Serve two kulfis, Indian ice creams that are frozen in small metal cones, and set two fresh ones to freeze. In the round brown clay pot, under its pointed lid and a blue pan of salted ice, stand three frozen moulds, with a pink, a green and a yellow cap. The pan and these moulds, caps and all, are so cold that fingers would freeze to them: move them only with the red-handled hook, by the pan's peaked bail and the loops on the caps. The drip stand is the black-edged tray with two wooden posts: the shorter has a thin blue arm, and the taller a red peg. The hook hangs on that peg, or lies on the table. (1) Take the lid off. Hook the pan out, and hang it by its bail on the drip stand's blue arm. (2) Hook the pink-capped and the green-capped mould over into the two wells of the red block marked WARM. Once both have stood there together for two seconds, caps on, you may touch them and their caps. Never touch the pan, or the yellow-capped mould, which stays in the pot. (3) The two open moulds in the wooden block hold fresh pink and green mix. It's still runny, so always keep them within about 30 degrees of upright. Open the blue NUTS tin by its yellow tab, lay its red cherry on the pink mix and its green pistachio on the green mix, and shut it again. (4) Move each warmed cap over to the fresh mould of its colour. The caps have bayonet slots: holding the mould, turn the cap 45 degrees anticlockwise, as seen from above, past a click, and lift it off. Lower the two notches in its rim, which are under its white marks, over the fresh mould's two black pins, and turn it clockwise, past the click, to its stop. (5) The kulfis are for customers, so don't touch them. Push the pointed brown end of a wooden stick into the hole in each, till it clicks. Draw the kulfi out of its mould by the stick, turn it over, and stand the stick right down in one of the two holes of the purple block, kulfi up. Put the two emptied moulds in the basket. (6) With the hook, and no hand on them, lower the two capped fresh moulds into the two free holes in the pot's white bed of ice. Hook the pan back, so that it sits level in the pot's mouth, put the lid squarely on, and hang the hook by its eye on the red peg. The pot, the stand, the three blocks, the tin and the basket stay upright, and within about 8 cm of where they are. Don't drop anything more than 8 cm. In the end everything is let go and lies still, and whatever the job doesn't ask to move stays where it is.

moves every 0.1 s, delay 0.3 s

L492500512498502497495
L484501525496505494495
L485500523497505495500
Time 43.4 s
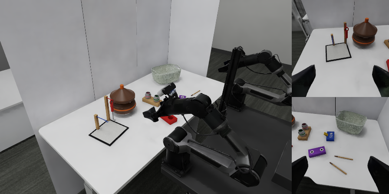C532 R608622522429547553559497581100 L501624417434549557567506574100

L484498528497506495493
L482499533496506493493
L478498537495506493500
L478497541496506493493
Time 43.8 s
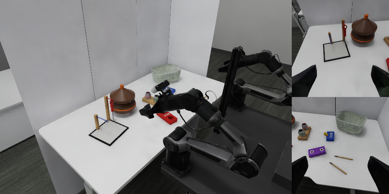C532 R608622522429547553559497581100 L498625421438555556570506571096

L479497542497506494493
L479498542497505494500
L479499542496504495493
L479499542496504495493
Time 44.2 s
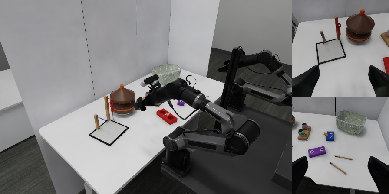C532 R608622522429547553559497581100 L491626433448565555575504566085

L480500542496504495500
L480501542496503495493
L482502543496503496494
L483503543497503496500
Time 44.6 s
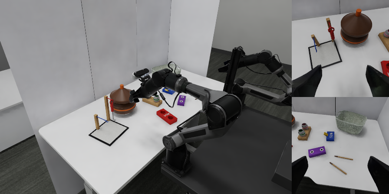C532 R608622522429547553559497581100 L485627445455572553579503562077

L483504543497503496493
L482504543497503496493
L483504543497503497500
L484506543496503497493
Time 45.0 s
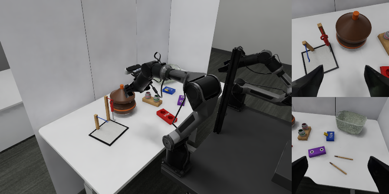C532 R608622522429547553559497581100 L478629460463579548581502558069

L486508542496503496494
L487509540496502496500
L487510540496502496493
L487510540496502497493
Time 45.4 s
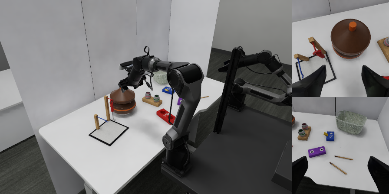C532 R608622522429547553559497581100 L472631474467583546583502556060

L487510540496502497500
L488512537496501497492
L490513532497501497493
L492512526498501498500
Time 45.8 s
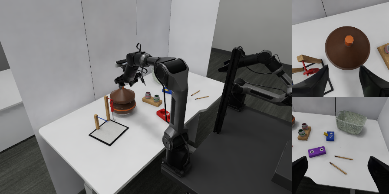C532 R608622522429547553559497581100 L467634485471585543584502554053

L496508518
L498508513499501499494
L498509511500500499494
L498510510
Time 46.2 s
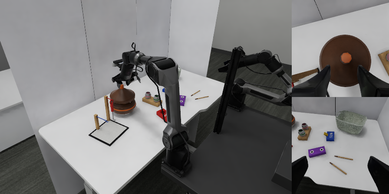C532 R608622522429547553559497581100 L462639497474588540585502553046

L498509510
L498506509
L498504509
L498504509
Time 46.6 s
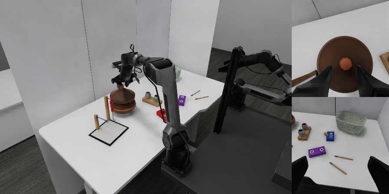C532 R608622522429547553559497581100 L461643499475589538585502552041

L498505509
L498504509
L499502507
L500499506
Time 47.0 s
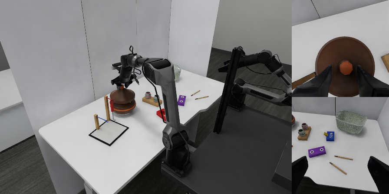C532 R608622522429547553559497581100 L460646500475589538585502552041

L500498506
L500499505
L500499505
L501499504
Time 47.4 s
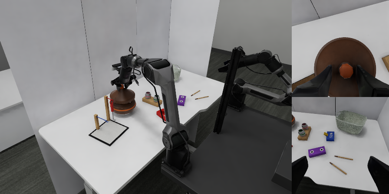C532 R608622522429547553559497581100 L460647501475589538585502552041

L501499503
L501499502
hold
hold
hold
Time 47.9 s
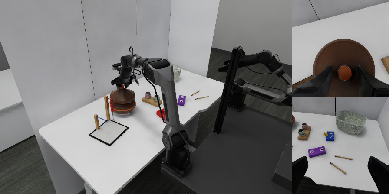C532 R608622522429547553559497581100 L460646502474588539585501552041

L498502498499500500500
L496504495
L496503495
L496503496
L497505497
L497506498
L498506497
L498505497
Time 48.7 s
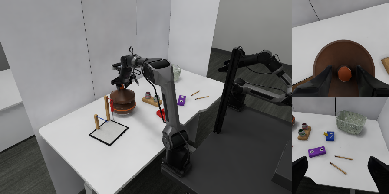C532 R608622522429547553559497581100 L460647502474588539585501552041

L498504497
L499504496
L499504496498500500494
L498504496498500500494
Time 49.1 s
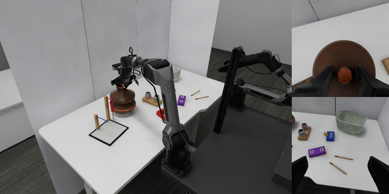C532 R608622522429547553559497581100 L460647503474588540585501553041

L499504496498500500488
L499504496498500500488
L500505496498500500488
L500506496498500499488
L501507495497500499488
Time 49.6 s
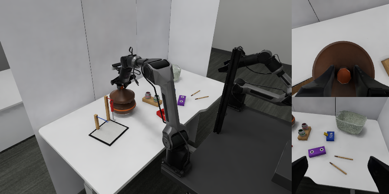C532 R608622522429547553559497581100 L459646503474588541585501553030

L501507495497500499488
L501506496497500499494
L500506496498500499494
L500496497498500499494
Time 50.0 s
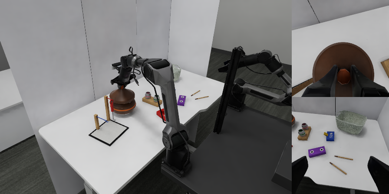C532 R608622522429547553559497581100 L459646503473587541585501553022

L501487497498500499504
L501474497
L501463498
L496460499
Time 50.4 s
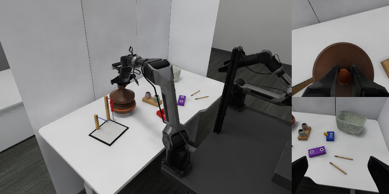C532 R608622522429547553559497581100 L459646503474587541585501553022

L491458501503499502500
L478464504506496503500
L467468511509494505500
L459475511510493505500
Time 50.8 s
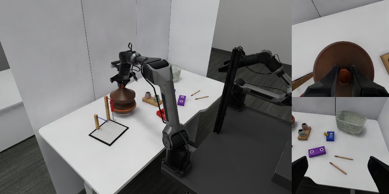C532 R608622522429547553559497581100 L459643500477592533585502553021

L456480510510493505500
L457482509510493506500
L456487505509492506500
L453490500508492506500
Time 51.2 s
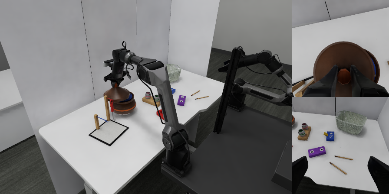C532 R608622522429547553559497581100 L451641500475592532582502558021

L446491496507491507500
L441492487506490508500
L438494479504489509500
L439497474503490510500
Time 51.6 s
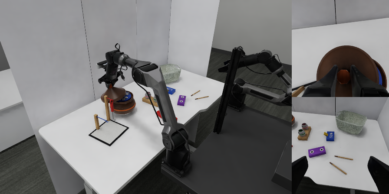C532 R608622522429547553559497581100 L442643501476591534577497564022

L441500468501490510500
L443504464499491509500
L445508459497492507500
L446511454495492507500
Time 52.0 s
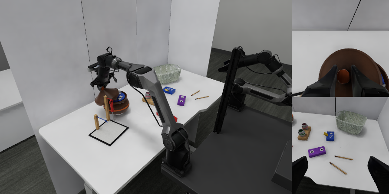C532 R608622522429547553559497581100 L430645498471589535569493572023

L446515449494492506500
L447517446493492506500
L450521444492493506504
L452523444491493505500
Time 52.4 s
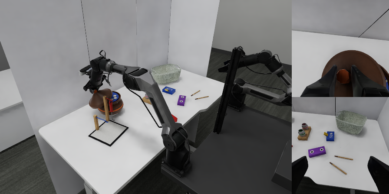C532 R608622522429547553559497581100 L420647492467588535561491579024

L456528443490494504500
L459530443490494502500
L462535443489495502500
L465541445489495501500
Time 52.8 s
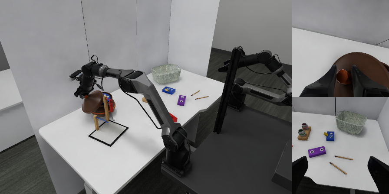C532 R608622522429547553559497581100 L410649484462586533552491585025

L472543453490497500504
L482540464491499498500
L493536478492502497500
L501529495495504498504
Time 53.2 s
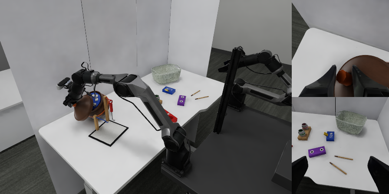C532 R608622522429547553559497581100 L395654467454585525540494591026

L500500500500500500504
L500500500
L501502500500500499504
L500501501500500500504
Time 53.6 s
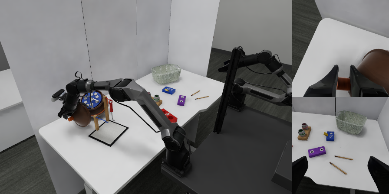C532 R608622522429547553559497581100 L392664458457588518538500592018

L501501503500501500504
L501501505500501500504
L502501505500501500504
L502501505500501500504
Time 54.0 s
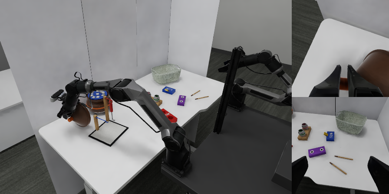C532 R608622522429547553559497581100 L391664457457588518538500593010

L501501504500501500504
L501501503500501500504
L501501502500501500504
L501501502
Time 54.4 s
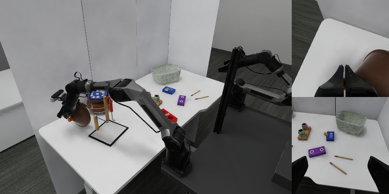C532 R608622522429547553559497581100 L391664457457588518537500593001

L500499505501501504500
L499498507503501508500
L498497510505500511500
L496495511505500514500
L495494510505500515500
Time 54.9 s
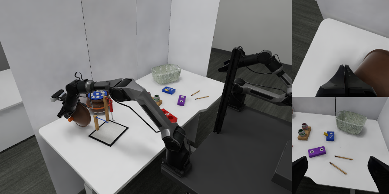C532 R608622522429547553559497581100 L392664457456588519538500593000

L495493510505500515500
L496494509505500514500
L498494509505500513500
L499497508503500509500
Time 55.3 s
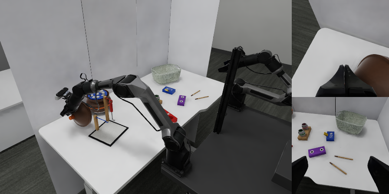C532 R608622522429547553559497581100 L392662462444579524538499592000

L500500507501499505500
L501500506
L501498507501499503500
L500492509504499505500
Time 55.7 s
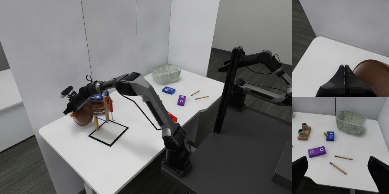C532 R608622522429547553559497581100 L392662467435571528539499592000

L500483514506499507500
L496469515507499509500
L493458513508499510500
L491448507508499509500
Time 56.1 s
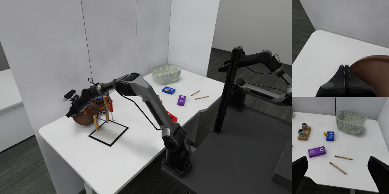C532 R608622522429547553559497581100 L394667466436573524539503592000

L489440502508499508500
L488437497507499507500
L487436493507499506500
L487446494507498506500
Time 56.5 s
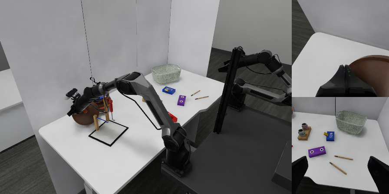C532 R608622522429547553559497581100 L395665468434571525539505592000

L489456498507498506500
L491463502507498506500
L492466503507499507500
L491465504507499507500
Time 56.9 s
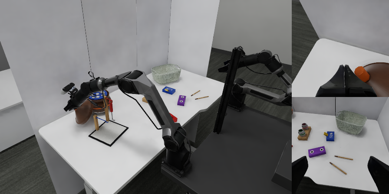C532 R608622522429547553559497581100 L394657466434571525540504592000

L491465504507499507500
L492470503506499507500
L494479502504499505500
L497490501502499502500
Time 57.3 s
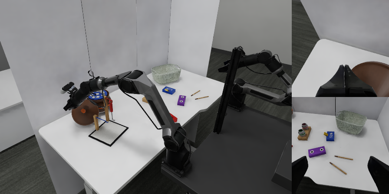C532 R608622522429547553559497581100 L393654466434570526539503592000

L498497500
hold
L500502499
L501503499
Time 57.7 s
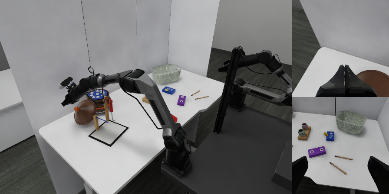C532 R608622522429547553559497581100 L392648466430566529539501592000

L501503499
L501503500
L501503500
L501502500
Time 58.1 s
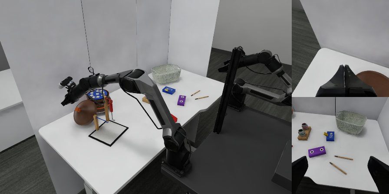C532 R608622522429547553559497581100 L391647467430565529538500592000

L501502500
hold
hold
hold
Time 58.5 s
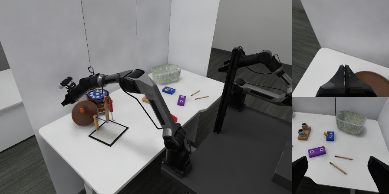C532 R608622522429547553559497581100 L391648466430565529538500593000

hold
hold
hold
hold
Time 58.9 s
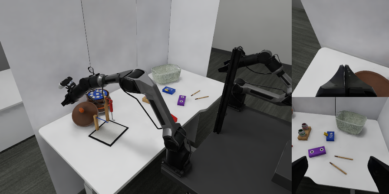C532 R608622522429547553559497581100 L391648466430566528538500593000

hold
hold
hold
hold
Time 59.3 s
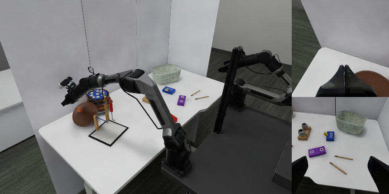C532 R608622522429547553559497581100 L391648466430566528538500593000

hold
hold
hold
hold
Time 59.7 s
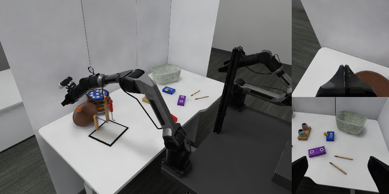C532 R608622522429547553559497581100 L391648466430566528538500593000

hold
hold
hold
hold
hold
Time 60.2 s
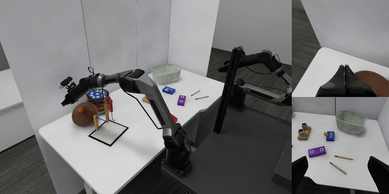C532 R608622522429547553559497581100 L391648466430566528538500593000

hold
hold
hold
hold
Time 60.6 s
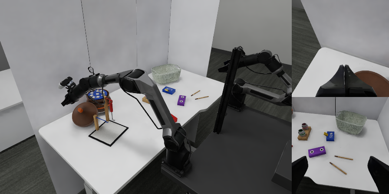C532 R608622522429547553559497581100 L391648466430566528538500593000

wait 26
L507504499504503496514
L515508499508505491509
L521510499512507487512
L523507499515508486508
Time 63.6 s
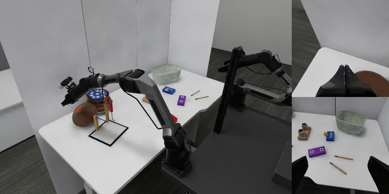C532 R608622522429547553559497581100 L391648466430566528538500593000

L523505499517509487514
L524506500518510487511
L523508501519511488516
L523510502519512488511
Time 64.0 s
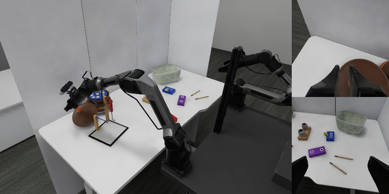C532 R608622522429547553559497581100 L397653466442571539543486589016

L517512507517511491513
L511515511515509493509
L507511510509506496505
L503509511505503497500
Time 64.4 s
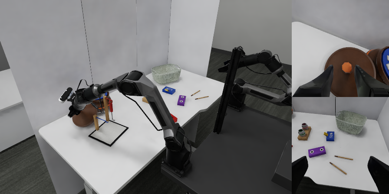C532 R608622522429547553559497581100 L405657465459568561549460578038

L500506511503501499500
L498505511
L497502512
L496500511
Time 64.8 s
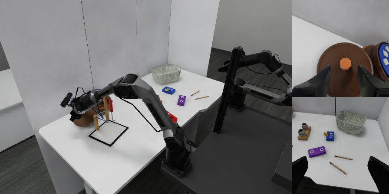C532 R608622522429547553559497581100 L406662467466565568550451571045

L495500510
L495500509
L495501509
L496500508
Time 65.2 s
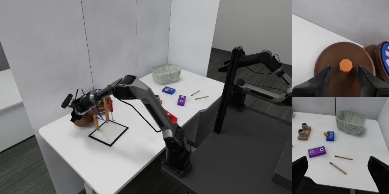C532 R608622522429547553559497581100 L406664469467564569550450571045

L496498506
L498498505
L499498504
L499498504
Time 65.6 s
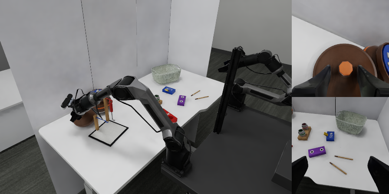C532 R608622522429547553559497581100 L405665471467564569551450570045

L499499504
L499499503
L499498501
hold
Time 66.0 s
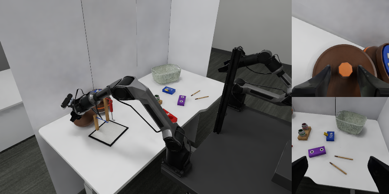C532 R608622522429547553559497581100 L405665472466564569551450570045

hold
L499497499500500500495
L498495498500500500495
L498494497500500500493
L499494496500500499495
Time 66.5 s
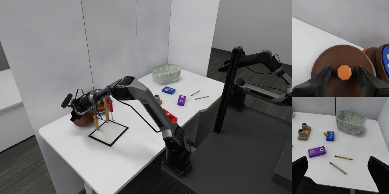C532 R608622522429547553559497581100 L405665472466563570550450570045

L501496497
L501497498
L501497498
L501497498
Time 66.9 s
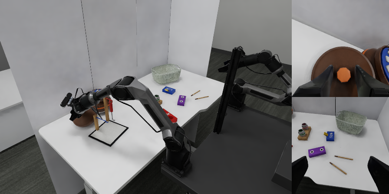C532 R608622522429547553559497581100 L404664472466563570550450570037

L502497497500501500463
L501498498500501500463
L502498499500501500479
L502500500500501499480
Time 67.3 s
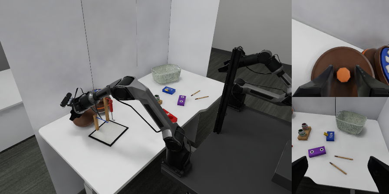C532 R608622522429547553559497581100 L404664472466563570550450570029

L501500500500500500480
L500499500500500500480
L498498497
L496497493
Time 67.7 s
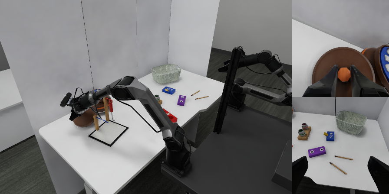C532 R608622522429547553559497581100 L404663472467564570551450570021

L493494488498499501490
L490492485496498502490
L488492484493497504490
L487491484490496506490
L486492486486495509490
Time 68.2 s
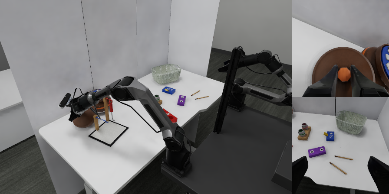C532 R608622522429547553559497581100 L404664469467565569551450571021

L484493487484493511490
L483495489482493512490
L485496492482493513490
L485497492482493513490
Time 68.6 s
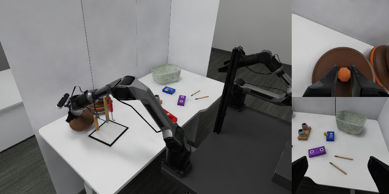C532 R608622522429547553559497581100 L401664464464572560550461577021

L484497492482494513490
L485499493484494512490
L486500494487495511490
L487497498493497509490
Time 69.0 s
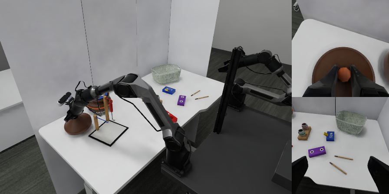C532 R608622522429547553559497581100 L399666460454579541548484586021

L489499502498499507490
L491500504500500506490
L492501505501500505490
L493502505501500505490
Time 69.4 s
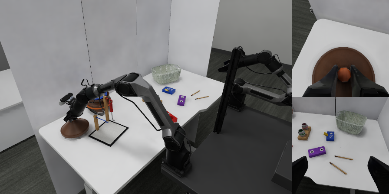C532 R608622522429547553559497581100 L397668457447581527545500589021

L494504505501501504490
L495505505501501504490
L495504504500501504490
L496503504500501503490
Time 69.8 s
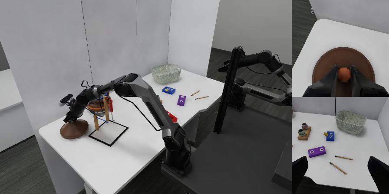C532 R608622522429547553559497581100 L396669457446580526544500590021

L498503503
L498503503
L498503503
L498503504
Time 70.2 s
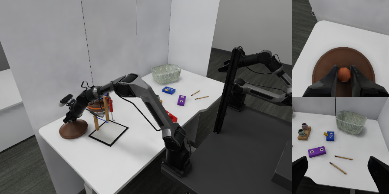C532 R608622522429547553559497581100 L395670458445579527544501590021

L499503503
L500502502
L500502501
hold
hold
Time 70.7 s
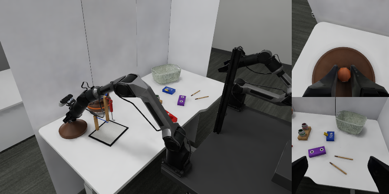C532 R608622522429547553559497581100 L395670458443578527544501590021

L501501500500500500520
L501501500500500500520
L501501500500500500516
hold
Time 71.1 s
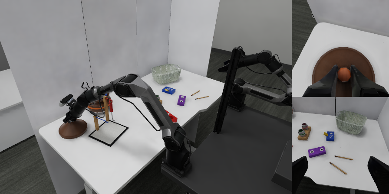C532 R608622522429547553559497581100 L395670459443578527545501589022

hold
hold
hold
L506489495
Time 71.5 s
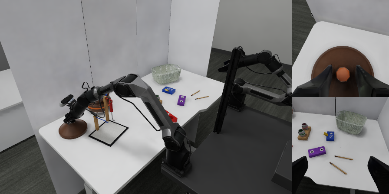C532 R608622522429547553559497581100 L395671459444578527545501589040

L512480491
L524471490501500501500
L532465490502501502500
L538471493503502502500
L539476496504502503500
L539481499505502503500
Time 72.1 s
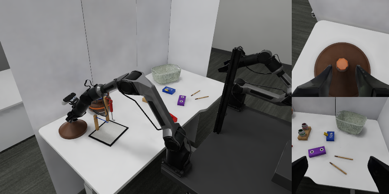C532 R608622522429547553559497581100 L399667457444578527545501589040

L541484501505502504500
L541486502505502505500
L541487502505502505500
L541489503505502505500
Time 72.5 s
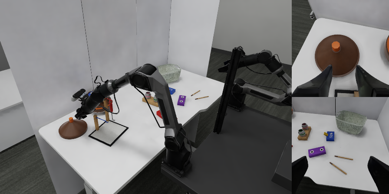C532 R608622522429547553559497581100 L414659454443576531548500588040

L541491503504501505500
L541493504504501505500
L527494503503501504500
L527496505503500504500
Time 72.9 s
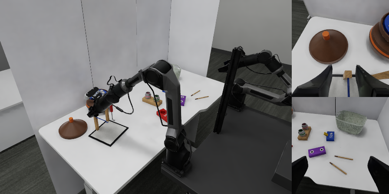C532 R608622522429547553559497581100 L429656455440571536551499586040

L531497508504500504500
L534498509504500504500
L532499514503499505500
L530501518503498506500
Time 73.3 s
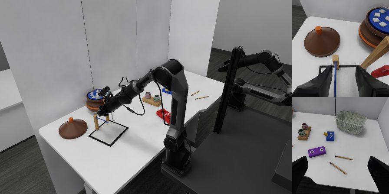C532 R608622522429547553559497581100 L440655456438568539553499585040

L519500513502498504500
L506501516502497504500
L498502520502497504500
L497503520502498503500
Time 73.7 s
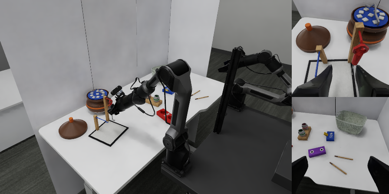C532 R608622522429547553559497581100 L452655461435563542554500584040

L493503516502498502492
L490503513502498501492
L489504511
L490503510
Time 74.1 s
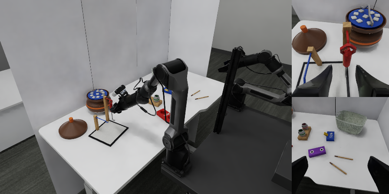C532 R608622522429547553559497581100 L453657466431560541553502585038

L491502508
L491501507
L491501506
L490502505
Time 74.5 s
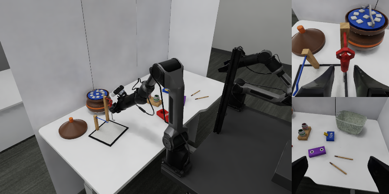C532 R608622522429547553559497581100 L450659469431560541552502586032

L491502505
L493500504
L495498503
L496498502
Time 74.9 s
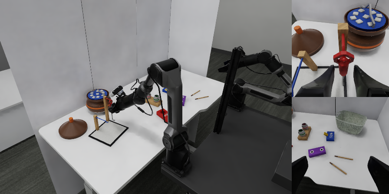C532 R608622522429547553559497581100 L449661471431560541552502585032

L496498501
L496498501
L496498501
L497498501
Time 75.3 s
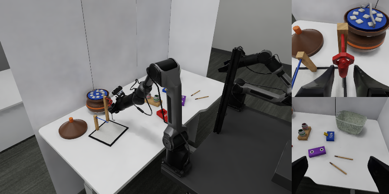C532 R608622522429547553559497581100 L448661471431560541552502585032

L498499501
hold
hold
hold
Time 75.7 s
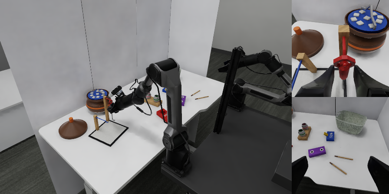C532 R608622522429547553559497581100 L447661471431559541552501586032

hold
L500499500500500501468
L500500500500500501468
L500500500500500500483
L500500500500500500486
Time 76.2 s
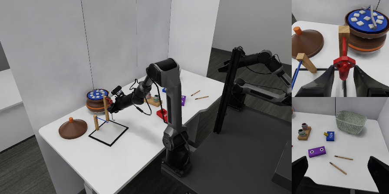C532 R608622522429547553559497581100 L447661471431559541551501586032

L501500500500500500486
L501500500500500500486
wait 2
L500498499
L500495499
L500493499
L501491500
L508492498
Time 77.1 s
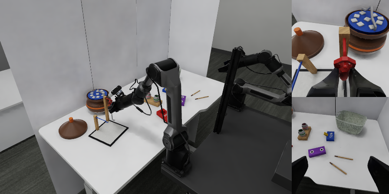C532 R608622522429547553559497581100 L447660471430559541551501586015

L514494495
L521497491
L524500488
L522495498500504499490
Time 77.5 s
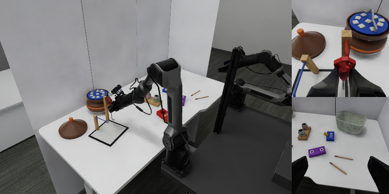C532 R608622522429547553559497581100 L447659471429558540550502586015

L518490509500508499490
L510482525500514499490
L505477537499520498490
L495469545499524498490
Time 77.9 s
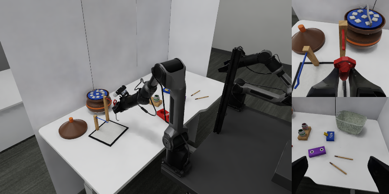C532 R608622522429547553559497581100 L454658468431559542552501585015

L488465547499526499490
L484465545498526499490
L483468543497527499490
L482469541498527499490
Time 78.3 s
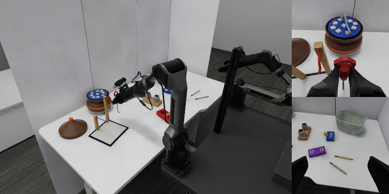C532 R608622522429547553559497581100 L454652478440560553565499576015

L481470541499527499490
L486478533500522499490
L492488523499516500490
L496495515499512500490
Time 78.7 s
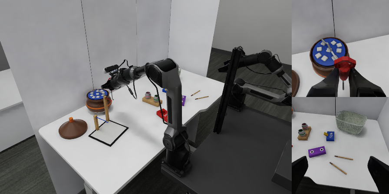C532 R608622522429547553559497581100 L446639493456561567584501554015

L497497512499509500490
L498496509499508500490
L498495508500507500490
L499496507500506500490
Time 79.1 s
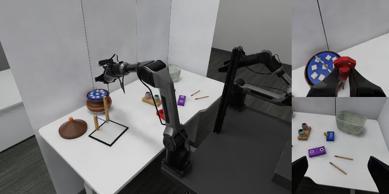C532 R608622522429547553559497581100 L440634503470561574593500537015

L499496507500506501490
L499496507500506500490
L500496505500505500490
L502497503500504500490
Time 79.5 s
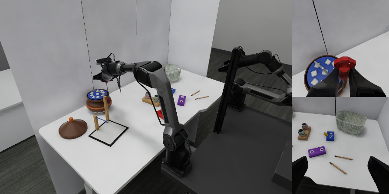C532 R608622522429547553559497581100 L438633505474561575595500532015

L503498501
L503498501
L503498501
L503498501
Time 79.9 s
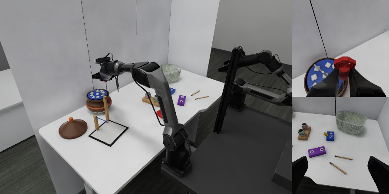C532 R608622522429547553559497581100 L437633507476560576596501529015

L503498500
L502498500
hold
hold
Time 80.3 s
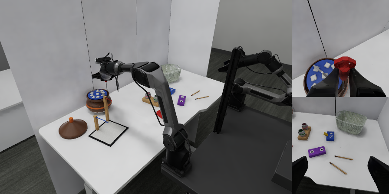C532 R608622522429547553559497581100 L438633507478561576596501527015

hold
L493493510501499499490
L485487519502499499490
L474489522502498499490
L469497518500497499490
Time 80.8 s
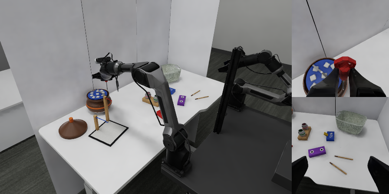C532 R608622522429547553559497581100 L438633507478561576596501527015

L476503512499498498490
L478508505498498499490
L479510501498498499490
L480509500498498500490
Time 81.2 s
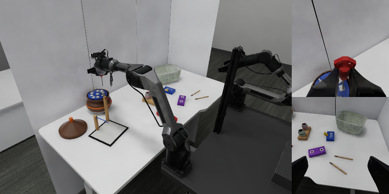C532 R608622522429547553559497581100 L429628515477558578596501528015

L485508499
L491509499
L494511500
L495511500
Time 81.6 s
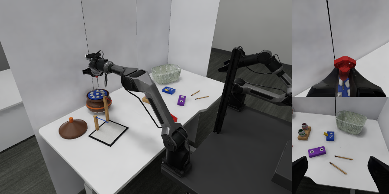C532 R608622522429547553559497581100 L423630516476559577596501529015

L495509500
L496508500
L497508500
L497509501
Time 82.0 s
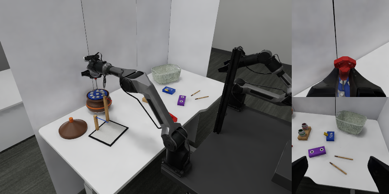C532 R608622522429547553559497581100 L421634516476561576596501529015

L498510500
L498507500
L498506500
L498503500
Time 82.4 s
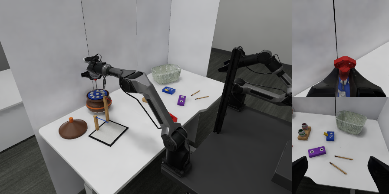C532 R608622522429547553559497581100 L421635516476560576596501529015

L498503500
L498504500
L498503500
L499502500
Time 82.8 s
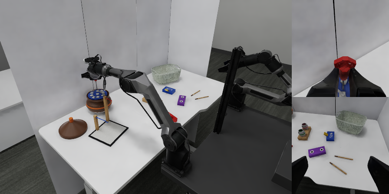C532 R608622522429547553559497581100 L421636516476560576596501529015

hold
hold
hold
hold
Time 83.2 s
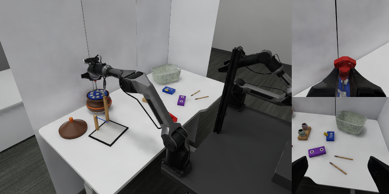C532 R608622522429547553559497581100 L420637516476560576595501530015

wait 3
L501500495
L503499490
L504497487
L503492487
L501490491
L500492495
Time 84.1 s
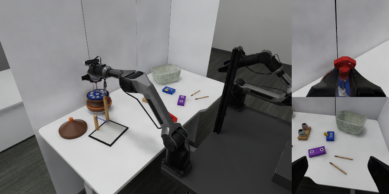C532 R608622522429547553559497581100 L421639514477561575595500530015

L500489498
L500485499
L501481499
L501477498
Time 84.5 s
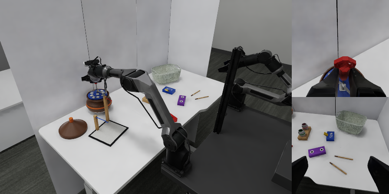C532 R608622522429547553559497581100 L421638511476561576595500530015

L502472498500499502490
L502469499500498502490
L502464496500494501490
L503460494500491501490
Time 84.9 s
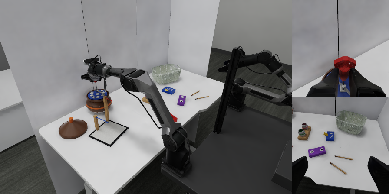C532 R608622522429547553559497581100 L421635511476561576595500531015

L506451487501489502490
L509445481502489503490
L512444472502489502490
L513447467501489502490
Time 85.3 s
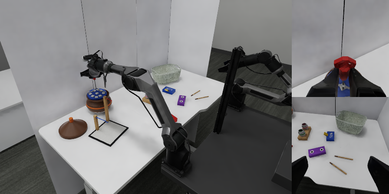C532 R608622522429547553559497581100 L421629509471563572593500538015

L516454463500489501490
L517459460500489501490
L518469459500489501490
L519476459500490500490
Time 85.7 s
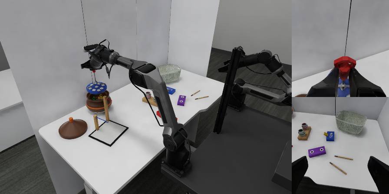C532 R608622522429547553559497581100 L424616502462562569588501548015

L514482468500492501490
L514486468501492501490
L516489465501491501490
L514489469501492501490
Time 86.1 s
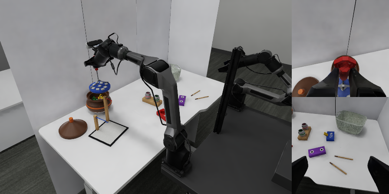C532 R608622522429547553559497581100 L431607489456564563582501558015

L514490468501491502490
L515492465501491502490
L513493469501492502490
L513494468500492502490
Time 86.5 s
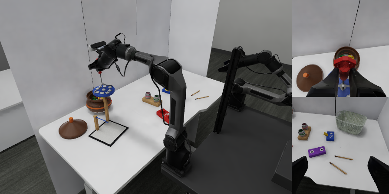C532 R608622522429547553559497581100 L437607478453567558577499564015

L515497466500491501490
L513497470500492501490
L513501469500491501490
L514505467499490501490
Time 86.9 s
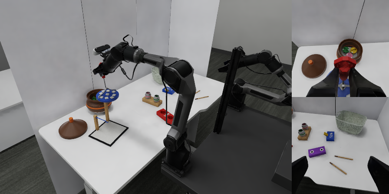C532 R608622522429547553559497581100 L443608468450568553572499570015

L511504471499491502490
L509508472499491502490
L508513472499491502490
L507512476500492502490
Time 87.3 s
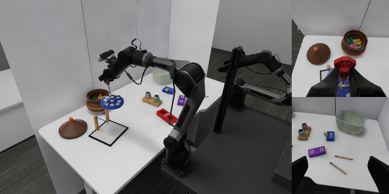C532 R608622522429547553559497581100 L449612458447571546565499576015

L506516477500492502490
L505519477499492502490
L503516480500493503490
L502518482500493503490
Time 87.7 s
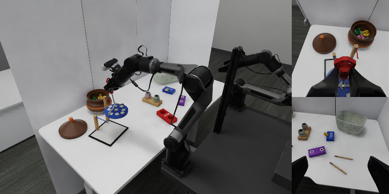C532 R608622522429547553559497581100 L453619450445573540559500581015

L501519485500494503490
L500512490500495503490
L498511494500497504490
L496510497501498504490
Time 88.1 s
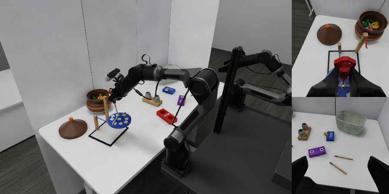C532 R608622522429547553559497581100 L457629442443575534552501586015

L496510499501499504490
L496504501501500504490
L495503501501500503490
L495504502501501503490
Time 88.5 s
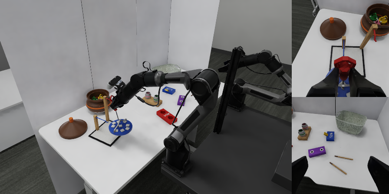C532 R608622522429547553559497581100 L457636439442576530548502588015

L496505502
L496505502
L496504502
L496504502
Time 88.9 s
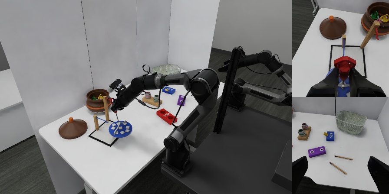C532 R608622522429547553559497581100 L457639439441575531548501588015

L496504502
L495501501
L495497501
L496495502
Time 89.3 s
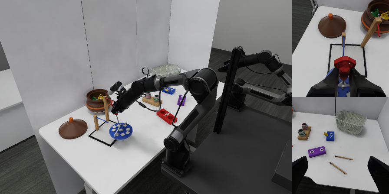C532 R608622522429547553559497581100 L458642439442575531548501588015

L496495502
L496495502
L496495501
L496496501
L497496501
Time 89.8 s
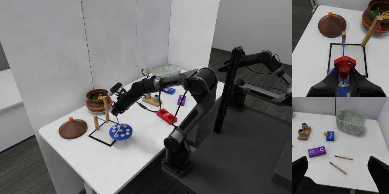C532 R608622522429547553559497581100 L458643439441575531548501588015

L498497501
L498498501
L499498501
L499498501
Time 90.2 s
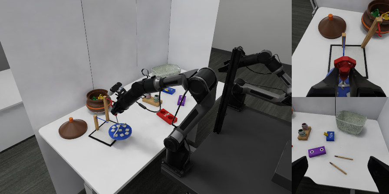C532 R608622522429547553559497581100 L457643440441574531549502587015

hold
hold
hold
hold
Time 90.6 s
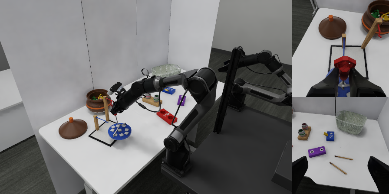C532 R608622522429547553559497581100 L457642440440574531548502587015

L494499503
L487498506
L480498508
L476498509
L475499509
L476500510
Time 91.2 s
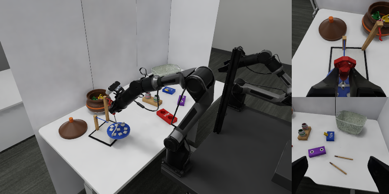C532 R608622522429547553559497581100 L455642441440574531548502588015

L477500511
L478500511
L480499510
L482499510
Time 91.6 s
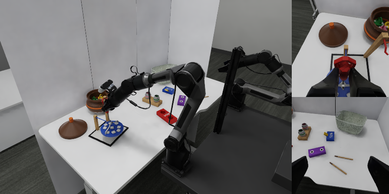C532 R608622522429547553559497581100 L446642444440574531548502588015

L490499506
L496500503
L499504500
L500508500
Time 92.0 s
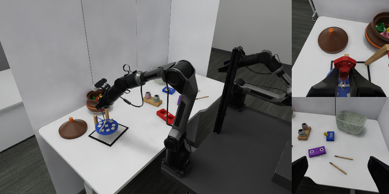C532 R608622522429547553559497581100 L439642448440574531548502587015

L500512500
L502516500
L503518499
L503517498
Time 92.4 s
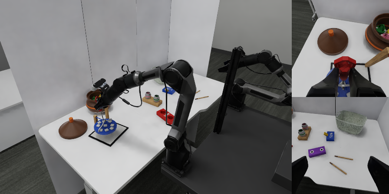C532 R608622522429547553559497581100 L438643449440573532549502587015

L503515498
L504515498
L504517497
L505518497
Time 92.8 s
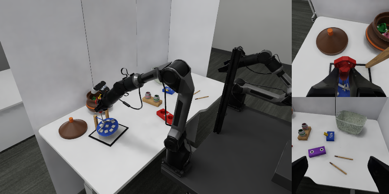C532 R608622522429547553559497581100 L437646449439573532548501588015

L505515497
L505512497
L505510497
L505509497
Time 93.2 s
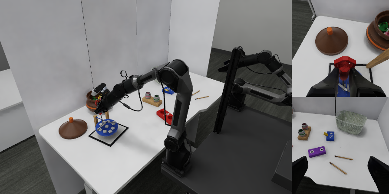C532 R608622522429547553559497581100 L437648449439572533548502588015

L506509496
L506509496
L505508497
L503505498
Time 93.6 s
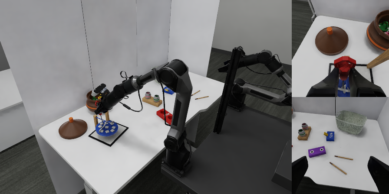C532 R608622522429547553559497581100 L437649449439572533548502588015

L502502499
L501502499
hold
hold
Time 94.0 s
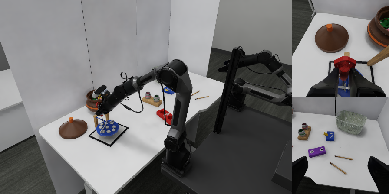C532 R608622522429547553559497581100 L438651449440573532548502587015

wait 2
L496500502
L491500505
L487499507
L485496509
L489484506
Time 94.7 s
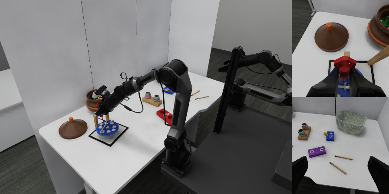C532 R608622522429547553559497581100 L438652449440574531549502587015

L494472503
L497464501
L499459500
L496462507502502502490
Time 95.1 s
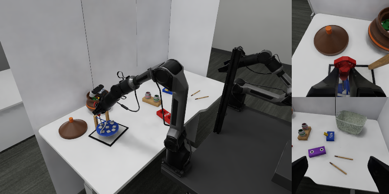C532 R608622522429547553559497581100 L434651451441574531549502587015

L494467513503504502490
L488474524504508504490
L483478533505510505490
L483485531505510504490
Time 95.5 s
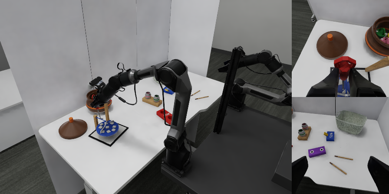C532 R608622522429547553559497581100 L433640452441574532550502587015

L482490534505510505490
L481492537505510506490
L479492537505510506490
L485492527504507505490
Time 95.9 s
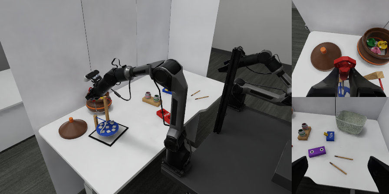C532 R608622522429547553559497581100 L428636460442571541558501581015

L488493523504506505490
L489493522504506505490
L489493522503506505490
L490492519503505504490
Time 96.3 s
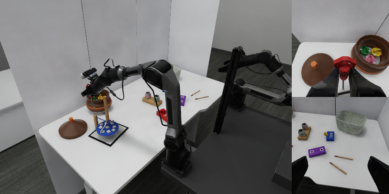C532 R608622522429547553559497581100 L423636469444568548566501576015

L492492516503503504490
L493492514503503503490
L494492513503503503490
L494492512503503503490
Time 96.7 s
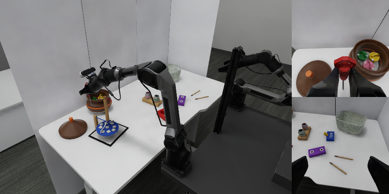C532 R608622522429547553559497581100 L420637475445565553570501571015

L495493512503502503490
L495493511502502503490
L496492508502501502490
L498491506
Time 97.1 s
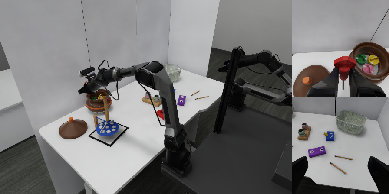C532 R608622522429547553559497581100 L418637478446563556572501569015

L499491505
L499492505
L499492505
L500493504
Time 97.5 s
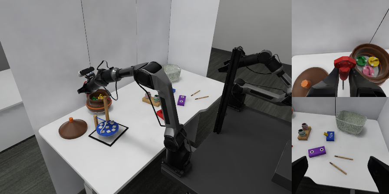C532 R608622522429547553559497581100 L417638480446563556573501569015

L500496502
L500498501
hold
hold
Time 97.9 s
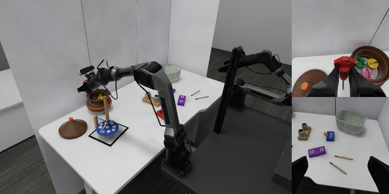C532 R608622522429547553559497581100 L417636481445561557573502568015

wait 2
L499497515500504500490
L497494529500507500490
L498496525500506500490
L499500528499507499490
L498501532498508499490
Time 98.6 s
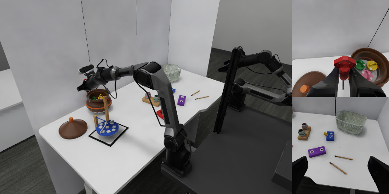C532 R608622522429547553559497581100 L416634483446560559574501567015

L497500538498509499490
L498503540498509499490
L498505541498509499490
L498506534499508499490
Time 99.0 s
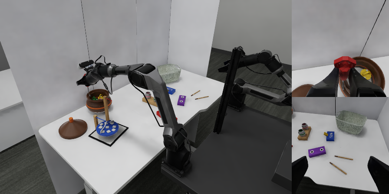C532 R608622522429547553559497581100 L414633495451560564580501560015

L499510528499507499490
L500513524499506500490
L500521515499504500490
L500525507
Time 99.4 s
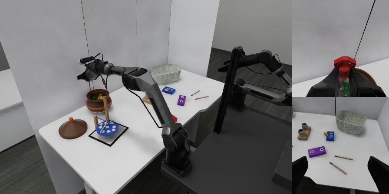C532 R608622522429547553559497581100 L413633508458560568585501552015

L500520502
L498518499
L498517499
L499517499
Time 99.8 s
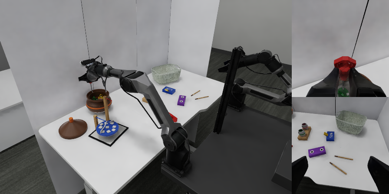C532 R608622522429547553559497581100 L413639513461560570588501548015

L499516499
L499515498
L499513498
L499513498
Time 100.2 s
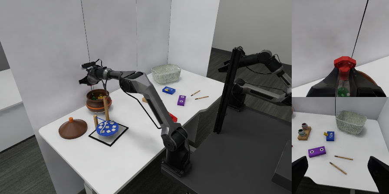C532 R608622522429547553559497581100 L413643513461560570588501548015

L499513498
L499512498
L499509498
L499507498
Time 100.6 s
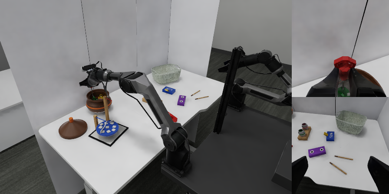C532 R608622522429547553559497581100 L413646513461560570588501548015

L499505498
L499505498
L499505498
L499505498
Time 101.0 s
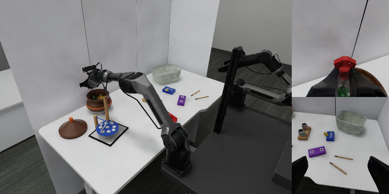C532 R608622522429547553559497581100 L413648513461560570588501548015

L500504498
L500503498
hold
hold
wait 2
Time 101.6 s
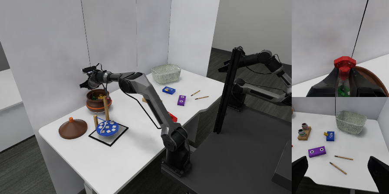C532 R608622522429547553559497581100 L413649513461560569588501548015

L501499495
L503498491
L505498489
L506498489
L503498492
L501498495
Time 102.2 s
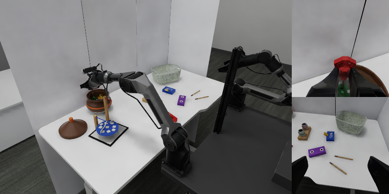C532 R608622522429547553559497581100 L414650512461560570588501548015

L500494497
L500490498
L500485498
L501481498
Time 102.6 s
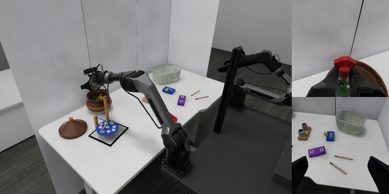C532 R608622522429547553559497581100 L415650510461560570588501548015

L501474499
L500469499
L501462499
L500455498
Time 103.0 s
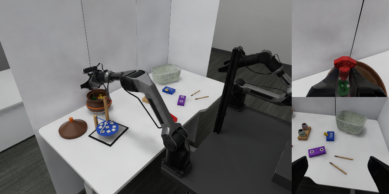C532 R608622522429547553559497581100 L415647510461561569588501548015

L500449498
L500446498
L500448497
L500451497
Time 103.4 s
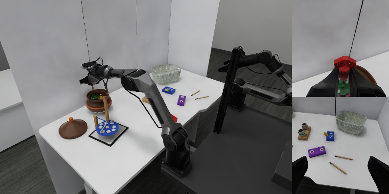C532 R608622522429547553559497581100 L416639510463562569588500547015

L502457497
L503464497500500501490
L510473496499499500490
L515478496
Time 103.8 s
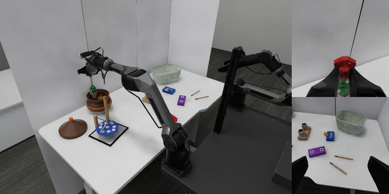C532 R608622522429547553559497581100 L415625510462561570588501547015

L526482494498497499490
L536482494498497500490
L543485493
L543487492500497501490
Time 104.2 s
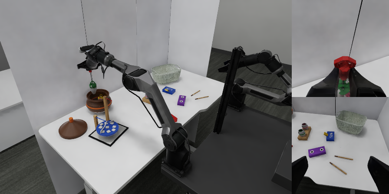C532 R608622522429547553559497581100 L418618508462563568587501548015

L533489494500498502490
L532492493501498502490
L534494491501498503490
L530495492501498502490
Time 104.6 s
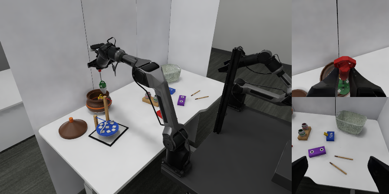C532 R608622522429547553559497581100 L432617506462566565587501550015

L531496492502498503490
L533499491502499503490
L529499492502499503490
L529500492
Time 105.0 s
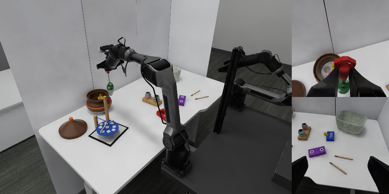C532 R608622522429547553559497581100 L443618503461567563586502551015

L531502491502500502490
L528501492
L529502491502502502490
L531503490502502503490
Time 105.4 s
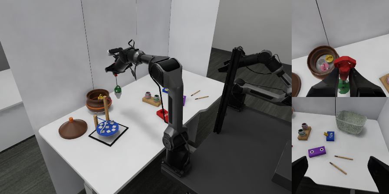C532 R608622522429547553559497581100 L453621500461567563586503551015

L527502492502502503490
L529503491502502502490
L531504489502503502490
L527503491502503502490
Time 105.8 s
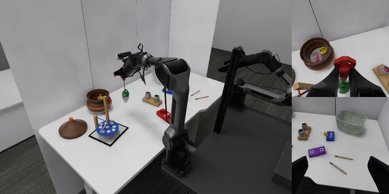C532 R608622522429547553559497581100 L464625496462568563587502550015

L528504490502504502490
L531505489503504501490
L528503490503504501490
L528504490502505501490
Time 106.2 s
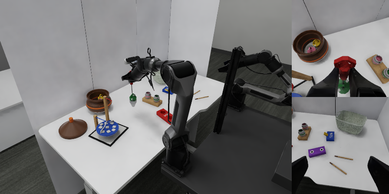C532 R608622522429547553559497581100 L475629491464569563588503547015

L527504490502505501490
L527504490503505501490
L517501494503503501490
L514499496503503501490
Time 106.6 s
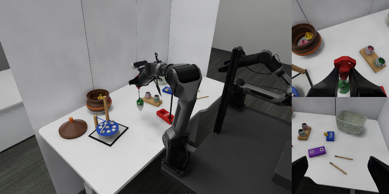C532 R608622522429547553559497581100 L486634486468569565591503542015

L513498497503503501490
L513498497502503501490
L511498497502503501490
L509497498502503501490
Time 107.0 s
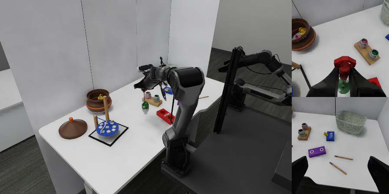C532 R608622522429547553559497581100 L492636483470569566592502539015

L508497499503502501490
L508497500503502501490
L508497500503502501490
L508497499502502501490
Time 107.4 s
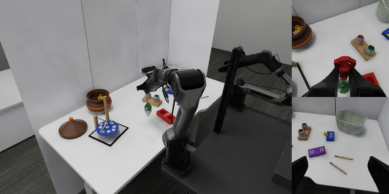C532 R608622522429547553559497581100 L496638481473569567593502536015

L505495500502502501490
L503494502
L501494502
L501495502
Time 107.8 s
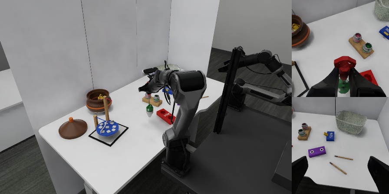C532 R608622522429547553559497581100 L498639480474569567594501535015

L501494503
L501494503
L500495503
L500495502
L500496502
L500498501
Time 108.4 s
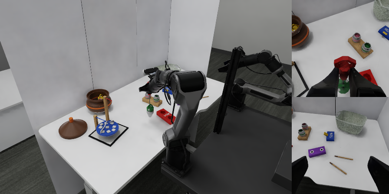C532 R608622522429547553559497581100 L499639480474569568594502534015

L499498501
L499498501
hold
hold
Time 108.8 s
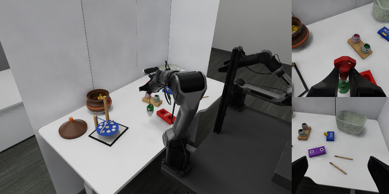C532 R608622522429547553559497581100 L499638480474568569594502534015

hold
hold
hold
L508500506
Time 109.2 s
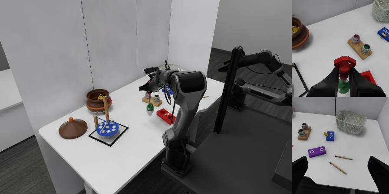C532 R608622522429547553559497581100 L499638480474568569594502534015

L516499512499501499490
L523499517
L526502518497500499490
L527504518497499499490
L526504517497498500490
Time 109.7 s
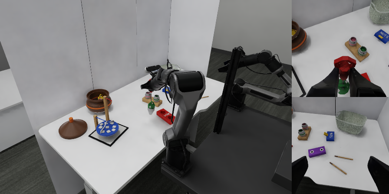C532 R608622522429547553559497581100 L502636483475566571595501532015

L524505515498497500490
L522506514498497500490
L515507510498497501490
L510508507498497501490
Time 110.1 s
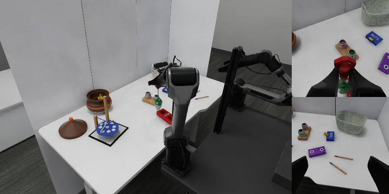C532 R608622522429547553559497581100 L511635489477567571595501531015

L504509502498498501490
L500510500498498501490
L498512498498498501490
L498515498497498501490
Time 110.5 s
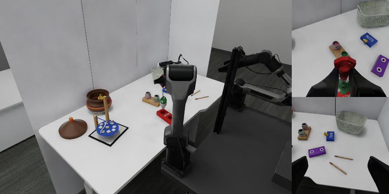C532 R608622522429547553559497581100 L518636494476567571595500532015

L498520497497499501490
L499524497497499501490
L499524496497499501490
L498523496497499501490
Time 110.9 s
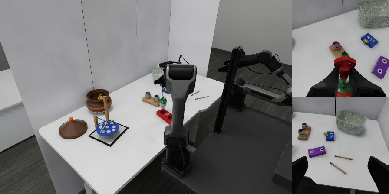C532 R608622522429547553559497581100 L518637495475566571594500533015

L499517496
L499516497
L498516496
L497518496
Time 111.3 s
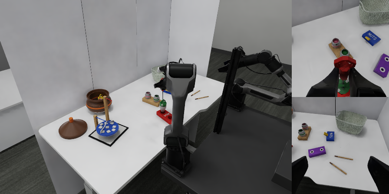C532 R608622522429547553559497581100 L518642495475567570594500533015

L497518496498499502490
L497517496498499502490
L496517495497499502490
L497514495497499501490
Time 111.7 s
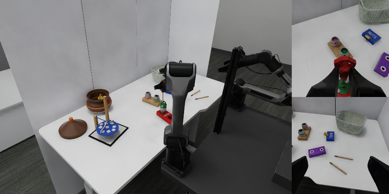C532 R608622522429547553559497581100 L518645495475567570594500533015

L497512495497499501490
L496511495497498501490
L496511495497498501490
L496511495497498501490
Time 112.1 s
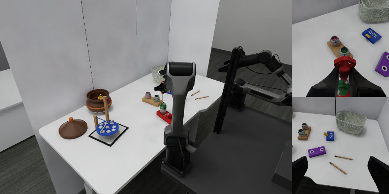C532 R608622522429547553559497581100 L518646495475566571595500533015

L496511494497498502490
L496509495497498502490
L497506496
L498503498
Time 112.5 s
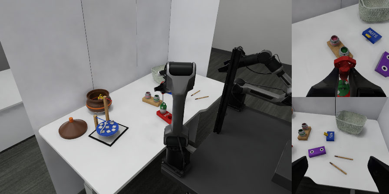C532 R608622522429547553559497581100 L518647495475566571594500533015

L499501498
hold
hold
hold
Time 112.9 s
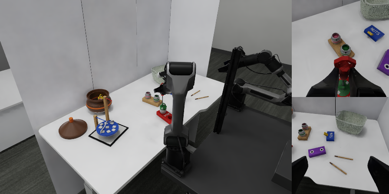C532 R608622522429547553559497581100 L518649494474567569594501533015

hold
L499500504
L497500508
L496499512
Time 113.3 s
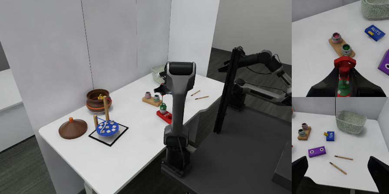C532 R608622522429547553559497581100 L518649494474567569594502534015

L496496515
L498484511502501499490
L501472508
L497466506
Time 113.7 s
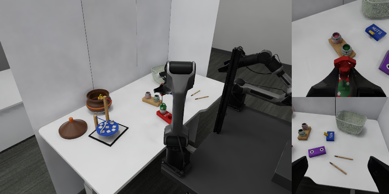C532 R608622522429547553559497581100 L518650495473568568594503534015

L491464505501501499490
L478469506500502499490
L467473507499503500490
L474480506
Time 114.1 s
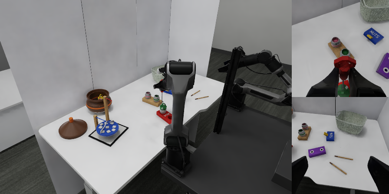C532 R608622522429547553559497581100 L517645498474569568594502533015

L474483508502503500490
L468484510502504501490
L471484510503504501490
L469486511503504501490
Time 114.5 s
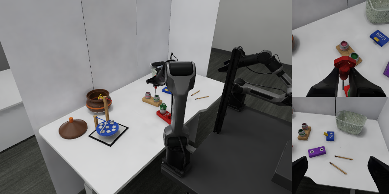C532 R608622522429547553559497581100 L508639498475572565595504532015

L465488512503503501490
L467488512504503502490
L464488511504503501490
L460489511504504501490
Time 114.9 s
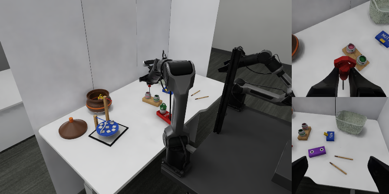C532 R608622522429547553559497581100 L498637499477574564596504529015

L463489510504504502490
L462491508504504502490
L459492507505504502490
L459492507505505502490
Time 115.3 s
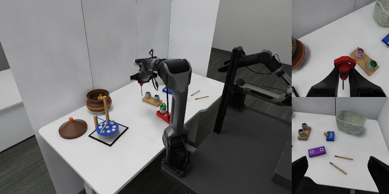C532 R608622522429547553559497581100 L486636502480573565597504525015

L456493506506505502490
L455493505506506502490
L456493505507506502490
L466493504506505502490
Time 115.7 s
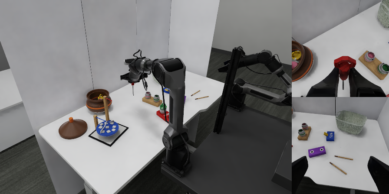C532 R608622522429547553559497581100 L476637503484572568598503521015

L471493503506504501490
L474494502506503501490
L476494502506503501490
L478494501505503502490
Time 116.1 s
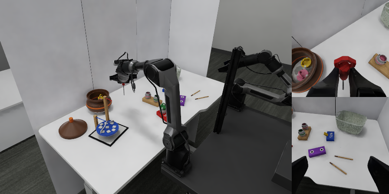C532 R608622522429547553559497581100 L463637504488569572599502514015

L481493501504502502490
L484493501504501502490
L485493501504501501490
L486494501504501501490
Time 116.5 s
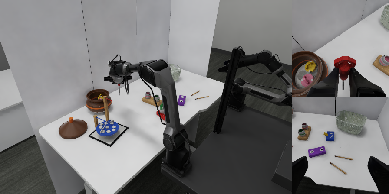C532 R608622522429547553559497581100 L456638505492565575600501510015

L486494501503501501490
L486493501503500501490
L489493501503500501490
L492493500503499501490
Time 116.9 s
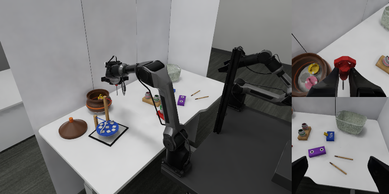C532 R608622522429547553559497581100 L452638505494564577600501507015

L494493500
L494493500
L494494500
L494494500
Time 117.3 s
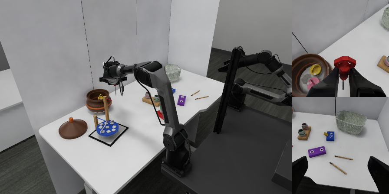C532 R608622522429547553559497581100 L451638505495563578600500507015

L495494500
L497495500
L498497500
L499498501
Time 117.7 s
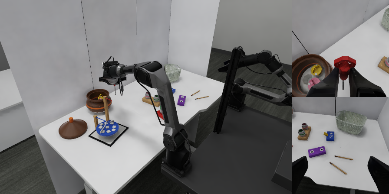C532 R608622522429547553559497581100 L450638505494562578600500507015

L499498500
hold
hold
hold
L486495503
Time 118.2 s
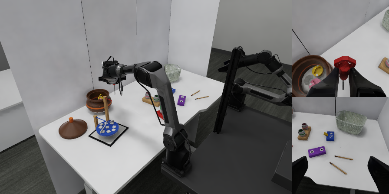C532 R608622522429547553559497581100 L449637505494561579600501507015

L472490506
L476493504
L473500503
L469504505
L465504506
L467509504498500499490
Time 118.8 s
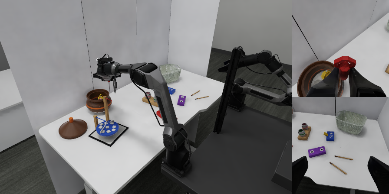C532 R608622522429547553559497581100 L441633507492559580600503508015

L471515503
L482523502
L491528501
L498523500
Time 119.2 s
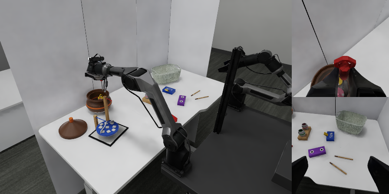C532 R608622522429547553559497581100 L430633510493560580600502507015

L499520501
L499520501
L499520501
L499519500
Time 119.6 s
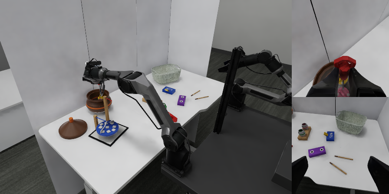C532 R608622522429547553559497581100 L427640510494561579600501506015

L500517500
L500516500
L500515500
L500516500
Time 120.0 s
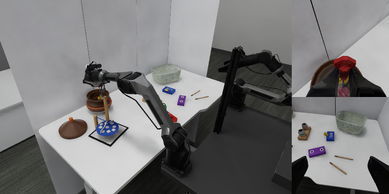C532 R608622522429547553559497581100 L427644510494561579600502506015

L500514500
L500511500
L500509500
L501507500
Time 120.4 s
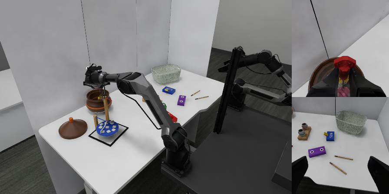C532 R608622522429547553559497581100 L427647510494561579600502506015

L501507500
L500506499
L500504499
L500502500
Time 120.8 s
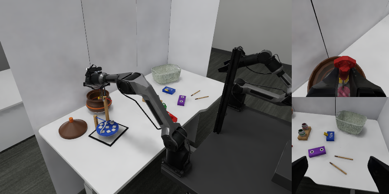C532 R608622522429547553559497581100 L426648510494561579600502507015

hold
hold
hold
hold
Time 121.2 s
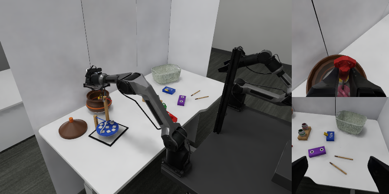C532 R608622522429547553559497581100 L426649510494561579600501507015

L501500501
L503500502
L502500497
L502499491
L502498488
L502499487
L501499490
L501498494
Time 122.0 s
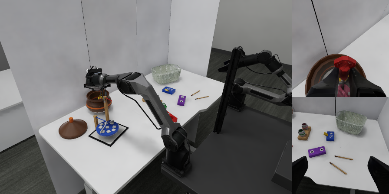C532 R608622522429547553559497581100 L427650509494561579600501508015

L501494497
L501490498
L501485498
L500481498
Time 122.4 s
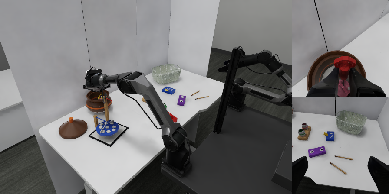C532 R608622522429547553559497581100 L427650507493561579600501508015

L501473499
L502467499500499501490
L502460499500494501490
L500452499501489501490
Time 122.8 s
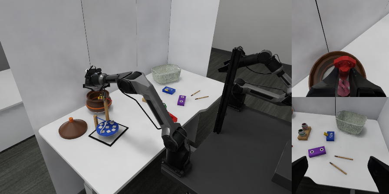C532 R608622522429547553559497581100 L427647506493561579600501508015

L500446500501487502490
L499444501502485502490
L498446501502485502490
L498449500502486502490
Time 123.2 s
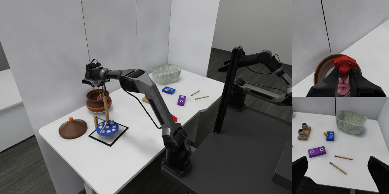C532 R608622522429547553559497581100 L426640505490563577599499514015

L500455499502488503490
L503460498502490503490
L511467496501493503490
L517471494501496503490
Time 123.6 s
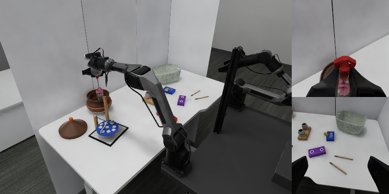C532 R608622522429547553559497581100 L426625505477563574595499531015

L528478491501500503490
L536485489501502502490
L528488491501503502490
L529492492501504503490
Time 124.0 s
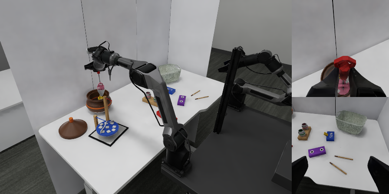C532 R608622522429547553559497581100 L430618504472564572593500537015

L533495491501505503490
L532496492501505503490
L534497492501506503490
L536499491501506503490
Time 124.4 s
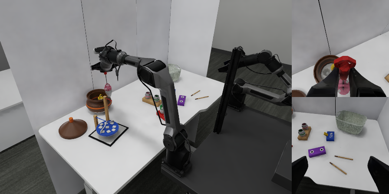C532 R608622522429547553559497581100 L441618500475565572594500533015

L532499492501505502490
L533500492501506502490
L535501491501506502490
L532501492502506503490
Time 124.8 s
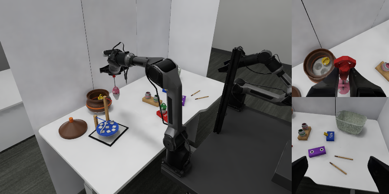C532 R608622522429547553559497581100 L453621496480566572596500527015

L533502491502506503490
L535504491501507503490
L531502492501506502490
L532503491501506502490
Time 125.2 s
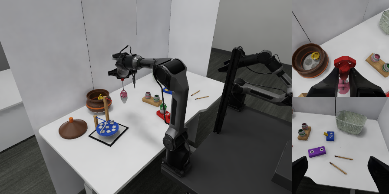C532 R608622522429547553559497581100 L463624493485567573598500521015

L535505490501506502490
L532504491501506502490
L532505491501507502490
L534506490501507502490
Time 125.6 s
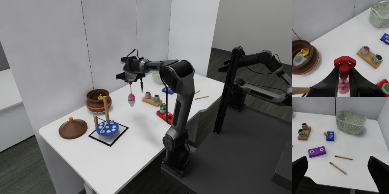C532 R608622522429547553559497581100 L475628488490568573599500513015

L531505491501506502490
L532506490501506501490
L532506490501506501490
L530506491501506501490
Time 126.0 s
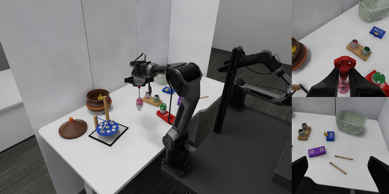C532 R608622522429547553559497581100 L487632484496568573600501505015

L519502495502505501490
L515500496502504502490
L514500496502503502490
L515500496501503501490
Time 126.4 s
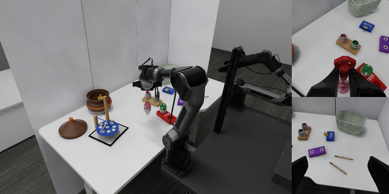C532 R608622522429547553559497581100 L497635481501569572600500498015

L513500496501503501490
L511499497501503501490
L509499498502502501490
L508498498
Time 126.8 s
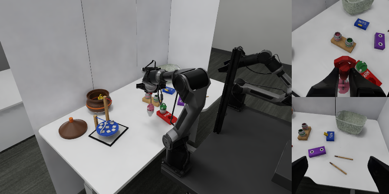C532 R608622522429547553559497581100 L502637479504569572600500495015

L508498498502502501490
L508498499
L506497500
L504496500
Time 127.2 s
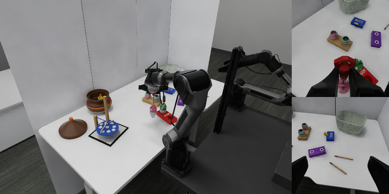C532 R608622522429547553559497581100 L505638478506569572600500492015

L501496501
L500496501
L500496501
L500496501
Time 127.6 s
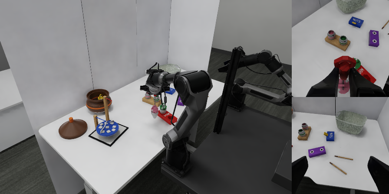C532 R608622522429547553559497581100 L507639477507569572600500491015

L501496501
L501497501
hold
hold
hold
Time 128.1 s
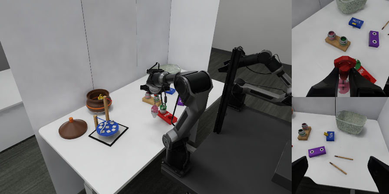C532 R608622522429547553559497581100 L507638477506568573600501491015

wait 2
L510498502499500501490
L522497504
L530496506
L533496507
L534498507
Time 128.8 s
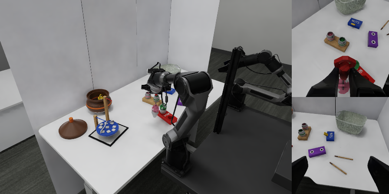C532 R608622522429547553559497581100 L510638478506568573599502490015

L533498507
L528499507
L523499507502499499490
L515501507
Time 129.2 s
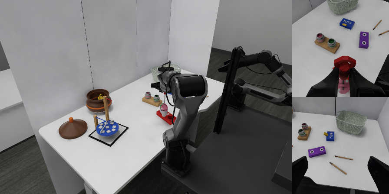C532 R608622522429547553559497581100 L522637479507569572599502489015

L509503506
L503505504
L500508503
L499514502
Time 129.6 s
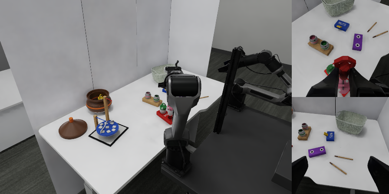C532 R608622522429547553559497581100 L529637480506569573599501490015

L499519502
L499521501
L499520501
L498514501
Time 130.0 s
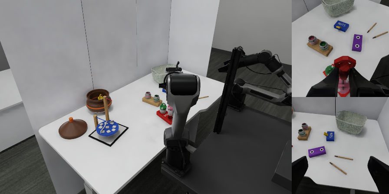C532 R608622522429547553559497581100 L530638481506568573599502490015

L498512502
L498512502
L498513501
L498513501
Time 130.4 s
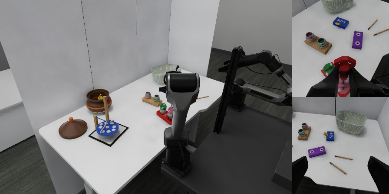C532 R608622522429547553559497581100 L530643481507568573599501490015

L497513501
L497513501
L497511500
L498511499
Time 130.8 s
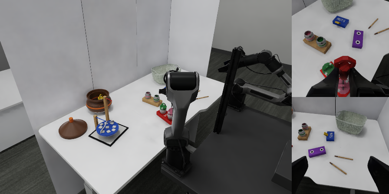C532 R608622522429547553559497581100 L530646481507568573599501490015

L498509498
L497509498
L497509498
L497508498
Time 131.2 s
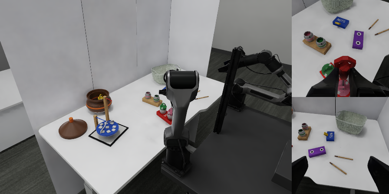C532 R608622522429547553559497581100 L530647482507567574599501490015

L498506498
L499504499
L499503499
hold
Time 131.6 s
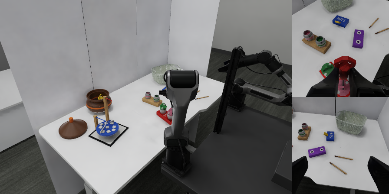C532 R608622522429547553559497581100 L530648482507567574599501489015

hold
hold
hold
L501500504
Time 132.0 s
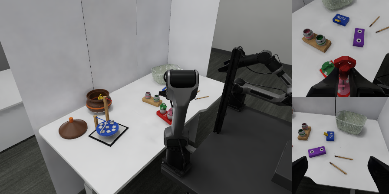C532 R608622522429547553559497581100 L530649481507568573599501490015

L502500508
L502499512
L502498514
L502486510
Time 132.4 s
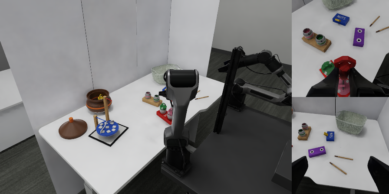C532 R608622522429547553559497581100 L530650482507568573599501490015

L502474505
L498469502
L494469500501498500490
L482476499503495500490
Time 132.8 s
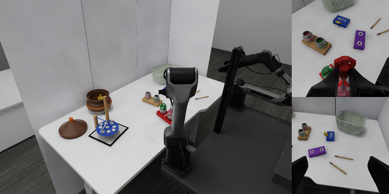C532 R608622522429547553559497581100 L530649485506568573600501490015

L470481498505491499490
L462490496505488499490
L460498494505486499490
L462503493505486499490
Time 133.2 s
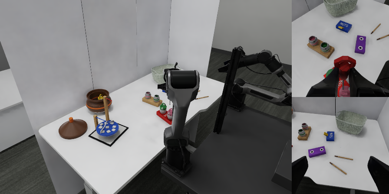C532 R608622522429547553559497581100 L528641485505568573600501492015

L461506493505485499490
L460507493505485500490
L465507494505486500490
L464509493504485500490
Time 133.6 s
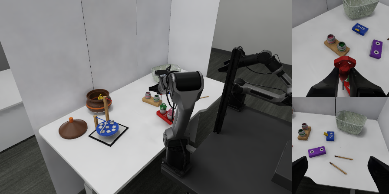C532 R608622522429547553559497581100 L514642484492564576599500510015

L462511492503484500490
L467510493503486499490
L466510492502484499490
L464511491502482499490
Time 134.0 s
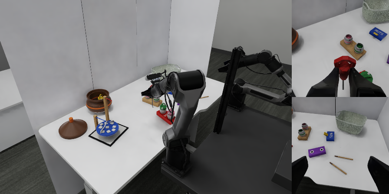C532 R608622522429547553559497581100 L503644481481561577597499525015

L470509492501486501490
L468509490500484501490
L464510489500483501490
L470508491500486501490
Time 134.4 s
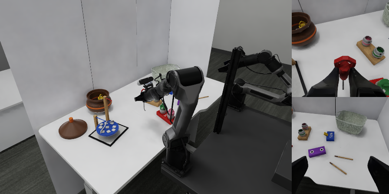C532 R608622522429547553559497581100 L491648479467560573591498542015

L468507490500485500490
L465508489499483500490
L471505491500486500490
L469503492500485501490
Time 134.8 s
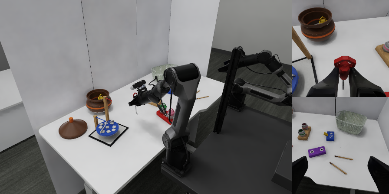C532 R608622522429547553559497581100 L480652475454560566581498559015

L469502493500486501490
L470502493500486501490
L480500496500491501490
L483499497500493501490
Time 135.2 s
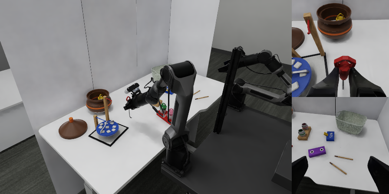C532 R608622522429547553559497581100 L470656471442561554569500573015

L484499498500494501490
L484499498501493501490
L486498499501494501490
L488498499501495501490
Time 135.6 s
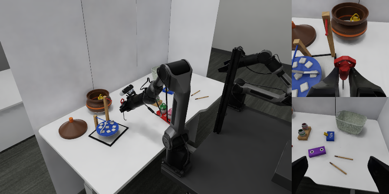C532 R608622522429547553559497581100 L463657468437562547560501580015

L489498500501496500490
L490498500501496500490
L490498500500496501490
L492498501500497501490
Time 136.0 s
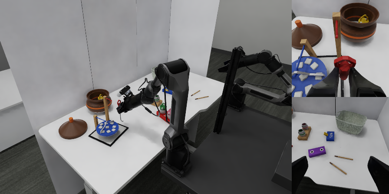C532 R608622522429547553559497581100 L459658467433562541554502584015

L494497502
L496496503
L497495503
L498495504
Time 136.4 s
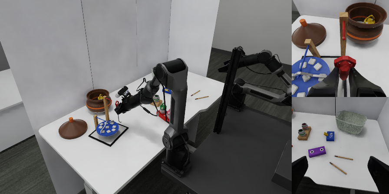C532 R608622522429547553559497581100 L456659466431562538550502587015

L499497503
L500498502
hold
hold
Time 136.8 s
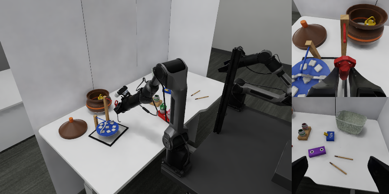C532 R608622522429547553559497581100 L456659466431561538549502587015

L496499503
L492500505
L489500507
L489502507
L490503508
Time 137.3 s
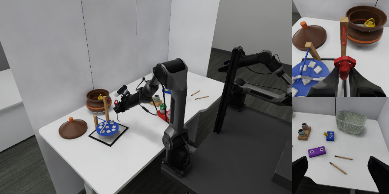C532 R608622522429547553559497581100 L455658467430561538549502587015

L490503508
L491503508
L492502507
L494502506
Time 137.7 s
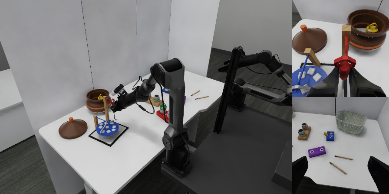C532 R608622522429547553559497581100 L450658469430560537548501588015

L497503504
L500503502
L501505501
L501507501
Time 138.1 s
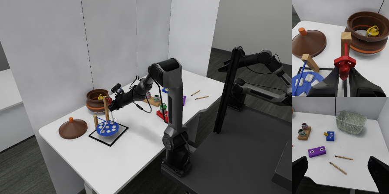C532 R608622522429547553559497581100 L447658471430560538548501588015

L501509501
L502510501
L502508500
L502506499
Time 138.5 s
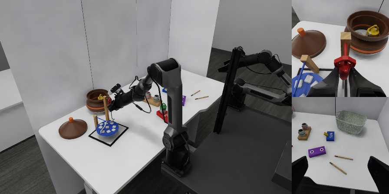C532 R608622522429547553559497581100 L447659471430561538549502587015

L502505498
L502506498
L503506498
L503506498
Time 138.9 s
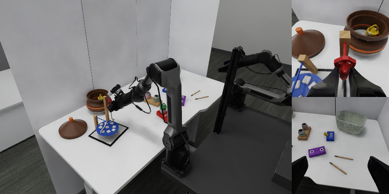C532 R608622522429547553559497581100 L446659472430560538549501587015

L503505498
L502505498
L502505499
L502504499
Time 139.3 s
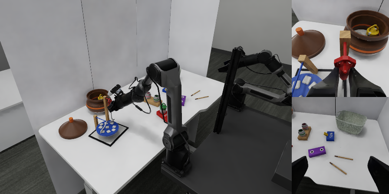C532 R608622522429547553559497581100 L446659472430560538549501587015

L502504499
L502504499
L502503499
L501503499
L501503499
L501503499
L502503500
L502502500
L501502499
L501502499
L501502499
L501502500
L501502500
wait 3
L501501500500500500520
L501501499500500500520
L500500500500500500515
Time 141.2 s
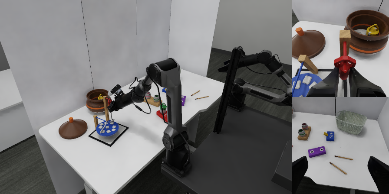C532 R608622522429547553559497581100 L446660472430560538549502587015

L494487504503499503500
L492484505504499504500
L493484505504499504500
L494487504503499504500
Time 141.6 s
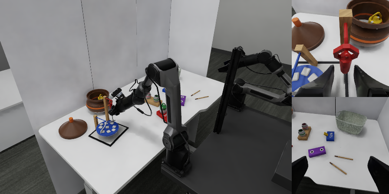C532 R608622522429547553559497581100 L449665470433565537550503586033

L503484499502499503500
L512481494
L522480491500501500500
L528484487499502499500
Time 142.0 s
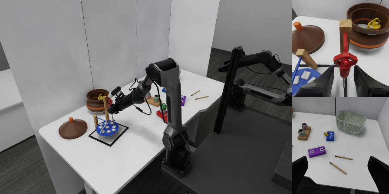C532 R608622522429547553559497581100 L448662471431562538549502587033

L531490496498509498500
L532494507498515497500
L526498520498520496500
L519501528497523495500
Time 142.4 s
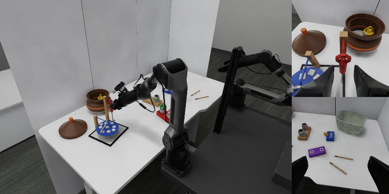C532 R608622522429547553559497581100 L453653469430559540549500587033

L509499536497525496496
L500495540498526496500
L494498538495525495500
L490501534493524495500
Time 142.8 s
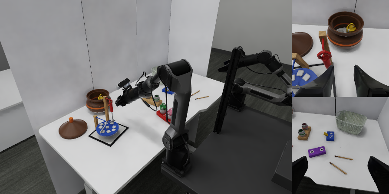C532 R608622522429547553559497581100 L459650475441562552566499575033

L487503532491524495500
L485503532490523495500
L483506529487522496495
L482510526486521495495
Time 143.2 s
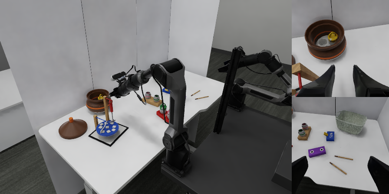C532 R608622522429547553559497581100 L455647488459566563583499556030

L489511515489514495500
L491514511490512496500
L491514511490512496500
L490514512490512496500
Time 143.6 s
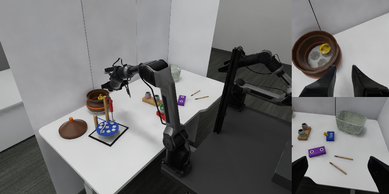C532 R608622522429547553559497581100 L448647499476574563594502534026

L494512507492508497500
L496512504493507497500
L497511504493506497500
L496511504494506497500
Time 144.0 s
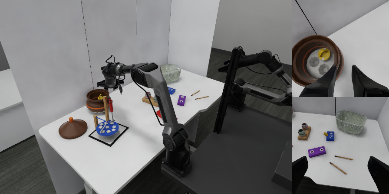C532 R608622522429547553559497581100 L443649504485579559598502522026

L497511503494506497500
L497511502494505497500
L498511502494505498500
L498510502494505498500
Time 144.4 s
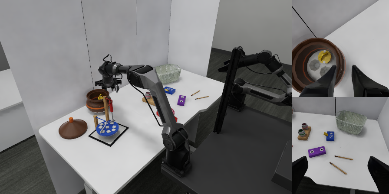C532 R608622522429547553559497581100 L441651506489583555599503516026

L499509501495504498500
L501508499497503498500
L503507498498502498500
L503506498498501498500
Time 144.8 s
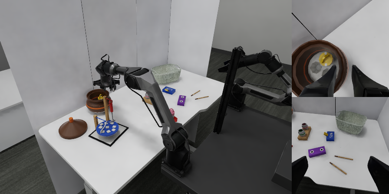C532 R608622522429547553559497581100 L439652508492585552599503511026

L503506498498501498500
L503506498498501498500
L502505499
L501503499
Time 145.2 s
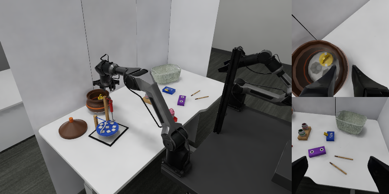C532 R608622522429547553559497581100 L439653508493585551600503509026

hold
hold
hold
L500506503500500500495
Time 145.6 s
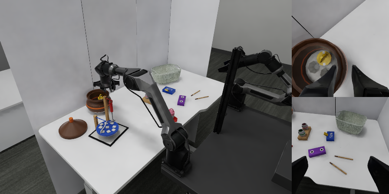C532 R608622522429547553559497581100 L439654508495586550600501509026

L501512507501500500495
L500515507
L499516507
L501514506
L503512505
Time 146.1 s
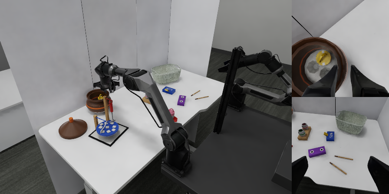C532 R608622522429547553559497581100 L439656508495587550600501509022

L503508504
L503505504
L503503504
L503502504
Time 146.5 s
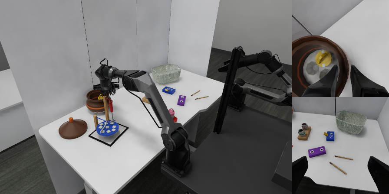C532 R608622522429547553559497581100 L438660509494587550600501509021

L503502503501500499478
L504503503501500499478
L503502503500500499492
L500502501
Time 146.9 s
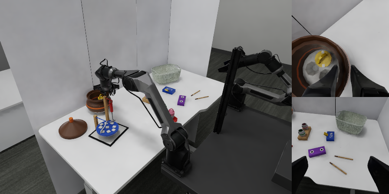C532 R608622522429547553559497581100 L438661509494587550600502509021

L500502501
L500502501
L501500501
L502497501
L507498500
L511498500
L521499501
L530499502
L540499503
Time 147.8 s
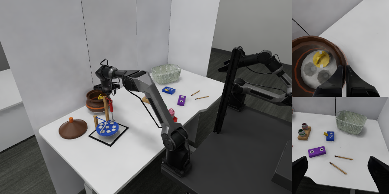C532 R608622522429547553559497581100 L439661509494586550600501509005

L547499504499503498496
L550499504499503498496
L549499502499503498496
L547499499499502498496
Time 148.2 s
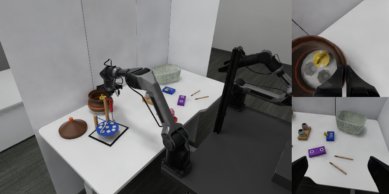C532 R608622522429547553559497581100 L442661509491585551599504512005

L545499496499502498496
L544499493499502498496
L540499492498503498496
L533498492498502498496
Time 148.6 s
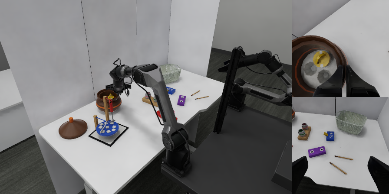C532 R608622522429547553559497581100 L456661510491585552599503511005

L529499493498502498496
L525499493
L523499493498503499496
L521499493498503499496
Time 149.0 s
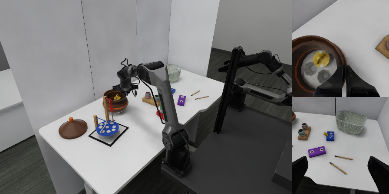C532 R608622522429547553559497581100 L465661508492585552599502511005

L520499494498503499496
L519499495
L519500495
L519500495
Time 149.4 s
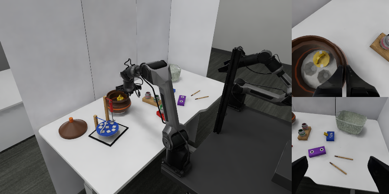C532 R608622522429547553559497581100 L470661507492585552599502511005

L518500495498502499496
L515500496498502498496
L513500496498502498496
L512500496498503498496
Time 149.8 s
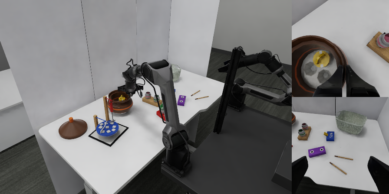C532 R608622522429547553559497581100 L472661506492585552599503511005

L512500497498503499496
L512500497498503499496
L510500497
L507500498
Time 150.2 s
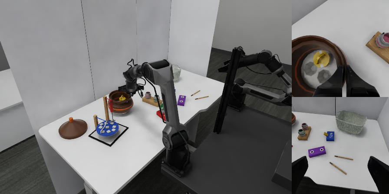C532 R608622522429547553559497581100 L473661506492585552599503511005

L504500498
hold
hold
hold
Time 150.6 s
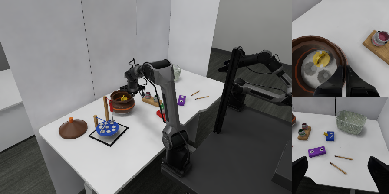C532 R608622522429547553559497581100 L475661506493586551600502509005

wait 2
L499500500500500500514
L499500500500499500507
hold
L496499500
L497499501
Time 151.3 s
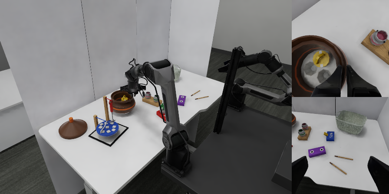C532 R608622522429547553559497581100 L476661505494586550600502508010

L497499501
L497499501
L498499500501499500510
L498500500501500500510
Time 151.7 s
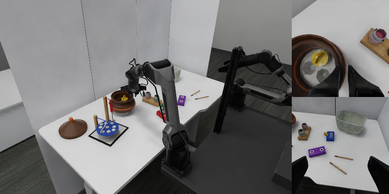C532 R608622522429547553559497581100 L477661505495586550600502508012

L497499501501500500506
L497497502
L497498502
L497498501
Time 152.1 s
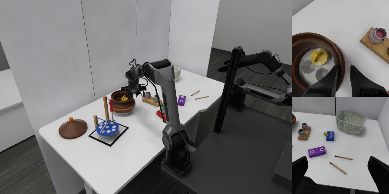C532 R608622522429547553559497581100 L477661505495587549600501509020

L497491501
L498484501
L498475498
L498470495
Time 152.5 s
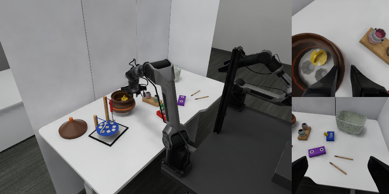C532 R608622522429547553559497581100 L477661505495587550600500509021

L503475498
L510481503501501500500
L520493511502502500495
L530502519504503499495
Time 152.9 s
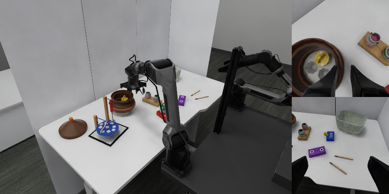C532 R608622522429547553559497581100 L477654505495586551600501508021

L525504517503502500500
L524510518504502500496
L527516520504501499500
L532520523504502499500
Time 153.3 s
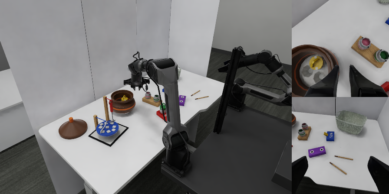C532 R608622522429547553559497581100 L483651508497585553600500505017

L535522525505502499500
L535521525505502499500
L534521525505502499500
L523515516503501499500
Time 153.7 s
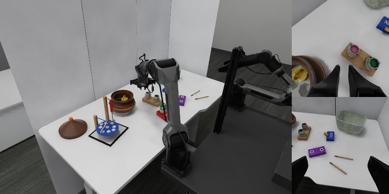C532 R608622522429547553559497581100 L492654514499582557600500502014

L523515516503501500495
L526517518504502500495
L532520522505503500500
L535521523505503500500
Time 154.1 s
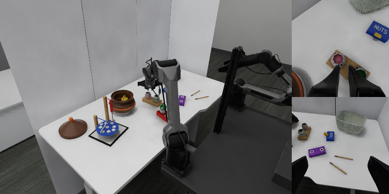C532 R608622522429547553559497581100 L502659521501579561600499499013

L535520524505502501500
L532517523505502501500
L522511518505501501500
L518509516504500501495
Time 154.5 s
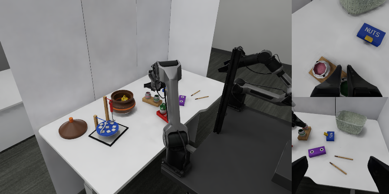C532 R608622522429547553559497581100 L512666527504576565600498496009

L516508514504500501495
L516508513504501501500
L514508511503501501500
L512506510
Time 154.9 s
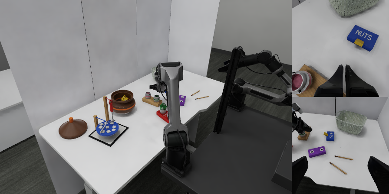C532 R608622522429547553559497581100 L520670533504574567600499494002

L510505509
L509504508502500501500
L508504507
L508504507502501501500
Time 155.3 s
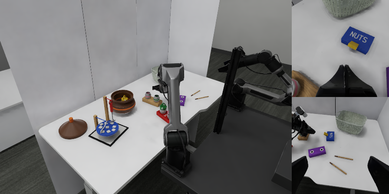C532 R608622522429547553559497581100 L524673535505572569600500493000

L508504507
L506503505
L503501504
L502500503
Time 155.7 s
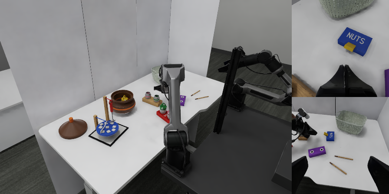C532 R608622522429547553559497581100 L527674537505572570600500493000

L501500503
L501501503
L501501503
L501500502
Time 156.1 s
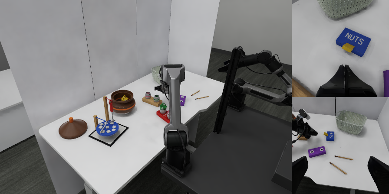C532 R608622522429547553559497581100 L528675537505571570600500493000

hold
hold
hold
hold
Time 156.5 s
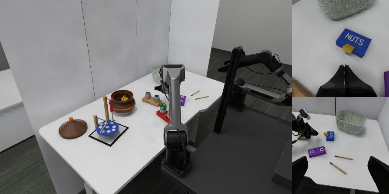C532 R608622522429547553559497581100 L528675538505571570600500493000

hold
L501509510
L501518519
L501521521
L502521519
L502513515
L503507511500500500500
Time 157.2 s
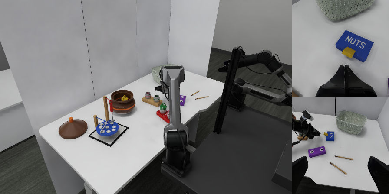C532 R608622522429547553559497581100 L528678542505570571600500493000

L504496507
L505487504
L505480504
L505476504
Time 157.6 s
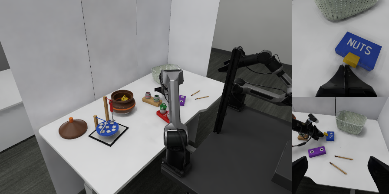C532 R608622522429547553559497581100 L528682547504570572600501493000

L507472507
L508471509
L509474510
L509477510
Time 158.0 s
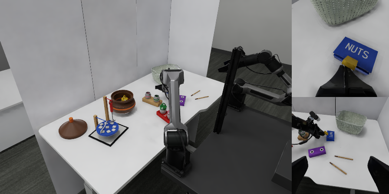C532 R608622522429547553559497581100 L529679549504571570600501493000

L510480512
L510483513
L511489514
L511493515
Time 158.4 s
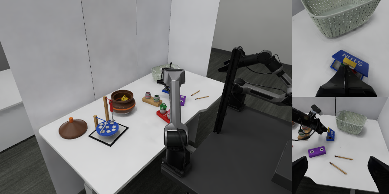C532 R608622522429547553559497581100 L532671553505570571600501493000

L511497515
L510499513
L507501509
L505502507
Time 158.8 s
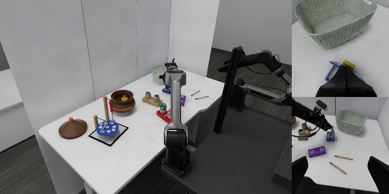C532 R608622522429547553559497581100 L536665559505569572600501493000

L504502506
L504502505
L502502503
L502502503
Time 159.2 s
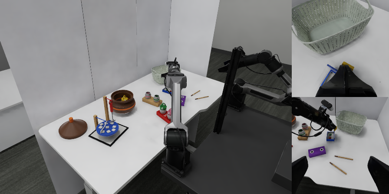C532 R608622522429547553559497581100 L540665564505570572600501493000

L502502504
L503502505
L502502503
L500502500
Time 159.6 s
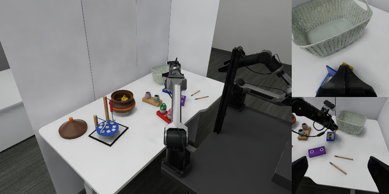C532 R608622522429547553559497581100 L542665566505570571600501493000

L498502498
L497501498
L497501498
L497501498
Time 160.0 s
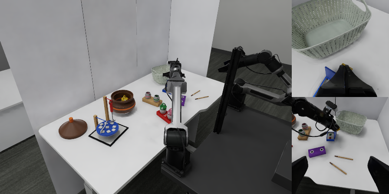C532 R608622522429547553559497581100 L543666568505570571600501492000

L498501498
L498501499
hold
hold
hold
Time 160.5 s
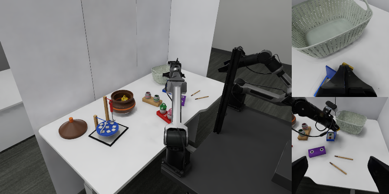C532 R608622522429547553559497581100 L543666567504570571600501493000

hold
R490500504499495493500 L498489494
R480501508497491486500 L496479489501500500500
R473502510497487482491 L497470483
R471503511498485481491 L497463482503500500500
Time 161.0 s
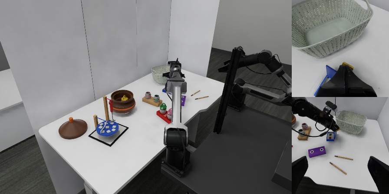C532 R608622522429547553559497581100 L542666567504571570600501493000

R473504509499485483491 L497469474502500500500
R475505508500486485495 L497477467500501500500
R479505507501488487500 L498484467
R480505508501489488494 L498488465500501500500
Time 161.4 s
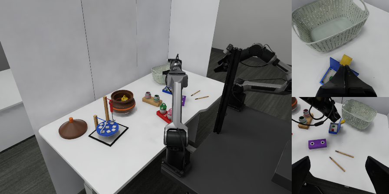C532 R600623526435563542546490588091 L541659560504572569600501493000

R480506508501489488494 L498490463500501500500
R480506509501489488500 L498490461499501500500
R485504506500492492500 L499492474
R484505506500491493495 L499493474
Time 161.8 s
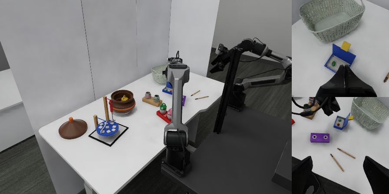C532 R594625528440573532532485593083 L540654547504574567600502492000

R482507506499490492495 L499494469501500500500
R480508508500489490500 L498494462
R485506506500492493500 L499494474
R484507507500492493494 L500494474501501499500
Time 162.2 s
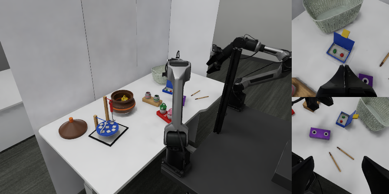C532 R589627530445579528522482596080 L539652537504576565600502492000

R482509508500490491494 L499495469
R478511509500488490500 L498496461
R483508506500491493500 L499496473
R483509507500491493494 L499496473
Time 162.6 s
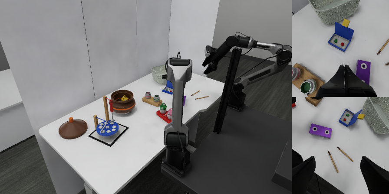C532 R584630532451585521509481598074 L537651524504577564600502492000

R482511508500489492494 L499496469502501500500
R479513510500487490500 L498497462
R484510507500490493500 L499497474
R483511507500490493494 L499497473
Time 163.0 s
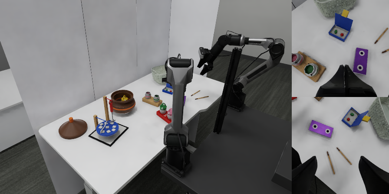C532 R579633534457588517499481598069 L537650514504577564600501492000

R481514508500489492494 L499497468503502499500
R477516510500487491500 L499498461503502499500
R483512507501490494500 L499499473
R483513508501489494493 L499499474
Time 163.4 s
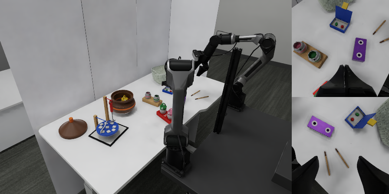C532 R573638537465593511484483597063 L535649501504577564600502491000

R482516509501488493493 L498499469
R479519511500486491500 L497500462503501499500
R484515508500489493500 L499500473503501499500
R484516508500489494494 L499500473503501500500
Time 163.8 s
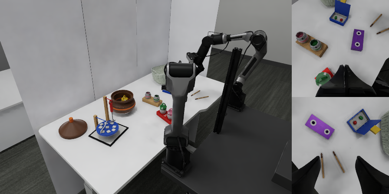C532 R567642540471595507472485595056 L534649490505576565599502490000

R483518509500488493494 L498500469504501499500
R480521510500486492500 L497501462504501499500
R485517507500489493500 L498501472
R486518507500488493493 L498501472
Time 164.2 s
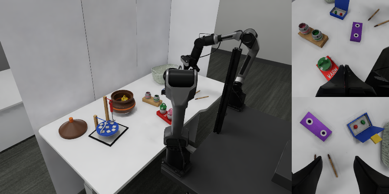C532 R561647543477597504459487590051 L533649478506574566599501489000

R484520509500487493493 L497501468503500499500
R481524510500485492500 L497504460503501500500
R487519506500488493500 L498505470
R486521507500487492494 L500504485
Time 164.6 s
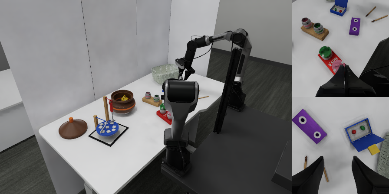C532 R555652546482598502448489585044 L532649468507572569599501489000

R484524508500485492494 L500502495
R483525509500485492500 L501501499
R491519505499489493500 L501502499
R493516504499491494493 L501502499
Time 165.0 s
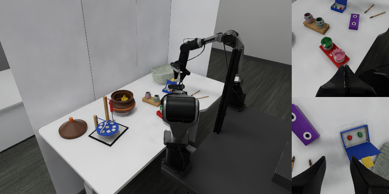C532 R548658550488599501436492576039 L531650459507570571599502489000

R494514503499491494493
R494514503500491494500
R495514502500492495500
R496512501499494495500
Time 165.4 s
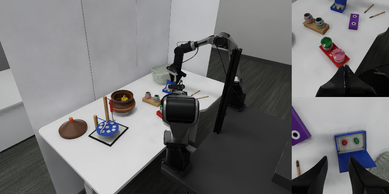C532 R544664552492600500428494569034 L531650459507570571599502488000

R497511501499494495500
R498510501499495496500
R498510500499495496500
R498510500499495496500
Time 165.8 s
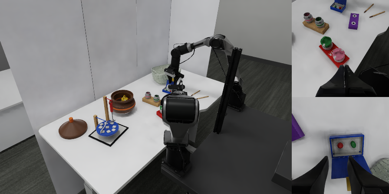C532 R541667554495600500422496563031 L531650459507570571599502488000

R500508499499496496500
R502506498499497496500
R503504498499498496500
R503504498499498497500
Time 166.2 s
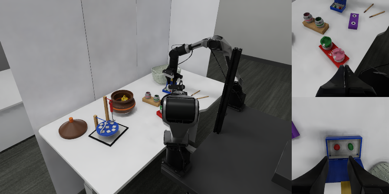C532 R539669555496600500420497560031 L531650459507570571599502488000

R504504497499498497500
R504504497499498497500
R503504497
R502503498
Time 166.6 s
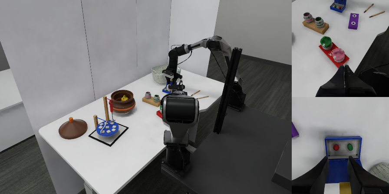C532 R539670555497600500419498559031 L531650459507570571599502488000

hold
hold
hold
hold
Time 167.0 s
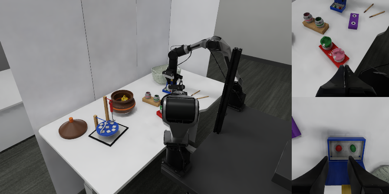C532 R539671555500600499418500558031 L531650459507570571599502488000

R499509500500500500495
R498519499501500501495
R497524499501500501494
R497524499
R498520500
R499517500
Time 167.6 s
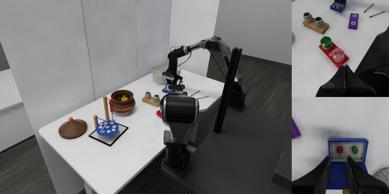C532 R540674554501600499418501557026 L531650459507570571599502488000

R499514500
R500513500
R500509500
R500506500
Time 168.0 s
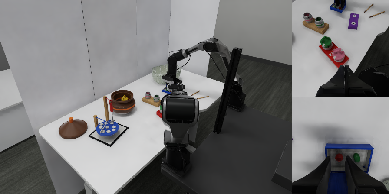C532 R539679554500600499418501557023 L531650459507570571599502488000

R500503501
R500503501
R500502500500501501495
R500501500500501501495
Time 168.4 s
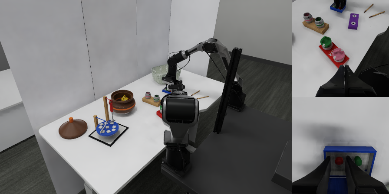C532 R539682554500600499417501556023 L531650459507570571599502488000

R500501500500501500490
R500500501500501500491
R500499501500501500493
R500499500500500500494
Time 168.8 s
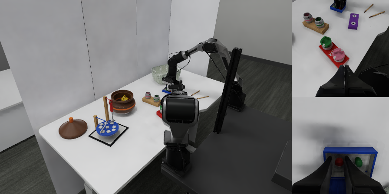C532 R539683554500600499418500557016 L531650459507570571599502488000

R500499500500500500495
R500499500500500500495
R500488500500500500505
R499477500
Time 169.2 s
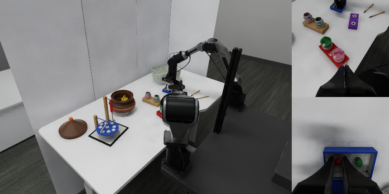C532 R539683554500600499418500557013 L531650459507570571599502488000

R491471495500500503500
R482467490501500505500
R472471482501501507500
R466475477500501507500
R465477476500501508500
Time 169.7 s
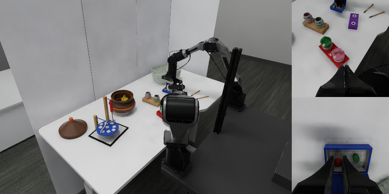C532 R539679554500600499418500557013 L531650459507570571599502488000

R465480475500502508500
R465483474500502508500
R464485474500502508500
R475490481499501505500
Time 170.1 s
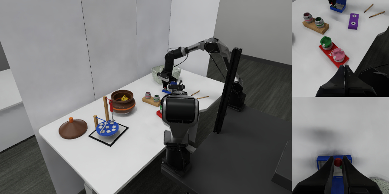C532 R527671548491600502419491558013 L531650459507570571599502488000

R474491481499501505500
R471490479500501506500
R468489477500502507500
R476491481500501506500
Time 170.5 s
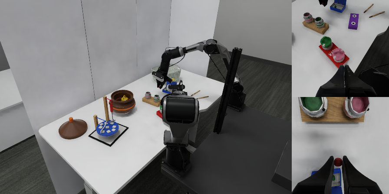C532 R517667541483598503420484558013 L531650459507570571599502488000

R480492484500501505500
R481492487500501505500
R480492488501501505500
R482492489501500505500
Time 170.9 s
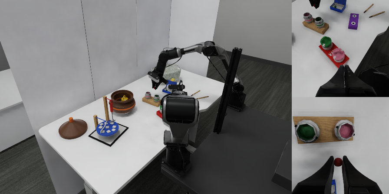C532 R509665535477597503422480559013 L531650459507570571599502488000

R485493491501500504500
R487494494501500504500
R488495495500500504500
R489495495500500504500
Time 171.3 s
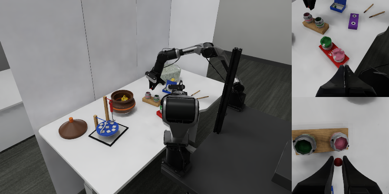C532 R504663531473596503424477560013 L531650459507570571599502488000

R489494494501500504500
R488494493501500504500
R490494495500500503500
R493495497
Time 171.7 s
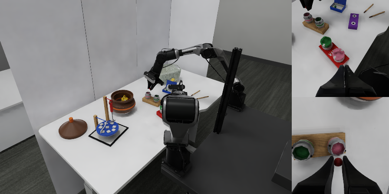C532 R502663530471596504424475560013 L531650459507570571599502488000

R495496499
R496497499
R497497499
R497497499
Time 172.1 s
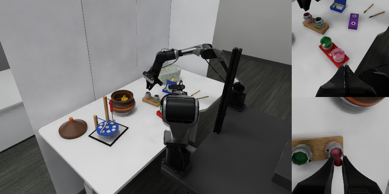C532 R500662528470595504425473560013 L531650459507570571599502488000

R498497499
R498497499
R499499499
hold
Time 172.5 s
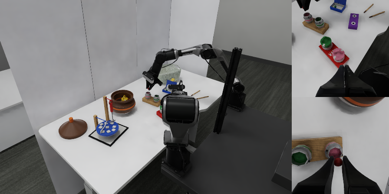C532 R499662529469595504425473560013 L531650459507570571599502488000

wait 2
R500506499
R499512499
R499516500
R500519500
R501515500
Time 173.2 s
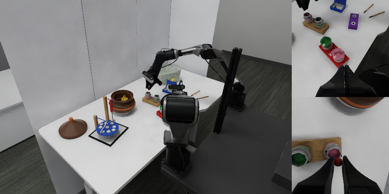C532 R498661528468595504425472560013 L531650459507570571599502488000

R501509500
R501505500501500500514
R502504500501500500509
R502503500
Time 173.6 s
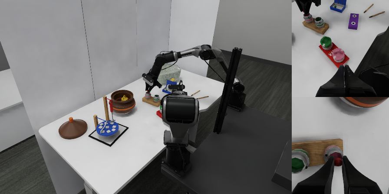C532 R498666528468595504425472560013 L531650459507570571599502488000

R502502501
hold
hold
hold
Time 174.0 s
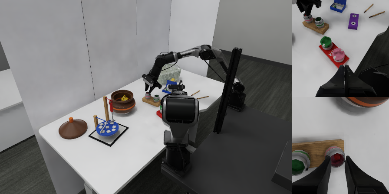C532 R498667528468595504425472560022 L531650459507570571599502488000

hold
hold
R500487500
R500477500
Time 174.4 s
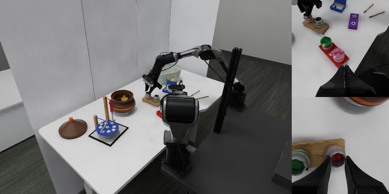C532 R499667528469595505425472560022 L531650459507570571599502488000

R506474505500500499500
R512475510500500498500
R522486519500499495500
R529496527500499493500
R529503525499499493500
R531508524499499493504
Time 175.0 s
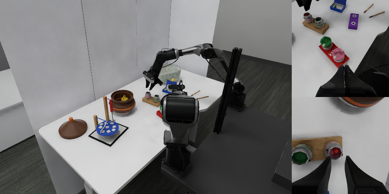C532 R500660529469595505425472560022 L531650459507570571599502488000

R532509524499499493500
R534510525499499493500
R524507519499499496500
R523507519499499496500
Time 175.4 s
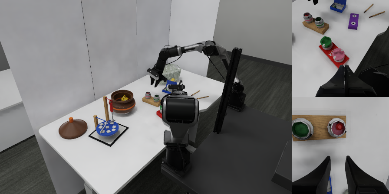C532 R508661537474596506423476559023 L531650459507570571599502488000

R525508522499499496500
R528509523500498496500
R523507520500499497500
R519506517500499497500
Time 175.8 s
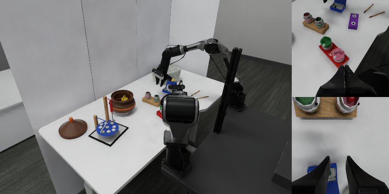C532 R518664545482598505421482559025 L531650459507570571599502488000

R516505514
R515505513500499497500
R514504512
R512503510
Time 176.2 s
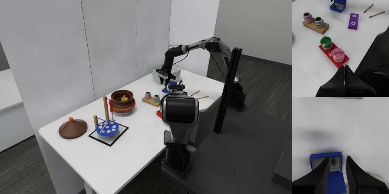C532 R526667551486599505420486558025 L531650459507570571599502488000

R511503509499499498500
R508502508
R508502507
R508503506500500498500
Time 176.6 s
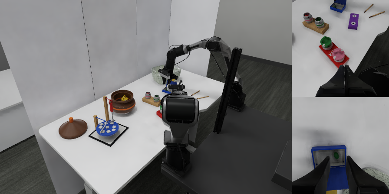C532 R530669555488599505419487558025 L531650459507570571599502488000

R509503506
R506501504
R504501503
R502499503
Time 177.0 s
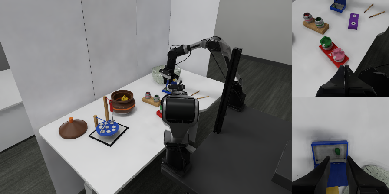C532 R532670557489599505419488557025 L531650459507570571599502488000

R502499502
R502499502
R502499502
R502499502
R501500501
hold
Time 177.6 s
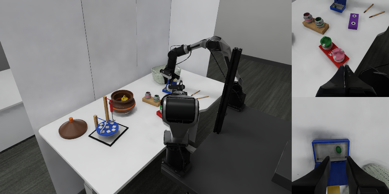C532 R533670557490599505419489558025 L531650459507570571599502488000

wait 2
R499511500
R498521500499499499500
R497527501499499499496
R498529501
R498526500
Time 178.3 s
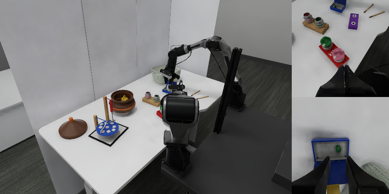C532 R533670558489599505419488557025 L531650459508570571599502488000

R498522500
R498518500
R499516500
R500513500
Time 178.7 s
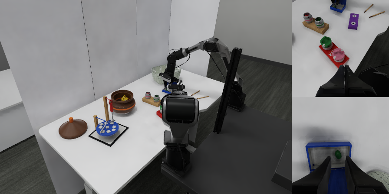C532 R533677558490599505418489556022 L531650459508570571599502488000

R500510499
R500508499
R500507499
R500507499499501500495
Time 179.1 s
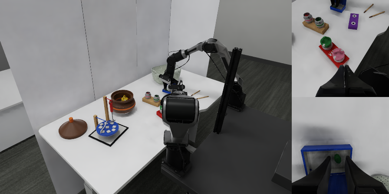C532 R532680559490599505418489556022 L531650459508570571599502488000

R500507499499501500495
R501506499499500499490
R501503499500500499491
R500501499500500500494
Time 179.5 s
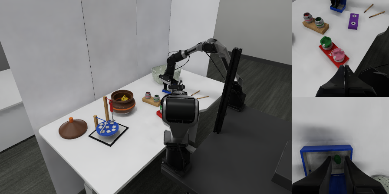C532 R532681559490599505418489556019 L531650459508570571599502488000

R500501499500500500494
R500501499500500500495
R500501499500500500495
R500489499500500500505
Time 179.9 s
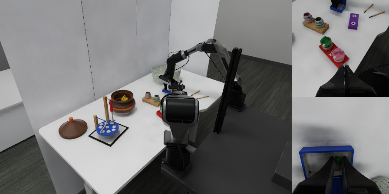C532 R532682559490599504418489556012 L531650459508570571599502488000

R500478499
R496471491
R491464484500501502500
R484465474500501504500
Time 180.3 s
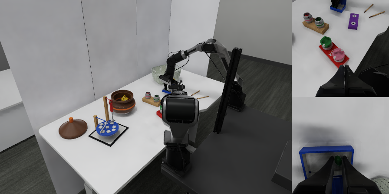C532 R532682559490599504418489556012 L531650459508570571599502488000

R481468466499501504500
R481472466499501504500
R481474465499502504500
R480475464499502504500
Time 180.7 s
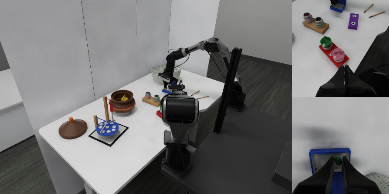C532 R530674553489599504418489557012 L531650459508570571599502488000

R480476463499502504500
R480477462499502505500
R480479462499502505500
R481480465499502505500
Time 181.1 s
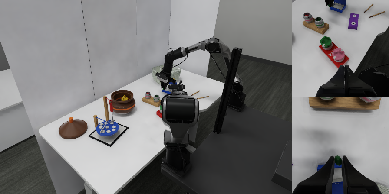C532 R524669542487599503419487558012 L531650459508570571599502488000

R486482475499501504500
R489485479499501503500
R490488481
R490489482500501503500
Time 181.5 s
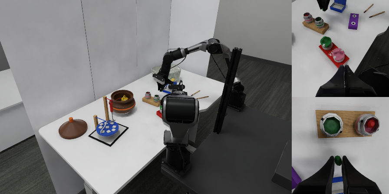C532 R518666531483599502421485559012 L531650459508570571599502488000

R491491483
R493493486
R494493490
R494493491500500501500
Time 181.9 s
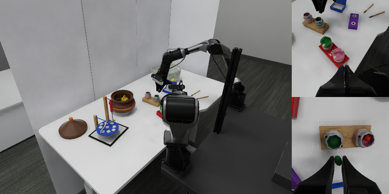C532 R515664524480598501422483560012 L531650459508570571599502488000

R495493492
R495494491
R495494492500500501500
R497494494
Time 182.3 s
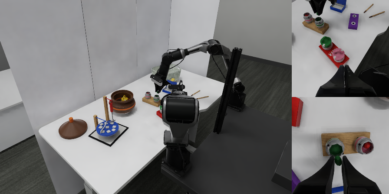C532 R513663521479598501422483560012 L531650459508570571599502488000

R498494497
R498494498
R499494499
R499494499
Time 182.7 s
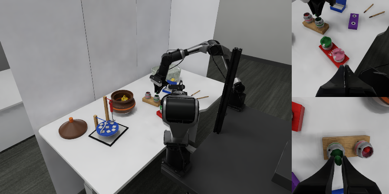C532 R512663519479598501422482560012 L531650459508570571599502488000

R499495499
R499495499
R499496499
R499498500
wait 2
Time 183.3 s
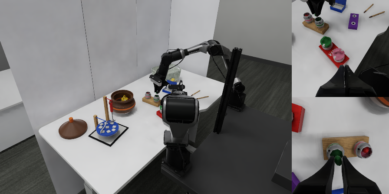C532 R512662518478598501422482560012 L531650459508570571599502488000

hold
R501506501
R501512503500502500500
R502516503
R501519503
R500515502
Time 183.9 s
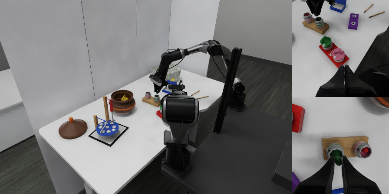C532 R512662518478598501422482560012 L531650459508570571599502488000

R500510502
R500507502500500500514
R500505502500500500509
R500506502
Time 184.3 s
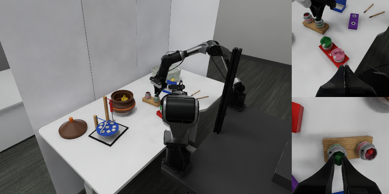C532 R512666518479598501423483561012 L531650459508570571599502488000

R500505502
R501505502
R501503501
R500502501
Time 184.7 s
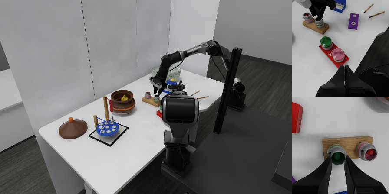C532 R512666518479598501423482561021 L531650459508570571599502488000

hold
hold
R500488500
R500477499
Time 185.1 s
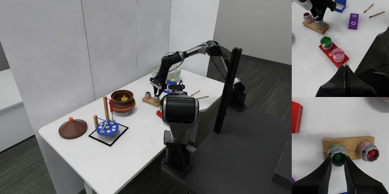C532 R512667518479598501423483561021 L531650459508570571599502488000

R502472506501503503500
R504469513502506505500
R506475525504511509500
R509483534505516511500
R510490539506518513495
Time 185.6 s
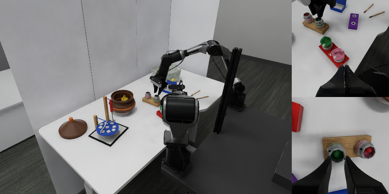C532 R512664519479598502423483561021 L531650459508570571599502488000

R509492541506519515495
R508493541505518516495
R508494541505518516500
R509494541504518517500
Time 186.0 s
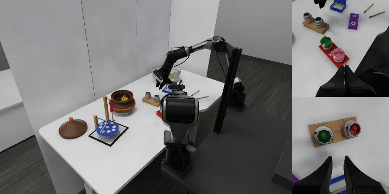C532 R516660530470594512437471572018 L531650459508570571599502488000

R510493541503518517500
R511492541502518518500
R512492542501518519500
R507491527501512514500
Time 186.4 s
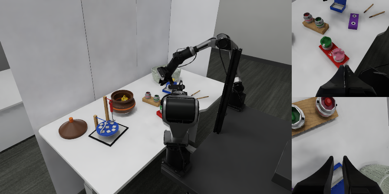C532 R520661542460589523456459580014 L531650459508570571599502488000

R509490526499511514500
R513489529498511515500
R510490523498509512500
R514490524496510513495
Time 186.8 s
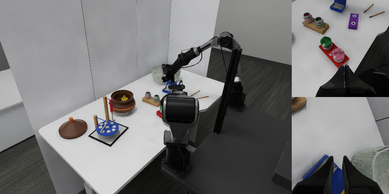C532 R526661556451580534482452586014 L531650459508570571599502488000

R518489526495511515495
R513490519496509512500
R517490518494509513500
R522489518492510514500
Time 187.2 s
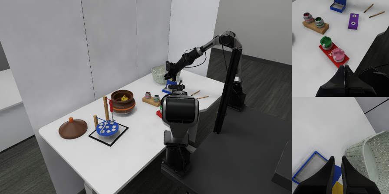C532 R531660564446575537498454589010 L531650459508570571599502488000

R529492517488511515500
R531496514485510515500
R520497505488506510500
R517500498488504508500
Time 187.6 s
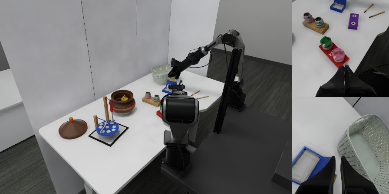C532 R537659570441571539512460591008 L531650459508570571599502488000

R515502495488504507500
R516503495488504507500
R510501497492503505500
R508500496494501504495
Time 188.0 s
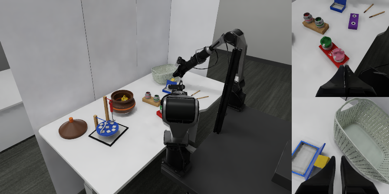C532 R547661574436569534526478594008 L531650459508570571599502488000

R506500496494501503495
R507501495494501503500
R506501495495501502500
R506501496495501502500
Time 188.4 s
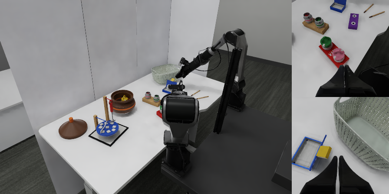C532 R552663573434570528530490595001 L531650459508570571599502488000

R505501496495502502500
R505502496495502502500
R504502497496501502500
R502500499
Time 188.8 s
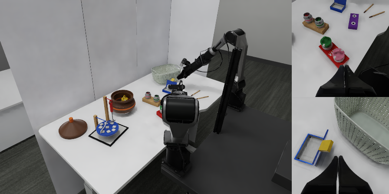C532 R554664571433570524531497595000 L531650459508570571599502488000

hold
hold
hold
hold
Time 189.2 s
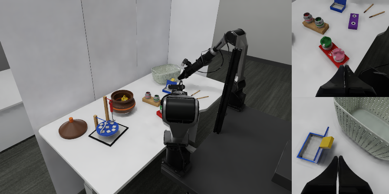C532 R555665571432570523532501595000 L531650459508570571599502488000

R496507503
R491514507
R485515507
R479510507
R478508506
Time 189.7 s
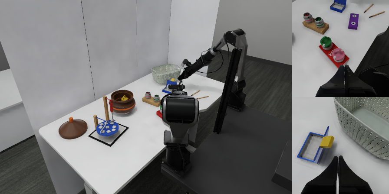C532 R555665571432570522532502595000 L531650459508570571599502488000

R480509507
R485505505
R488500503
R489492497
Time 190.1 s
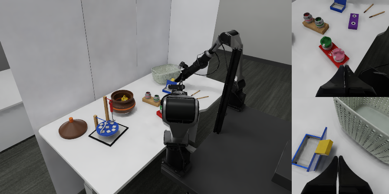C532 R550671572432570521532503595000 L531650459508570571599502488000

R489487492
R487484489
R486481487
R486483485
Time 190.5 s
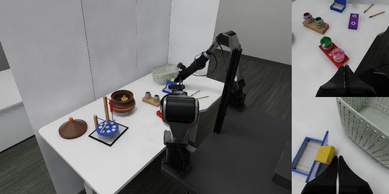C532 R547673571432571521532503595000 L531650459508570571599502488000

R486486484
R486490483
R486494482
R487498482
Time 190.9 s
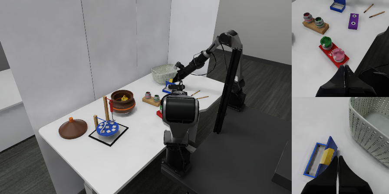C532 R543669567432571521532503595000 L531650459508570571599502488000

R488501482
R489505484
R490508485
R493509489
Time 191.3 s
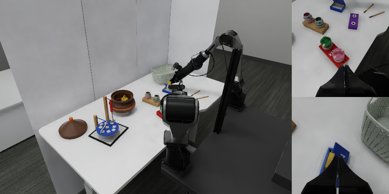C532 R538668561432570521532503595000 L531650459508570571599502488000

R496511491
R497510492
R497510492
R496507493
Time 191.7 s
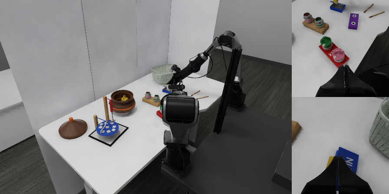C532 R534669556432569523533502594000 L531650459508570571599502488000

R495506494
R495507494
R495507494
R496505494
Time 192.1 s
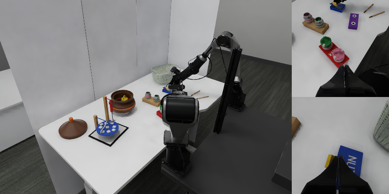C532 R534673555433570523534501594000 L531650459508570571599502488000

R497503496
R498501497
R498500497
R498500497
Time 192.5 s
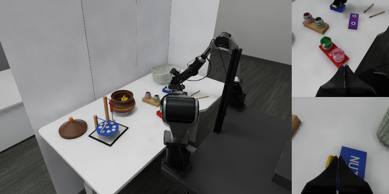C532 R533675554433570523534501594000 L531650459508570571599502488000

R498500497
R499500497
R499500498
hold
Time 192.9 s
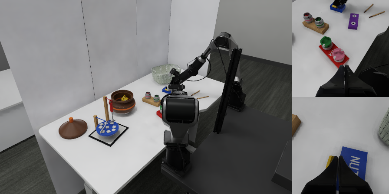C532 R533675553433570523533501594000 L531650459508570571599502488000

hold
hold
R503492502 L502501505496505504509
R507485504 L504502510492511508509
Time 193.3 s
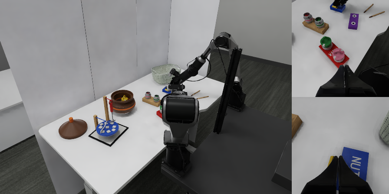C532 R533675553432570523533501594000 L531650459508570571599502488000

R512476502 L505501513490516510512
R517471500 L504501514489518510508
R515476491500498501508 L503503513489520509511
R512483482500494502508 L503504513489521508508
R507491471501487504511 L501505513489522506511
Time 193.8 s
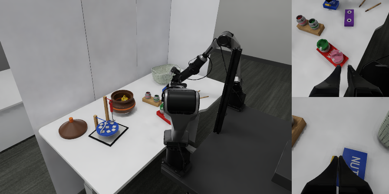C532 R533672552432570522531501595000 L532650461510575566597507477011

R502494463501482507507 L500505512490523505507
R497496457500479509509 L498506512491524503510
R495497456500477509506 L498507511492524502507
R495498456500477509508 L497507511493525500510
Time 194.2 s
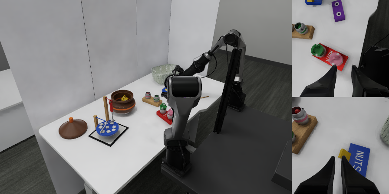C532 R538667545429568515523503597011 L533652467516584551587513452026

R497501456500477508506 L496507510494525498508
R499503456499477507508 L495508509495525496510
R499503456499477507506 L495509508495526495507
R500503456498477507508 L495509507496526494510
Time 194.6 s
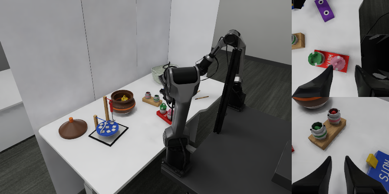C532 R536666531421561496498505600022 L532655471526589538570510430039

R501503457498477507506 L494508507496526494507
R502502457498477507508 L497504504498517495500
R503501457498477507506 L500501500498509496500
R503500458498477508508 L502499498499503497500
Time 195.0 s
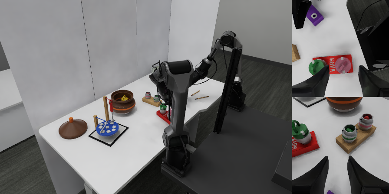C532 R535667517420554474473506596032 L529658475538589525548504412052

R502499459498477508506 L502498498
R500498474500484506500 L502498499
R500498477500486506506 L502499499
R500498477499486506505 L502499499
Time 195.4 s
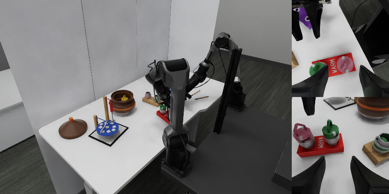C532 R537669503426547452449506586043 L528659476542588520539502408053

R499498476499486506500
R499498484499490504500
R499499487500492503506
R498499489500492503506
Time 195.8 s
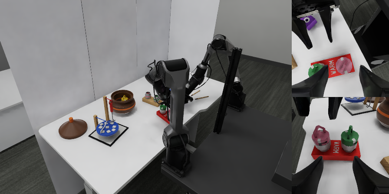C532 R537669494432542440435504576049 L529659476544588519538501408053

R498499488500492503500
R498499489500493503500
R498499490500494503500
R498499491499494503500
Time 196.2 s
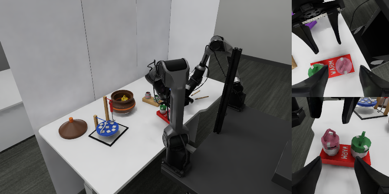C532 R537669490437539433428503570054 L529659476544588519538501408053

R498499492499494503500
R499498493500495502500
R499498496500496502500
R498499498
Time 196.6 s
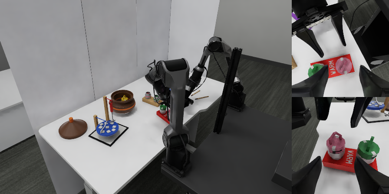C532 R537669486440537429424502565054 L529659476544588519538501408053

R498499500
R498499501
R498498501
R498498501
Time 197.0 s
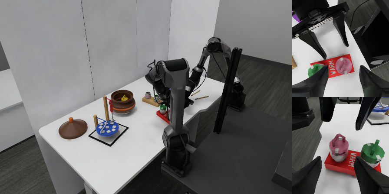C532 R537669485442536427422502562054 L529659476544588519538501408053

hold
hold
hold
hold
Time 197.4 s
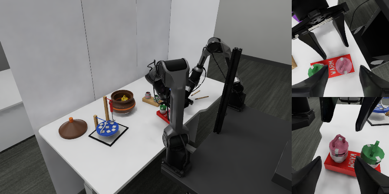C532 R536669485443536426421501562054 L529659476544588519538501408053

R495507494 L504512501
R490515488501498500500 L508524503500498500500
R488516485 L507530503
R487512484 L506530502
R488509486 L503523500
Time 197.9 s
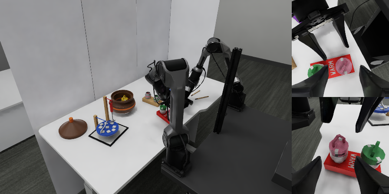C532 R536670484444536426420501561054 L529661476545588519538500408053

R489509488 L502518499
R491509492 L501511499
R492506493 L501506498
R493502495 L501504498
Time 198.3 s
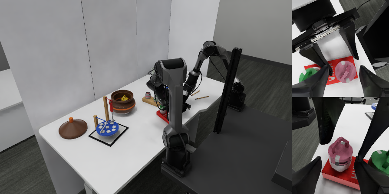C532 R532673479445535424419501559054 L530668477544587520540500408053

R495500497 L501504498
R496499499 L501504498
R497499499 L501504498
R497499499 L502503498
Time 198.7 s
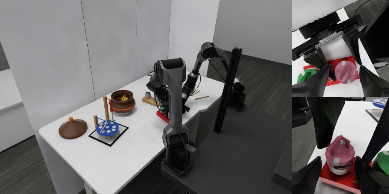C532 R531676476445537425420502559054 L530670477544587520540501408053

R497498499 L501503498
R497497499500500502460 L501502498499500500460
R498497499500500502460 L501501498499500500460
R499497499500500501461 L500500500500499501461
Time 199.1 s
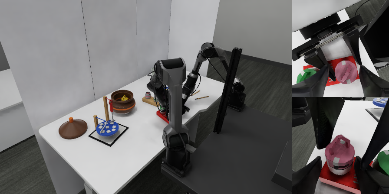C532 R530676476445537425420502560054 L530671477544588520540501408053

R500498499499499501462 L500500500500499501462
R500498499499499501462 L499500500500499500462
R500498499499500501462 L500500500500500500462
R500498499499501501490 L500500500500493500490
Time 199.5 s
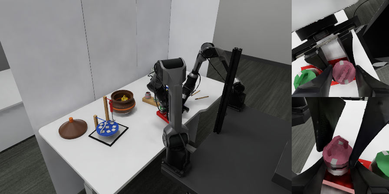C532 R530676476445538426420501560039 L531671476544588519539501408038

R500497499499502501490 L500499501500487500490
R500498499499504500490 L500500501500482500490
R500498499499505500490 L499500501499479499490
R500498499498506499490 L499500502499478498490
R500498500499506499490 L499500502499478498490
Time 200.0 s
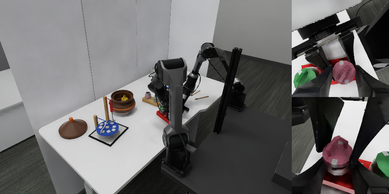C532 R530676476444537426420500560039 L531671476542588522543502410038

R500497499499505500490 L499500502500479499490
R500498499500504500490 L499500501500480499490
R500498499500504500490 L499500501500480499490
R500498499499505499490 L499500502500479499490
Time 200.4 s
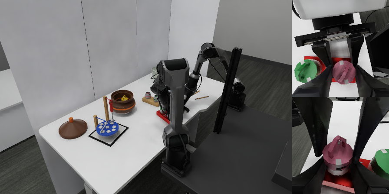C532 R530676476440537429424501564039 L530671477537588530562501422038

R500498499499505499490 L499500502500478499490
R500498499499505499490 L498500502499477498490
R500498499499505499490 L498500502499477498490
R500498499499505499490 L498500502500478498490
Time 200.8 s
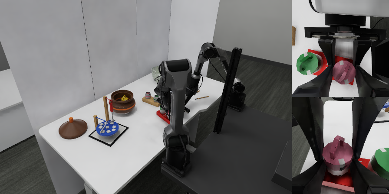C532 R530676476437537431426500567039 L530671476529588538576503435038

R501497499500503500490 L499500501500486499490
R501497498 L499500501500493499490
R500498499499502499514 L499500502499493498490
R500498499499502499507 L499500502499493497490
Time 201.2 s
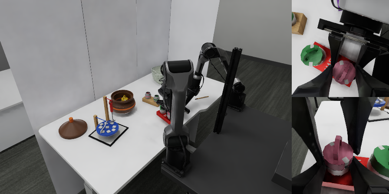C532 R530676476434537435430501572039 L530671477520588543590502455039

R501498499499501499505 L499500502499493497490
R502501502
R503504503
R503505503
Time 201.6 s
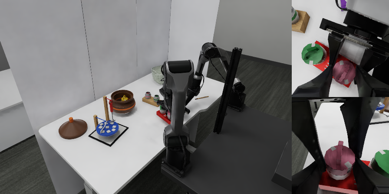C532 R529675475432535435431499572047 L530671477517588544592502461039

R503505503
R502505502 L499496500
R501504502 L499492500
R501503501 L500487500
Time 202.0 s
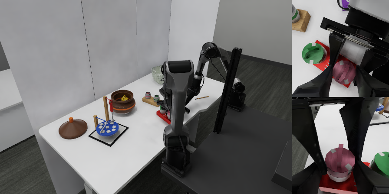C532 R529674475432535435431500572046 L530671477517588545593501462039

R501502501 L500482501
L500479502
L500480503
L500481503
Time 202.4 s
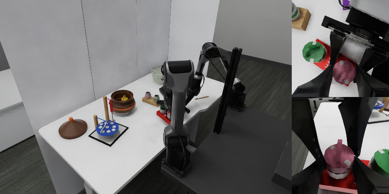C532 R529675476432536436431500573046 L530670476517589543593500463039

L500482503
L500483502
L500483502
L500484502
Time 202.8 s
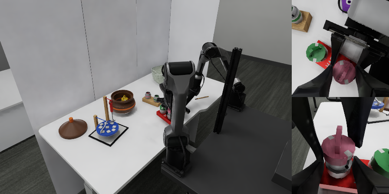C532 R529675476432536436431500572046 L530667476517589542593500463039

L500486503
L500489503503501500490
L500491503503501500490
L500491503503501501490
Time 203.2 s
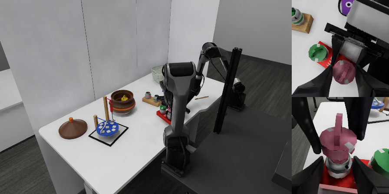C532 R529675476432536436431500572046 L530664476517589542593500463039

L500491503
L500491503
L500493502
L500496501
hold
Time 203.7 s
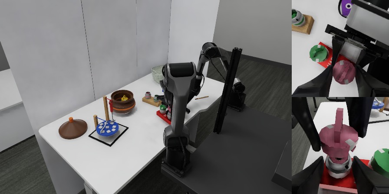C532 R529675476432536436431500572046 L530662476517589543593500463039

hold
hold
hold
R508496508500501500506 L492495512500495500490
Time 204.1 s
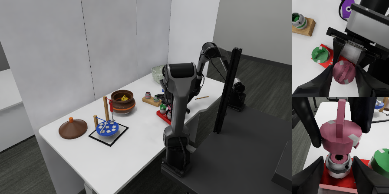C532 R529675476432536436431500572046 L530661477517588544593501462039

R516492516500501500506 L484490523499490499490
R513491514 L485492520499491499490
R509487516 L482496522498490500490
R507485519499499502500 L480498526498488499490
R509484522 L477497531498486499490
R504484526498500501500 L475499534498485500490
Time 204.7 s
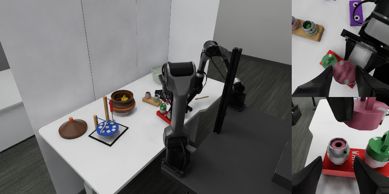C532 R534675480433539437432502574052 L526657483514587547595502469039

R499485529 L475501535498485500490
R494485532499501500500 L475503534498485500490
R488484535 L474505534499486500490
R484485537 L474506535499485499490
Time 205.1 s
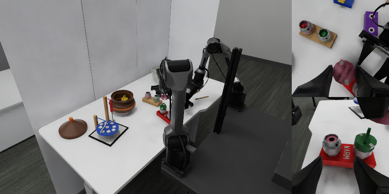C532 R536672487433538437432502573052 L521655492508588547598501480039

R483486538500501500500 L474506535499486499490
R482487538 L474506535499485500490
R482488538 L474507535499485500490
R482489537501501500500 L474507534499485500490
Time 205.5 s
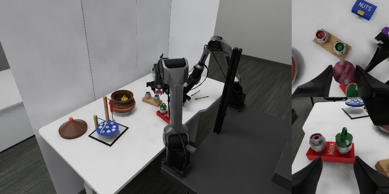C532 R534668500432538437433504574052 L513656507500588548600502497039

R480493536 L473507534500485500490
R479495535500501500500 L473507534500485501490
R478496534 L473508533500485501490
R476497533499501502500 L481507521500490501490
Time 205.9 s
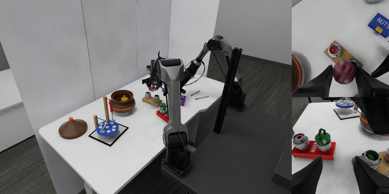C532 R529665511432539438434503575052 L506656518493588547599502512039

R474499531498501503500 L489506508499494500490
R475500528498501503500 L494505501499497500490
R482500519 L495504500
R484500513498500503500 L496504500
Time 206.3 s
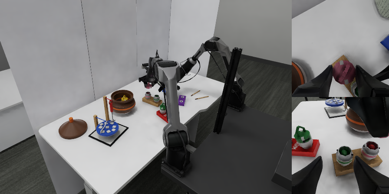C532 R522665524431540440435502576052 L499658529485587546596503526039

R484501510498499504500 L496504500
R484502509498499504500 L497503499
R485501508498499504500 L497502500
R487499506498500504500
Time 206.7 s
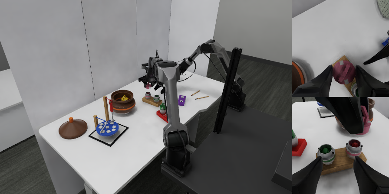C532 R515667532429538440436501577052 L499658529484588545596503528039

R489498505498500503500
R490497505498500503500
R489497506498500503500
R489497505498500504500
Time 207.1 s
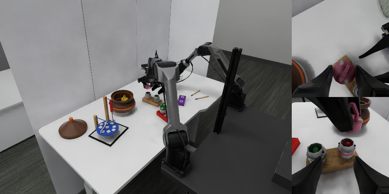C532 R511669534429536439435500576052 L498659529484588545596503529039

R491497504498500503500
R493496503498500503500
R495494502498501503500
R496494502498501502500
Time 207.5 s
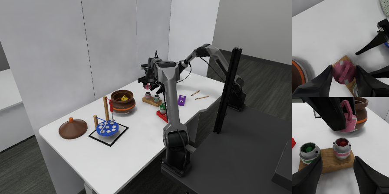C532 R509671536429534439435500576052 L498659529484588545596503529039

R496494501
R497494501
R497495501
R498496501
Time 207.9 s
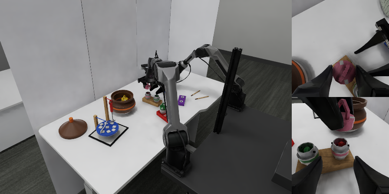C532 R508671536428534439435500576052 L498659529484588545596503529039

R499498500
hold
hold
hold
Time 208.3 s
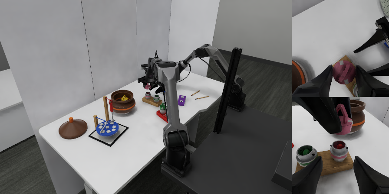C532 R508669536428532439436500576052 L498659529484588545596503529039

R495504496500499501500 L501503500
R492508493 L501506500501501499490
R490509491 L502508500
R491509489500498500500 L502510499
R492507490 L502510498
R492506492 L502511498
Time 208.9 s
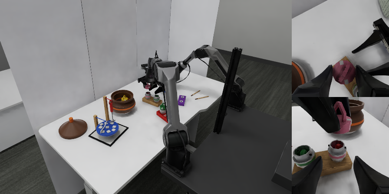C532 R507670537427531439436501577052 L498659529484587546596503529039

R493505493 L502513497500501499490
R492505493500499500500 L502514497
R492505494 L502514498
R494504495 L501510498
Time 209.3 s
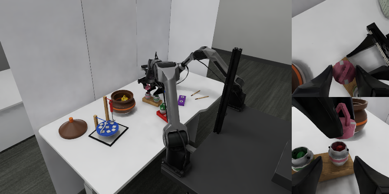C532 R504672534428530437435501576052 L498661530484587547596503528039

R497503496 L501507497
R498502498 L501505497
R498502498 L501505497
R499502498 L501504497
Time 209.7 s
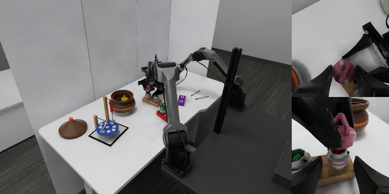C532 R502673533428529437434501575052 L498664530484586548596503527039

R499502498 L501504497
R499502499 L501504498
R499502499 L501502499
hold
hold
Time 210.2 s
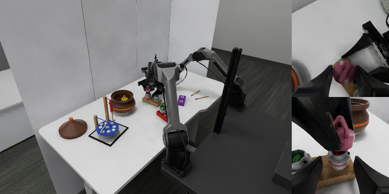C532 R502673532429529437434501575052 L498665529485587547596502527039

hold
hold
L500503499500500499490
L501505499
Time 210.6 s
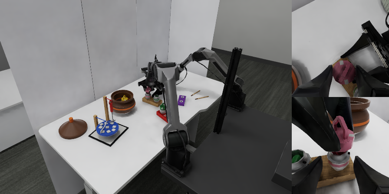C532 R502674532429530437434501575052 L498665529485587547596502527039

L501506500
L500506501
L500505501
L500504500
L500504500
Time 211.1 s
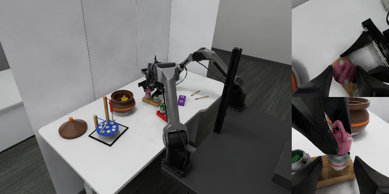C532 R502674532429530437434501575052 L498666529486587547596501527039

L499504500
L499506501
L499507500
L499508500
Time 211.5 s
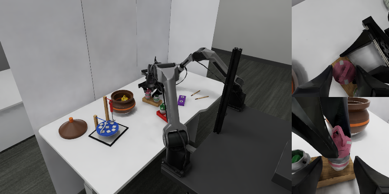C532 R502674532429530437434501575052 L499668529486587547596501527039

L499508500
L499505501
L499502501
hold
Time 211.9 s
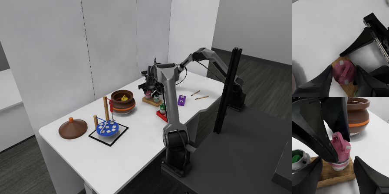C532 R502674532429530437434501575052 L499670529486587547596501527039

hold
R497501498
R495502496500500501500
R493503494
R494501496
R493500497
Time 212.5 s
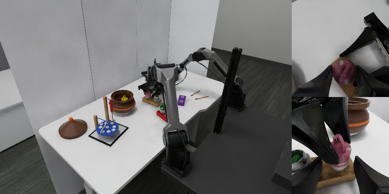C532 R502674532429530437434501575052 L498671529486587547596501527039

R493500497
R493500498
R495500499
R497499500
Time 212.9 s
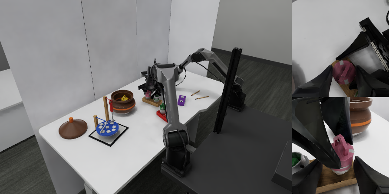C532 R500675530429530437434502575052 L498671529486587547596501527039

R498499501
R498498501
R498498501501500501460
R499499501501500501460
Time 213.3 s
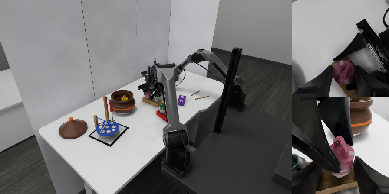C532 R499676529428530437434502575052 L498671529486587547596501527039

R500499499500500501461
R500499499500500500461
R500499499500499500461
L501500500501507500490
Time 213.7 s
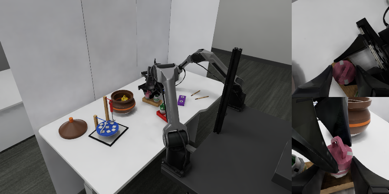C532 R499675530428530437435501576040 L498671529486587547596501527039

L501499500501514500490
L501500500501519501490
L502500500501521500490
L502500500500521500490
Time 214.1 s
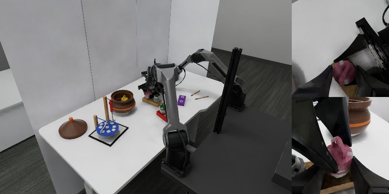C532 R499675530428530437435501576040 L498671529487587548597501524039

L502500500500521500490
L503501500500521500490
L503501499500523501490
L502501499500525502490
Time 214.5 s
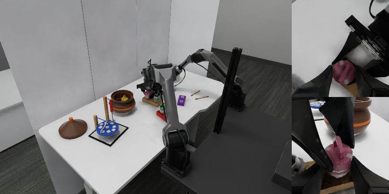C532 R499675530428530437435501576040 L498671529499587550600500503039

L502501499500526503490
L502501498500528504490
L502501498500526503490
L503500498500524501490
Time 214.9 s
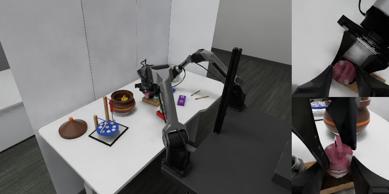C532 R498675530428530438435503576040 L498671530509586550599497487039

L503501498500525502490
L503501498501526503490
L503501497501525502490
L503501498500517501490
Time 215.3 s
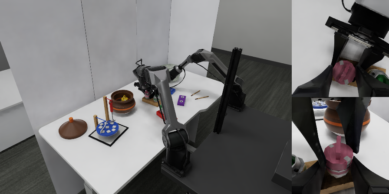C532 R498675530428530437435501576040 L498671530520587546593498463039

L502501498501512501490
R501499498 L502501498501510503490
R502500498 L502501497501510503490
R501500498 L502501497501509503490
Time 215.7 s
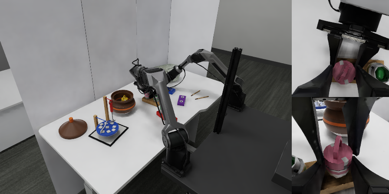C532 R498675530428530438435502576040 L498671530529586541584498446039

R501500498 L502501498502509503490
R501500498 L502500498502508503490
R501499498 L502500498502508503490
R501499498 L502501498501506503490
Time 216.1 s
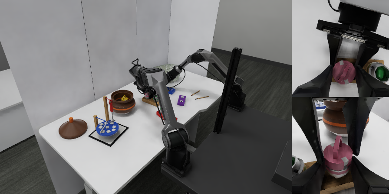C532 R498675530428530438436503576040 L498671530530586541583497445039

R501499498 L502501499500504502490
R501499498
hold
hold
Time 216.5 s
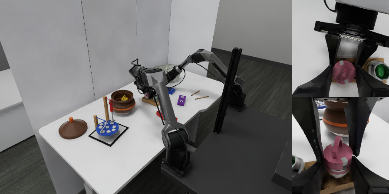C532 R498675530427530438435501576041 L498671530530586541580500440039

hold
hold
R501499499499500500514 L501500500500499499514
R501499499499500500511 L501500500500499499512
R501500499499500499508 L501500499499499499510
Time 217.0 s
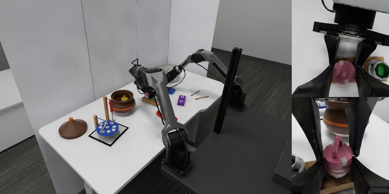C532 R498675530427530438435500576040 L498671530530586540579501439039

R497501505499504498500 L500497501499495497500
R497501506499504498500 L500496501500495497500
R497501505500504499500 L499496501500496498500
R503499510500503499500 L499489501500497498500
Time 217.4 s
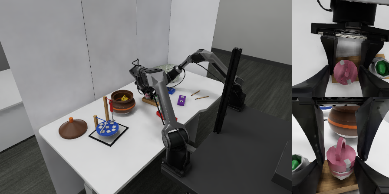C532 R499675528430529435432499573051 L499672529530587539576503435049

R509497516501503499500 L499482500501497499500
R517493522502503499500 L497472498
R525490527502503499500 L495464496
R529485520504502498500 L496462490501502501500
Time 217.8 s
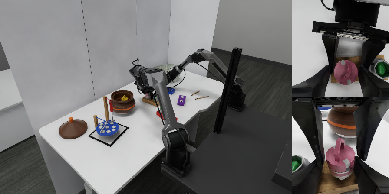C532 R499675528429529436433500574051 L499672529530587539578501437050

R531482512506502496500 L498464484502505501500
R529482496506500497500 L504473475502509501500
R527485485505499497500 L509482468501512502500
R522491484504500497500 L512489469501513502500
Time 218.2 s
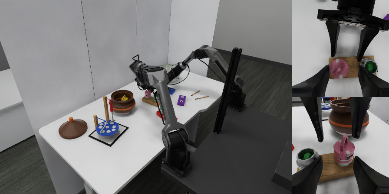C532 R506671533428531437434501575051 L500665528531587538578499437050

R519496478504499498500 L515492468501514501500
R517499473503498499500 L518494467501515501500
R516500469503497499500 L520495465501516501500
R514505468502497500500 L521497465502516501500
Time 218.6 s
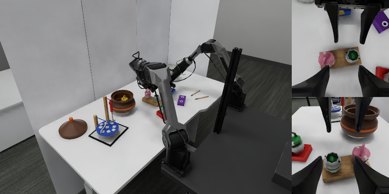C532 R516663526431535436432501574051 L503659517535588533570500428050

R512509469502498500500 L522498465502516500500
R510512471502498500500 L521498467502515500500
R506510482 L514497478502511500500
R504511487502500500500 L512498483502510501500
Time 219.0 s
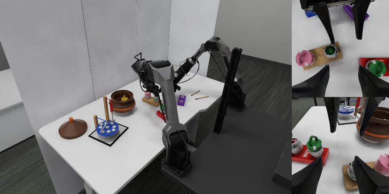C532 R522662513436536432428501569051 L509658505539588526556499417050

R503511490 L511498484502509501500
R502512490502501500500 L511499484502508500500
R502512492501501499500 L509499486502507500500
R501512495 L507499490502506500500
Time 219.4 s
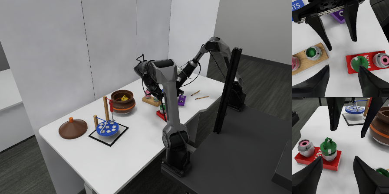C532 R525664504438535430425501566051 L514659497542588521546499411050

R501512497501501499500 L506498493503505500500
R501513497 L505497494503504500500
R501514498 L505497494502504501500
R501514497501501498500 L505498495502504501500
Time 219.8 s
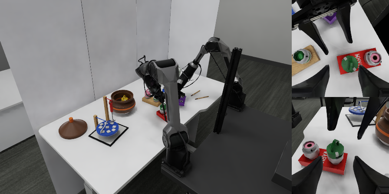C532 R526665500439535429424500565051 L516660492544588517540498408050

R501513498 L505498495502503501500
R500512500 L502498496502503501500
R500511503 L500498499502502501500
R500511505502501498500 L499497501
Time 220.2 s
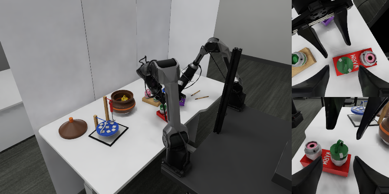C532 R527666497439534428424500564051 L518660490545588516536498407050

R500511505502501498500 L499497501
R499511505501502498500 L499497501
R499511505501502498500 L499497501
R499508505 L499498501
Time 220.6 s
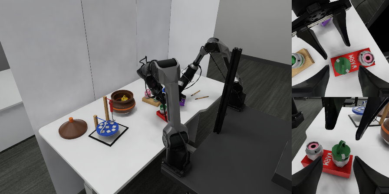C532 R527666496440534428423500564051 L519660489545588515534498406050

R499504504
R499502503
R499501502
R499500502
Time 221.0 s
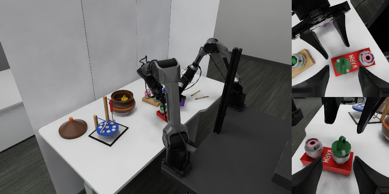C532 R527669496440536428424500564051 L519659489545588516533500406050

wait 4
R494506495 L504512501
R488513489 L507525503
R485514486 L507530503
R486511483 L506530503
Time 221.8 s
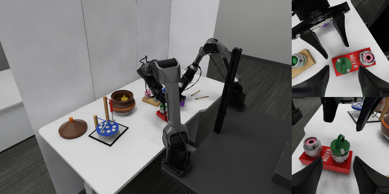C532 R527669497439536429424501565051 L519660489544588516533500406050

R487507484 L504523502
R488505485 L503517502
R490503487 L502511501
R492503489 L502506501
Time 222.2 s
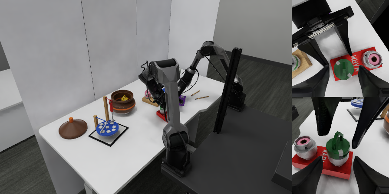C532 R524673494439536430425501566051 L520667489544589516533501406050

R495501493 L502504500
R497500495 L502503500
R498499497 L502503500
R499499497 L503503500
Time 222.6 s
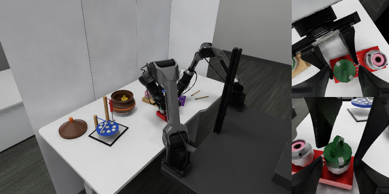C532 R520675490439536430425501566051 L520670490543588517533502406050

R499499497 L502503500
R499499496 L502502500
R499498497500499501460 L501501500500499499460
R499498497500499501460 L501500500500499499460
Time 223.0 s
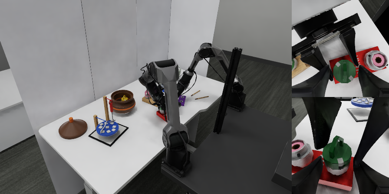C532 R520676490439536430425501566051 L520671490544588517533501406050

R500498498500499501462 L500500500500500500462
R500498498500499501462 L500500500500500500462
R499498498500499501462 L500500500500500500462
R500498498 L500500500500493500490
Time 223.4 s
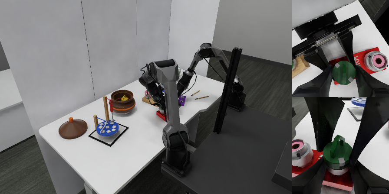C532 R520676490439537430425501566039 L521671490545588517534501406039

R500498498 L500500501500486500490
R500498498 L500500501500481499490
R499498499 L500500501499478499490
R499498499 L499500501499477499490
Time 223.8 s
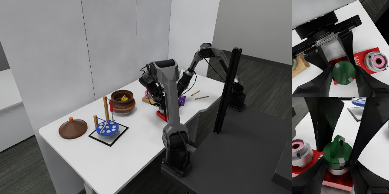C532 R520676490439537430425501566039 L521671490544588517534501406039

L499500502499476499490
L500500502499477499490
L499500502500478500490
L500500501500478500490
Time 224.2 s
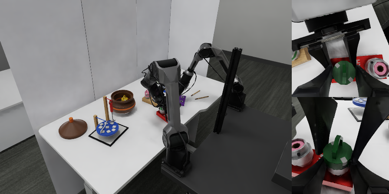C532 R520676490439537430424500565039 L521671490539588527555501417039

L499500502500478500490
L499500502500477499490
L499500502500477499490
L499500502500476499490
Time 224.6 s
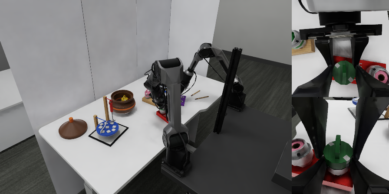C532 R520676490439537430424500565039 L520671490531588536573502432039

L498500502500475498490
L498499502500475498490
L499499502500477499490
L499500502500484500490
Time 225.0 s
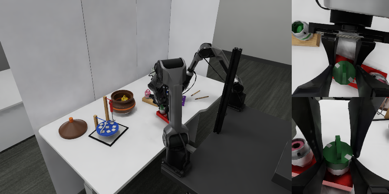C532 R520676490440537429424500565039 L520671490522588542586502450039

L500499502500491499490
R500499500499501499514 L499499502500492498490
R500499500499501499507 L499500502500492497490
R500499500499501499505 L499500502500492497490
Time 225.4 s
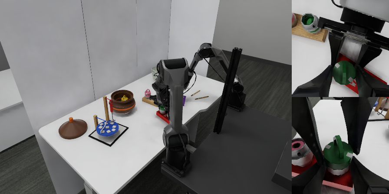C532 R520676490440537429424499565039 L520671489514588545593503464039

R501502503 L499499502501497499490
R502504506
R502504505
R502504504
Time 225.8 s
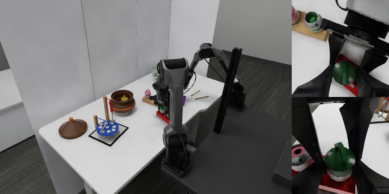C532 R519675488440535428424501565046 L520671490513588546596501471039

R502504504 L499496500
R502504503 L500493500
R502504502 L500488500
R502502500 L500483500
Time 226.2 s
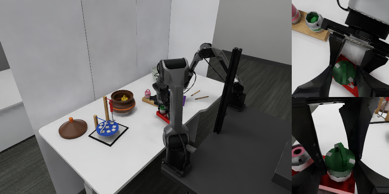C532 R519675488439535428424501565046 L520671490513588546596501473039

R502502499 L500480501
R501501499 L500479502
L500481502
L500483502
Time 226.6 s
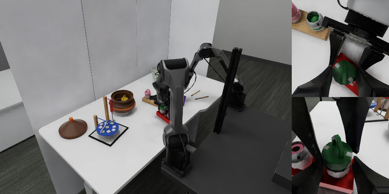C532 R520675489439536429424501565046 L520669489512588545596501472039

L500484502
L500483503
L500484503
L500487502
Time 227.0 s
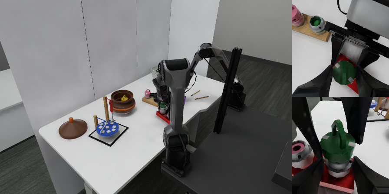C532 R520675489439537429424500565046 L520666489512588545596501472039

L500490502
L500491502
L500492503
L500491503
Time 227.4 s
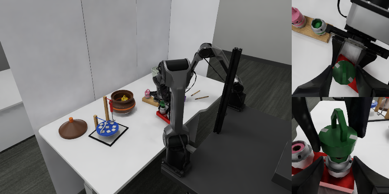C532 R520675489439537429424500565046 L520663489512588545596501472039

L499491503
L499493502
L500497501
hold
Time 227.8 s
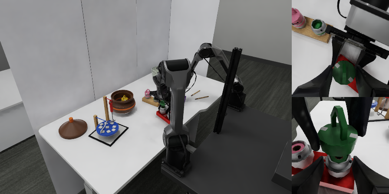C532 R520675489439537429424500565046 L520662489512588545596501472039

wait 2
R507496509500500500506 L495498514500501500490
R514491518500500500506 L491497529499503500490
R514491517 L491499526499503500490
R513491518499504500500 L490502527499504500490
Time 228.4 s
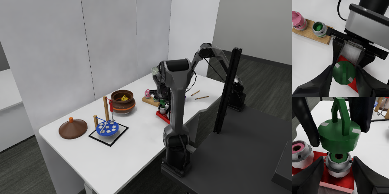C532 R520675489439537429424500565046 L520661490512588546596501472039

R511490520498508500500 L489503530498505500490
R510488523498511500500 L487502537499506500490
R505490519498509501500 L490502526499504500490
R502492518499510501500 L490503526499504500490
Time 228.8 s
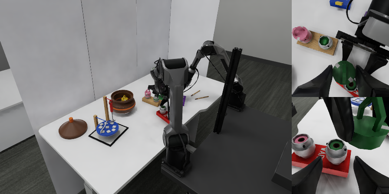C532 R523674495439538431425500566051 L518659499514587546595501469039

R501493518499512501500 L489502530499505500490
R501493521499514501500 L487501537499506500490
R500495517499511501500 L490503526499504500490
R498496521500514501500 L494505511
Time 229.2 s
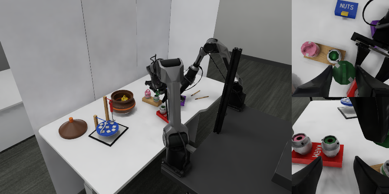C532 R526671502431538438433501575051 L514658512517587546593501464039

R498496527500518501500 L496506501
R496496530500521500500 L497506499
R494498529500521500500 L498505499
R494499524500517500500 L497505499
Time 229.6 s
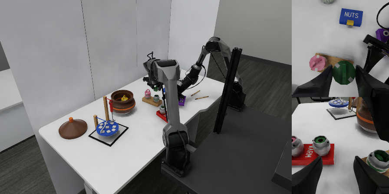C532 R526669507423537448445501583051 L512658520519587545592501461039

R495500519500513501500 L498504499
R496500515500510501500 L499503500
R497500512500509500500
R497501510500508500500
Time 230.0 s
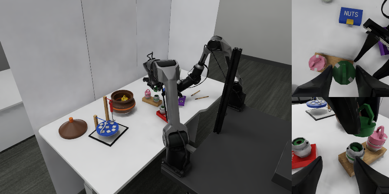C532 R525669516414537466463501593051 L512659520519588545592501460039

R497502508500507500500
R497501508500506500500
R498502507500506500500
R499503504500504500500
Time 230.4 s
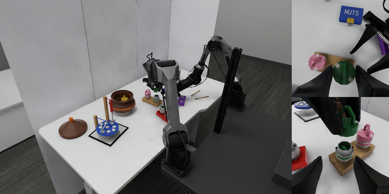C532 R523669520410536474473501596051 L511659520519588544592501460039

R500503501
R501503499
R501503498
R501503498
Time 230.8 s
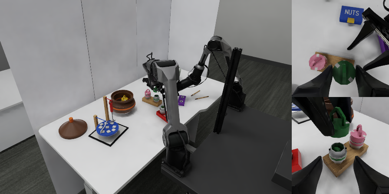C532 R522668523409536480478500598051 L511659520519588544592501460039

R501503499
R501503499
hold
hold
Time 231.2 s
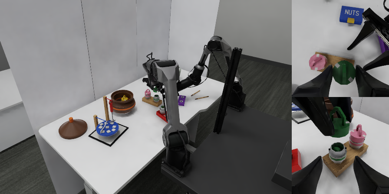C532 R522668523409536480479500598051 L511659520519588544592501460039

hold
hold
hold
R495503499 L501504500
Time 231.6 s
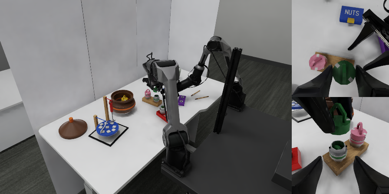C532 R523669522409536480479501598051 L511659520519588544592501460039

R491507498 L501507500
R488508498 L502508500
R486505499501499501500 L502509500
R488502500 L502508500
R489501500 L503509501
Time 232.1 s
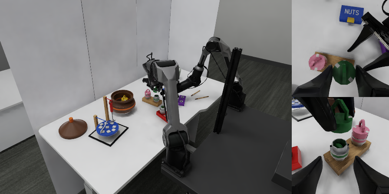C532 R522671521409537480479502598051 L511660520519588544591501460039

R490501500 L503510501
R490501501 L503511500
R490501501 L504512500
R492500501 L504509500
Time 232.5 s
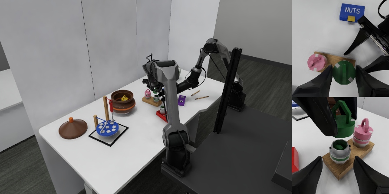C532 R519673521409537479478501597051 L511661520518588544591501460039

R494500502 L504506500
R496500502 L503503500
R497500503 L503503500
R497500503 L502502500
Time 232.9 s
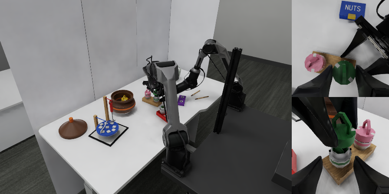C532 R517674520409536479477501597051 L511664520519588544592501460039

R497500503
R498500502
hold
hold
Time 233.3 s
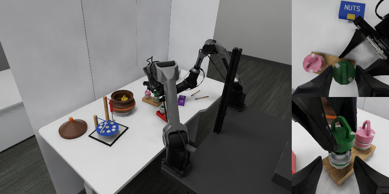C532 R516674520409536479477501597052 L512665520519588544592501460039

hold
hold
L500502500
L499504500
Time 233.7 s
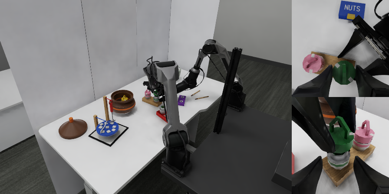C532 R516674521409536479478500597052 L512665520519588544592501460039

L499506500
L499507500
L499506500
L498505500
L498504500
L498504500
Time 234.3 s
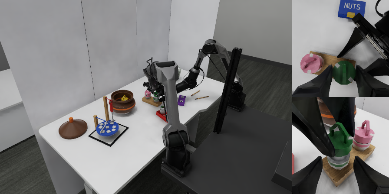C532 R516674521409536479478500597052 L512667520519588544592501460039

L498506500
L498507500
L498508500
L498508500
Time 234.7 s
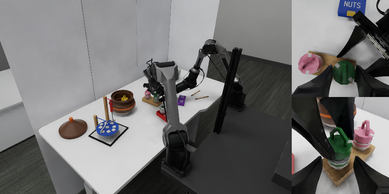C532 R516674521409536479478500597052 L512668520519588544591501459039

L498505500
L498502500
L498502499
L498502499
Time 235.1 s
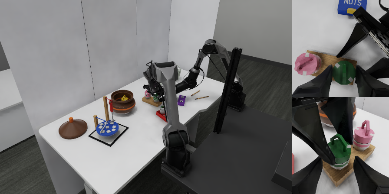C532 R516674521409536479478500597052 L512671520519588544591501459039

L498502499
L499502499
L499502499
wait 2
R496501499
R493502498
R492503498
R494505498
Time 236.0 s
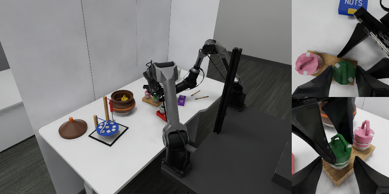C532 R516674521409536479478500597052 L512671520519587545592501460039

R495506497
R494506497
R495505497
R497504498
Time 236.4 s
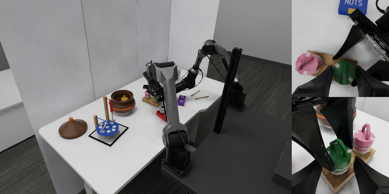C532 R513674521409536479477499597052 L512671520519587545592501460039

R499504499
R500504499
R500504499
R500502499499500499460
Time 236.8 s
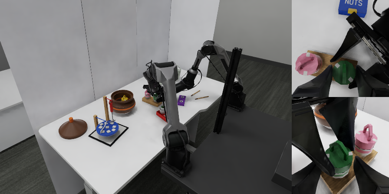C532 R512674520409536479477499597052 L512671520519587545592501460039

R500501499499500500460
R500501499500500500462
R500500499500500500462
R500500499500500500462
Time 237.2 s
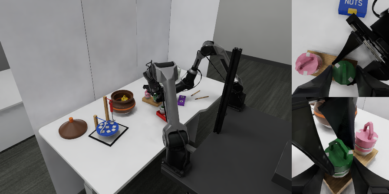C532 R512675520409536479478500597040 L512671520519587545592501460039

R500501500500494500490 L500500500499505500490
R501500500500488500490 L500500500499510500490
R500500499500483500490 L502500499499514500490
R501500498500481500490 L503500499499517501490
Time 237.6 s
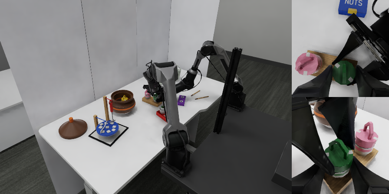C532 R512675520409536479477500597040 L512671520519587545592501460039

R501500498500481500490 L503500499500520502490
R502500498500481500490 L503500499500521503490
R502500498501480500490 L503500499501524504490
R503500497500480500490 L504500498502525505490
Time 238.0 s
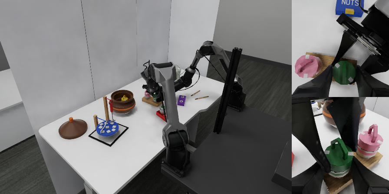C532 R511675520414536464462500592040 L511671521524587543589498454039

R504499497501480500490 L505500498502527505490
R504499497501480500490 L506500497502529506490
R504499496501485501490 L505500497502523505490
R504498496502490502490 L505500497501516504490
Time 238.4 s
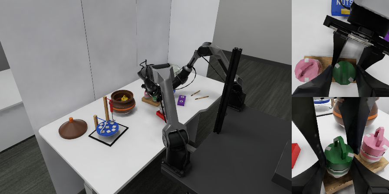C532 R511675521423536448445502584040 L511671521531587539583496444039

R504498496503493503490 L505500497501513504490
R503498496503495503490 L505500497501511504490
R503498496503495503490 L505500497501510504490
R503498496503495503490 L505500497501510503490
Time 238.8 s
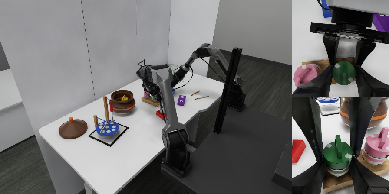C532 R511676521429537439436504577039 L511671521534587536575498434039

R503498496502496503490 L505500498500509503490
R503498497502496502490 L504500498500508503490
R503498497501497502490 L504500498500504501490
R502498497 L502500499
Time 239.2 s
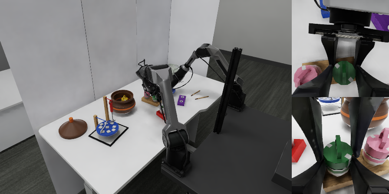C532 R511676521430537439435504576039 L511671521535587536573499432039

R501498498 L501500499499498498490
R501498498 L501500500498496498490
R501498498 L500500500498496498490
R501498498 L500500499499496498490
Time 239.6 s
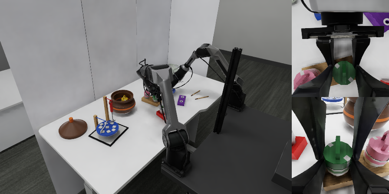C532 R511676521431537438433499574039 L512671521535588533565503424039

L500500500499497498490
L499501500499497499490
L499500500499497499490
L499500500500497499490
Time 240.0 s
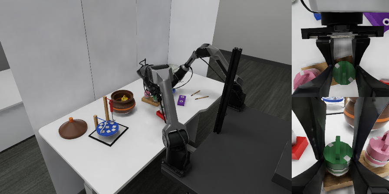C532 R512676521431537437432500574039 L512671521535588533565503424039

hold
hold
hold
hold
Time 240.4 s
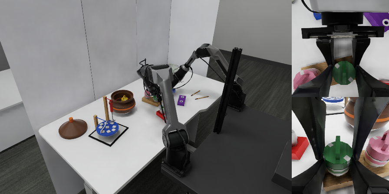C532 R512676520431537437432501574039 L512671520535588532566502425039

R499499500500500500514 L499500500500499500514
R499499500500500500512 L499500500500500500512
R499499500500500500510 L499500500500500500509
R498500504 L498497503
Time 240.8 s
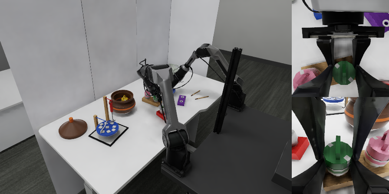C532 R512676520432536437432501574039 L512671520535588533567501425039

R497500505 L499496504
R497500505 L499496503
R503497509 L499490503
R508494514 L499483503
R516490523501503500500 L497472500
R523488530501505499500 L495463497
R518489538502513498500 L488458494502495502500
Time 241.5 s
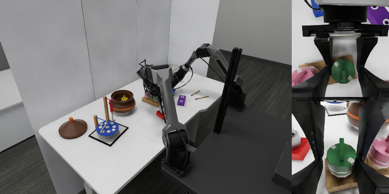C532 R513675519432536436431501573050 L512672520535588532568500427049

R511491542503519497500 L482456493503490503500
R503493543503524497500 L476465492503483503500
R499494545504527497500 L474476489503479503500
R498495546504529497500 L474485489503477503500
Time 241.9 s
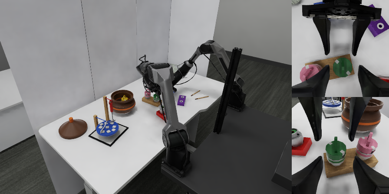C532 R518669526429535439434499575050 L512665519535588531568500426049

R500494546503529497500 L472487492504476504500
R502493548502529496500 L472487493505475504500
R505491549501529496500 L472487493505475504500
R508490550500527496495 L472488493506477504500
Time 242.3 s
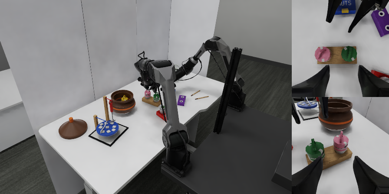C532 R517663539415537463458496591050 L503657514523589539583503444049

R511490550499526496495 L473488493506478503500
R511495541498521495500 L479489495506483503500
R514496540497520496500 L480488495506484502500
R516496542495520497500 L479488494507484502500
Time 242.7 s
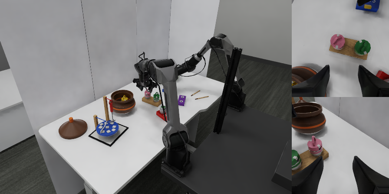C532 R517657552408537488485495599047 L495656511509588546594507468049

R517496542495519497500 L480488494507485502500
R521500544495521499500 L478488492507483502500
R524502545495523501500 L475488490508481503500
R521505536496519500500 L479488493507484502500
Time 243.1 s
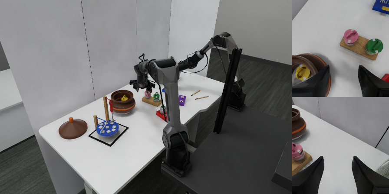C532 R520652563408538505504497600046 L490656508499587550599509486049

R526508533497520501500 L477487491509483502500
R531510531498522502500 L475487489510482502500
R538512528498525503500 L471486485511479501500
R541510524498526503500 L469486484512478501500
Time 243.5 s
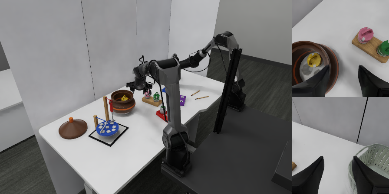C532 R525650573409535521523502597046 L484656505490585552599511503049

R545509519496525502495 L469485483513479501500
R548509515495524501495 L470485483513480501500
R537508510495518500500 L478486488511486501500
R537512511492516498500 L479485489511486501500
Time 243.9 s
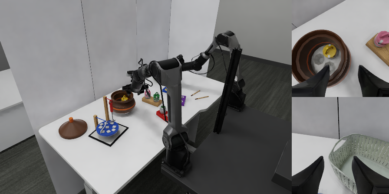C532 R536652581416532544548506587045 L475655499476580555596509528049

R540516511489515496500 L477485487511485501500
R537518509489513495500 L480486489511487500500
R538524510484513493500 L486487494508492501500
R538528511481513492500 L493488499505497502500
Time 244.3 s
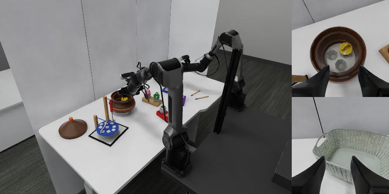C532 R547653583426533558564511576042 L468654493467575557589504546049

R530524509484510493500 L497488501504499502500
R527524508483509492500 L498488502504500502500
R524522509484509491500 L498489502503500503500
R521518509486508492500 L498489502503500503500
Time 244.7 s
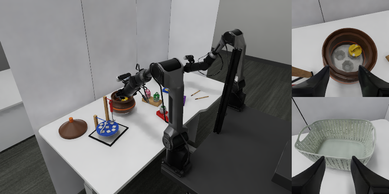C532 R557656587434542563574517566042 L464653490462573557584501554049

R520517508486509492500 L498491502503500502500
R518516507487508492500 L499494501
R517516506487508492500 L500498501
R515514505489507493500
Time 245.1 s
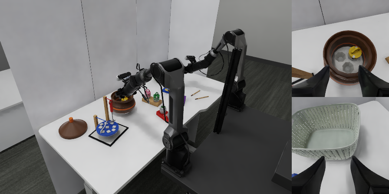C532 R564662589444557560581522554042 L464651491461571558584501555049

R514514504490507492500
R514514504490507492500
R514516503489507492500
R514517502489508492500
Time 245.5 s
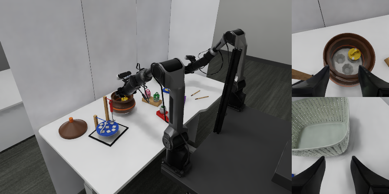C532 R567664591451566557586523546042 L464650491461570559584501554049

R513517501490507492500
R511516500492504493500
R509514499494503495500
R508512499496502496500
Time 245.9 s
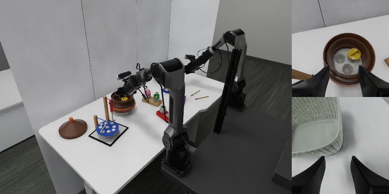C532 R568665592458572555589522539042 L464650491461570559584501554049

R507511499496502497500
R507511499496502497500
R507511499496502497500
R506509499497501497500
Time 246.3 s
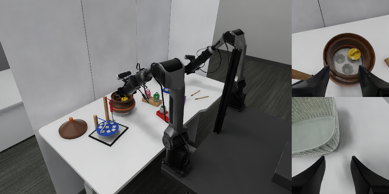C532 R569666593461575554591521536042 L464650491461570560584501554049

R504505500
R503502501
R502501501
hold
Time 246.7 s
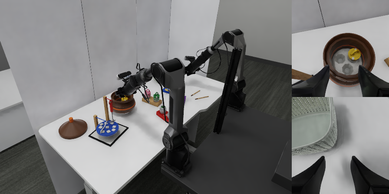C532 R570668592463577552592520535042 L464650491461570560584501554049

hold
R505505501495505497495
R509509502489510493495
R513512500485514491500
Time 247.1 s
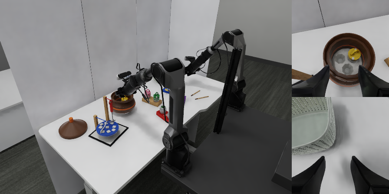C532 R571668592464578552592519535042 L464650491461570560584501554049

R515514496483516491500
R517514490482517493500
R518514486481518495500
R518512481481519497500
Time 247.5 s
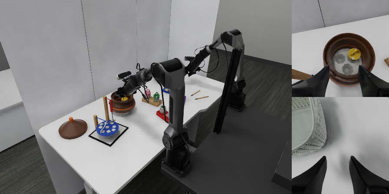C532 R574671594476585546596515523037 L464650491461570560584501554049

R519511478482519498500
R519509475482520500500
R518508472483520501500
R516505470483520503500
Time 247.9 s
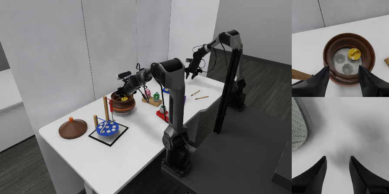C532 R579674591488593534599512504037 L464650491461570560584501554049

R515504468483520504500
R514501467483520504495
R513498467483521505495
R511497467483520506500
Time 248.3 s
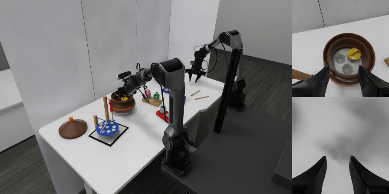C532 R586677583493598516597510477037 L464650491461570560584501554049

R509496467483520506500
R507495468483519506500
R506495468483519507500
R505496468483519507500
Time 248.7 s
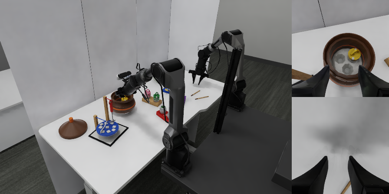C532 R590678574490600500588509454033 L464650491461570560584501554049

R504497469483519507500
R500503474487514506494
R497507479491510504494
R496509484494506503500
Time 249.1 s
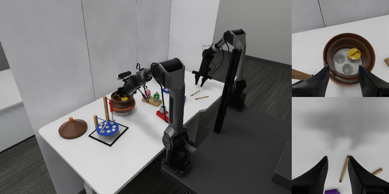C532 R593677566482597486576504435033 L464650491461570560584501554049

R497508489496504502500
R498509493498502501500
R498509494
R498510494
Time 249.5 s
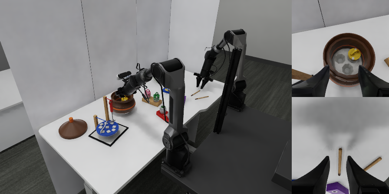C532 R593679560476595479568501427027 L464650491461570560584501554049

R497511493
R497509493
R497508493
R497507493
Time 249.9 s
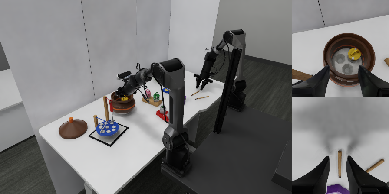C532 R592681560475595479567501425027 L464650491461570560584501554049

R498505494
R498504494
R498503494
R499503494
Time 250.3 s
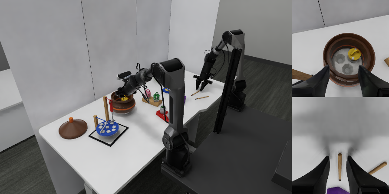C532 R592683559475595479566501425027 L464650491461570560584501554049

R499503494
R499502495
R499501497
hold
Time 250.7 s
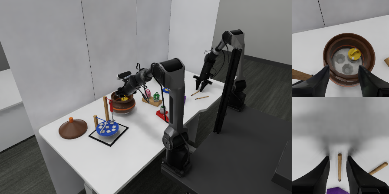C532 R592683559475594479566501425027 L464650491461570560584501554049

hold
hold
R500500500500500500473
R500500500500500500473
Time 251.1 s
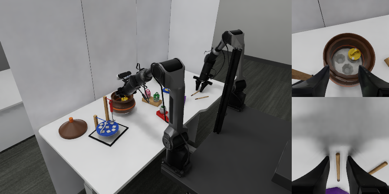C532 R591684558475594478567500425027 L464650491461570560584501554049

R500500500500500500489
hold
hold
hold
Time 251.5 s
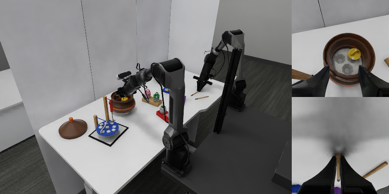C532 R591684558475594478567500425006 L464650491461570560584501554049

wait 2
R500489500 L515501498501503501500
R501478500 L530503496502507503500
R501479500 L527502497502507503500
R496479503502496502496 L530499497504509503500
R492480506505493503496 L534498497505511503500
R489478508507491504496 L540499495506513503500
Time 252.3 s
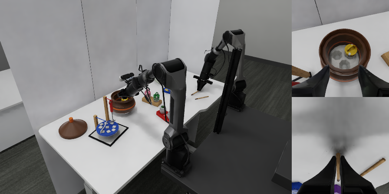C532 R591681557475594477567500425006 L469652489462570561586502551049

R486480509509489504496 L543500494506515503496
R484483509511487505496 L544499494506517502500
R484485509511487505496 L543499495506516502500
R482486511513487505496 L543499494506516501500
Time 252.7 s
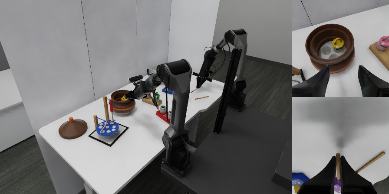C532 R589676559473594480571505429006 L480653487467566568591503542048

R481485513515487505496 L544499492506517501500
R482486513514488505496 L539498493505516501500
R480485514515488505496 L540498492505517500500
R479485513517487505496 L542498491505518499500
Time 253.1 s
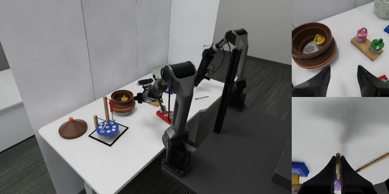C532 R584674559472595484580514442006 L493654484478561576597502525046

R481485512515489505496 L537498492505515499500
R480485511516488505496 L539498491505516499494
R478484510517488505496 L541498490505517499494
R481485509515490504496 L535498491504515499500
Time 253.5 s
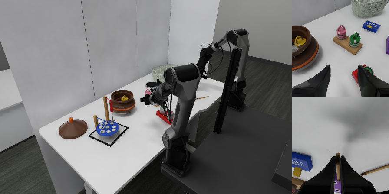C532 R578671561470595493586524456006 L505654481493557582600502507046

R479484508517489504496 L522498495502510499500
R477483506519487504496 L510498498501505499500
R473481505522485505496 L505498500
R473480503522485506496 L502499500
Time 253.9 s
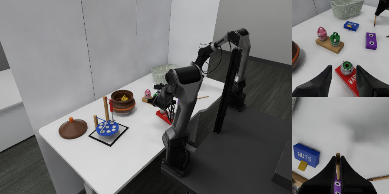C532 R572668562466594502590533471006 L516654478507553584600501490040

R473480501522485506496
R472479500522485507496
R472479497522485507496
R472479494522484508496
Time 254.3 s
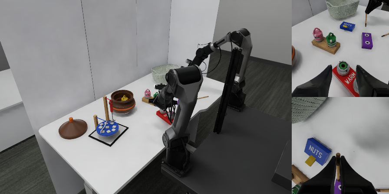C532 R563665562460591515591541493006 L518654478510553584599501488040

R473481490522483508496
R473483487521483508496
R474484483520482507496
R475484480520482508496
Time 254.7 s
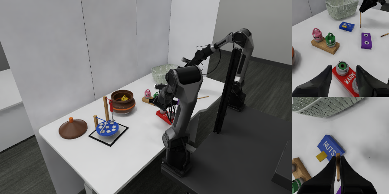C532 R555661559451583526587545518006 L518654478511553584599500487040

R475484477519481508496
R476483474518481508496
R476482471518480508496
R476482470517480509496
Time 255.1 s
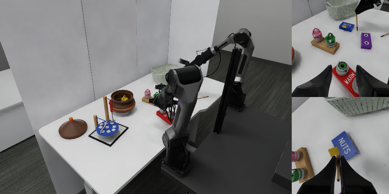C532 R547659552441575530578544544006 L518654478511553584599500487040

R476480468517480509496
R476479466516480510496
R478478464516480510496
R479477463515481510496
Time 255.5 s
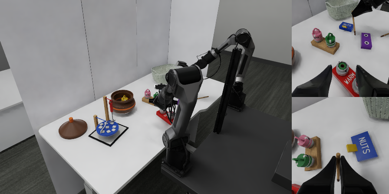C532 R540657541430566527563539568006 L518654478511553584599500487040

R485481475511487508496
R486479475510487508496
R486478471510486509496
R488480475509488508496
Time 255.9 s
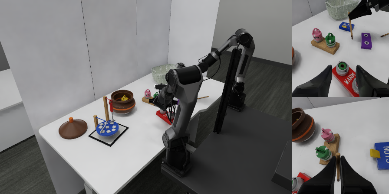C532 R534653530421558520545532583006 L518654478511553584599500487040

R488477472510486509496
R488475469510485510496
R490476473509487509496
R490474470509487510496
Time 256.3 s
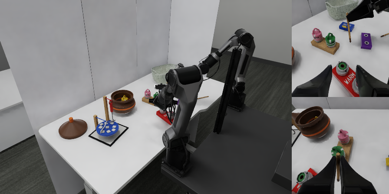C532 R530650521415552513530526592006 L518654478511553584599500487040

R489472466510486510496
R489472470509487510496
R488472468509486511496
R488473467508487511496
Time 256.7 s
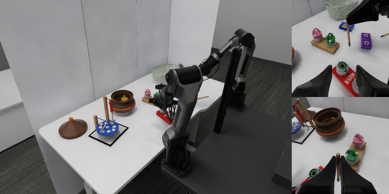C532 R528647512412547505515519597006 L518654478511553584599500487040

R488474467508487511496
R489482471507489509496
R490490477505491508496
R491494481504493507496
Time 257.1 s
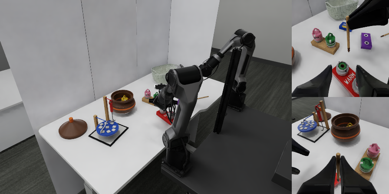C532 R526643501409541494498510599006 L518654478511553584599500487040

R491494485503495506496
R493495490502496505496
R494497494501498505496
R494497497501499505496
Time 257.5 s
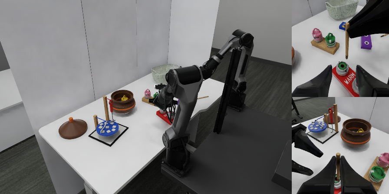C532 R524642493408537487487504599006 L518654478511553584599500487040

R495499497500499504496
R497501498500499503496
R498500499
R498498499
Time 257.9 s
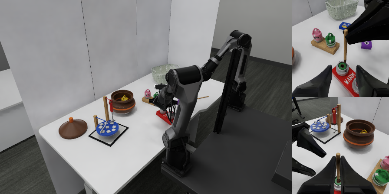C532 R523643490408535485484502599006 L518654478511553584599500487040

R497495499500500503496
R497494500
R497494500
R498494500
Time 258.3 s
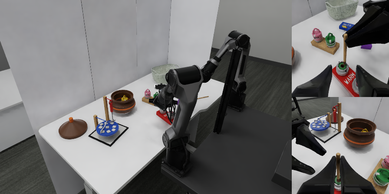C532 R523645490408535485484501599006 L518654478511553584599500487040

R498495500
R498496500
R499497500
R499498500
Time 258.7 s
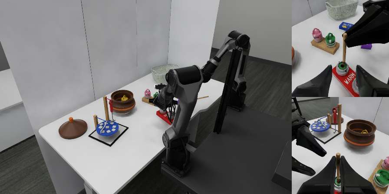C532 R523645490407534484484501599006 L518654478511553584599500487040

R499498500
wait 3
R499500500
R499502501
R499504501
R499506502
R500507502
R500507501
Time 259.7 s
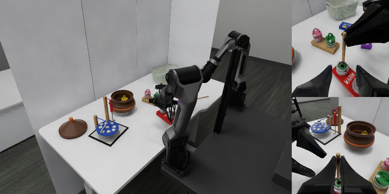C532 R522644490407533484484501599006 L518654478511553584599500487040

R501508501
R501508501
R502509501
R502509501
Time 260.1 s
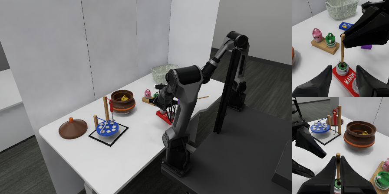C532 R522645490407532484484501599006 L518654478511553584599500487040

R503510501
R503510501
R503509501
R503507501
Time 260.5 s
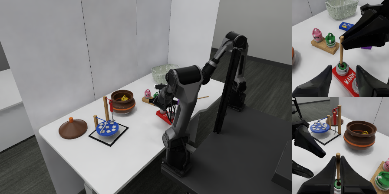C532 R521646490406531484484501599006 L518654478511553584599500487040

R504506501
R504506501
R504506501
R502505501
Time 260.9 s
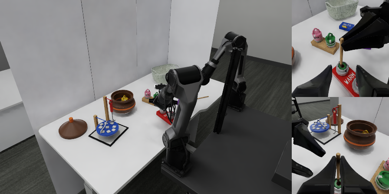C532 R521647490406531484484501599006 L518654478511553584599500487040

R501503501
R500502501
R500501501
hold
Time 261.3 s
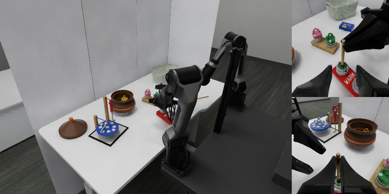C532 R522648489407533484483500599006 L518654478511553584599500487040

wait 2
R500503500
R501506500
R501509501
R501510501
R500506500
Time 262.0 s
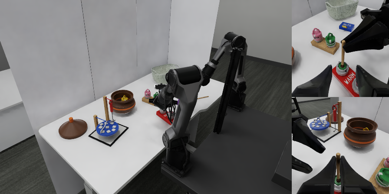C532 R522649490407533484484501599006 L518654478511553584599500487040

R500506500
R500507500
R501507500
R502509500
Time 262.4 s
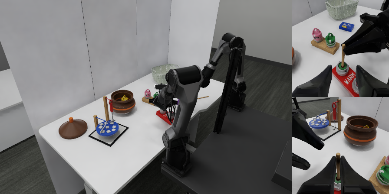C532 R522651490407533484484501599006 L518654478511553584599500487040

R502512500
R502512500
R502511500
R502511500500500497496
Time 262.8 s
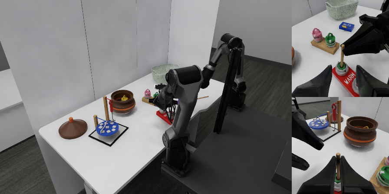C532 R522652490406530484484501599006 L518654478511553584599500487040

R503511500500500497496
R503511500501500496496
R503510500501500496496
R503510500501500496496
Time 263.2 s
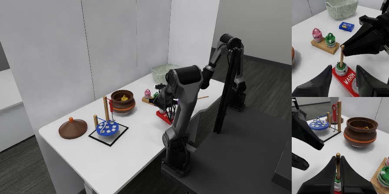C532 R522652490406529484484501599006 L518654478511553584599500487040

R502509500501500496496
R502509500501500496496
R501504500
R501503500
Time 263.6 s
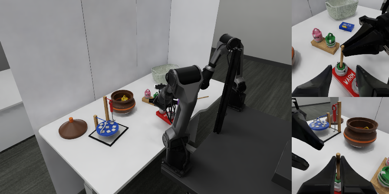C532 R522652490406529484484501599006 L518654478511553584599500487040

R501502500
R501502500
R501502500
R501502501
R501502501
R501502500
R501502500
R501502500
R501502500
R501498500
R501494500
R502490500
R502486500
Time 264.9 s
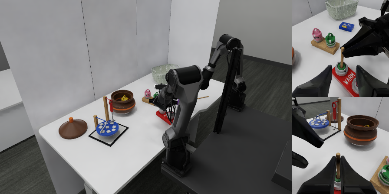C532 R522654490406531484484501599006 L518654478511553584599500487040

R501483500
R499479499499500503496
R498470498499500505496
R497463498498500506496
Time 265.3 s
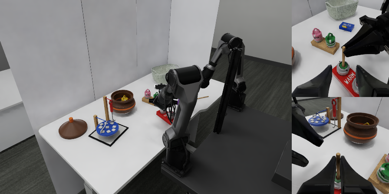C532 R522653490408535485484500599006 L518654478511553584599500487040

R496453497498500507496
R493444497498500509496
R492439497498500510496
R492437497497500511496
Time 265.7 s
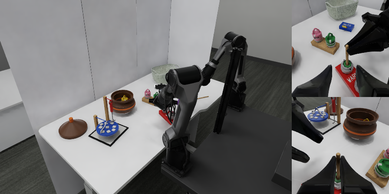C532 R524652491410541485484500599006 L518654478511553584599500487040

R492446497497500512496
R491457497497500512496
R491464498498500512496
R491465498498500512496
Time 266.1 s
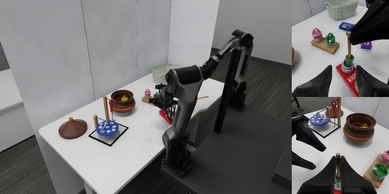C532 R525643491411543485484501599006 L518654478511553584599500487040

R491465498498500513496
R491465498498500513496
R492469498498500511496
R493477499498500509496
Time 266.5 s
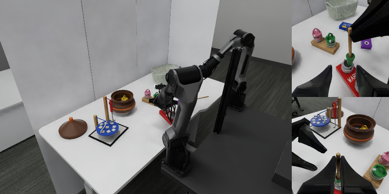C532 R525642490411543485484501599006 L518654478511553584599500487040

R496487500499500505496
R499495500
hold
hold
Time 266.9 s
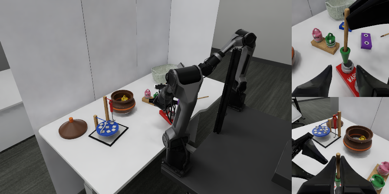C532 R523635490407534484484501599006 L518654478511553584599500487040

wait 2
R503497505507498502496
R506493510515496504496
R508494512521494505496
R510498514524493505496
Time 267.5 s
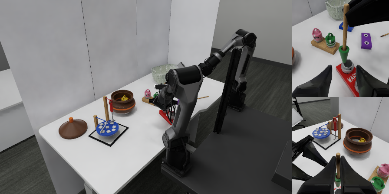C532 R523633490407533484483500599006 L518654478511553584599500487040

R512503513525492504496
R512505513525492504496
R512507512524492504496
R512507512524493504496
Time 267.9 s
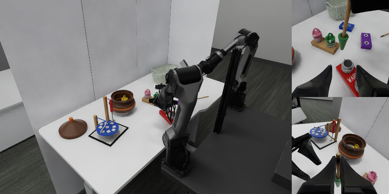C532 R525630493406530484477479595006 L518654478511553584599500487040

R512507511524493504496
R512507511525493504496
R513507511525492503496
R513507511524492503496
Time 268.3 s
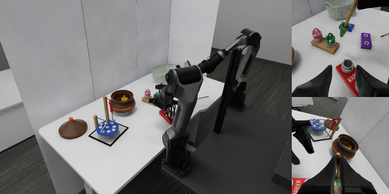C532 R528630496406529483471453583006 L518654478511553584599500487040

R513507511524493503496
R513507511524493503496
R514508511525493503496
R514508510524493503496
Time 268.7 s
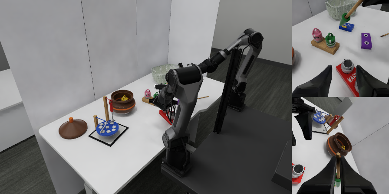C532 R531631499406529482467433567006 L518654478511553584599500487040

R514508509524492503496 L509494510498496497500
R514507509524492503496 L518489520495491494500
R514507509523493503496 L522483527492488491500
R513507508521494502496 L521481528489486489500
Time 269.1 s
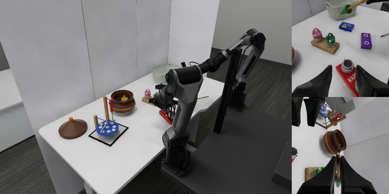C532 R536632502406529482466415540006 L519653478511553584599500487040

R510507507516496501496 L517486521490489490500
R511507507516496501496 L518486520488490489500
R512507507518495502496 L514489518489490490500
R510507506514496501496 L514491515489494489500
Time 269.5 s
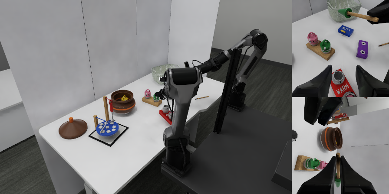C532 R540633504406529481468406515006 L526647487507557582600492498040

R506506504509498500496 L511496509491498492500
R508506505511497500496 L515493512490500488495
R511507507517496501496 L519486518488500484495
R514508508521494502496 L520482522487502481500
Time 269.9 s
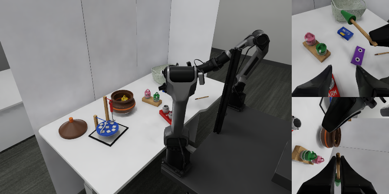C532 R542633506406530481470405496006 L530642493504564577598482509040

R515508507523493502496 L519482521487502479500
R515507507523494502496 L518484519488504479500
R515507507524494502496 L517485518488505478500
R515508508524494501496 L516486517490507478500
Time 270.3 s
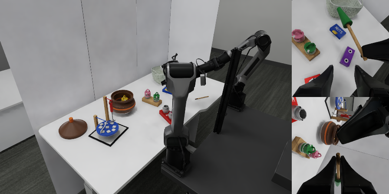C532 R545634508407530481474406477006 L535637499516570569593466513036

R514508507522494501496 L514487515491507480500
R511507505515496500496 L512491510494506485500
R509507504513497500496 L510492507495505487500
R508507504511497500496 L509492507496505488500
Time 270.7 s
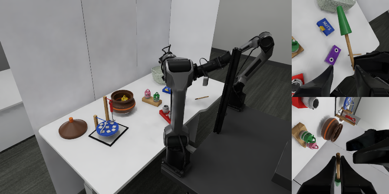C532 R550634510407532482481415451006 L539631506535572560583447515036

R508507504511498500496 L509493507496505488500
R508506503510498500496 L508493506496505489500
R506506503507499499496 L507495504497504492500
R507506504509498499496 L506497501498503495500
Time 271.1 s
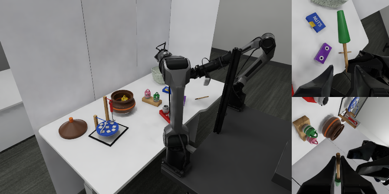C532 R552635511407533483485424437006 L541629510547569555576436515036

R509507504511498500496 L504498500499502497500
R510507504514497500496 L504499499499502498500
R508507503510498500496 L504499500
R505506503505499499496 L503500500
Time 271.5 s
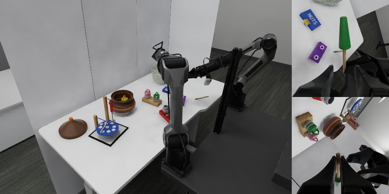C532 R554635512407533483487430430006 L542628511552567553571432516036

R503506502 L503500499
R502505502 L502500499
R502505502
R501505502
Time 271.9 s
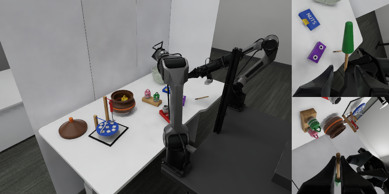C532 R556635512407534484492439421006 L542627511553567552571431516036

R501504501
R501504501
R500503501
R500502501
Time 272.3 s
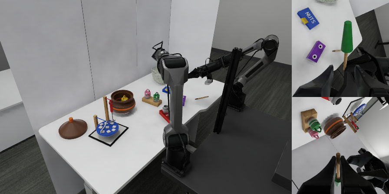C532 R556636513407534484492439421006 L543627511554566552570431515036

R500501502
hold
hold
hold
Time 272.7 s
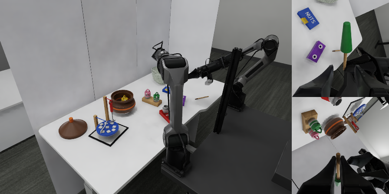C532 R556636512408534484491439421006 L543627511554566552570431515036

hold
L505504504
L511508507500499501500
L514511510500499501493
L514511511500499500493
L509508509
L507506508501498500494
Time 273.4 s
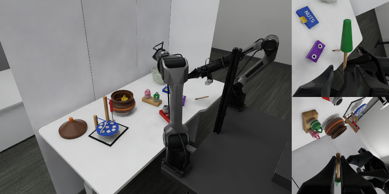C532 R556636513408535484491439421006 L545629512555567551571431515034

L506504507501498500494
L506504507
L506505506
L507505507
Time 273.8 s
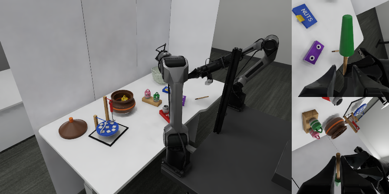C532 R556636513408535484490439421006 L547632514554567550571431515027

L507505507
L505503506
L503501504
L502499503
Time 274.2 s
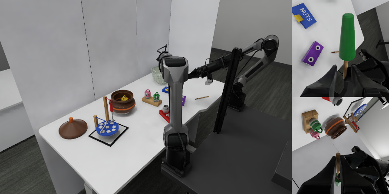C532 R556636513408535484490439421006 L549634516554567551571431516024

L502498502
L502499502
L502499502501500500476
L501499501501500500476
L500500501501500500490
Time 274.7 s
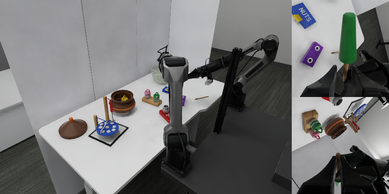C532 R556636513408535484490439421006 L550635516554567551571431516024

L500500501500500501494
L500500500500500501494
L500500500500500500494
hold
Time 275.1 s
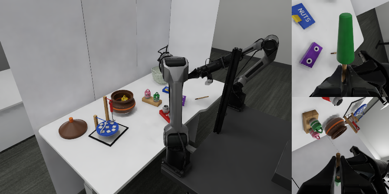C532 R556637513408535484490439421006 L550635517554567551571431516006

hold
hold
hold
R500500499500500500520
R500500499500500500520
R500500500500500500513
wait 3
R510496501
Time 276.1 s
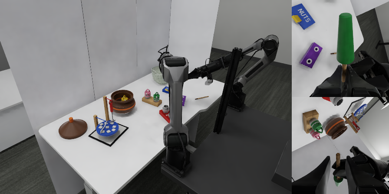C532 R556637513408535484490439421024 L550635517554567551571431516006

R520493503
R527491503499500500500
R531492500498499500500
R523499500491502498500
R515506500484504497500
R507512501480506496500
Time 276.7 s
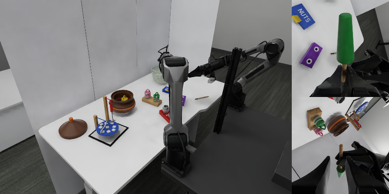C532 R562634516407535487488439422024 L550635517554567551571431516006

R503513503479508495500
R500516505477508494500
R498517507476509493500
R498518508476510493500
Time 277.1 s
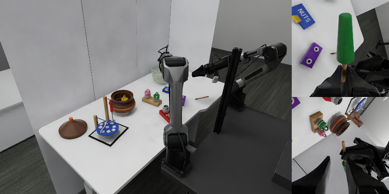C532 R567634517407535488483431430024 L550635517554567551571431516006

R498518509477510493500
R498518508477510493505
R498518508477510493505
R499518509477511494500
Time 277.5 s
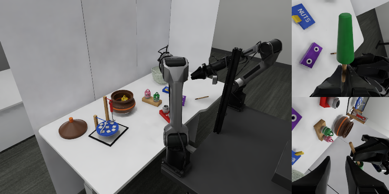C532 R566639519409539487471416454024 L550635517554567551571431516006

R499517508477511494500
R500517508477511494500 L500501501501500502494
R501518508476511493500 L501503502502500504494
R501518507477511493500 L503509506506500510494
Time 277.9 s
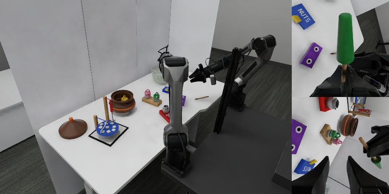C532 R565644522410542486461410479029 L550635517554567551571431516006

R501517507477511494500 L504515511509499516494
R501516508477511494500 L505520513512499520494
R502515507478512495500 L504522513513500522494
R501514507478512495505 L503523514513500522494
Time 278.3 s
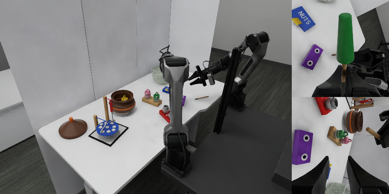C532 R564649525412545485454412508029 L551636518550568554575435513006

R501514506478511495505 L503523514514501521494
R502515505477511495500 L503523514515501521494
R502515506478512495500 L502523514516502520494
R502513506478512496500 L502523514517503520494
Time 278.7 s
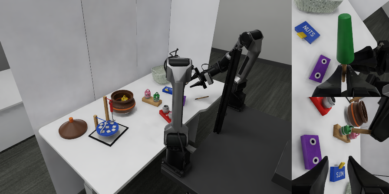C532 R565654527413547485450421535032 L553642522535570563588452504006

R502513506478512496500 L502523514517504519494
R502513505478512496500 L500522513516504518494
R500507503485508498500 L500515509513504512494
R500506503485508498500 L501516508514506511494
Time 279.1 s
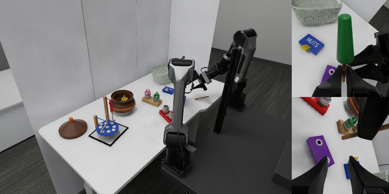C532 R565659529415549484451434557033 L555649526524565572595470495006

R501508504483509498500 L503521509516508511494
R501510504481511497500 L502526510517509511494
R500506503486508499500 L502520507512506507494
R500506503486508499505 L501516504508504504494
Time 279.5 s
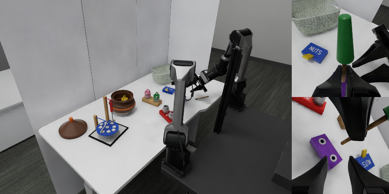C532 R566664531416551484456452575033 L555657530517556581598490486006

R501507503485508499505 L500513502505502502494
R500506503487508499500 L499511501504501501494
R500506503487508499500 L498510500
R500506503487508499500 L498508500
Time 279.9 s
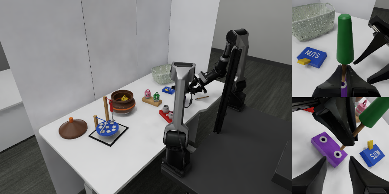C532 R567668532417552483462468587037 L556665532519549585598499479006

R501506503486508499500 L498506500
R500502502491506500500 L498504499
R499502502492505500500 L498501499
R499503502491505500500
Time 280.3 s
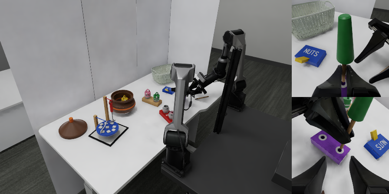C532 R567671533417553483469483594038 L556669532519548586598500478006

R500505502489506499500
R500504502489506500500
R500501501493505501500
R499498501497503502500
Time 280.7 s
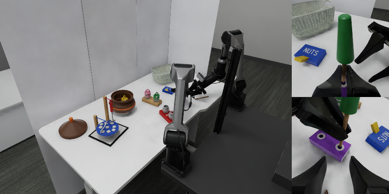C532 R568673533417553483474492596038 L556670532519547586598500478006

R499497501
R499497499
R499497499
R499497499
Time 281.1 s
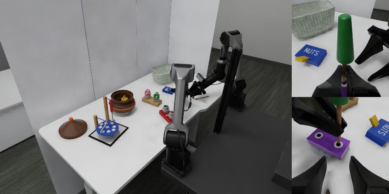C532 R568675534417554483480500598038 L556670532519547586598501478006

R499497498
R500498498
hold
hold
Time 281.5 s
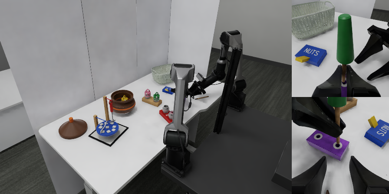C532 R568674535417552483480500598038 L555670532519546586598501478006

hold
L501501500
L502502500
L502502499
L502503499
L502503499
L502503499
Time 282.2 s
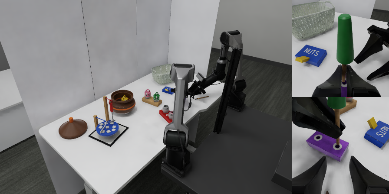C532 R568674535416552483480500598038 L555669532519546587598501478006

L502503499
L502504499
L502504499
L502504499
L502503500
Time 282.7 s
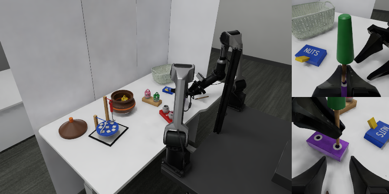C532 R568674535416552483480500598038 L555670532519546587598501478006

L502503500
L502503500
L502503500
L502503500
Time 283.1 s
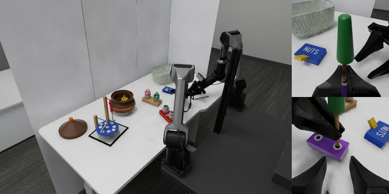C532 R568674535416552483480500598038 L555671532519546587597501478006

L501504500
L501503500
L501502500
hold
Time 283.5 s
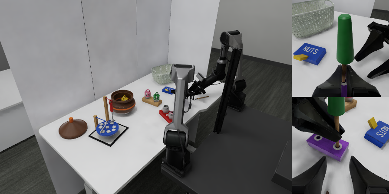C532 R568674535416552483480500598038 L556672532520546587597501478006

hold
L501503500
L500505500
L500507500
L500507500
L500507500
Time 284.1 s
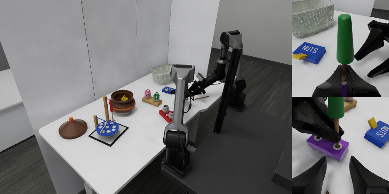C532 R568674535416552483480500598038 L556673532520546587597501478006

L500507500
L500504500
L500502501
hold
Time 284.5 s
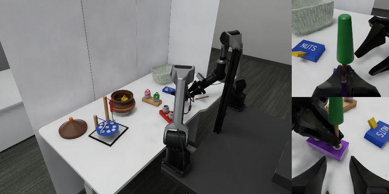C532 R568674535416552483480500598038 L556675532520546586597501478006

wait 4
R505503507499507496500 L500501500500500500514
R511506514499514493500 L500501500500500500505
R516509520498520490500 L500501500500500500512
R519510523497523489500 L500498500501500500508
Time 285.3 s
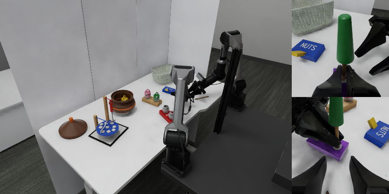C532 R568674535416552483480500598038 L556675532520546587597501478006

R520509523497523489500 L499494496501500500506
R520508523497524489500 L498491491
R521507522496523489500 L496487482
R522507521496524490500 L494483476
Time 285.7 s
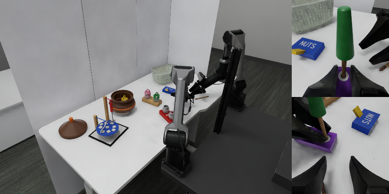C532 R571675539418558497498501600038 L556677531519547586597501477020

R522506518495523490500 L489482472500499500500
R523505518495524490500 L483482471499498500500
R522504515495522491500 L473483475497495499500
R520504513495520492500 L464484479496493499500
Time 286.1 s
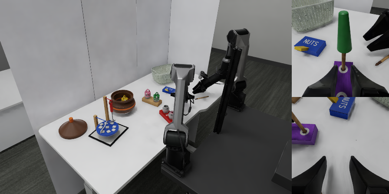C532 R579677547428567517527503596038 L555674526519547586597501477021

R517503510495517494500 L464488484495493499500
R516503508495516494500 L462490485494492499500
R516503508495516495500 L461491486493492499500
R516503508495516495500 L460491486492491500500
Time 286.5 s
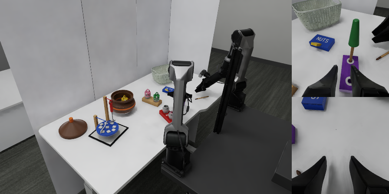C532 R585677552440574531549504587038 L546668518515549586598500483021

R515502508495516495500 L459491487492491500500
R515502507495516495500 L458491486492490499500
R514501508495516495500 L458491486493490499500
R513500508495516495500 L459491486493490499500
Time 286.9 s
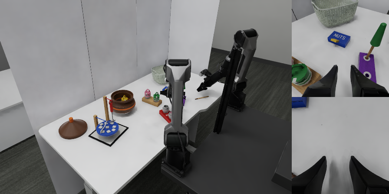C532 R590678554450578536563504577038 L534664515507554584600499492021

R513500508495516496500 L458491486493490499500
R512500507495516496500 L459491487493490500500
R511499507494516497500 L459488488495489500500
R511499506494516497500 L458487488495489500500
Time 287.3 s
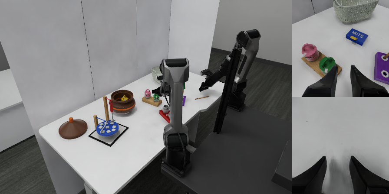C532 R595678555461583540575505565038 L520661512498560580600498504021

R511499505494516497500 L458487488496489500500
R510499504494515497500 L458487487496488499500
R510499503493515497500 L458487487496489500500
R509498503493515498500 L459487487496489500500
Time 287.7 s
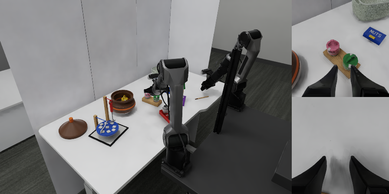C532 R599678557470587540586506550038 L506658508489565575599499516021

R509498503492516498500 L458486486496489500500
R508498502492515499500 L458486485497489500500
R507498501492514499500 L459487485497489500500
R508498499491516499496 L474490490498493500500
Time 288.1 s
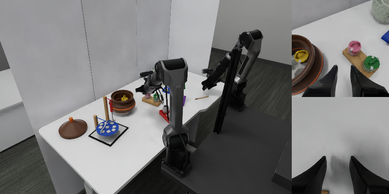C532 R602678557480590538594506535038 L493654504479568570596500529021

R510498499489519499500 L487494494499496499500
R510498498488522500500 L496496497
R509498496488523501500 L498496498
R507499494488523501500 L499496498
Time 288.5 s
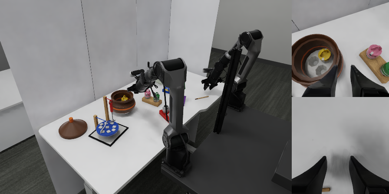C532 R605678557487593533598507519035 L481651501472570565592501539021

R506499494487523501500 L499496499
R505500493487523502500 L499497499
R504501492487523502500 L499498499
R503502490487523503500
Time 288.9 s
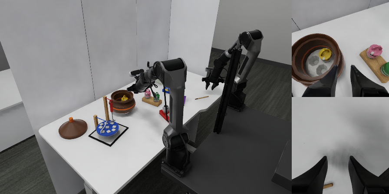C532 R608678556492596526599509497034 L481651500472571565592501539021

R502502490487524503500
R500502489487523503500
R498501489487523504500
R497501488487523504500
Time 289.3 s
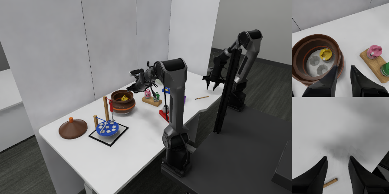C532 R609677554494599515594511468034 L481650500472570565592501539021

R496501488487523505500
R495501487488523505500
R494500486488523506500
R493499485487523506500
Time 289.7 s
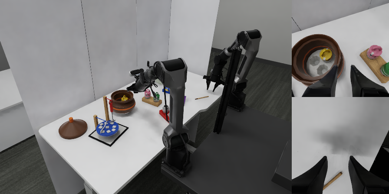C532 R609678551491599506583511445034 L481650500472570565592501539021

R493498484487522507500
R492498482487522508495
R492497481487522508495
R490497481487522509500
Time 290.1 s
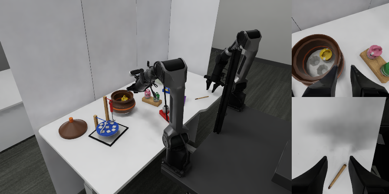C532 R608678548485599499565510425034 L481650500472570565592501539021

R489497482488520508500
R491498486490514506500
R493501489493509504500
R494504492495505503500
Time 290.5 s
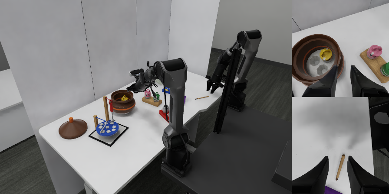C532 R606677544476597494547506412030 L481650500472570565592501539021

R494506492496503502500
R494508494496502501500
R495509494496502501500
R495508495497501501500
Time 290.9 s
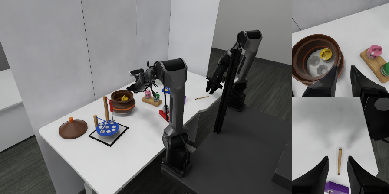C532 R604678540470595491534502406030 L481650500472570565592501539021

R496506495497501501500
R497504495
R498502495497499500500
R498502495497499500500
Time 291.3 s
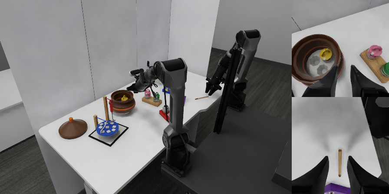C532 R603680540468595492531502405030 L481650500472570565592501539021

R499502495497499500500
R499502496497499500500
R499501496
R499500497
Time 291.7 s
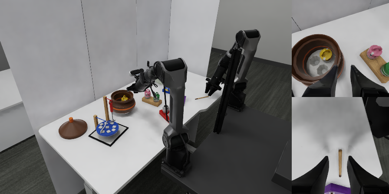C532 R603680540468594492531502405030 L481650500472570565592501539021

R499500498
hold
hold
R498502499500500500495
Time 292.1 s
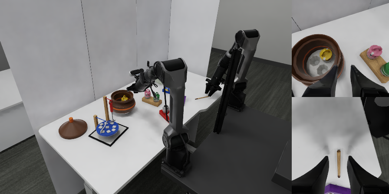C532 R603681539468594490531501405030 L481650500472570565592501539021

R497505500500500500495
R497507500
R498509501
R499508502
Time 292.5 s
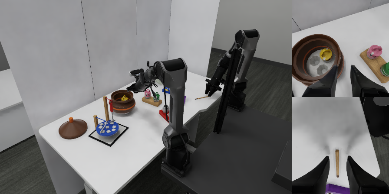C532 R602681539468594489532499405027 L481650500472570565592501539021

R500507502
R501505502
R501503502
R502502501
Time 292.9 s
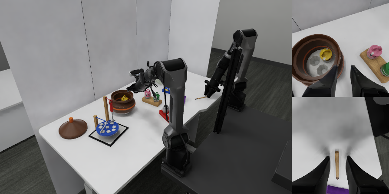C532 R601683538468594488532499405025 L481650500472570565592501539021

R502502501
R502502501
R502501502
R501501501
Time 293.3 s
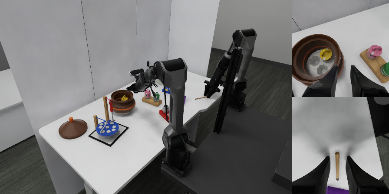C532 R601684538468594488532499405025 L481650500472570565592501539021

hold
hold
R501500500500500500475
R501500500500500500475
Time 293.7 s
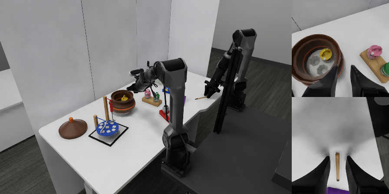C532 R601684538468594489532499405025 L481650500472570565592501539021

R501501499500500500490
R500500498
R500500498
R501501498
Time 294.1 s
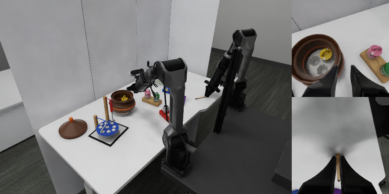C532 R601684539468594490531500405006 L481650500472570565592501539021

hold
hold
R500489500 L512498492499502501500
R500481500 L521497485499503501500
R500480500 L521499484
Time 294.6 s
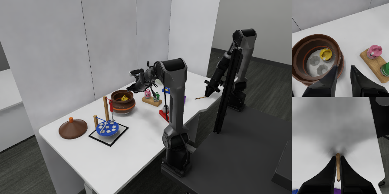C532 R601684539468594490532501405005 L481650500472570565592501539021

R496483503501498501496 L521500485498503500500
R494486505502497502496 L519501486498502500500
R493488506502496502496 L518501487498502500500
R493489506502497502496 L516501489
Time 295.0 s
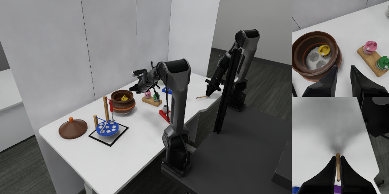C532 R602681537469594488531499405005 L485649497472570566592501538021

R493490506503497502496 L513501491498502500500
R494491506503497502496 L511502492
R494491506503497502496 L510502493
R494491506502498502496 L510502493
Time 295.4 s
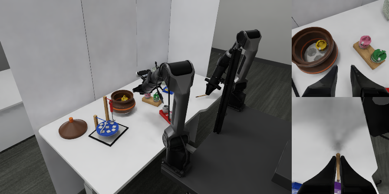C532 R601678537468594488535500406005 L490648492473571566593502536021

R494491506502498502496 L510502493498502500500
R495492506502498502496 L509502494
R495493506502498502496 L507503496
R496493506502498502496 L505503497
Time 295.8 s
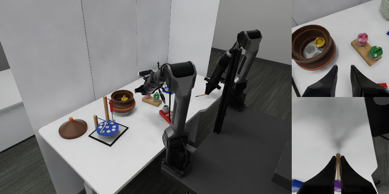C532 R600677537468594488536501407006 L493648490474571566593502536021

R496493506502499502496 L503503498
R496494506502499502496 L503503499
R497495505 L503503499
R498497503 L503503499
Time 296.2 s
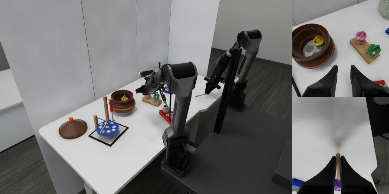C532 R599677537467594488537501407006 L494647489474571565594502535021

R499498501 L502502499
L501502499
hold
hold
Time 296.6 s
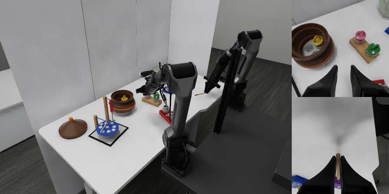C532 R599676539466593489538503408006 L495648489474571565594502534021

hold
R494500500503495501496 L511499491500502500507
R488499500505490503496 L523498481500503500507
R484499502506487504496 L529498476499503501500
R482499503507487504496 L531498474500503501500
R482500503508487503496 L531498473500504501500
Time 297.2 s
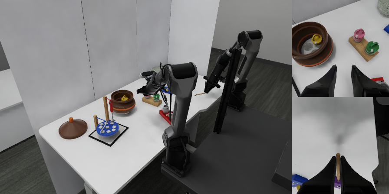C532 R598676538466593489539503408006 L496648488475572565594503534025

R483502502507488502496 L530498473501504501500
R484501501508488502496 L529499472501504501506
R485500501508488502496 L529500471502504501506
R486500500508488501496 L528501472502504501500
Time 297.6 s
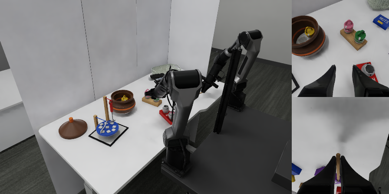C532 R593674538464593489554512417006 L507647480478572566596504528028

R486498501509488501496 L528502472503504500500
R487497500510488502496 L528503471503505500500
R488496501511488502496 L526503471504505500500
R488495500512487502496 L525505471505506500506
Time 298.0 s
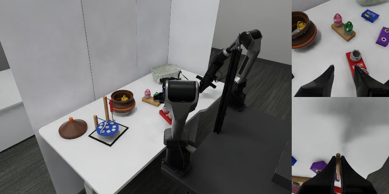C532 R587674537463592490567519429006 L519647469482570569598504521033

R487495499513486503496 L524506470506507499506
R489496500512488503496 L519505476505506499500
R489495499513487503496 L508502487503502500500
R489494497514485503496 L501500496
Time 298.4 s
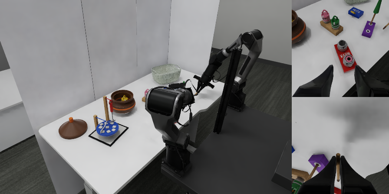C532 R583672536462592494576527442006 L530648459490566574599502512037

R489493494514482504496 L498499500
R490493493514481504496 L497499500
R490494491513480504496 L497500500
R490494490512480504496 L497500500
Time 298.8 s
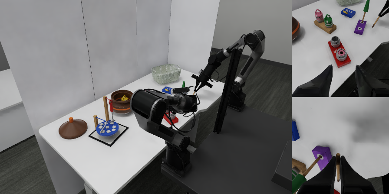C532 R578670534459591499583538460006 L534649454494564577600500508039

R490495489511479503496
R490496487511479503496
R490497486511479504496
R489496486512479505496
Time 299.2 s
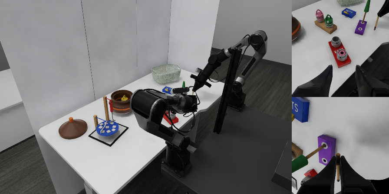C532 R574667531454589500588545486006 L533649454493563577600500508039

R489495485512480506496
R489495483513481506496
R487493484514482507496
R485493485515483507496
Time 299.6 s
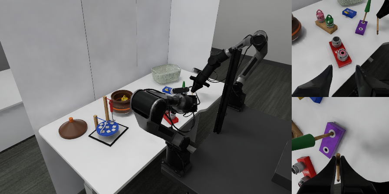C532 R570665525451587498586549514006 L533649454493563577600501509039

R482491487516484508496
R480491489517485509496
R479489490516486511496
R477488491516486512496
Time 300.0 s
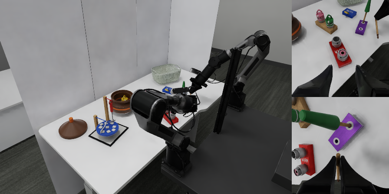C532 R566663519446584497578551536006 L533649454493563577600501509039

R478488491516485513496
R478489490517485513496
R479490490517485512496
R481491489516485512496
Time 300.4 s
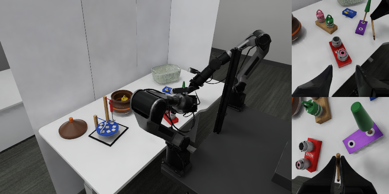C532 R560660514438579500564550558006 L533649454493563577600501509039

R483490487516485512496
R483489486516485513496
R483488484515485514496
R484487483515485514496
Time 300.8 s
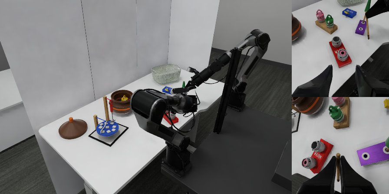C532 R552654509427568501543545578006 L533649454493563577600501509039

R484485480515485514496
R484484479515485514496
R484483477514484514496
R483481475514484514496
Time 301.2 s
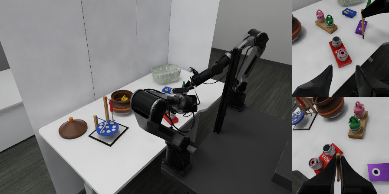C532 R547650504419558498525538589006 L533649454493563577600501509039

R482478470513483514496
R481475468513482515496
R481478465512483514496
R482482465511484512496
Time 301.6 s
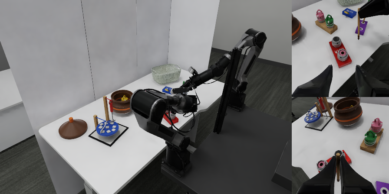C532 R543645496412547489501523597006 L533649454493563577600501509039

R485487471509488510496
R488495476506491508496
R490500480505492507496
R491502482504494506496
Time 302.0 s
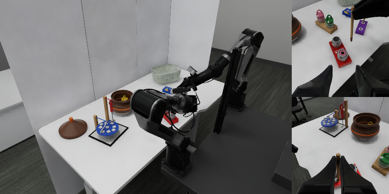C532 R538640486410539479482511598006 L533649454493563577600501509039

R492500486503495505496
R494501491502497504496
R495503495500499503496
R496505496500499503496
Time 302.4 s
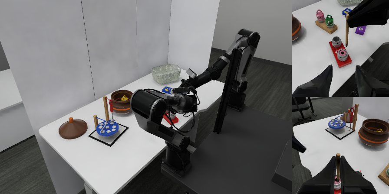C532 R535640479411536472471503596006 L533649454493563577600501509039

R497506497500499503496
R498507498
R499507498
R500505499
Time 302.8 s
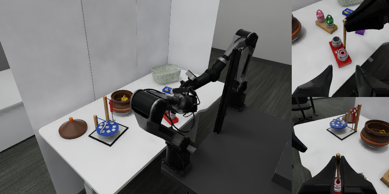C532 R534642477411535472470501595006 L533649454493563577600501509039

R500503499
R500502499
R501502499
hold
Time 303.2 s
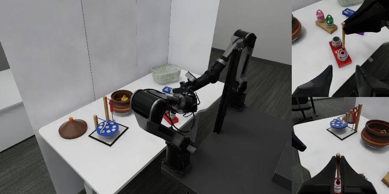C532 R533643477411535471470501595006 L533649454493563577600501509039

hold
hold
hold
hold
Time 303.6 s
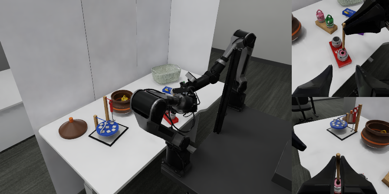C532 R533644477411534471470501595006 L533649454493563577600501509039

hold
R500502500
R499504501
R499505501
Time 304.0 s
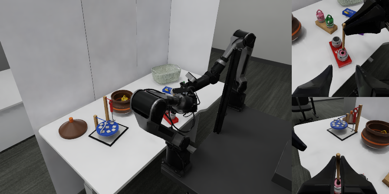C532 R534644477410533471469501595006 L533649454493563577600501509039

R499505502
R499504502
R499504502
R499504502
R499504502
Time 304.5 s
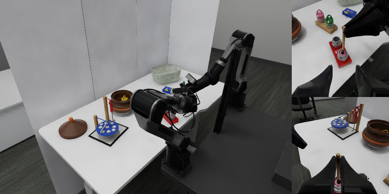C532 R534645476411534470468500595006 L533649454493563577600501509039

R499504502
R499504503
R499504503
R499504503
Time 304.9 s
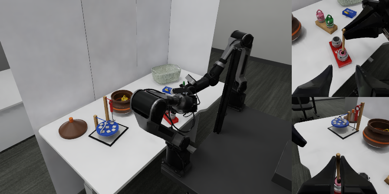C532 R534647476411534470468500595006 L533649454493563577600501509039

R499503503
R499502503
R499501503
R500501503
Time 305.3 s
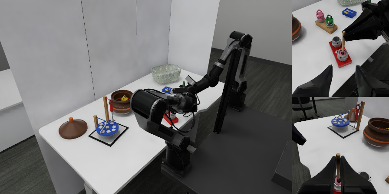C532 R534648476411533470468500595006 L533649454493563577600501509039

R500501503
R499500503
R499500503
R499500502
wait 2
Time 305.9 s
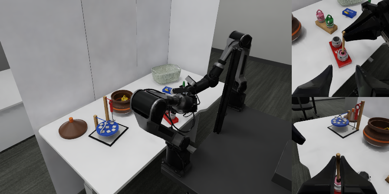C532 R534648476411533470468500595006 L533649454493563577600501509039

hold
R500503500
R500507500
R500509500
R501509500
R501508500
R501508501
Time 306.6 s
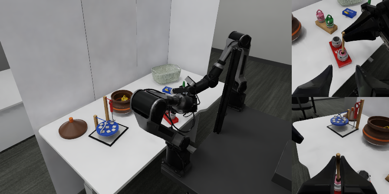C532 R533650477411534470469500595006 L533649454493563577600501509039

R501507501
R501509500
R502511500
R502509500
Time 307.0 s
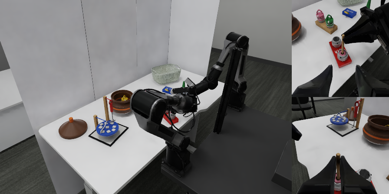C532 R533652477410533471469500595006 L533649454493563577600501509039

R502505500
R502506500
R502506500
R502506500
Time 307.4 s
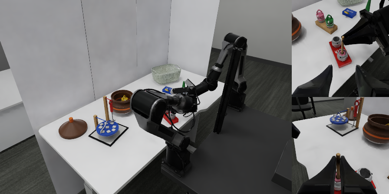C532 R533653477410532471469501595006 L533649454493563577600501509039

R502506500
R502505500
R502505500
R502505500
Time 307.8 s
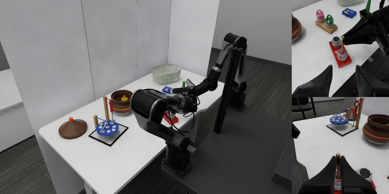C532 R533653477410532471469501595006 L533649454493563577600501509039

R502505500
R502505500
R502504500
R502504500
R501504500
R501504500
R501504500
R501504500
R501503500
R501503500
R501502500
hold
hold
R501502500
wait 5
R500497500
R500493500
R500489500
R500485500
R500482500
R499478499
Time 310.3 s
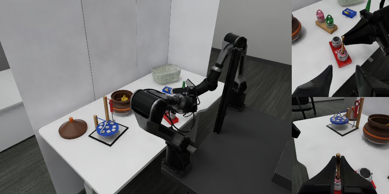C532 R533653477410532470469501595006 L533649454493563577600501509039

R498470499498500504496
R497461498498500505496
R495452498497500507496
R493443497497501509496
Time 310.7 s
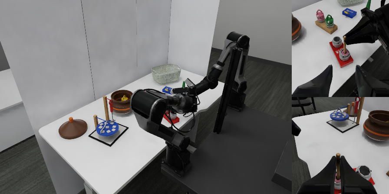C532 R534653477412537471469501595006 L533649454493563577600501509039

R491436497496501510496
R491434497496500511496
R491443497496500512496
R491453497496500512496
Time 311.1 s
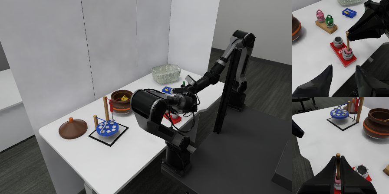C532 R536649478414543472469501595006 L533649454493563577600501509039

R491460497496500513496
R491461497496500513496
R490460497496501513496
R490461497496501513496
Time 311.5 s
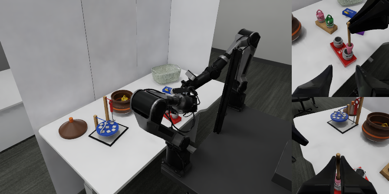C532 R536643478415545472469502595006 L533649454493563577600501509039

R491467498497500512496
R494478499497500508496
R497488500498500504496
R499495500
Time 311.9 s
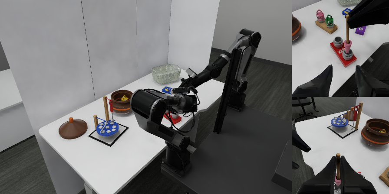C532 R535639477413540471469501595006 L533649454493563577600501509039

hold
hold
hold
R500497504507498504496
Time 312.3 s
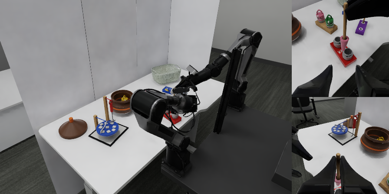C532 R534634477411534470469501595006 L533649454493563577600501509039

R501493509514496507496
R502494511520494509496
R504497511522493509496
R506501511523493509496
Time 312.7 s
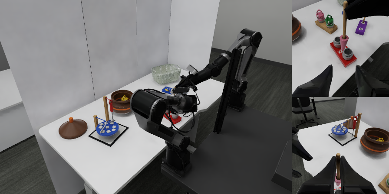C532 R534633477411533470468500595006 L533649454493563577600501509039

R507504511523493508496
R507505510523493508496
R507505510523493508496
R508505510523493508496 L506490509497498495500
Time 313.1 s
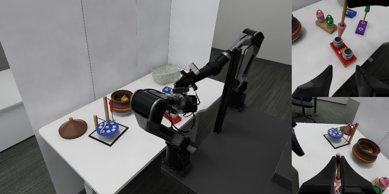C532 R534630480409529470463476590006 L533649454493563577600501509039

R508505510522493508496 L512479518494497490500
R508505509521493507496 L517471526492497485500
R508505508520494506496 L520471529491498482500
R506505506516495505496 L517477525493499485500
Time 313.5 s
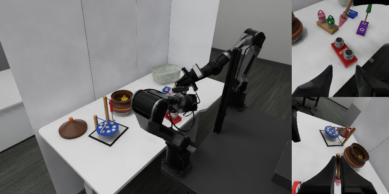C532 R536630483409527470460448576006 L532647455492564576599500511039

R506505506516495505496 L515477527494499484500
R507505507517495505496 L514475531494499483500
R507506506515496504496 L512479527496500485500
R507506507516496505496 L512478529497501483496
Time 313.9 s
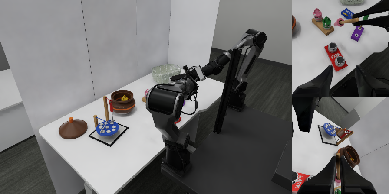C532 R538629485408526469460432562006 L536640462498572570598487517039

R508506507518495506496 L510477533496500481500
R506505506514496504496 L508480527498501485500
R507505505515495504496 L508481527497502483500
R508505506517495505496 L505481530497502481500
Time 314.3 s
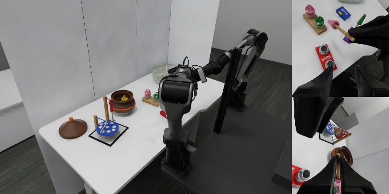C532 R539629487408525468463419545006 L538633472510577563593471521037

R509506508521494506496 L504479535497503478500
R509506508522494507496 L504478536498504476500
R510506507522494507496 L503479535499505476500
R510505506521494507496 L502480532500506476500
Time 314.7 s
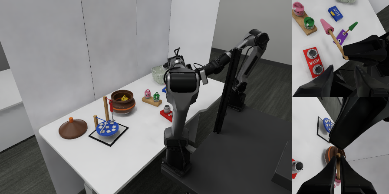C532 R541629489409524467467410527006 L539628481525577559586454523036

R507505505515496504496 L502485523501504483500
R507505505516496504496 L503489513502503490500
R508506506518496505496 L503493506502501496500
R510506507521495506496 L502495504
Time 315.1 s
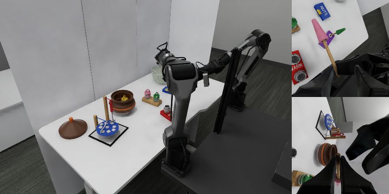C532 R544629490409523466474403502006 L539623491546570555573435522036

R510506507522494507496 L501495504
R510506506522494507496 L501495504
R510506506522494507496 L501496504
R510506506522495506496 L500498503
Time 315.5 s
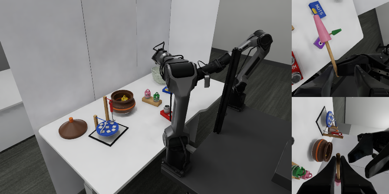C532 R546629492409523466482403481006 L539622493550567554570431521036

R510505506522495506496
R508506504514497504496
R508506504514497504496
R508506504516496504496
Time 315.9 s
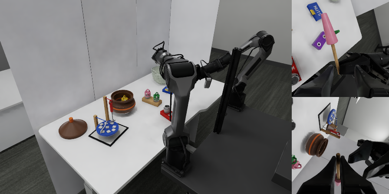C532 R548630494409523465492409459006 L540621494551566555569430520036

R507506504513497503496
R507506504514497503496
R508506504516496504496
R507506504513497503496
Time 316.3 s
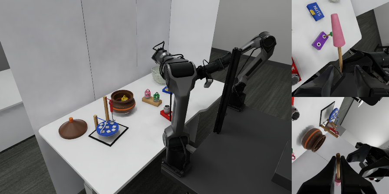C532 R550630495409523465502419441006 L540621494551566555569430520036

R505506502508499501496
R503506501
R502506501
R502507502
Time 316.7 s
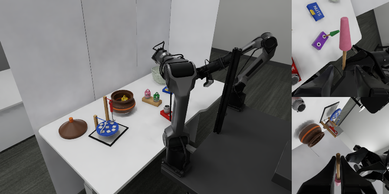C532 R552630496409524465509429430006 L540621494551566555569430520036

R502507502
R501506502
R501504502
R500502501
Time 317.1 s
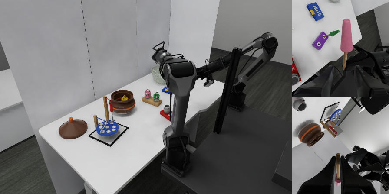C532 R553630496409524465510431429006 L540621494551566555569430520036

hold
hold
hold
hold
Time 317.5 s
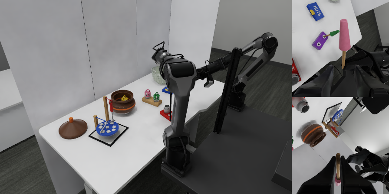C532 R553631497409525466508430429006 L540621494551566555569430520036

L504505505
L508509510
L510512513501501500493
L511511513501501500493
L509508509
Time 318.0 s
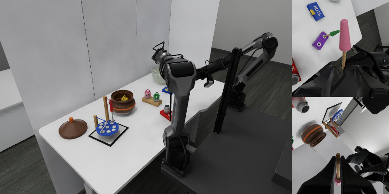C532 R553631497409525466507430429006 L540622494551566555569430520036

L507507507501500500494
L506506506501500501495
L507506506
L507507505
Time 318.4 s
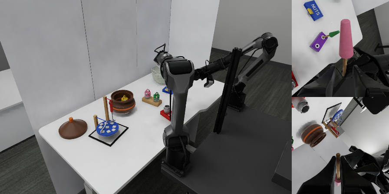C532 R553631497409525466507430429006 L543626498551566554569430520029

L506507505
L506506505
L505505504
L504502502
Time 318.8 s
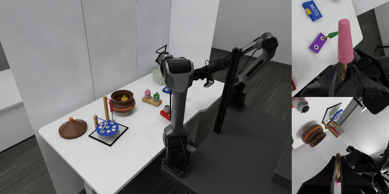C532 R553631497409525466507430429006 L545628500551566555569431519025

L503501501
L502500500
hold
L502500500500500500475
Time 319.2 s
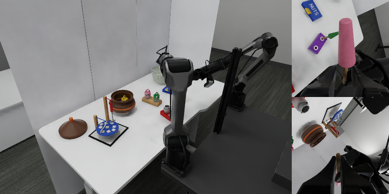C532 R553631497409525466507430429006 L545629501551566555569431519025

L502500500500500500475
L501500500500500500489
L500501500500500500494
L500501500500500500494
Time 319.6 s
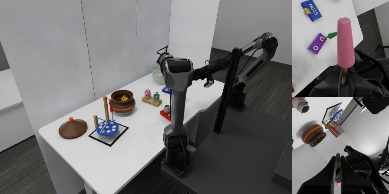C532 R553631497409525466507430429006 L546629501551566555570431519008

L500501500500500500494
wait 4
R500500500500499500520
R500500500500499500520
R500500499500499500513
hold
hold
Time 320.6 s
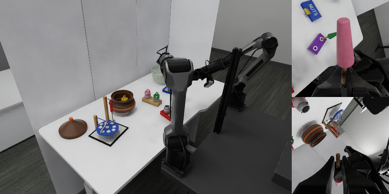C532 R553631497409525466507431428011 L546629501551566555570431519006

hold
R510498504
R519495508
R528495510498501499500
R533497509497501498500
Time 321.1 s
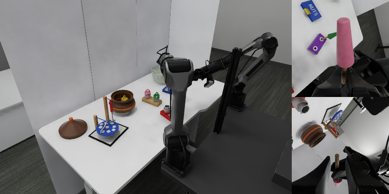C532 R553631497410525465508431428024 L546629501551566555570431519006

R526504508491503494500
R517510506485506491500
R508515506481508489500
R503517507479510489500
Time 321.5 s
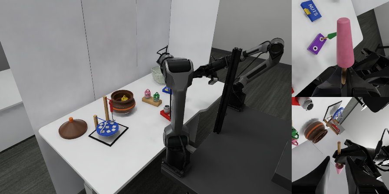C532 R561628502409524468506429430024 L546629501551566555569431519006

R500517508479510490500
R498518509480511489500
R497520511479512488500
R497521512478513488500
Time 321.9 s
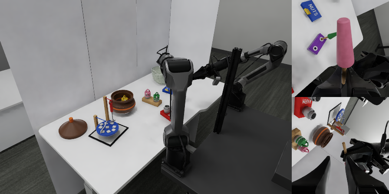C532 R564631503409527469494417444024 L546629501551566555569431519006

R498521510478512488505
R499521510478512488505
R499521510478512488500 L501502501501500502494
R500521510478512488500 L501504502502500503494
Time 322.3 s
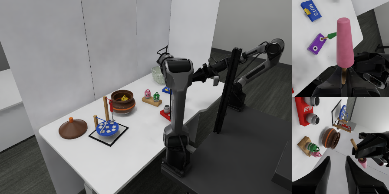C532 R563635506409530473480408466025 L546629501551566555569431519006

R501521510478512487500 L504510507505500510494
R502521510479512487500 L504516513509500517494
R502521510479513487500 L505521517511500522494
R503521509479512488500 L504523518513500523494
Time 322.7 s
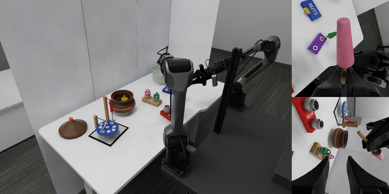C532 R562639508410534475467406491029 L547630501550566555570431518006

R503522509479512488500 L503523519514501523494
R504522508479512488500 L502522520514501522494
R505521507479513488505 L502522520515502522494
R505520507479513487505 L503521520516503521494
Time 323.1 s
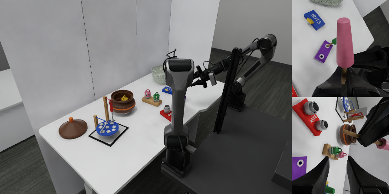C532 R561644511411539477456412517029 L549637505536570562584447510006

R505520507479513487500 L503522520518504520494
R506521507480513487500 L503522520518505519494
R507520506481513487500 L503522520519508518494
R507520506481514487500 L504522520520510516494
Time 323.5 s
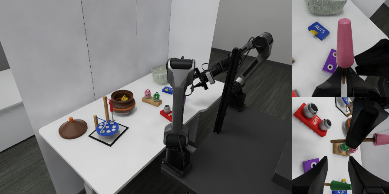C532 R562648513413544478451424542033 L551647510523567571595468501006

R508521506481514487500 L505524519520511514494
R508521506481514488500 L505526518520511513494
R507516504487510491500 L504515513515508508494
R508517503487510491500 L502511509510505504494
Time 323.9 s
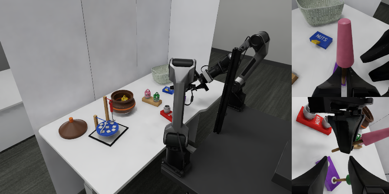C532 R563653515416550479450443565033 L551657516516558580599489488006

R509519503486511490500 L501510507507503502494
R511521504483514488505 L501510505505501500494
R511522505482515488505 L501509503504501500494
R511521506483515489500 L500503503504501500494
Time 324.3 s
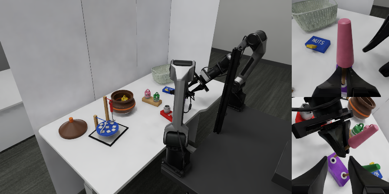C532 R564657517418553480454459579033 L552666519518550585598499480006

R510520505485513490500 L500498503503501500494
R509517504488512491500 L500495503503501500494
R507512502492508494500 L501495502
R507511503493508494500 L501495502
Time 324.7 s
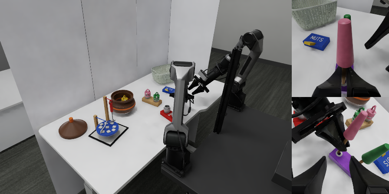C532 R565661519420557481462477590038 L552670519518549585598500479006

R506512504493508494500 L501495502
R506513505491509494500 L501495502
R505513506491509494500 L500496502
R504510504494507495500 L500498501
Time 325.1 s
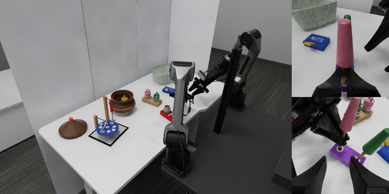C532 R567664520422560482470489595038 L552670519518548586598500479006

R503507502497504496500 L500498501
R503506502499502497500
R503505501
R503504501
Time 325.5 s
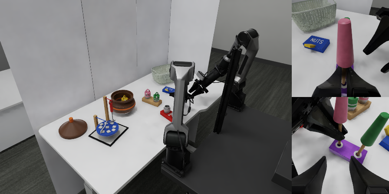C532 R567666522423562483478500598038 L552670520519547586598501478006

R503504501
R502504501
R502503500
R501502500
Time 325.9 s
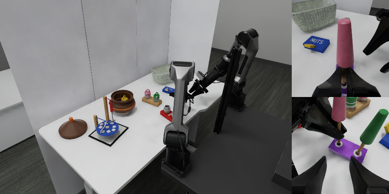C532 R567667522424562483479501598038 L552669520519547586598501478006

hold
hold
hold
hold
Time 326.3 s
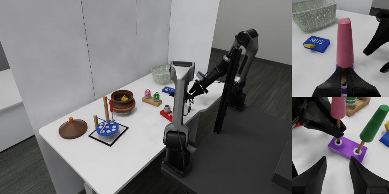C532 R568668522424564484480501598038 L552669520519547586598501478006

L500500500
L501501500
hold
L501501500
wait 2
L501502499
L501503499
L501504499
L501505499
L501505499
L501505499
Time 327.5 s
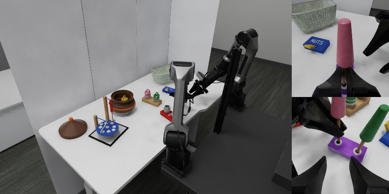C532 R568668522424564484480501598038 L552669520519546587598501478006

L501504499
L501504499
L501504499
L500505499
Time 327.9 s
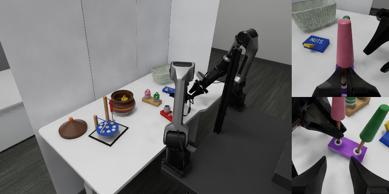C532 R568668522424564484480501598038 L552670520519546587598501478006

L500504499
L500504499
L500504498
L500504498
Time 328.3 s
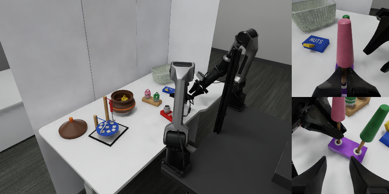C532 R568668522424564484480501598038 L552671520519546587598501478006

L500504498
L500504498
L500504498
L500503498
L500503498
L500503499
L500503499
L500503499
L500503499
L500503499
L500502499
L500502499
L500502499
L500502499
L500502499
L500502499
L500502499
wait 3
L500504499
L500506499
L500508500
L500506500
L500498503503500499494
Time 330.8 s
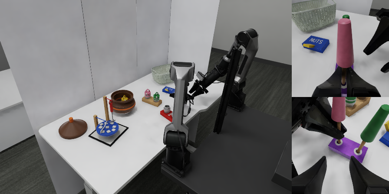C532 R568668522424564484480501598038 L552671520519545587598501478006

L500500503
L500499503
L499499502
hold
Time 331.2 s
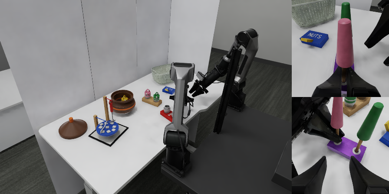C532 R568668522424564484480501598038 L552675519519548586598501478006

hold
hold
hold
hold
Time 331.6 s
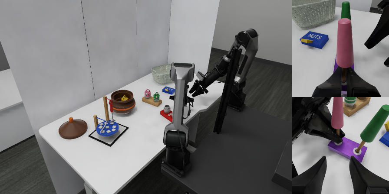C532 R568668522424564484480501598038 L552675520519546587598501478006

hold
L499499501500500500514
L499499501500500500505
hold
L500492503
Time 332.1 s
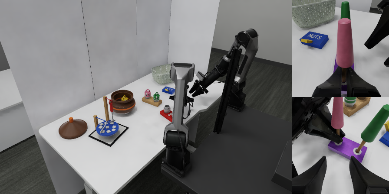C532 R568668522424564484480501598038 L552675520519546587597501478008

L500490504503499499500
L500491503503499499500
L501491503
L501492503503500500511
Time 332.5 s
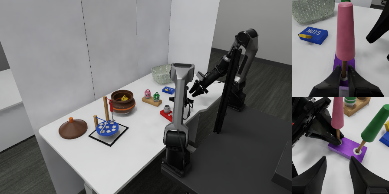C532 R568668522424564484480501598038 L552678519519549585597501478011

L501494502502500500511
L501496501501500500506
L501498501
hold
hold
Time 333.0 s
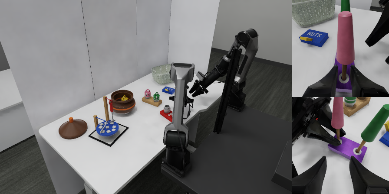C532 R568668522424564484480501598038 L552676519519547586597501478021

L500497495
L498494491
R498496485502499499505 L496492483
R496493471504499498505 L495491477
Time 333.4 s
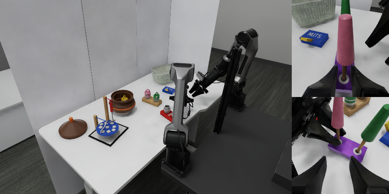C532 R568668522424564484480501598038 L552676519519547586598501478021

R497493473503500499500 L496493480
R494490473503501499500 L492494480499499500500
R490487471504500498500 L487494479498498500500
R490487474504500498500 L486495481
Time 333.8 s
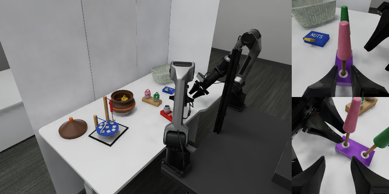C532 R567667517426565483477499597042 L551672515519546586598501478021

R482484478505501498505 L477495485497495500500
R474480479505501498505 L469496487496493500500
R469478476505500497500 L464497487494492500500
R466479478505500495500 L460498487493490500500
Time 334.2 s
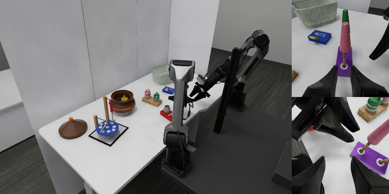C532 R565665505429569484474495596043 L548668509518547587598500479021

R464484480504499493500 L458499489492490499500
R463486483504499492500 L457499489492490499500
R474490488502499494500 L471502491493493499500
R486494492500498496500 L485505493495497500500
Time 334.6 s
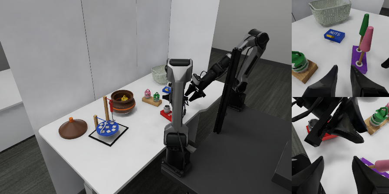C532 R555659498432573488473490596047 L537665506510549587599500489021

R482500493499498495506 L480504493494495500500
R471504493499498493506 L468500492493492500500
R463504492499497492500 L459498492492490499500
R464510495498498493500 L456496492493489499500
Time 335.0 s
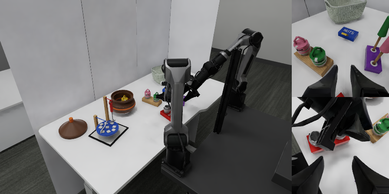C532 R548657494438577490472490596047 L528663505503552585600499497021

R467517497497499493500 L456494493494489499500
R469521498496499494500 L456494493494489500500
R473520499497499496500 L456494492494488499500
R478517499 L456494491494488499500
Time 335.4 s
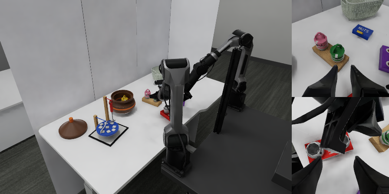C532 R537662492447584487468495595052 L515661503494558581600498509021

R481515498499500500500 L457493490494488499500
R483511499 L457493490494489500500
R483506499 L456493489494489500500
R485503499500500503500 L457493488494489499500
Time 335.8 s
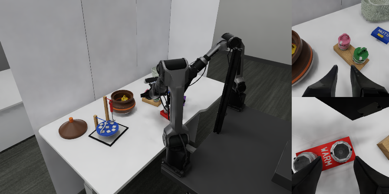C532 R530671491453587483467501594052 L501658501483562577597498523021

R487498500500500503500 L457493487495489499500
R490495500500500503500 L457492487495489499500
R491493501500500504500 L459493487495489499500
R492494501500500503500 L470495490496492499500
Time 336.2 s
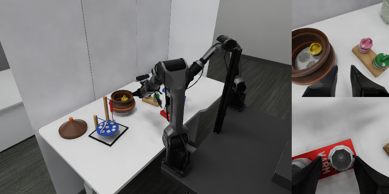C532 R527675490455587483467501594052 L487655498474565571593499536021

R492494501500501503500 L475497491497494499500
R492494502500501503500 L478498491497495499500
R494495502 L479498492497495499500
R496496501 L481499492497496499500
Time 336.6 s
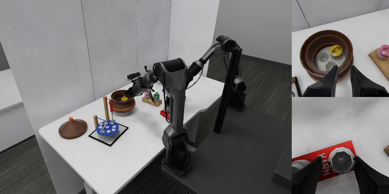C532 R527675490454587482467501594052 L475653495466568565589500546021

R498497501 L485500493497496499500
R498498501 L488501494497497499500
L489502495497497499500
L489502495497497499500
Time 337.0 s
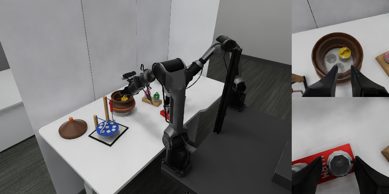C532 R526675490453586483467501594052 L470651493463568563586500550021

L489503495497497499500
L489504494497497499500
L492505495497498499500
L495506496
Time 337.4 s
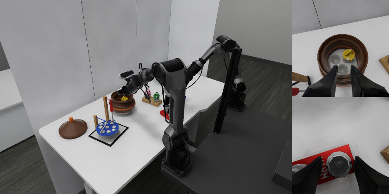C532 R525674490452586483467501595052 L466649492462569562585500553021

L496506497
L497506497
L497506497
L498505498
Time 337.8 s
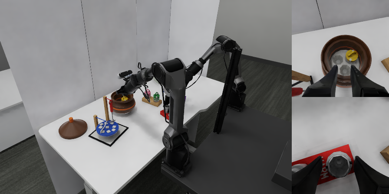C532 R525674490452586483467501595052 L465649492461569561584500554021

L498503499
hold
hold
hold
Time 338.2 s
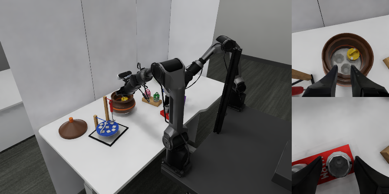C532 R525674490452586483467501595052 L464650491461570559584501555021

hold
R500500500500500500495
R500500500500500500495
R500500500500500500490
R500500500500500500490
R500500500500500500490
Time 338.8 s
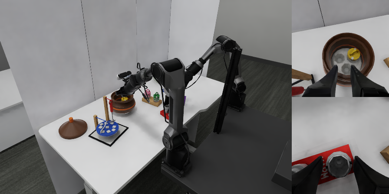C532 R525674490452586483467501595049 L464650491461571559584501555021

R501500499500500500490
R501500499500500500495
R501500499500500500495
R501495499500500500495
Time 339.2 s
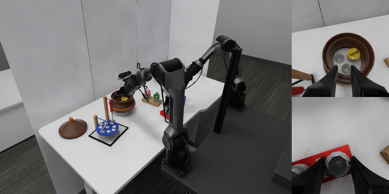C532 R525674490452586483467501595040 L464650491461571559584501555021

R501489500500500500505
R501480500
R501474499
R500472506
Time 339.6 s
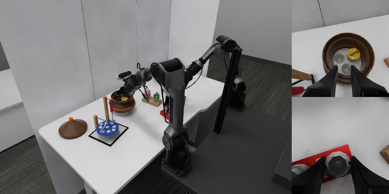C532 R525674490452586483468501595040 L464650491461571559584501555021

R499473513500502499500
R498477524500504498500
R497479534500506498500
R497482536500506498500
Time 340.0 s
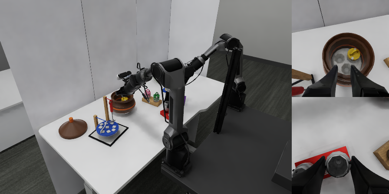C532 R525667491452586483468501595040 L464650491461571559584501555021

R497484537500506498500
R497486538500506498500
R497486540500506498500
R496486541500506498500
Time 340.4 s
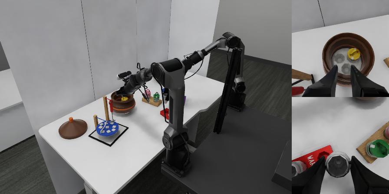C532 R523660502452587486476502597040 L464650491461571559584501555021

R496487542500506498500
R497489542500507498500
R497492541500507498500
R498495541500507498500
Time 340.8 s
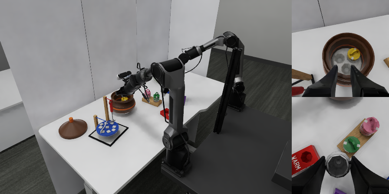C532 R521655516452587491484502599040 L464650491461571559584501555021

R498496541500507498500
R499499528500504498500
R499499528500504498500
R499498532500505498500
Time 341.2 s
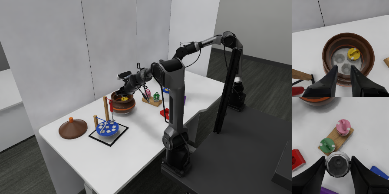C532 R520651530451587496494502600040 L464650491461571559584501555021

R498497539500507498500
R500499528500505498500
R500499528500505498500
R501498532500506498500
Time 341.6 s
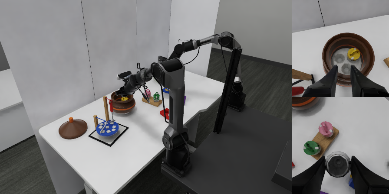C532 R519649541451587499501502600040 L464650491461571559584501555021

R500496539500508499500
R501498529500506499500
R502498529500506499500
R503498533499506499500
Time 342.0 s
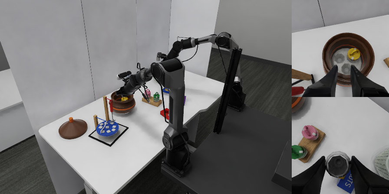C532 R518648552451587504508501600040 L464650491461571559584501555021

R502497539499508499500
R503498528499506499500
R504498528499506499500
R505498532499506499500
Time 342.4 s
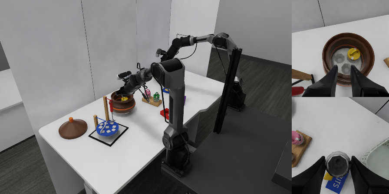C532 R518646564451587509516499599040 L464650491461571559584501555021

R504497538499508499500
R507497543499509499500
R508498543499509499500
R509499543499509498500
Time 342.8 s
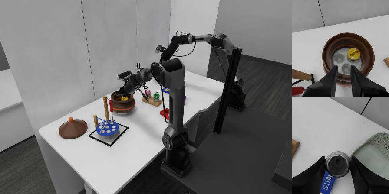C532 R519644575451586512524500597040 L464650491461571559584501555021

R509502542499508498500
R510505542499508499500
R510507537499507499500
R509513532498506499500
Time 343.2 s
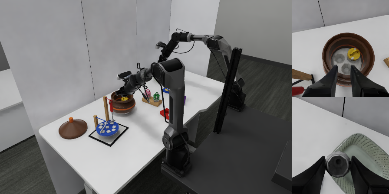C532 R521642590452586518534500594040 L464650491461571559584501555021

R507519527498506499500
R504530517498504499500
R502539508
R499544503
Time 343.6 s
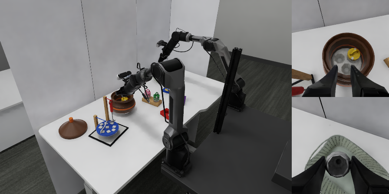C532 R524644603454586522542499591040 L464650491461571559584501555021

R498545501
R498540501
R499526500
R499521501
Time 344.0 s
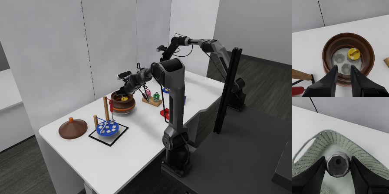C532 R525656606455587522545500589040 L464650491461571559584501555021

R499518501
R499519501
R500519500
R500516500
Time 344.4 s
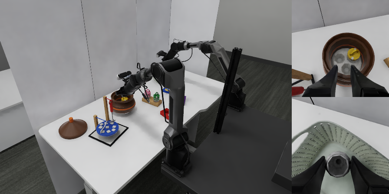C532 R525664606455587522544500590040 L464650491461571559584501555021

R500511500
R500510500
R500511500
R501513500
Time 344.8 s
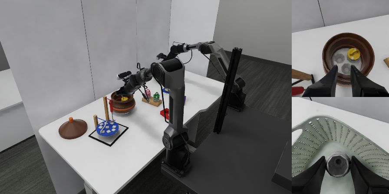C532 R525669606455587522544500590040 L464650491461571559584501555021

R501514499
R501511499
R501507500
R501505500
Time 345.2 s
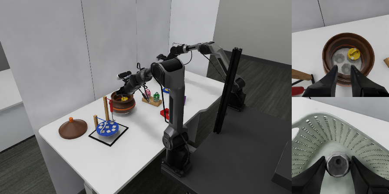C532 R524671606455586522544500590040 L464650491461571559584501555021

R501504500
R501504500
R500504499
R500504499
R500503499
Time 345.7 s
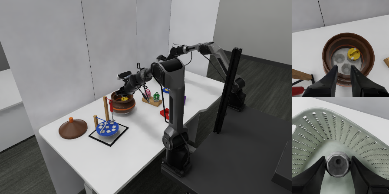C532 R525673606455586522544500590040 L464650491461571559584501555021

hold
hold
hold
hold
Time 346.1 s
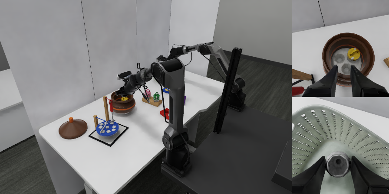C532 R525674606455587522544501590040 L464650491461571559584501555021

R500500500500500500514
R500500500500500500513
R500500500500500500507
hold
hold
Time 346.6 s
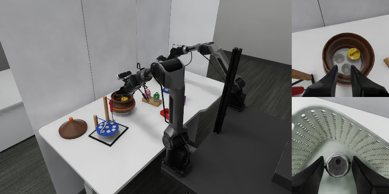C532 R525674606455587522544501590045 L464650491461571559584501555021

hold
R501487499
R501475499
R501458499
R501444499
R501445495501499500500
R502452491
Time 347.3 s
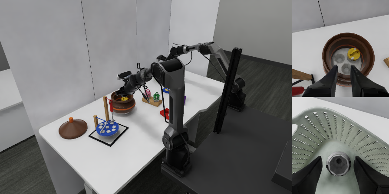C532 R524671605455587521544501590052 L464650491461571559584501555021

R503466477500497497500
R503475465500495496500
R501484468500496496500
R501492464500495496500
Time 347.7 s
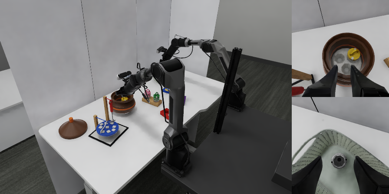C532 R524656605454586522544501590052 L464650491461571559584501555021

R503496460500495496500
R504497455500494496500
R501495469501496498500
R500495470501496499500
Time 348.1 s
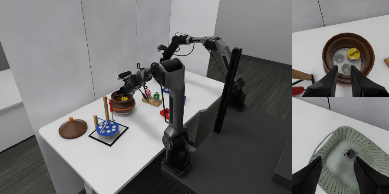C532 R524650596455587520540500592052 L464650491461571559584501555021

R501497466502495498500
R503498460502495498500
R501498470502496499500
R501498470501496499500
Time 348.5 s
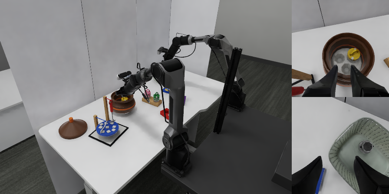C532 R525650582458589516533499594052 L464650491461571559584501555021

R502499466501495499500
R504500460501494498500
R501499470501495499500
R502499470501495499500
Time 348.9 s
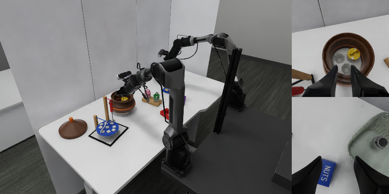C532 R526650572458590514529498596052 L464650491461571559584501555021

R503499466502495499500
R504500459502494499500
R502499470501495500500
R502500470501495500500
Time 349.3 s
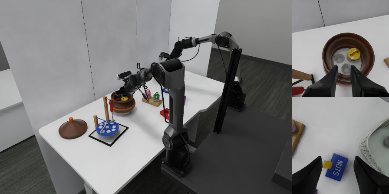C532 R527651561459591511523498597052 L464650491461571559584501555021

R503501466501494500500
R504502458501493500500
R503500470501495500500
R503500471501495500500
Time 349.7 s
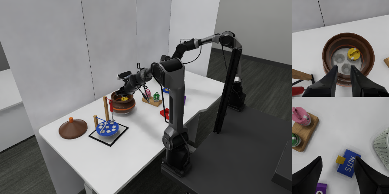C532 R528652549460591509516497599052 L464650491461571559584501555021

R504500467500494500500
R505502459500493500500
R504501470500494500500
R504501470501494500500
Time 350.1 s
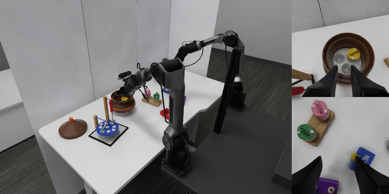C532 R529653537460591506509497600052 L464650491461571559584501555021

R505502466501494500500
R506503459500493500500
R504501470500495501500
R505502471500494501500
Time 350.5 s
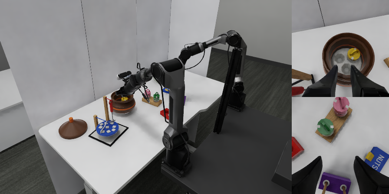C532 R530654526460592503501498600052 L464650491461571559584501555021

R506502467500493501500
R507504460500492501500
R505502470500495501500
R506503471500495501500
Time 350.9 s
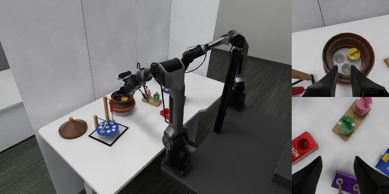C532 R532656515460592499494498600052 L464650491461571559584501555021

R508504467500494501500
R510506461499492501500
R507504471500494501500
R507506472500494501500
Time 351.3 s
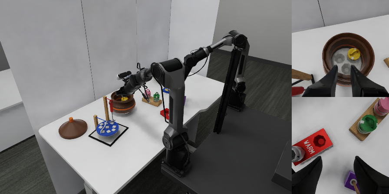C532 R534658504460592496487499599052 L464650491461571559584501555021

R507508468499494501500
R509511462499493501500
R506517463499493501500
R503520469500494500500
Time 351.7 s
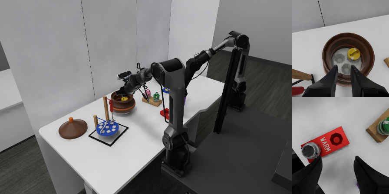C532 R536660493460591492480500598052 L464650491461571559584501555021

R502520476501495500500
R499519485501497500500
R497518491
R496517495
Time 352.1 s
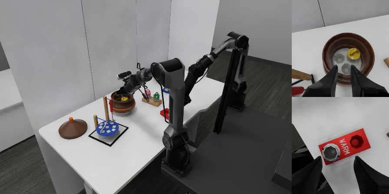C532 R538664481460591487472501596052 L464650491461571559584501555021

R496515496
R497512496
R497510496
R497510496
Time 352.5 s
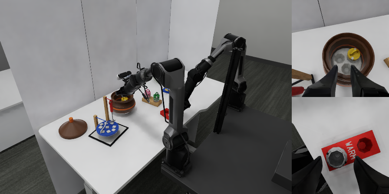C532 R536669479460591487471501596052 L464650491461571559584501555021

R496509497
R496508497
R497505497
R497503498
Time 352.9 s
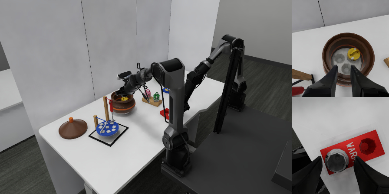C532 R536672478460591487471501596052 L464650491461571559584501555021

R497501498
R498501498
R498501498
R498501498
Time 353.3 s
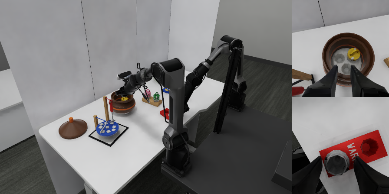C532 R535674478460591487471501596052 L464650491461571559584501555021

R498500498
R499500498
hold
hold
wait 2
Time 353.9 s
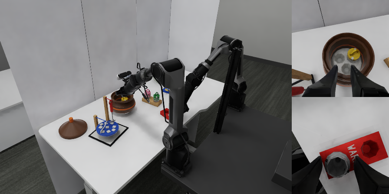C532 R535674477460591487471500596052 L464650491461571559584501555021

R500500500500499500495
R500500500500499500495
R500500500500500500490
R500500500500500500490
R500500500500500500490
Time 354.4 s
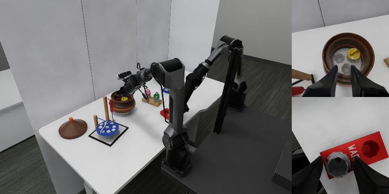C532 R535674477460591487470500595049 L464650491461571559584501555021

R500500500500500500490
R500500500499500500495
R500500500499500500495
R500495500500500500495
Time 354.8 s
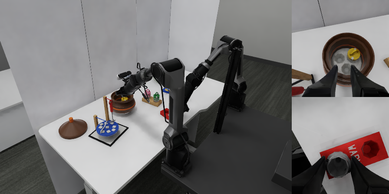C532 R535674477460591487470500595040 L464650491461571559584501555021

R500489500500501500505
R500480501
R501472501
R500469507500502500500
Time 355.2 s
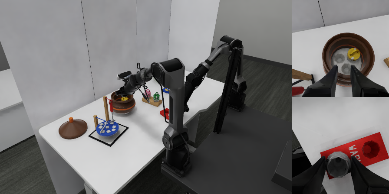C532 R535674477460591487470500595039 L464650491461571559584501555021

R499471513499504500500
R497476526499508499500
R495480537500512499500
R494483538500512499500
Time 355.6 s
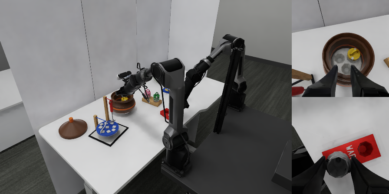C532 R534668478460591488471500596039 L464650491461571559584501555021

R494485539500513500500
R494486542500514500500
R495486545500515500500
R497488532500511500500
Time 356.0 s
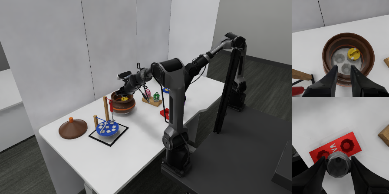C532 R533663488461592492482501598039 L464650491461571559584501555021

R497488532500511500500
R497488536500512499500
R496488544500514499500
R498490533501511500500
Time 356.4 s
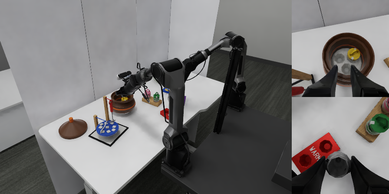C532 R531661500461592497496502600039 L464650491461571559584501555021

R499491532501511499500
R500491536501512499500
R500490544500514499500
R501493533500510499500
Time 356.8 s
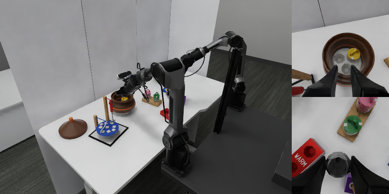C532 R529659511461592502509502600039 L464650491461571559584501555021

R502494532501511498500
R502493535500512498500
R502492543500515498500
R503494533501511498500
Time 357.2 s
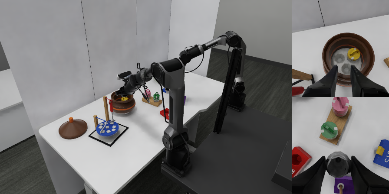C532 R529656522461592507522502597039 L464650491461571559584501555021

R504494533501511498500
R505493536501512498500
R505491543501514498500
R505493532501510498500
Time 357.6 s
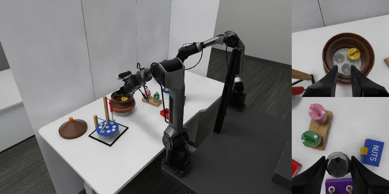C532 R528654534463592513536502593039 L464650491461571559584501555021

R506492532501510498500
R507491536501512498500
R507490543500514499500
R507492533501511499500
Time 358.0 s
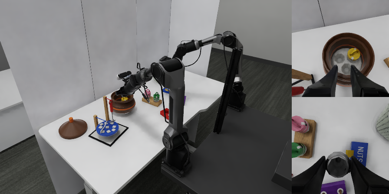C532 R529652545466592518548501588039 L464650491461571559584501555021

R508493532501511499500
R509492535501512498500
R509490542500514499500
R509492532500510499500
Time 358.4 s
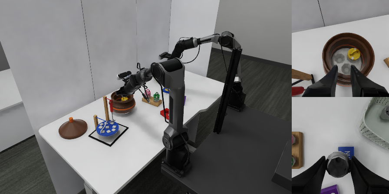C532 R530649557468592522559501581039 L464650491461571559584501555021

R510492532501510499500
R511491535501512499500
R511489540501514499500
R511491531501510499500
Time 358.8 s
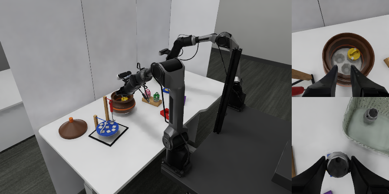C532 R531647568471592526568501573039 L464650491461571559584501555021

R512492531501510499500
R513493535500511499500
R514491541501514500500
R513493531501510499500
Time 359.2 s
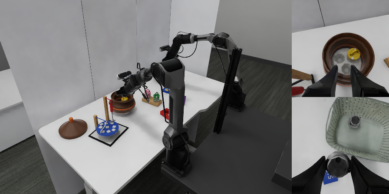C532 R533645579474592530577500564039 L464650491461571559584501555021

R513495531501510499500
R514497535501511500500
R514497535501512500500
R515504533501511500500
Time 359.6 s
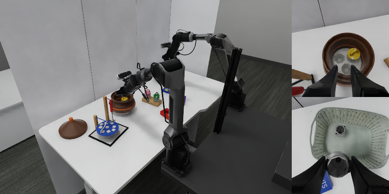C532 R535644590477591534584501555039 L464650491461571559584501555021

R513510530501510500500
R510522519500507499500
R506531512501504500500
R503537506
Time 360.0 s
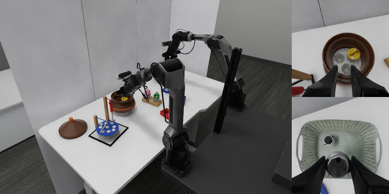C532 R538645600480591537589501545039 L464650491461571559584501555021

R502538504
R502534504
R503521504
R503515503
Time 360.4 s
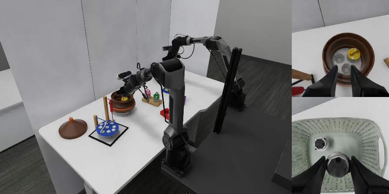C532 R540656603482591537591501541039 L464650491461571559584501555021

R503513503
R503514503
R504513503
R504511503
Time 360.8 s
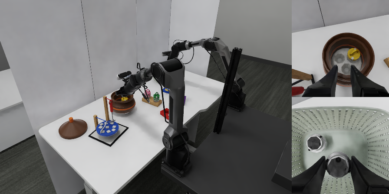C532 R539665603482591537591501541039 L464650491461571559584501555021

R504506503
R504505503
R504505503
R504507503
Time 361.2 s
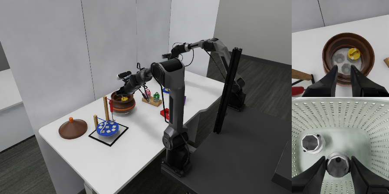C532 R539669603482591537591501541039 L464650491461571559584501555021

R504508502
R504505502
R505502502
R504500502
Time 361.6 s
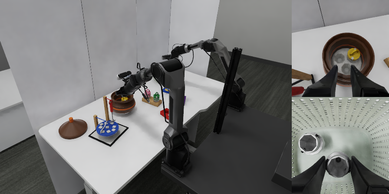C532 R539671603482591538591501541039 L464650491461571559584501555021

R504499502
R504499502
R504498502
R504498502
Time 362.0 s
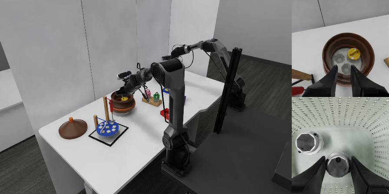C532 R539673603482591538591501541039 L464650491461571559584501555021

R503498502
R501497501
R500497501
R499497501
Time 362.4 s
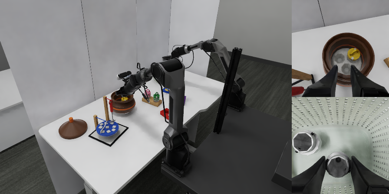C532 R540673604483591538591501541039 L464650491461571559584501555021

R499497500
R499497500
R499497501
hold
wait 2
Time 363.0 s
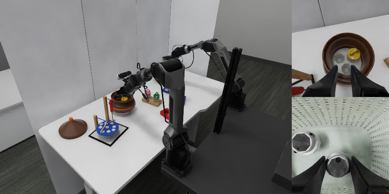C532 R541673604483591538591500541039 L464650491461571559584501555021

R500499500500500500514 L497503485503496501500
R500499500500500500513 L494506471507492501500
R500500500500500500508 L495505474507493501500
R500491500 L494503472507490502506
R500481499 L493502470507488503506
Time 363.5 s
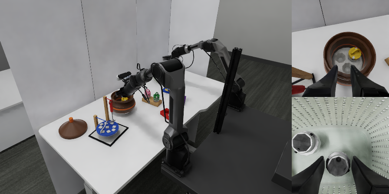C532 R540673604482591538591501541048 L463651489460570559583500556021

R501484499 L495501475505489503500
R502487497 L494501479503489503500
R502481496 L492500478503487504500
R503471495 L489502473502484505500
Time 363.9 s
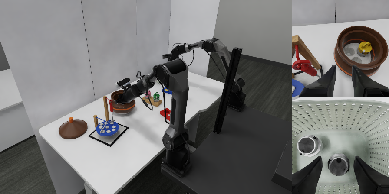C532 R540670604482590539591501540052 L462654480454566559578498563027

R502470495 L490502476502485505500
R505470494 L484503482501485505508
R508472492498499499500 L478503488500484505508
R520478487499499501500 L475508497499488505500
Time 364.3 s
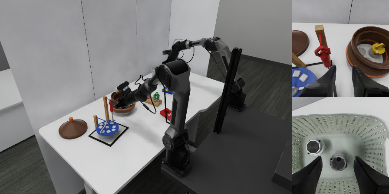C532 R540660605482590540592501540052 L459655472442562552566498575027

R531483483501498502500 L474512504500491503500
R525494487 L483508506500496502500
R526502487501498502500 L489505505
R529505484502498504500 L491503504
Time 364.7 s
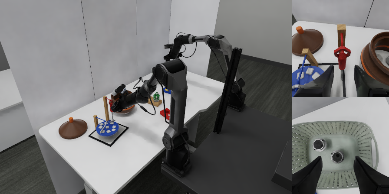C532 R542650604481589540591501541052 L453656468432560543554500584034

R535506481503498504500 L491504504
R537506480504498505500 L493502503
R537506480505498505500 L496500501
R536507480505499505500 L497498500
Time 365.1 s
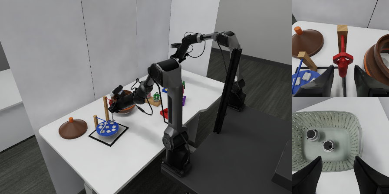C532 R552647599477588542591503542052 L449660471431559541552501585034

R536509479505499504500 L497498500
R536509479506499504500 L498498500
R537510479506500504500 L498499500
R536509478507500504500
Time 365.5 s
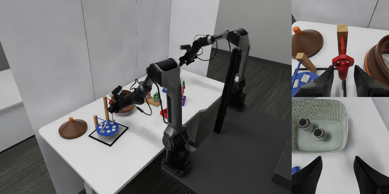C532 R567648591471583548590506544052 L448661471431559541552501585034

R536510478507501504500
R536510478507501503500
R536510477508502503500
R535510476508502502500
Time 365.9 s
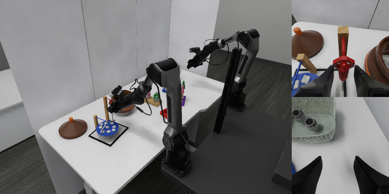C532 R580649584468577555589506545052 L447660471430559541552501586034

R532510477508502502500
R523508484506501501500
R519507486505501500500
R517507487505501500500
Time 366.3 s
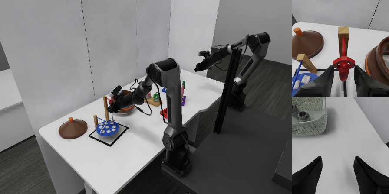C532 R591651577466571562590506543052 L447660471430558541552501586034

R517508487504502499500
R514508488503502499500
R512507490503501499500
R509506491
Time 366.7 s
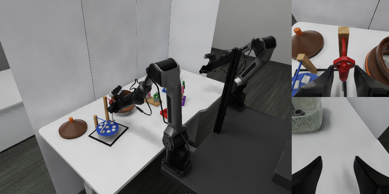C532 R599652571467565568591504541052 L447660471430558541552501586034

R508506493502502500500
R508506493
R509506493501502500500
R508506493
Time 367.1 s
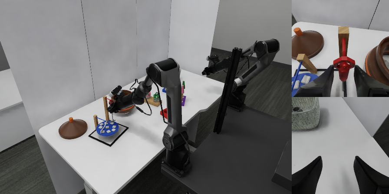C532 R602653568468562571591501540052 L447660471430558541552501586034

R506506494
R503506496
R502506497
R502505497
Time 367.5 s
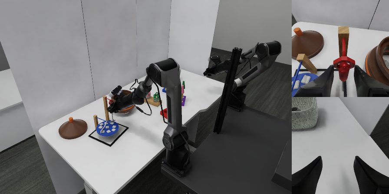C532 R604653567469561573592501539052 L447660471430558541552501586034

R502505497
R501506497
R501505498
R501503499
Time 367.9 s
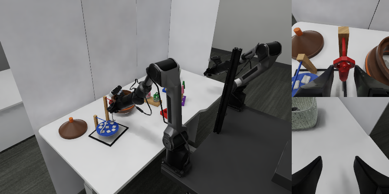C532 R605653566469560573592500539052 L447660471430558541552501586034

R500502500
hold
hold
hold
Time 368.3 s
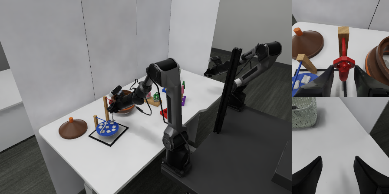C532 R605654566469561573592501539052 L447660471430558541552501586034

L500500500501500500465
L500500500501500500465
L500500500500500500480
L501500499500500500486
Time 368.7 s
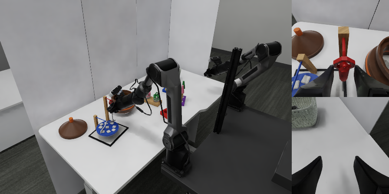C532 R605654566469561573592501539052 L447660471430558541552501586027

L501500499500500500486
L501500499500500500486
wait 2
L501498499
L501495499
L501493499
L501491500
L508494497
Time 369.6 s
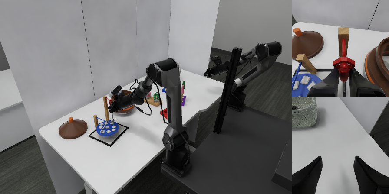C532 R605654566469561573592501539052 L447660472430558542552501586015

L514496494
L521498491
L525499490500502499490
L527494499502508497490
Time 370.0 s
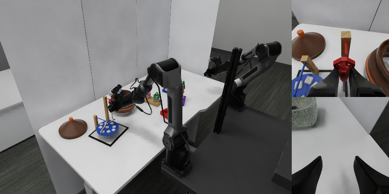C532 R605654566469561573592501539052 L447658471429558541551502586015

L527489509504513495490
L530485521504519493490
L532485528503522492490
L523490520501516494490
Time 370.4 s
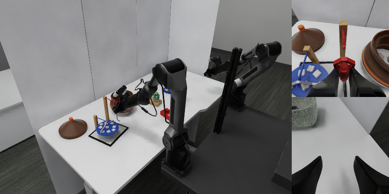C532 R605654566469561573592501539052 L455657468432559544554500584015

L521487522500514495490
L522484525499513495490
L524482527500513495490
L528482530499513497490
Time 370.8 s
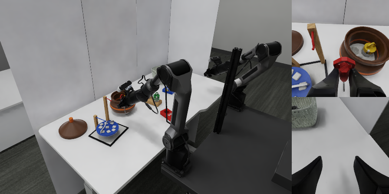C532 R605654566469561573592501539052 L463654474446561558570493571015

L530483531498512498490
L531483532497512499490
L523487523497507499490
L523490522496505501490
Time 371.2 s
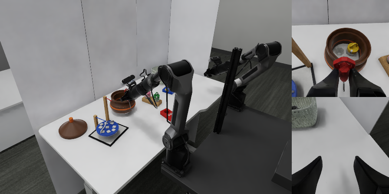C532 R605654566469561573592501539052 L471649483458564564579491560015

L524492524496504502490
L525491527496504503490
L519492521497503503490
L516493517498502502490
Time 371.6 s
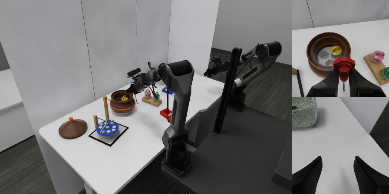C532 R605654566469561573592501539052 L479644492465566567585492552015

L514495515499501502490
L514495514499501503490
L511495513499500503490
L509496510499500503490
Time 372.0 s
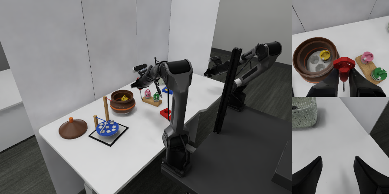C532 R605654566469561573592501539052 L486642499467566567588496548015

L506497508
L505497507
L505497507499500502490
L505496507
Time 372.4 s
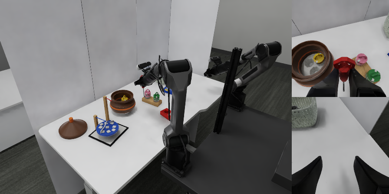C532 R605654566469561573592501539052 L490641503466566567589498546015

L505496507
L503497504
L501498502
hold
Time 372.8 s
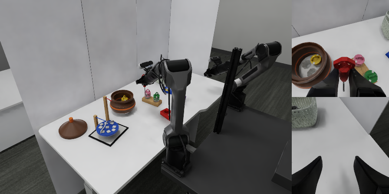C532 R605654566469561573592501539052 L492640506466565568589499546015

hold
hold
L499498501
hold
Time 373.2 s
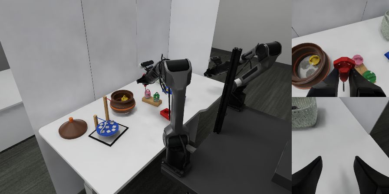C532 R605654566469561573592501539052 L493640506466565567589500546015

hold
hold
hold
hold
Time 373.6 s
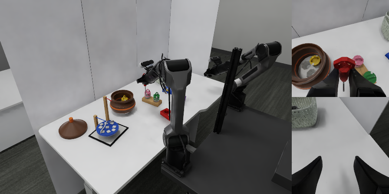C532 R605654566469561573592501539052 L493640506465565567589500546015

L508498512
L516496525
L514496521
L516497523499500501490
L518497526
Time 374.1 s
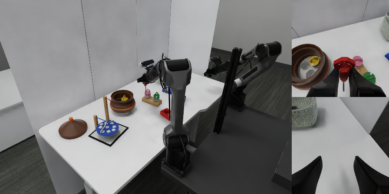C532 R605654566469561573592501539052 L493639507465566567589501547015

L520497530
L521500530500499500490
L520503528
L514503518
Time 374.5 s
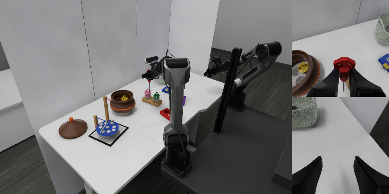C532 R605654566469561573592501539052 L499638517464565567589502546015

L508508510
L504512506
L501516504
L501516502
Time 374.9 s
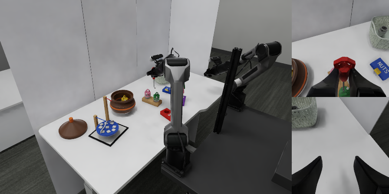C532 R605654566469561573592501539052 L507639527464565566589502546015

L501514501
L502513500
L502512500
L501512499500500500490
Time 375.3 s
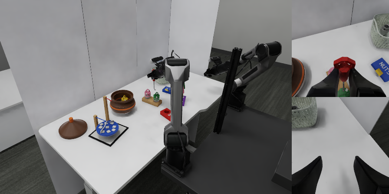C532 R605654566469561573592501539052 L507643528462565566588502548015

L501512499
L501512499
L502510499
L503507499
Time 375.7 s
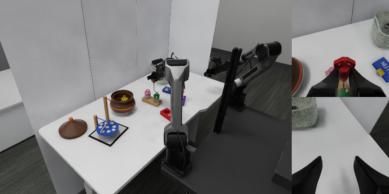C532 R605654566469561573592501539052 L506647528462565566587502548015

L502505498
L502504498
L502504498
L502503498
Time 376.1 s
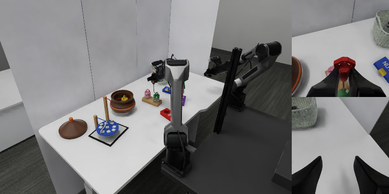C532 R605654566469561573592501539052 L506649528461565566587502549015

L502502499
hold
hold
hold
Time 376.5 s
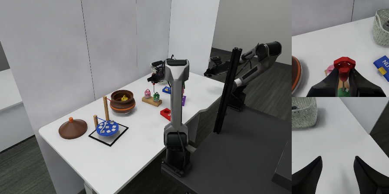C532 R605654566469561573592501539052 L507649528462565566588502548015

hold
L503500496
L505499491
L507499489
L506499489
L503499493
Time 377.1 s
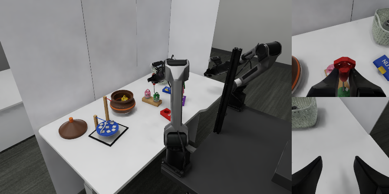C532 R605654566469561573592501539052 L507650527462565566588502548015

L501499496
L499495498
L499491498
L499487498
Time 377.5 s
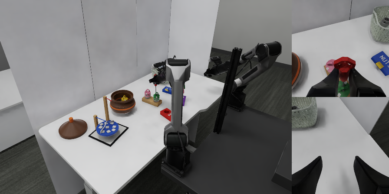C532 R605654566469561573592501539052 L510650525463565566588502547015

L499483499
L498476500
L497471501500500500490
L496469500
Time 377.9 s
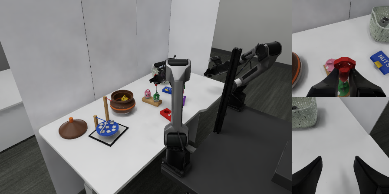C532 R605654566469561573592501539052 L510649524464566566588502547015

L496468499
L487467495
L481466493
L470465489502498500490
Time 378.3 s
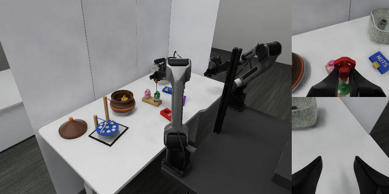C532 R605654566469561573592501539052 L510643524464567565589503546015

L462463486502497500490
L459464485502496500490
L459465485502496500490
L467470488502497500490
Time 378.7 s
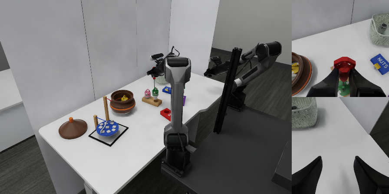C532 R605654566469561573592501539052 L505635521464567565589503546015

L469472488502497501490
L470473489503497501490
L470474489503497501490
L479477493503498501490
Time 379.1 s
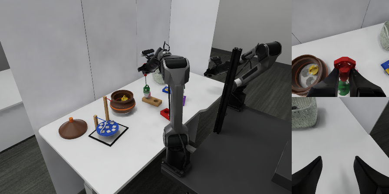C532 R605654566469561573592501539052 L493629517462568563587502550015

L482480494503499501490
L484481495503499501490
L484481495503499500490
L485481496503499500490
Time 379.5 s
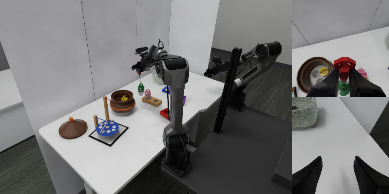C532 R605654566469561573592501539052 L484624513460568562585503552015

L487482497503499501490
L488483497503499501490
L489483498503499501490
L489483498503499501490
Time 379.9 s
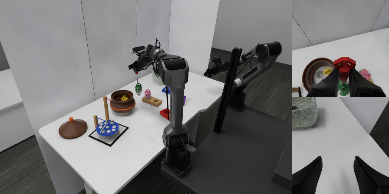C532 R605654566469561573592501539052 L481623511459568561585503553015

L490483498504499501490
L492484498503499501490
L495485499503499501490
L496486500503500501490
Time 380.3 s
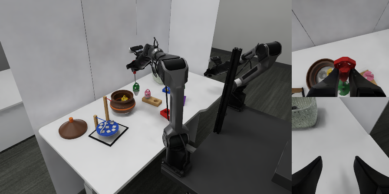C532 R605654566469561573592501539052 L478622510459568561584504554015

L497486501504500500490
L497486501504500501490
L497486501504500501490
L497487501503500501490
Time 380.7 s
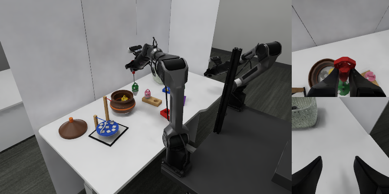C532 R605654566469561573592501539052 L477621509458568560584504554015

L498491502
L500496501
hold
hold
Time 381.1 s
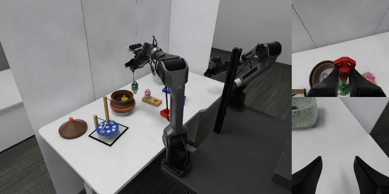C532 R605654566469561573592501539052 L476618510458566562584503554015

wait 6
L489498499
L478495498
L469493498500499500490
L465495500
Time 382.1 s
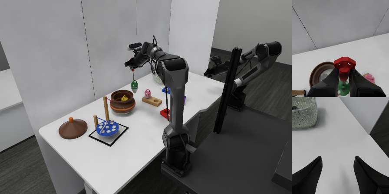C532 R605654566469561573592501539052 L476618510458566562584503554015

L464500500
L463504499
L465506499
L467506499
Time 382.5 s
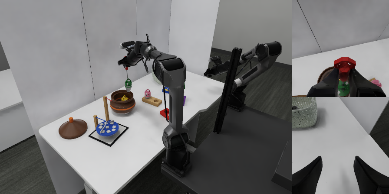C532 R605654566469561573592501539052 L467615509457565563583502555015

L475506499
L482507500
L490508501
L496508502
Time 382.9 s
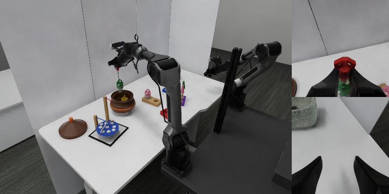C532 R605654566469561573592501539052 L454616508457565562583502556015

L499510502
L499512502
L499519502
L500525502
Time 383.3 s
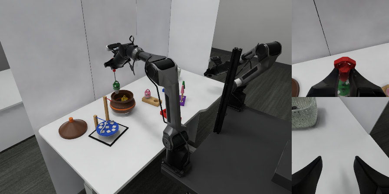C532 R605654566469561573592501539052 L450617508457566562583502555015

L500532503
L499537503
L499539503
L499539503
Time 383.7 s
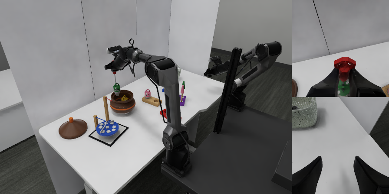C532 R605654566469561573592501539052 L450622508457566562583502555015

L499538502
L499535502
L499526502
L499522502
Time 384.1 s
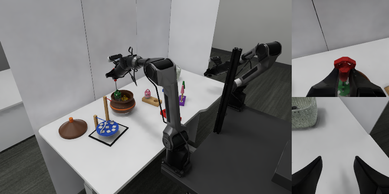C532 R605654566469561573592501539052 L450633508458566562584502555015

L499519501
L499516501
L500516501
L499515501
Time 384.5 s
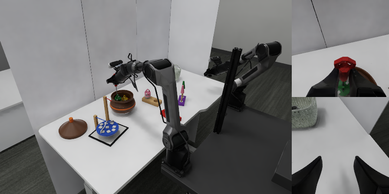C532 R605654566469561573592501539052 L450641508458566562584502555015

L499515500
L500515500
L500515500
L500515500
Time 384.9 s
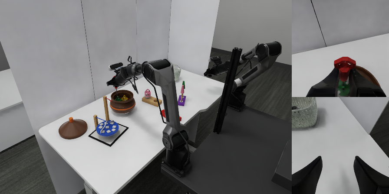C532 R605654566469561573592501539052 L450645508458565563584502555015

L500513500
L500513499
L501512499
L501512499
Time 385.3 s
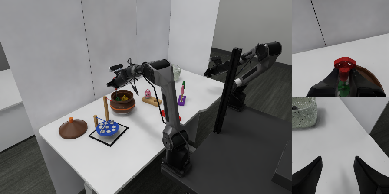C532 R605654566469561573592501539052 L450646508457565563584502555015

L501512499
L501512498
L501510499
L501506499
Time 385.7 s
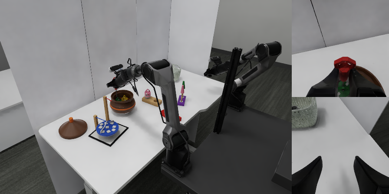C532 R605654566469561573592501539052 L450647509457564564584502555015

L501503499
hold
hold
hold
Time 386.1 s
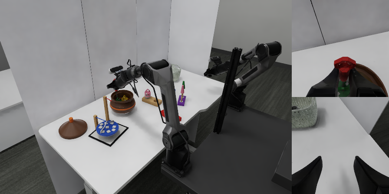C532 R605654566469561573592501539052 L450649508458566563584502554015

hold
L498500503
L495500507
L493499510
L493499511
L496487507
L498475504
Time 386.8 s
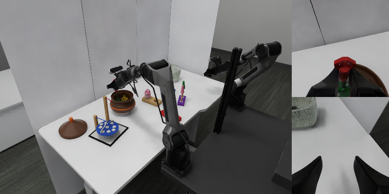C532 R605654566469561573592501539052 L450650509458566563584502554015

L500466501
L500459500
L505460501501502501490
L510465503501503501490
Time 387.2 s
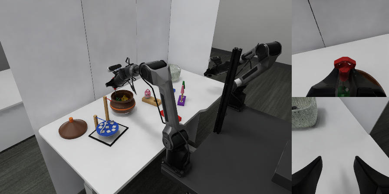C532 R605654566469561573592501539052 L448647512458567562584502555015

L523474507501508501490
L536481512501512501490
L534485511501511501490
L537494511500511500490
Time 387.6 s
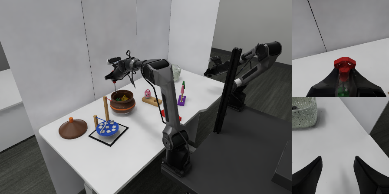C532 R605654566469561573592501539052 L449637512459566563585502553015

L538501511500512500490
L539504512500512500490
L529501509500509500490
L523500508501507500490
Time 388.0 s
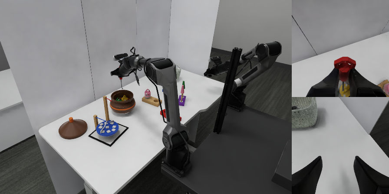C532 R605654566469561573592501539052 L458633515465565567589502545015

L519501507501506501490
L519503507501506501490
L517503506502505501490
L514502506502504500490
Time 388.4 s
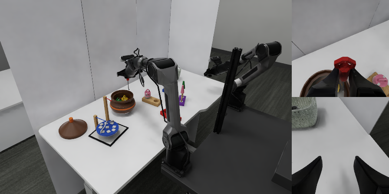C532 R605654566469561573592501539052 L468636518474567570594502534015

L512501505501503500490
L511500505501503500490
L510502504501503501490
L510503504501503501490
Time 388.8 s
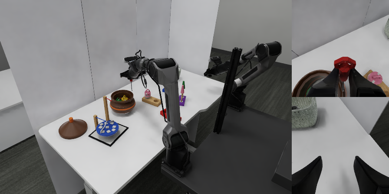C532 R605654566469561573592501539052 L473639519477566571596502529015

L509503504
L507501504
L505500503
L504500502
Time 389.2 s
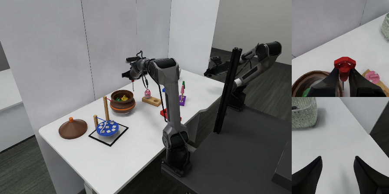C532 R605654566469561573592501539052 L475640520478566572596502527015

L503500502
L503500502
L503500502
L503500501
L502500501
hold
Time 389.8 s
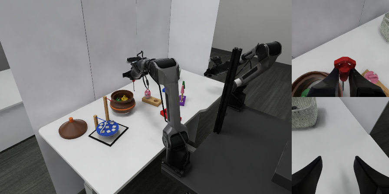C532 R605654566469561573592501539052 L476640521479565573597503526015

hold
hold
hold
L510498510500501499490
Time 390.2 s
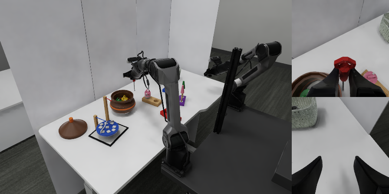C532 R605654566469561573592501539052 L477640521479565573597503526015

L521496521
L518495519
L521494520
L523494523
L526494526
L527497525
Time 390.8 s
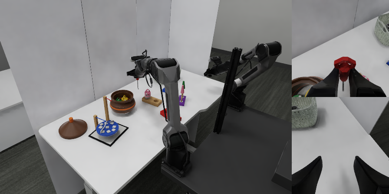C532 R605654566469561573592501539052 L483639527480565573597501525015

L524500523
L515500516
L508505510
L503510506
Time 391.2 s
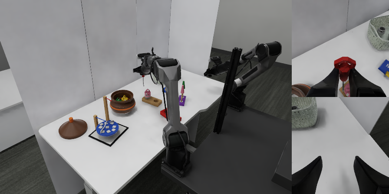C532 R605654566469561573592501539052 L491639534481565573597502524015

L500513503
L499513503
L499512501
L499510501
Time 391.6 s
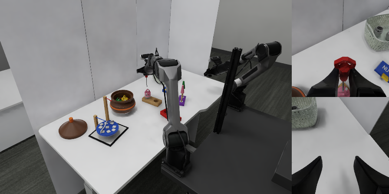C532 R605654566469561573592501539052 L496642538480566572597501525015

L499507501
L499506501
L499507500
L499508500
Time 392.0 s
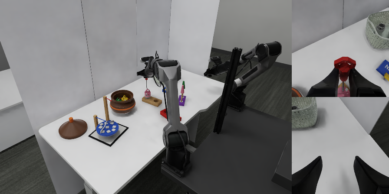C532 R605654566469561573592501539052 L496646539480566572597502525015

L498506500
L498503500
hold
L498499500
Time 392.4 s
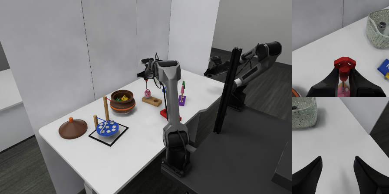C532 R605654566469561573592501539052 L496649539480566573597502525015

hold
L498499500
hold
L500499496
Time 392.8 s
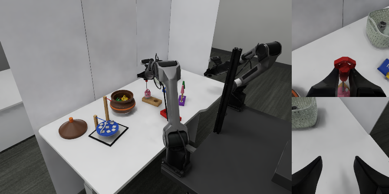C532 R605654566469561573592501539052 L496650539480566573597502525015

L502499491
L503499488
L504500487
L503500491
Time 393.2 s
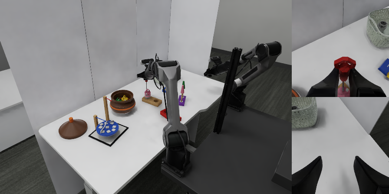C532 R605654566469561573592501539052 L496650538480565573597502525015

L502499495
L502495497
L502491497
L502487497
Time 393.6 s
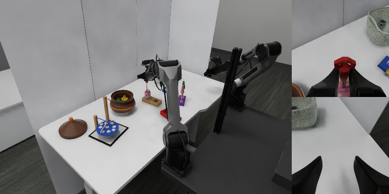C532 R605654566469561573592501539052 L496650535479565573597502525015

L501483498
L501477499
L501471500
L500469499
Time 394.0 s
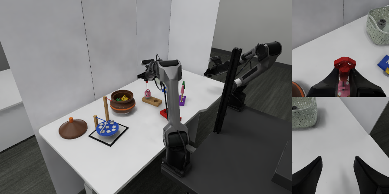C532 R605654566469561573592501539052 L496649535479566572597503525015

L499468498
L494465494502498500490
L490463490502495500490
L481459482502491500490
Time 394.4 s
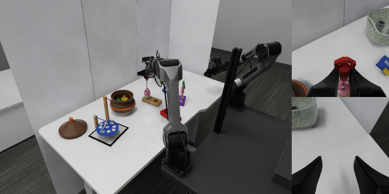C532 R605654566469561573592501539052 L496644534479567571597503525015

L474457476502487500490
L468455471503485500490
L467454469503483501490
L467455467503483501490
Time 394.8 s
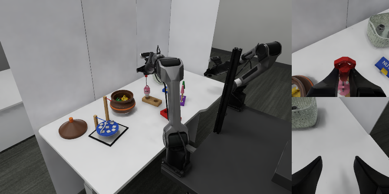C532 R605654566469561573592501539052 L494636530476568569595502530015

L467457465502482501490
L477467476502488501490
L487477487502493501490
L494485495502497501490
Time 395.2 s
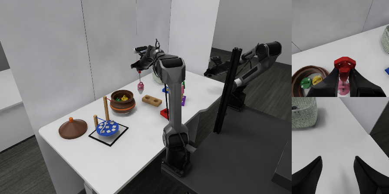C532 R605654566469561573592501539052 L485626522465568565589503545015

L497488498
L497488499
L498488499
L498489499
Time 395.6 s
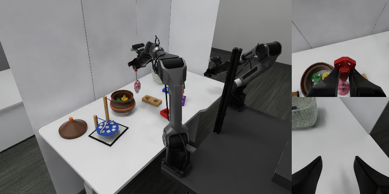C532 R605654566469561573592501539052 L480621516458568561584503554015

L498492499
L499496499
hold
hold
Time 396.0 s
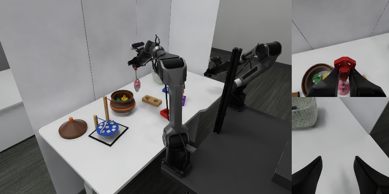C532 R605654566469561573592501539052 L479619516458566562584503555015

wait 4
L491498494
L481496488
L473496482
L471498480
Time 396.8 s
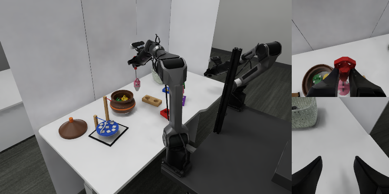C532 R605654566469561573592501539052 L479618516457566562584503555015

L472501481
L472502483
L478503487
L483504490
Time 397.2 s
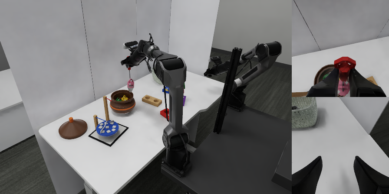C532 R605654566469561573592501539052 L471616510456566561583503556015

L490505495
L495506499
L499507502
L501508503
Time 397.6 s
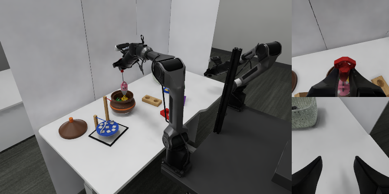C532 R605654566469561573592501539052 L461617503457567560583503556015

L501514503
L501519503
L501527503
L501533504
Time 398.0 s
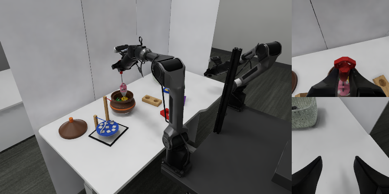C532 R605654566469561573592501539052 L460619503457567561583503555015

L500537504
L499539504
L499540504
L499537503
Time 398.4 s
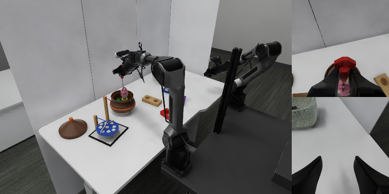C532 R605654566469561573592501539052 L461626503458566562584503554015

L499527503
L499523503
L500521503
L500519502
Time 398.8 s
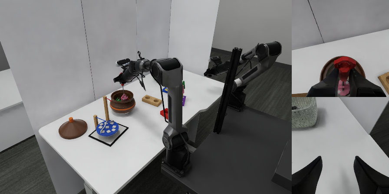C532 R605654566469561573592501539052 L461637503458566562584503554015

L500518502
L500516502
L501515502
L501515501
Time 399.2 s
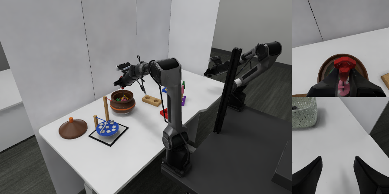C532 R605654566469561573592501539052 L461643503457566562584503555015

L501516501
L501516501
L501514501
L501513500
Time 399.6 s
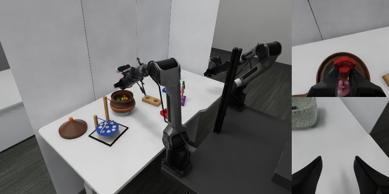C532 R605654566469561573592501539052 L460645503457566562584503555015

L502513500
L502512499
L502512499
L502512499
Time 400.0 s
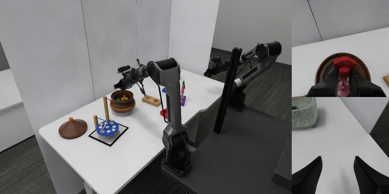C532 R605654566469561573592501539052 L460646504457564563584503555015

L502512499
L502510499
L501507499
L501503499
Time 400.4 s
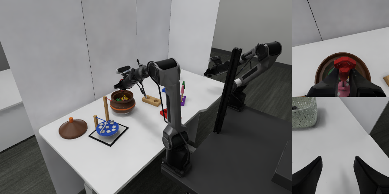C532 R605654566469561573592501539052 L460647504457564563584503555015

hold
hold
hold
hold
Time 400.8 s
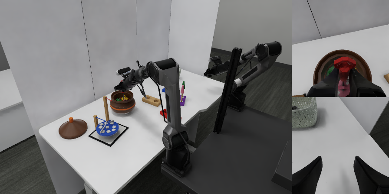C532 R605654566469561573592501539052 L461649504458566562584503554015

L498500504
L495500507
L493499510
L492498511
L494486507
L496474503
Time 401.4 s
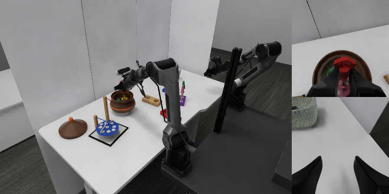C532 R605654566469561573592501539052 L460650505458566563584502554015

L498466501
L499459500
L499461494500499501490
L499466488499497500490
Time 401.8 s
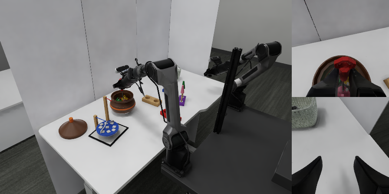C532 R605654566469561573592501539052 L459647507458566562584502554015

L498477474499492499490
L496484463498488498490
L496489467498490499490
L495498464497489498490
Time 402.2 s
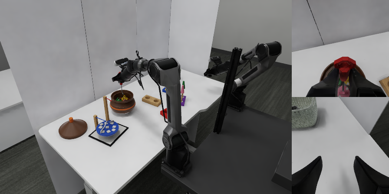C532 R605654566469561573592501539052 L458636505457567561583502556015

L496503461498487498490
L496505457498485498490
L495508456497484499490
L495509456497485499490
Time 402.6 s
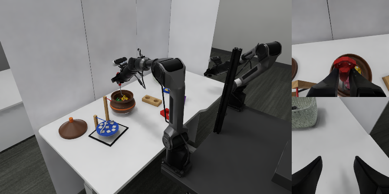C532 R605654566469561573592501539052 L457633495452568555576501565015

L495510459498486499490
L496506470498489499490
L496505475499491500490
L497504477499492500490
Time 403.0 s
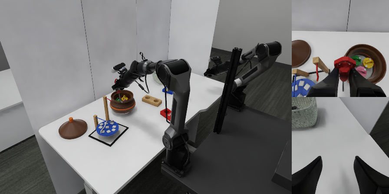C532 R605654566469561573592501539052 L457637481445571545564501577015

L497504478499492500490
L497503481499493501490
L497502483498494501490
L497501485498495501490
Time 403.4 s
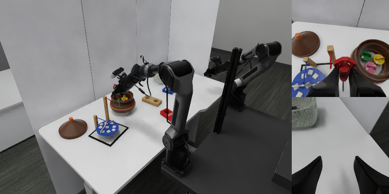C532 R605654566469561573592501539052 L456640473442572538556501583015

L497501486498496501490
L498501487499496501490
L498500487499496501490
L498500488499496501490
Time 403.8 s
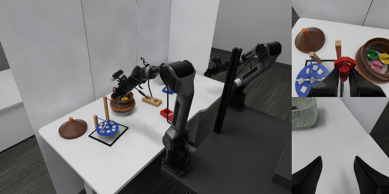C532 R605654566469561573592501539052 L456641469440572535551501586015

L498499491499497501490
L498498493
L498497495
L498497495
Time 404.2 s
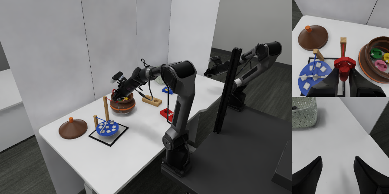C532 R605654566469561573592501539052 L455642466440573533549501587015

L498497495
L498497495
L499498496
L499499498
hold
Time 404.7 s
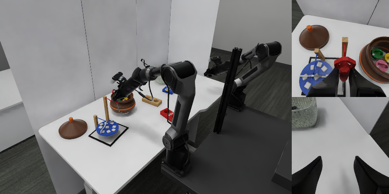C532 R605654566469561573592501539052 L455642466439572532548501588015

hold
hold
hold
L488494493
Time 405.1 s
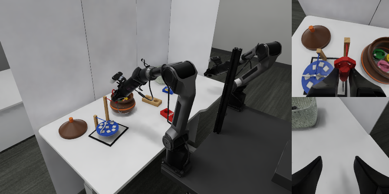C532 R605654566469561573592501539052 L455642465438572531547502588015

L476489486
L479489490
L477489491
L472489489502502501490
L468488487502502502490
L467496486502502502490
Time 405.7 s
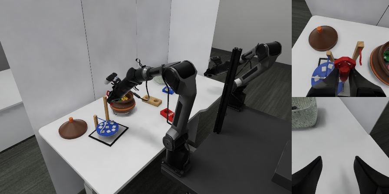C532 R605654566469561573592501539052 L449641460438574528545504589015

L468504486
L476505492
L483510497
L487513500
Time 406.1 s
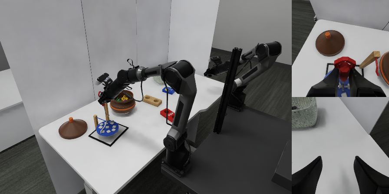C532 R605654566469561573592501539052 L439639453438573529546504589015

L490511501
L495514501
L497515503
L497515503
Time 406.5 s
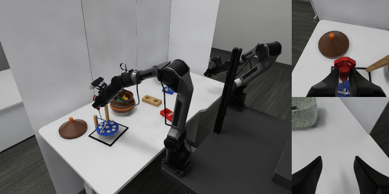C532 R605654566469561573592501539052 L435642450439573530547503588015

L497513503
L497510503
L497510503
L498510503
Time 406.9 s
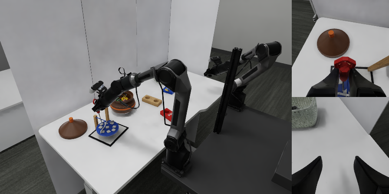C532 R605654566469561573592501539052 L434647450439573530547503588015

L498510503
L498508503
L498505503
L498503503
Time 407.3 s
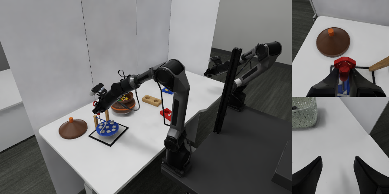C532 R605654566469561573592501539052 L434650450439573530547503588015

L498502503
L499503503
L499502502
hold
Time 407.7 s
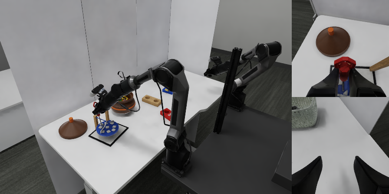C532 R605654566469561573592501539052 L434651450438573530547503588015

hold
hold
hold
L505500498
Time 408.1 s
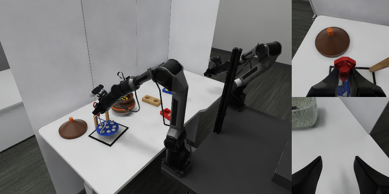C532 R605654566469561573592501539052 L433651451438572531547503588015

L509499495
L512499493
L512496493
L507495496
L503495498
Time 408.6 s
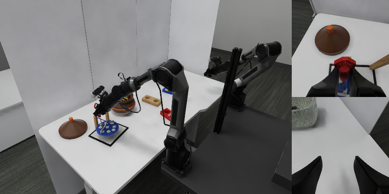C532 R605654566469561573592501539052 L435652450439573531547503588015

L501491500
L500488500
L500485499
L500483499
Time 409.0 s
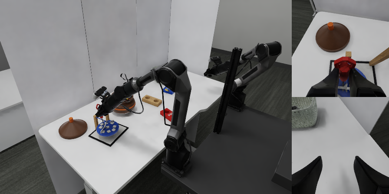C532 R605654566469561573592501539052 L438652448439573531547503588015

L499479500
L499477500
L500476500
L500474500
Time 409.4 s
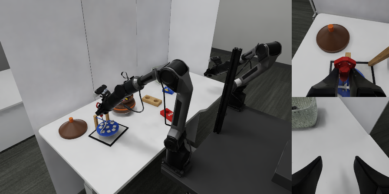C532 R605654566469561573592501539052 L438649448439573531548503588015

L507479496
L514483492
L523488489
L529494486
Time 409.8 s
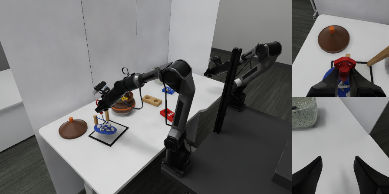C532 R605654566469561573592501539052 L438645448440574530547503588015

L531495486
L532495489
L527491492
L521489494
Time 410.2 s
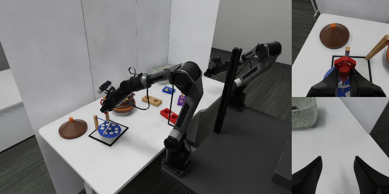C532 R605654566469561573592501539052 L446643443439573530547503588015

L513482497
L508477498
L504471499
L500464502
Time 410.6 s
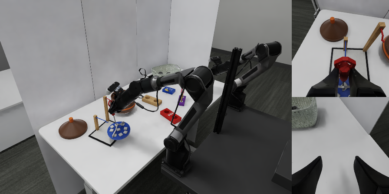C532 R605654566469561573592501539052 L454642440439573530547503588015

L500464506502501501490
L502468508502502501490
L505474516503505501490
L508477522503508502490
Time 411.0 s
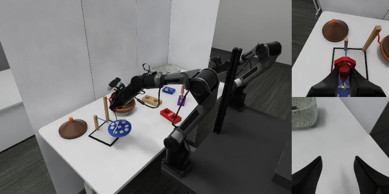C532 R605654566469561573592501539052 L456637439439574529546503589015

L510479533505511502490
L512481540506513503490
L509486532505510502490
L508487535505510502490
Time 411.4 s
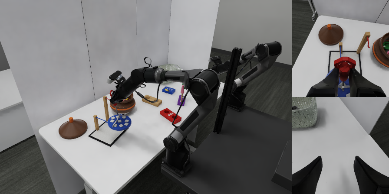C532 R605654566469561573592501539052 L457630443440573532550502587015

L508486540506511503490
L507486538506510503490
L507484540506511503490
L508483543506511503490
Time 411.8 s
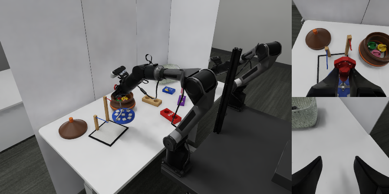C532 R605654566469561573592501539052 L461628453445572541560500580015

L507484538506510503490
L504483540505509503490
L502483543504509504490
L502483539504508504490
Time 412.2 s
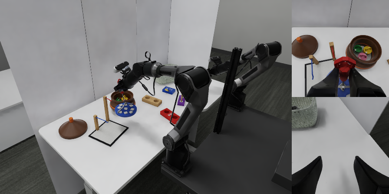C532 R605654566469561573592501539052 L464627466451570551570497571015

L500486539503508505490
L498489539503507505490
L497490537502507505490
L497489526502505504490
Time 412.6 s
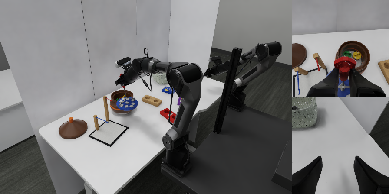C532 R605654566469561573592501539052 L465626479455569557576497565015

L497489522502504504490
L497490520502504504490
L498491520502504504490
L498490518502504504490
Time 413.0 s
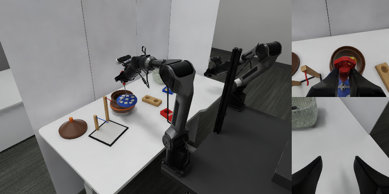C532 R605654566469561573592501539052 L464627488457569559580499560015

L498489516503503504490
L498488515503503504490
L499488515503503504490
L499488515503503504490
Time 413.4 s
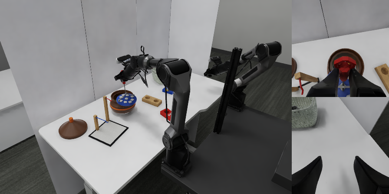C532 R605654566469561573592501539052 L464628492458569559582500558015

L499488514503502503490
L499487511503502503490
L499486508503501503490
L499486506503501503490
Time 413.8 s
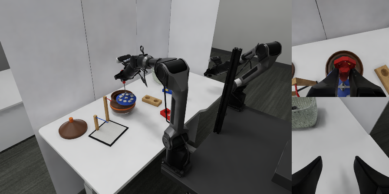C532 R605654566469561573592501539052 L464629496459569559583502556015

L499486505503501503490
L500487505503501502490
L500487505503501502490
L500489504503501502490
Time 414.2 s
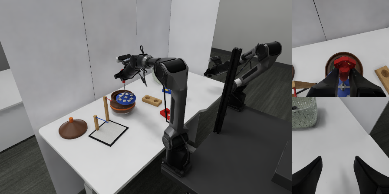C532 R605654566469561573592501539052 L463629497459569560584503555015

L500493502
L500495501
L500496500
L500497500
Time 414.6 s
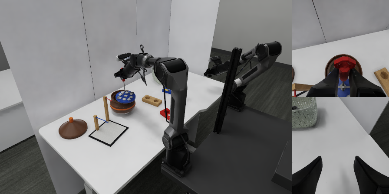C532 R605654566469561573592501539052 L463627498458567561584503555015

L500497500
L500498500
hold
hold
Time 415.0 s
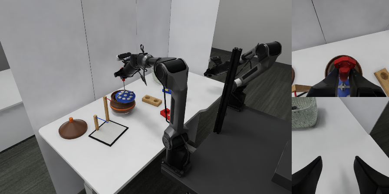C532 R605654566469561573592501539052 L463627498458567561584503554015

hold
hold
L494497509
L488495517
L484497523
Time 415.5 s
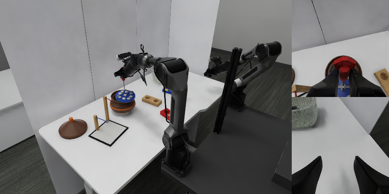C532 R605654566469561573592501539052 L463626498458566562584503554015

L484505523
L487511517497499497490
L490512511497499497490
L494513504498499498490
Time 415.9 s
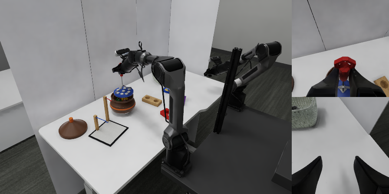C532 R605654566469561573592501539052 L460622505457564564584503554015

L497514500
L498515499
L498517499
L498520498498499498490
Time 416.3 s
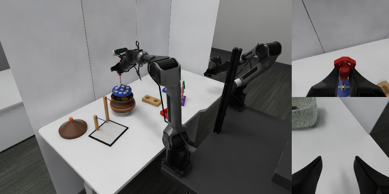C532 R605654566469561573592501539052 L457624509458565564585503553015

L497521498498499498490
L498523498498499498490
L497524498
L498523498
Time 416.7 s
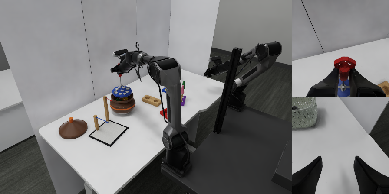C532 R605654566469561573592501539052 L458626510458564564585503553015

L497522497
L497519497
L498519498
L499520499
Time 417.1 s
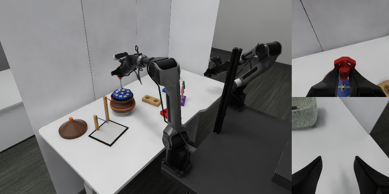C532 R605654566469561573592501539052 L457630510458565564585502553015

L499521498498499498490
L499520498497499498490
L499518498497499499490
L500516497497499498490
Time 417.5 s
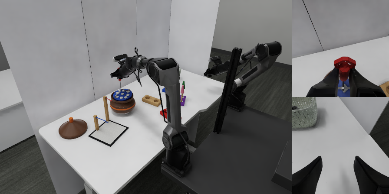C532 R605654566469561573592501539052 L457632509458564564584502554015

L500516496497499498490
L500517496496499498490
L501517496496499498490
L501515496496500498490
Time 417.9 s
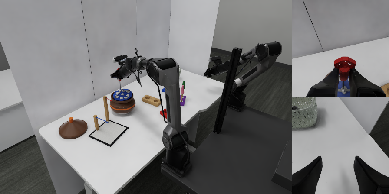C532 R605654566469561573592501539052 L456633510457563565584502554015

L501511497497500498490
L501506498
L500503498
L500502498
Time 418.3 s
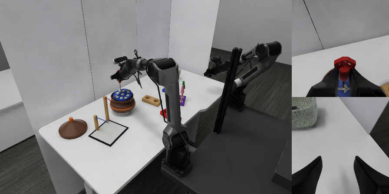C532 R605654566469561573592501539052 L456636509457565563584502554015

hold
hold
hold
hold
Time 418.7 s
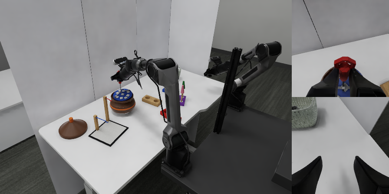C532 R605654566469561573592501539052 L457637509458566563584502554015

hold
L500495500
L500490500
L500485500
L499479501
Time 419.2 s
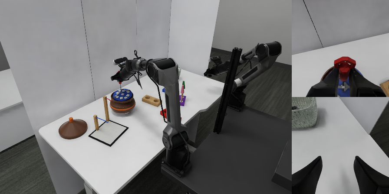C532 R605654566469561573592501539052 L457637509458566562584502554015

L498474501
L499471501503500502490
L500471500502500502490
L501472499
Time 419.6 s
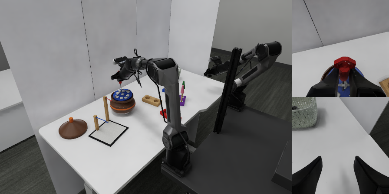C532 R605654566469561573592501539052 L457636508459568561584502554015

L505474493
L508473488502500501490
L511476486503500501490
L511481486503500502490
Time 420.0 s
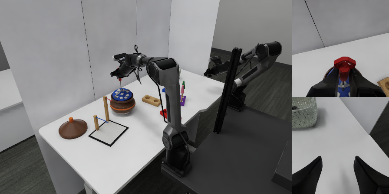C532 R605654566469561573592501539052 L457631508459569560584503554015

L510486488
L508489491
L507493494
L506495496
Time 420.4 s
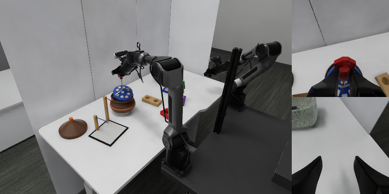C532 R605654566469561573592501539052 L460627503459569560584503554015

L505496496
L506498495
L506500495
L505500496
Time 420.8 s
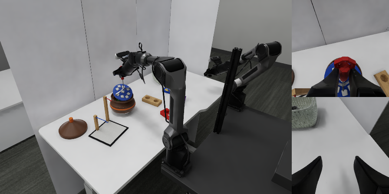C532 R605654566469561573592501539052 L462626500459568561584502555015

L504499498
L503497500
L502496500
L502496500
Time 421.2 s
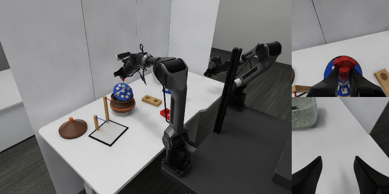C532 R605654566469561573592501539052 L463627499458567561584502555015

L502496500
L502496501
L501497501
L500497501
L500498501
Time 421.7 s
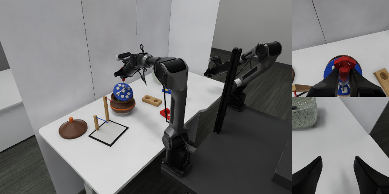C532 R605654566469561573592501539052 L463627498458567561584502554015

L500498501
hold
hold
hold
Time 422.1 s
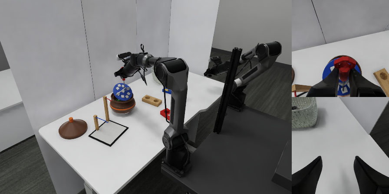C532 R605654566469561573592501539052 L463626498458567561584503554015

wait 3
L494497509
L487495517
L483497524
L482500525
L484500520
L487498515
L491499509
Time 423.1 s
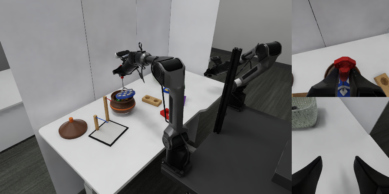C532 R605654566469561573592501539052 L461625503458567562584503554015

L494501505
L496504502
L496505502
L496507502
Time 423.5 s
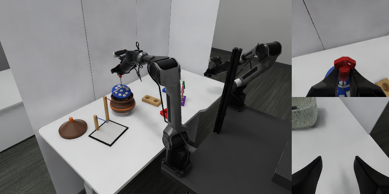C532 R605654566469561573592501539052 L458627509458567561584503554015

L495509502
L495511501
L495513501
L495512502
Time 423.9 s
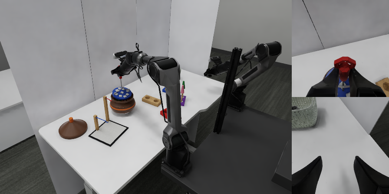C532 R605654566469561573592501539052 L458629509459568561584503554015

L495512501
L497512501
L497513500
L497514500
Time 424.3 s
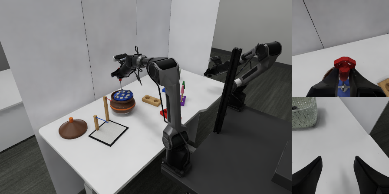C532 R605654566469561573592501539052 L457632509458567562584503554015

L497516500
L497514500
L497511500
L497509499
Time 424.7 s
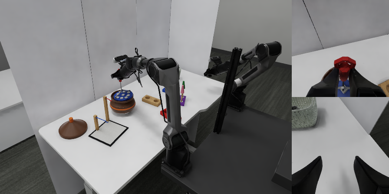C532 R605654566469561573592501539052 L457634509458566563584502554015

L497508499
L497507499
L497507499
L498506499
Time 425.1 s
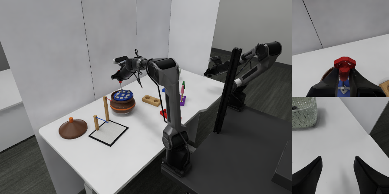C532 R605654566469561573592501539052 L457635509458566563584502554015

L498504499
L499502499
hold
hold
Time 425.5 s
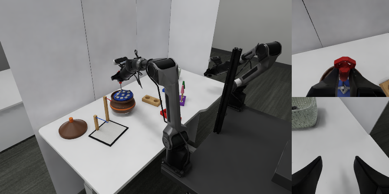C532 R605654566469561573592501539052 L457637509458566562584502554015

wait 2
L500495500
L500490500
L500487499
L500483499
L500481499
L500480500
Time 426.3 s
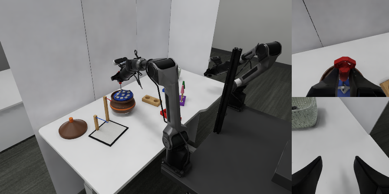C532 R605654566469561573592501539052 L457637509458567562584502554015

L500481500
L500482499
L499482499
L499480500
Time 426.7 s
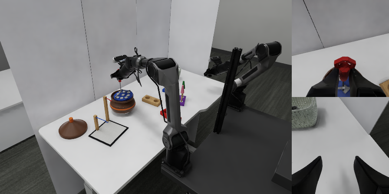C532 R605654566469561573592501539052 L457634509458567561584503554015

L498482500
L498484500
L499485500503500501490
L499486501503500502490
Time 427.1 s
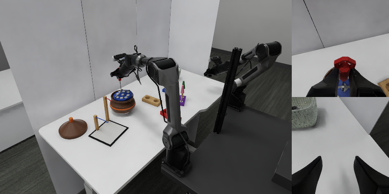C532 R605654566469561573592501539052 L457632509459568560584503554015

L499486501503500502490
L500486501503500502490
L500487501
L500490501
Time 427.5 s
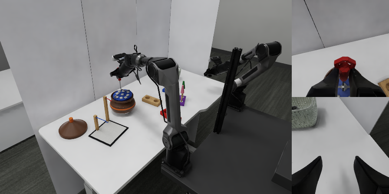C532 R605654566469561573592501539052 L456632509459568560584503554015

L500494501
L500497501
hold
hold
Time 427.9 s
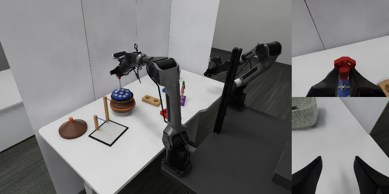C532 R605654566469561573592501539052 L456629509458567561584503554015

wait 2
L499503501
L499507501
L500509500
L500513499
L501516499
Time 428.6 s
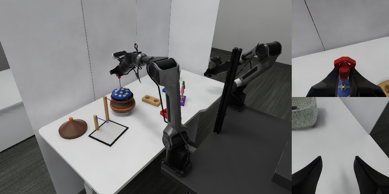C532 R605654566469561573592501539052 L456628509458566562584502554015

L501517499
L501519499
L500521499498500498490
L500521498498500498490
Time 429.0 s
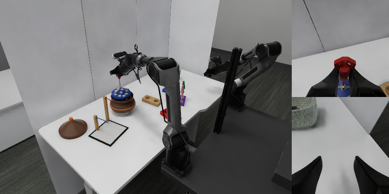C532 R605654566469561573592501539052 L456629509457565563584503554015

L501520499498500498490
L501521499498500498490
L501523499497500498490
L501522498497500497490
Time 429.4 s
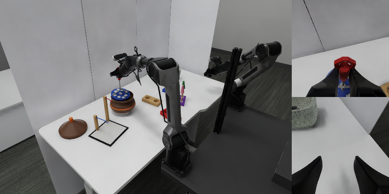C532 R605654566469561573592501539052 L456631509457564563584503554015

L501520498497500497490
L501519497497499497490
L502518497496499497490
L502518497496500497490
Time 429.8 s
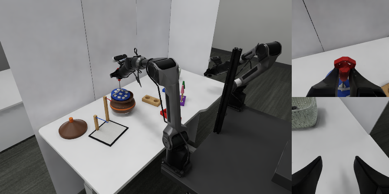C532 R605654566469561573592501539052 L456633510457563564584503554015

L502518497496500497490
L502518496496500498490
L502516497496500498490
L501512497497500498490
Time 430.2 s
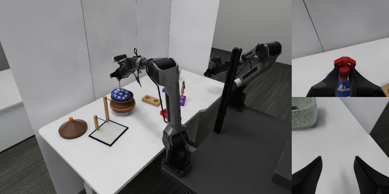C532 R605654566469561573592501539052 L456633510457563565584502554015

L501506498
L501503499
hold
hold
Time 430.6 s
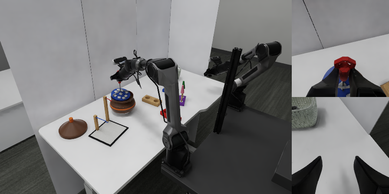C532 R605654566469561573592501539052 L456637509458566563584502554015

hold
hold
hold
hold
hold
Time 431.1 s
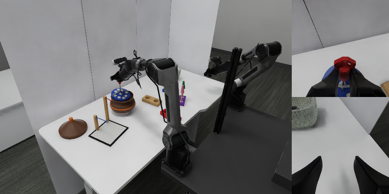C532 R605654566469561573592501539052 L456637509458566562584502554015

L500495500
L500490501
L499487502
L499483503
L499483502
L500485502
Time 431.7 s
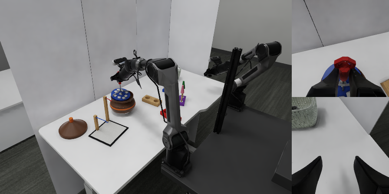C532 R605654566469561573592501539052 L456637509459568561584502554015

L500486501
L500486501
L501486501
L501486501
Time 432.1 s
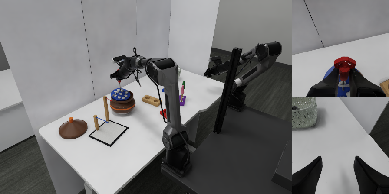C532 R605654566469561573592501539052 L456635509459568561584502554015

L501486501503500502490
L501485501503500502490
L501487501
L501489501
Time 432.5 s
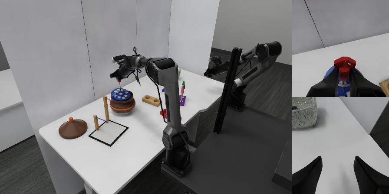C532 R605654566469561573592501539052 L456634509459568560584502554015

L501490501
L501490502
L501490502
L501492502
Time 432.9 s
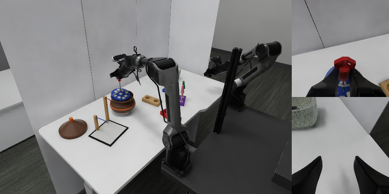C532 R605654566469561573592501539052 L456633509459568561584502554015

L500493501
L500494501
L500494501
L500496501
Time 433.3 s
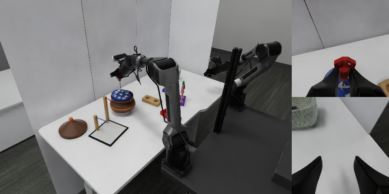C532 R605654566469561573592501539052 L456632509459567561584502554015

L500497501
L499497501
L499498501
hold
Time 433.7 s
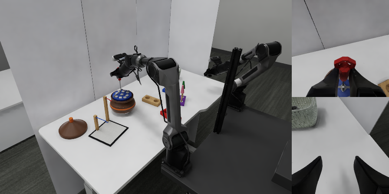C532 R605654566469561573592501539052 L456631509458567562584502554015

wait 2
L500501501
L500504500
L500505500
L501507500
L501509500
L501510500
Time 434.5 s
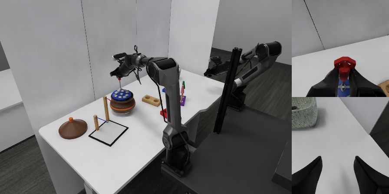C532 R605654566469561573592501539052 L456631509458566562584502554015

L501512500
L502514500
L502514499
L501515500
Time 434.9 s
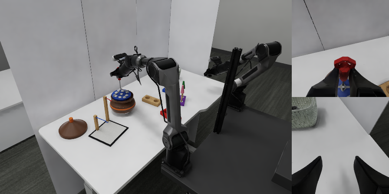C532 R605654566469561573592501539052 L456631509458566563584502554015

L501516500
L500517500
L501517500
L501516499497500498490
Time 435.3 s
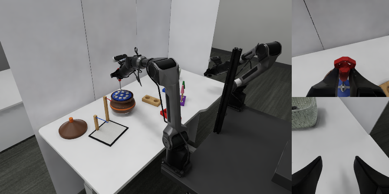C532 R605654566469561573592501539052 L456633509458565563584502554015

L501516499497500498490
L501516499497500498490
L501515499497500498490
L501515499497500498490
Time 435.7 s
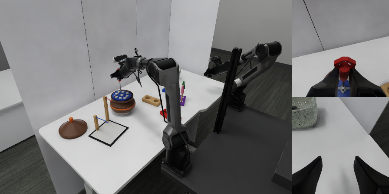C532 R605654566469561573592501539052 L456633509457564564584502554015

L501513498497500498490
L501510498
L501506498
L501504498
L501502499
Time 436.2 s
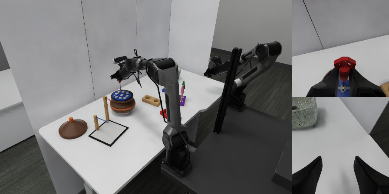C532 R605654566469561573592501539052 L456636510458565563584502554015

hold
hold
hold
L497500503
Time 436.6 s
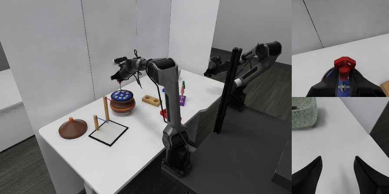C532 R605654566469561573592501539052 L456637509458566562584502554015

L494500507
L491498511
L490496513
L492483509
L495472504
L498465496502500501490
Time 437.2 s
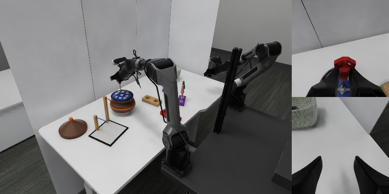C532 R605654566469561573592501539052 L455638511459567561584502554015

L499463491503500501490
L502465479505500501490
L503468469506499500490
L505481461506498500490
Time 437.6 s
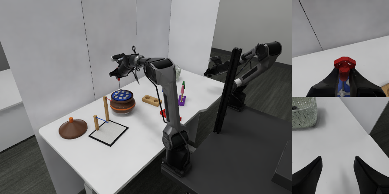C532 R605654566469561573592501539052 L455633513460568561584502554015

L506492458506498499490
L504496466506498500490
L504502468506497501490
L504507468506496502490
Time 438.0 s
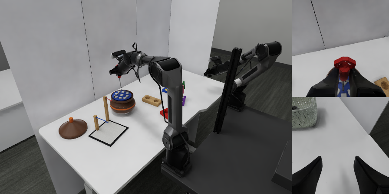C532 R605654566469561573592501539052 L457625502460566564584498555015

L503511467505496502490
L502515468505494502490
L502518469505493503490
L501519471504492503490
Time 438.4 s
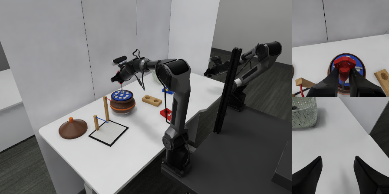C532 R605654566469561573592501539052 L460629491460564565582494557015

L499522473503491504490
L497525475502489505490
L496526477501488505490
L493525480500486505490
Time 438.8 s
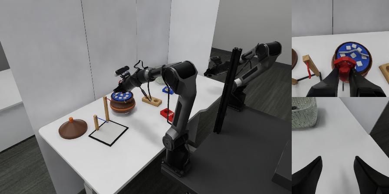C532 R605654566469561573592501539052 L462637481456562565579492561015

L491522483499486505490
L489521485498487504490
L490517489498490504490
L490513492497492504490
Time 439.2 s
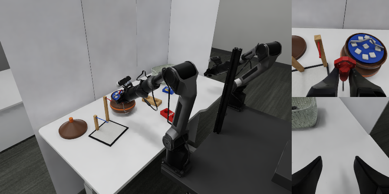C532 R605654566469561573592501539052 L462647472445560558569494572015

L490510494498492503490
L490508495498492503490
L491507495498494503490
L492505496498495503490
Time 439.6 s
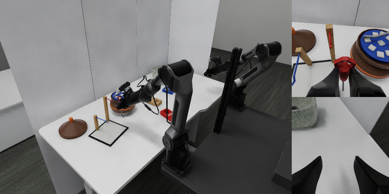C532 R605654566469561573592501539052 L460654469437560550561498579015

L492505497499495502490
L492505497499496502490
L492504498499495502490
L494501499499497502490
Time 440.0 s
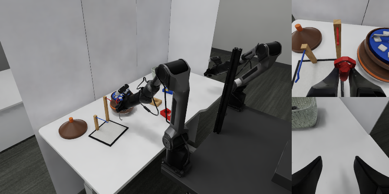C532 R605654566469561573592501539052 L457656467433560544555500583015

L496498500
L496496502
L496495503
L497495503
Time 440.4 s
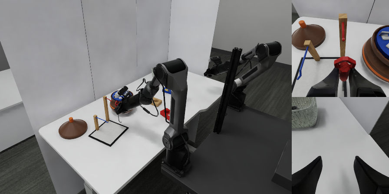C532 R605654566469561573592501539052 L456659466431561540551502586015

L497495503
L497496502
L498498501
hold
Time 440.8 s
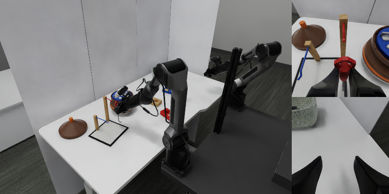C532 R605654566469561573592501539052 L456659466431561539551502586015

hold
hold
L496500502
L491499504501500500490
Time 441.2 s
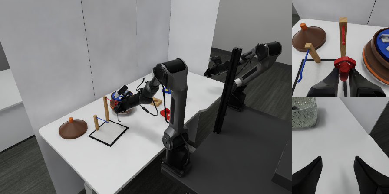C532 R605654566469561573592501539052 L455658466430560540551503586015

L488500506
L488500506
L489501507
L490502507
L490502507
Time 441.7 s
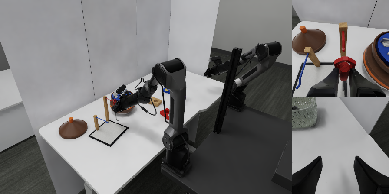C532 R605654566469561573592501539052 L452657468429558540551503586015

L491502506
L493502504
L497502502
L499503501
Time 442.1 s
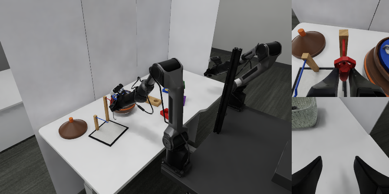C532 R605654566469561573592501539052 L449657470429558540550502587015

L500505500
L501507500
L501508500
L501509499
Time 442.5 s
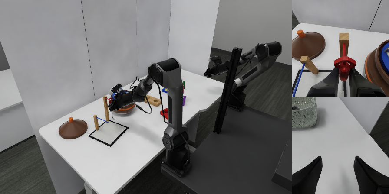C532 R605654566469561573592501539052 L447658471429559540550502586015

L500507498
L501506497
L502506497
L502506497
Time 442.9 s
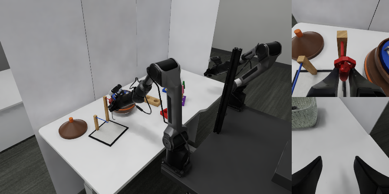C532 R605654566469561573592501539052 L447659472430559541551502586015

L502506496
L502506496
L502505497
L502504498
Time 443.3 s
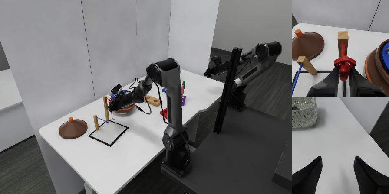C532 R605654566469561573592501539052 L447659472429558541551502586015

L502503499
L502502500
L501502500
hold
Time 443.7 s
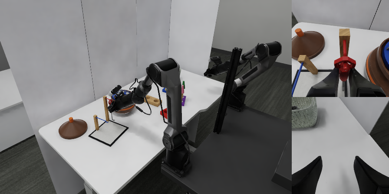C532 R605654566469561573592501539052 L447660471430559540551502586015

L501502499
L501501500
L501501500
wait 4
L501501500500500500514
hold
hold
L498496500501499502490
L497495501501499502489
L497495501501499502494
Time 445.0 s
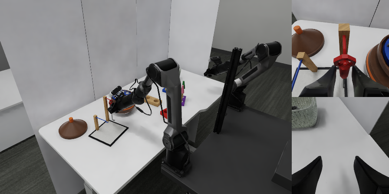C532 R605654566469561573592501539052 L447661471431560540551502586026

L497495501
L497495501
L498497501
L499497501501500501517
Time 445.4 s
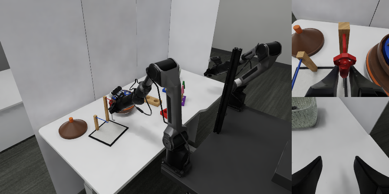C532 R605654566469561573592501539052 L448661471431560540551502586017

L499498501501500501517
L500499501501500500509
hold
hold
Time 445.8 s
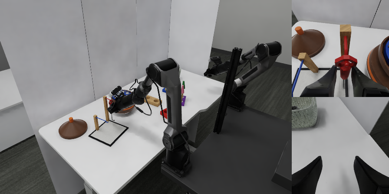C532 R605654566469561573592501539052 L447661471430559539551503586029

hold
L508493497
L516487492
L523483487
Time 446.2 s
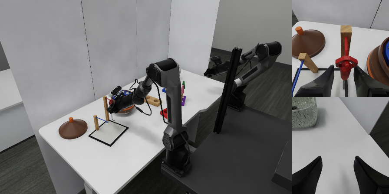C532 R605654566469561573592501539052 L447661471430559540550502586033

L526483483
L517484478500501497500
L508485473501503495500
L493487473502504492500
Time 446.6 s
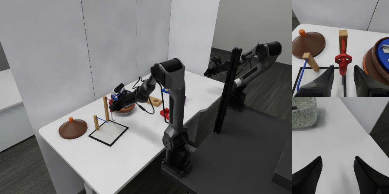C532 R605654566469561573592501539052 L450656470429557541551502586033

L481488473502504491500
L485493483501504493500
L479496492500503493500
L471498496499501492500
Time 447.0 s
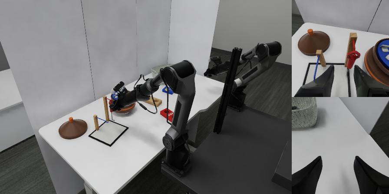C532 R605654566469561573592501539052 L452649461432560543551496586033

L466500496499500491500
L464506498497500490506
L463510500495499489506
L461513500494499489500
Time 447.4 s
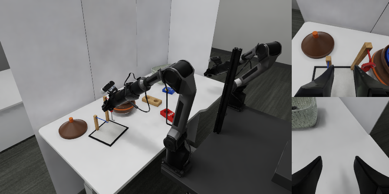C532 R605654566469561573592501539052 L443647457438564545553492585033

L474511498495499492500
L474512497495498493500
L470514498494497492500
L463516499493497491500
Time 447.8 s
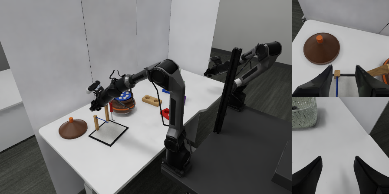C532 R605654566469561573592501539052 L430649458444572541551492585039

L461519497492497491500
L462521495492496492500
L462522494492496492500
L465523494492496492500
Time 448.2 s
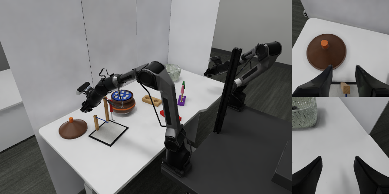C532 R605654566469561573592501539052 L418653459448578535549494587039

L469522494492496493500
L475520494493497494500
L484514494495497496500
L489513495497498497500
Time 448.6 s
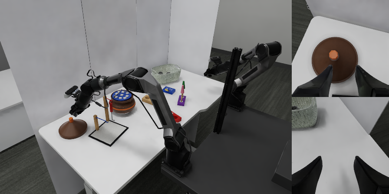C532 R605654566469561573592501539052 L405659459453584526546498589039

L491513497498499498500
L492513497
L493512497
L494510497499499498500
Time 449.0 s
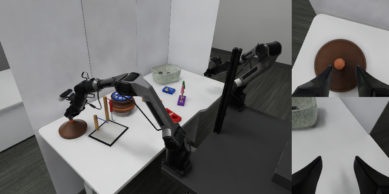C532 R605654566469561573592501539052 L399664458455587521544501590039

L495508498
L496508498
L496508498
L496508498
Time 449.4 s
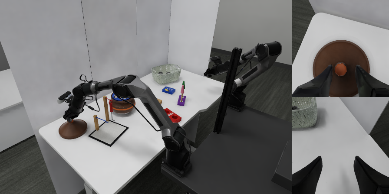C532 R605654566469561573592501539052 L397668459456587520543501590039

L498506497
L499503497
L499501497
L499501497
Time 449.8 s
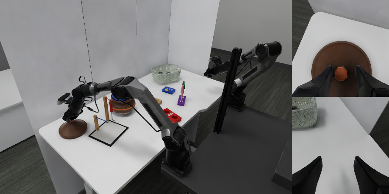C532 R605654566469561573592501539052 L396670459456588520543501590039

L500502496
L500502496
L500501497
L500501498
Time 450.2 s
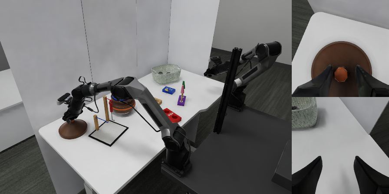C532 R605654566469561573592501539052 L396670459456588520543501590039

hold
hold
hold
L500500500500500500461
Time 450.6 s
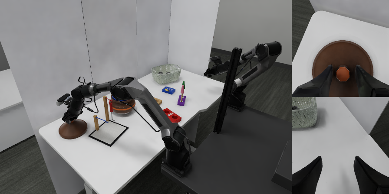C532 R605654566469561573592501539052 L396671459457588519543501590039

L500500500500500500461
L500500500500500500476
L501501500500500500480
L501501500500500500480
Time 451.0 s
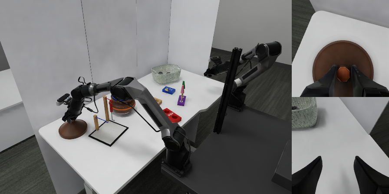C532 R605654566469561573592501539052 L396671458457588519543501590022

L501501500500500500480
L501488500
L501475500
L506464508500502501490
L509454518500504502490
L513445531501507505490
L519442543502509506490
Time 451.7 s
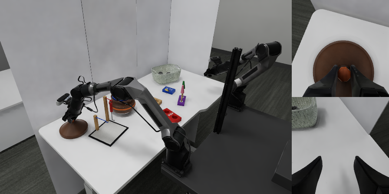C532 R605654566469561573592501539052 L397670458459589518543501590020

L524444548503511506490
L526446549503511506490
L528448549503512506490
L530448548504513506490
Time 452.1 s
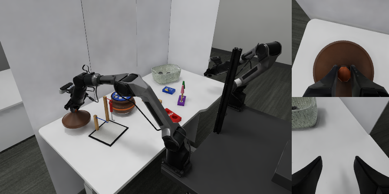C532 R605654566469561573592501539052 L401657467459589521549502587020

L529453543504512506490
L527458537504511506490
L525462533504510505490
L527465531504509504490
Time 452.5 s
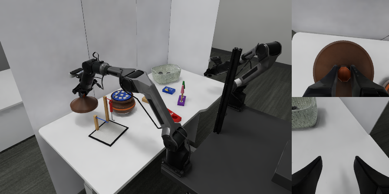C532 R605654566469561573592501539052 L411644482459587528560503580020

L529466531504509504490
L531467531505509504490
L535468527504509503490
L538469523503509502490
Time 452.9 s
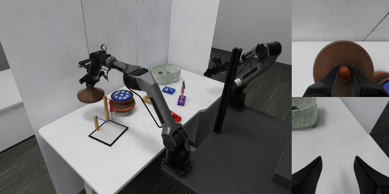C532 R605654566469561573592501539052 L418637491460586533567503574020

L539470520503509501490
L541475515502508500490
L543479511501508500490
L545483508500508499490
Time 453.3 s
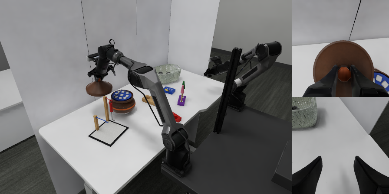C532 R605654566469561573592501539052 L429632500463585537574502567020

L546489506499508499490
L547492504498508499490
L540493502499506499490
L531497501499505499490
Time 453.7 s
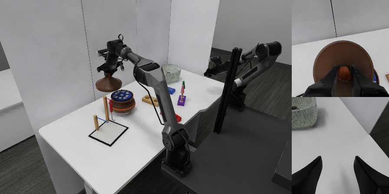C532 R605654566469561573592501539052 L442627504468586540580502560020

L524501501500504499490
L514507501
L507510502
L502507504503500502490
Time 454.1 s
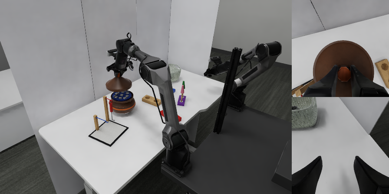C532 R605654566469561573592501539052 L456628505474589539585501553020

L500504505504500503490
L500501505504500503490
L500499505504500503490
L500498505504500502490
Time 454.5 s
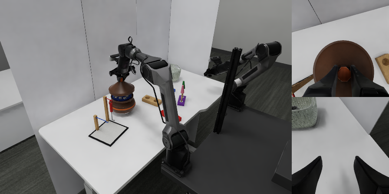C532 R605654566469561573592501539052 L459635503477590536585501552020

L500497505504500502490
L500497505504500502490
L500498505504500502490
L500496505504500502490
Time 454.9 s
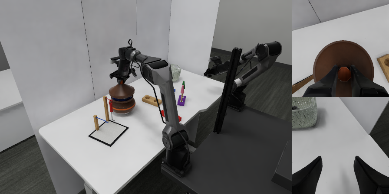C532 R605654566469561573592501539052 L459638503476590536585502552020

L500493505504500502490
L500491504504500502490
L500490504504500502490
L500490504503500502490
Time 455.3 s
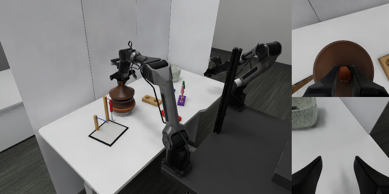C532 R605654566469561573592501539052 L459641503476590536585502552020

L500491504503500502490
L500493503
L500495502
L500497501
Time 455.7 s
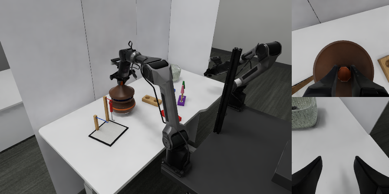C532 R605654566469561573592501539052 L459640504476589538585501552020

hold
hold
hold
hold
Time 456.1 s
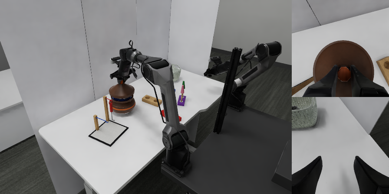C532 R605654566469561573592501539052 L459638505475588539585501552020

L499505500
L499511500
L499510500
L500513499
L500514499
L500513499
L500513499
L500513499
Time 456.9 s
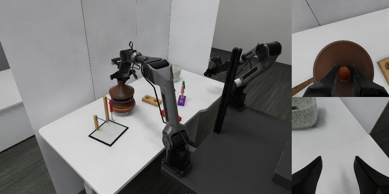C532 R605654566469561573592501539052 L459640505474588540585501552020

L500512498
L500513498
L500514499
L500513499
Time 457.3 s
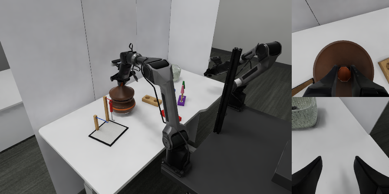C532 R605654566469561573592501539052 L459642505474588540585501552020

L500511499
L500510498
L500509498
L500508498
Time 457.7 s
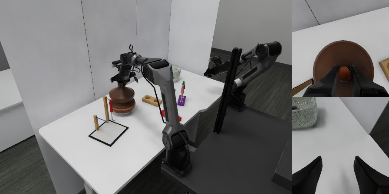C532 R605654566469561573592501539052 L459644505474588541585501552020

L500507499
L500504499
L499502499
hold
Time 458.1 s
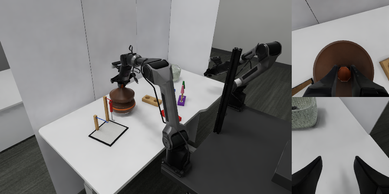C532 R605654566469561573592501539052 L459645505474588540585501552020

hold
L499501499499500500525
L500501499499500500525
L500501500500500500519
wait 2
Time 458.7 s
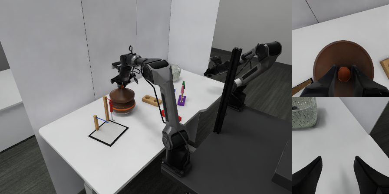C532 R605654566469561573592501539052 L459646505474588540585501552033

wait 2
L503492495
L506482491
L509473486
L511467483
L508464487
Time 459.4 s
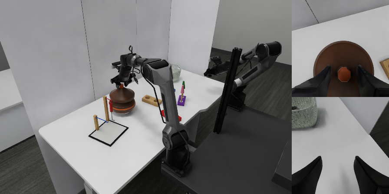C532 R605654566469561573592501539052 L459645505474588540585501552044

L505463492
L503473496
L503484497
L503493498
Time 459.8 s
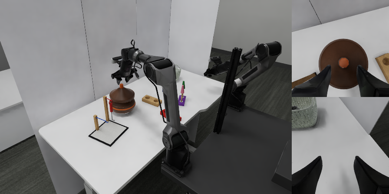C532 R605654566469561573592501539052 L461635501474588540585501552044

L502496498
L502496499
L502496499
L502496499
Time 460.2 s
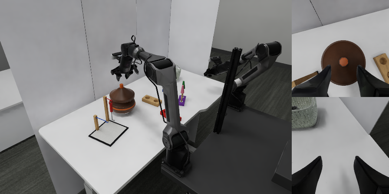C532 R605654566469561573592501539052 L461631501474588540585501552044

L502497499
L501498500
hold
hold
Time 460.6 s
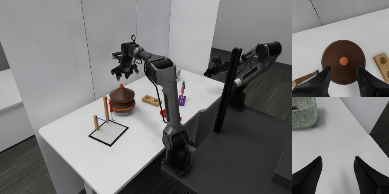C532 R605654566469561573592501539052 L462630500474588539585502552044

hold
hold
hold
hold
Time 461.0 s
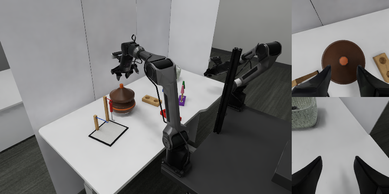C532 R605654566469561573592501539052 L462630500474588540585502552044

hold
hold
hold
hold
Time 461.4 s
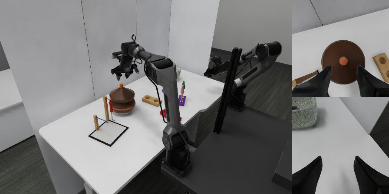C532 R605654566469561573592501539052 L462630500474588540585501552044

hold
hold
hold
hold
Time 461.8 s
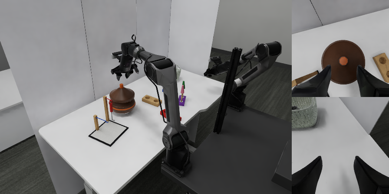C532 R605654566469561573592501539052 L462630500474588540585501552044

done
